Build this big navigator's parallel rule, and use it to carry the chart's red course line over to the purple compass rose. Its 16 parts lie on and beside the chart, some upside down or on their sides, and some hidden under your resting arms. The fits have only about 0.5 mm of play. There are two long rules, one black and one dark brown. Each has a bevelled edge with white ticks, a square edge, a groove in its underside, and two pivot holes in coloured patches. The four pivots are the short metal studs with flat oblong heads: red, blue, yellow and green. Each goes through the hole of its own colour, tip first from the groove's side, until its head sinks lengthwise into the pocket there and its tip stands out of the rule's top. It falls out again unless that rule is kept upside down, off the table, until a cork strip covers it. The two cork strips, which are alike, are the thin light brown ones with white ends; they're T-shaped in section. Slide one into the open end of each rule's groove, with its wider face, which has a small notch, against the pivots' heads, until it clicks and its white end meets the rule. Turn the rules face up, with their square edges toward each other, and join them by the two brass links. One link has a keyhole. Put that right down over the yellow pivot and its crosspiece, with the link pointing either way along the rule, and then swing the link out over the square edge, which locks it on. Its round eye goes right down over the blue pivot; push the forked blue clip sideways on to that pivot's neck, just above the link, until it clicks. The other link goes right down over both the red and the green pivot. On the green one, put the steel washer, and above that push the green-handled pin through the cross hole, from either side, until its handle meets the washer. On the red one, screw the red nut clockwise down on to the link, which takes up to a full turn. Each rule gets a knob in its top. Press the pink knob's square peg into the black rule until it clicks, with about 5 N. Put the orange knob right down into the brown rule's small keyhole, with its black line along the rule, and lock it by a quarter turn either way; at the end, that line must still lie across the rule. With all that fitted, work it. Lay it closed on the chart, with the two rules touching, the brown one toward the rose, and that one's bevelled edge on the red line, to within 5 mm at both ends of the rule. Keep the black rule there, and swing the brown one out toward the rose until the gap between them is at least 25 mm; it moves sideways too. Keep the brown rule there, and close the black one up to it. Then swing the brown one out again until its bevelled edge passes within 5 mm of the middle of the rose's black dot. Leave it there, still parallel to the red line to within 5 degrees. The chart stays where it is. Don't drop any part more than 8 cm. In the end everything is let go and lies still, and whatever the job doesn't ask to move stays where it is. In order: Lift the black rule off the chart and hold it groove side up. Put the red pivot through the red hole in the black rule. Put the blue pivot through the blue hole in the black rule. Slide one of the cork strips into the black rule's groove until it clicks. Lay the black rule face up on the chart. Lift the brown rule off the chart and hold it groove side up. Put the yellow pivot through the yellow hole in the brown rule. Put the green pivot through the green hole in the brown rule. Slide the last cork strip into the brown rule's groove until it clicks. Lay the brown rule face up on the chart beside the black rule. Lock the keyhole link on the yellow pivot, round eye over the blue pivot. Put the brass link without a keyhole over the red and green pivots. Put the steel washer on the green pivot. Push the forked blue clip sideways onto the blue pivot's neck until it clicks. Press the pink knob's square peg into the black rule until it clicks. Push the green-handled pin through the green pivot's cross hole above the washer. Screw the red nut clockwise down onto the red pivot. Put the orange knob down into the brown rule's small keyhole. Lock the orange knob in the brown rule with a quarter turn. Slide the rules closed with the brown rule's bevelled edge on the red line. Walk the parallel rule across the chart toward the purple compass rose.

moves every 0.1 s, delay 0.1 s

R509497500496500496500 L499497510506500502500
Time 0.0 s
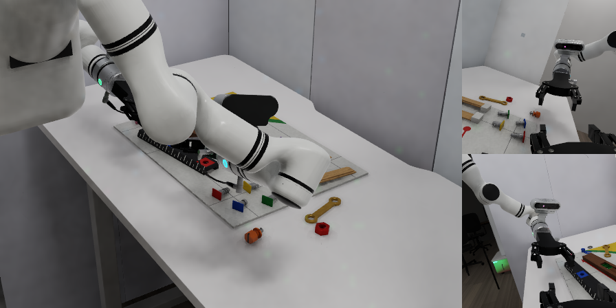C529 R484648527450527582586523545062e483596458 L470648545560517422428468438062e401599576

R517494499493501491500 L498494520512500504500
R531488499487500483500 L495488535522501507500
R542484498481500478500 L493485549530502511500
R552479499479498474500 L494482557534503512500
R551480498477497474500e528485501 L493483559535505513500e497484538
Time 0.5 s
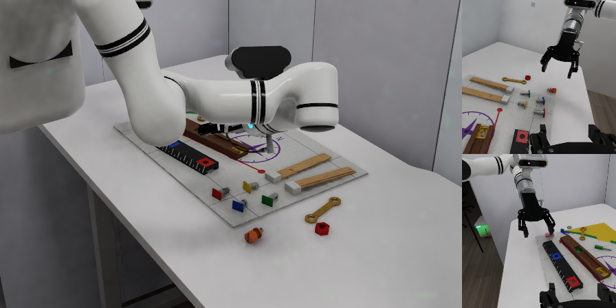C529 R500642527462558573591509540062e481597461 L468642563554551433431481430062e398600574

R556479498477496473500e539477501 L494481561535507514500e502475549
R560478496477496474500 L494479566535506514500
R561476496475496475500 L494478567534507515500
R559474497474495475500 L494477566533508517500
R553476498477495479500 L496478559529507516500e524453533
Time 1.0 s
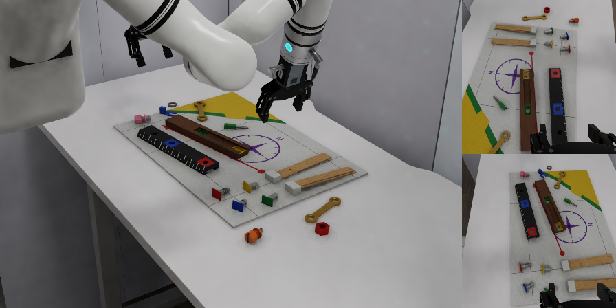C529 R527633525493593535587489547062e498583468 L464634593526593473424502435062e404586593

R546478499480496483500 L498479553526507514500e521455526
R532484500486497488500 L498484538518505510500
R521488502492498492500 L500488524511502506500
R510495500496499497500 L500495510505501503500
R504497501e504494499 L501498504e499494504
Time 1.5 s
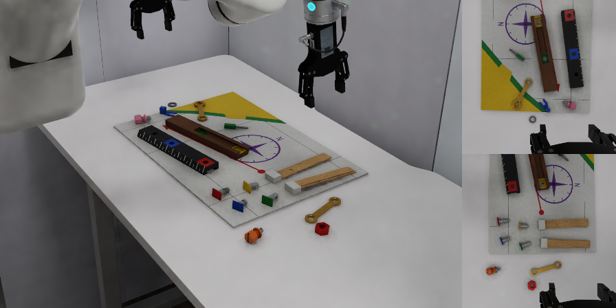C529 R544626524513599509581484556062e507568479 L462627612506600503418507443062e413571603

Le497496504
R501499500
R501500500
hold
hold
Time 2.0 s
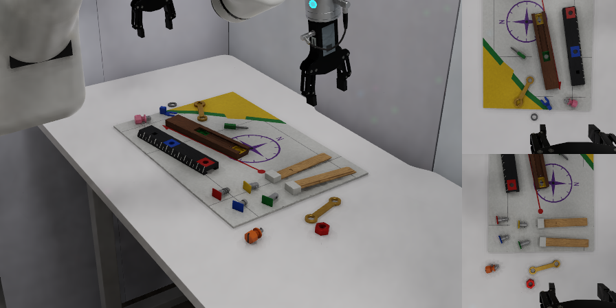C529 R544625524513599509581484557062e507566479 L463626613506600505418507444062e413569604

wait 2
R493506504501500501500
R485513508502499503500
R468528515503497507500
R457538522505496509500
R450543525505495510495
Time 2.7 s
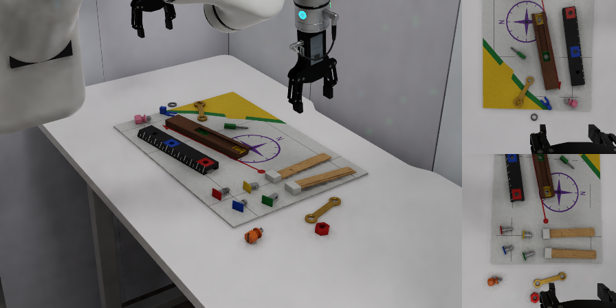C529 R536632529508599513580486558062e504571479 L463626612506600504418507443062e413569604

R450542524505496510495
R450541525505496510495
R451542525506496510500
R450542525506495511500
R450541524505496511500e484512502
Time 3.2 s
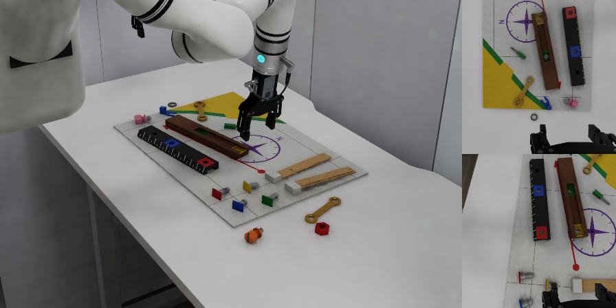C529 R513653542490597522577494563056e494583481 L463626613506600504418507443062e413569604

R455536523505496509500e488509502
R461531521505497508500
R473522514504498505500
R481513510503499503500
R491506504
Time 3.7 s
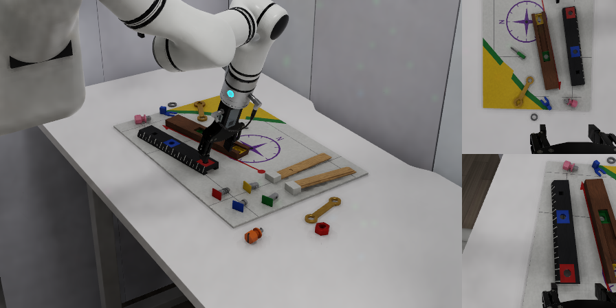C529 R495669551476593528574498567056e487587483 L463626612506600504418507443062e413569604

R495502501e504498499
Re505497499
hold
hold
hold
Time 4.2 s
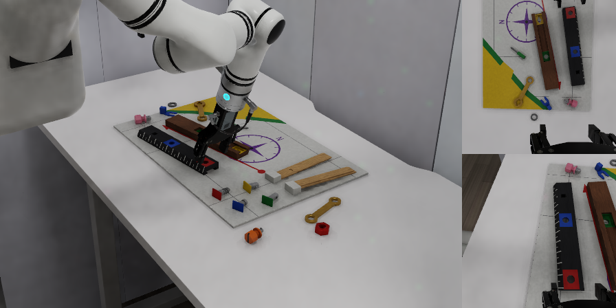C529 R493670552475592529574499567056e488587483 L463626612506600504418507443062e413569604

hold
hold
hold
hold
R496507504
R493512508
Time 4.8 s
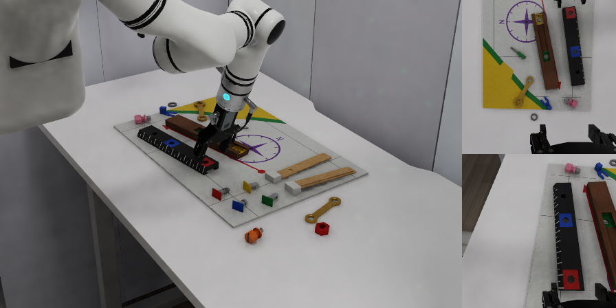C529 R493670552475592529574499567056e488587483 L463626613506600504418507443062e413569604

R492509508
R495506507
R496507505e504493506
R495507506e505493506
R499504506
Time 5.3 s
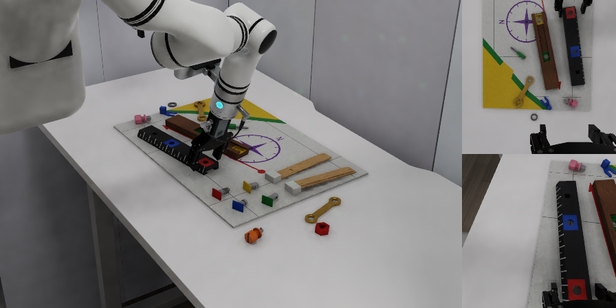C529 R489676554475592529574499567056e487586486 L463626613506600504418507443062e413569604

R499503505
R497503503
R496504504
R497504504e502493508
R497503504e503493507
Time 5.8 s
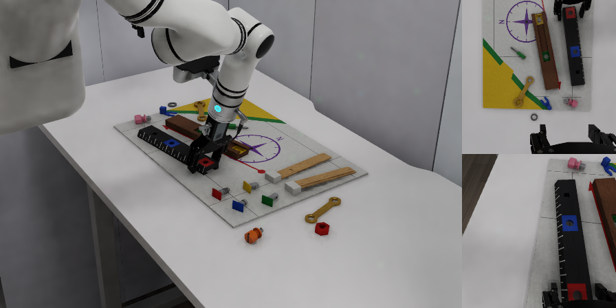C529 R488678556475593529574499567056e487585488 L463626612506600504418507443062e413569604

R501500503500500500460
R502500501500499500460
R501500500500499500460
R501500500500500500460
R501500500500500500460
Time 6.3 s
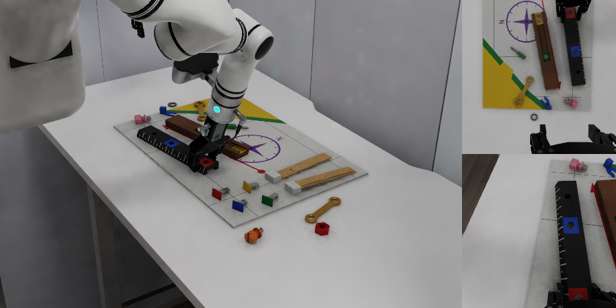C529 R488678557475592529574499568040e488583489 L463626612506600504418507443062e413569604

R501500500500500500460
hold
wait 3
R502493498 L500486491493493496500
R503485496 L501473482487486492500
R514487479502499500490 L501476474481479491500
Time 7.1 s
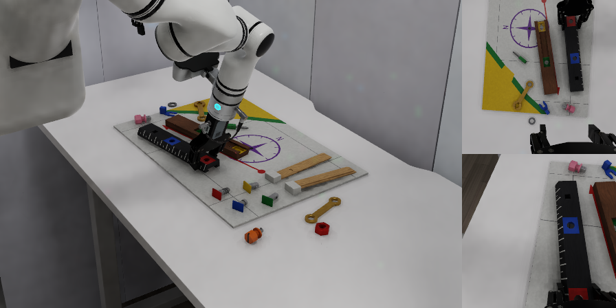C529 R488676557475592529573499568040e489584486 L463623610510599498423506437062e412569604

R524492463503498500490 L501486466475474490500e476510504
R529491455505498500490 L500492462471473492500e471515502
R526485461509497499490 L500491464470474494500
R524478465513496499490e508504444 L500492463468475496495
R521471469517494498490e505501445 L500492461466477498495
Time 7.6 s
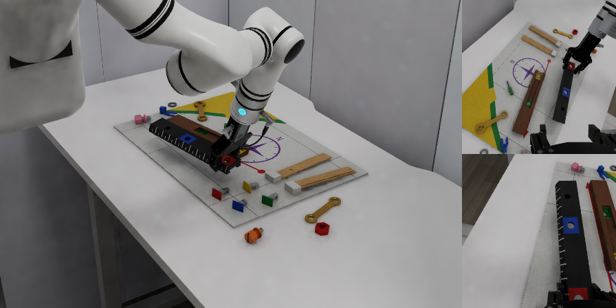C529 R500668542474588539568488572040e493588466 L464614593534586463461477411061e402576603

R521463474521492496490 L500493461464479501500e475523487
R518460476523492495490 L501492460463481502500e472522485
R516458478523493494490 L501490464463482504500
R515458478524493493490 L502490463461484505500
R514457479524494492490 L502490462460488507500
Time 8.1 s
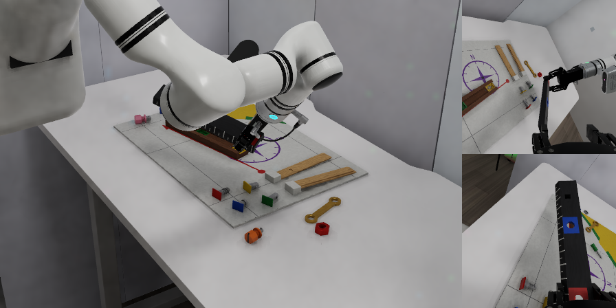C529 R510647531474569568552451570040e492588443 L465610574551553432495423436058e392588595

R514457479524495492490 L502490461460491508500e488520473
R514457481524495490490 L502489461460494509500e490517474
R514456481524496490490 L502488465459495510500
R508460489521498491490 L502496468464498509500
R504464496519499491490 L501505470468501507500
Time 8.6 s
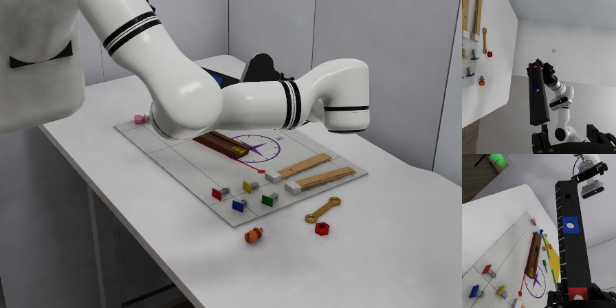C529 R518627522477541588534418547040e489587434 L466605557557511418515401497058e389597582

R493474509515499493490 L500504483482501504500e499503494
R486481519511500496490 L500500493495501501500e494499503
R482487525507500497490 L501498503
R482491526505500498490
R486495519503500499490e487511512
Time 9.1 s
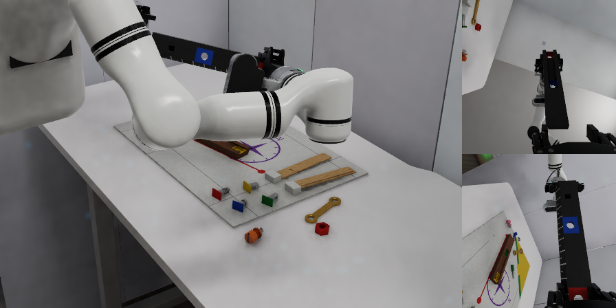C529 R515614529480522596522406526040e482592435 L466606549556491418521405524058e388599578

R491497512e491508510
R494499505 Le495498505
R497499502 Le495498505
L501500503
hold
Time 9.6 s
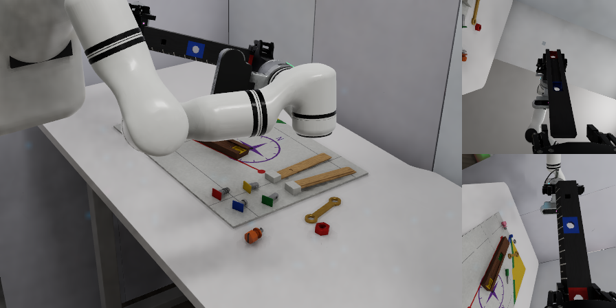C529 R512613533480520596521405524040e479595438 L466606549556491418521405524058e387599579

hold
hold
hold
hold
hold
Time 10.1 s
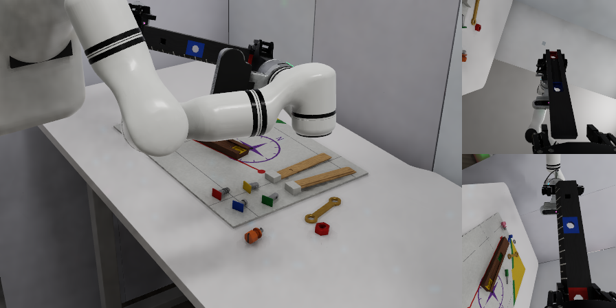C529 R512613533480520596521405524040e479595438 L466606549556491418521405524058e388599579

hold
L504500496
L508500492
L511500489
L511500489
L510500490
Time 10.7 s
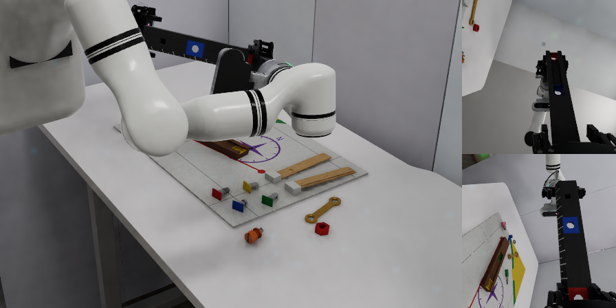C529 R511613533480520596521405524040e479595438 L469606547556491418521405524058e388599578

L508500492
L506500493e500498504
L505500494e498498505
L504499498
L504500497
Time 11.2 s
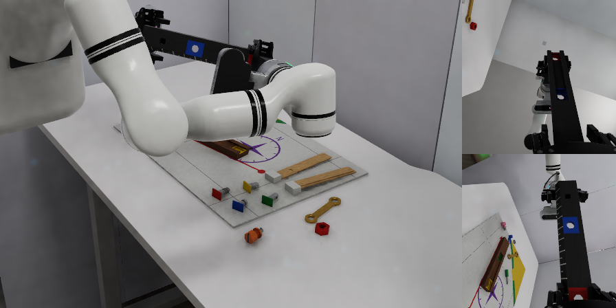C529 R511613533480520596521405524040e479595438 L473606543556491418521405524058e389599578

L503500497
L503500496
L503500496
L502500497499501500460e500498505
L500500498499501500460e499498505
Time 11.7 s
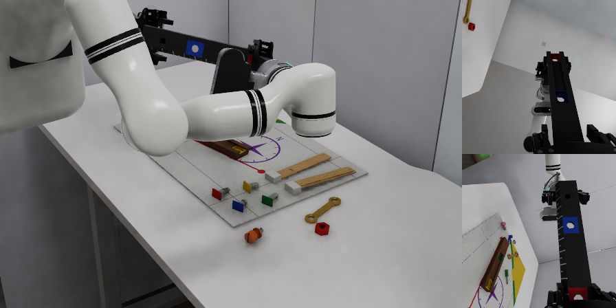C529 R511613533480520596521405524040e479595438 L474606542556491418521405524058e389600577

L500500501500500500460
L501500501501499500461
L501500501501499500461
L501501501500500500461
hold
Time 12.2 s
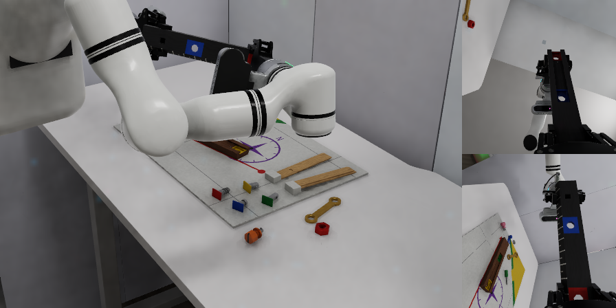C529 R511613533480520596521405524040e479595438 L474606541555491417521405524040e389599578

hold
hold
hold
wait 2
R500500500500500500516
R500500500500500500516
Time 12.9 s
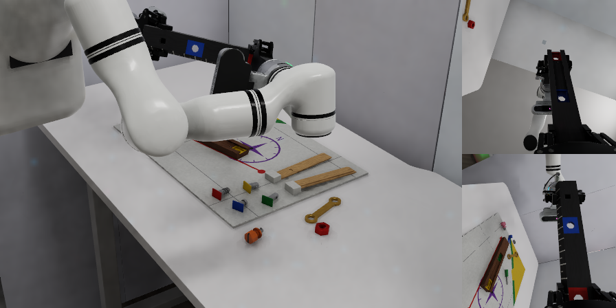C529 R511613533480520596521405524040e479595438 L474606541555491417521405524040e389599578

R500500500500500500514
L498499499
L498499499
hold
hold
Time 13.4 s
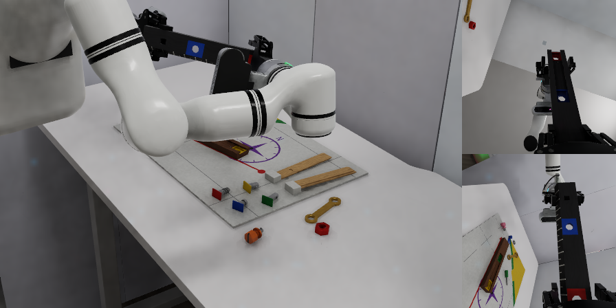C529 R511613533480520596522405524055e479595438 L475606541555491417521405524040e389599578

R502499491
R504497484
R504497483
R501498491
R501499492
R501498492
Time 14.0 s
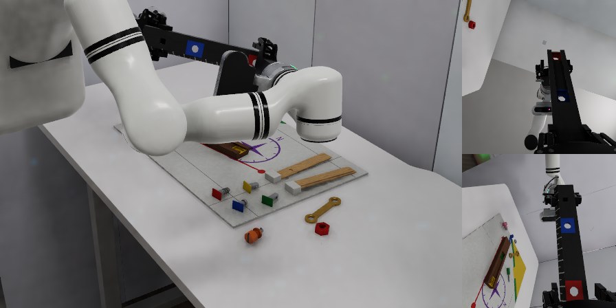C529 R513612527480520596522405524055e479593435 L474606541555491417521405524040e389599578

R502498491
R501498493
R501499494
R500499494
R501499493
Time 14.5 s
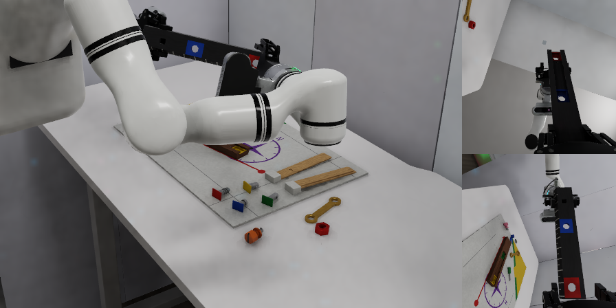C529 R514611524480520596522405524055e480593433 L474606541555491417521405524040e389599578

R501499494
R500499497
hold
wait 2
R497504500496502505500 L501504502510496495490
R495510501491504511500 L501509504520493491490
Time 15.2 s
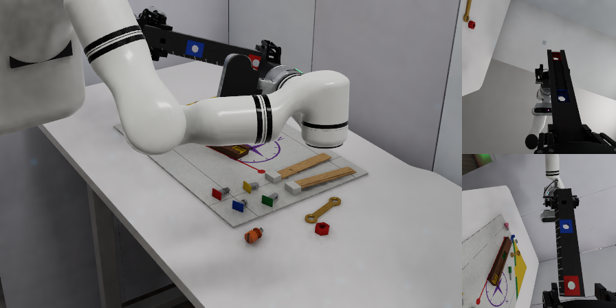C529 R514611522480521596523406525055e479592432 L475606541556492417519404522040e388599578

R491522501482511520495 L501524507526491489490
R487529501475516527495 L500536508529491489490
R486532499474521527493 L500539508531493490490
R488533499475523526500 L500538508532495490490e475499490
R487532499476526524494 L501538508532496491490e476498492
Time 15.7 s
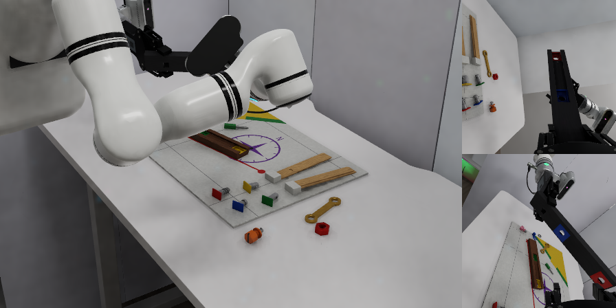C529 R507623523489549586569441542048e472593427 L475619544567519428497404473040e378601572

R488531500477528523500 L499539510532497492490
R488530500479530520494e491514521 L499539510533499493490
R487530501479531519500e494517532 L500538509533501495490
R485528504481534517500 L501537509534503496490e486498492
R486528504482535514500 L500537509534504496490e486497493
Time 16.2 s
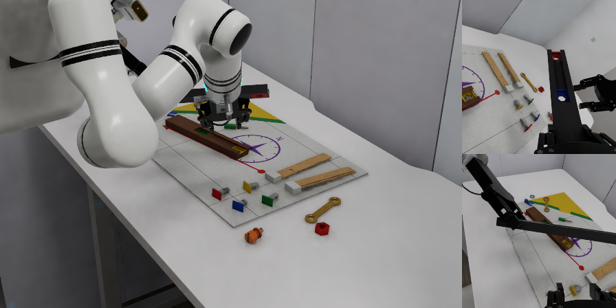C529 R499640522504580560600491505040e467597435 L475638548571547448484438423040e370601566

R485527505483537512500 L499537512534505497490
R485527506484538510500e490509549 L499538512533506499490
R485523506487535507500e506502533 L501537509528506500490
R490520503489530503500 L501538508523506501490e500501497
R495514502493520501500 L501531506515504501490e500499505
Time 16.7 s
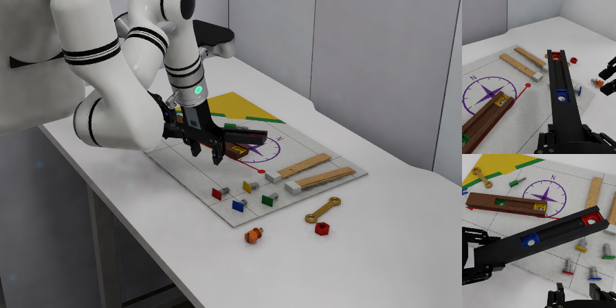C529 R491655522516595526580503439040e464602456 L475658551568567472472488405040e367601561

R497507503496511500500e515496512 L500523506510502500490
R499503502498506500500e512497506 L500511504505501500490
L500504500e500499503
hold
hold
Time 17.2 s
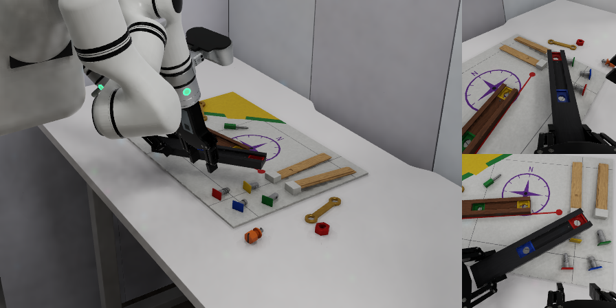C529 R490658523519597518569500427040e469601460 L475665553567571478469499405040e367601562

hold
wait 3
R501505501
R503511502
R505521504e512497494
R506527505e516496493
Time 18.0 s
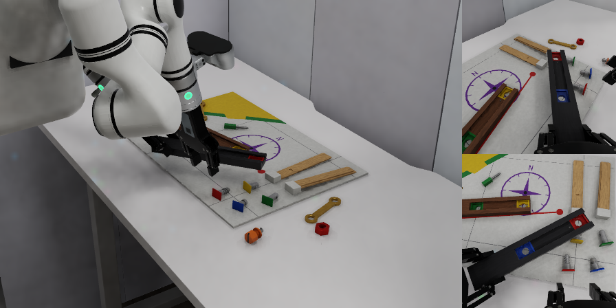C529 R490662524519597518569500427040e469601460 L475665553567571478469500405040e367601562

R507517503
R506513504500499499500
R504516505e513496500
R503513503e517494499
R506510503
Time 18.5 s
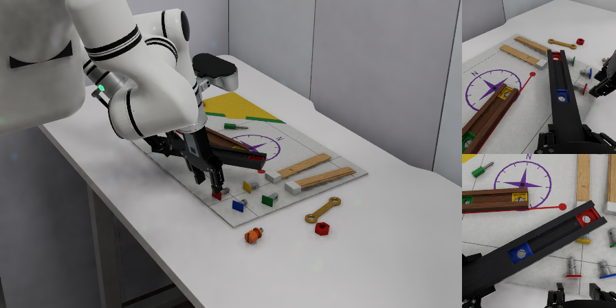C529 R492671525519597517569500427040e475600458 L475665553567571478469500405040e367601562

R505510503
R502509503
R500505503e517493502
R500504503e521491502
R506503502
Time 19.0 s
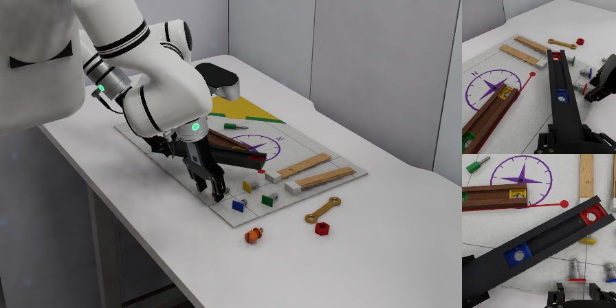C529 R493676526519597517569500427040e480598458 L475665553567571478469500405040e367601562

R504505502
R501505503
R500504503e516491504
R499503503e520489505
R504500501500499499494
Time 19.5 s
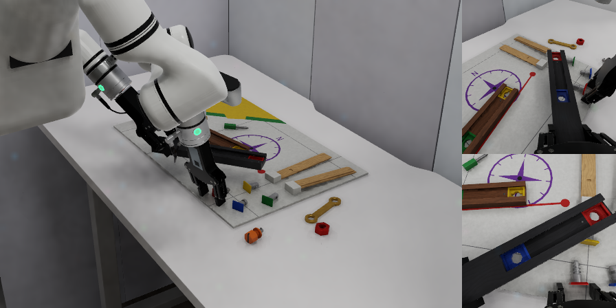C529 R494678527519597517569500427040e485595459 L475665553567571478469500405040e367601562

R502500500500500499494
R501500501500500500488
R500500501500500500488
R500500501500500500488
R499500501500500500488
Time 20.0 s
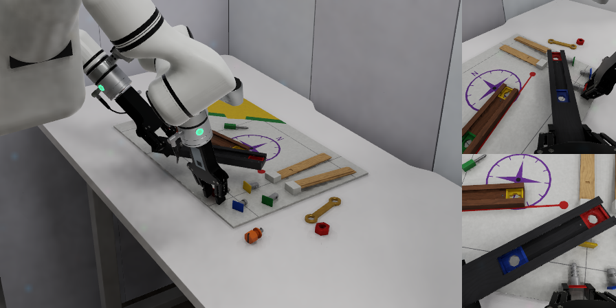C529 R495679527519597517569499428026e487594460 L475665553567571478469500405040e367601562

R500500501500500500488
R500500500500500500488
R500500500500500500494
R500500500500500500494
R500500500500500500494
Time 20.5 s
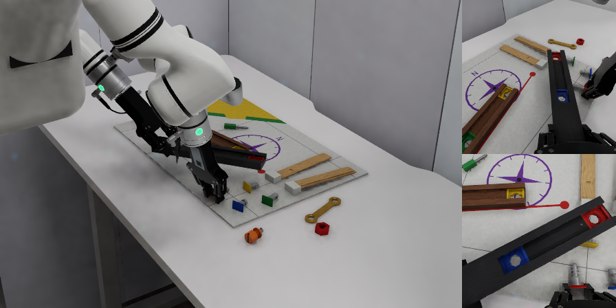C529 R495679527519597517569499428023e488593460 L475665553567571478469500405040e367601562

R500500500500500500504
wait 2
R501489500500498500500
R501479501500497499500
R504463502501487496500
R505451502501477494500e529478493
R511461503502468489500e530475487
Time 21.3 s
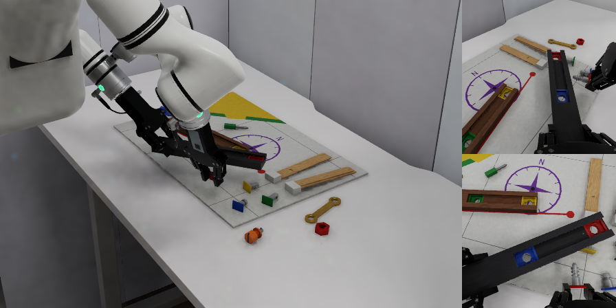C529 R494667528519596521579498438023e492590458 L475665553567571478469500405040e367601562

R514476503502461485500
R514486502501458482500
R515489504501457480500
R514491505501457477500e514479480
R515490506501458475500e510482480
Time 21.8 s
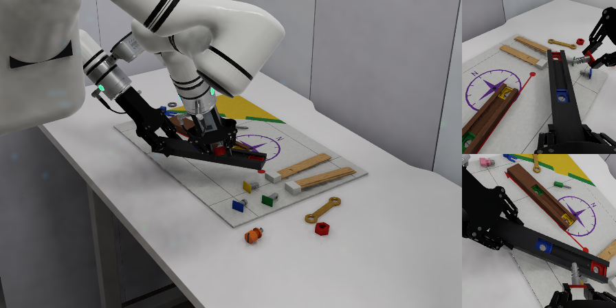C529 R499657531524588540595470509023e504578450 L475665553567571478469500405040e367601562

R512491505500460475500
R513491505500461473500
R513490506500461470500e478514463
R513490506500462468500e451538447
R509496500498465467500e435544449
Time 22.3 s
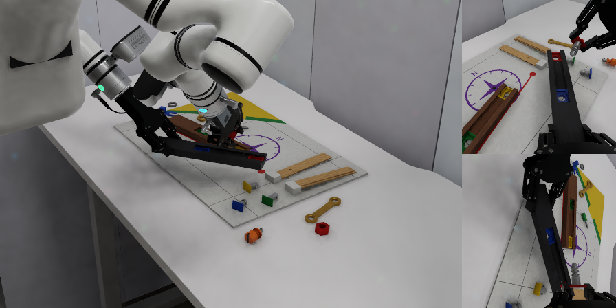C529 R505651535528575560540434563023e504573439 L475665553567571478469500405040e367601562

R508496501498463464500e441532460
R509494503498463460500e448523470
R510493503499464458500e461512478
R509493504499467458500e469509485
R508493504499473461500
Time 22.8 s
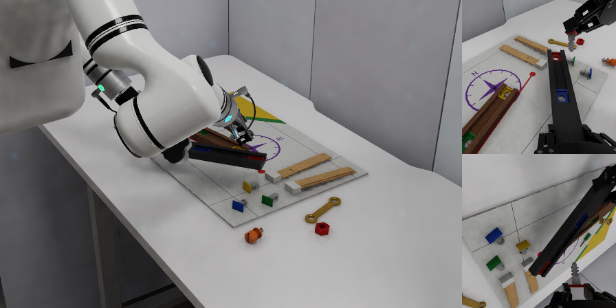C529 R511647537529558576449442563023e482586424 L475665553567571478469500405040e367601562

R506496506499476463500
R507499506499477461500
R506513504500484470500
R504525504500489478500
R500521503500494489500
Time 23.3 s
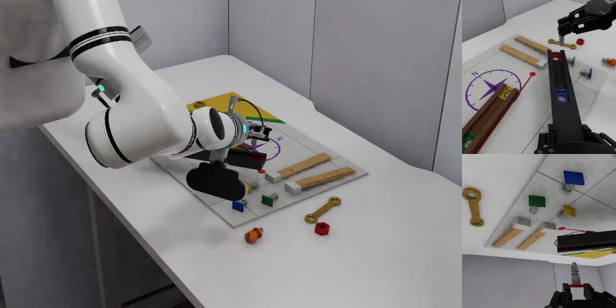C529 R515650539529541587406495534023e474589424 L475665553567571478469500405040e367601562

R498509505502498497500
R498502504
hold
R500498501
hold
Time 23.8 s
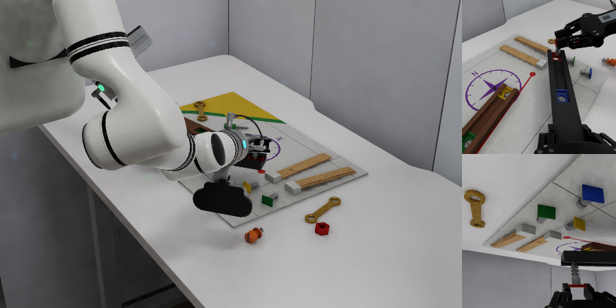C529 R515655540528538588405501530023e473592427 L475665553567571478469500405040e367601562

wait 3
R501501500
R501502500
R501505501500500501500
R500506502
R499507502
R498507501
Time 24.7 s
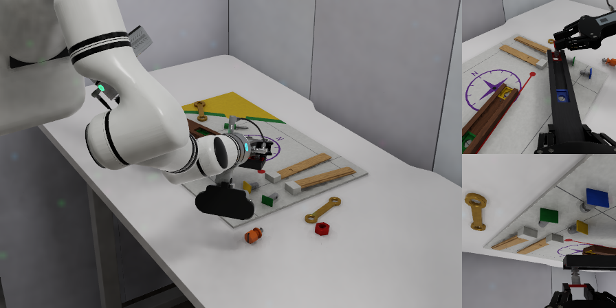C529 R516656540528538588405501530023e473593428 L475665553567571478469500405040e367601562

R498504501e508498502
R499504501e510497502
R503505500
R501505499
R500505500
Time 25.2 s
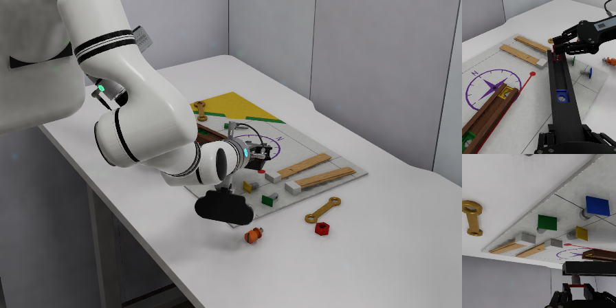C529 R515659541528538588405500530023e476593430 L475666553567571478469500405040e367601562

R500506499
R500506499
R500505499
R500503499e505498501
R500502499e505498500
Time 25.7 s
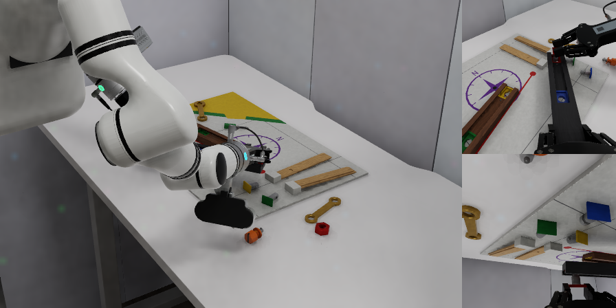C529 R515661541528538588405500530023e476593431 L475666553567571478469500405040e367601562

hold
hold
hold
R500500500500500501514
R500500500500500501509
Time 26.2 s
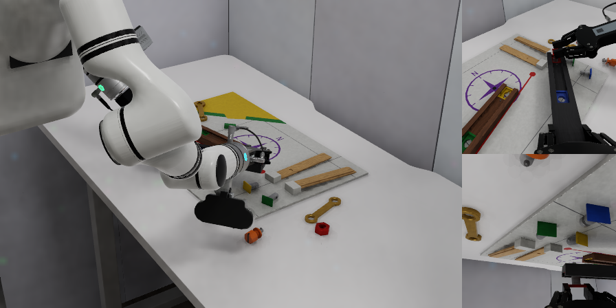C529 R515661541528538588405500530025e477593431 L475665553567571478469500405040e367601562

R500500500500500500505
hold
hold
hold
R500489500
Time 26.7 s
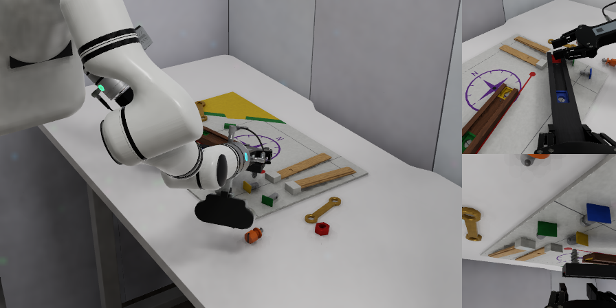C529 R515661541528538588405500530032e477592430 L475665553567571478469500405040e367601562

R500478500
R502474498
R502478495
R502488496
R502499496
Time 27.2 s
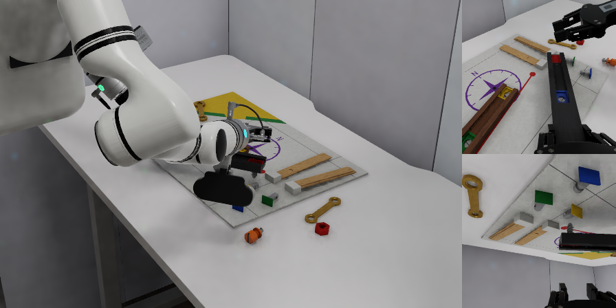C529 R515650541527538589405499530032e477590426 L475665553567571478469500405040e367601562

R501502497
hold
hold
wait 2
R493502484496505502500 L501492503500499499490
R485504468492510504500 L503485506
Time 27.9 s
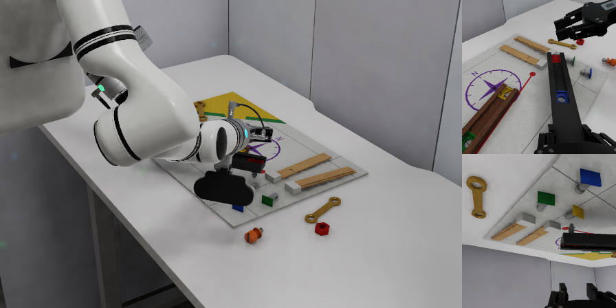C529 R515649540529539587405500531032e474589424 L476665553567571478469500405040e367601563

R477519454489513506507 L510489516500496498490
R477529448488515507507 L515496523500494497490
R478534451490514507505 L513505517499495497490e504498515
R480532458492513505500 L509512508499498498490e503497516
R487529474494509503500e462500511 L502509505
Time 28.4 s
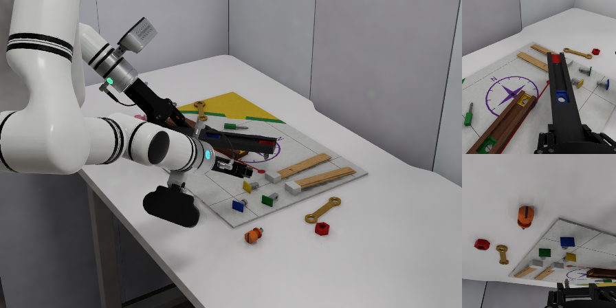C529 R505660517542557571414499551039e446589418 L480664560571568483476500403040e369600565

R494525489498505502500e483504512 L501501502
R499511499 L501498499
R500502500 L501499500
R501498502
hold
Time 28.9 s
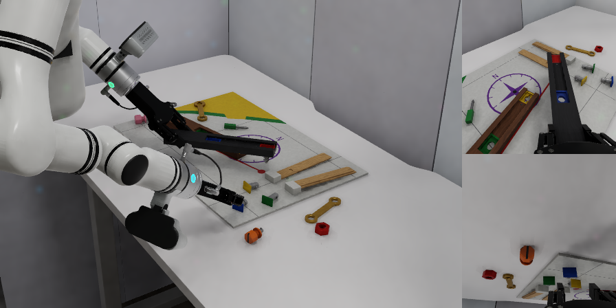C529 R502668512545560566417499556039e438590421 L481665561571568483476500403040e369600567

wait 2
R503507504
R505513507
R505509508
R505506508
R504507507
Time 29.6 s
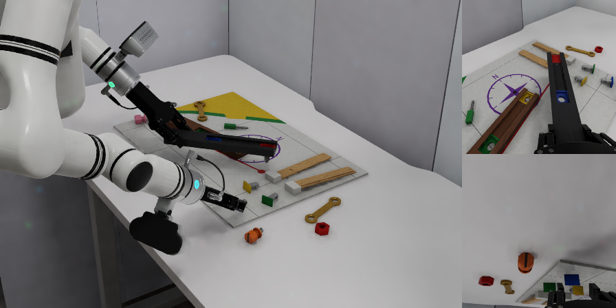C529 R504672514545560566418500557039e440592424 L481665561571568483476500403040e369600567

R504506507
R503504507
R503504505
R503503504
R503503504
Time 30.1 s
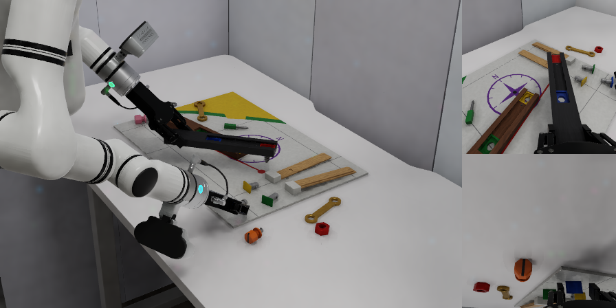C529 R505676516545560566417500556039e442594426 L481665561571568483476500403040e369600567

R503503505
R502503504
R502501503500501500494
R501500502500501500494
R499500501500500500488
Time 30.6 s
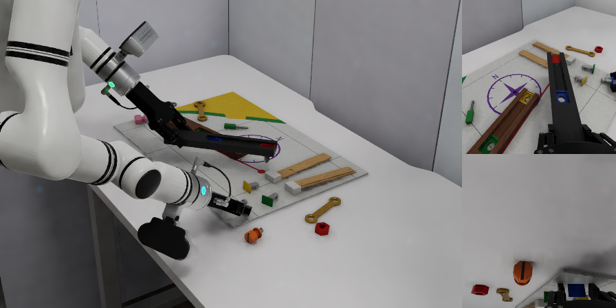C529 R506677517545560566418500557037e443595428 L481665561571568483476500403040e369600567

R500500500500500500488
R500500500500500500488
R500500500500500500488
R500500500500500500488
R500500500500500500488
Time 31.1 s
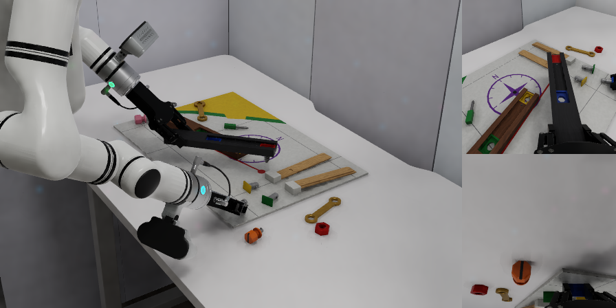C529 R506677517545560566418499557023e443595429 L481665561571568483476500403040e369600567

R500500500500500500494
R500500500500500500494
R500500500500500500494
R500500500500500500504
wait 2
R500490501501501502500
R499480502502502503500
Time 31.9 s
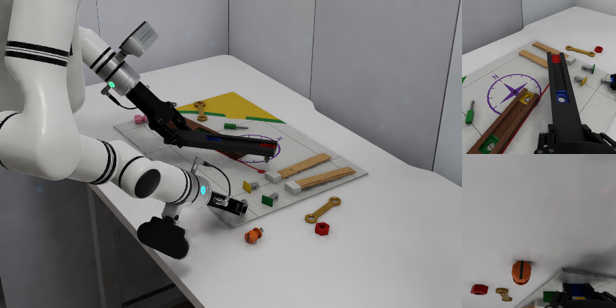C529 R506676518545560566418499557023e442595429 L481665561571568483476500403040e369600567

R497472510507513516500
R493471516512522530500
R491476526516527536500
R490487526516530537500
R489488530516532537500
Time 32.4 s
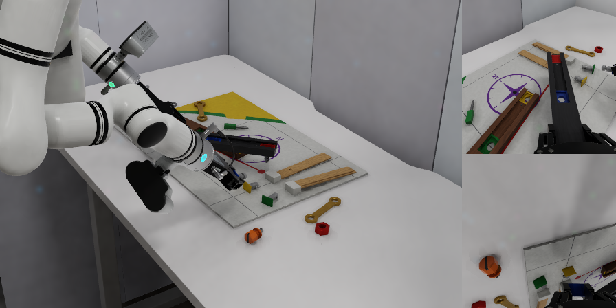C529 R504665524540567563452457576023e434597437 L481665561571568483476500403040e369600567

R493486529513530534500
R494486528511530533500e540512508
R493486529510531533500e543511511
R494487528509532532500
R494486529509533531500
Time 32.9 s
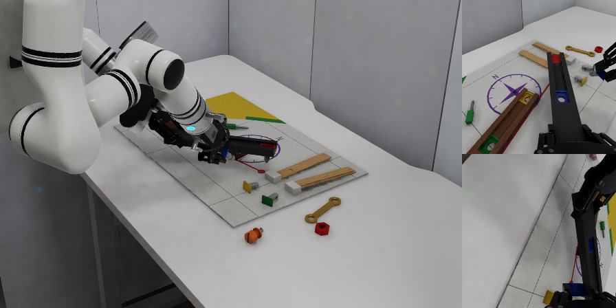C529 R499660537529576557541436565023e447602446 L481665561571568483476500403040e369600567

R493486529508534531500e545502525
R493486528506534531500e546498528
R493486528505533529500
R492486528504534529500
R490497526503531526500e529491528
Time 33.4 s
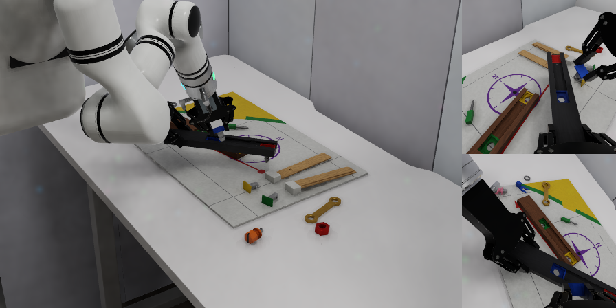C529 R497654549520583551594469513023e465602458 L481665561571568483476500403040e369600567

R492507523502526521500
R497510512501513510500
R497507507501502502500e513496499
R498504502e513496496
R504501499
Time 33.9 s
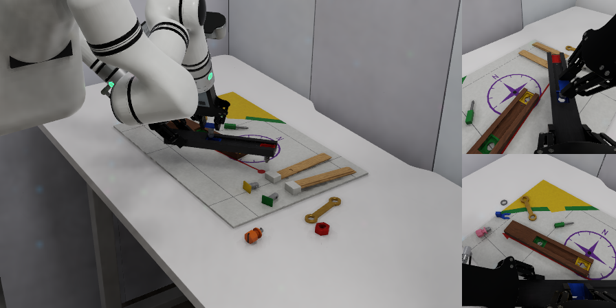C529 R493657557512587548597500475023e474599466 L481665561571568483476500403040e369600567

hold
hold
hold
R499502501
R499504500
R499506499e513495497
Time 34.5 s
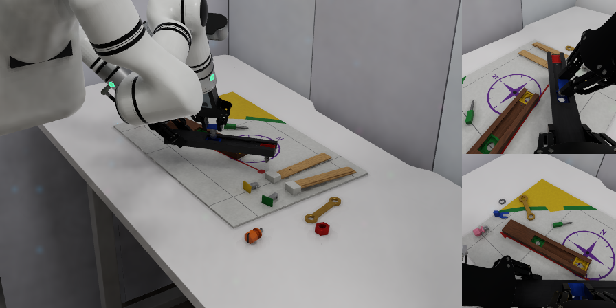C529 R494657557513587548597499476023e476599466 L481665561571568483476500403040e369600567

R500507499e518493496
R504505499499499498500
R502504500
R500505501
R500504501e516492498
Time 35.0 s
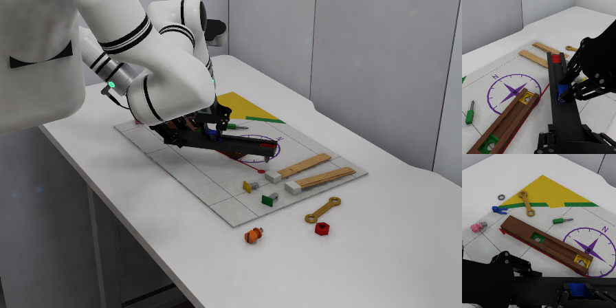C529 R493660557513587548597498476023e481597464 L481665561571568483476500403040e369600567

R500502500e521490498
R502501500
hold
Re505497500
Re505497500
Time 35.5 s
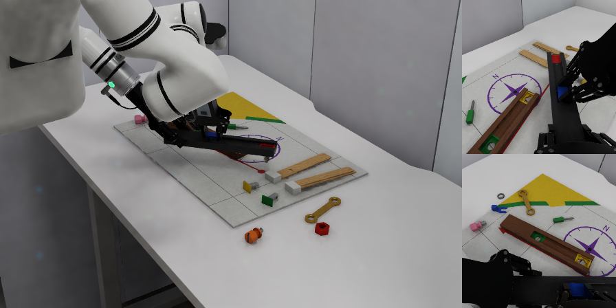C529 R493662557513587548597498476023e485595464 L481665562571568483476500403040e369600567

hold
hold
hold
R500500500500500500514
R500500500500500500509
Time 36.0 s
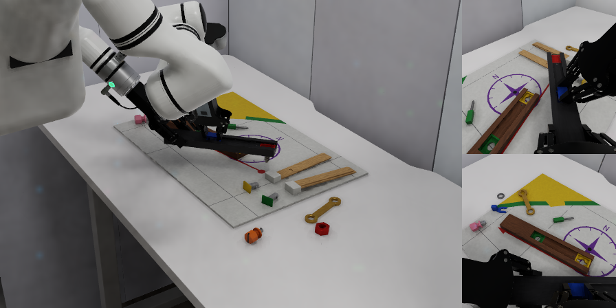C529 R493662557513587548597498476025e486594464 L481665561571568483476500403040e369600567

R500500500500500500505
hold
hold
hold
R498498496
R497496491
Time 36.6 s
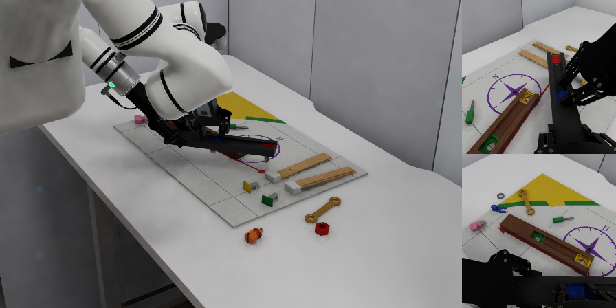C529 R493661557513587548597498476032e487594463 L481665561571568483476500403040e369600567

R498495486e510495488
R499496484e512493487
R501496486
R500497489
R500498490
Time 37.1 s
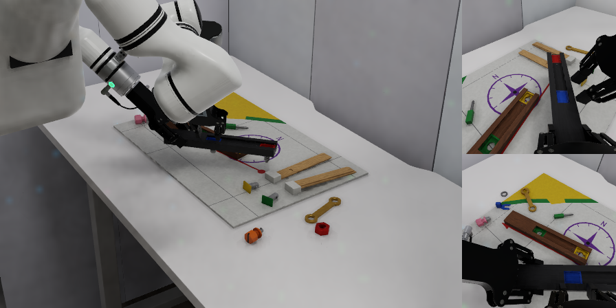C529 R492659551513587548597498476032e490592459 L481665561571568483476500403040e369600567

R500499493
R500499494e507495495
R499498494e508494495
R500497495
R499498494
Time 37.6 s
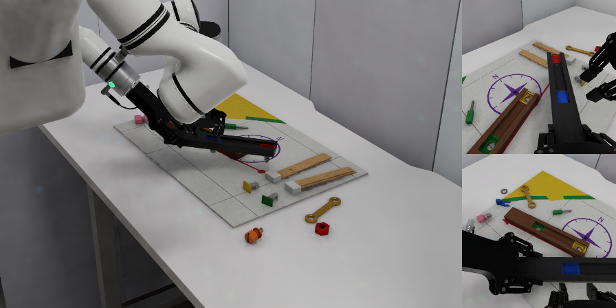C529 R491658548513587548597498476032e491591456 L481665561571568483476500403040e369600567

R500499495
R501500497
hold
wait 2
R515496493497508504500 L497493503500503500490
R529493486493516507500 L494486506501507501490
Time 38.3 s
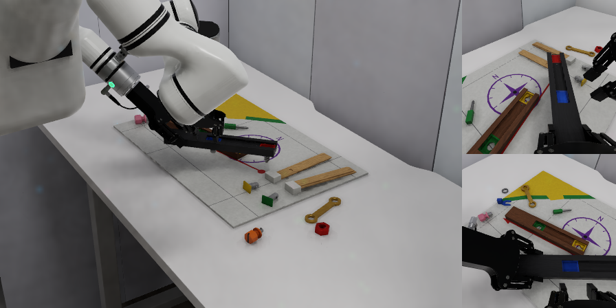C529 R492657546513587547597500474032e492590456 L481664561571568482475500403040e369599569

R541500481490523508508 L489492515501515501490
R543509478489526509508 L484501519501521502490
R546512477489527508508 L481504527501520502490
R544511479490528506500 L483502524500520501490
R539514483491525504500e502495524 L484502522498520500490
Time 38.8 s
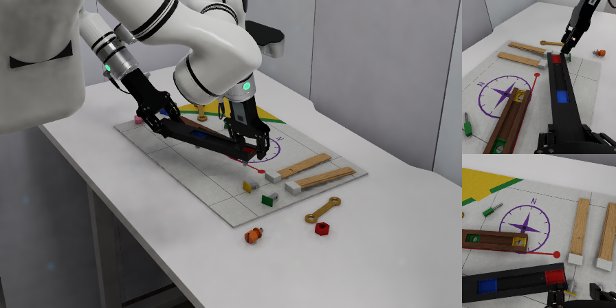C529 R515660535516596523574504433041e496587462 L474663568561569462446502416040e373590589

R533518486492521503500 L485501520497521499490
R518519493495513502500 L490507513497515500490
R508517500499505500500 L495512507498509500490
R501510503 L498508500498504500490
R499504501
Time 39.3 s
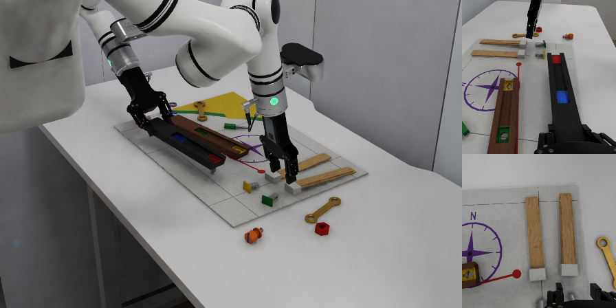C529 R527668530517598510553499415042e496585471 L467668576549568445425500434040e386587597

L502498499
hold
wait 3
R504507502
R507513504
R505510506
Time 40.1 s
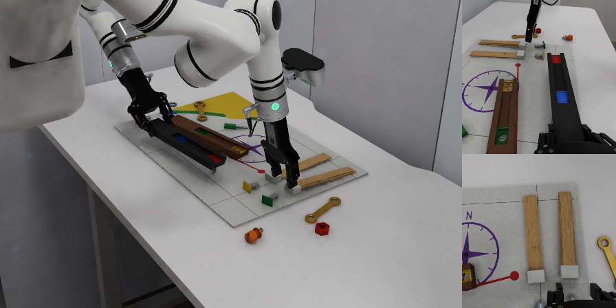C529 R528671530517598509553499415042e496585471 L468667575549567444425500434040e387587596

R503507507
R503507506
R503507505
R502505506e503494507
R501504505e504494507
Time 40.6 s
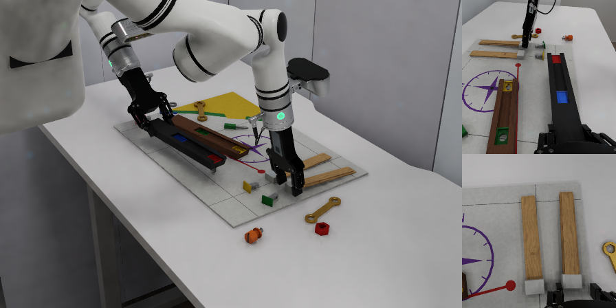C529 R530676531517598509553499415042e495585475 L468667575549567444425500434040e387587596

R503502504
R503503502
R502504503
R501504504
R500501504500500501495
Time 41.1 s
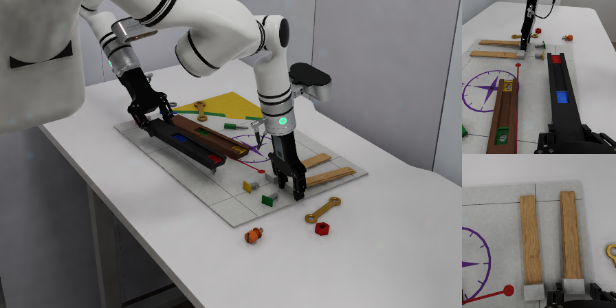C529 R531678532517598509553498415042e496583476 L468667575549567444425500434040e387587596

R499499503500500501495
R499499503500500500494
R499499502501499500494
R499499502500499500494
R501500499500500500494
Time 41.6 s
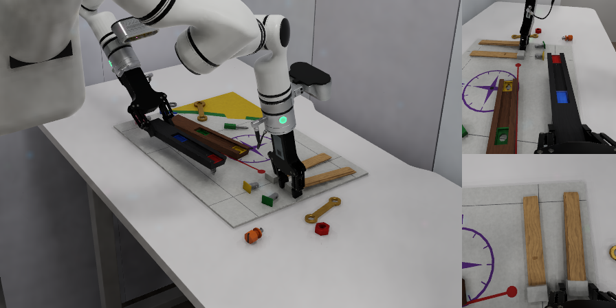C529 R531679533517598509553499415033e496583478 L468667575549567444425500434040e387587596

R500499501500500500494
R500500501500500500494
R500500500500500500494
R499500500500500500495
R500500500500500500495
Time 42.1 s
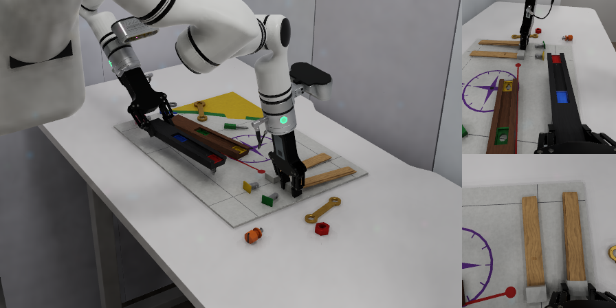C529 R531678533517598509553499415028e496583478 L468667575549567444425500434040e387587596

R500501499500500500507
hold
hold
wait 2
R500489499500498500500
R500478498500497501500
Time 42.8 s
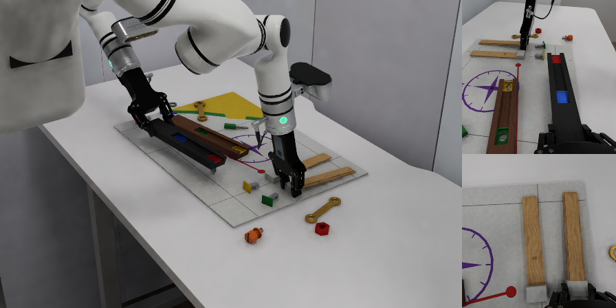C529 R531678533517598510554499416028e497582477 L468667575549567444425500434040e387587596

R500474487498480502500
R499475477496464503500
R499485470497457503500
R499492470499453503500
R497495469501453503500
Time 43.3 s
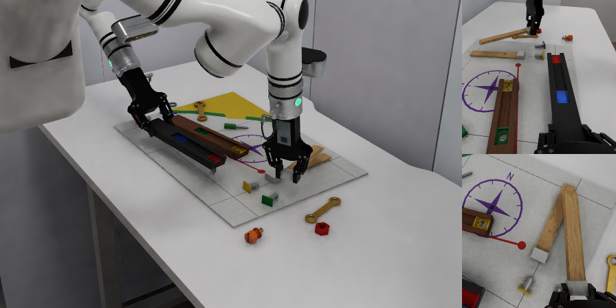C529 R529668525506599513592500461028e503579466 L468667575549567444425500434040e387587596

R498494471503453502500
R498495470504453502500
R497494470506453502500
R496502476506462501500e499500488
R496510483506470501500e496506497
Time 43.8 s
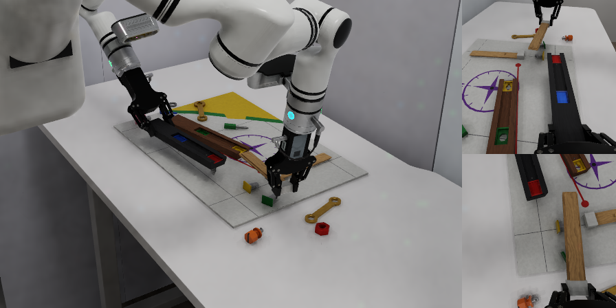C529 R526665512489598517590502544028e507574454 L468667575549567444425500434040e387587596

R491509495503484501500
R491502505
R495500506
hold
hold
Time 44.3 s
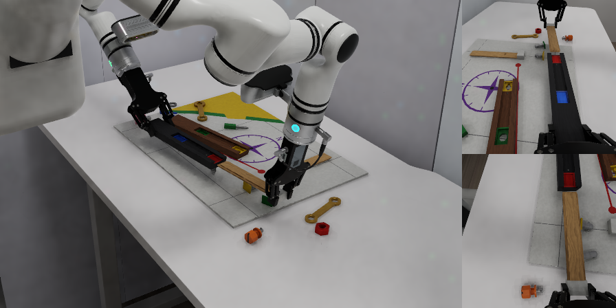C529 R524668509484597519575499566028e506576454 L468667575549567444425500434040e387587596

hold
R498500502
R497500504
R497500504
R498500503
R498499504
R499499503
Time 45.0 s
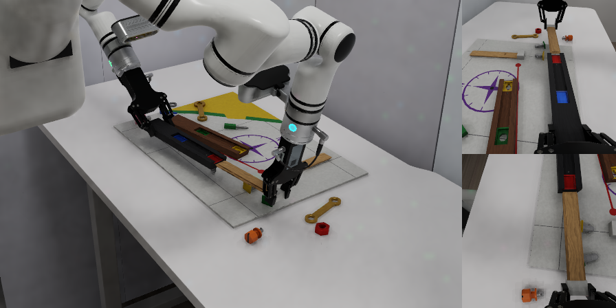C529 R523668510484597519575500566028e506576454 L468667575549567444425500434040e387587596

R499499503
R499499503
R499499503
R499500503
R498500504
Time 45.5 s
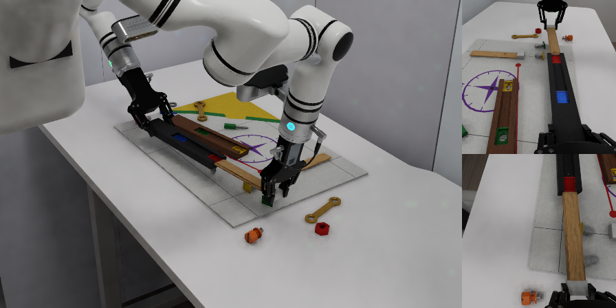C529 R522668511484597519575500566028e505577454 L468667575549567444425500434040e387587596

R497499504
R497499505
R497499505
R498499504
R499499502
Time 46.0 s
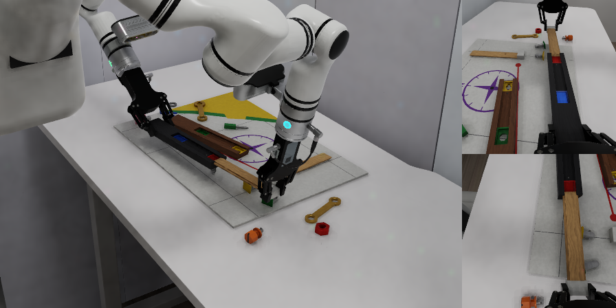C529 R521668512484597519576500566028e505577455 L468667575549567444425500434040e387587596

hold
hold
hold
R499500501
R498500501499501501500
R495500505
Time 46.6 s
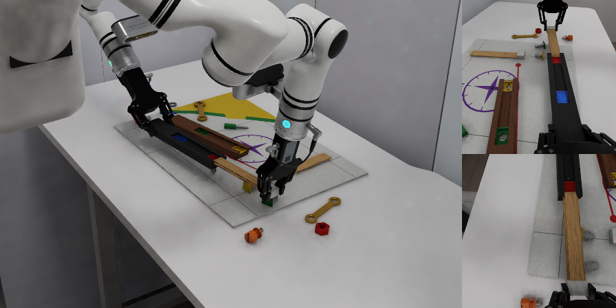C529 R521668513484597519576500566028e505577455 L468667575549567444425500434040e387587596

R492500509
R490500512
R489500513
R487500516
R485500519
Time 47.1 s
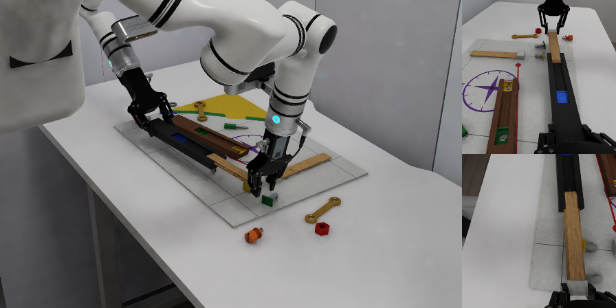C529 R516668517483597518576501565028e504578458 L468667575549567444425500434040e387587596

R483499522
R478498526
R476498529
R478499526
R485499519
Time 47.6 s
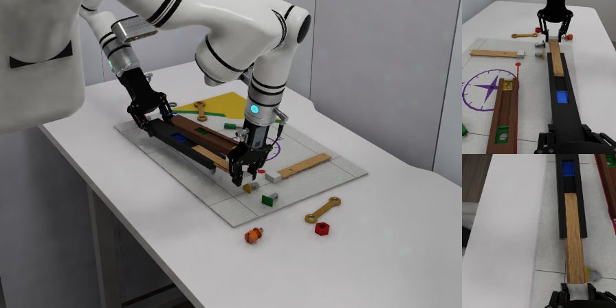C529 R508669527484597517576501565028e503580464 L467668576548568445425500434040e387587597

R488499516
R489500514
R488499514
R490499512
R492499510
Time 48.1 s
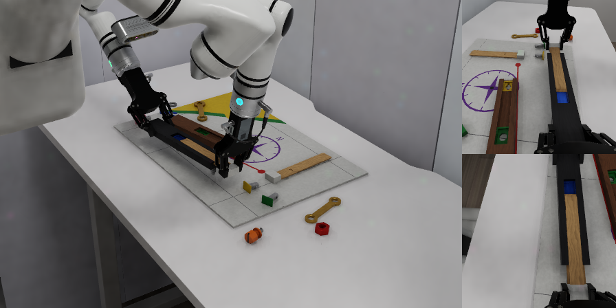C529 R502668534484597518576501565028e501580469 L467667575548568444425500434040e387587596

R493500508
R495500507
R495500506
R496500505
R496500505
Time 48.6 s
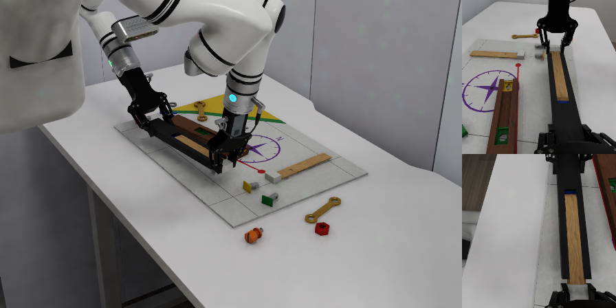C529 R499668537484597518576501565028e500581472 L468667575549567444425500434040e387587596

R496500505
R498500503
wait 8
R500500500
R501500499
R501500499500500500514
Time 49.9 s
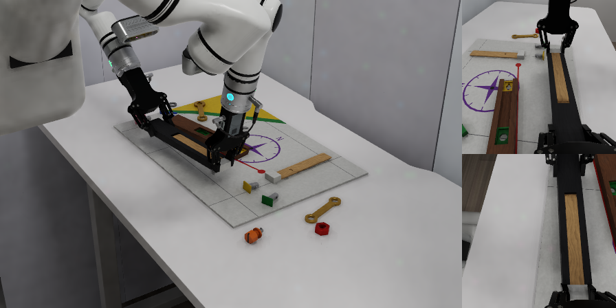C529 R498668538484597518576501565028e500581473 L468667575549567444425500434040e387587596

R501500499500500500513
R501500499500500500509
R501500498
R501500498
hold
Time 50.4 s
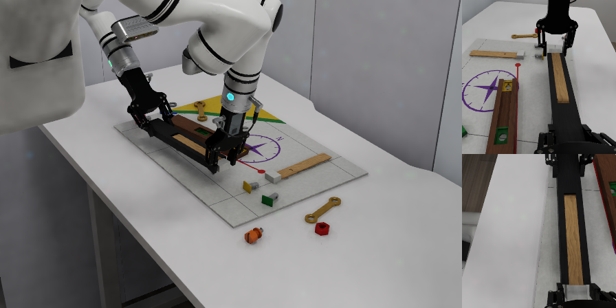C529 R498668538483597518576501565040e500580472 L468667575549567444425500434040e387587596

R501500498
R507496492
R512491486
R515489484
R515489484
R509494490
R504498495
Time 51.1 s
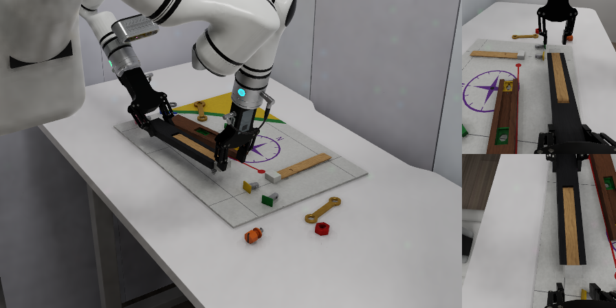C529 R503664533483597518576501565040e503579467 L468667575549567444425500434040e387587596

hold
hold
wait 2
R501486500503510502500 L500496500499499500490
R501471500506519504500 L501491499498498501490
R504472498509529507500 L502481498495495503490
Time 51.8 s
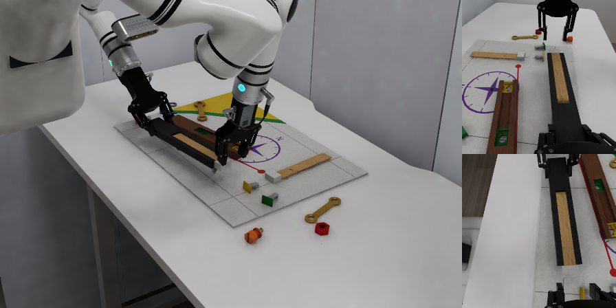C529 R503659533483596523582500557040e503579463 L468666575549567444425499433040e387587597

R505478497511536510500 L503473496493493505490
R505483497512537513506 L505472494489490507490
R504485497513537516506 L506474493486488509490
R502485498514536519507e460525468 L508474491484487511490
R500485499515534522500e455525476 L509474489483487511490
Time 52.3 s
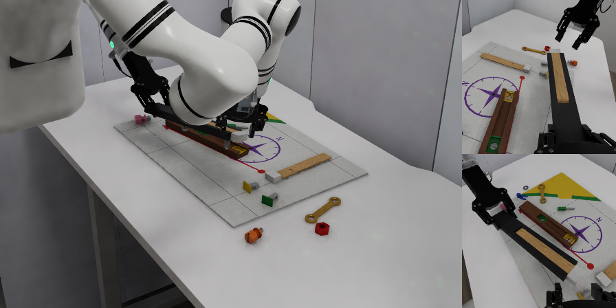C529 R506647534487584553599516498046e493587443 L470654571550562440440475424040e384584599

R499485501515533525505 L510473489483487511490
R499484501515531526500 L510474489483487512490
R500482502516529528505 L511474489483487512490
R500482502517527530500 L510474489482488512490
R501483502517525532500 L510474489482488512490
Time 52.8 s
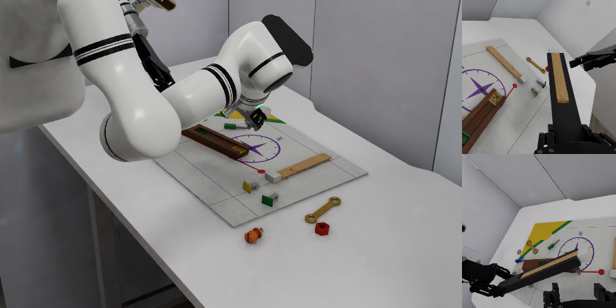C529 R506638534492563578571558461053e474596435 L475642565552555434466442426040e384583600

R501482502518523533500 L510473489482489513490
R501481502518520534500 L510473489482489513490
R501481502519517536500 L510474488483490513490
R501481502520514536500 L510475488482491514490
R501481503520512537500e491501502 L510474489482491514490
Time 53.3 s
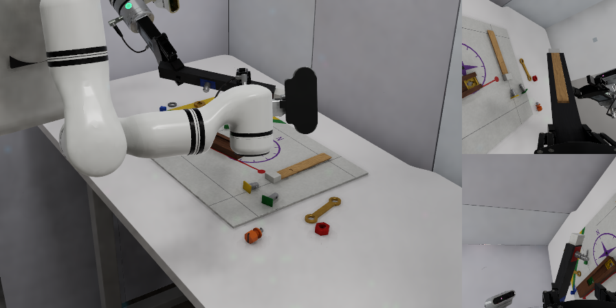C529 R508628535497531595506595469055e460600437 L479629559554545429499416446040e385581602

R501489503518508533500e499500501 L509474488482491514490
R504500499515506528500 L509474488482491514490
R501501501508503515500 L510475489482492515490
R498497504503500504500 L510475489482493515490
R499497502 L509484490484494513490e508504497
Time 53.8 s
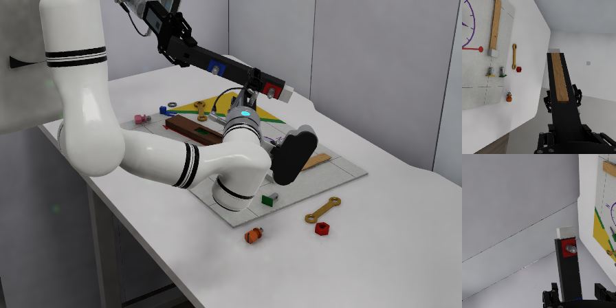C529 R509624535503503600453588498055e459600439 L484616552555534424535408484040e388580603

Re504497491 L508494491486495511490e507507494
Re504497491 L504500494492498506490
R504502498 L501498498
L501498500
R497500502 L501498501
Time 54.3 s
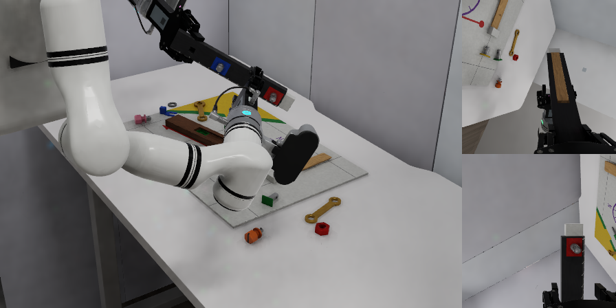C529 R509624535503503600453588499055e460600438 L487613549555529421547412500040e390581602

R498499501 L501498501
L501498501
hold
hold
hold
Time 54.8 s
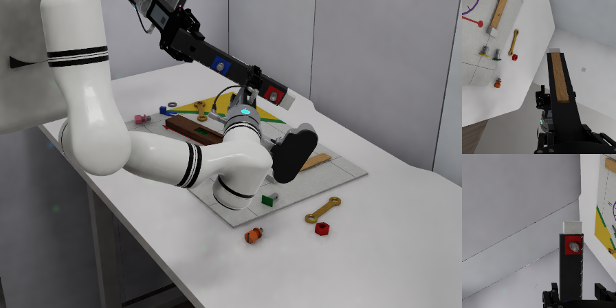C529 R509624535502503600453588499055e460600438 L487613549555529421546411500040e390581602

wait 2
R501501506
R502501511
R502501516
R502501516
R501500515499499499500e509499500
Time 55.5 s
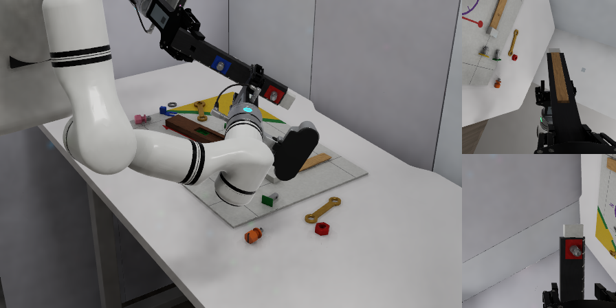C529 R510624539503503600453588499055e462600439 L487613549555529421547411500040e390581602

R500500512e509498497
R504499507
R502500506
R500500507
R500500508
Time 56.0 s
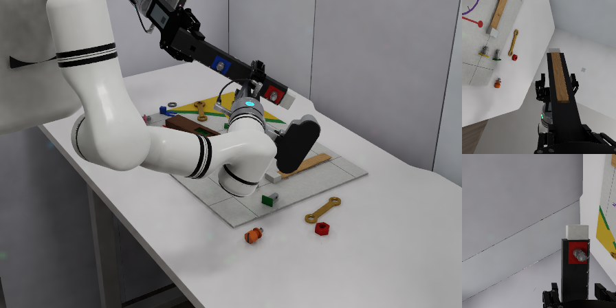C529 R511625544502504600454589497055e464600440 L487613549555529421547411500040e390581602

R500500506e506498497
R499500505e507497496
R503500503
R502500502500500500460
R500499502501500500460
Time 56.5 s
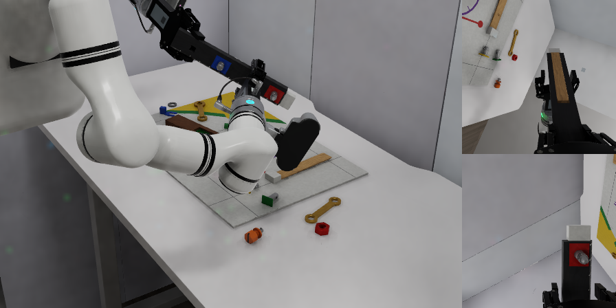C529 R511625546502504600454589497048e466599439 L487613549555529421547411500040e390581602

R499499501500500500460
R499499501500500500461
R499499501500500500460
R499499501500500500461
hold
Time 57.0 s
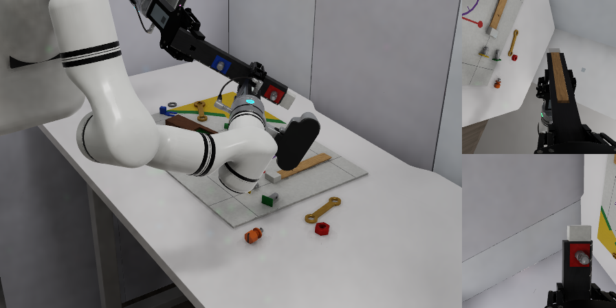C529 R511625546502504600454589498040e466599439 L487613549555529421546411500040e390581602

hold
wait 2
L500501500500500500516
L500501500500500500516
L500501499500500500515
hold
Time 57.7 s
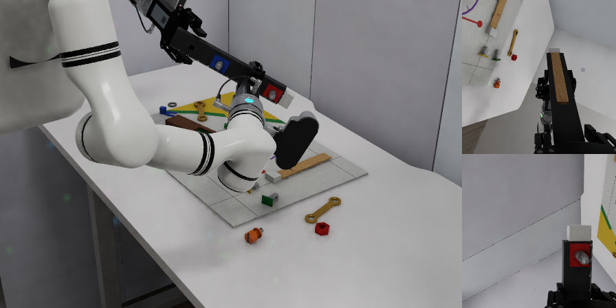C529 R510625546502504600454589498040e466600439 L487612549555528421546411501053e390581602

hold
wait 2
L495498506
L492496512
L490494517
L489494517
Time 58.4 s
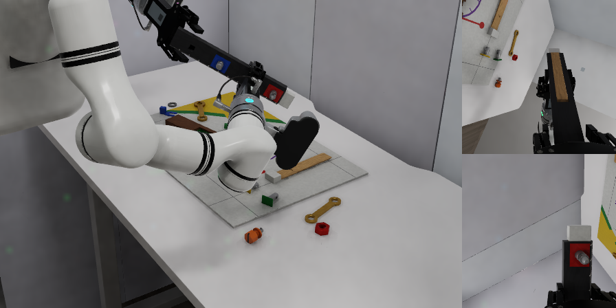C529 R511625546502504600454589498040e466599439 L485612552555529421546411500055e389580603

L490495515
L493496512
L494496510
L496497508
L497498507
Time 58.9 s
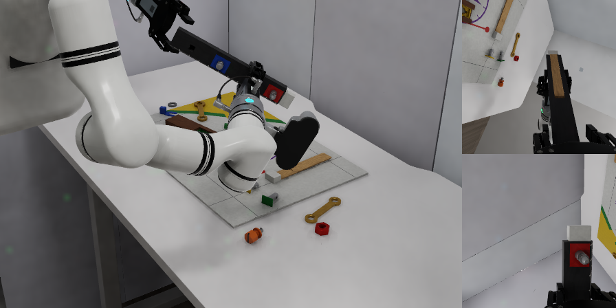C529 R511625546502504600454589498040e466599439 L481610557555529421546411500055e386578604

L497497506
L497497506
L496498506
L497498506
L498498504
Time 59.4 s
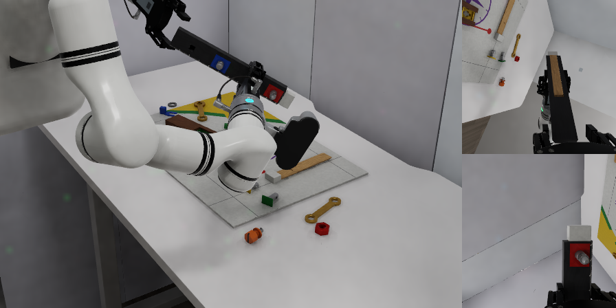C529 R511625546502504600454589498040e466599439 L479609560555529421547411500055e385577605

L500498502
hold
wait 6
R499500499498499491490
R497499499495498482490
R494501499491496469490
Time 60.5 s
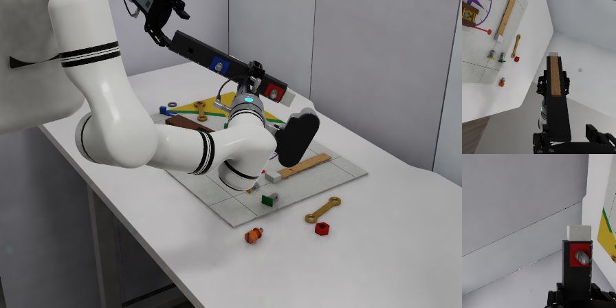C529 R510625546502506600462592496040e466599439 L479608561555529422546411500055e385576605

R492505499489495459490
R493510498488493457490
R493514498487492458490e501495487
R494514498488490458490e505494488
R494514497488488458490
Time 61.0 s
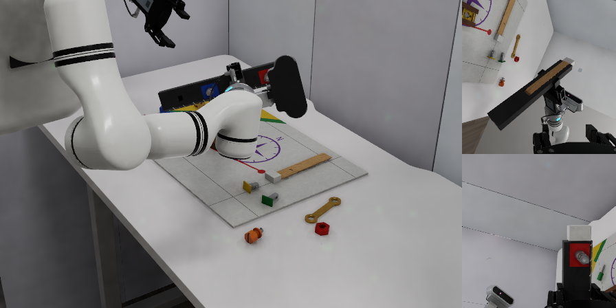C529 R506628546501524597535591477040e464598433 L479608561555529422546411500055e385576605

R494514498488486458490
R493514498488484458490
R494513498489482459490
R494512499489481460490
R494512500489479461490
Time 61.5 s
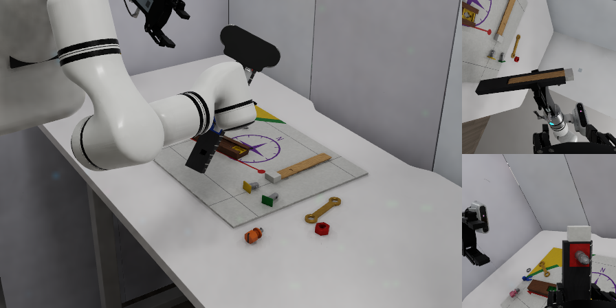C529 R502636545500544590592534483040e468595430 L479608561555529422546411500055e385576605

R494512500489477461490
R495512499489475461490
R495511499490474463490e518496505
R495511499490472464490e520495508
R493512500490471465490
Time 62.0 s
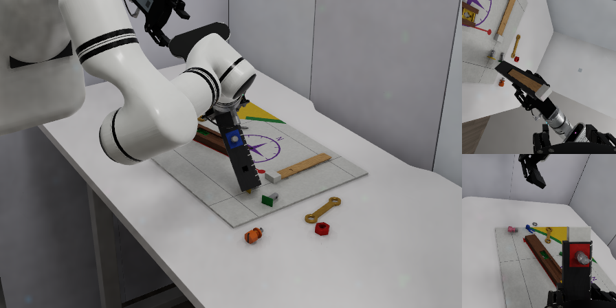C529 R499643544499561579591468527040e478592430 L479608561555529422546411500055e385576605

R494511500490469466490
R495511500490468468490
R496510501491467469490
R496510501491466470490
R496510500491464471490
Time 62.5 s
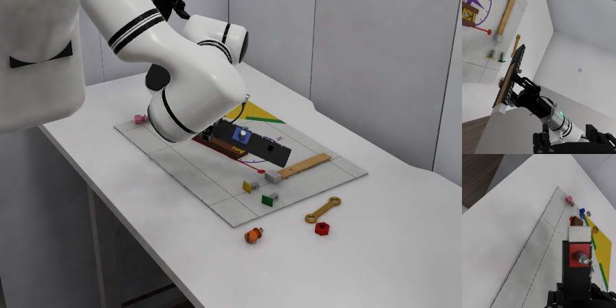C529 R494650543496576565531439573040e492586437 L479608561555529422546411500055e385576605

R496510500491463472490e524486527
R497510501491463475490e522486529
R494510502491462477490
R493509503492460478490
R495509502492460480490
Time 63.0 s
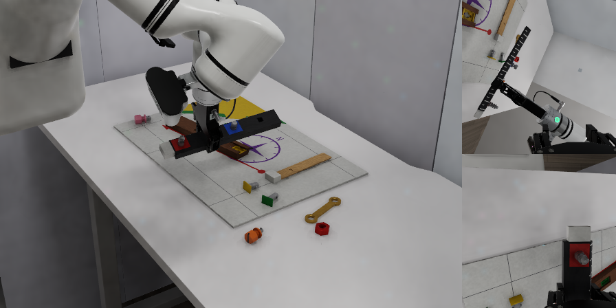C529 R491657542495588548449456574040e504578452 L479608561555529422546411500055e385576605

R495509502492460482490
R494509503492458483490
R492509503492457485490
R492509503493457487490e497491536
R491512503493457489490e492496535
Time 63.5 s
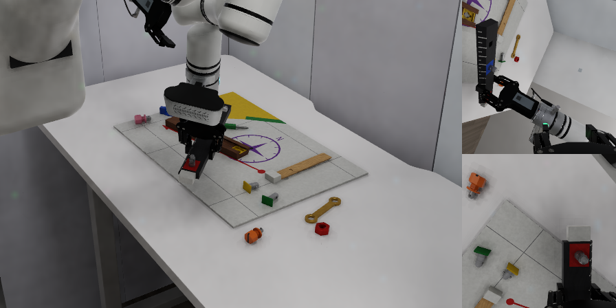C529 R488663541494596528402489517040e509568471 L479608561555529422546411500055e385576605

R489517501491457491490
R489523502492460494490
R489529502493463495490
R491524501496478498490
R491516503499491500490
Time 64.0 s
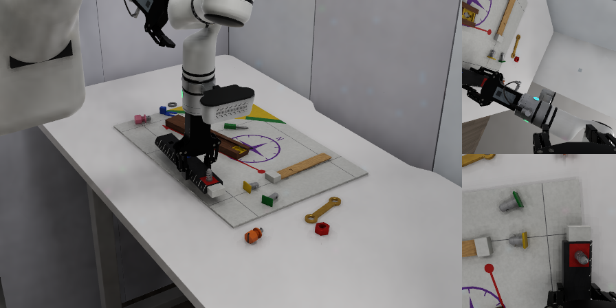C529 R486673541494599510413499451040e503568486 L479608561555529422546411500055e385576605

R497510502
R498506501
R500503501
hold
hold
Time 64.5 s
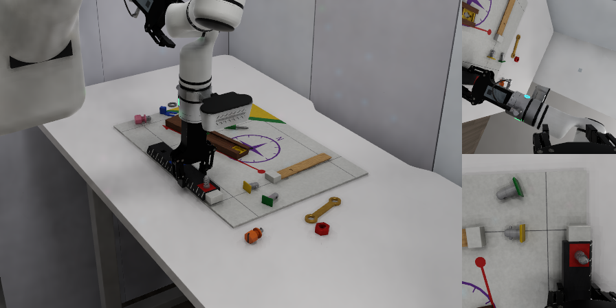C529 R484678541493599509416499445040e500571489 L479608561555529422546411500055e385576605

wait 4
R500500500500500500514
R500500500500500500509
R500500500500500500507
hold
hold
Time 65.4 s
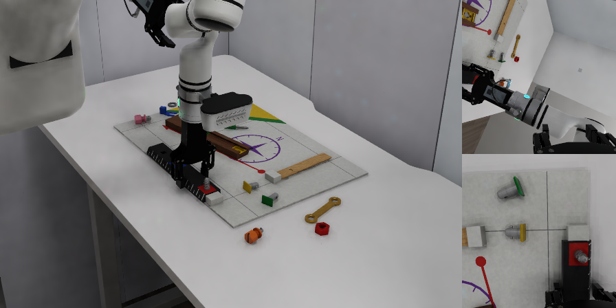C529 R484678542493599509417499445048e500571489 L479608561555529422546411500055e385576605

hold
R500491499
R501481499
R504476500
R504476499
R503486499
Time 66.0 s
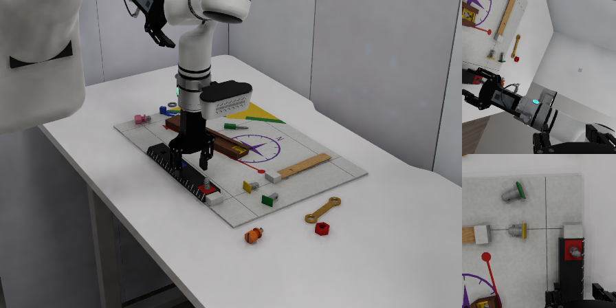C529 R484672541492599509417499444048e502568488 L479608561555529422546411500055e385576605

R503495500
hold
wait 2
L501501506511503492500
L503501511521506483500
L505510516530510476493
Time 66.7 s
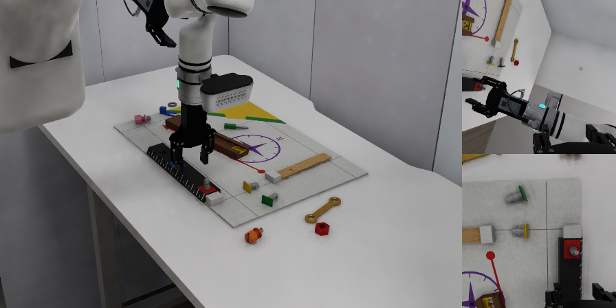C529 R484669541493599509417499444048e504565487 L479608562555532423538408490055e385576606

L505520519536513473493
L506523520538515473487
L506524520538517474491
L506524519537519476487
L506524519537521477491
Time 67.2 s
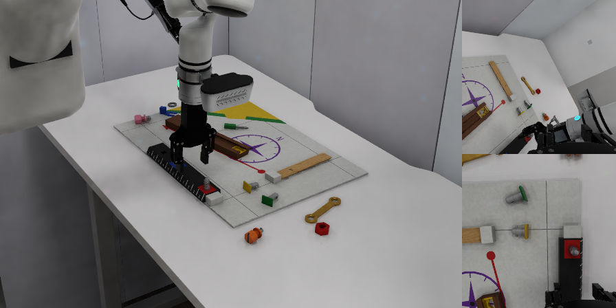C529 R484669541493599509417499445048e504565487 L482618572556552435482431429040e386574607

L507524519537523478487
L507524519537524479491e507506497
L506524518536526482487e509505497
L505525517536528483491
L506525518536530485487
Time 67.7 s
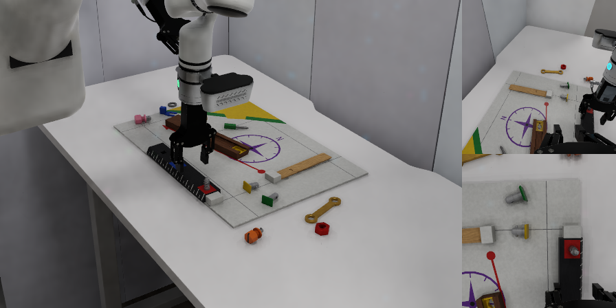C529 R484669541493599509417499445048e504565487 L485631582554569452432503427021e389575606

L506524519536530487491
L507523520535531488493
L507523519534533490500
L507524519534534492500
L508523519534535494500
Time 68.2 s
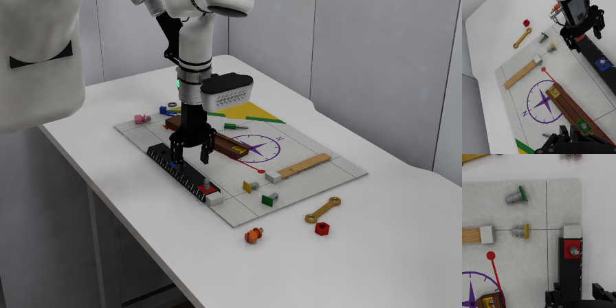C529 R484669541493599509417499445048e504565487 L487644592548583472413549497007e395574606

L507523520533536496500
L508522520532537498500
L507523519530538500500e522501494
L508522519530539502500e522502492
L506529515526535504500
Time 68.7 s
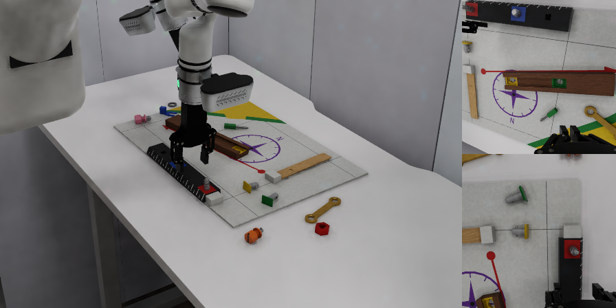C529 R484669541493599509417499445048e504565487 L490656603539592494444530577007e404572605

L507532513522532504500
L506527508515522503500
L505520504509514502500
L504511500504507501500
L502503499
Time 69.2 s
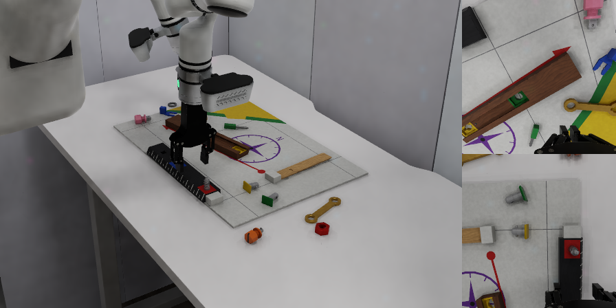C529 R484669541493599509417499445048e504565487 L491669609534594506481500598007e413574600

L502500498
hold
hold
L504510498
L508519497
L506520494
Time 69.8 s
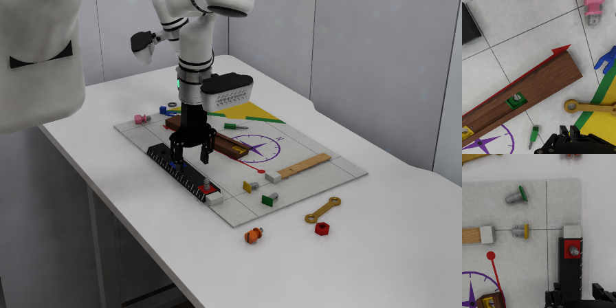C529 R484669541493599509417499445048e504565487 L493672610533594507481499598007e415575599

L503517494
L501512497
L501507497
L500502498
L496501500
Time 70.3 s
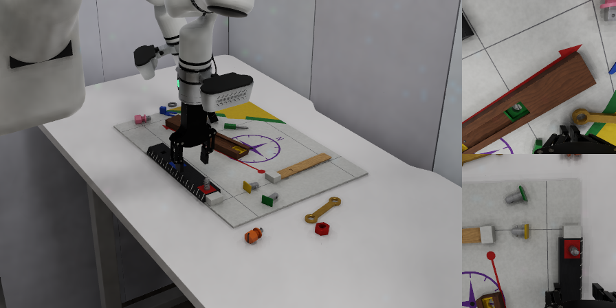C529 R484669541493599509417499445048e504565487 L494679609534594506482500598007e418578595

L489501504
L484501507
L481501508
L481501508
L483501508
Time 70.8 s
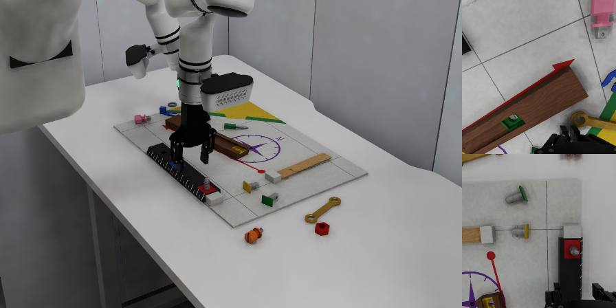C529 R484669541493599509417499445048e504565487 L489678610534594506482500598007e412578598

L485501507
L489501505
L492501504
L497494501
L500487499
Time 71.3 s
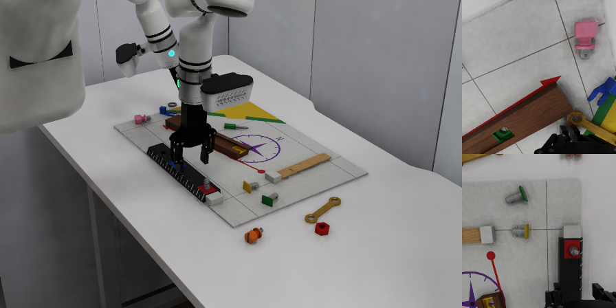C529 R484669541493599509417499445048e504565487 L484678612534594506482500598007e407579600

L496479503
L490474506
L490485507
L494497506
L498500501
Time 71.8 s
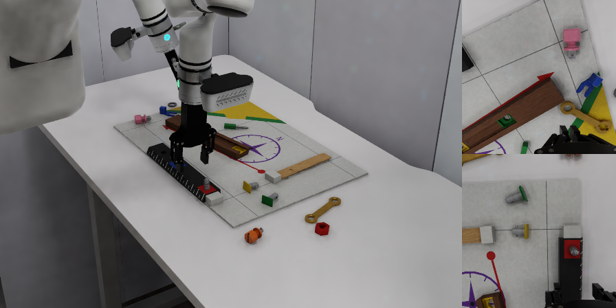C529 R484669541493599509417499445048e504565487 L481670613534594506482500598007e403574604

hold
hold
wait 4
L497493498493486500500
L495485497485472499500
L493490495481464500518
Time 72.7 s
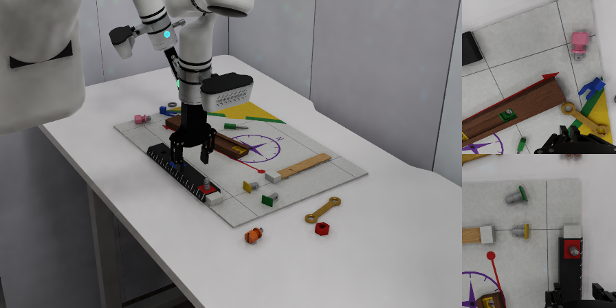C529 R484669541493599509417499445048e504565487 L481667612533594504467508594007e402574604

L491498495479460502518
L491502493479460503526
L492501492479460503517
L492501492479460504523
L492501492479460505516
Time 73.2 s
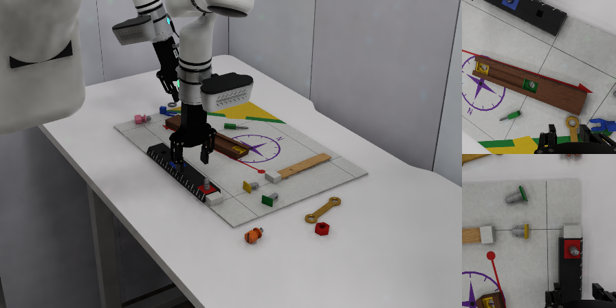C529 R484669541493599509417499445048e504565487 L477665610532595493413532538040e400576604

L492501492479460507512
L492502492479461508500e505507493
L494500492480461509500e507507493
L493502491480461510500
L494508493483466510500
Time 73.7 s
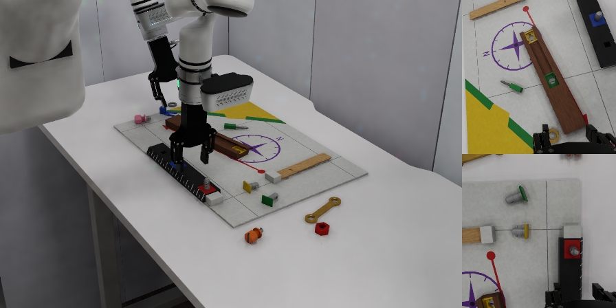C529 R484669541493599509417499445048e504565487 L473666607529594480412518456055e402579602

L496515494485471509500
L499510494492485504500
L502502495498497500500
L502500498
hold
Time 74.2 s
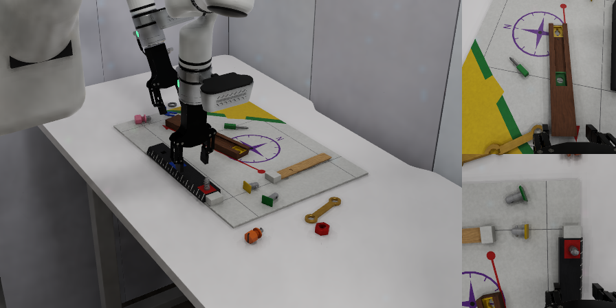C529 R484669541493599509417499445048e504565487 L471669606528592474431501428055e404579600

hold
L502499499
hold
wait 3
L504507495
L508512492
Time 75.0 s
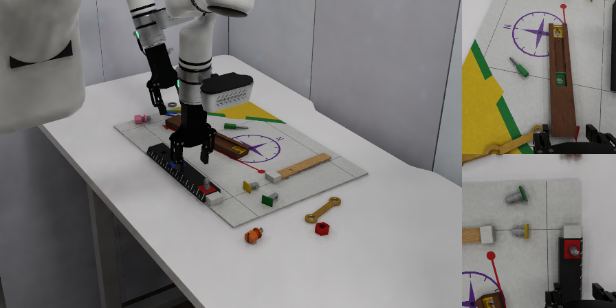C529 R484669541493599509417499445048e504565487 L472670605528592474431501428055e405579600

L506510492
L505508494
L504509496
L503509496
L503507496
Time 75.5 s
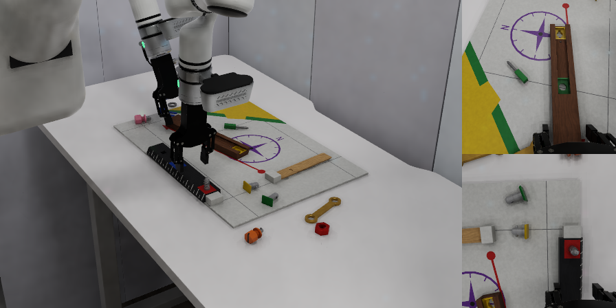C529 R484669541493599509417499445048e504565487 L475674603528592474431501428055e408581598

L502506497
L502504498
L502504498
L502505498
L501505498
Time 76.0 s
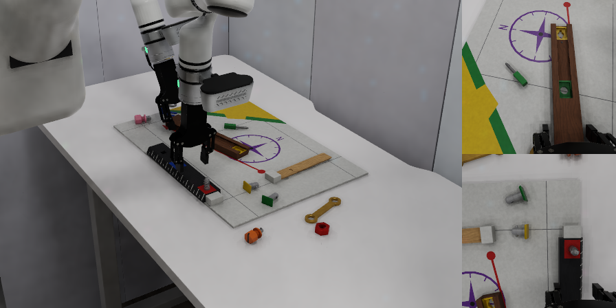C529 R484669541493599509417499445048e504565487 L476677601528592474431501428055e411581596

L501502498500500500460
L500501499500500500460
L499501500500500500460
L499501501500500501461
L499501501500500501461
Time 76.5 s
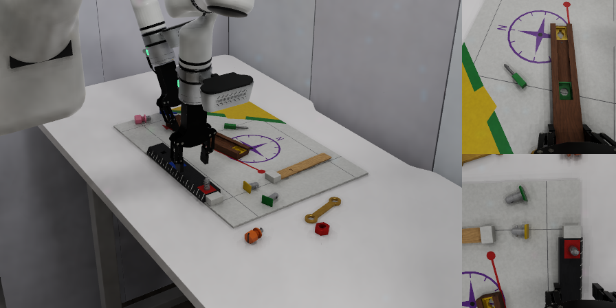C529 R484669541493599509417499445048e504565487 L477678600528592474431501428040e412581595

L499501501500500500461
hold
hold
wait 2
R511495494500497499500 L499492500
R522489488501494498500 L499483499
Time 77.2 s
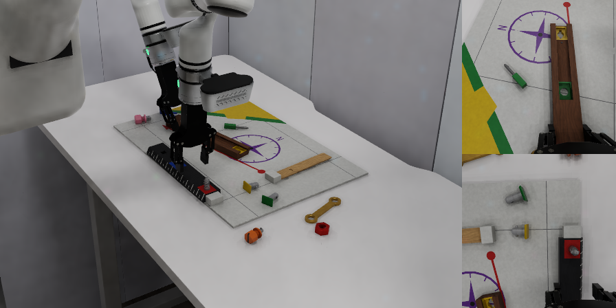C529 R485668541493599509417499444048e504565487 L477677600528592473431500428040e411581596

R530489484501482494500 L500475490501496501490
R531490483502471491500 L499472481501492501490
R523494489502462488494 L500481467501489500490
R518498492501456486494 L499492462501485501490
R512499497499452486493e501499498 L501495455500485501490
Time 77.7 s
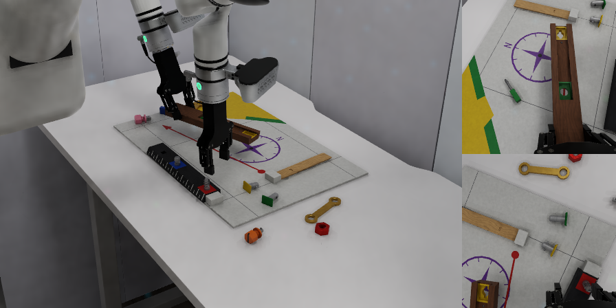C529 R497664534503599510456510411045e510559481 L478666590531593479443501418040e401585596

R514499497498453485500e501502497 L503493454501484500490
R511502494495455485500 L504493454501484499490
R511501493494454485500 L505494453500485499490
R509508499496465489500e498510497 L504502462499488499490
R508518499497478492500e495524492 L503510469499491499490
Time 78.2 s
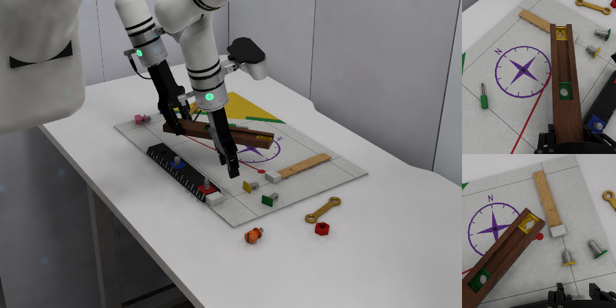C529 R503665531520597513541504409039e510557481 L480663567537592490471501404040e398594585

R502517494497491497500 L501509485500495500490
R497506498 L501502493
hold
R498500500
R498500500
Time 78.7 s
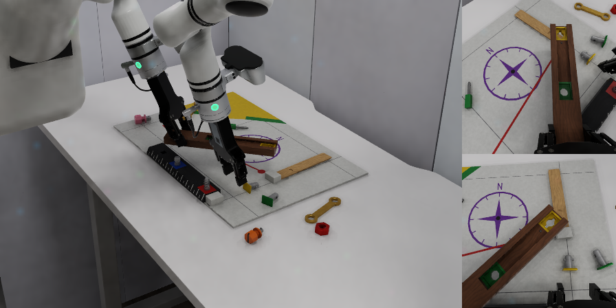C529 R504669530523597513553499415039e509563479 L481665561538592492477501403040e398598579

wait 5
R504507503
R508513505
R506512503e495517493
R503510502e494519491
R503511499
R504509500
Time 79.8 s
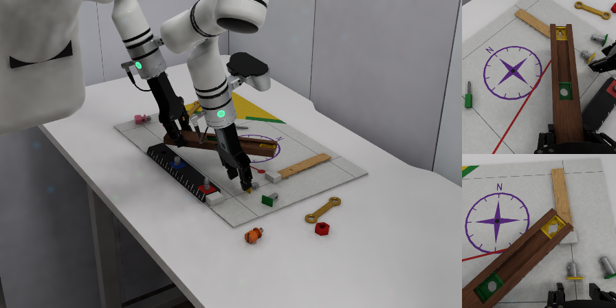C529 R507674532523597513553499415039e507568478 L480665561538592492477501403040e398598579

R502507503
R502506501e495511495
R501506500e495512494
R502507498
R502506500
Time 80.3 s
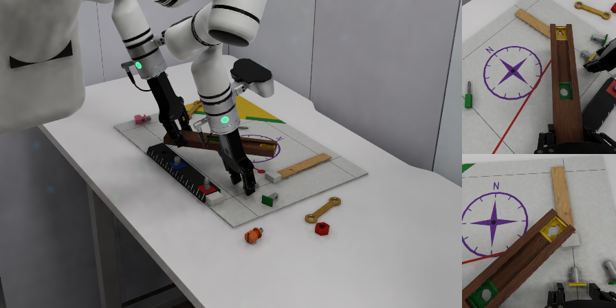C529 R509677533522597513553499415039e505572477 L480665561538592492477501403040e398598579

R502504502
R501503500500499500494
R500501499500499500494
R500501499500500500488
R501500499500500499488
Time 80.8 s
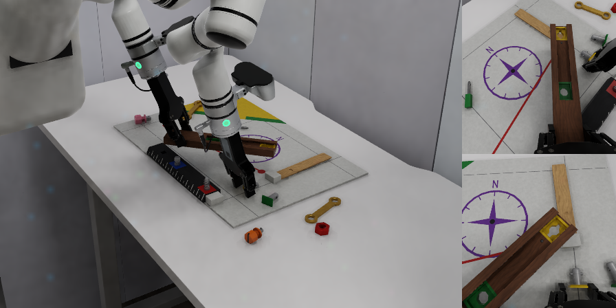C529 R509678534522597513554499416034e504573477 L480665561538592492477501403040e398598579

R501500499500500499488
R500501499500500500488
R500501499500500500488
R500500500500500500494
R500500500500500500494
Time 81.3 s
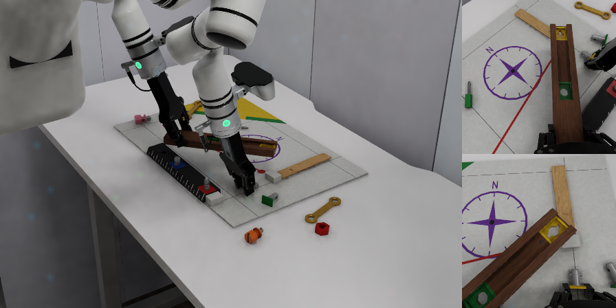C529 R509678534523596514554499416023e504573477 L480665561538592492477501403040e398598579

R500500500500500500494
R500500500500500500504
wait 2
R500490500500501500500
R500480500501502500500
R504462504506508501500
R507449504510515501500
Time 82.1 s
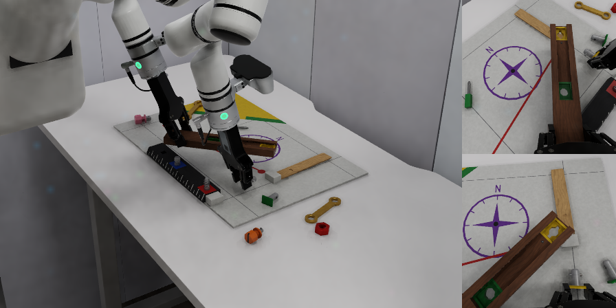C529 R508673534522596515551502414023e506571475 L480665561538592492477501403040e398598579

R512459505516524503500
R513474506521530505500
R512486505524534509500
R510490508527535512500
R509493507527534515500
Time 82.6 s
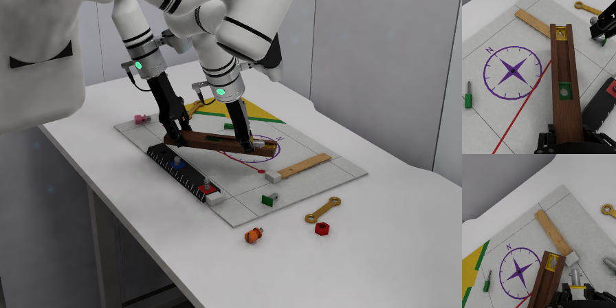C529 R512656540524589538501539408023e508572459 L480665561538592492477501403040e398598579

R506493508527532518500
R506492508527531521500
R505492508527530523500
R505492509527528525500
R505492510528527527500e460521480
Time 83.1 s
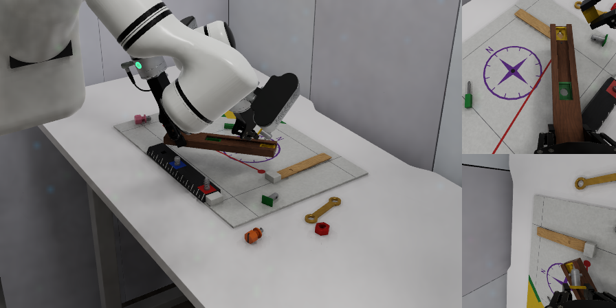C529 R516651544524574563443563448023e494585439 L480665561538592492477501403040e398598579

R506492510528525530500
R505492510528523532500
R508493510526520532500
R508497509525517531500
R511509506518512522500
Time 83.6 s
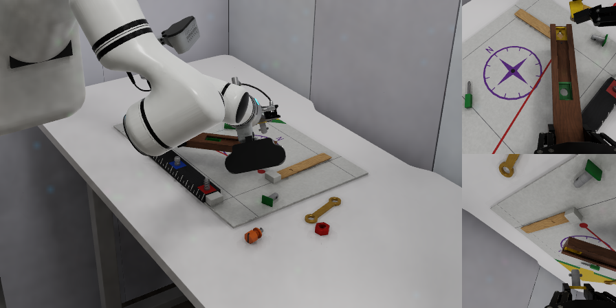C529 R517649550520548585403521511023e485589433 L480665561538592492477501403040e398598579

R515517505513508513500
R509511507507503504500
R501502509503499499500
R498501505
R500501502
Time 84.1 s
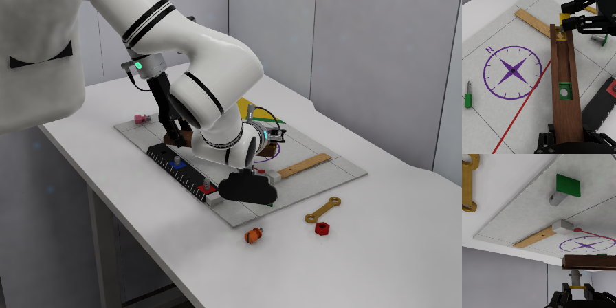C529 R521656551522539590403501523023e496584441 L480665561538592492477501403040e398598579

R499498503
R498499502
R499499502
R499499502
hold
hold
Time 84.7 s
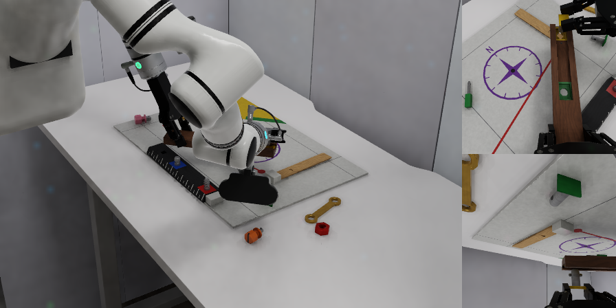C529 R521656551522538590403501523023e496584442 L480665561538592492477501403040e398598579

hold
R500502500
R500504500
R500506500499500501500
R499505501
R500505500
R500506500
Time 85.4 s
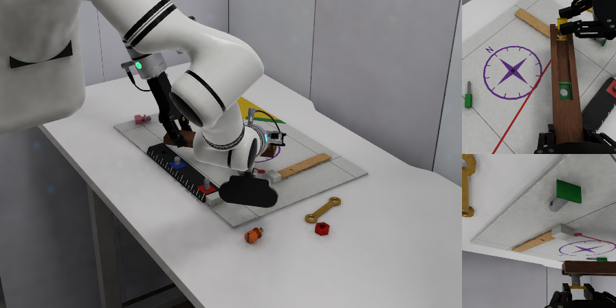C529 R521658551521539590403500523023e496585443 L480665561538592492477501403040e398598579

R500505500
R499503501
R500503500
R500503500
R499502500e496503498
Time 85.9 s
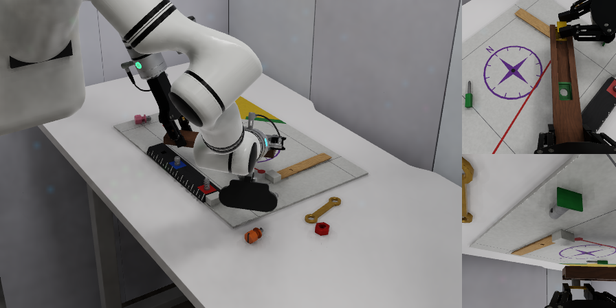C529 R521660551521539590403500523023e496586445 L480665561538592492477501403040e398598579

Re496503497
hold
hold
hold
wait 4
R500500500500500500514
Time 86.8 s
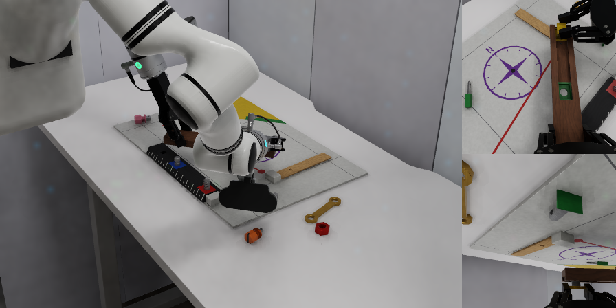C529 R521661551521539589403501523023e495586445 L480665561538592492477501403040e398598579

R500500500500500500509
R501500500500500500505
hold
hold
hold
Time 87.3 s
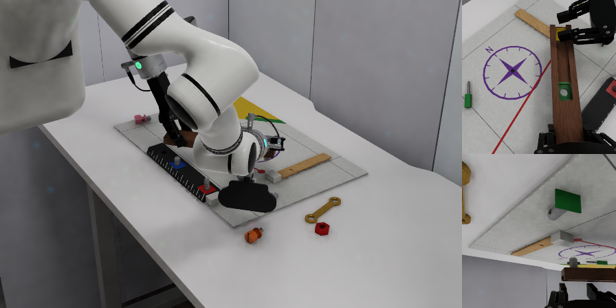C529 R521660552521539590403500523032e495586444 L480665561538592492477501403040e398598579

R501489499
R501478499
R502474497
R502477495
R502488496
R502500496
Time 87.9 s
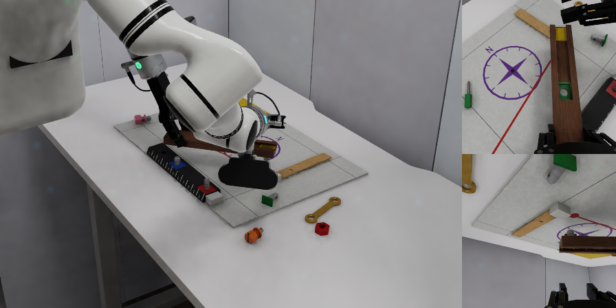C529 R521649552521538590403501522032e495583437 L480665561538592492477501403040e398598579

R500503497
hold
hold
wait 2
R499497493492494487500 L503499497500499500490
R498493486485488474500 L506498493500498500490
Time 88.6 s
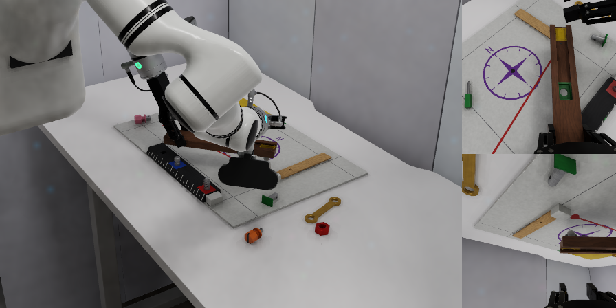C529 R521649551521540589402506521032e494584436 L481665561538592492477501403040e399598579

R496503478480484469500 L512495485500496500490
R493516475476482466500 L516492479500494499490e521495498
R494515477475479465500 L515492479499496499490e519493504
R494513478476476466500 L511495489500498499490
R498511477476473466505 L504499497
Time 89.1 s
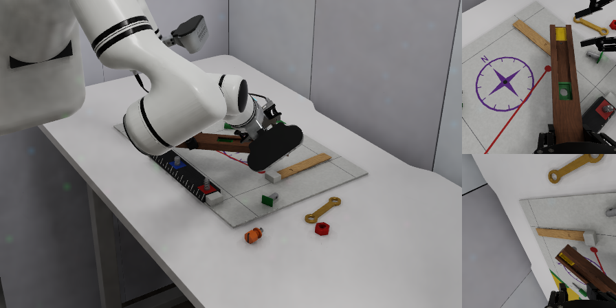C529 R518651542523559577425561475032e486586429 L487662554539592494485500401040e406596578

R500511477475472467505 L500500497e506492512
R500509479476470468505 L500500500e506489517
R500509478476469470500 L501499504
R502508478476467472500 L500500503
R502507480476466473500e527477516
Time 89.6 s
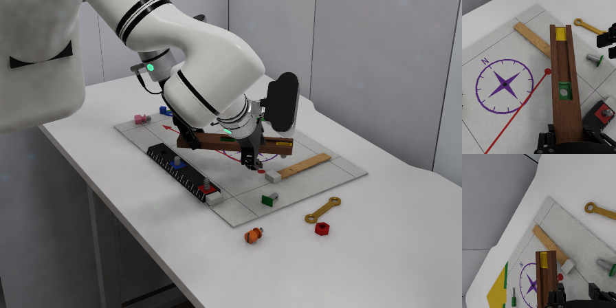C529 R515658529523577559493562422038e497577430 L487662553540592495486500401040e408594581

R503506481476465475500e526477520 Le505492511
R498508480476464478500 Le506490513
R501509482478464481500 L501499503
R501513484479465484500
R503517490485475489500
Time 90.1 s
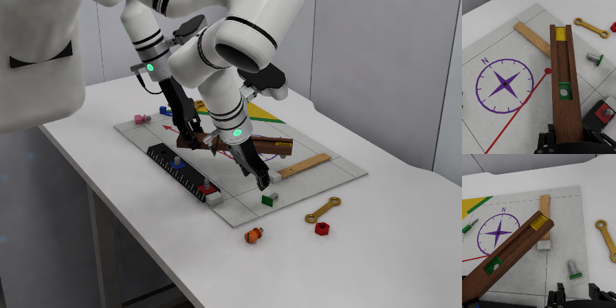C529 R514664517524589538566514426038e510565440 L487662553540592495486501401040e409592584

R502519496491484493500e497512509 Le505492509
R498512499496492497500e494514499 Le505492508
R494506498 L502499501
hold
hold
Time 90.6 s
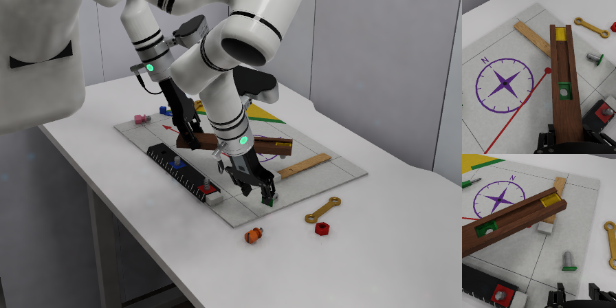C529 R514670515525591532580499440038e511566446 L487662553539592495486500401040e410591585

hold
hold
hold
hold
hold
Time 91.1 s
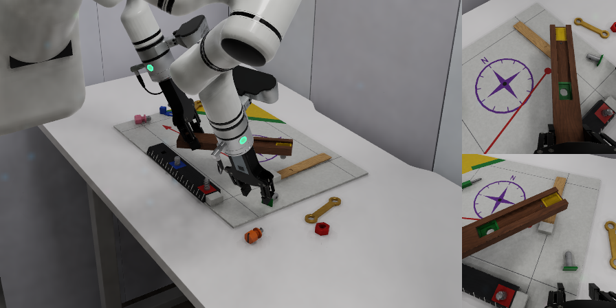C529 R514670515525591532580499440038e511566446 L487662553539592495486500401040e410590586

R504506505
R507511509
R505509509
R502507509e493513500
R503507507e492514498
R501510502
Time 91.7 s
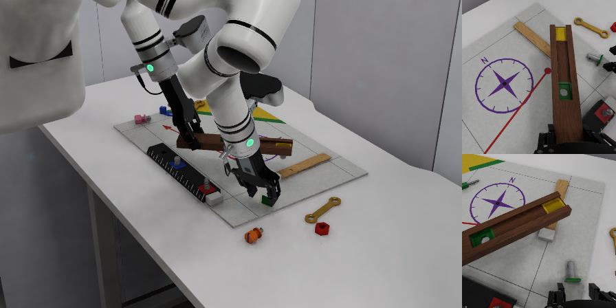C529 R517673519526591533581499441038e510569448 L487662553539592495486500401040e410590586

R501507503
R502505505
R502504505
R501504504e495508499
R501504504e494509499
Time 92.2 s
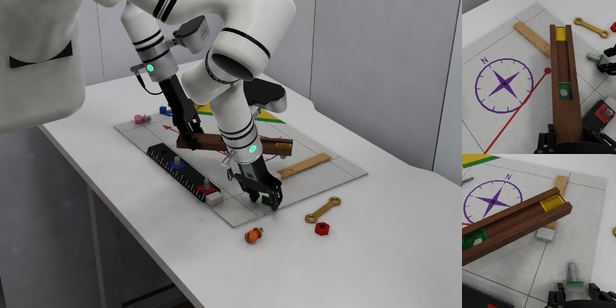C529 R518677521525591533580499440038e508572449 L487662553539592495486500401040e410590586

R500506500
R500503500499500500494
R500500501500500500494
R501500500500500500488
R501500500500500500488
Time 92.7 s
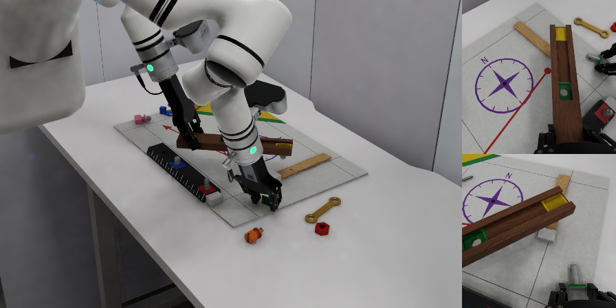C529 R518678521525591532580499440032e507574449 L487662553539592495486500401040e410590586

R501500500500500500488
R501500500500500500488
R501500500500500500488
R501500500500500500488
R501500500500500500494
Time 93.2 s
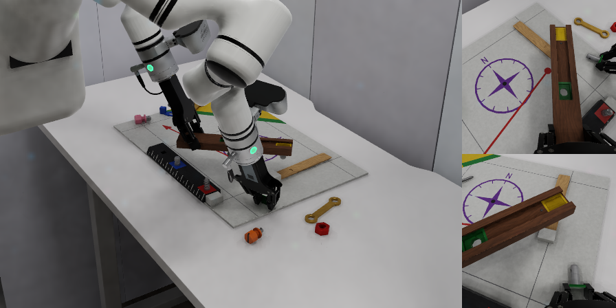C529 R519678521525591532580499440023e507574449 L487662553539592495486500401040e410590586

R500500500500500500494
R500500500500500500494
R500500500500500500504
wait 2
R499491501
R498482503
R492468516503504502500
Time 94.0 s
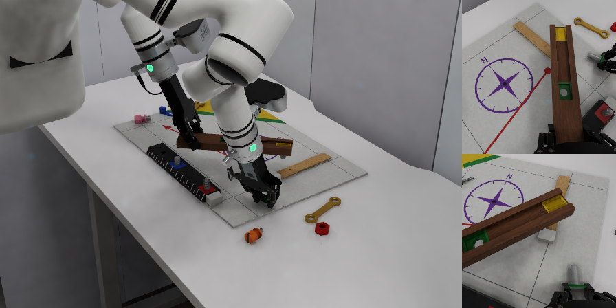C529 R518676521525591532580499440023e507573449 L487662553539592495486500401040e410590586

R486459526504508503500
R482458530507511504500
R482463528508513506500
R485473522512519510500
R487479519515525513500
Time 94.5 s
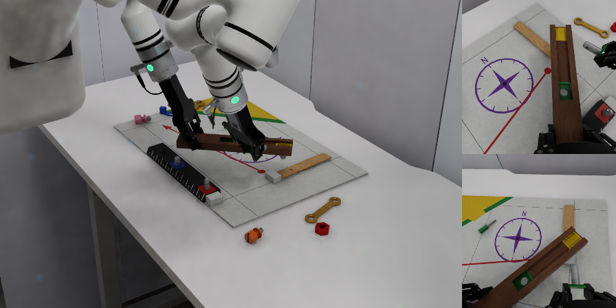C529 R511656534524589538565514426023e508572452 L487662553539592495486500401040e410590586

R490490510517531517500
R491495509520534521500
R491498506521535524500
R490497507521533525500
R490497508521532527500
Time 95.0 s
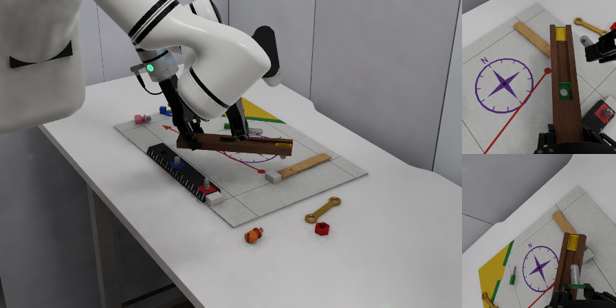C529 R508650541522581555503556417023e496584443 L487662553539592495486500401040e410590586

R491496509521532529500
R491496509520531531500
R490496509520530532500
R491495509520528533500
R491495509520527534500
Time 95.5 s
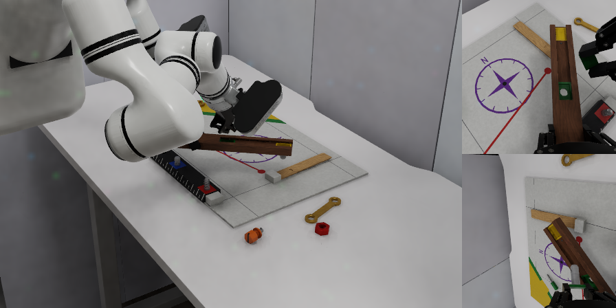C529 R506647545518569570437563454023e478594435 L487662553539592495486500401040e410590586

R493494509519526536500
R492494510519524537500e482503497
R493504511516519532500e492501498
R494516510513515526500
R497515505507509514500
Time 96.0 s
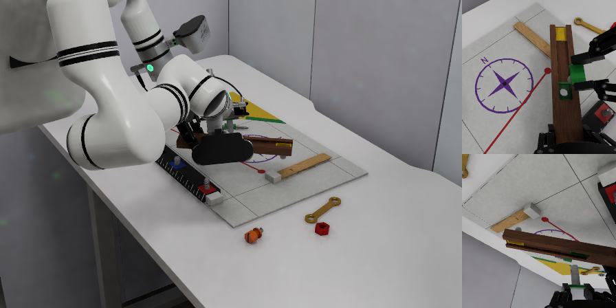C529 R502648550513552585401511508023e466597433 L487662553539592495486500401040e410590586

R500508502502503504500
R501503501e506498499
Re506498499
hold
hold
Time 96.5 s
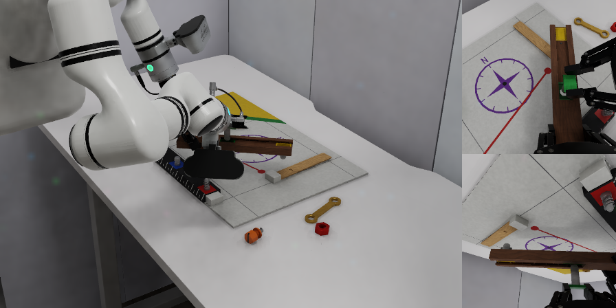C529 R501651551513550586401503513023e467597434 L487662553539592495486500401040e410590586

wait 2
R500501501
R500503500
R500505500
R500507500499500500500
R500505500
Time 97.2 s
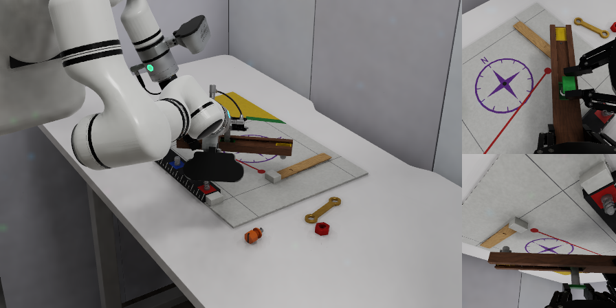C529 R501653551513550586401503513023e468597434 L487662553539592495486500401040e410590586

R500504501
R500505500
R500505500
R500506500e509497499
R500505500e510497499
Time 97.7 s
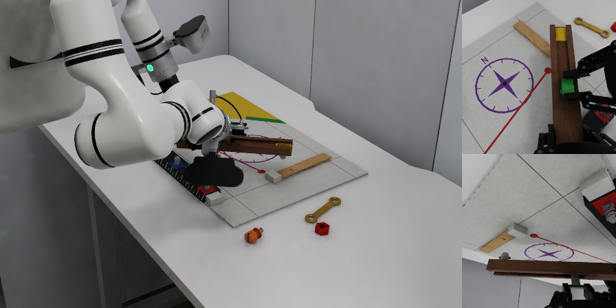C529 R501656551513550585401502513023e469597434 L487662553539592495486500401040e410590586

R501504500
R501503500
hold
hold
hold
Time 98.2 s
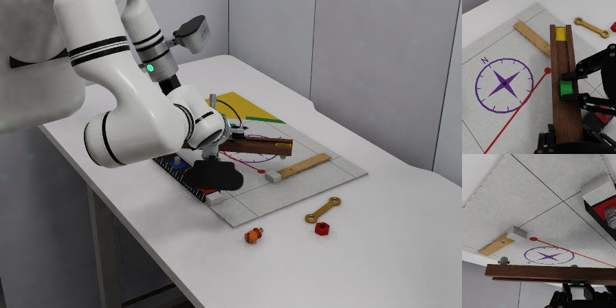C529 R501657551513551585401502513023e472596434 L487662553539592495486500401040e410590586

hold
R500500500500500500514
R500500500500500500510
R500500500500500500506
hold
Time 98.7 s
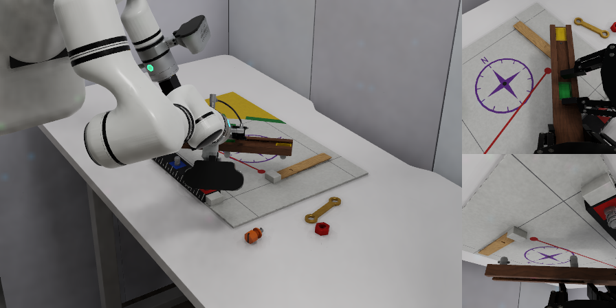C529 R501657551513551585401503513033e471596434 L487662553539592495486500401040e410590586

hold
hold
R500489500
R500477500
R499474500
R498476498
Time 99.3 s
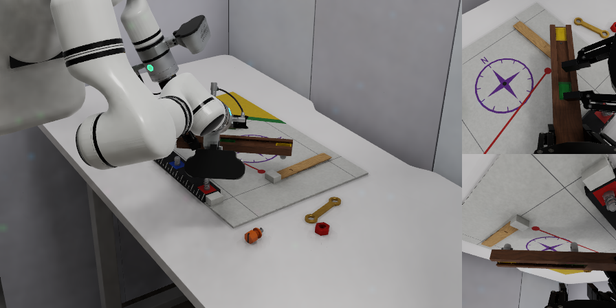C529 R502651551513550586401503513033e469597433 L487662553539592495486500401040e410590586

R499487499
R499498499
R499502499
hold
hold
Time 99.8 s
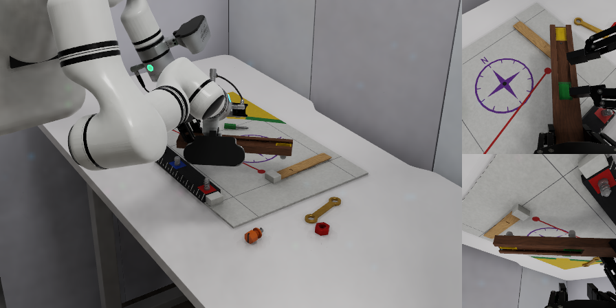C529 R502646551513550585401503513033e467597433 L487662553539592495486500401040e410590586

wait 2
R503495497494494486500 L498499502
R507491494487487472500 L497499504
R510496493482482465500 L493499510500501500490
R511505492479478462500 L490499515500502500490
R511506493478475462506e531493508 L486498522500502500490
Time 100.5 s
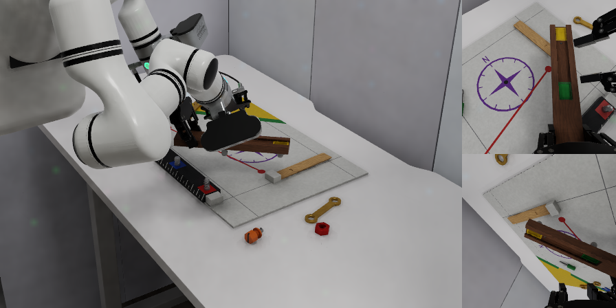C529 R504645548518561577410542489033e470597435 L486662555539592494484500401040e408590588

R512506492477474463506 L483497525499502500490
R513505493476472464507 L481496529499503500490
R513505493475471466500 L479494530499504501490
R514503493475470468500 L478490529498507500490
R514503493474469470500 L479487527497510500490
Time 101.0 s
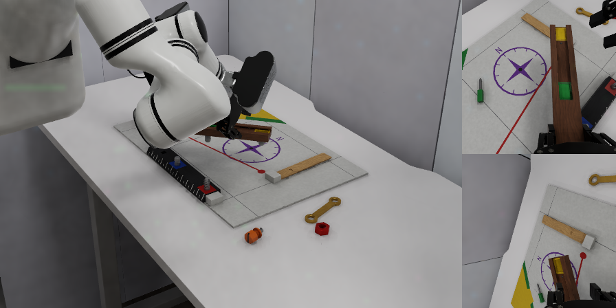C529 R508649544528576558470565430041e487591443 L477659566539591489475498403040e397584598

R516504493473468472500 L479484526496513500490
R514504494472467474500 L479480524495515499490
R514506494473468477500 L479477523493516498490e476476515
R512508495473468480500e525465541 L480476522493517497490e481480511
R510514496480477486500e514475533 L479475519492518497490
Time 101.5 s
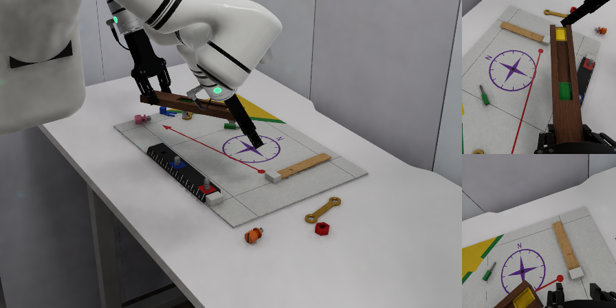C529 R513654539537585537543519412041e504579459 L467649577536588469446492416040e385572608

R509517500487484491500 L479474517492518496490
R503513500493492496500 L481473517492517495490
R498503503 L481473516492518494490
R499500502 L481473516491518493490
L482472515491518492490
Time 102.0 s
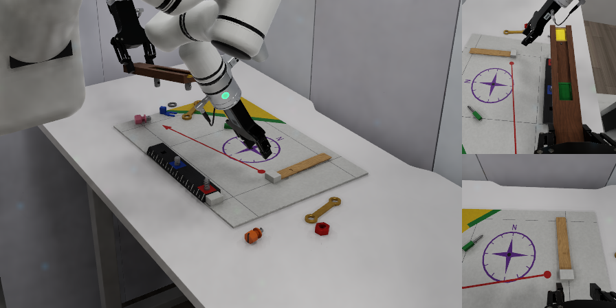C529 R516659539540587530560499420041e507573468 L456636586529579446419490442040e384565611

L485473513491516492490
L488473510491515492490
L495477501492513493490
L501480492494511494490
L509486482495508495490
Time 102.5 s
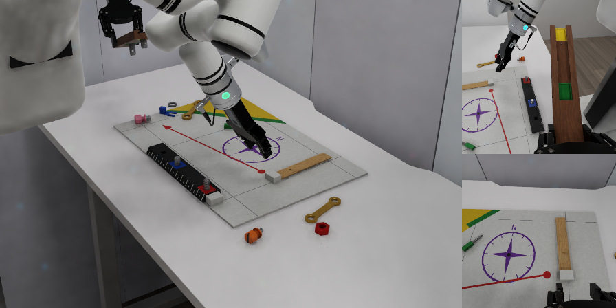C529 R516659539540587529560499420041e507573469 L450624591522567429406496467040e395561612

L514491476496505496490
L515494475498503497490
Re503495502 L513496479498502498490
Re503494502 L508497486
L506498491499501499490
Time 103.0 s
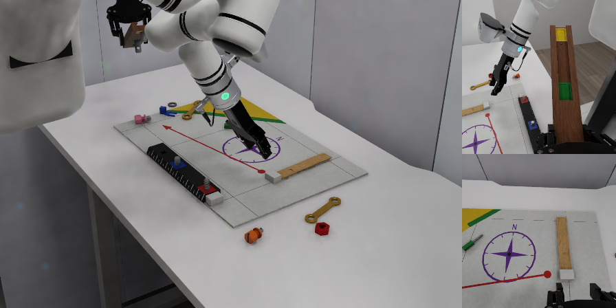C529 R516659539540587530561499420041e507572469 L456620581519563425403499475040e399562611

L504498496
L502499498
hold
hold
hold
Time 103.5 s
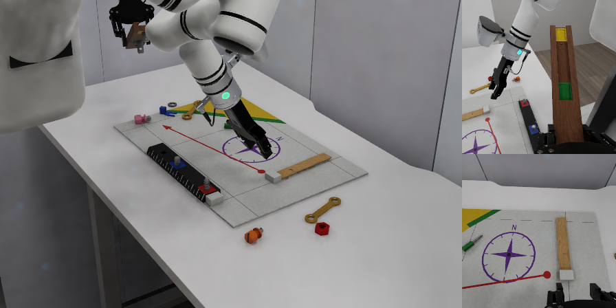C529 R516659539540587529560499420041e507572469 L457620579519562424403500475040e399563611

hold
R501504502
R503509503
R505519505
R506525507
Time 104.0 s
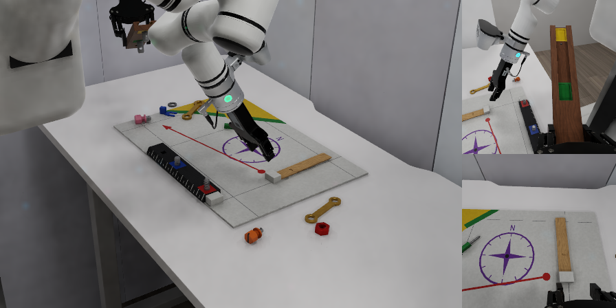C529 R518662539541587529560499420041e507572470 L457620579519562424403500475040e399563611

R502517504
R500514505
R503516505
R502514503
R500511504
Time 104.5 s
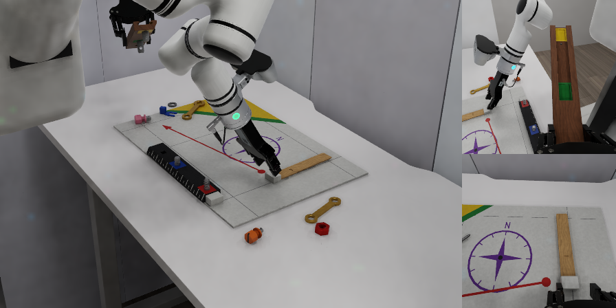C529 R521671542541587529560499420041e504576472 L457620579519562424403500475040e399563611

R502511503
R501510502
R499506502
R499505502
R501505502
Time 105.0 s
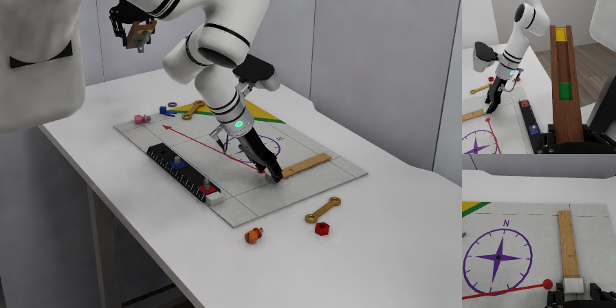C529 R522675543540587529560499420041e502578473 L457620579519562424403500475040e399563611

R501506502
R500505501
R499504501
R499504501
R499503501500500500495
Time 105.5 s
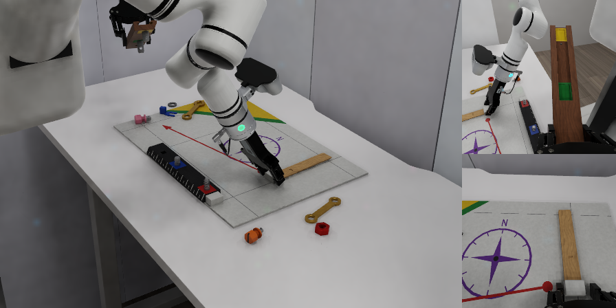C529 R523677543540587529560499420041e501578474 L457620579519562424403500475040e399563611

R498502501500499501495
R499501500500499501494
R500500499500500500494
R500500500500500500494
R499501500500500500494
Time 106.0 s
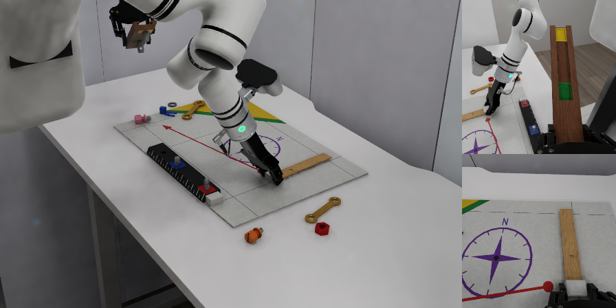C529 R523678544540587530561499420033e501579474 L457620579519562424403500475040e399563611

R499501500500500500494
R499500500500500500494
R500500500500500500494
R500500500500500500495
R500500500500500500495
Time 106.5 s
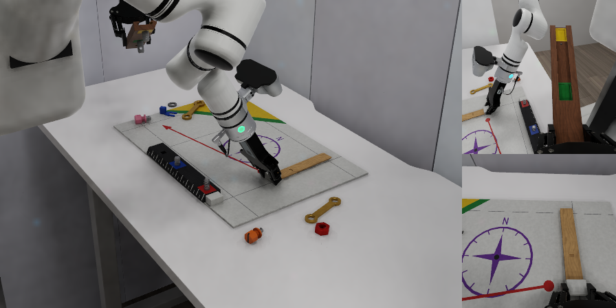C529 R522678544540587530561499421028e501579474 L457620579519562424403500475040e399563611

R500500500500500500507
hold
hold
hold
R500489499501501500500
R499478499
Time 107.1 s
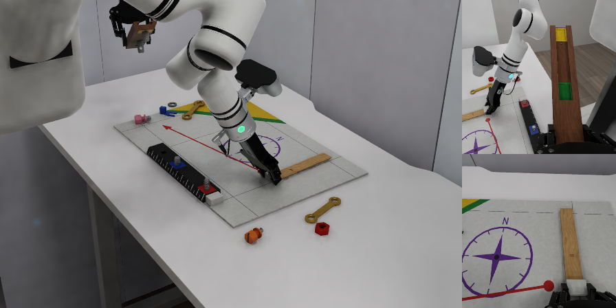C529 R522677544539587530561500420028e502578472 L457620579519562424403500475040e399563611

R499459495507505502500
R497445492513508504500
R497444485519511506500
R495448480524515508500
R489455475529517514500
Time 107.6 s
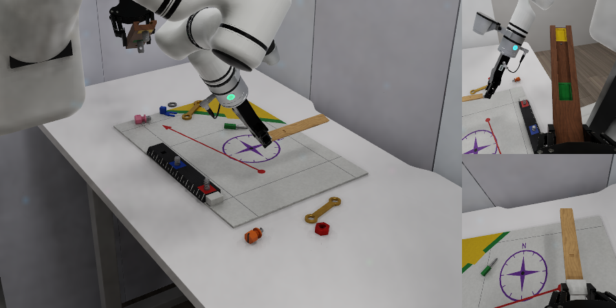C529 R517653542536581546549526417028e505574455 L457620579519562424403500475040e399563611

R485459474532517518500
R482462471532515522500
R478464471532515527500
R478463472531511529500
R477461475531508530500e454468452
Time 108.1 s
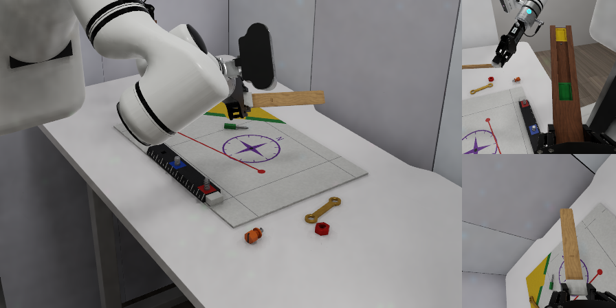C529 R507629532526554580505582443028e484575415 L457620579519562424403500475040e399563611

R478460474529506531500e477461466
R479457476529504533500
R480457476527500534500
R481455477526497533500
R480452480526493533500
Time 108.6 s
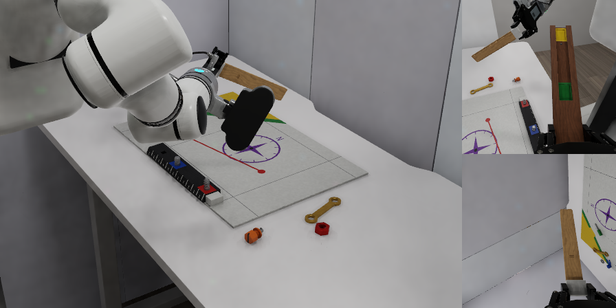C529 R495607520509517598447584491028e477559401 L457620579519562424403500475040e399563611

R479452480525490533500
R478453481524486532500
R477453481523484533500e508513509
R476453481521481532500e507516510
R475455480520478531500
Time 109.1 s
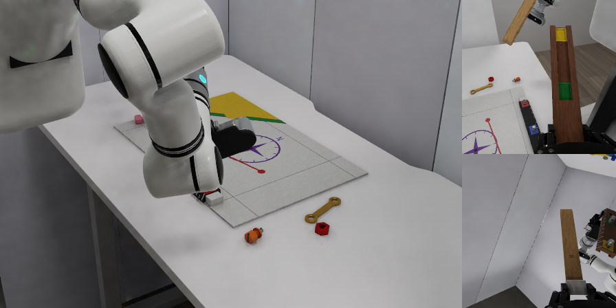C529 R484584509491474596406535500028e484560405 L457620579519562424403500475040e399563611

R479477484517479527500
R481498488515480523500
R487504499509488512500
R493500508504497502500e494516507
R499501505e493506499
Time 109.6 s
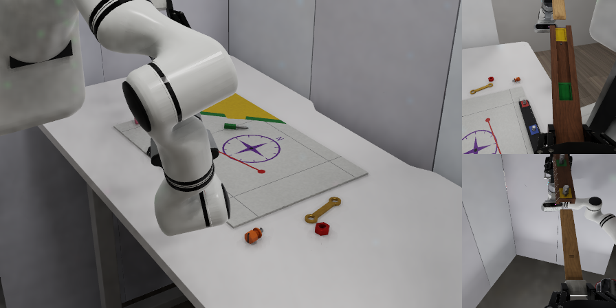C529 R476578504479448582403500476028e487572414 L457620579519562424403500475040e399563611

R499502501
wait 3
R499501501
hold
R499502502
R499503503
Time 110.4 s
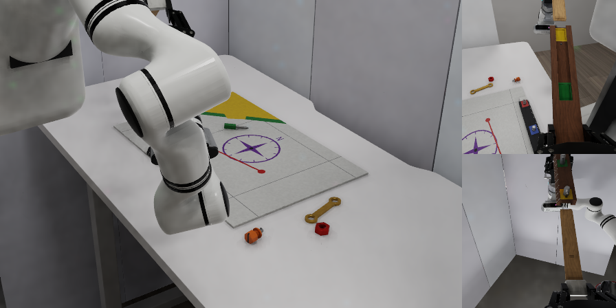C529 R475578505479447582403500476028e486574414 L457620579519562424403500475040e399563611

R499504504
R498503503
R498502502
R499501502
hold
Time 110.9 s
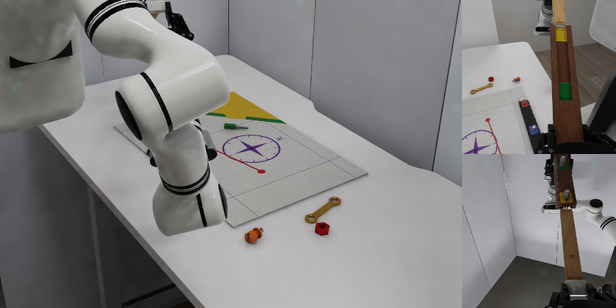C529 R475580506479448583403500476028e485575415 L457620579519562424403500475040e399563611

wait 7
R500501501
R499501501
R499501501
R500501502
R499501502
R499502502
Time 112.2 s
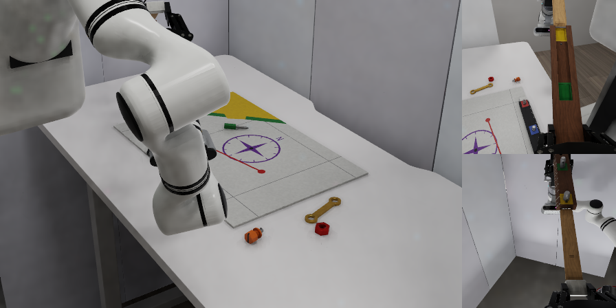C529 R475580507479448583403501476028e485576416 L457620579519562424403500475040e399563611

R499502503
R499502503
R499502504
R499503504
R499502503
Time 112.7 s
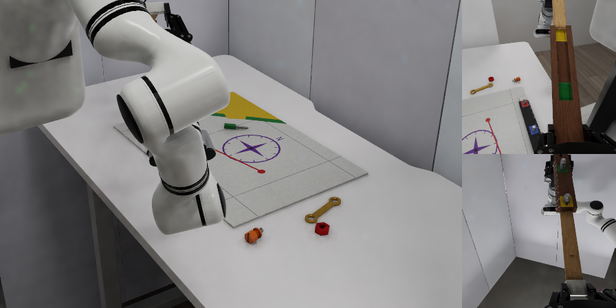C529 R474581508479447583403500476028e485577416 L457620579520562424403500475040e399563611

hold
hold
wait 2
R500499501
R499499504499500500500
R499499505
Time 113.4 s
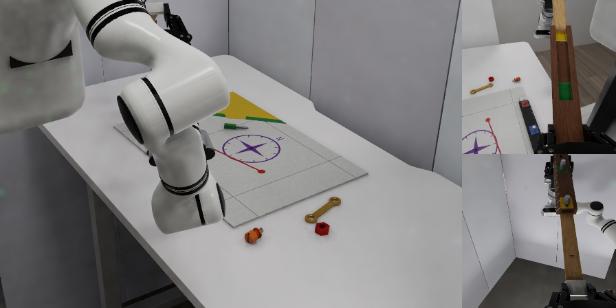C529 R474581509479448583403500476028e485578417 L457620579520562424403500475040e399563611

R498502508499500500500
R498505512
R496508516
R495512519
R494514523
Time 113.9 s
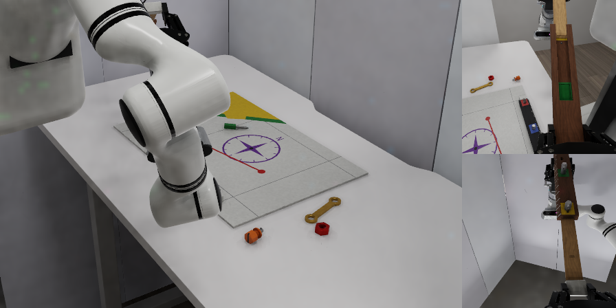C529 R473583515479448583403500476028e485580420 L457620579519562424403500475040e399563611

R494513525
R493515529
R493515528
R495508518
R496506515
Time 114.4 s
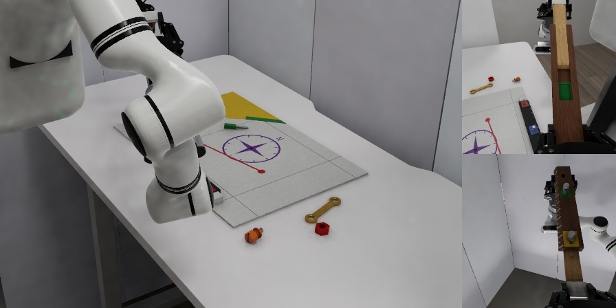C529 R470591527479449583403500476028e484588429 L457620579519562424403500475040e399563611

R496508516
R496508517
R497506513
R498505510
R498504509
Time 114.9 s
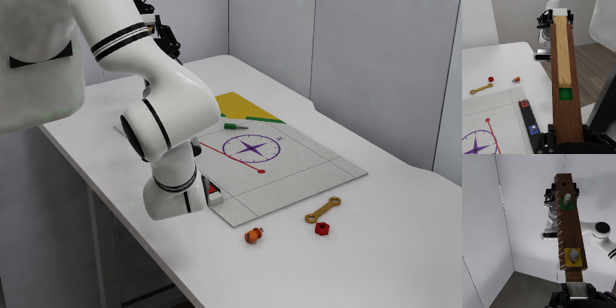C529 R468594534479449583403500476028e482592435 L457620579519562424403500475040e399563611

R498503507
R499503506
R499503506
R499502505
R499502505
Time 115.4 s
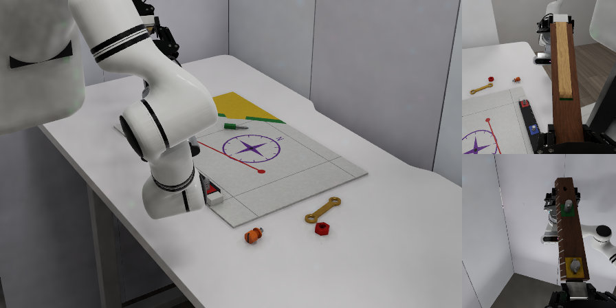C529 R467596537479449583403500476028e482594439 L457620579519562424403500475040e399563611

R499503505
R499502503
R499501502
R499501502
R499501502
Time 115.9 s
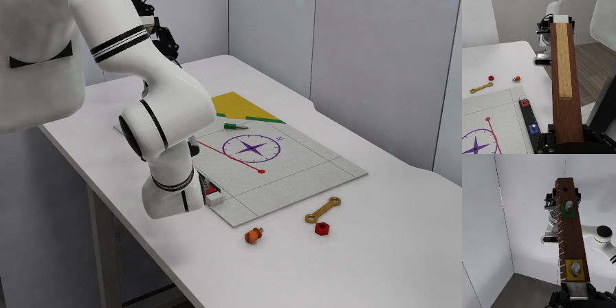C529 R467596538479448583403500476028e481594440 L457620579519562424403500475040e399563611

R500501502
R500502502
R500502501
R500502501
R499502501
R499502501
R500502501
R500502501
R499502501
R500501499
R501500497
R501500497499500500514
R500501498499501500513
R500501498499501500509 L499501502
L499501502
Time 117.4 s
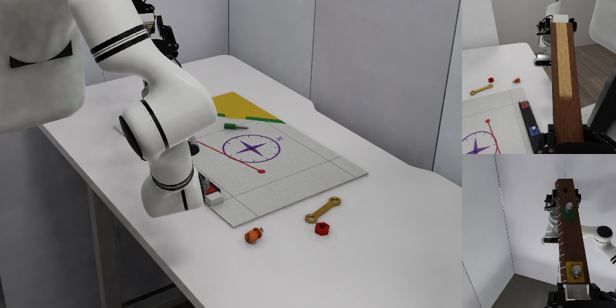C529 R467596538479449584403500476039e481594439 L457620579520562424403500475040e399563611

R502499498 L499502502
R501499498 L499502502
R501499499 L499501501
R503498491
R504498486
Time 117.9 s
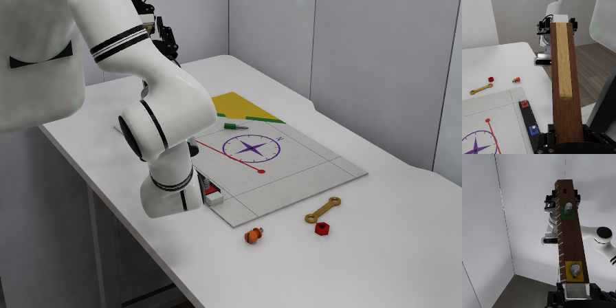C529 R467596537480449584403500476040e481594438 L457620579519562424403500475040e399563611

R504500485
R501500491
R501500493
R501499493
R502500492
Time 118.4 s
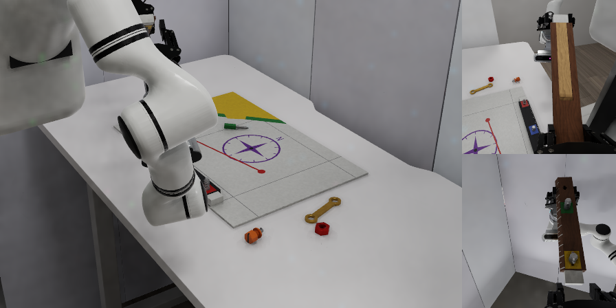C529 R468596532480449584403500477040e482592435 L457620579519562424403500475040e399563611

R501500493
R501500494
R501500494
R501499493
R500500496
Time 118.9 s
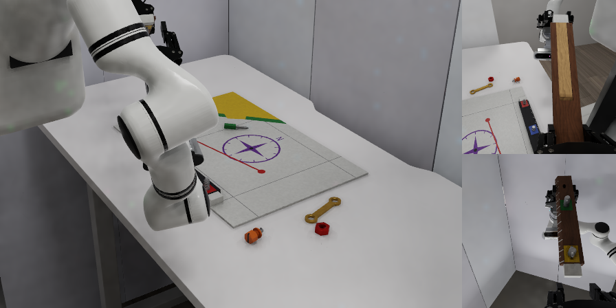C529 R469595529480449584403500477040e482591433 L457620579519562424403500475040e399563611

hold
hold
hold
hold
R504500502499500502512 L502494499499497501490
R508501504498501504512 L503487499497494503490
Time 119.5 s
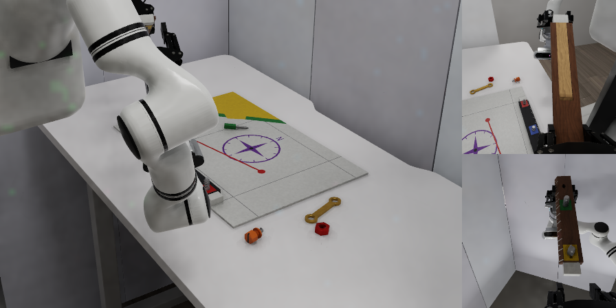C529 R469595528480449584403499476042e482591433 L457619579520562424403500474040e398563611

R511502506498502504510 L506483497494489506490
R511502507498502504500 L508484495492485508490
R528506515494504512500 L509491495490483509490
R545510522491506521500 L509497495489482510490
R552514521491508524500 L509499494488483510490
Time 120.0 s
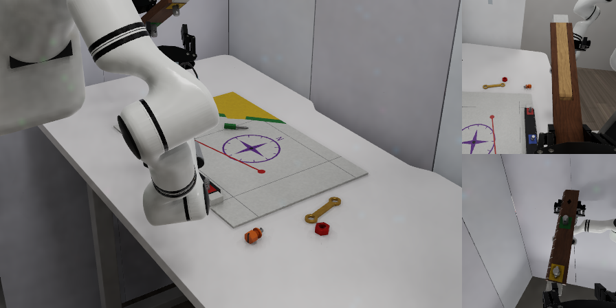C529 R479597534492453588404482481054e482591432 L461613577530556423414481453040e392564611

R551516518492508525500e495501497 L509498493487483510490
R550518514493507527500e493502497 L510498493486483510490
R548520511494507528500 L510498493485484510490
R546522507496508528500 L510498493484484510490
R545523504497508529500 L510498493485485510490
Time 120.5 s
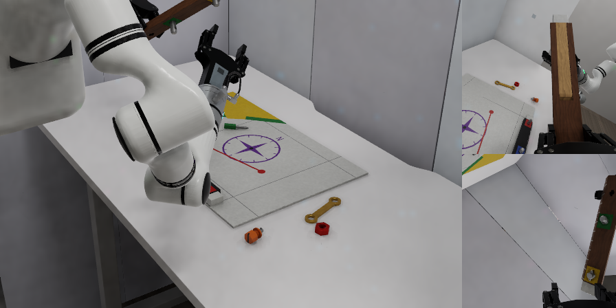C529 R504606541523469592423436497054e481591431 L466613574545544422439452437040e385570609

R541525502499507530500 L510498493484485510490
R539526500500507531500 L510498493483486510490
R534527499501507531500 L509499493483487510490
R531526498503507531500 L510498493482487509490
R527529496504508532500 L510498493481488509490e492517487
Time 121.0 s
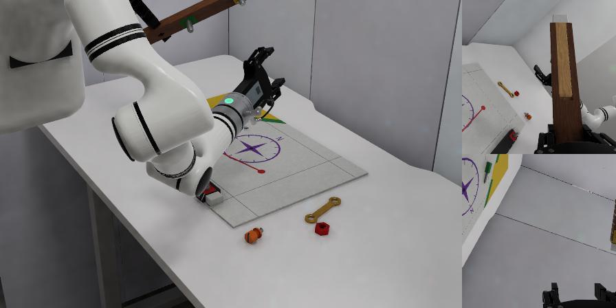C529 R524620541547489588470405504054e481591431 L471612572558531425467424443040e380576605

R522528496505507532500 L510499493481488510490
R516529496506507533500 L510499492481489509490
R515529495506507533500e494502498 L509498492480489509490
R508528497507507533500e492503498 L510498493479490509490
R503528497508507533500 L510498493479491508490
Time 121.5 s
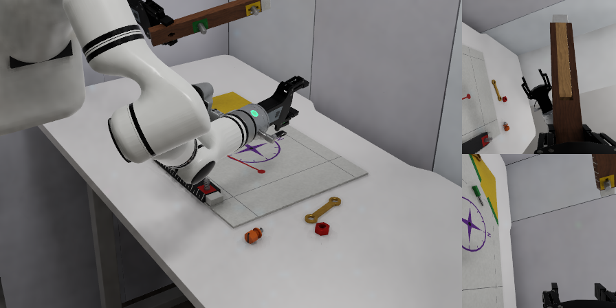C529 R534635539558512581530405493054e479591430 L475612569569517430493405470040e376583599

R498526500510507534500 L510499493479491508490
R497524500510508533500 L510500493479492508490
R492521502510507533500 L508505494481494506490
R488519504511507533500 L507510495484495505490
R485515506512506533500 L504507495491498503490
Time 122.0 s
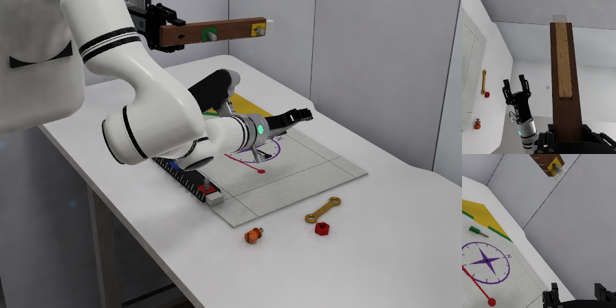C529 R532647539554533577576443471054e478592430 L480613566577504436509401505040e375588593

R481513508512506534500 L502500497
R480508509512506533500e495502499 L501498499
R478504511513506533500e497501500 L501498499
R473500513513505534500 L501498499
R473495514513504533500 L500498499
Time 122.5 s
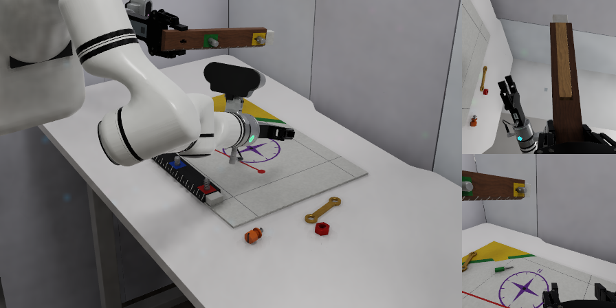C529 R521652544539544581589505454054e477592430 L481615565578502437511401510040e376590591

R474489515513504532500
R472486515513503532500
R471480516513502531500
R472477515513502532500
R470471515513500532500
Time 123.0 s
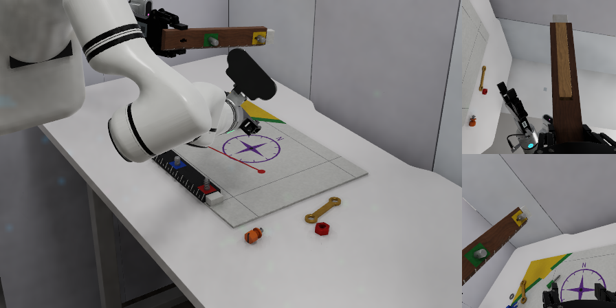C529 R507645551518541589564564457054e480590429 L481614565578502437510401510040e376590591

R471468514513499531500
R472463513513498530500
R473460511513498530500
R474455508513496529500
R474453505512495529500
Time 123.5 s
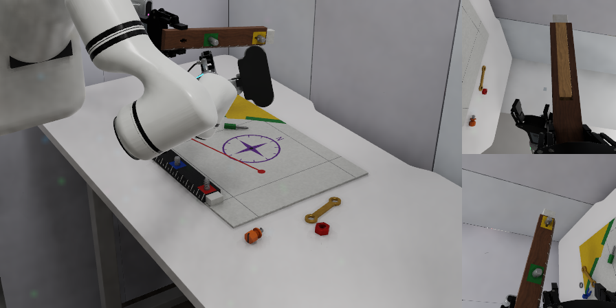C529 R492626558497523597516596478054e482589428 L481614565578502437510401510040e376590591

R482466503509496520500
R489479501506497512500
R496491500503499506500
R499496500
Re504498500
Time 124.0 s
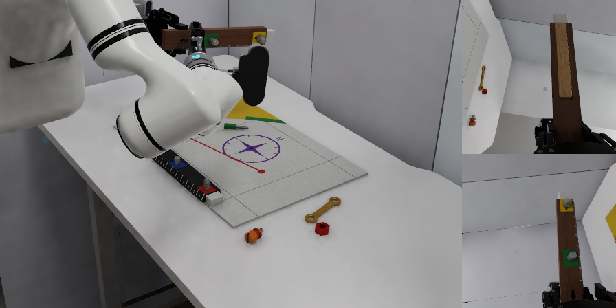C529 R485614559487510599490599489054e483588428 L481614565577502437510401510040e376590591

hold
hold
hold
hold
hold
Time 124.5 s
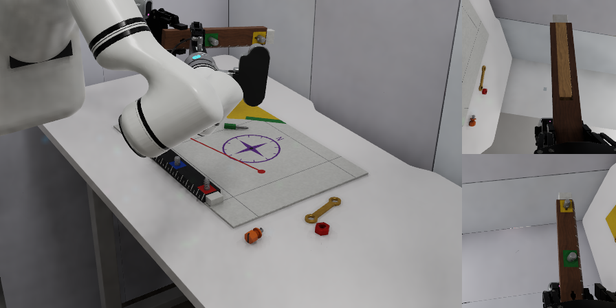C529 R485614558488509599490599489054e484588428 L481614565577502437510401510040e376590591

R500501506
R501502511
R500502516
R500501516
R500501514
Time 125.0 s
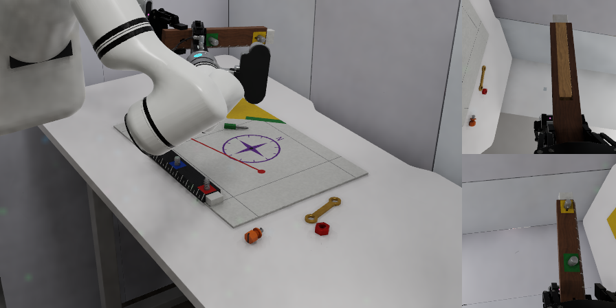C529 R486615563488510599490599489054e485589432 L481614565577502437510401510040e376590591

R500501510
R500500508
R500500508
R500500507
R501500507
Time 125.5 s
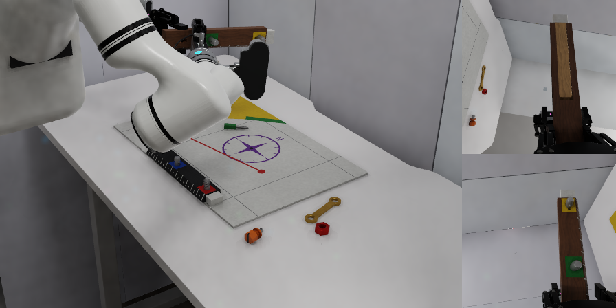C529 R486615568487509599490599489054e486590436 L481614565577502437510401510040e376590591

R501500504
R500500504
R500500504
R500500503500500501460
R501500501500500501460
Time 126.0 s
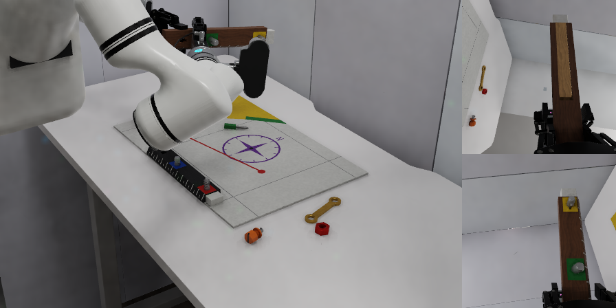C529 R486615570487509599490599489048e486591438 L481614565577502437510401510040e376590591

R501500501500500500460
R501500500500500500460
R501500500500500500460
R500500500500500500460
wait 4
L500500499500500500516
L500500499500500500516
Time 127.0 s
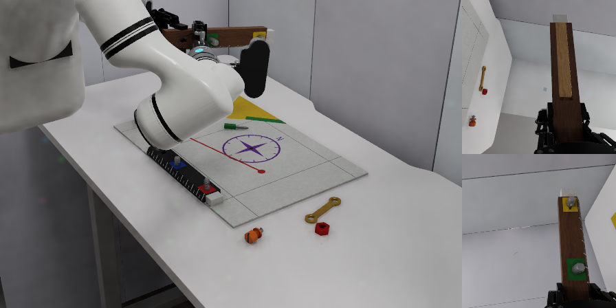C529 R486615570487509599490599489040e486591438 L481614565578502437510401510040e376590591

L500500500500500500514
L501502501
L501502501
hold
hold
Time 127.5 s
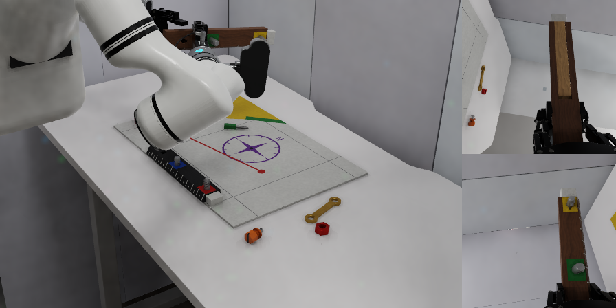C529 R486615570487509599490599489040e486591438 L481614565578502437510401510054e376590591

L493500506
L488500510
L487500513
L492500507
L494500506
L493499506
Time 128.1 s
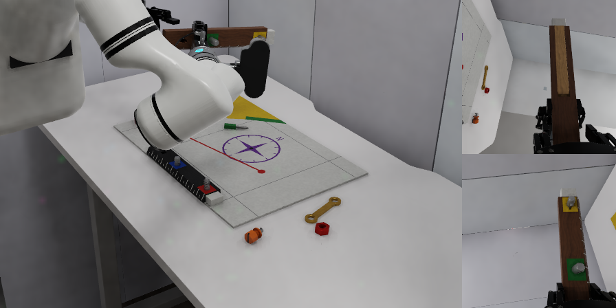C529 R486615570487509599490599489040e486591438 L476614568577502437511401510054e374589592

L493499507
L494499506
L495500506
L495500506
L495499505
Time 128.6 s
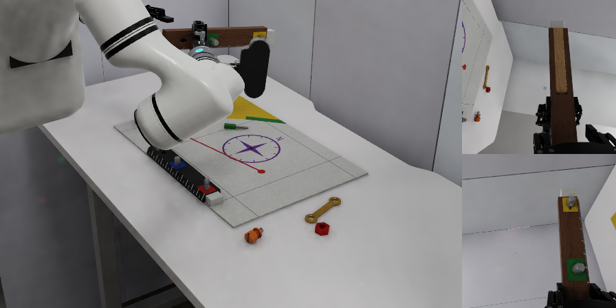C529 R486615570487509599490599489040e486591438 L473614571577502437511401510054e373588593

L496499505
L498500504
hold
hold
hold
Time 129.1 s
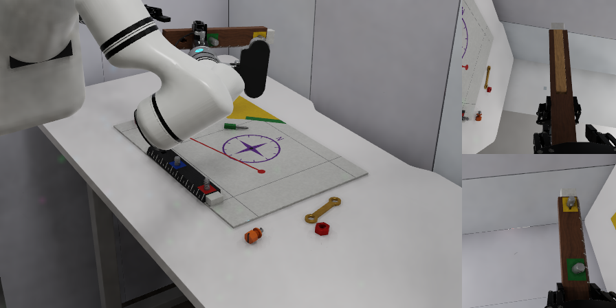C529 R486615570487509599490599489040e487590438 L472614572578502437511401510054e372587593

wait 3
R504502495495498490490 L501500506513498497500
R508504490491496480490 L503500512526497494500
R515516485489493472490 L503510520537497493495
R516529483487490468490 L502521523544499492495
R517531483488488467490 L502525524546502493491
R517528484489485468490 L503526523546504495493
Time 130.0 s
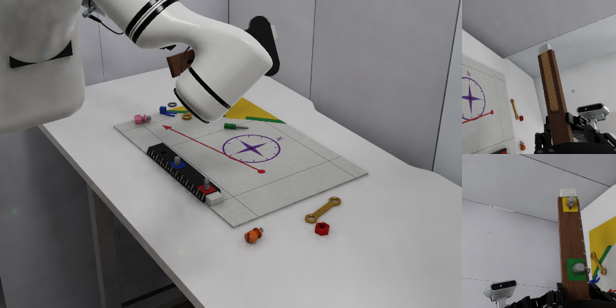C529 R489624563483532593533591475040e500578437 L474618580581526447497412453049e365583595

R518529483488484470490 L503525524546507497490
R518527484489483470490 L503525524546510498493
R518527485490480470490 L504524524546514499490
R518527485490479472490 L504523524545516501493e508490512
R517526486490477474490 L504522524544518503490e514489514
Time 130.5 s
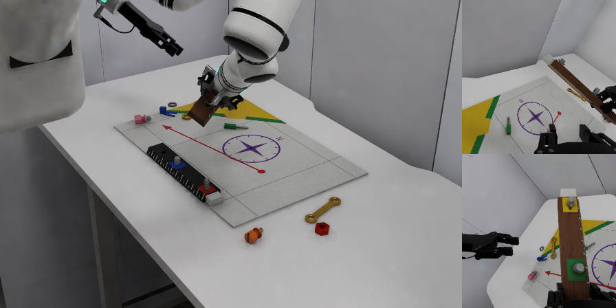C529 R495641554479560577581554479040e512562445 L476631591575558468478476405035e365576600

R515526486490475475490 L504522523543520505493
R515526486490474477490 L506520524541523507490
R514526486490473478490 L507519525540525509493
R512527487491471481490e498507524 L507519524539527511500
R510528487491470483490e495516523 L507519523537529513500e542494508
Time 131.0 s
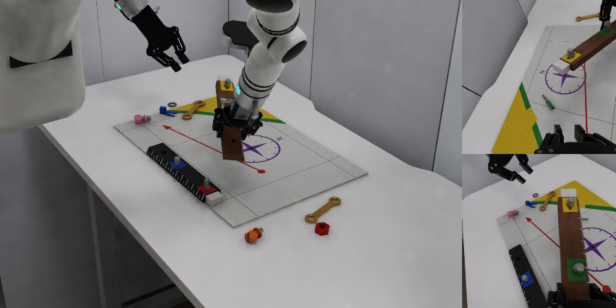C529 R503656544479582553597514518040e516554459 L477643603557582494440536428021e377570608

R508534486491474487490 L507518524534530516500
R504536489492476490490 L507520521531530518500
R501529496495485494490 L509518521528530520500
R497523498497491497490 L509518520527531522500
R498512501499496499490e492514506 L510522516522529521500
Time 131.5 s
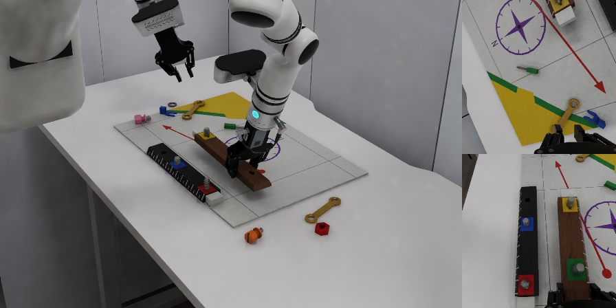C529 R508672537479592533584500554040e512563470 L478655616530593521405532496021e402566609

R499503502e496509500 L510528513517526520500
L507526507511518515500
L507522500506511510500e524514478
R500500502 L504513497502505505500e511510487
L501505496
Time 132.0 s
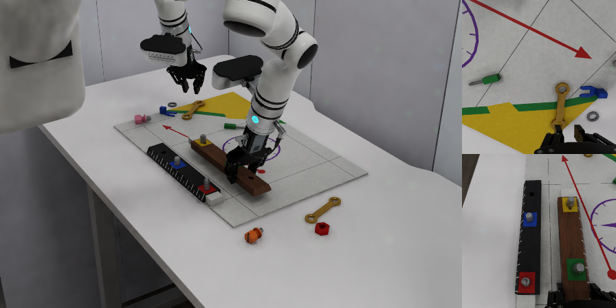C529 R507673537479592532583500556040e510566471 L481666623513592536406501534021e421568600

L501500498
hold
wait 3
L500510500
L500517500
L499515498
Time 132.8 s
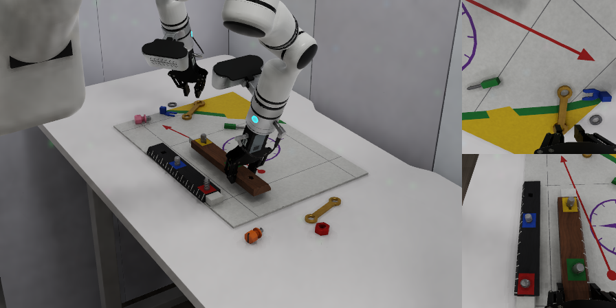C529 R507674538479592532583500556040e510566471 L481669622513592536406500534021e422570598

L499512499
L500511501
L499511501
L500509499
L500508500
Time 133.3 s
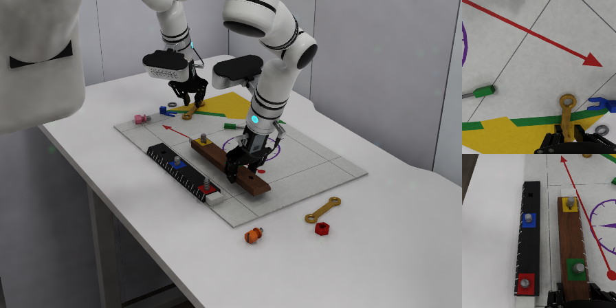C529 R507674538479592532583500556040e510566471 L481675622513592536406500534021e423573595

L500506500
L500506500
L500506500
L500506500
L500503499500500500494
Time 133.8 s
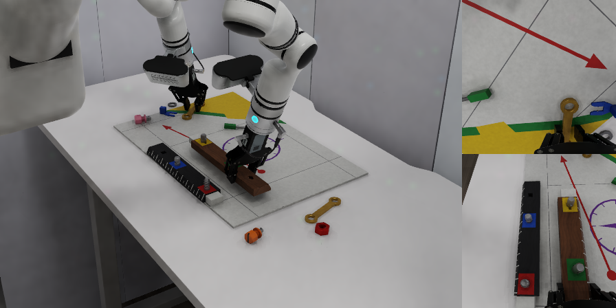C529 R507674538479592532583500556040e510566471 L481678623513592536406500534021e424574593

L500501499500500500494
L500500499500501500490
L500500500501501500491
L500501501501500500492
L499501501500500500493
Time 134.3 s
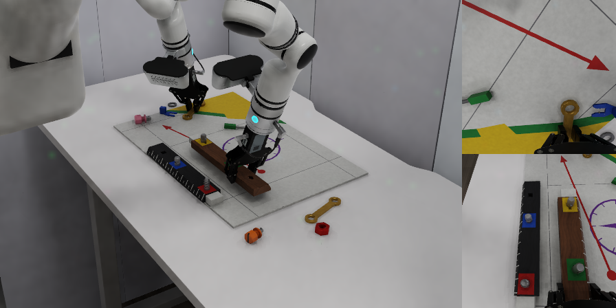C529 R507674538479592532583500556040e510566471 L481678623513592536406500534012e424574593

L499501500500500500495
L499501499500500500495
L499501499500500500504
hold
hold
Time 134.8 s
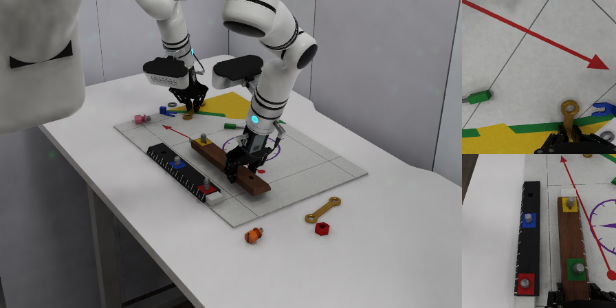C529 R507674538479592532583500556040e510566471 L481678623514592536406500534011e424574593

hold
L499491498499501501500
L499482497499503501500
L503471490498517504500
L503467482496530508500
L503474476494538508500
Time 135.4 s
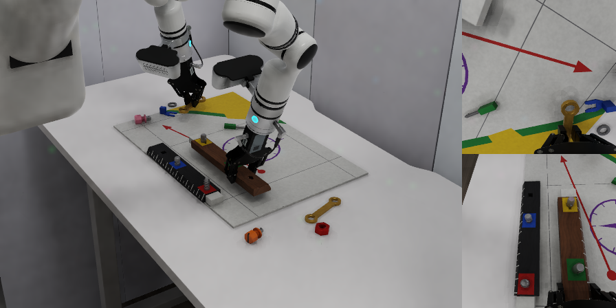C529 R507674538479592532583500556040e510566471 L481671617514594530415496552011e421570598

L505482472494542507500
L504487469494543505500
L505488468494544503500
L505488468494544500500e491498506
L505488467494544498500e492501504
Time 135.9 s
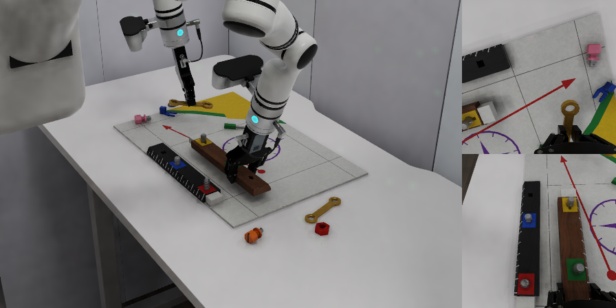C529 R507674538479592532583500556040e510566471 L482664600518598506481498598012e418563604

L502490467495543497500
L503489467495543495500
L505488467495543492500
L504489468495542490500
L503501473496534491500
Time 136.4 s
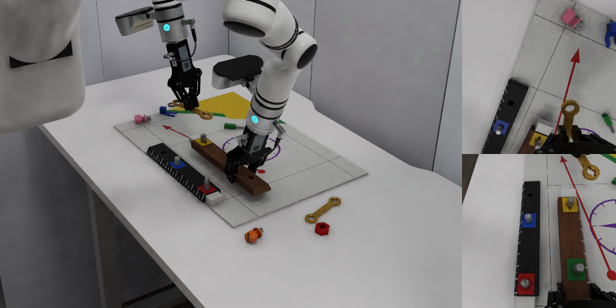C529 R507674538479592532583500556040e510566471 L483659582521596480562503578012e415564605

L503512478496526492500
L502513486497513495500
L502510495
L502504499
L502500500
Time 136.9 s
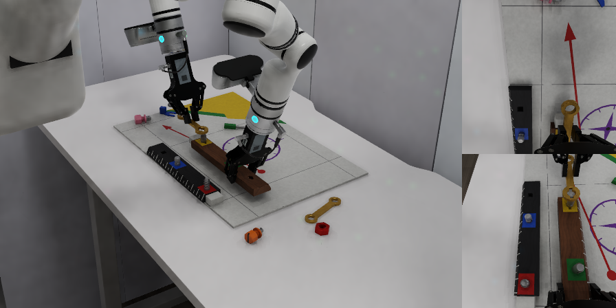C529 R507674538479592532583500556040e510566471 L483663575521593469583499555012e415569603

L503499501
L503499501
L503499500
L503498500
L502498501
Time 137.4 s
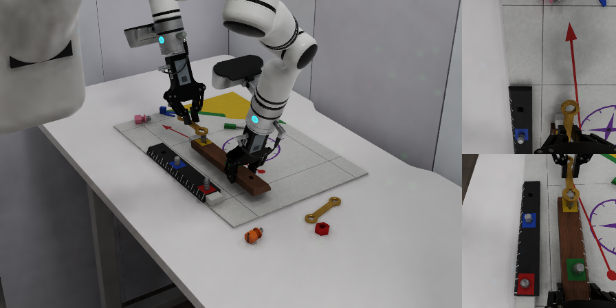C529 R507674538479592532583500556040e510566471 L483664575522593469583499556012e415569603

L501499501
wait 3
L500501500
L501503500
L501506499
L500508498
L500509498
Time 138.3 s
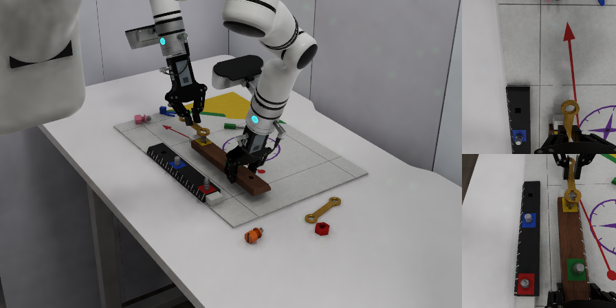C529 R507674538479592532583500556040e510566471 L484665575522593470583498556012e415569602

L499509499
L499507499
L499507500
L499507500
L499505499
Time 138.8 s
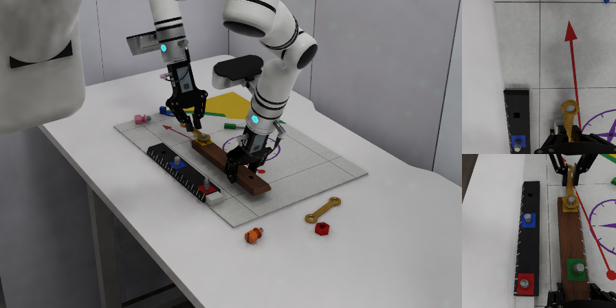C529 R508673538479592532583500555040e510566471 L484668575522593470583498555012e416571601

L499504499
L499503500
L499502500
L498502500
L499502500
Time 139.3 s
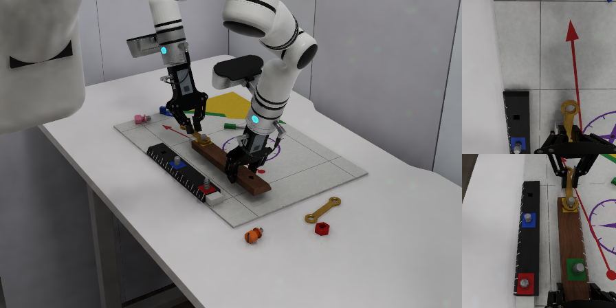C529 R508674538479592532583500555040e510566471 L484669575522593469583498555012e416572600

L499502500
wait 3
L498500499500496500500
L497500498500491500500
R500499501 L495499497500482500500
L493499495500475500500
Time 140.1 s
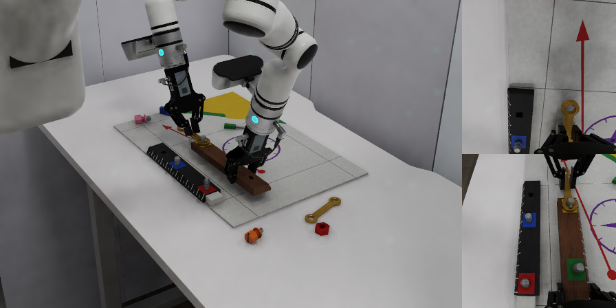C529 R507674538479592532583500556040e510566471 L483669574525593472576499565012e413572601

L494498495501474499500
L495498494501474499500
L497498494501474499500
L497499492501474499500
R501499500 L498499490502475500500e493527483
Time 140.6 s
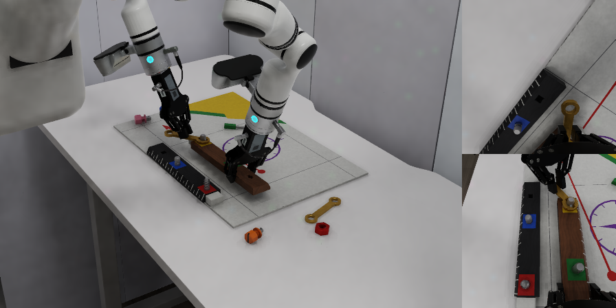C529 R507673538479592532583500555040e510566471 L480669571535593488533500594012e406575603

L498499489501475500500e497530477
R501500499501499500490 L499500488500474500500
R500500499 L500500488500473500500
L502499488501473500500
L502499488501473500500
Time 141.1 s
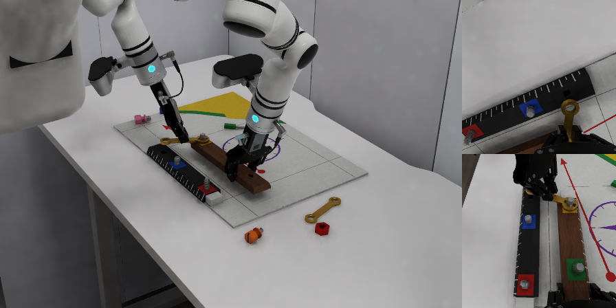C529 R507673538479592533583499556040e510566471 L480669566536593507483499598011e407587591

L504499488500473500500
R500499500 L505499488500473500500e528504471
L506499489501473500500e532498473
L507498491501474501500
L505498492501481501500
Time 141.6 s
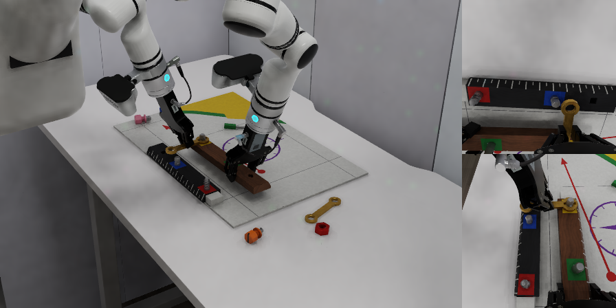C529 R507673538479592533583499556040e510566471 L482669562528593524436499576011e418592576

L503498493501489500500
L502498496500495500500e511493500
L502499498e508492506
L502499500
L502499499
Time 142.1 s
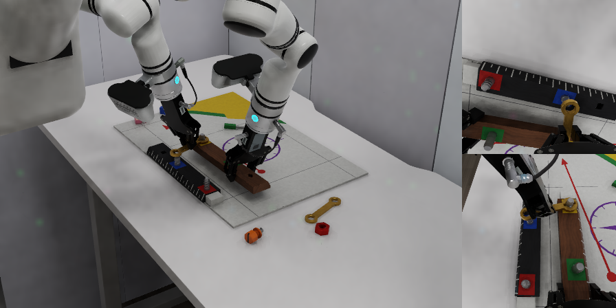C529 R507673538478592533583499556040e510566470 L482668560523593529425498566011e424590571

L501499499
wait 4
R500502500501501500490 L501501499500500498500
R500503499502501501490 L501502499501500497500
R500504499 L501504499
R498504500 L500505500e508490508
R498503501 L499505500e511487510
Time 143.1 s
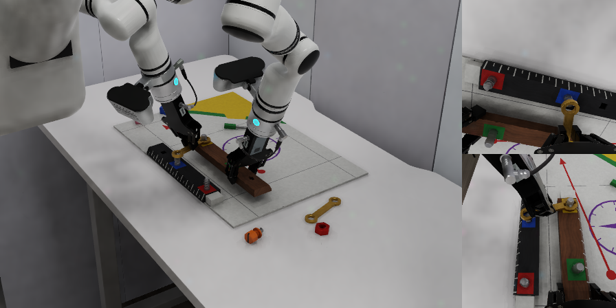C529 R508674538478591534583499555040e510568469 L483669560525592530425499566011e424590571

R499503502 L500503502
R499503502 L500503502
R498503502 L499504501
R499503501 L499504500e509489506
R498503501 L499504500e511487507
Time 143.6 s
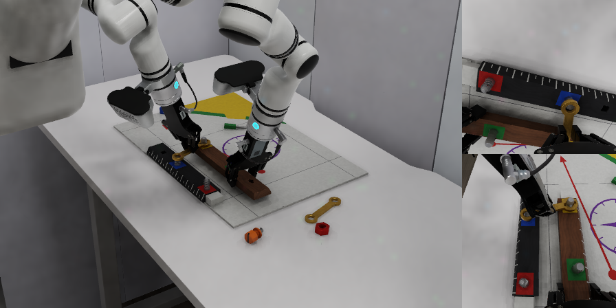C529 R508676538478591534583499555040e509569470 L483671560525592530425499566011e426587573

R499501502
R499500502
hold
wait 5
R499501501 L499503500
R499502500500499499490 L499505499499499500500
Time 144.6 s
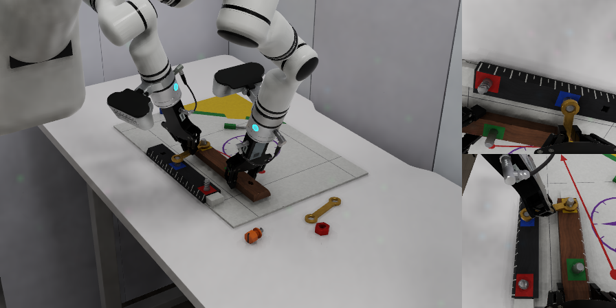C529 R507677538478591535583499555040e508570470 L483672560525592530425499566011e429584575

R500503499 L499504498
R500502499 L499503498e507493500
L500505499e508492500
L501505500
R500500500500500500514 L500504499500500501514
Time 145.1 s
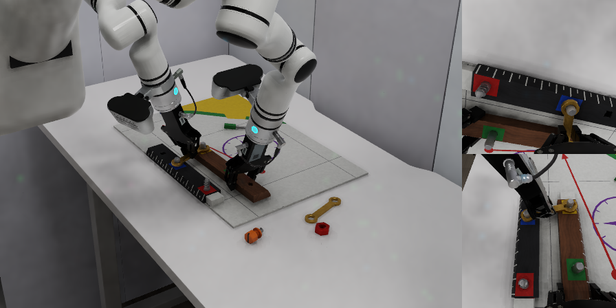C529 R507677538479591534583498556040e508570471 L483674560525592530424500565011e430583575

R499500500500500500510 L499502499500500501510
R500501499499500500508 L499500499500500500507
R502501497
R501501498 L499500502
L499500503
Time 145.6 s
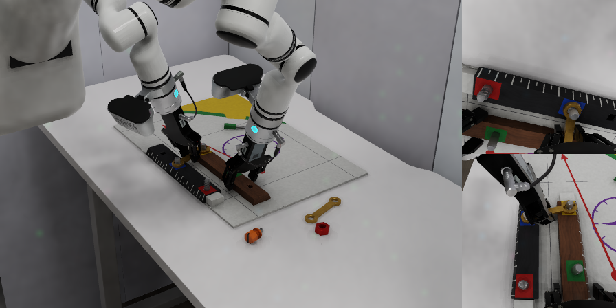C529 R507677538479591534583498556049e508569471 L483674559525592529424500565021e430583575

R502489497 L498489501
R503478496 L497478498
R508473496 L498473496
R510473494 L497473497e511484507
R507484496 L498483499e509487504
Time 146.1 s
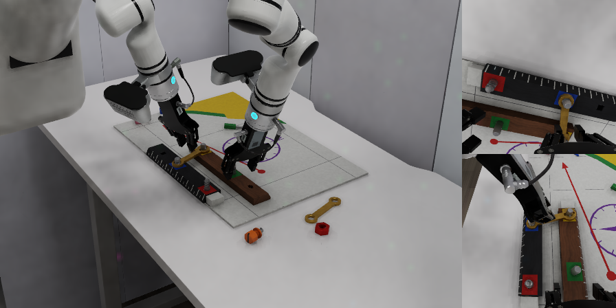C529 R507669537478591534583499556049e512564467 L482666558525592529424500565021e431580576

R506495498 L501494501
hold
hold
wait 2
R513494491497514500493 L494486507
R526488482494529500493 L488472516
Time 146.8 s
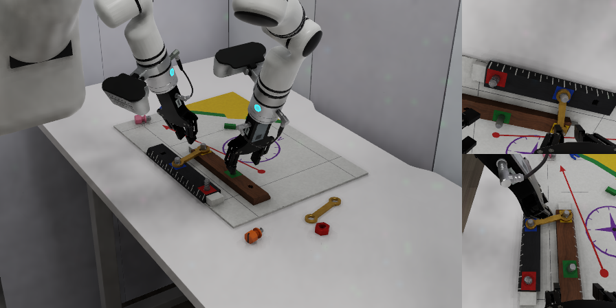C529 R508666535479592534585500552048e513560465 L481662558525592529424500565021e432577579

R542491476495538497482 L477477539
R547497474496543496485e505481480 L468487554
R546500473498543496483e502490480 L469500552
R545502470500544496490 L477509540
R542506469502542497495 L488507520
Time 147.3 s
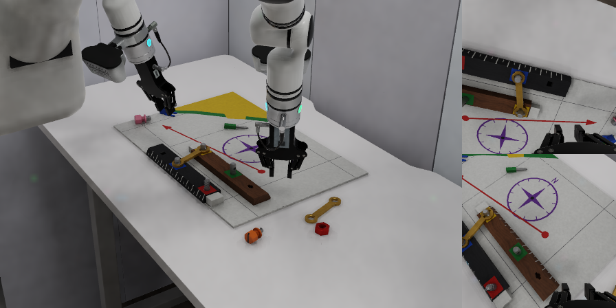C529 R527665523506595531598500479023e516552457 L469656576525592529425500566021e422573595

R541507473505542496500e493524470 L496502508
R526516480503527497500e489536473
R510527482500513499500
R499518493500505501500
R497506500
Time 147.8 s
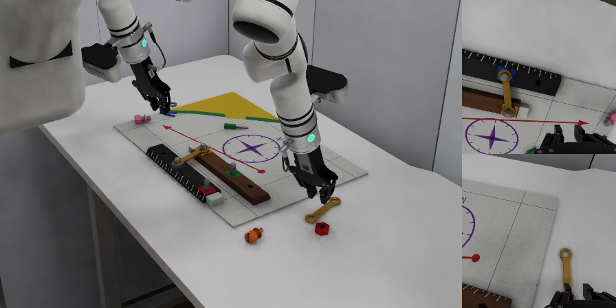C529 R542671513526593527575499434021e513560449 L467657579525592529424500565021e418573598

R498501501
hold
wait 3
R502507506
R506512510
R503509510
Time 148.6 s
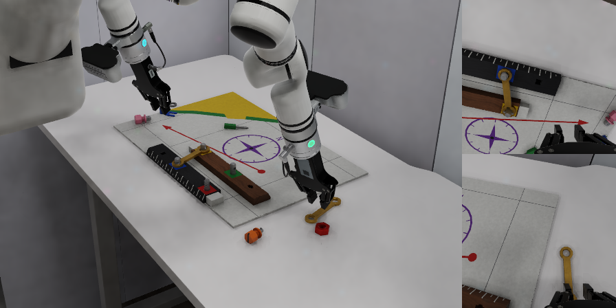C529 R543673514526593527575498434021e513562450 L467657579525592530424500565021e418573598

R502507510e496512505
R504507507e495513505
R501509503
R501508503
R502505505
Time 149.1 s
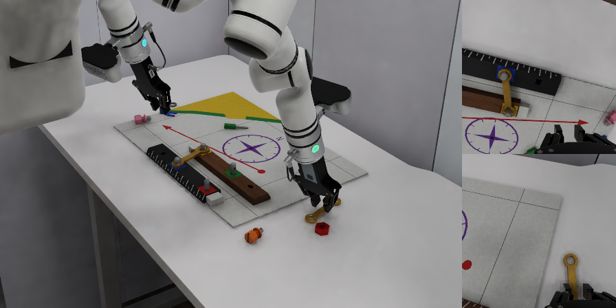C529 R544677517526593527575499434021e511567453 L467657579525592530424500565021e418573598

R501503505
R501504504
R502504504
R502504504
R501501503501501500494
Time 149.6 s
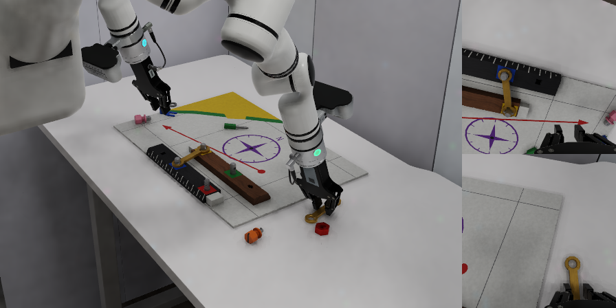C529 R546680519525593527575499434021e510569456 L467657579525592530424500565021e418573598

R500500502500501500494
R500500501500500500489
R501500500500500500491
R501499500500500500493
R501499500500500500495
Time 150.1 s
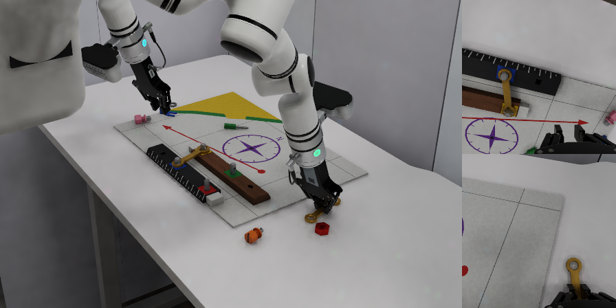C529 R545680519525593528575499434012e510569457 L467657579525592530424500565021e418573598

R501499500500500500495
R501500500500500500504
hold
hold
hold
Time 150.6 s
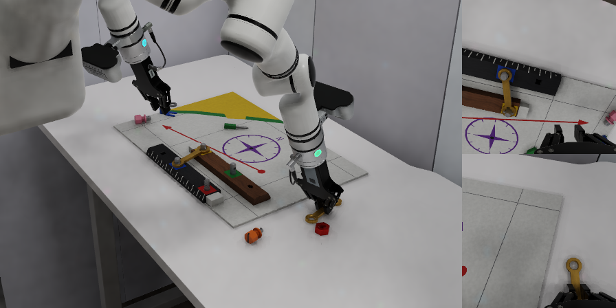C529 R546680519525593527575499434012e510569457 L467657579525592530424500565021e418573598

hold
R498490501
R497481502
R486472506
R472469509
R458476517
R453485517499498499500e494514504
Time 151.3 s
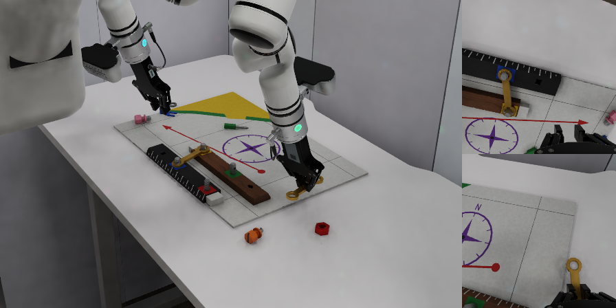C529 R537670523524593528574501433012e513564454 L467657579525592530424500565021e418573598

R446490520499497500500e490522509
R443493519
R443492520
R443490523500498500500
R456502517
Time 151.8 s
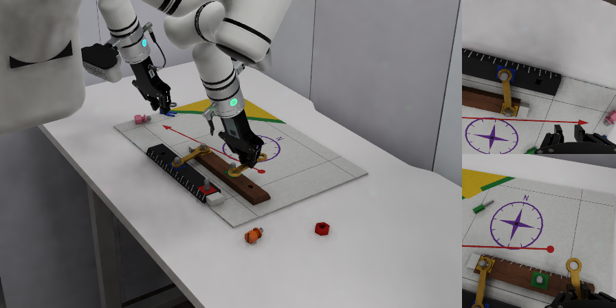C529 R508663533525593527575500434012e508572462 L467657579525592530424500565021e418573598

R469514512e482523514
R486515505e486518504
R493512501
R500506499
R500502499
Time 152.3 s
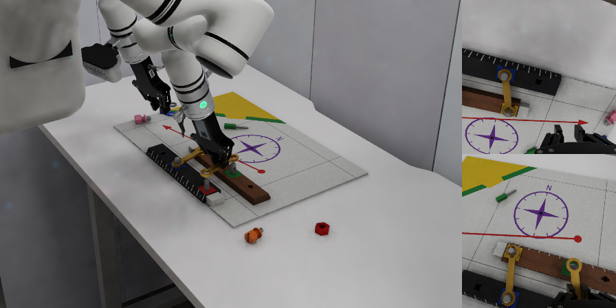C529 R498667538524593528576500435012e502579468 L467657579525592530424500565021e418573598

hold
hold
R500503500
R500505500500500501500
R499507499
R499508499
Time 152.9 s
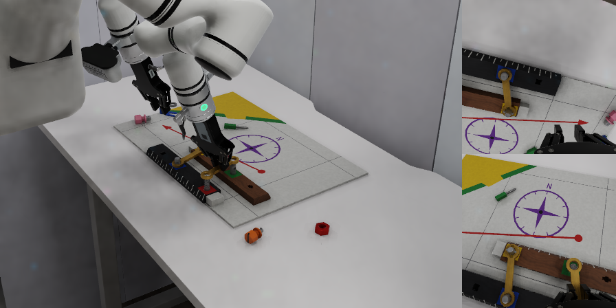C529 R498669538524593528576500435012e502580468 L467657579525592530424500565021e418573598

R499509499
R499508500
R500505500
R499504500
R499506500
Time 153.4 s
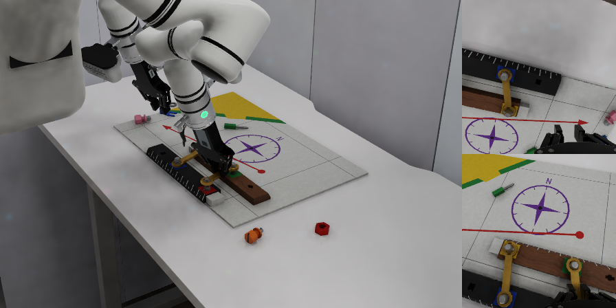C529 R498672538523593528576500435012e501581468 L467657579525592530424500565021e418573598

R499505500
R499504500
R499505500
R499504500
R499503500
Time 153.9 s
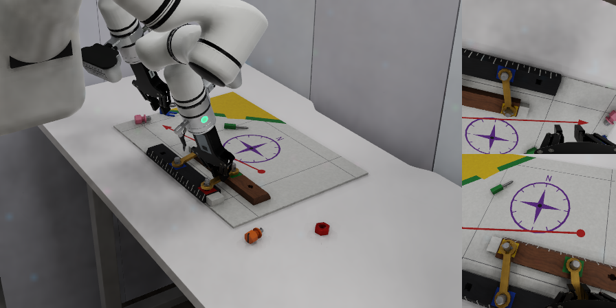C529 R498674538524593528576500435012e500582468 L467657579525592530424500565021e418573598

hold
hold
hold
hold
R499501500500499500514
R499501500500500500509
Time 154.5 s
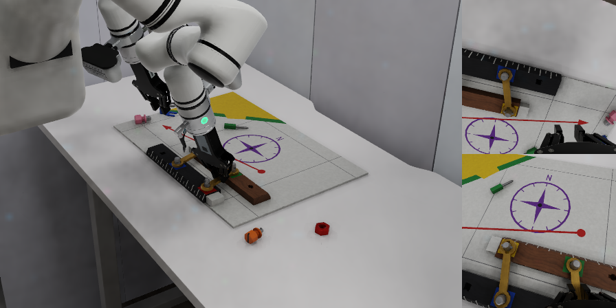C529 R498675538524593528576500435013e500582467 L467657579525592530424500565021e418573598

R500500500500500500505
hold
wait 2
R498489496
R495479493
R495475492
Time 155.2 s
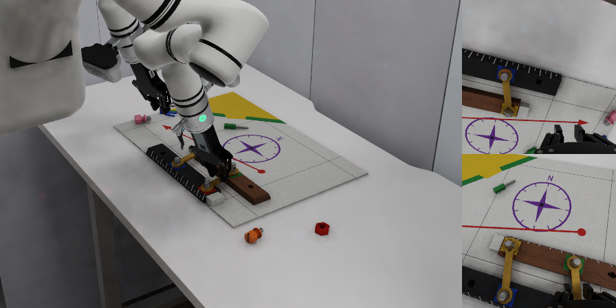C529 R496672537523593528577500436021e501582467 L467657579525592530424500565021e418573598

R497475492
R499485495
R501496498e499502497
Re498503498
hold
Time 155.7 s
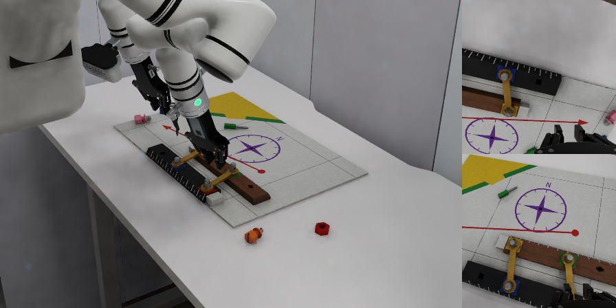C529 R495664534524593528577500436021e503579465 L467657579525592530424500565021e418573598

hold
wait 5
R506486492 L500502510500501500500
R512472484 L500504520500503500500
R528477464 L499508542501505500505
R537488449 L500511556500507500505
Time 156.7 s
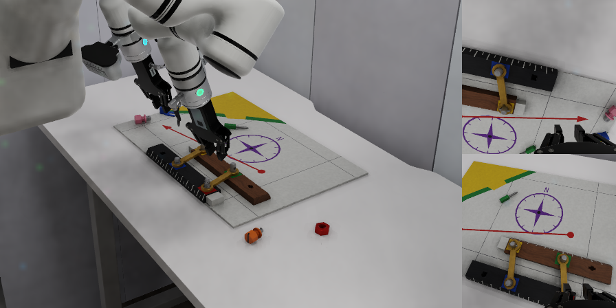C529 R497657530522593529577501437021e505576460 L468658584527592528427500569022e414571602

R536502451e500488442 L498511566500506500506
R527510463e492497455 L498511566500506500500
R511510479 L498512565500506500500
R505503492 L499511563500506500500e481491508
L500510555500505500500e488496504
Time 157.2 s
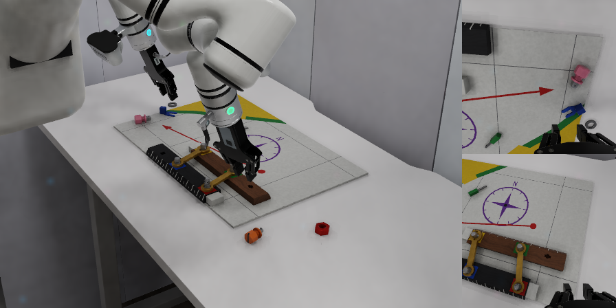C529 R509658514523593528576500436021e506571440 L468664612530592524438499578028e401562611

L499510547499503499500
L500507530498502499500
L500503519499501499500
L501502506
hold
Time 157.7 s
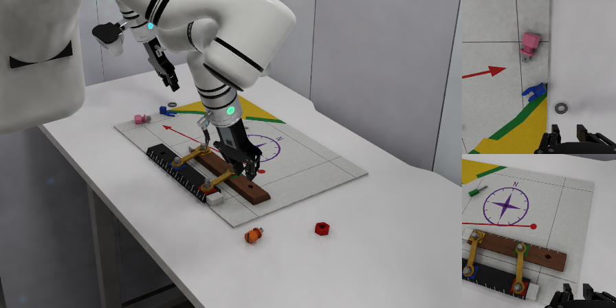C529 R509658514523593528577500436021e506571440 L468668634532592522445500584028e398561612

hold
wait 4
L501509500
L501516500500499500500
L500514498
L502511498
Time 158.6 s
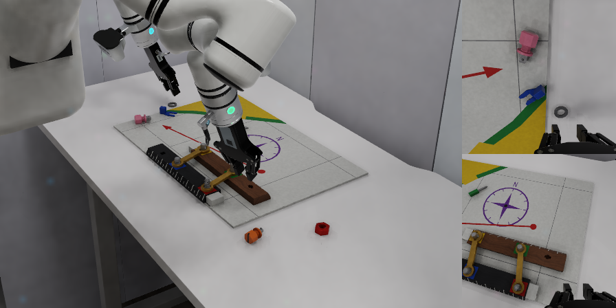C529 R509658514523593528577500436021e506571440 L468672634532592522444500583028e399563611

L502510500
L501510498
L501508499
L501507499
L501505499
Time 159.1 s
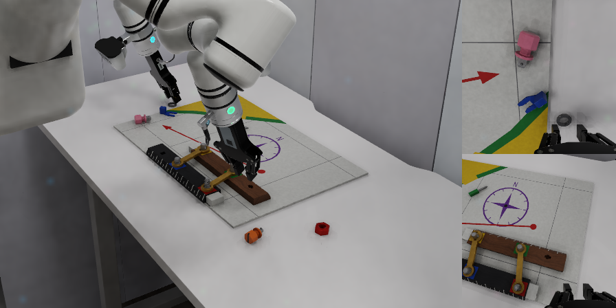C529 R509658514523593528577500436021e506571440 L469676635532592522444500583028e400567609

L501505499
L501506500
L501506500
L501503499499500500494
L500500499499500500494
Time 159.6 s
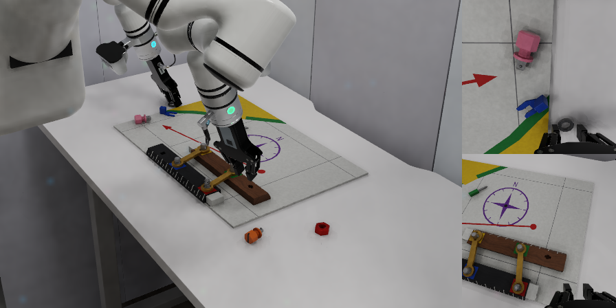C529 R509658514523593528577500436021e506571440 L469679635532592522444500583028e402568608

L501499500500499500488
L501499500500500500488
L501499500500501500488
L501499500500499500494
L501499501501499500494
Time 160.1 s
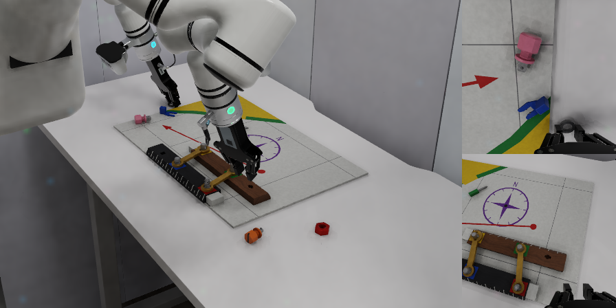C529 R509658514523593528577500436021e506571440 L469679634532592521444500583021e402569608

L501500500501501500494
L500501499500501500504
L499501500
hold
hold
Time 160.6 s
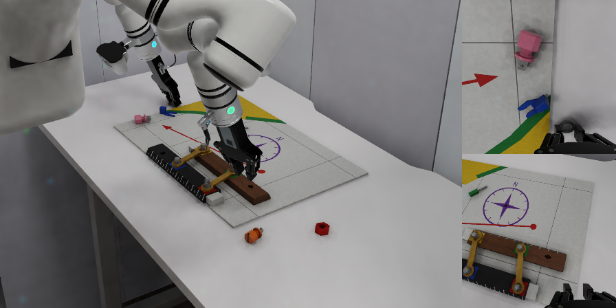C529 R509658514523593528577500436021e506571440 L469679634532592522444500583021e402569608

hold
hold
L501490497
L502480495500502500500
L510473480500509502500
L516470464500513502500
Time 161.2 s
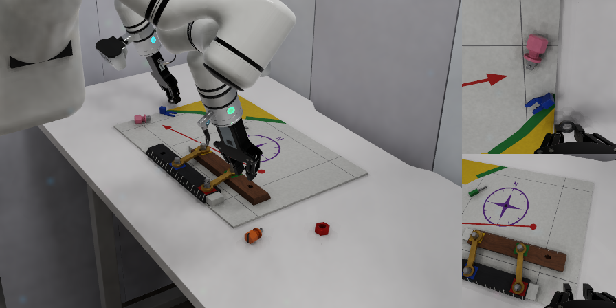C529 R509658514523593528577500436021e506571440 L470676632532592520445501584021e401566609

L524478449500517502500
L523489447501519503500
L525493441500520502500e520505492
L526493438499521501500e521508490
L524495439499520501500
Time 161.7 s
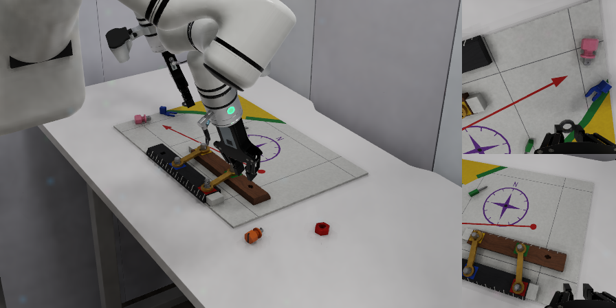C529 R509658514523593528577500436021e506571440 L481667605533594509476499597021e409562608

L525494438499519500500
L525494436499520500500
L525494437499520500500
L525494437499520499500
L524494437499520499500e526508475
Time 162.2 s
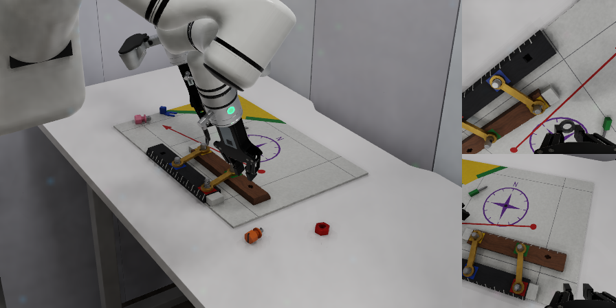C529 R509658514523593528577500436021e506571440 L494664574534594497511500599021e423564600

L523495437499519499500e525509472
L522497437498518498500
L517505449498515498500
L513513461499511499500
L505514479500506500500
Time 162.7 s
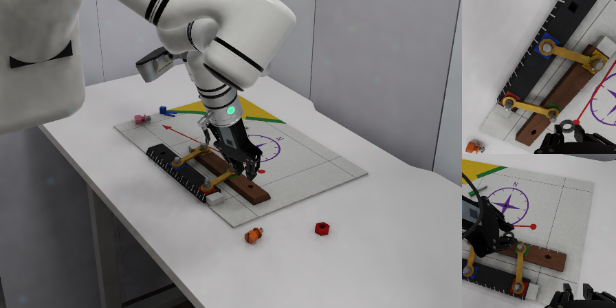C529 R509658514523593528577500436021e506571440 L505664548534593485541500591021e434567588

L501511489
L500506499
L499502499
hold
hold
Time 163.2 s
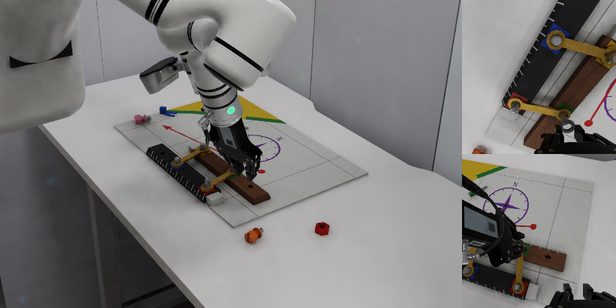C529 R509658514523593528577500436021e506571440 L506668544534593484544500590021e436570583

L500503499
L500506499
L499508499
L499507499
L499506499
L499506500
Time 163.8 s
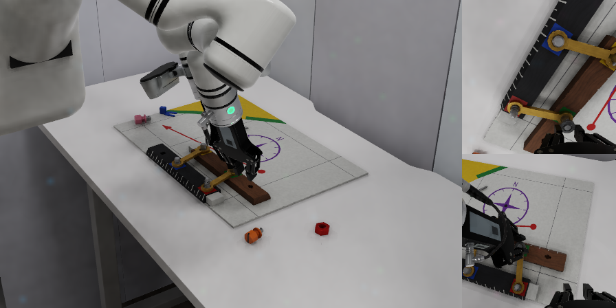C529 R509658514523593528577500436021e506571440 L506670544534593484544500590021e436571582

L499506500
L500505500
L500503499
hold
hold
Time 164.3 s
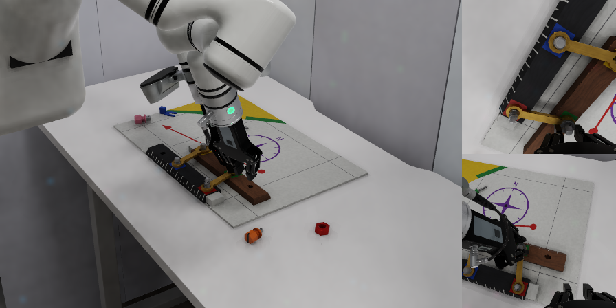C529 R509658514523593528577500436021e506571440 L506672544534593484544500590021e435572581

hold
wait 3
L500500500499500500514
L500500500499500500510
L500500501500499500506
hold
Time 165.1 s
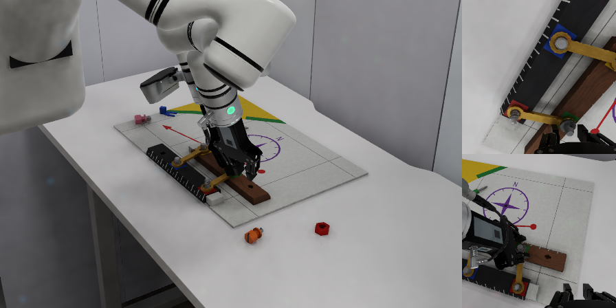C529 R509658514523593528577500436021e506571440 L505673544533593483544501590030e435572581

hold
hold
L503490499
L505480497
L508474496
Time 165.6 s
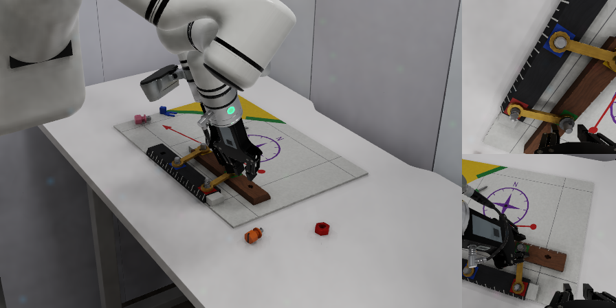C529 R509658514523593528577500436021e506571440 L506670543533593484544500590030e436571581

L507475498
L505485499
L502495501
hold
hold
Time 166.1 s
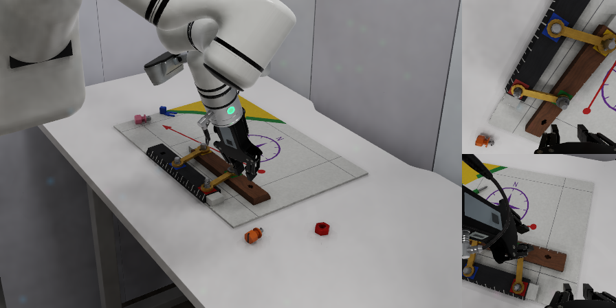C529 R509658514523593528577500436021e506571440 L508662543534593484544500590030e437567583

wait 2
L495500507497492502500
L490501515494483503500
L481503532490468506500
L475504543486456509500
L472506551486452510500
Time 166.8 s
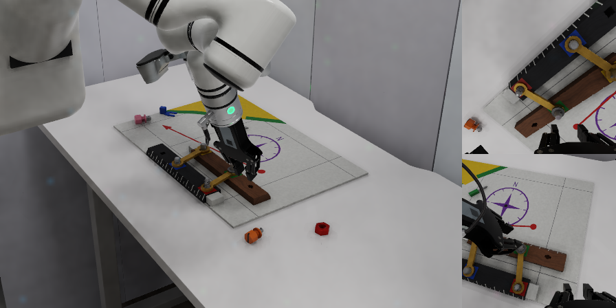C529 R509658514523593528577500436021e506571440 L503663550533593483509515599030e432568589

L470506551486451510500
L470505550486451509500e460514521
L470505550486451509500e460515517
L467508549487451509500
L468507548487451509500
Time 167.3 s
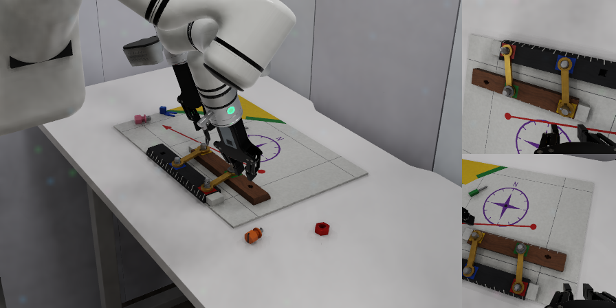C529 R509658514523593528577500436021e506571440 L489664574531594486426533558030e414573600

L469506548487451508495
L468506548487450508495
L467506548487450508500
L468505547487450507500e474508500
L468506547488450507500e477509498
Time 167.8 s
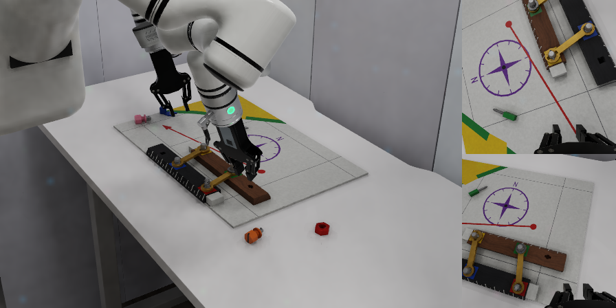C529 R509658514523593528577500436021e506571440 L474666598529595490409524466026e399575605

L466508546488450508500
L470506541489455506500
L474504537490460505500
L481504524493473503500
L489502515496484502500
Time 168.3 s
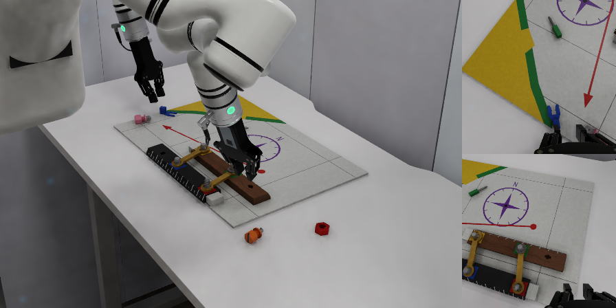C529 R509658514523593528577500436021e506571440 L461668618526596493459504409026e391577605

L495501506498492501500
L499500503
hold
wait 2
L505508499
L509513497
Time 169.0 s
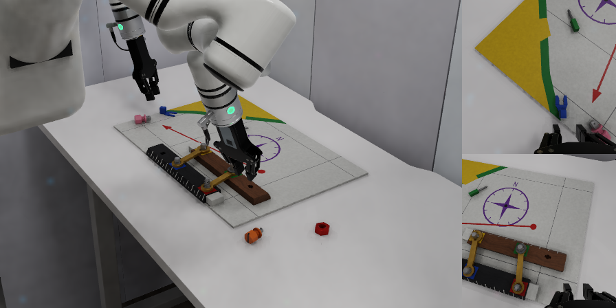C529 R509658514523593528577500436021e506571440 L459669622525597493472500404026e391577605

L508511495
L507509496
L506509498
L506508497
L505507498
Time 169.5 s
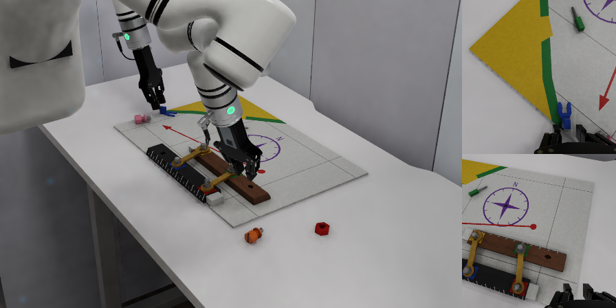C529 R509658514523593528577500436021e506571440 L462675621525597493473500404026e395579603

L504506498
L504505498
L504505498
L503505499
L503504499
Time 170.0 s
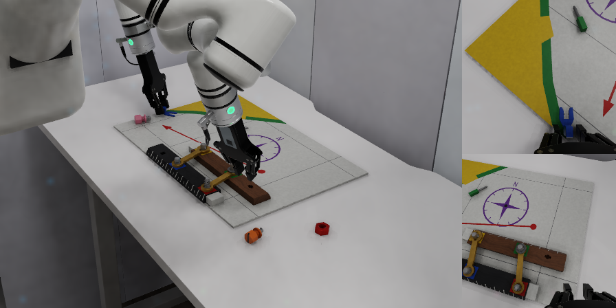C529 R509658514523593528577500436021e506571440 L464677620525597493473500404026e398580602

L502502499500500500494
L501501498500500500494
L500501499500500500488
L500501499500500500488
L499501500500500500490
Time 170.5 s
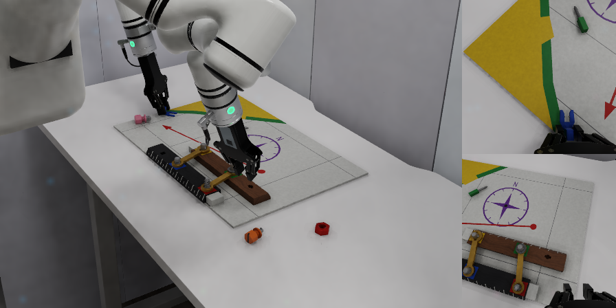C529 R509658514523593528577500436021e506571440 L464678620525596493473501404015e399580601

L499501500500500500493
L499500500500500500494
L499500499500500500495
L499500500500500500495
L499500501500500500504
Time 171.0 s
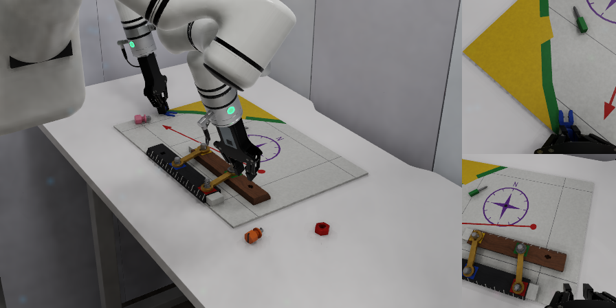C529 R509658514523593528577500436021e506571440 L464678620526596493473501404009e399580601

hold
hold
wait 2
R493496507500484498500 L500493496
R486492515500469497500 L501486493500501500500
R483496521502461495494 L503488471500507500500
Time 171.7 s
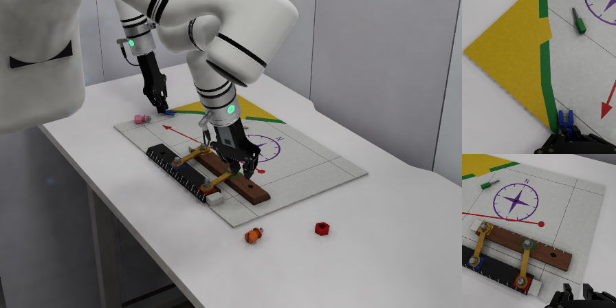C529 R507657515520593531586498449021e507569440 L464676619526596493473500404009e397580601

R484504523504458493494e505489500 L503492450501511501500
R483508522505459492490e502495500 L504495438500514501500
R481508522507460492491 L505494438500514500500
R480508523509459490493 L505494438500513499500
R482505525510460488495 L505495437499513499500e505515485
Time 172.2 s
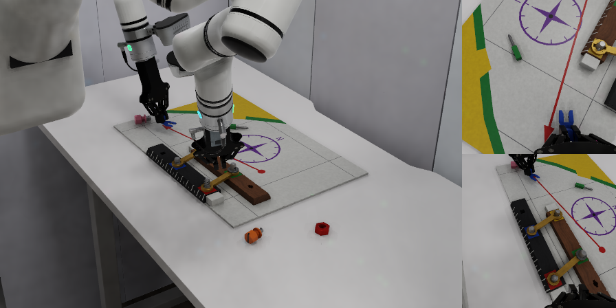C529 R497661526502588548596485524005e511563442 L466672593523597489455501411009e395583599

R480506525512460486500e503501515 L505495437499513499500e510516482
R480505528514460486500e502503519 L506494435499513499500
R478512522513466488500 L507497445500512499500
R482512523514470488500 L508500455500510499500
R484516516510479491500 L506504475500505499500
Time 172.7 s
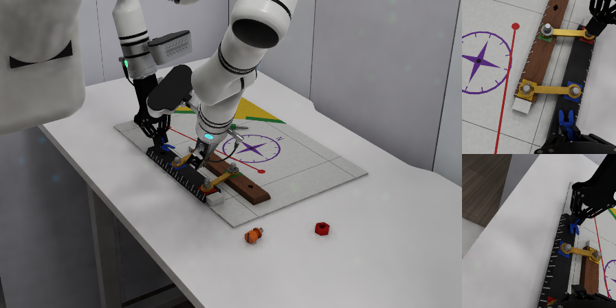C529 R488666537485578561552453572000e513563451 L468671564521597484437501422009e400589592

R489518511506488495500 L506505488
R491512505503494499500 L504504498
R494504501 L502501498
R497499501 L502499498
R500500500 L501499498
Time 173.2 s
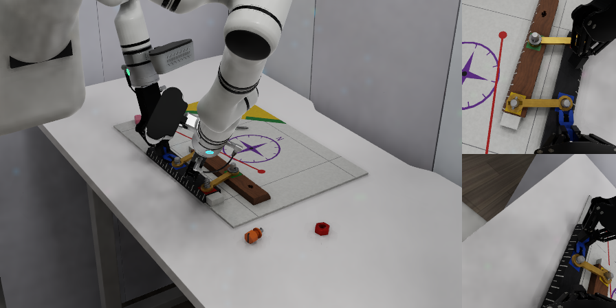C529 R485672540480574564536445575000e511568456 L469672559521596484435501424009e402590590

L501499498
L501499499
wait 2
R500501500 L501500499
R500503500 L501501499
R499505500 L501503499500500501500
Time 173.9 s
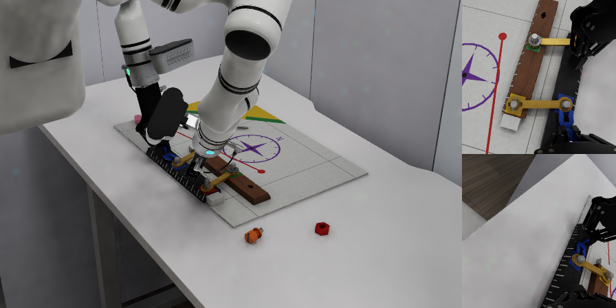C529 R485672540480574564536445575000e511568456 L470672559521596484435501424009e402590590

R499507500 L500503500
R499507500 L501501498
R498506500 L501501498
R498504500 L504501496
R499503500 L505501495
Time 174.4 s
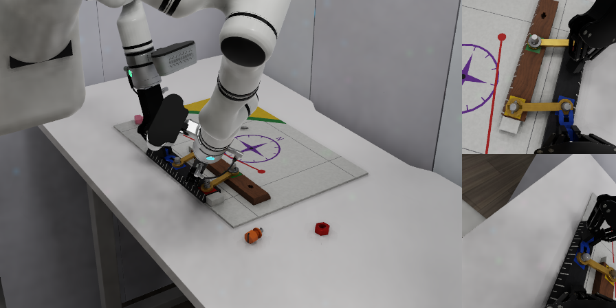C529 R485675541480574564536445575000e510570456 L470673559520596484435501424009e403591589

L506501495
L505501495
L504501496
L503501496
L504501496
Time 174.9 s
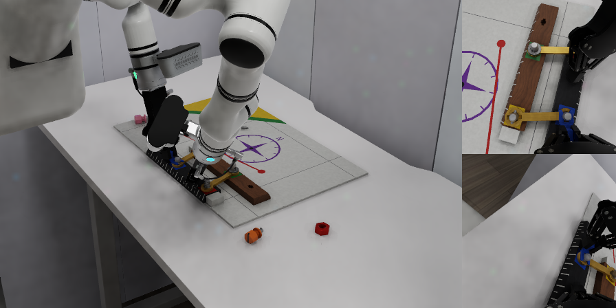C529 R485675541480574564536444575000e509571457 L473673556520597484435501424009e406591588

L503501497
L502500498
L503500498e505496503
L503501498e504496504
L503500498
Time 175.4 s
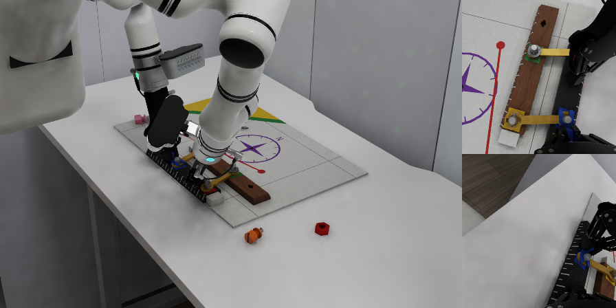C529 R485675541480574564536444575000e509571457 L474673555519597484435501424009e408590588

L503500498
L503500498
L502500498
L502500498
L503500498
L503500498
L503500498
L503500498
L502500498
L502500498
L503500498
L502500499
L500500500
L501500500499500499515
L501500500500500500515
L500501500500499500511
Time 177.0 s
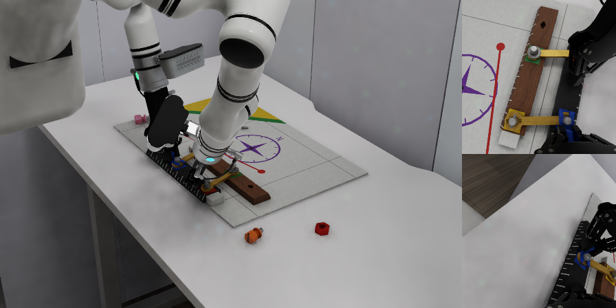C529 R485675541480574565536444575000e509571457 L474673555520597484434501425016e408589588

hold
hold
hold
hold
R499492499 L493494505
R499483499 L487488511
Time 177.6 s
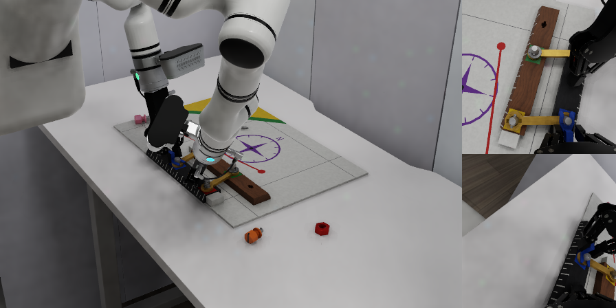C529 R485675541480574565536444575000e509571457 L474673555520597484435501424023e408590588

R503478501 L483486516
R506478501 L483486517
R505486501 L489491511
R504495500 L496498506
R503499500
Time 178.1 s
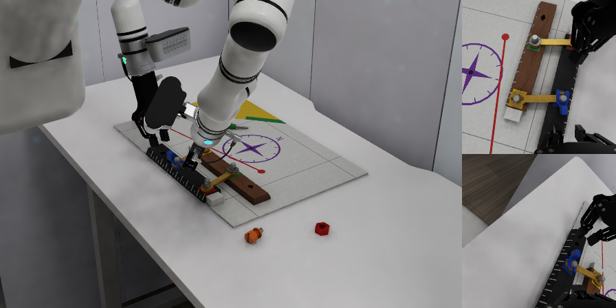C529 R484667540479574564536445575000e512565455 L468667561520597484435501424023e400588594

hold
hold
L491493516501489494500
L481486533502478488500
L469494551502469484509
L465502558501464480509
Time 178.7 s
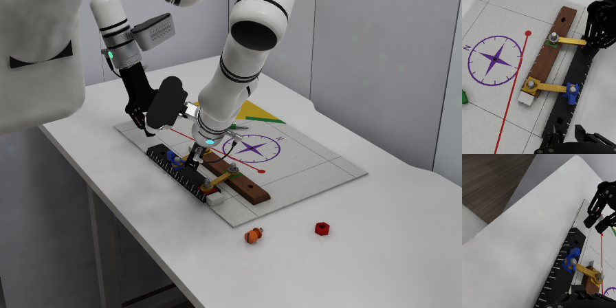C529 R485667540480574564536445575000e512564455 L464663569536593490453509412024e385588592

L459506560498464478509e392494439
L459505557495465476505e413483432
L460508554492467475500
L463509549491471475500
L475513536495481483500
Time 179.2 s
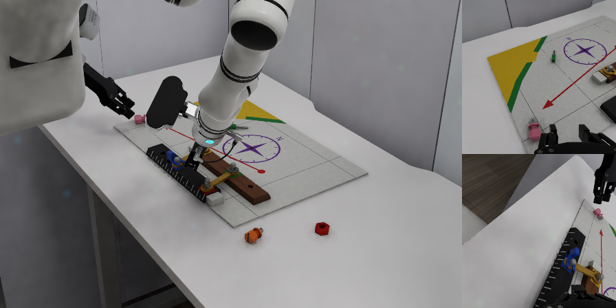C529 R485667541480574564536445575000e512564455 L447665597570570516516507401035e344584571

L486518523498490490500
L499509508499497495500
L502500505
L503497501
hold
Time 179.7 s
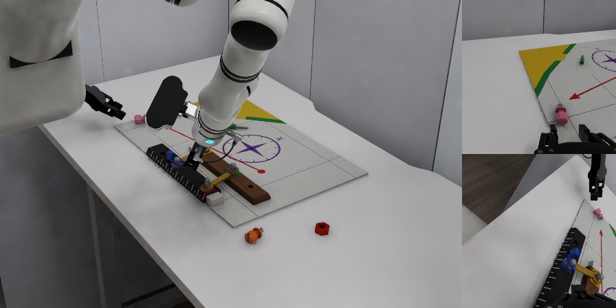C529 R485666541480574564536445575000e512564455 L442670605576561523530500404035e343581575

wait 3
L506503502
L511507504500501500500
L515508504
L516507503500501499500
L514507502
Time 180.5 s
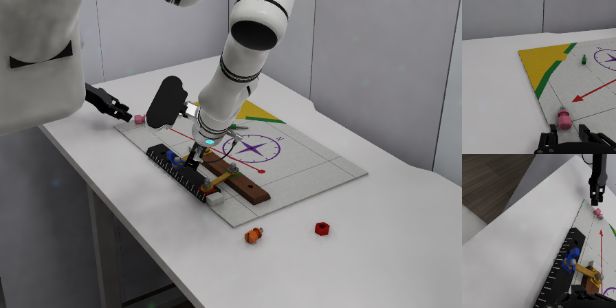C529 R485666541480574564536445575000e512564455 L446673606576561523529500404035e347583577

L511505501
L509504500
L507504500
L506504501
L506503501
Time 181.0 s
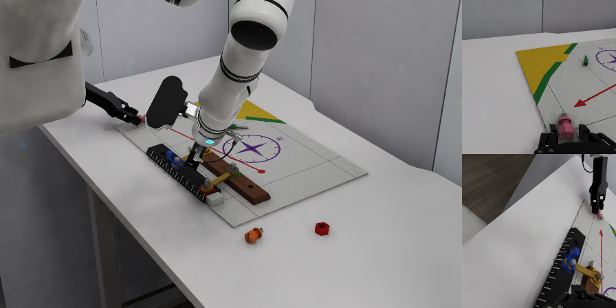C529 R485666541480574564536445575000e512564455 L450675607576561523528500404035e351586578

L504502501
L504502501
L504503500
L503502499500501500494
L501501499500501500494
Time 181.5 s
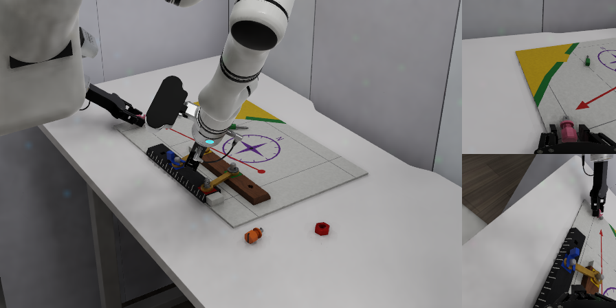C529 R485666541480574564536445575000e512564455 L452677608576561522528500404034e353587579

L500500500500500500488
L500500500500500500488
L500500499500500500488
L500501499500500500488
L500501499500500500489
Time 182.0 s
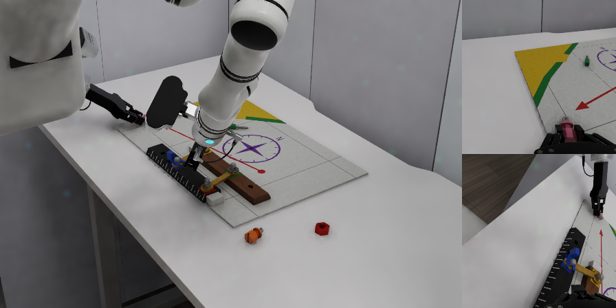C529 R485666541480574564536445575000e512564455 L452677608576560522528500404019e353587580

L500500500500500500494
L500500500500500500494
L500500500500500500494
L500500500500500500504
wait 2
R496506505499500501500 L500490498498499500500
R492511511499499502500 L501480497496499500500
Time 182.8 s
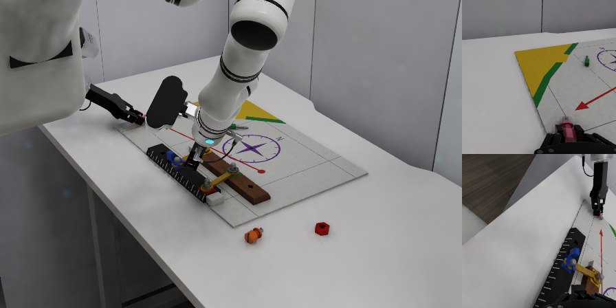C529 R485667541480574564536445575000e512565455 L453676607576561522528500404019e353587580

R488511516499498502500 L504476488480492501500
R486511516499497502500 L506477479466486502500
R491506510500497501500 L509485471460483504500
R496502503501497499500 L509495470458481507500
L512497466458480509500
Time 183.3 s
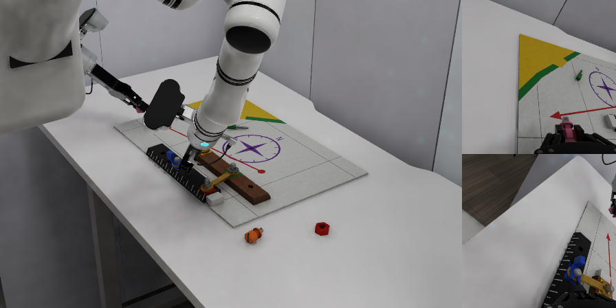C529 R481671546476574563537448577000e510568462 L456667599571571506549457425019e351584581

L514496465459480511500
L515495465461479513500e532517505
L515494467463479515500e536516506
L515495464464478518500
L515494465465478520500
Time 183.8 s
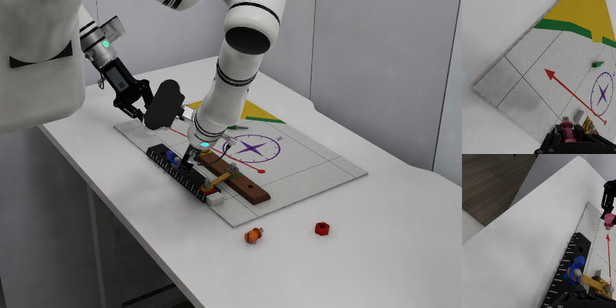C529 R481672546476574563537447577000e510568462 L461665583555580477582442497019e365591585

L516494466468478522500
L515493467469477524500
L514502470475481522500
L512512475481485519500e541505495
L508512485490493510500e525505493
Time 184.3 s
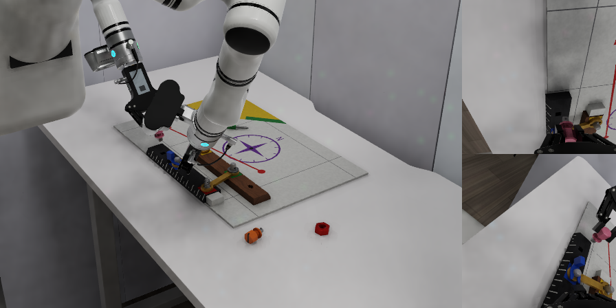C529 R481672546476574563537447577000e510569462 L466666568537580453584493553019e385592590

L504509492497500502500
L502505498
L502501499
hold
hold
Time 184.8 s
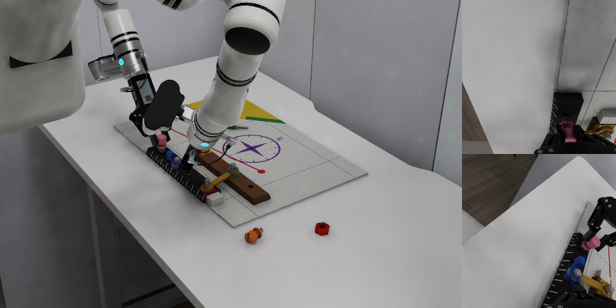C529 R481672546476574563537447577000e510569462 L468669565534579449583501556019e392594588

hold
R500501500 L501500500499500499500
R500503500 L501502500498500499500
R499505500 L502504500
R498506500 L502504499
R498504500 L501502499
R499504500 L500503499
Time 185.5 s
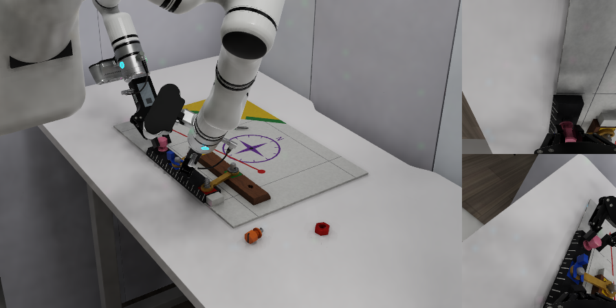C529 R481674546476574563537447577000e509570462 L468671565534578448583501556019e392594588

R499505501 L500505500
R499503500 L500505500
R498501500 L500503499
R499501500 L500504499
L500504500
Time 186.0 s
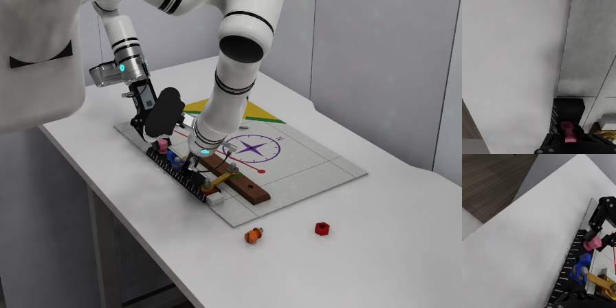C529 R481675546476574563537447576000e509571462 L468673565534578448583501556019e393594587

L500502500
L500502500
L500502500
L500502500
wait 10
L500502500500500500515
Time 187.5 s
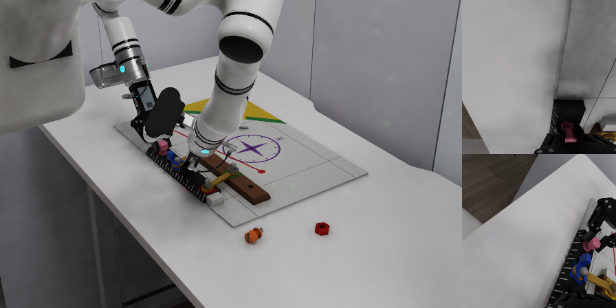C529 R481675546476574563537447576000e509572462 L468673565534578448583501556019e393594587

L500502500500500500515
L499501500500500500510
hold
hold
hold
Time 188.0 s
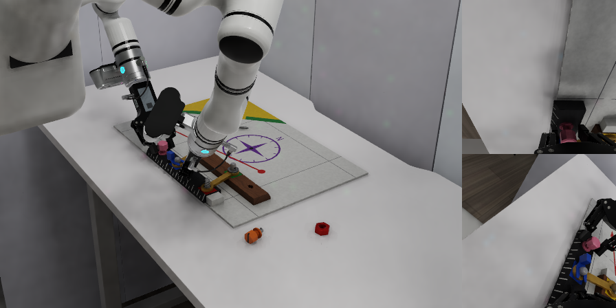C529 R481675546476574563537447576000e509571462 L468673565534578448583501556032e393594587

hold
R499492500 L500489500
R499483500 L500478500
R503477501 L500474501
R506478500 L499474502
R505487500 L499484502
R504496501 L499495502
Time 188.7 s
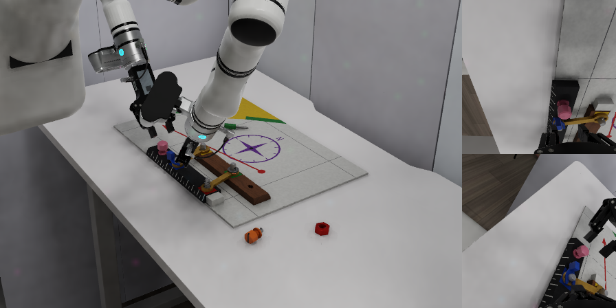C529 R480668546475574563537447577000e512565462 L468664564534578448583501556032e391593589

R503499501
R502499501
hold
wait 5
R505486492 L503501504505505496500
R511472484 L507502509510511492500
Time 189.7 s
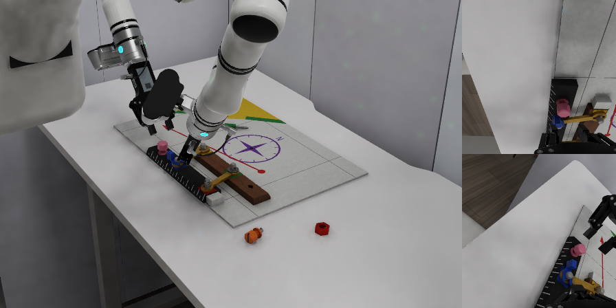C529 R481666546476574563537447577000e513563460 L468662565535578448584499555032e391592590

R527477466 L513505518518522485500
R538487452 L519505524525531480500
R534502454 L522505528528534480500
R525510466 L522505528529535481500
R509507483 L522505528529536483494
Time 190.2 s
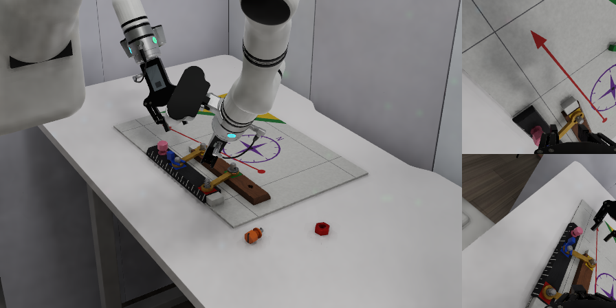C529 R493659529476574563536447577000e515554447 L476665575537585462592460500032e394590593

R501502495 L522505528529537485494
R497499500 L523504528529537487495
R499500500 L522504528530537489500e516495501
L523504528530538491500e518495500
L523505525530538492500
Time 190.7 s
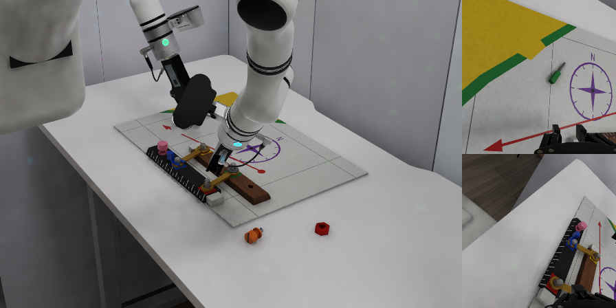C529 R495660526476574563537447577000e514554444 L487668590539590483551463423026e401585596

L521503522527535494500
L518502522524531497500
L513501516516520498500
L510500509510512499500
L504501505505506500500
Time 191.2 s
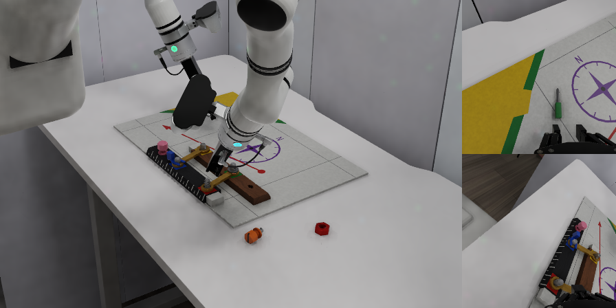C529 R495660526476574563537447577000e514554444 L495670599541591498501497400026e409582596

L503499501
hold
hold
L507506500
L512511500
L511508497
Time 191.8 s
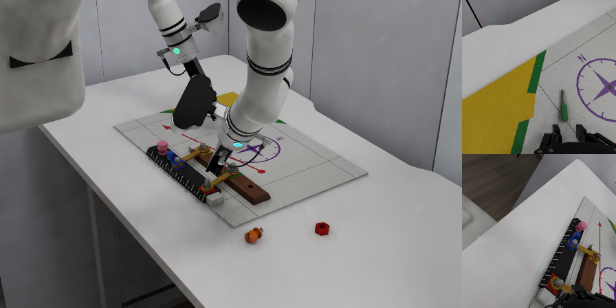C529 R495660526476574563537447577000e514554444 L496672601541591500498501400026e411581595

L510506496
L509507498
L508506497
L507505496
L506505498
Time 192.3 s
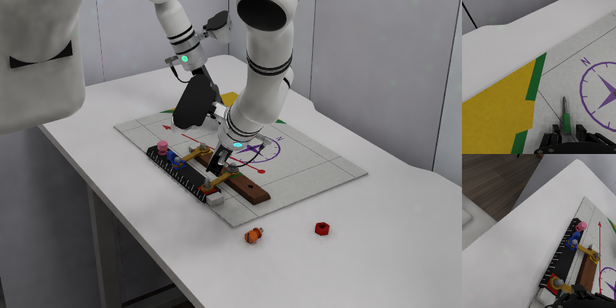C529 R495660526476574563537447577000e514554444 L500675601541591499498500400026e417582592

L505503498500501500500
L505503498
L506504498
L505503498
L504501497500501499494
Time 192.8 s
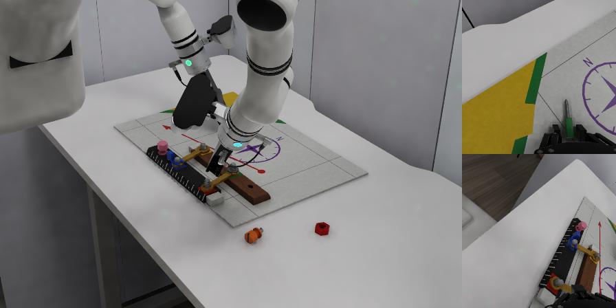C529 R495660526476574563537447577000e514554444 L502678601541591499497500400026e420581590

L502500498500501500494
L500500499500500500488
L501500499500500500488
L500501501500500500490
L500500500500500500493
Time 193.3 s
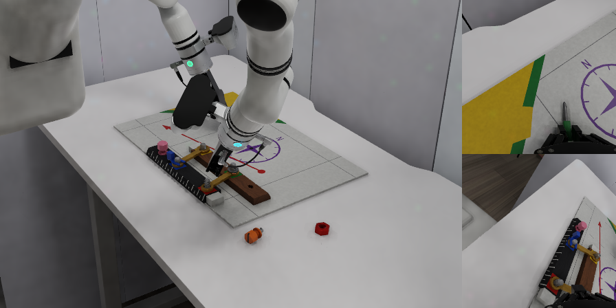C529 R495660526476574563537447577000e514554444 L503678600541591499497500400012e421581589

L501499499500500500494
L500500500500500500495
L499501501500500500495
L500500500500500500504
hold
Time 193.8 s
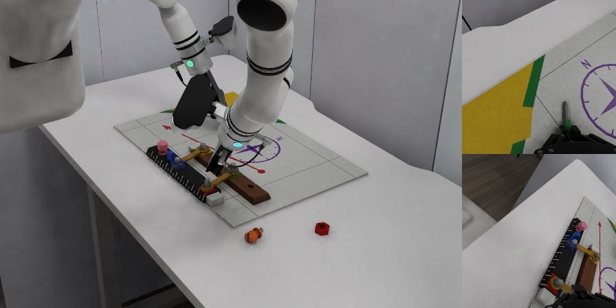C529 R495660526476574563537447577000e514555444 L503678600541591499497500400009e421581589

hold
hold
R506506506501501497500 L499489498500501500500
R513511511501503495500 L499478497500502500500
R522521519501505492500 L496475481503515498500
R529528527503507488500 L491477463506527496500
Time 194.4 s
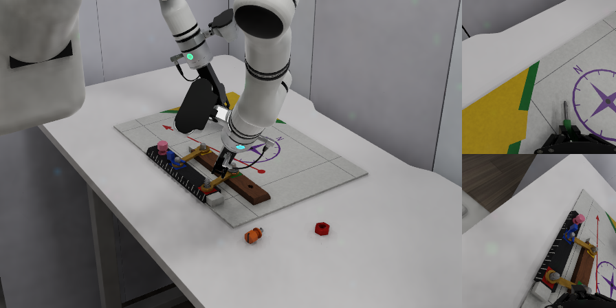C529 R499664529482575564536444575000e513558445 L503672597542591497491500400009e418581592

R521523522502506491500 L488487447506534494500
R508517512501503496500e494517510 L487495444507537492500
R505507507 L488498439507538491500
R500502502 L490496437507537489500
L493506453505526491500e490514490
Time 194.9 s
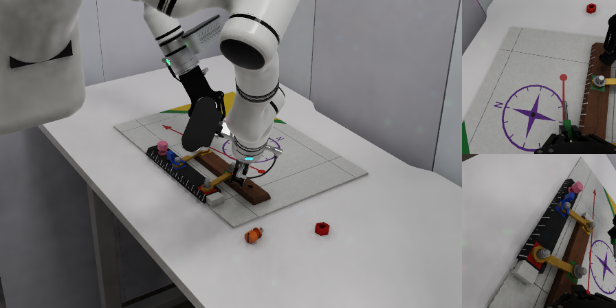C529 R508672537495574567533438571000e510568449 L498666568546586479433519428009e409584595

L496517468503516494500e494516485
L498518483501507497500
L501511490
L502505497
L500501498
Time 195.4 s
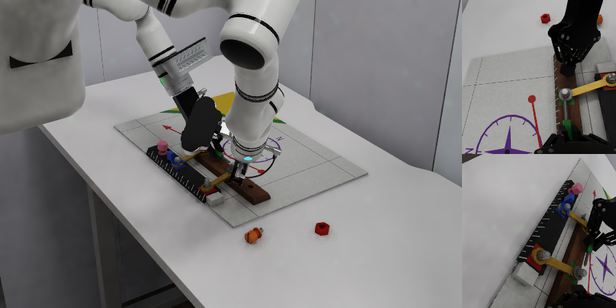C529 R507672537495574567534438571000e510568449 L497672556548583473421527445009e407588591

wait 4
R500501501 L500500499
R500502501 L501501499501501501500
R500505501
R499507500
R498508500 L500500498
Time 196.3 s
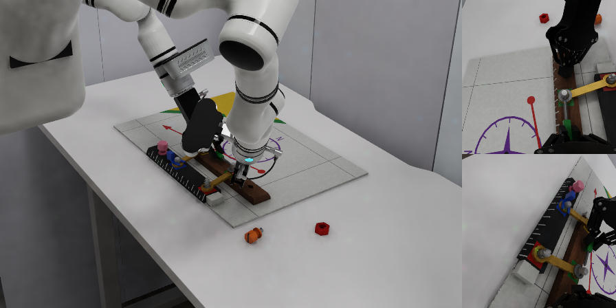C529 R508673537496574567533438571000e510569449 L497672556547584473421527446009e408588590

R497507500 L501500498
R498505500 L503500496
R498503500e501499504 L504500495
R499502500e501498504 L503500495
L503501496
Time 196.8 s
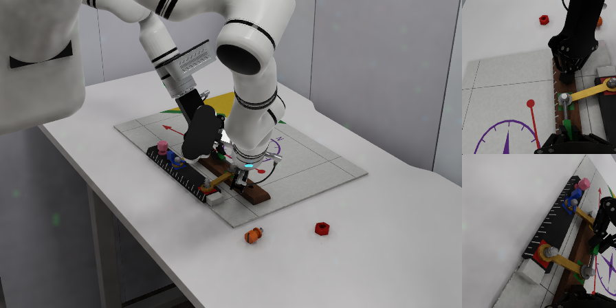C529 R508675537496574567533437571000e509570450 L498672554547584473421527446009e409588589

L504500495
L503499496
L502500497
L502500498
hold
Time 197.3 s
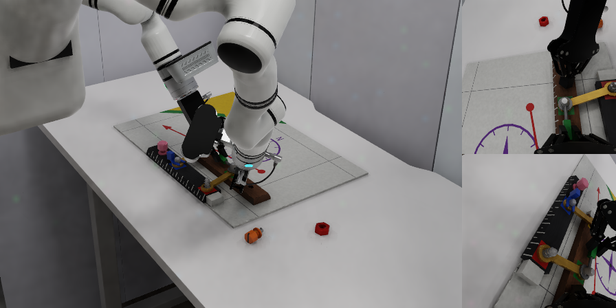C529 R508675537495574567533438571000e509570451 L499672553547584473421527446009e410588588

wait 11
L501500499
L501500498
L502500496
L503500495501500500500
L503500495
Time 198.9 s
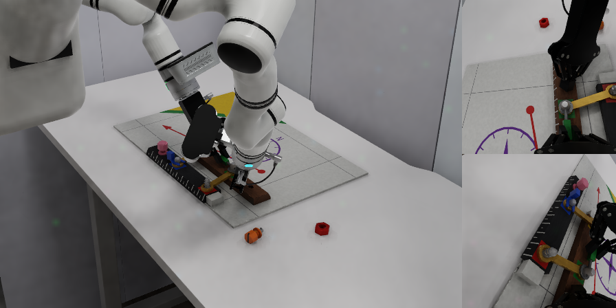C529 R508675537495574567533438571000e509570451 L500672552547584473421527445009e411589588

L503500494
L503500494
L502500496
L501500497
L501500497e504496503
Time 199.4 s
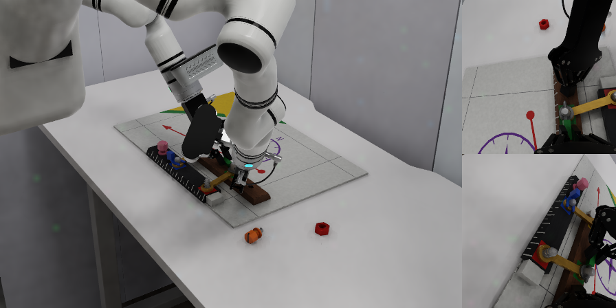C529 R508675537495574567533438571000e509570451 L501672550547584474421528446009e413589586

L501499497e503496503
L501499497
L501499497
L501499497
L501499497
L501499496
L501499496
L501499497
L501499497
L501499497
L501499496
L501499496
L501499497
L500499498
L500499499
L500499499499500499514
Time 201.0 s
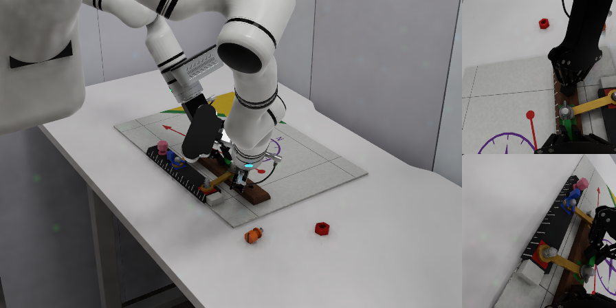C529 R508675537495574567533438571000e509570451 L501673550547585474420528446009e413588587

L500499499499500499510
L499500499500500500506
L498501501
L498501501
hold
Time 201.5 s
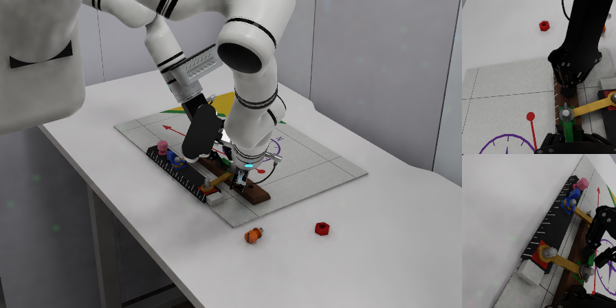C529 R508675537495574567533438571000e509570451 L502672550547584474421528446019e413588588

R499494500 L494497506
R499488500 L490495511
R502486500 L490496514
R504492499 L494498509
R503494500 L495498506
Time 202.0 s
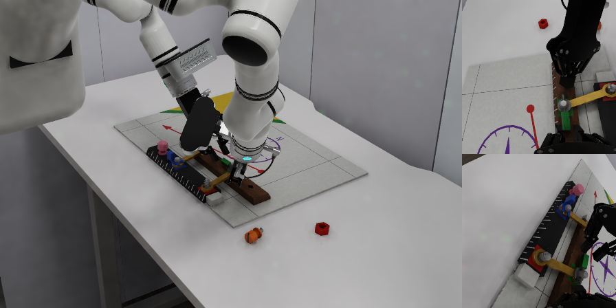C529 R507672537495574567533438571000e511567450 L499671552547584474420528446019e410587590

R501493500 L495497506
R502492501 L495497507
R502493500 L496497506
R502494500 L496497505
R502494501 L496498506
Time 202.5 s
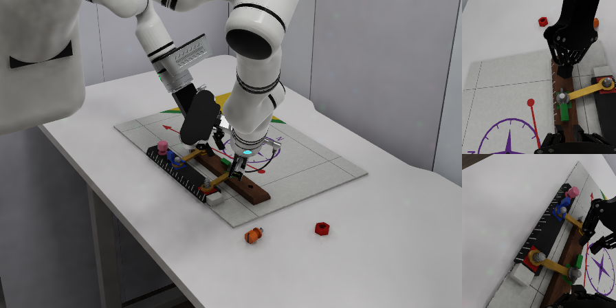C529 R507669537495574567533438571000e512565449 L496669555547584474420528446019e407586592

R502494501 L496498506
R501496500 L497498504
R501498500 L499499502
R502499500
hold
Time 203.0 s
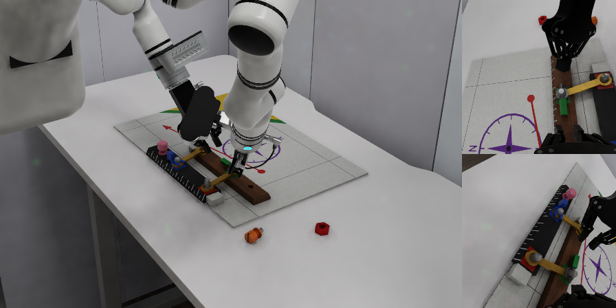C529 R507667537495574567533438571000e512563448 L495668557547584474420528446019e406586594

hold
R503499501500501499511
R505498502500501499511
R509498502500500497534
R513497503500500495528
R514497503500500495519
R511498502499500496506
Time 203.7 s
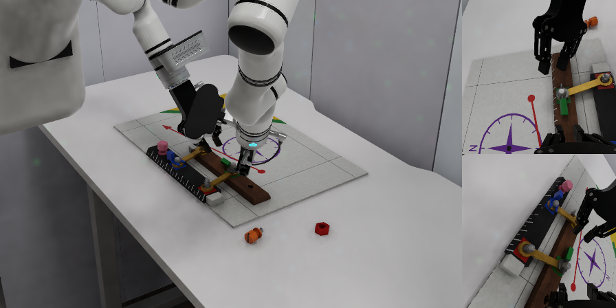C529 R511666538499574567531436571035e512563448 L495668557547584474421528446019e406586594

R509498502499500496500
R505498502
R534494505498500488500
R566489508496501476500
R576486503493502474500
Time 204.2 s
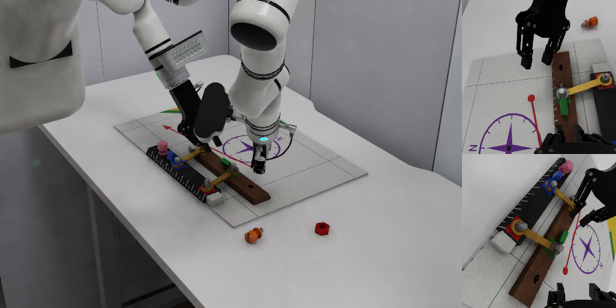C529 R523664540511575565522434572039e513562450 L495668557547584474421528446019e406586594

R565489495490502477500
R560488489488501480500e504492512
R554490483486501483500e503492512
R543496475485503489500
R536497473483501491500
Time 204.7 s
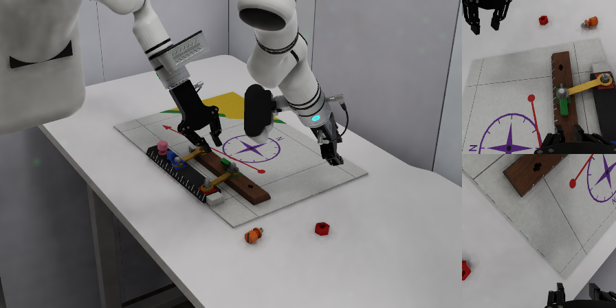C529 R555659534541578548501447585039e515557456 L495668557547584474421528446019e406586594

R527498472483500494500
R519499472483499497500e501488512
R506504470483497502500e501493506
R496510465483498507500
R486511468484496510500
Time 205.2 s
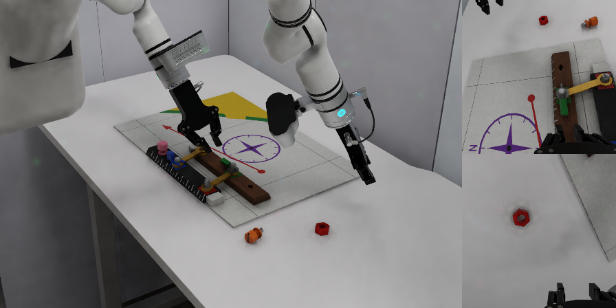C529 R564661517543588522494478597039e516550464 L495668557547584474421528446019e406586594

R478510473486494512500
R466513474488492515500e499514488
R459514477490490518500e498521486
R466516476492493515500
R476511487495496510500
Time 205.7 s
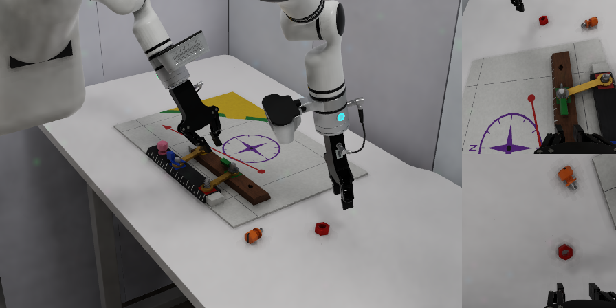C529 R551666504519598506480498598039e516552463 L495668557547584474421528446019e406586594

R488505498499498504500
R495502499e499506496
Re499506496
R499502497
R498502499
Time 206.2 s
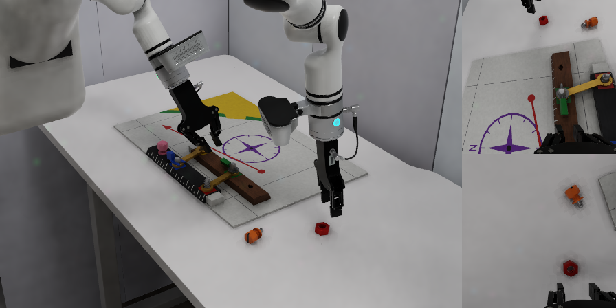C529 R547668502513599504477499597039e515555462 L495668557547584474421528446019e406586594

hold
hold
hold
hold
hold
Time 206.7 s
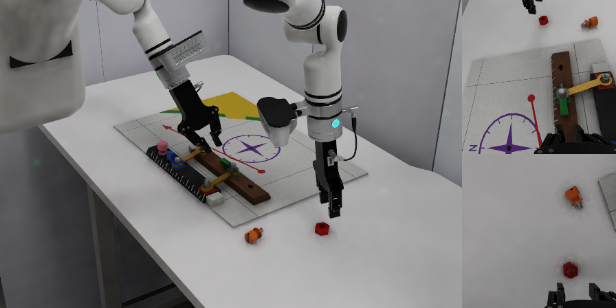C529 R546668502513599504477499597039e515556462 L495668557547584474421528446019e406586594

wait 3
R499505499
R497511499
R495515500
R495515500500499501500
R496513500e495515500
R496510501e495513498
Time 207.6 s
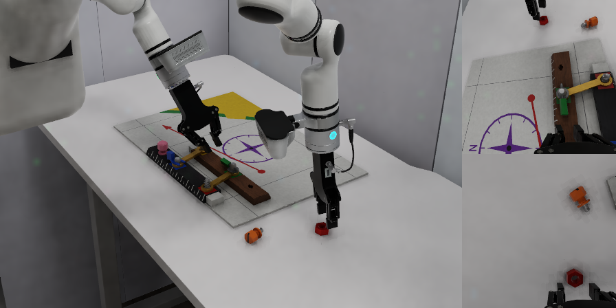C529 R545674502513599504477499597039e514559463 L495668557547584474421528446019e406586594

R496509498
R498507499
R499506501
R499506501
R499504501
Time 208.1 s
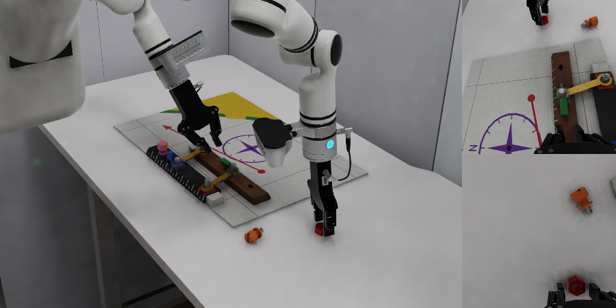C529 R544678502512599504477499597039e512564463 L495668557547584474421528446019e406586594

R499504501
R500504500
R500503500500499499494
R500501500500499500494
R499500501500500500488
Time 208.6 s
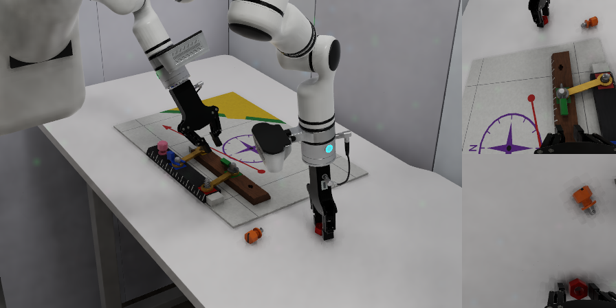C529 R544679502512599504476499597036e512565464 L495668557547584474421528446019e406586594

R500500500500501500488
R500500501500500500488
R501499501500500500488
R499500502500500500488
R500500501500500500494
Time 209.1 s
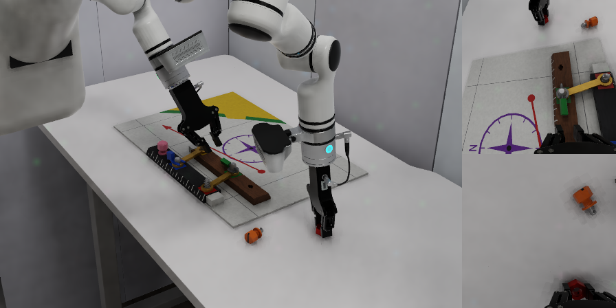C529 R544679501512599503476500597024e512565464 L495668557547584474421528446019e406586594

R500500501500500500494
R500500500500500500494
R500500500500500500504
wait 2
R499491501 L496485502507511498500
R498483501500499500500 L493471504514521496500
R489473507500490500500 L492477508521532493500
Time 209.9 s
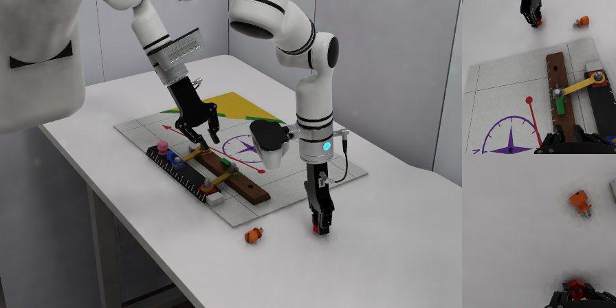C529 R542677502512599504476499597024e512563463 L494665557546585474416532457019e406583596

R477468511499484500500 L488491511526540492500
R465476520499477500500 L486498512526542493494
R460486523499473499500e501496504 L489499511526542493494e505484509
R453490526499471500500e498503508 L489500510525542493492e505486507
R451492525499471501500 L488501508525544495495
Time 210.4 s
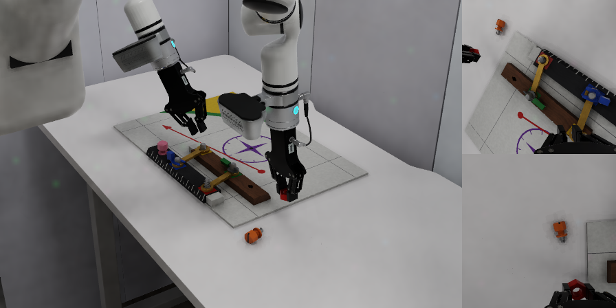C529 R528667510510599506447500585024e515556462 L488661561541589481417545532014e409573603

R451492526500471501500 L489500510524544496500
R451492527501471500500 L491499510523544496500
R451493527501472499500 L489500509522544497500e509483504
R452493527500472499500e491509526 L490499509522545497500e508486502
R464504520500478500500e490516519 L488500509522545499495
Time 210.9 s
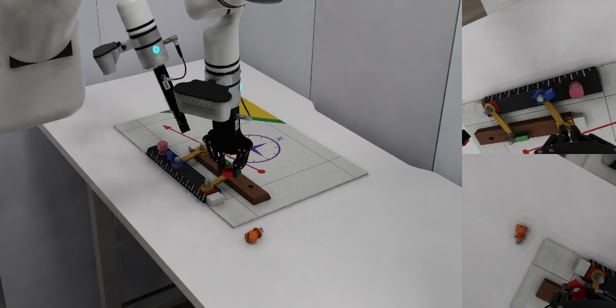C529 R500662525505599510410500543024e513556473 L479663565534593490486516598008e414563606

R475515512500487500500 L488500509521545500495
R489515504500494500500 L491499508520546500500e508489499
R494510503 L490499508519546501500e504495499
R501506500 L487502508519545503500
R500502500 L487502508519546504500
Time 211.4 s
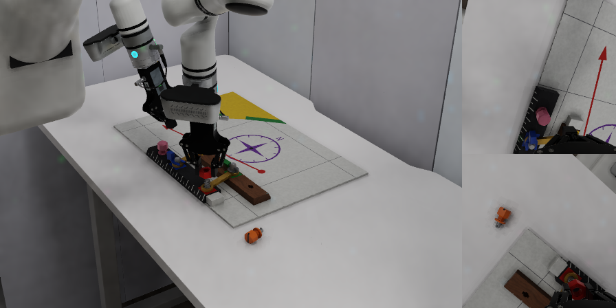C529 R492667530503599511404500526024e510562479 L472664570528596499567481572000e419557606

R500501500e499506496 L492508506516543503500e506502496
Re499507495 L493517505513537503500e500515496
R500501498 L490524503509524504500
R500501498 L494522500505516503500
L500511498502508500500e496514498
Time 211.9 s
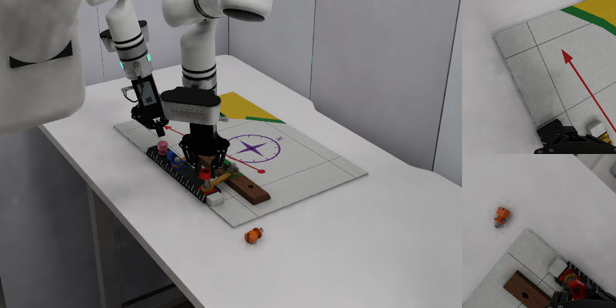C529 R492667530503599511403500526024e509564478 L467671574523597507596476512000e422558603

L501503498e493510501
L498502499
L499501498
hold
hold
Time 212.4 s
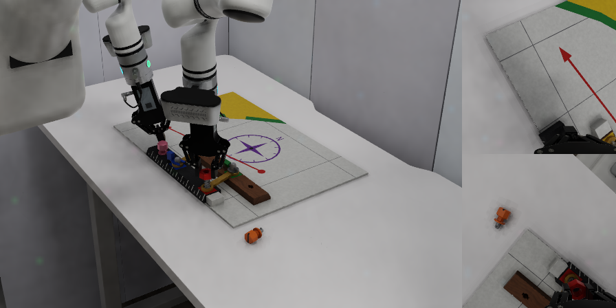C529 R492667530503599511403500526024e509564477 L467673574524597507597476508000e421561603

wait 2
R500501500 L500501500
R501503500 L500502500
R501504500 L500504500
R500504500 L499506500e487518500
R500503500 L499506500e483521501
R500503500 L496508501
R501504500 L498506500
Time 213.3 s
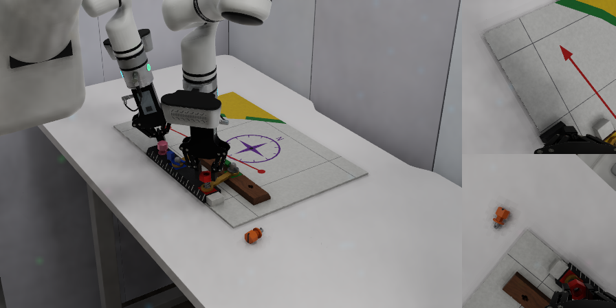C529 R492669530502599511403500526024e509565477 L467675574524597507597475507000e418566603

R500503500 L501504499
L500503499e488515498
L500502500e488514499
Re499504498 L497503500
Re499504498 L496503500
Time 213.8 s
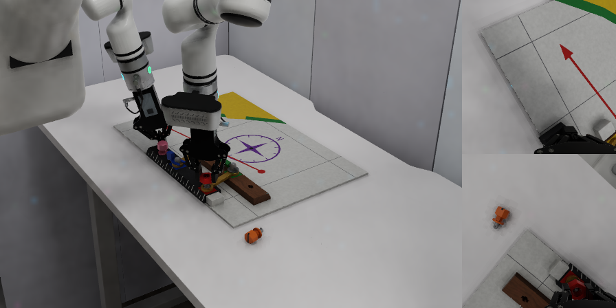C529 R492670530503599511403500526024e508565477 L468676574525597507596475507000e415570602

L496502500
L496502500
L496502500
L496502500
L496503500
L496503500
L496502500
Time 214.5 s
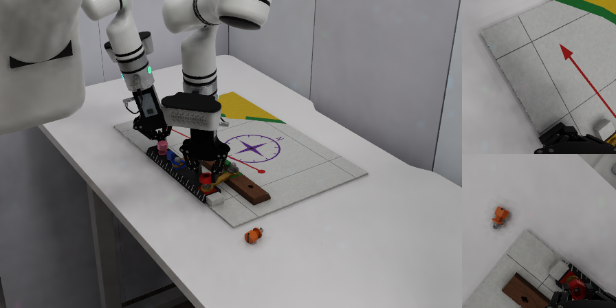C529 R492670530503599511403500526024e508566477 L468676574525597507596475507000e415571602

L496502500
L496502500
L496502500
R500502500500501500507 L496502500
R500503500 L496502500
R499504500 L496503500
R499504500 L496503500
R499503500501508500500 L496502500
R500502500501516500500 L496502500
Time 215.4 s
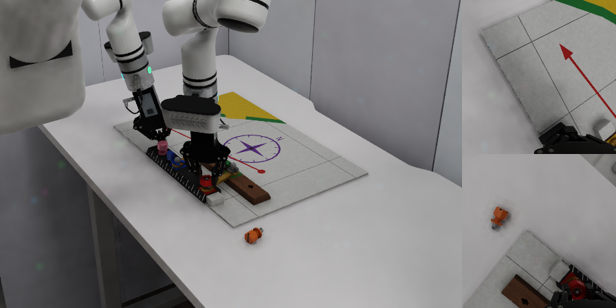C529 R492671530503599511404500529024e507568477 L468676574525597507596475507000e415571602

R500502500500530500500 L496502500
R499502500500542500500 L496502500
R499502500500545500500 L496502500
R499502499500546500500e484522504 L496502500
R498502499499546500500e482522505 L496502500
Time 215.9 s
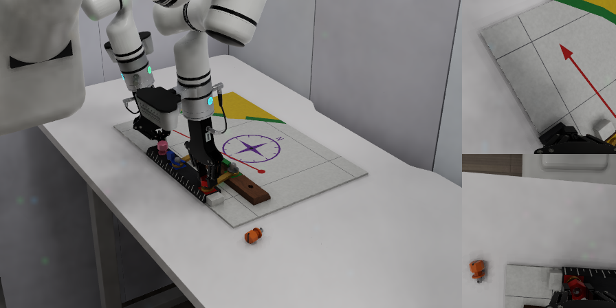C529 R492671529509599508438499578024e504572478 L468676574525597507596475507000e415571602

R497502499499546500500 L496503500
R498502500500545500500 L496503500
R498502500500546500500 L496502500
R498502500500546500500 L496502500
R498502500499545500500 L496502500
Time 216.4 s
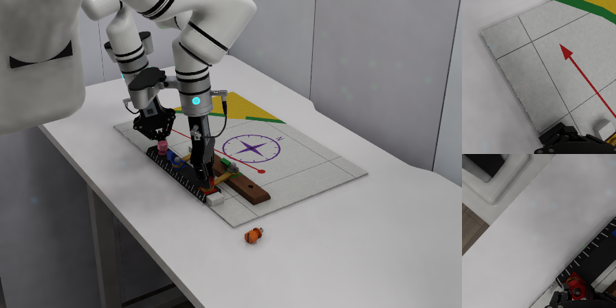C529 R492672529511599497531499595024e496581482 L468676574525597507596475507000e415571602

R498502500499545500500 L496502500
R498502500500545499500 L496502500
R498502501500546499500 L496502500
R498502501500546500500e497499506 L496502500
R498502501500545500500e500497504 L496502500
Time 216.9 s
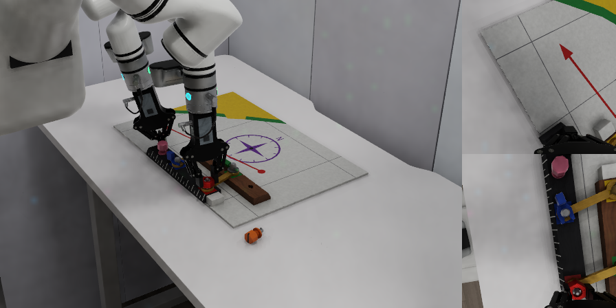C529 R491672529505599488593499536024e490583486 L468676574525597507596475507000e415571602

R499501502501545500500 L496502500
R499501502501546500500 L496502500
R499501501500546500500 L496502500
R499501501500546500500 L496502500
R499501501501546500500 L496503500
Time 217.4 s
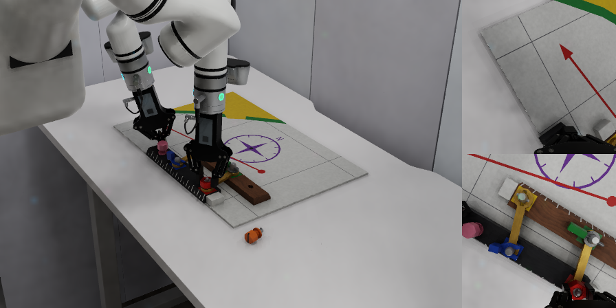C529 R491673529495599488587498451024e489584486 L468676574525597507596475507000e415571602

R500501501501546500500e503505488 L496503500
R500501501501546500500e503504488 L496502500
R500501501501546500500 L496502500
R500501501501546500500 L496502500
R500501501501546500500 L496502500
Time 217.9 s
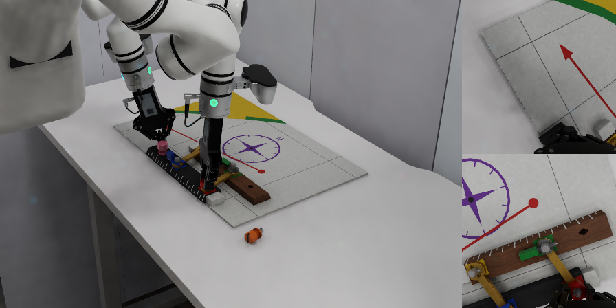C529 R491673530489599497516499401024e489588480 L468676574525597507596475507000e415571602

R500501500501546500500 L496502500
R500500500500532500500e500504489 L496502500
R500500500500519500500e506499492 L496502500
R501500501501508500500 L496502500
L496502500
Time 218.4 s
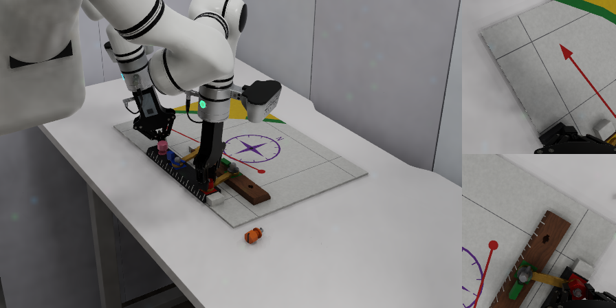C529 R491673530489599504458499409024e487591475 L468676574525597507596475507000e415571602

L496502500
L496503500
L496502500
L496502500
L496502500
L496502500
L496502500
L496502500
L496502500
L496502500
L496503500
R500500500500500500514 L496502500
R500500500500500500509 L496502500
L496502500
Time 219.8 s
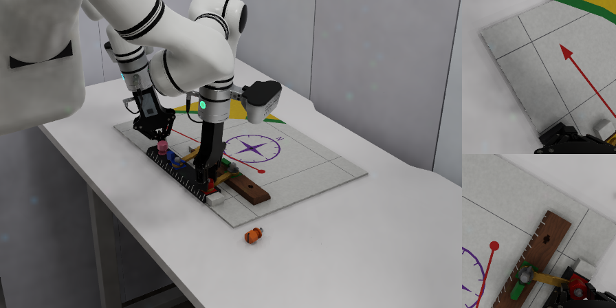C529 R491673530489599505457500410031e487591475 L468676574525597507596475507000e415570602

L496502500
L496502500
L496502500
R495491502 L496494500
R490482505 L496485500
R487478508 L501479502
R486478508e510491505 L502478503
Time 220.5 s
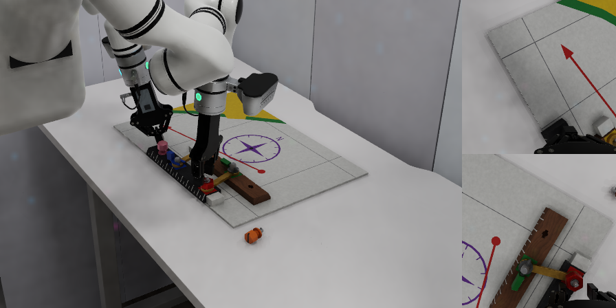C529 R489668531489599504457499410033e487591475 L467672573524597506597476508000e415569603

R491487505e511492503 L500487502e496497503
R501495501 L500496502e496503501
L498501501
hold
hold
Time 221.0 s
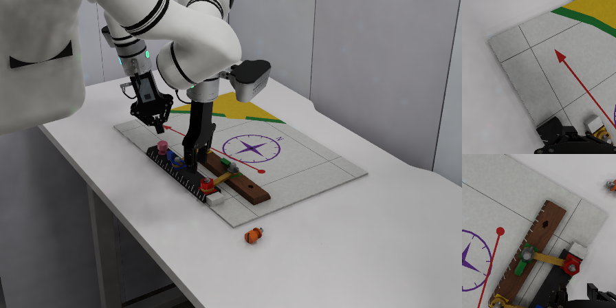C529 R487664532489599504457499410033e490589475 L467668574524597507597476508000e414567604

hold
R504493505504498500500
R508485508508495499500
R520491509515490495500
R528500509521485493500e509504452
R534507499520485489500e503505442
R536509492518487485500
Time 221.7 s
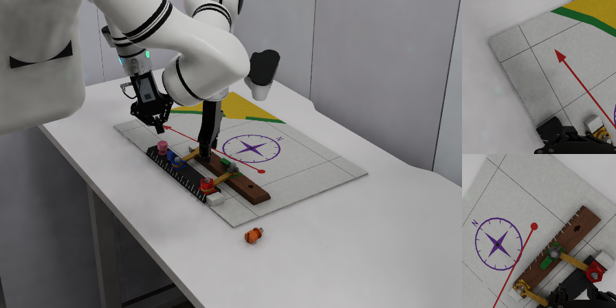C529 R494661538494596528478526406033e491590462 L467668574524597507597476508000e414567604

R532511483516487481500
R531511476514487478500
R526510466510487475500
R523509460508488473500
R515508455505488471500e442496448
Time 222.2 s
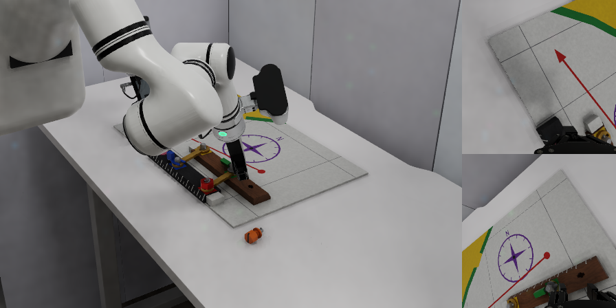C529 R508665528518583553520550416033e480591433 L467668574524597507597476508000e414567604

R511507450503489470500e431494457
R498506448500490470500
R493506445497491469500
R484506446495492468500
R481505445494495468500
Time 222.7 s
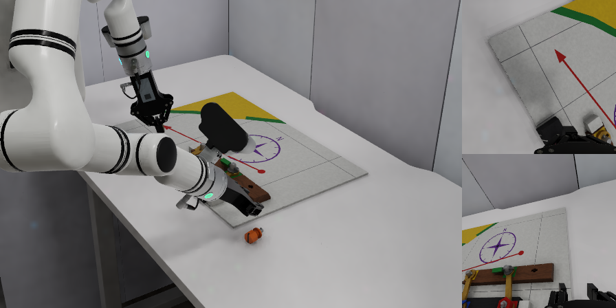C529 R511668503548563562563524426033e448587416 L467668574524597507597476508000e414567604

R482509462496498479500
R488513478497499487500
R496506493499499493500
hold
R501498502
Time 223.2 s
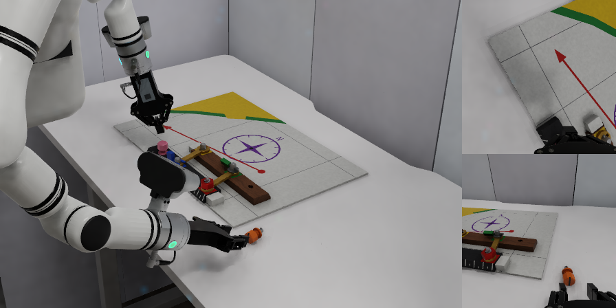C529 R504673488561551560570499429033e432586420 L467668574524597507597476508000e414567604

hold
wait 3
R504503504
R508506508
R511508512500498500500
R511509512e521508501
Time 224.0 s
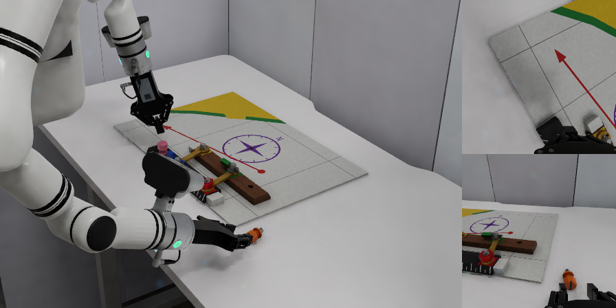C529 R506673490562551560570499429033e433587421 L467668574524597507597476508000e414567604

R510507510e520507500
R507505506
R506504505
R504504505
R504503505e513502499
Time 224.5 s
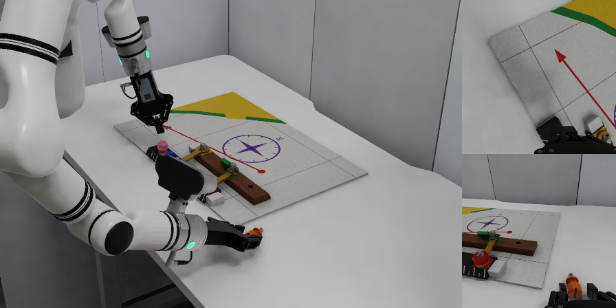C529 R510677494561551561571499430033e440591422 L467668574524597507597476508000e414567604

R504503504e514502498
R506502501
R503502501
R502502503
R502502503500499500494
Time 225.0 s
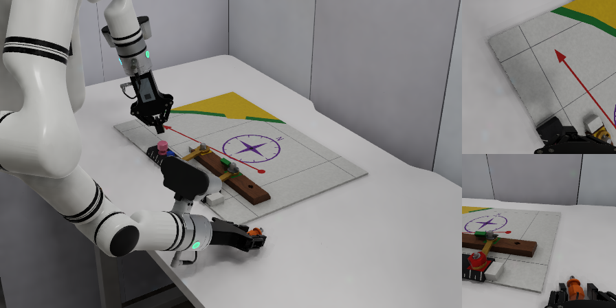C529 R512678496561551561571499430033e444592422 L467668574524597507597476508000e414567604

R501501501500500500494
R500500500500500500488
R500500499500500500488
R500500499500500500488
R500501499500500500489
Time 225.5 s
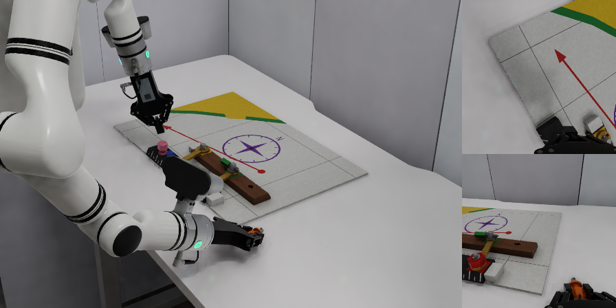C529 R513679497560550562572499430020e445592423 L467668574524597507597476508000e414567604

R500500500500500500494
R500500500500500501494
R499500500500500501494
R500501499500500500504
hold
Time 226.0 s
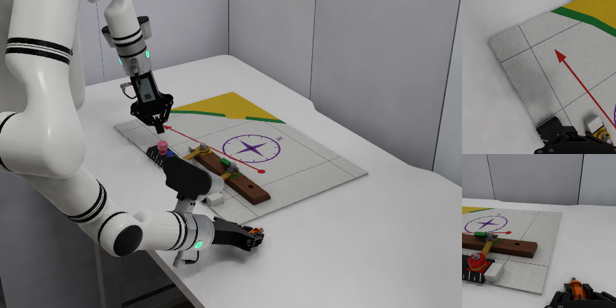C529 R513679497560551562572499430019e445592422 L467668574524597507597476508000e414567604

hold
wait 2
R499490502501500502500 L509494494500518498500
R499480503501501504500 L518487489501536495500
R500475507506506518500 L525490489503543491500
R499477513510511532500 L526498488504546489500e496493505
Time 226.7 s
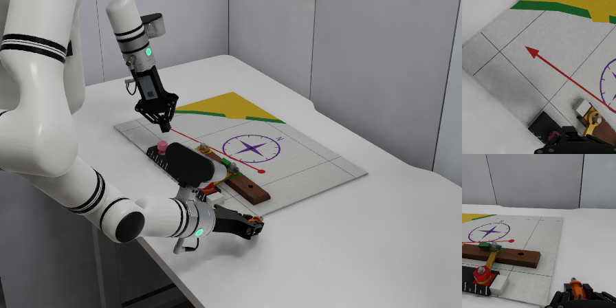C529 R513674499559551563572503430019e444590420 L470666571528596500594473481000e414563606

R500485519510514538500 L527502486505546486500e494500503
R497496521509515541500 L525503485505544485500
R496496528507517541500 L524503485507545483500
R497494530505519541500e524528541 L530499485508544480500e514493495
R496494533503520540500 L529499483510543478500e513501493
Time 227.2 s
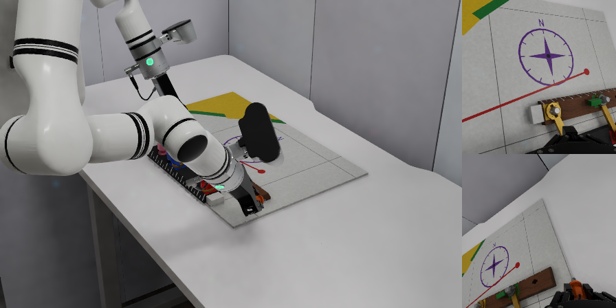C529 R513667507533573559528552419019e449592422 L483667564542588479536463414000e416559607

R496493534501520539500 L527500481512539476500
R497494523500510521500 L516500487504522487500
R498494522498511520500 L509509488506514491500
R500498512497511516500e530497513 L506509496500510495500
R501492522497511519500e541493522 L507513491501517492500
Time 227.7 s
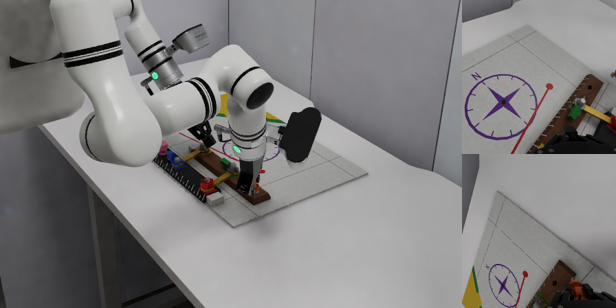C529 R512666519503585553464550421019e469599442 L495668558554578467471481406000e419563603

R502495520492522531500 L506509496500514494500e456560486
R503491529489524534500 L499507496497509500500e458552488
R500500529489519528500 L495504497499509503500e459545491
R502509525489516522500 L492506499501508503500e458545492
R503510515494509511500 L494505499502506502500e457545493
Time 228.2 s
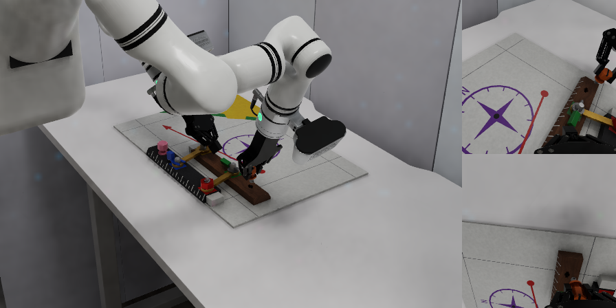C529 R512667529475588541420505440019e490592460 L497671556556573461461482410000e419568601

R505505509 L498501499e456545493
R503504502 Le456545493
R501501501 Le456545494
R502500502 Le456545494
Le456545494
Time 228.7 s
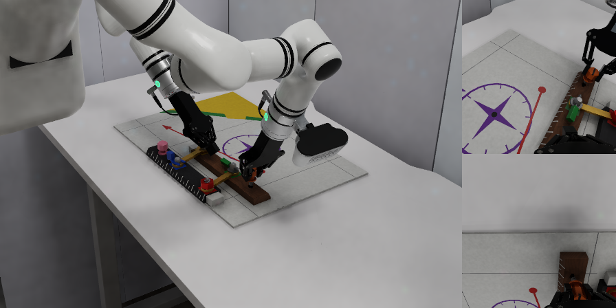C529 R512669532472587539418499443019e494588467 L496671556554574460458483411000e419568601

Le456545494
Le456545493
Le456545493
Le456545493
Le456545493
Le456545493
Le456545493
L500501500
R499500500501499501500 L500503500
R499502500 L500506500
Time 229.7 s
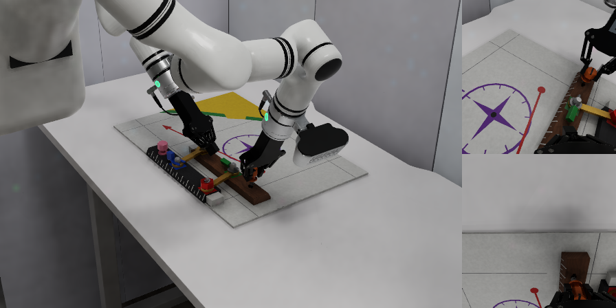C529 R512669532471587540418499443019e494588467 L496671556554574460458483411000e419568601

R500502500502500501500 L499508499
R500503500 L499508499
R500505499 L499507499
R500506499 L499505499
R500506500 L499504499
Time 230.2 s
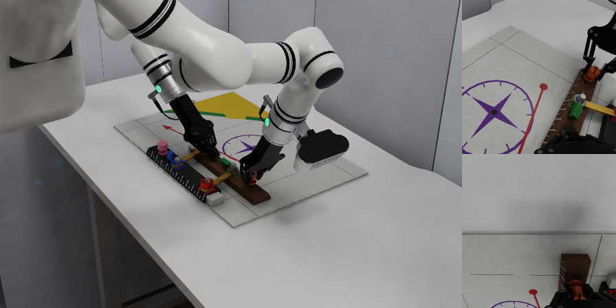C529 R512671532470586541418499443019e494588467 L496674556554574460457483411000e419570599

R500505500 L499502500
R499504500 L499502500
R500503500 L499502500
R500503500e504497500 L499502500
L499502500
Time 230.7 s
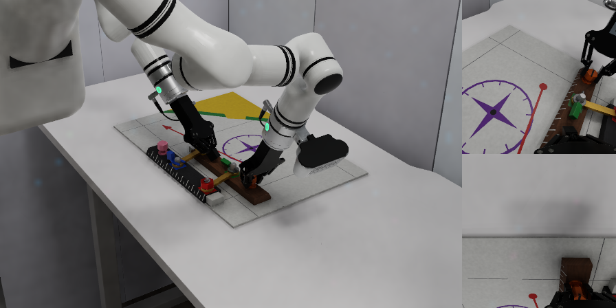C529 R512673532470586541418499443019e494587468 L496674556554574460457483411000e420571599

L499502500
L499502500
L499502500
L499502500
L499502500
L499502500
L499502500
L499502500
L499502500
L499502500
L499502500
L499502500
R500501500500500500514 L499502500
R500501500500500500514 L499502500
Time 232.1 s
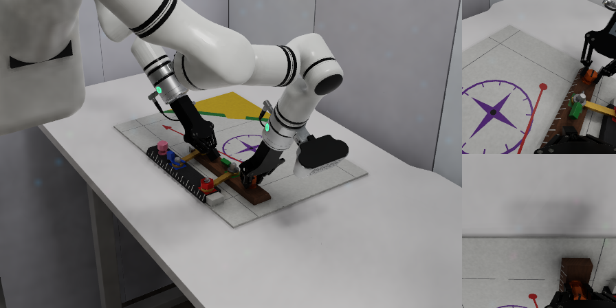C529 R512673532470586542418499443021e495587468 L497674556554574460457483411000e420571599

R499500500500499500510 L499502500
L499502500
L499502500
L499502500
L499502500
L499495500
L499489500
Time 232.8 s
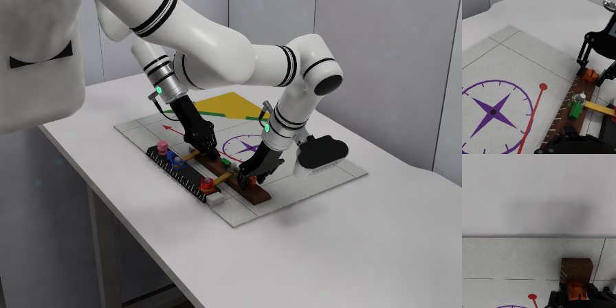C529 R512674532470586541418499442033e495587468 L496674556554574460457482411000e419570599

L500487502
L501492504
L501494503
L501493501
L501492501
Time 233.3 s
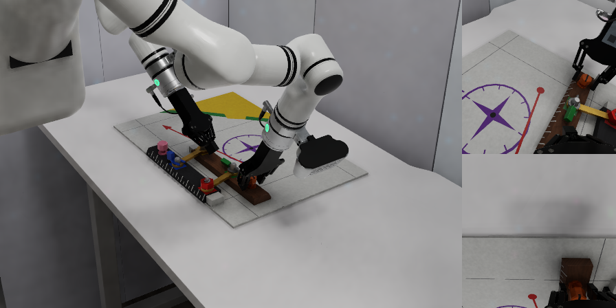C529 R512673532470586541418499442033e495587468 L496670556554574460457482411000e419567601

L501493501
L501494502
L501493502
L501494502
L501497501
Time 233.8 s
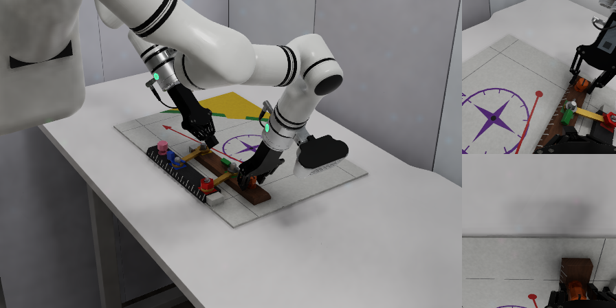C529 R512673532470586541418499442033e495587468 L496667556554574460457482411000e419564603

hold
hold
hold
R500489500502494497500 L492497503500500500500
R500478500504487494500 L484494505
R502468498508476488500 L469491512502497502507
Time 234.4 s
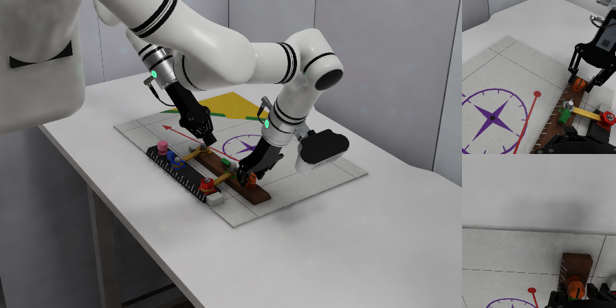C529 R512670533470586541423503437033e495587467 L494665556554574459457483412000e417562604

R501462497511466483500 L459487517504496504507
R501475498512461481500 L459492520509493508526
R501491498512459480500 L465498521513489513524
R501498499512459480500 L464501515513484517522
R502498501513459479500 L468502513515486515510
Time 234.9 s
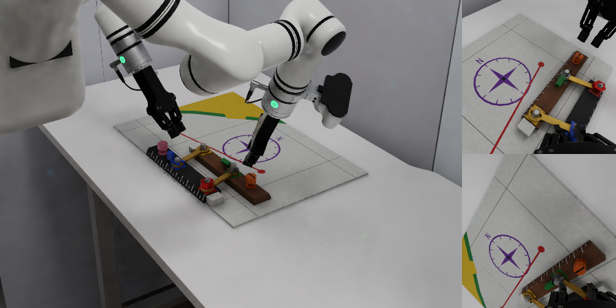C529 R511658532471587539487537408033e498585462 L475662562547585476469490405026e410555610

R502499500513458480500 L480511510511491509505e502519495
R501499500513458481500 L488518502506497504500e491531495
R502499500513459480500 L488517501501497504500
R502498502513458480500e500500499 L496506498
R501500500512458481500e500500501 Le489511500
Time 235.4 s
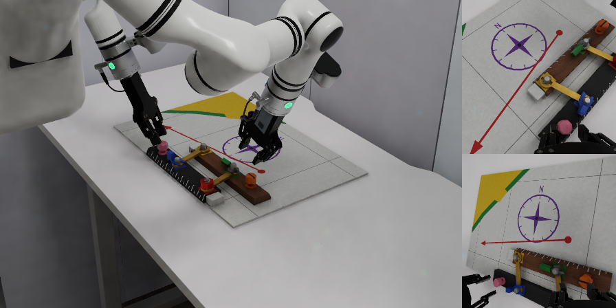C529 R511658532473588538570545444033e500584459 L467667566538592492481500402033e411560608

R499500500512458481500 Le486515500
R499499501512458481500 L495503500
R502499501512458481500
R502499501512457481500 L502498500
R502498501512458481500 Le485516499
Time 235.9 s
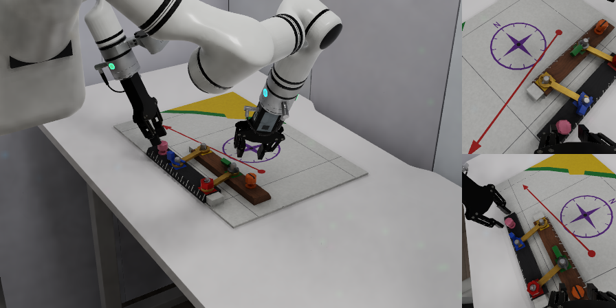C529 R511658532474589537595516526033e501582459 L467667565538592492481499402033e408563608

R501499501512458482500 Le483518498
R501499501512457482500 L495503498
R502498501511457481500
R501498501511457481500 L502498500
R501498502512457482500 L502499501e489511498
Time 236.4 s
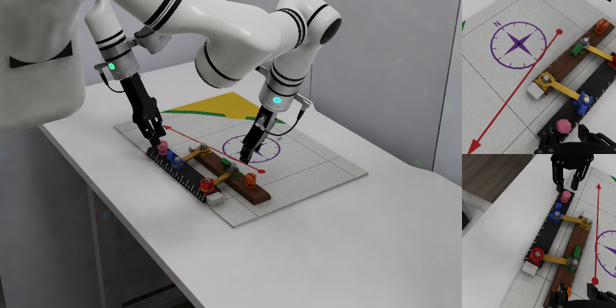C529 R512658531475590536542477588033e503580459 L467667565538592492481499402033e405566608

R501499502511457482500e500499503 Le489512497
R501499501511457483500e500499504 L497502500
R499499501511456483500
R500499501510457483500
R501498502511456482500
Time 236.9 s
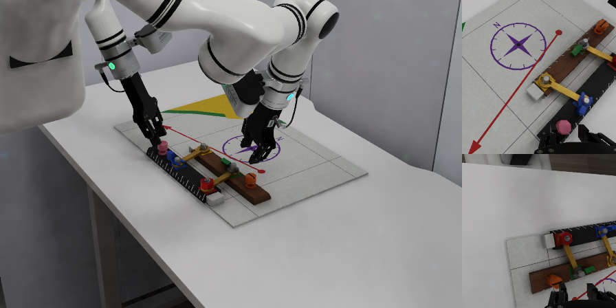C529 R512658532476591535455458578033e504578460 L467667565538592492481499402033e402569608

R501498502511456483500
R501499501511456483500 Le494507498
R501500502511456483500 Le494507498
R501500502510457484500 L498501499
R501508502509461485500
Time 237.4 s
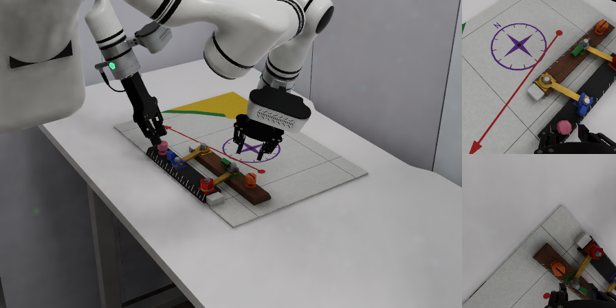C529 R512657532476591533404473505033e505577460 L467667565538592492481499402033e401570607

R501517501508464486500
R499528500507471490500
R499534501506476492500e489514510
R497526502504484495500
R496517503502491497500
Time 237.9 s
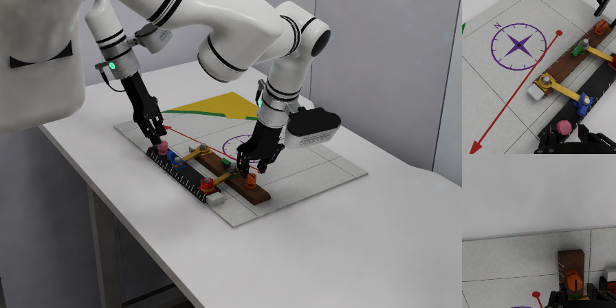C529 R512669532477592531415497448033e504579462 L467667565538592492481500402033e401571607

R499508502501496498500
R499502501
hold
hold
hold
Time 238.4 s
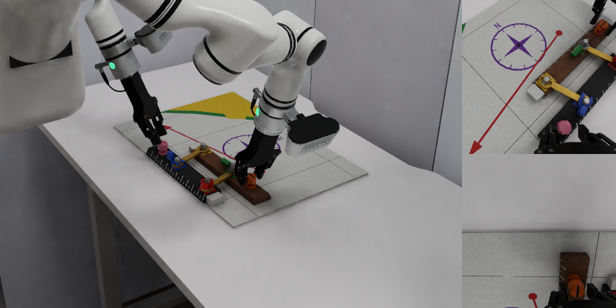C529 R512671533477592531418499443033e502580464 L467667565538592492481500402033e401571607

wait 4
R500501501 L501503500
L502506500
L503508500
R499501502 L503508499
R499501502 L503507499
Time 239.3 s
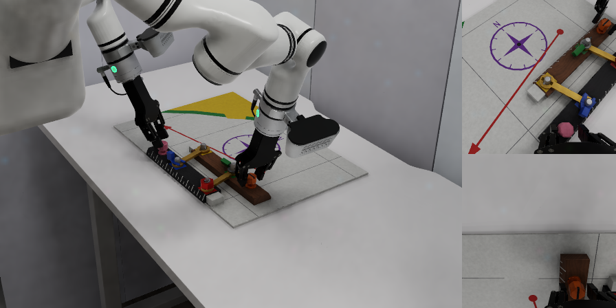C529 R512672533478592531417499444033e502580464 L468669565538592492481500402033e401572606

L503506499
R500501500 L502506499e498508495
L501504499e497507496
R500502501 L501505500
L502505501
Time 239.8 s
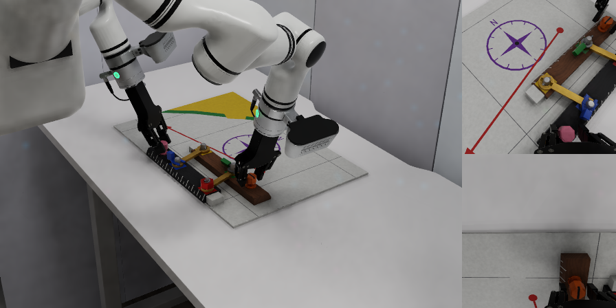C529 R512672533478592531418499443033e502581464 L469672565538592492481499402033e401575605

R499500501500500501494 L501503500500499499494
R499500500500500501494 L500501499500500499494
R499499501500501500488 L500501500500500500488
R499500501500500500488 L500500500500500500488
R501501499500500500488 L500500500500500500488
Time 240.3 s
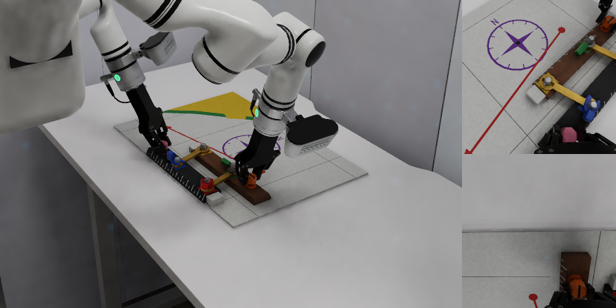C529 R511672534477592531418499443022e502580465 L470673565539592492482500402022e400576604

R501501499500501500489 L500500500500500500489
R501501499500500500494 L500500500500500500494
R501501499500500500494 L500500500500500500494
R501501499500500500494 L500500500501500500494
R501501499499500500504 L500500500501500500504
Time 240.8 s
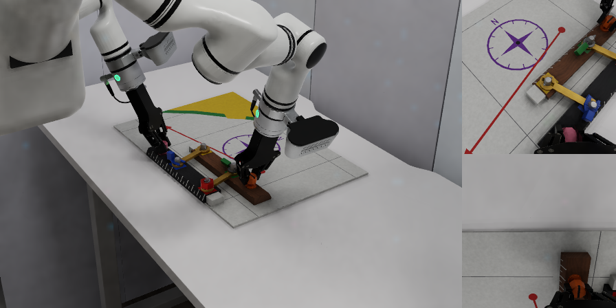C529 R511672534477592532418499443019e502580465 L470673565539592493482500402019e400576604

hold
hold
hold
hold
R501501499500503499500
R501501499500506499500
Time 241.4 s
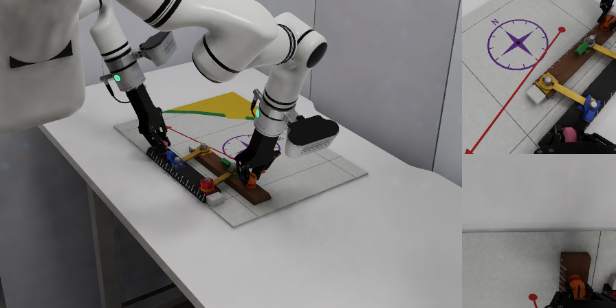C529 R511672534477592531417498444019e502581465 L470673565539592493482500402019e401576604

R501501499500512500500
R501501499500517500500
R501501498500518500500
R501501498500517500500
R501501498500517500500
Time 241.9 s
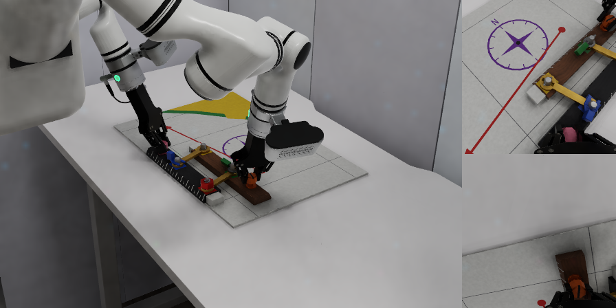C529 R512672534486592536405499468019e499584458 L470673565539592493482500402019e401576604

R501501498500517500500
R500501498500517500500
R500501498499517500500
R499501499499517500500
R499501499500517500500
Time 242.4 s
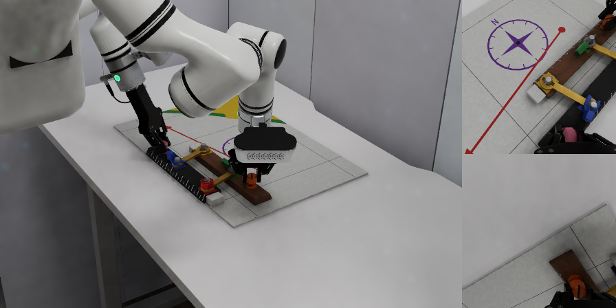C529 R513672534499592539400499501019e495588453 L470673565539592493482500402019e401576604

R499501498500517500500
R499501498500517500500
R499501499499517500500
R498501499499518501500
R498501499500517501500
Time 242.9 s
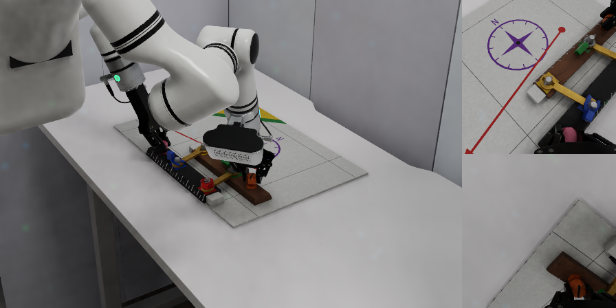C529 R514672533512592537406499533019e488593453 L470673565539592493482500402019e401576604

R498501498500517501500
R498501499499518501500
R497501499499518500500e500500507
R497501499500517500500e504498506
R498501499500516501500
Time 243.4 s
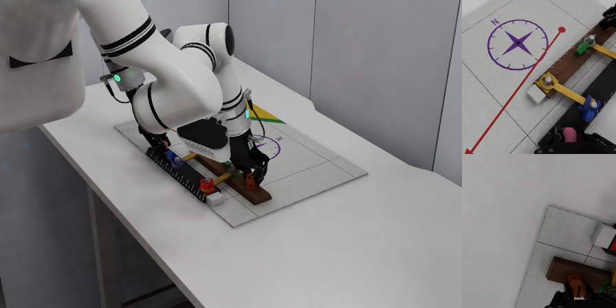C529 R514672533524592531423499563019e483596457 L470673565539592493482500402019e401576604

R497501499499517501500
R497501499499517501500
R497501499499512501500e508496510
R496501500499507501500e515492505
R497501500
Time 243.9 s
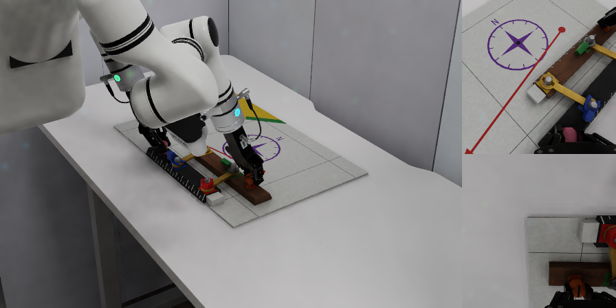C529 R515672532532592523443500582020e482597462 L470673565539592493482500402019e401576604

R497501500
R497501500
R496501500
R496501500
R497501500
R497501500
R498501500
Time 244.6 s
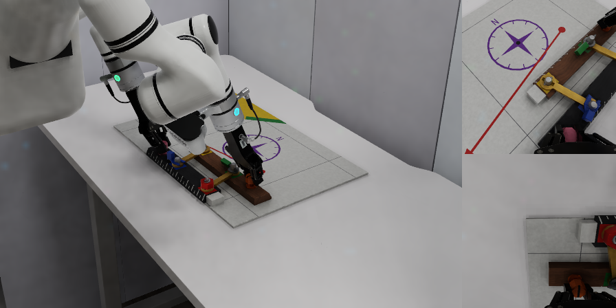C529 R514672533532592522443500582020e484595463 L470673565539592493482500402019e401576604

R498501500
R498501500
R498500500
R498500500
R498501500
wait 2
R499500502 L501500501
R499499505 L501499502
R499499511501498500500 L501499504500498500500
R498498517501496500500e518488510 L502499507500497500500
R498498522502496500500e521485513 L502500508500497500500
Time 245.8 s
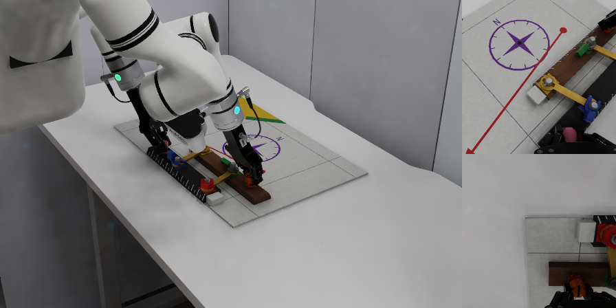C529 R514672533531593521443501582020e484595465 L470672566539592493483500401019e401576604

R500500500500500500500 L500500500500500500500
R500500500500500500500 L500500500
R503501500
R504499501
R504499495
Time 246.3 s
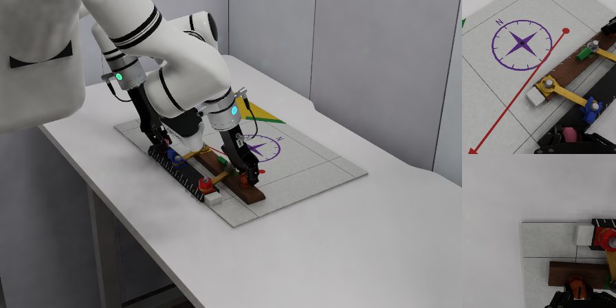C529 R512673533530593520443501582020e486594465 L470672566539592494483500401019e401576604

R503499495
R504499496e507496497
R505499498e507496499
R505499498
R505499498
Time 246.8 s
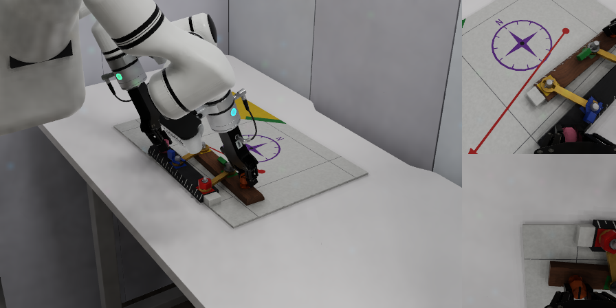C529 R512673533529593521442500582020e487593464 L470672566539592493483500401019e401576604

R505499498
R505499498
R504499499
R502499500
hold
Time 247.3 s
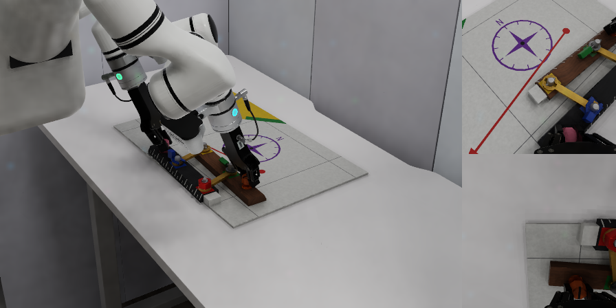C529 R513673532530593520443501582020e487593464 L470672566539592493483500401019e401575604

hold
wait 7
R500499502 L500500500500499500500
R501498504500498500500 L500499501
R501499505e514490504 L500499501500499500500
R500500506500498500500e517488505 L500500501
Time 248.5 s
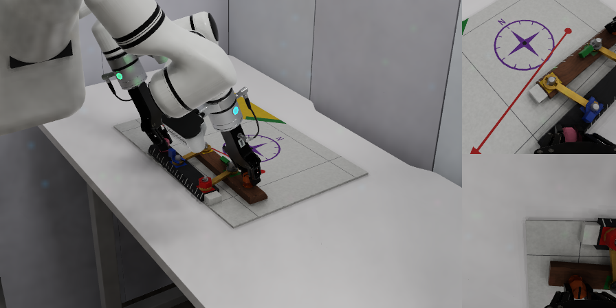C529 R513672533530593521442501581020e488593464 L470672567539592494484500401019e401576604

R502499506 L500500500500498500500
R502499504 L500500500
R500500503 L500501499
R499500502e508493502 L500501499
R499500501e508494501
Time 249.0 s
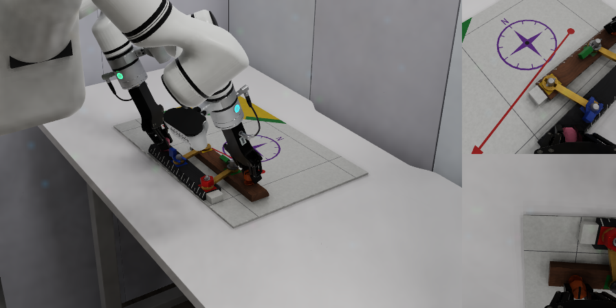C529 R513672535530593521440501580020e492590466 L470672568539592495486501401019e401576604

R501499501
hold
R499502499
R499501500
hold
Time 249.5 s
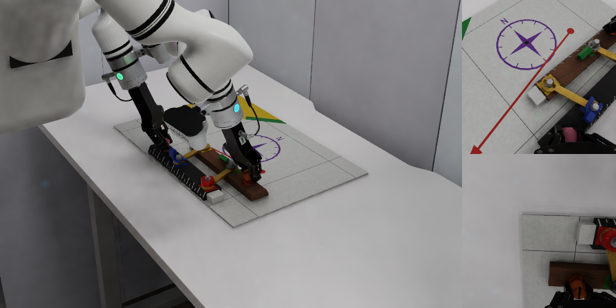C529 R513672535530593521440501580020e494588467 L470672567539592495486501401019e401576604

hold
hold
hold
R500499502500499500500 L500499501
R500499504 L501498502500499500500
R500499508500497500500 L501499503500498500500
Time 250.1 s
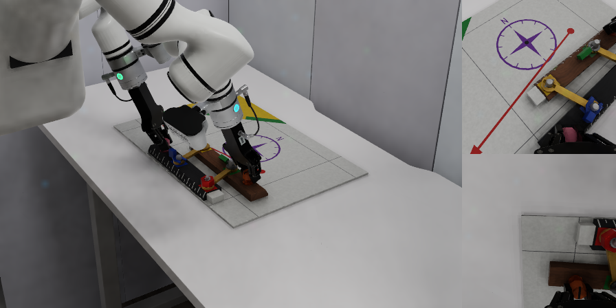C529 R513672535530593521440501580020e494588467 L470672567539592495486501401019e400576604

R499500511501496500500e506493508 L501499504500497500500
R498500513501497500500e506492510 L502500504500497500500
R500499512500497500500 L502500504500497500500
R500499513500497500500 L502500504500497500500
R497499513501497501500 L502500504500497500500
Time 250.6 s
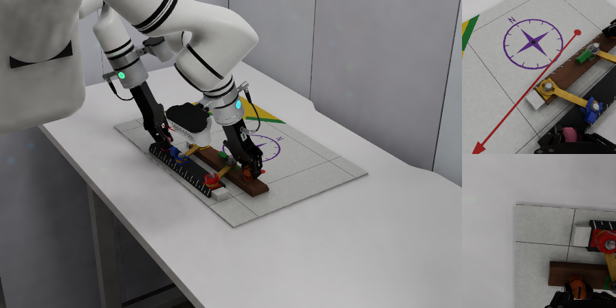C529 R514673540529593522436502577020e496585471 L471672569539592497491500400019e400576604

R496499513501497500500 L502500504500497500500
R497500512500497500500 L501500504500497500500
R496500512500496500500 L501500505500497499500
R496499512501497501500e504493509 L502500505
R496500511501497501500e504492509 L502499504500498500500
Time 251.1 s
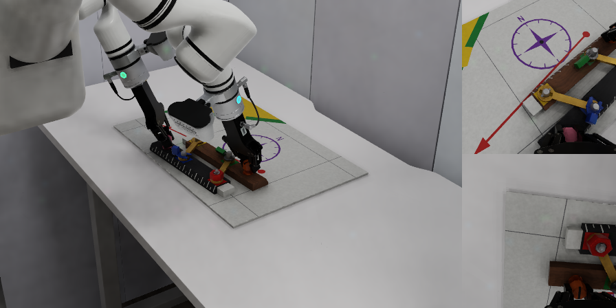C529 R513673545528593524432501573020e496584475 L471672571539592498496500400019e400577603

R499498511 L502499504500497500500
R498499510500497499500 L502499504500497500500
R496500510500497500500 L502500504501498500500
R495500510500497501500 L502500505501498500500
R496499510500497500500 L502499504500497500500
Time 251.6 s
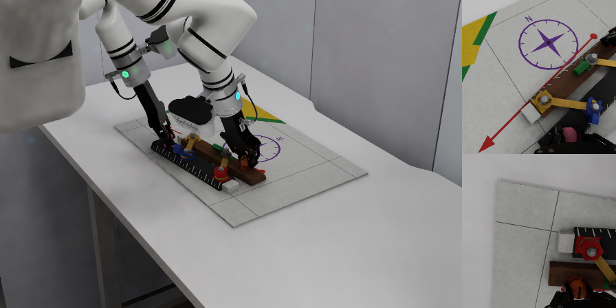C529 R512673549527593525429501571020e496582479 L472672573539592500500500400019e400577603

R495499511501497500500 L502499505
R495500510501497500500e502493508 L502500504500498500500
R496500509500497501500e503492509 L502500504500497500500
R498498510 L502499504
R498499509501498500500 L502499504500498500500
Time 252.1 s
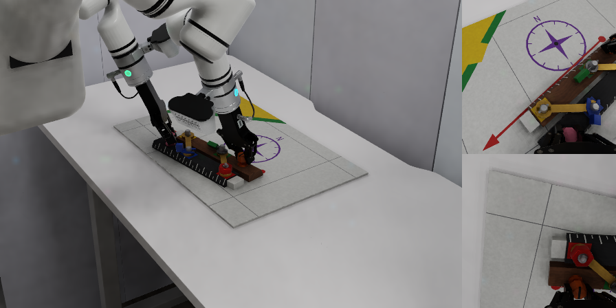C529 R511673553525593526426501567020e496580483 L473672575539592502505500400019e400578603

R495500508501497500500 L501500504500498500500
R496500505 L501500503
R496500505500498500500e502494506 L501499502500498500500
R495500507500497500500e502493507 L502499503
R498498507 L502499502500499500500
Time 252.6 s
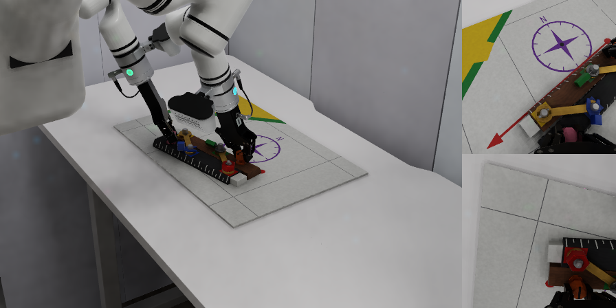C529 R510673556525593527424501565020e496578485 L473672576539592503508500400019e400578603

R498499504 L502499501
R498500503 L501500501500499499500
R498500503
R497500502
R497500502
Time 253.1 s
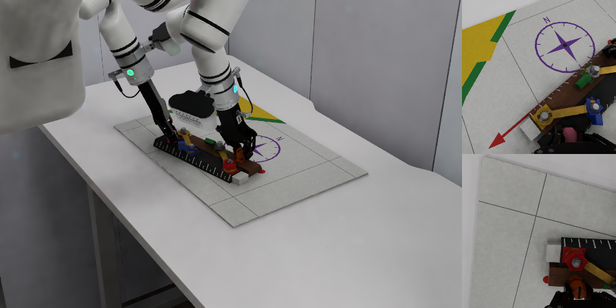C529 R510673557525593527423501564020e496577486 L473672577539592504510500400019e400578603

R497500502
R497500502
R498500501
R498500501
R498500501
R498500501
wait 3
L501499499500500500514
L501499499500500500512
L500500499500500500508
R505500498 L498502501
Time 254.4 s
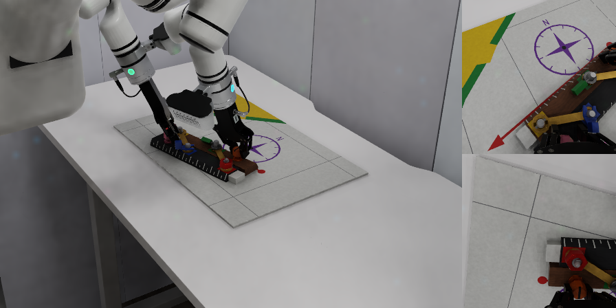C529 R508673558524593528423500564020e496578486 L474672577540592504510500400030e400578603

R505500498 L498502501
R504500498 L498501500
R503499498 L496490500
R503499498 L495479499500501501500
R502500499 L508484502501517502494
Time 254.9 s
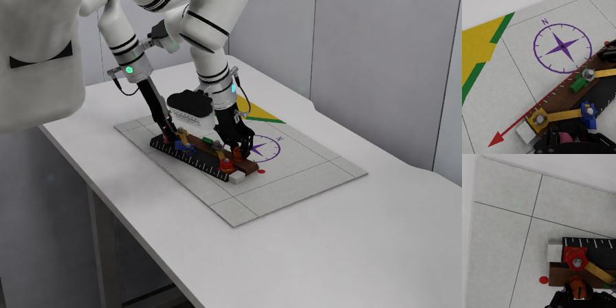C529 R509672558524593528423501564020e496578486 L473669576539592504510500400030e401576603

L519495502501531503494
L529501504500538501488
L534504501499542499488
L533506501498536497488
L532509497496534496490e524517480
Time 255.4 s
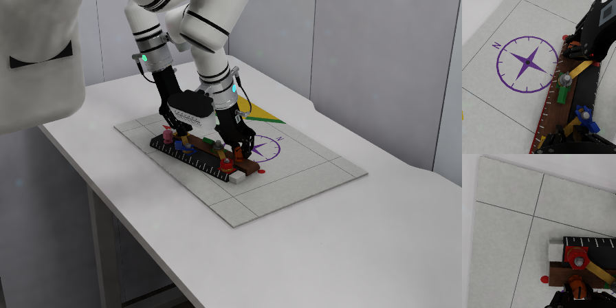C529 R509672558524593528423501564020e496577486 L480670577532594486457501410017e411564607

L521511494496521498492e516520481
L510512490496509499495e510516486
L501508490
L500502497
hold
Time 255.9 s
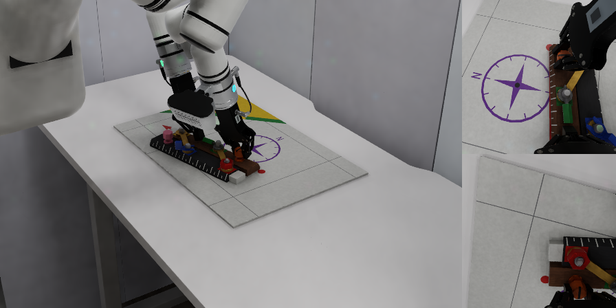C529 R509672558524593528423501564020e496577486 L488674576529592474433500426000e417570601

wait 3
L501500500
L502500499
L503499497
L504499496
L504499497
L502500498
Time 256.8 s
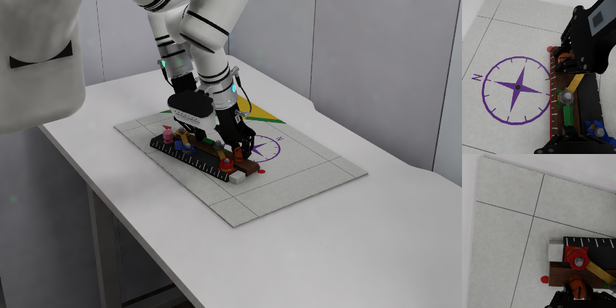C529 R509672558524593528423501564020e496577486 L489674575529592474433500426000e418570600

hold
hold
hold
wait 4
L498490502
L494479505
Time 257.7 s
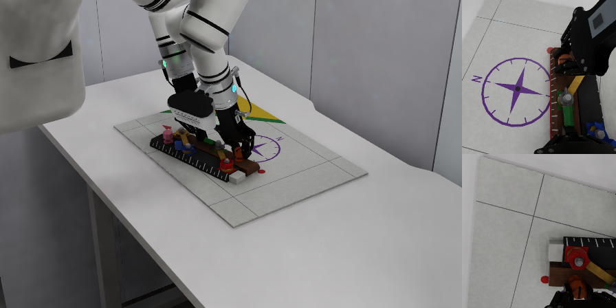C529 R509672558524593528423501564020e496577486 L489673574529592474433500426000e418569601

L487478510502487501518
L486487509502483502518
L481484507503478501512
L472487506502461500518
L463491506503452498517e460521507
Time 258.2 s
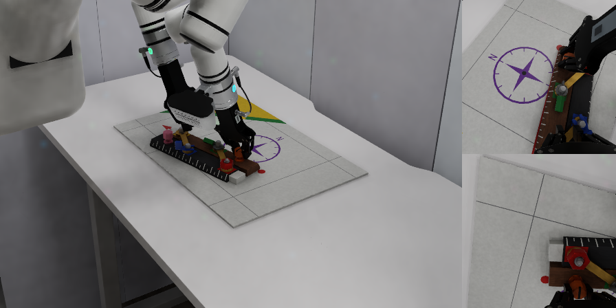C529 R509672558524593528423501564020e496577486 L483666575531593481453498412017e414561607

L464502507502454496511e455541497
L471509507502458494500e456550488
L484507504501476495500e473533489
L494504499500495499500
hold
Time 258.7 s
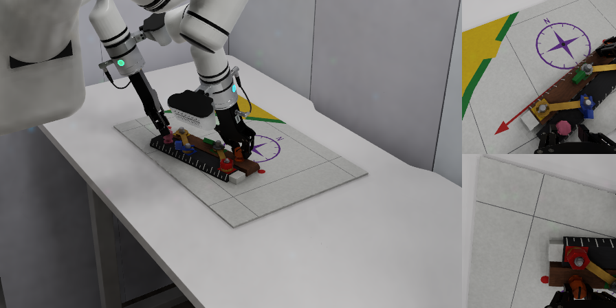C529 R509672558524593528423501564020e496577486 L469667577539592504511500401033e398574606

hold
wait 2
L501503501
L502505501
L502507500
L502507499
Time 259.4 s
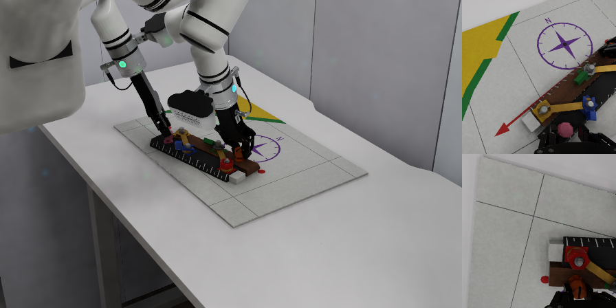C529 R509672558524593528423501564020e496577486 L470668577539592505511500401033e399574605

L502507500
L502506499
L502506500
L502506499
L502505500
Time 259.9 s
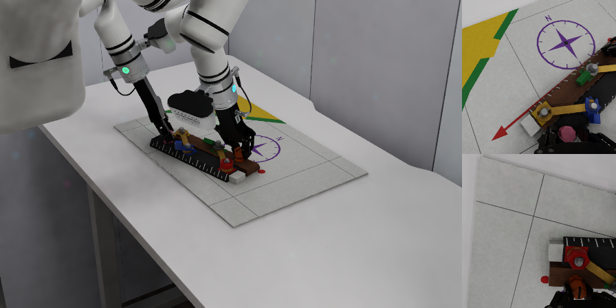C529 R509672558524593528423501564020e496577486 L471672577539592505511500401033e399576604

L501503499500500500494
L500501499500500500494
L499501500500500500488
L499501500500500500488
L499501500500500500488
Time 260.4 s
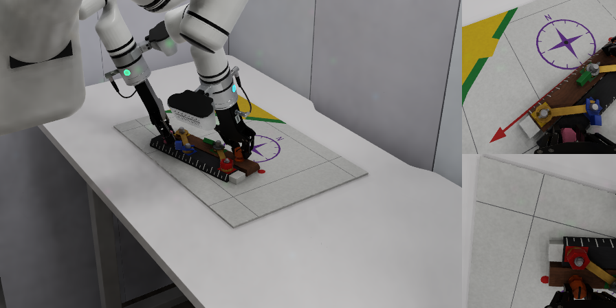C529 R509672558524593528423501564020e496577486 L472672577539592504511500401023e400577604

L499501500500500500489
L499500500500500500494
L499500500500500500494
L499500500500500500494
L500500500500500500504
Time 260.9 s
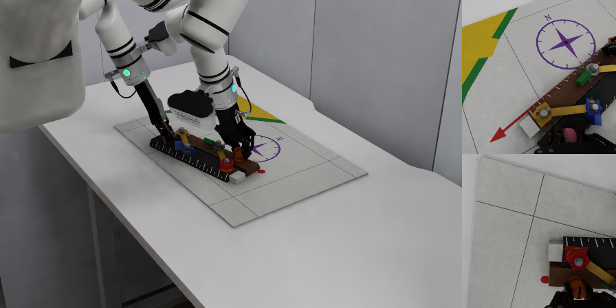C529 R509672558524593528423501564020e496577486 L472673577539592504511500401019e400577604

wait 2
L501500501
R499500500 L503500502
R498500500 L504500503
R498500501 L504500504
L503500503
Re503496501 L503500503
Re503496501 L503500503
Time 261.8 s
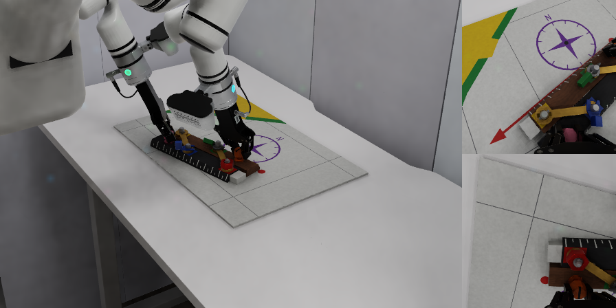C529 R509673558524593528423501564020e496578486 L472673577539592504511500401019e400576604

L502500503
L502500503
L502500503
L502500503
L502500503
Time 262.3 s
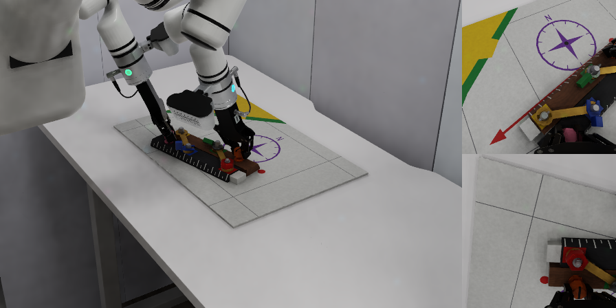C529 R509672558524593528423501564020e496577487 L472673577539592504511500401019e400576604

L502500503
L502500503
L502500503
L502500503
L502500503
R501499500500499500500 L502500502
R502499500 L502500502
R506499501 L501501502
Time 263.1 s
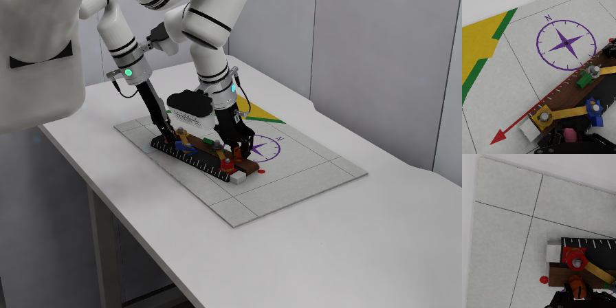C529 R509672558524593528423501564020e496576487 L472673577539592504511500401019e400576604

R509499501 L501501501
R511499501500499499500
R513499501 L499501500
R513499500
R513499499
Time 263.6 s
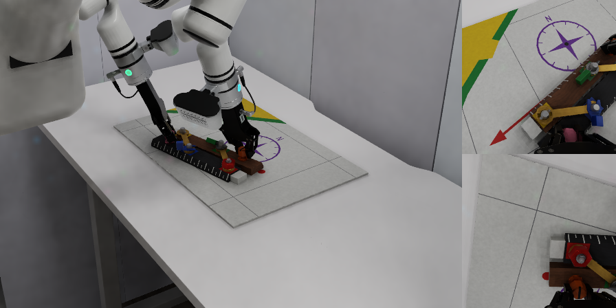C529 R511673559523593528422500562020e497576487 L472673577539592504511500401019e400576604

R513499498e505493500
R514499498e505493501
R514498499
R514499498
R512499497
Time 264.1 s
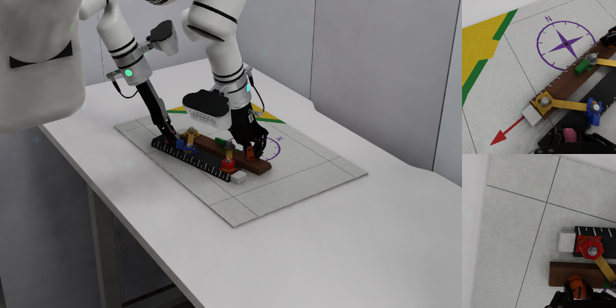C529 R515673559523593529422500562020e498574488 L472673577540592504511500401019e400576604

R512499497
R510500497
R510500496
R510500496
R510500496
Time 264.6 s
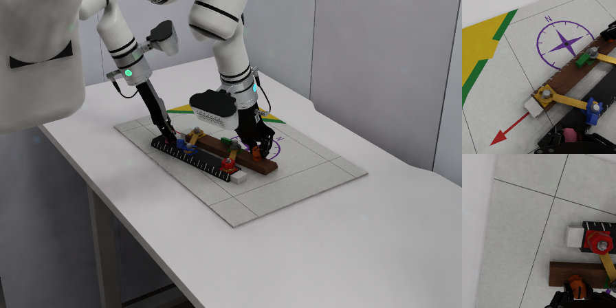C529 R518672558523593529422500562020e499573487 L472673577540592504511500401019e400576604

R508500496
R507500497
R506500497
R505500497
R504500497
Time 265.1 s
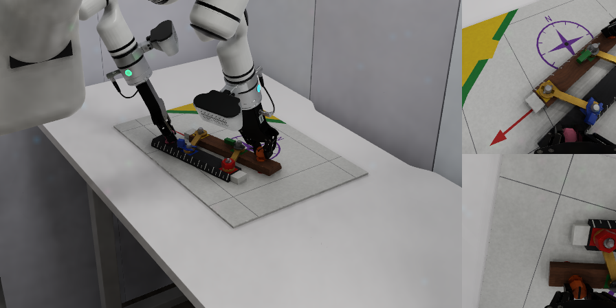C529 R520672558523593529422500562020e499573487 L472673577540592504511500401019e400576604

R504500497
R505500498
R504500498
R502500499
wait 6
L500500500
R500501500500499500500 L501500499
L505500498
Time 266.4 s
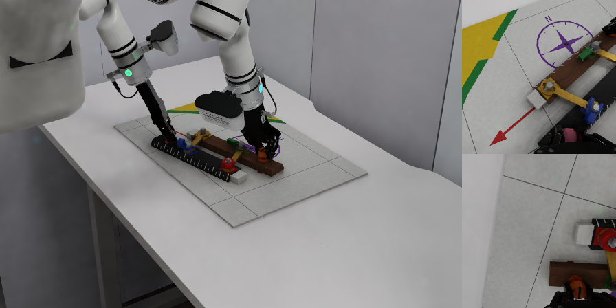C529 R521672557524593528422501562020e499573487 L472673577539592504511500401019e400576604

R499501501 L508500496
R498501502500499501500 L511499495
R500500500500500500500 L500500500
R500500500 L500500500500500500500
L493501504
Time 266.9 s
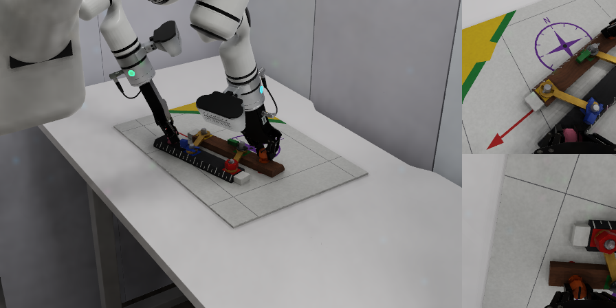C529 R521673557524593528422501562020e499573487 L474673577539592504511500401019e402577603

L496500503
L498500503e498499501
L499500502
L499500502
L499500502
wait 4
R500500500500499501500 L501499500
R500499501
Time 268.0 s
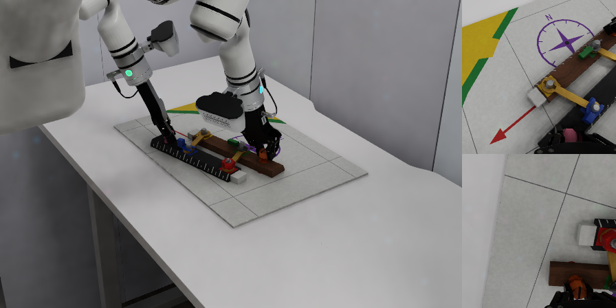C529 R521673557524593528421501562020e499573486 L472673577538592505511500401019e401577603

R500499501 L502499499
R500499501500499500500 L503499498500500499500
L504499497
L505499497
L505499497
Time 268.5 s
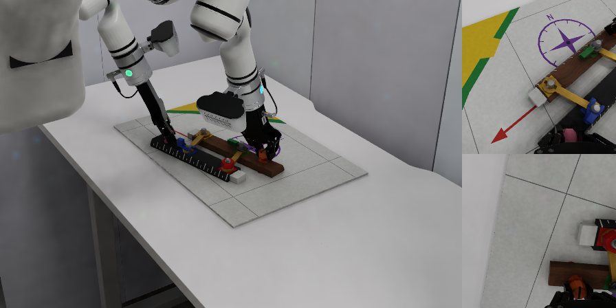C529 R521673557523593528421501561020e499573486 L472673578538592506512501401019e401577603

R499499501 L505499496
L504499496
L504499497
L504499497
L504499497
L504499497
L504499497
L504499497
L504499497
L504499497
L504499497
L504499497
L504499497
L504499497
L502498498
L501497500
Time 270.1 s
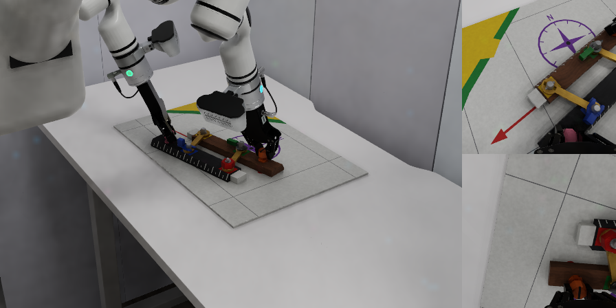C529 R521673557523593529421501561020e499573486 L472673578538592506512501401019e401577603

L502498499
L504499498
L507499496
R500501500 L510498494
L512498493
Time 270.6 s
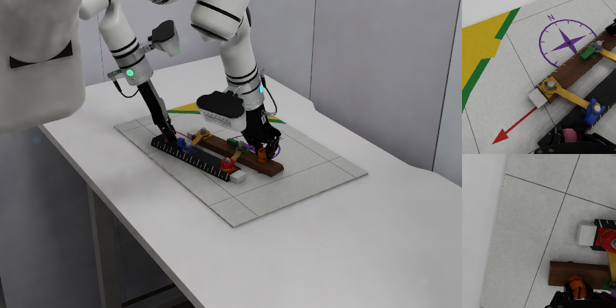C529 R521673557523593529421501561020e499573486 L473673578538592506512501401019e402577603

L512498494
L512498494
L513498495
L513498495
L512498495
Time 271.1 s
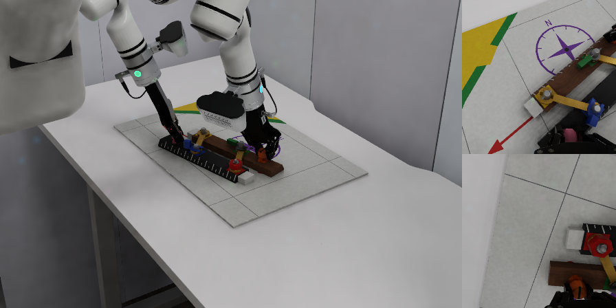C529 R521673557523593529421501561020e499573487 L477673577538592506512501401019e405577602

L512498496
R500500501 L512498496
Re502495503 L512498496
Re502495503 L512498497
L509497497
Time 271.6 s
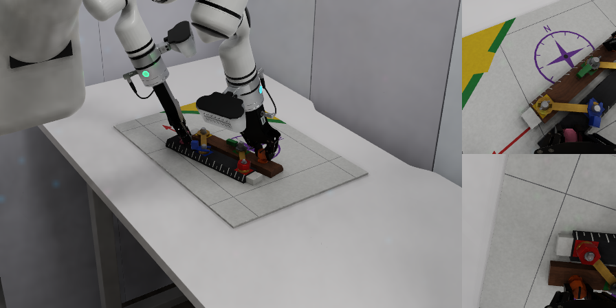C529 R521673557523593528420501561020e499573487 L481673577538592506512501401019e409577601

L509498497
R500500499 L509498497
L510498497
L508498497
L507499497
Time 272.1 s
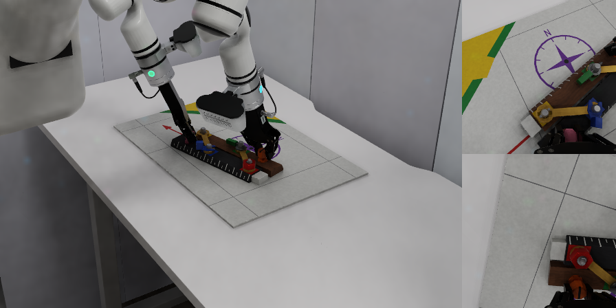C529 R521673557523593529420501561020e500572487 L483673577538592506512501401019e411576600

L506499497
L505499497
L504499496
L503499496
L503499496
L503499496
L503499497
L503499497
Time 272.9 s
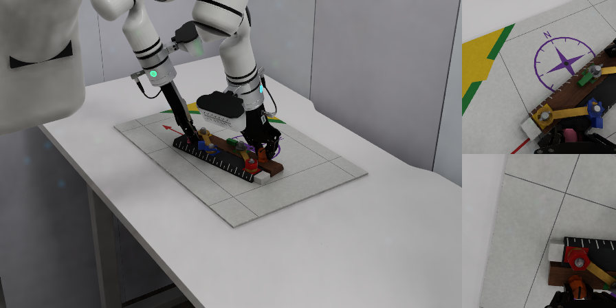C529 R521673557523593529421501561020e500572487 L484673577539592506512501401019e411576600

L502499498
L501499498
L501499498
L501499499
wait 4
R499499501
R500498501 L500501501
R501499501
R502499501
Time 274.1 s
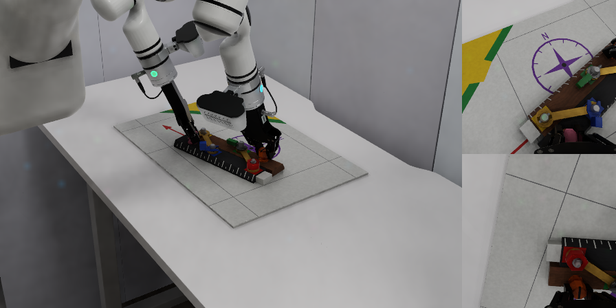C529 R521672557523593528421501561020e500572487 L485673576539592505511501401019e411576600

R504500501 L498501501
R507500501 L498501501
R509500500 L498501501500501500500
R509500499 L498501502
R509500500 L498501502
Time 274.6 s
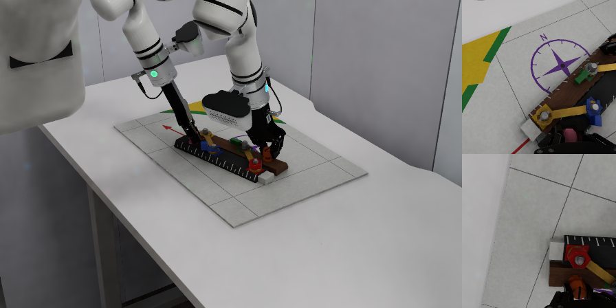C529 R523672558523593529420501561020e500572487 L485673576540592504511500401019e411576600

R510500499 L498501501
R510500499 L498501501
R510500499
R509500498
R508500498
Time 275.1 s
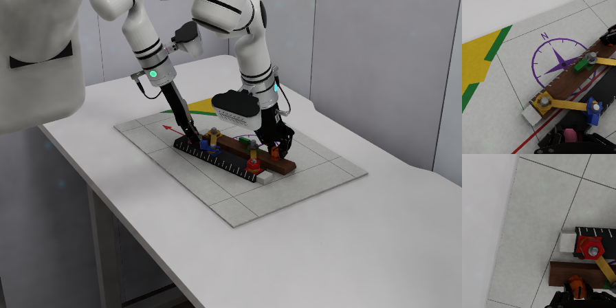C529 R527672558523593529420501561020e500571488 L485673577539592504511500401019e411576600

R507500498
R507501498
R507501498
R506501497
R504501497
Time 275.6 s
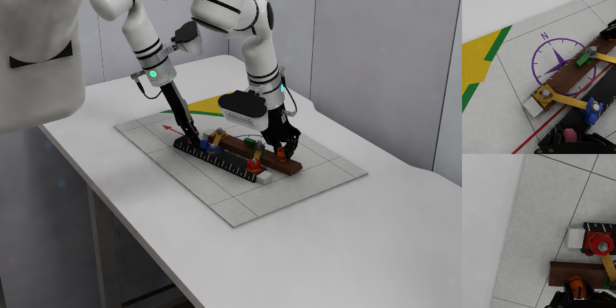C529 R530672558523593529420501561020e499571489 L485673577539592504510500401019e411576600

R504501498
R504501498
R503501498
R501501498
hold
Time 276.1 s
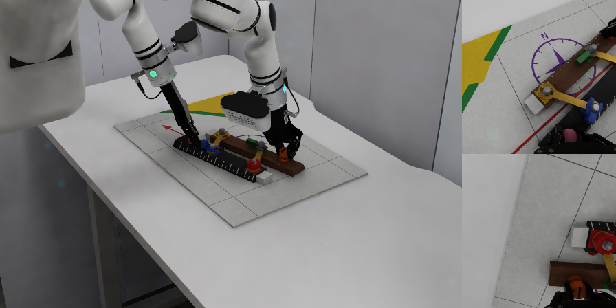C529 R531673557523593529420501561020e499571489 L485673577539592504510500401019e411576600

hold
R501501498
R501501498
R501500498
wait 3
R501500499500500500516 L500500500500500500517
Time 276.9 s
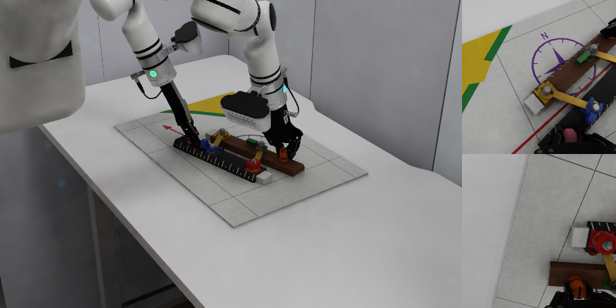C529 R531672557523593529420501561020e499571489 L485673577539592504510500401019e411576600

R501500500500500500516 L500500500500500500517
R500500500500500500511 L500499500500500500512
R498500502
R498500502
hold
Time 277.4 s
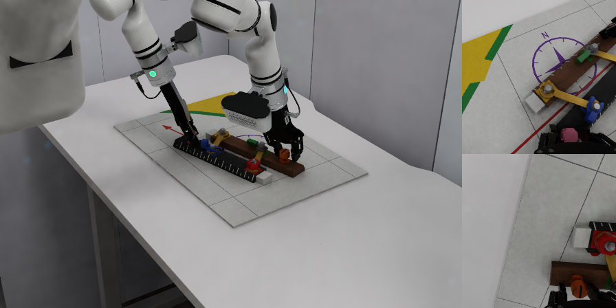C529 R532673557523593528421501561034e499571489 L484673577539592505510501401035e411576600

hold
R501494503 L496497499
R502489504 L490494498
R505479505 L481490500
R506475505 L477489501
R507476506 L478491502
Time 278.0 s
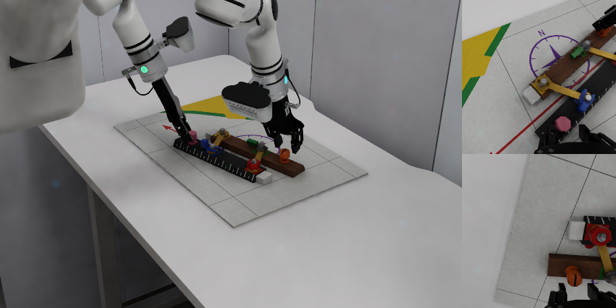C529 R532667559522593529420501560034e501569489 L479669575540592504510500401035e407575602

R505486502 L487495503
R503489502 L490496502
R503489502 L490495501
R503488503 L489495501
R503490502 L491496502
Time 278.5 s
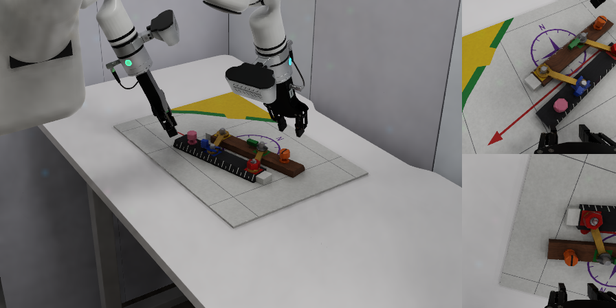C529 R534660560523593529420501561034e503564489 L473666575539592504510500401035e402574605

R503492502 L492497501
R502493501 L493498501
R502494500 L494498501
R502493501 L494497501
R502493502 L494497501
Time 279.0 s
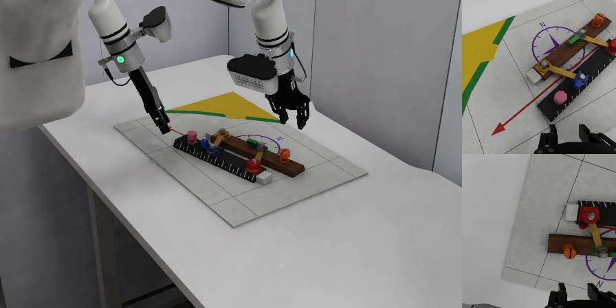C529 R534656561523593529421501561034e504562489 L469664574539592504510500401035e399573606

R502495501 L496499501
R501498500 L498500501
hold
hold
hold
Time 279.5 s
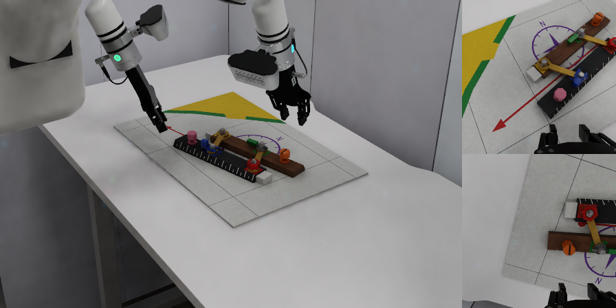C529 R535655562523593529421501561034e504562490 L468664574539592504510500401035e398573606

hold
hold
hold
hold
hold
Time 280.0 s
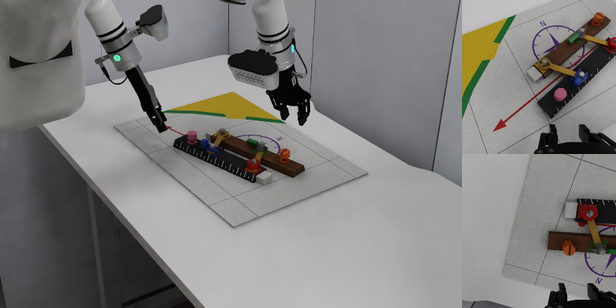C529 R535655562523593529421501561034e504562490 L468664575539592504510500401035e398573606

hold
hold
hold
hold
hold
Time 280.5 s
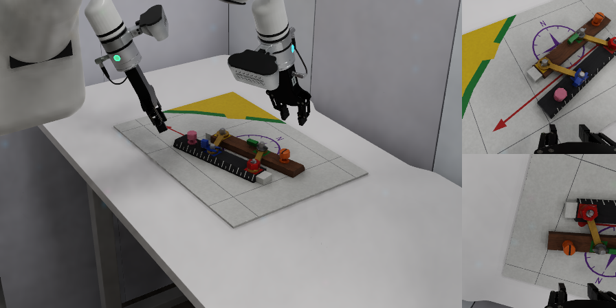C529 R535655562523593529421501561034e504561490 L468664575539592504510500401035e398573606

done
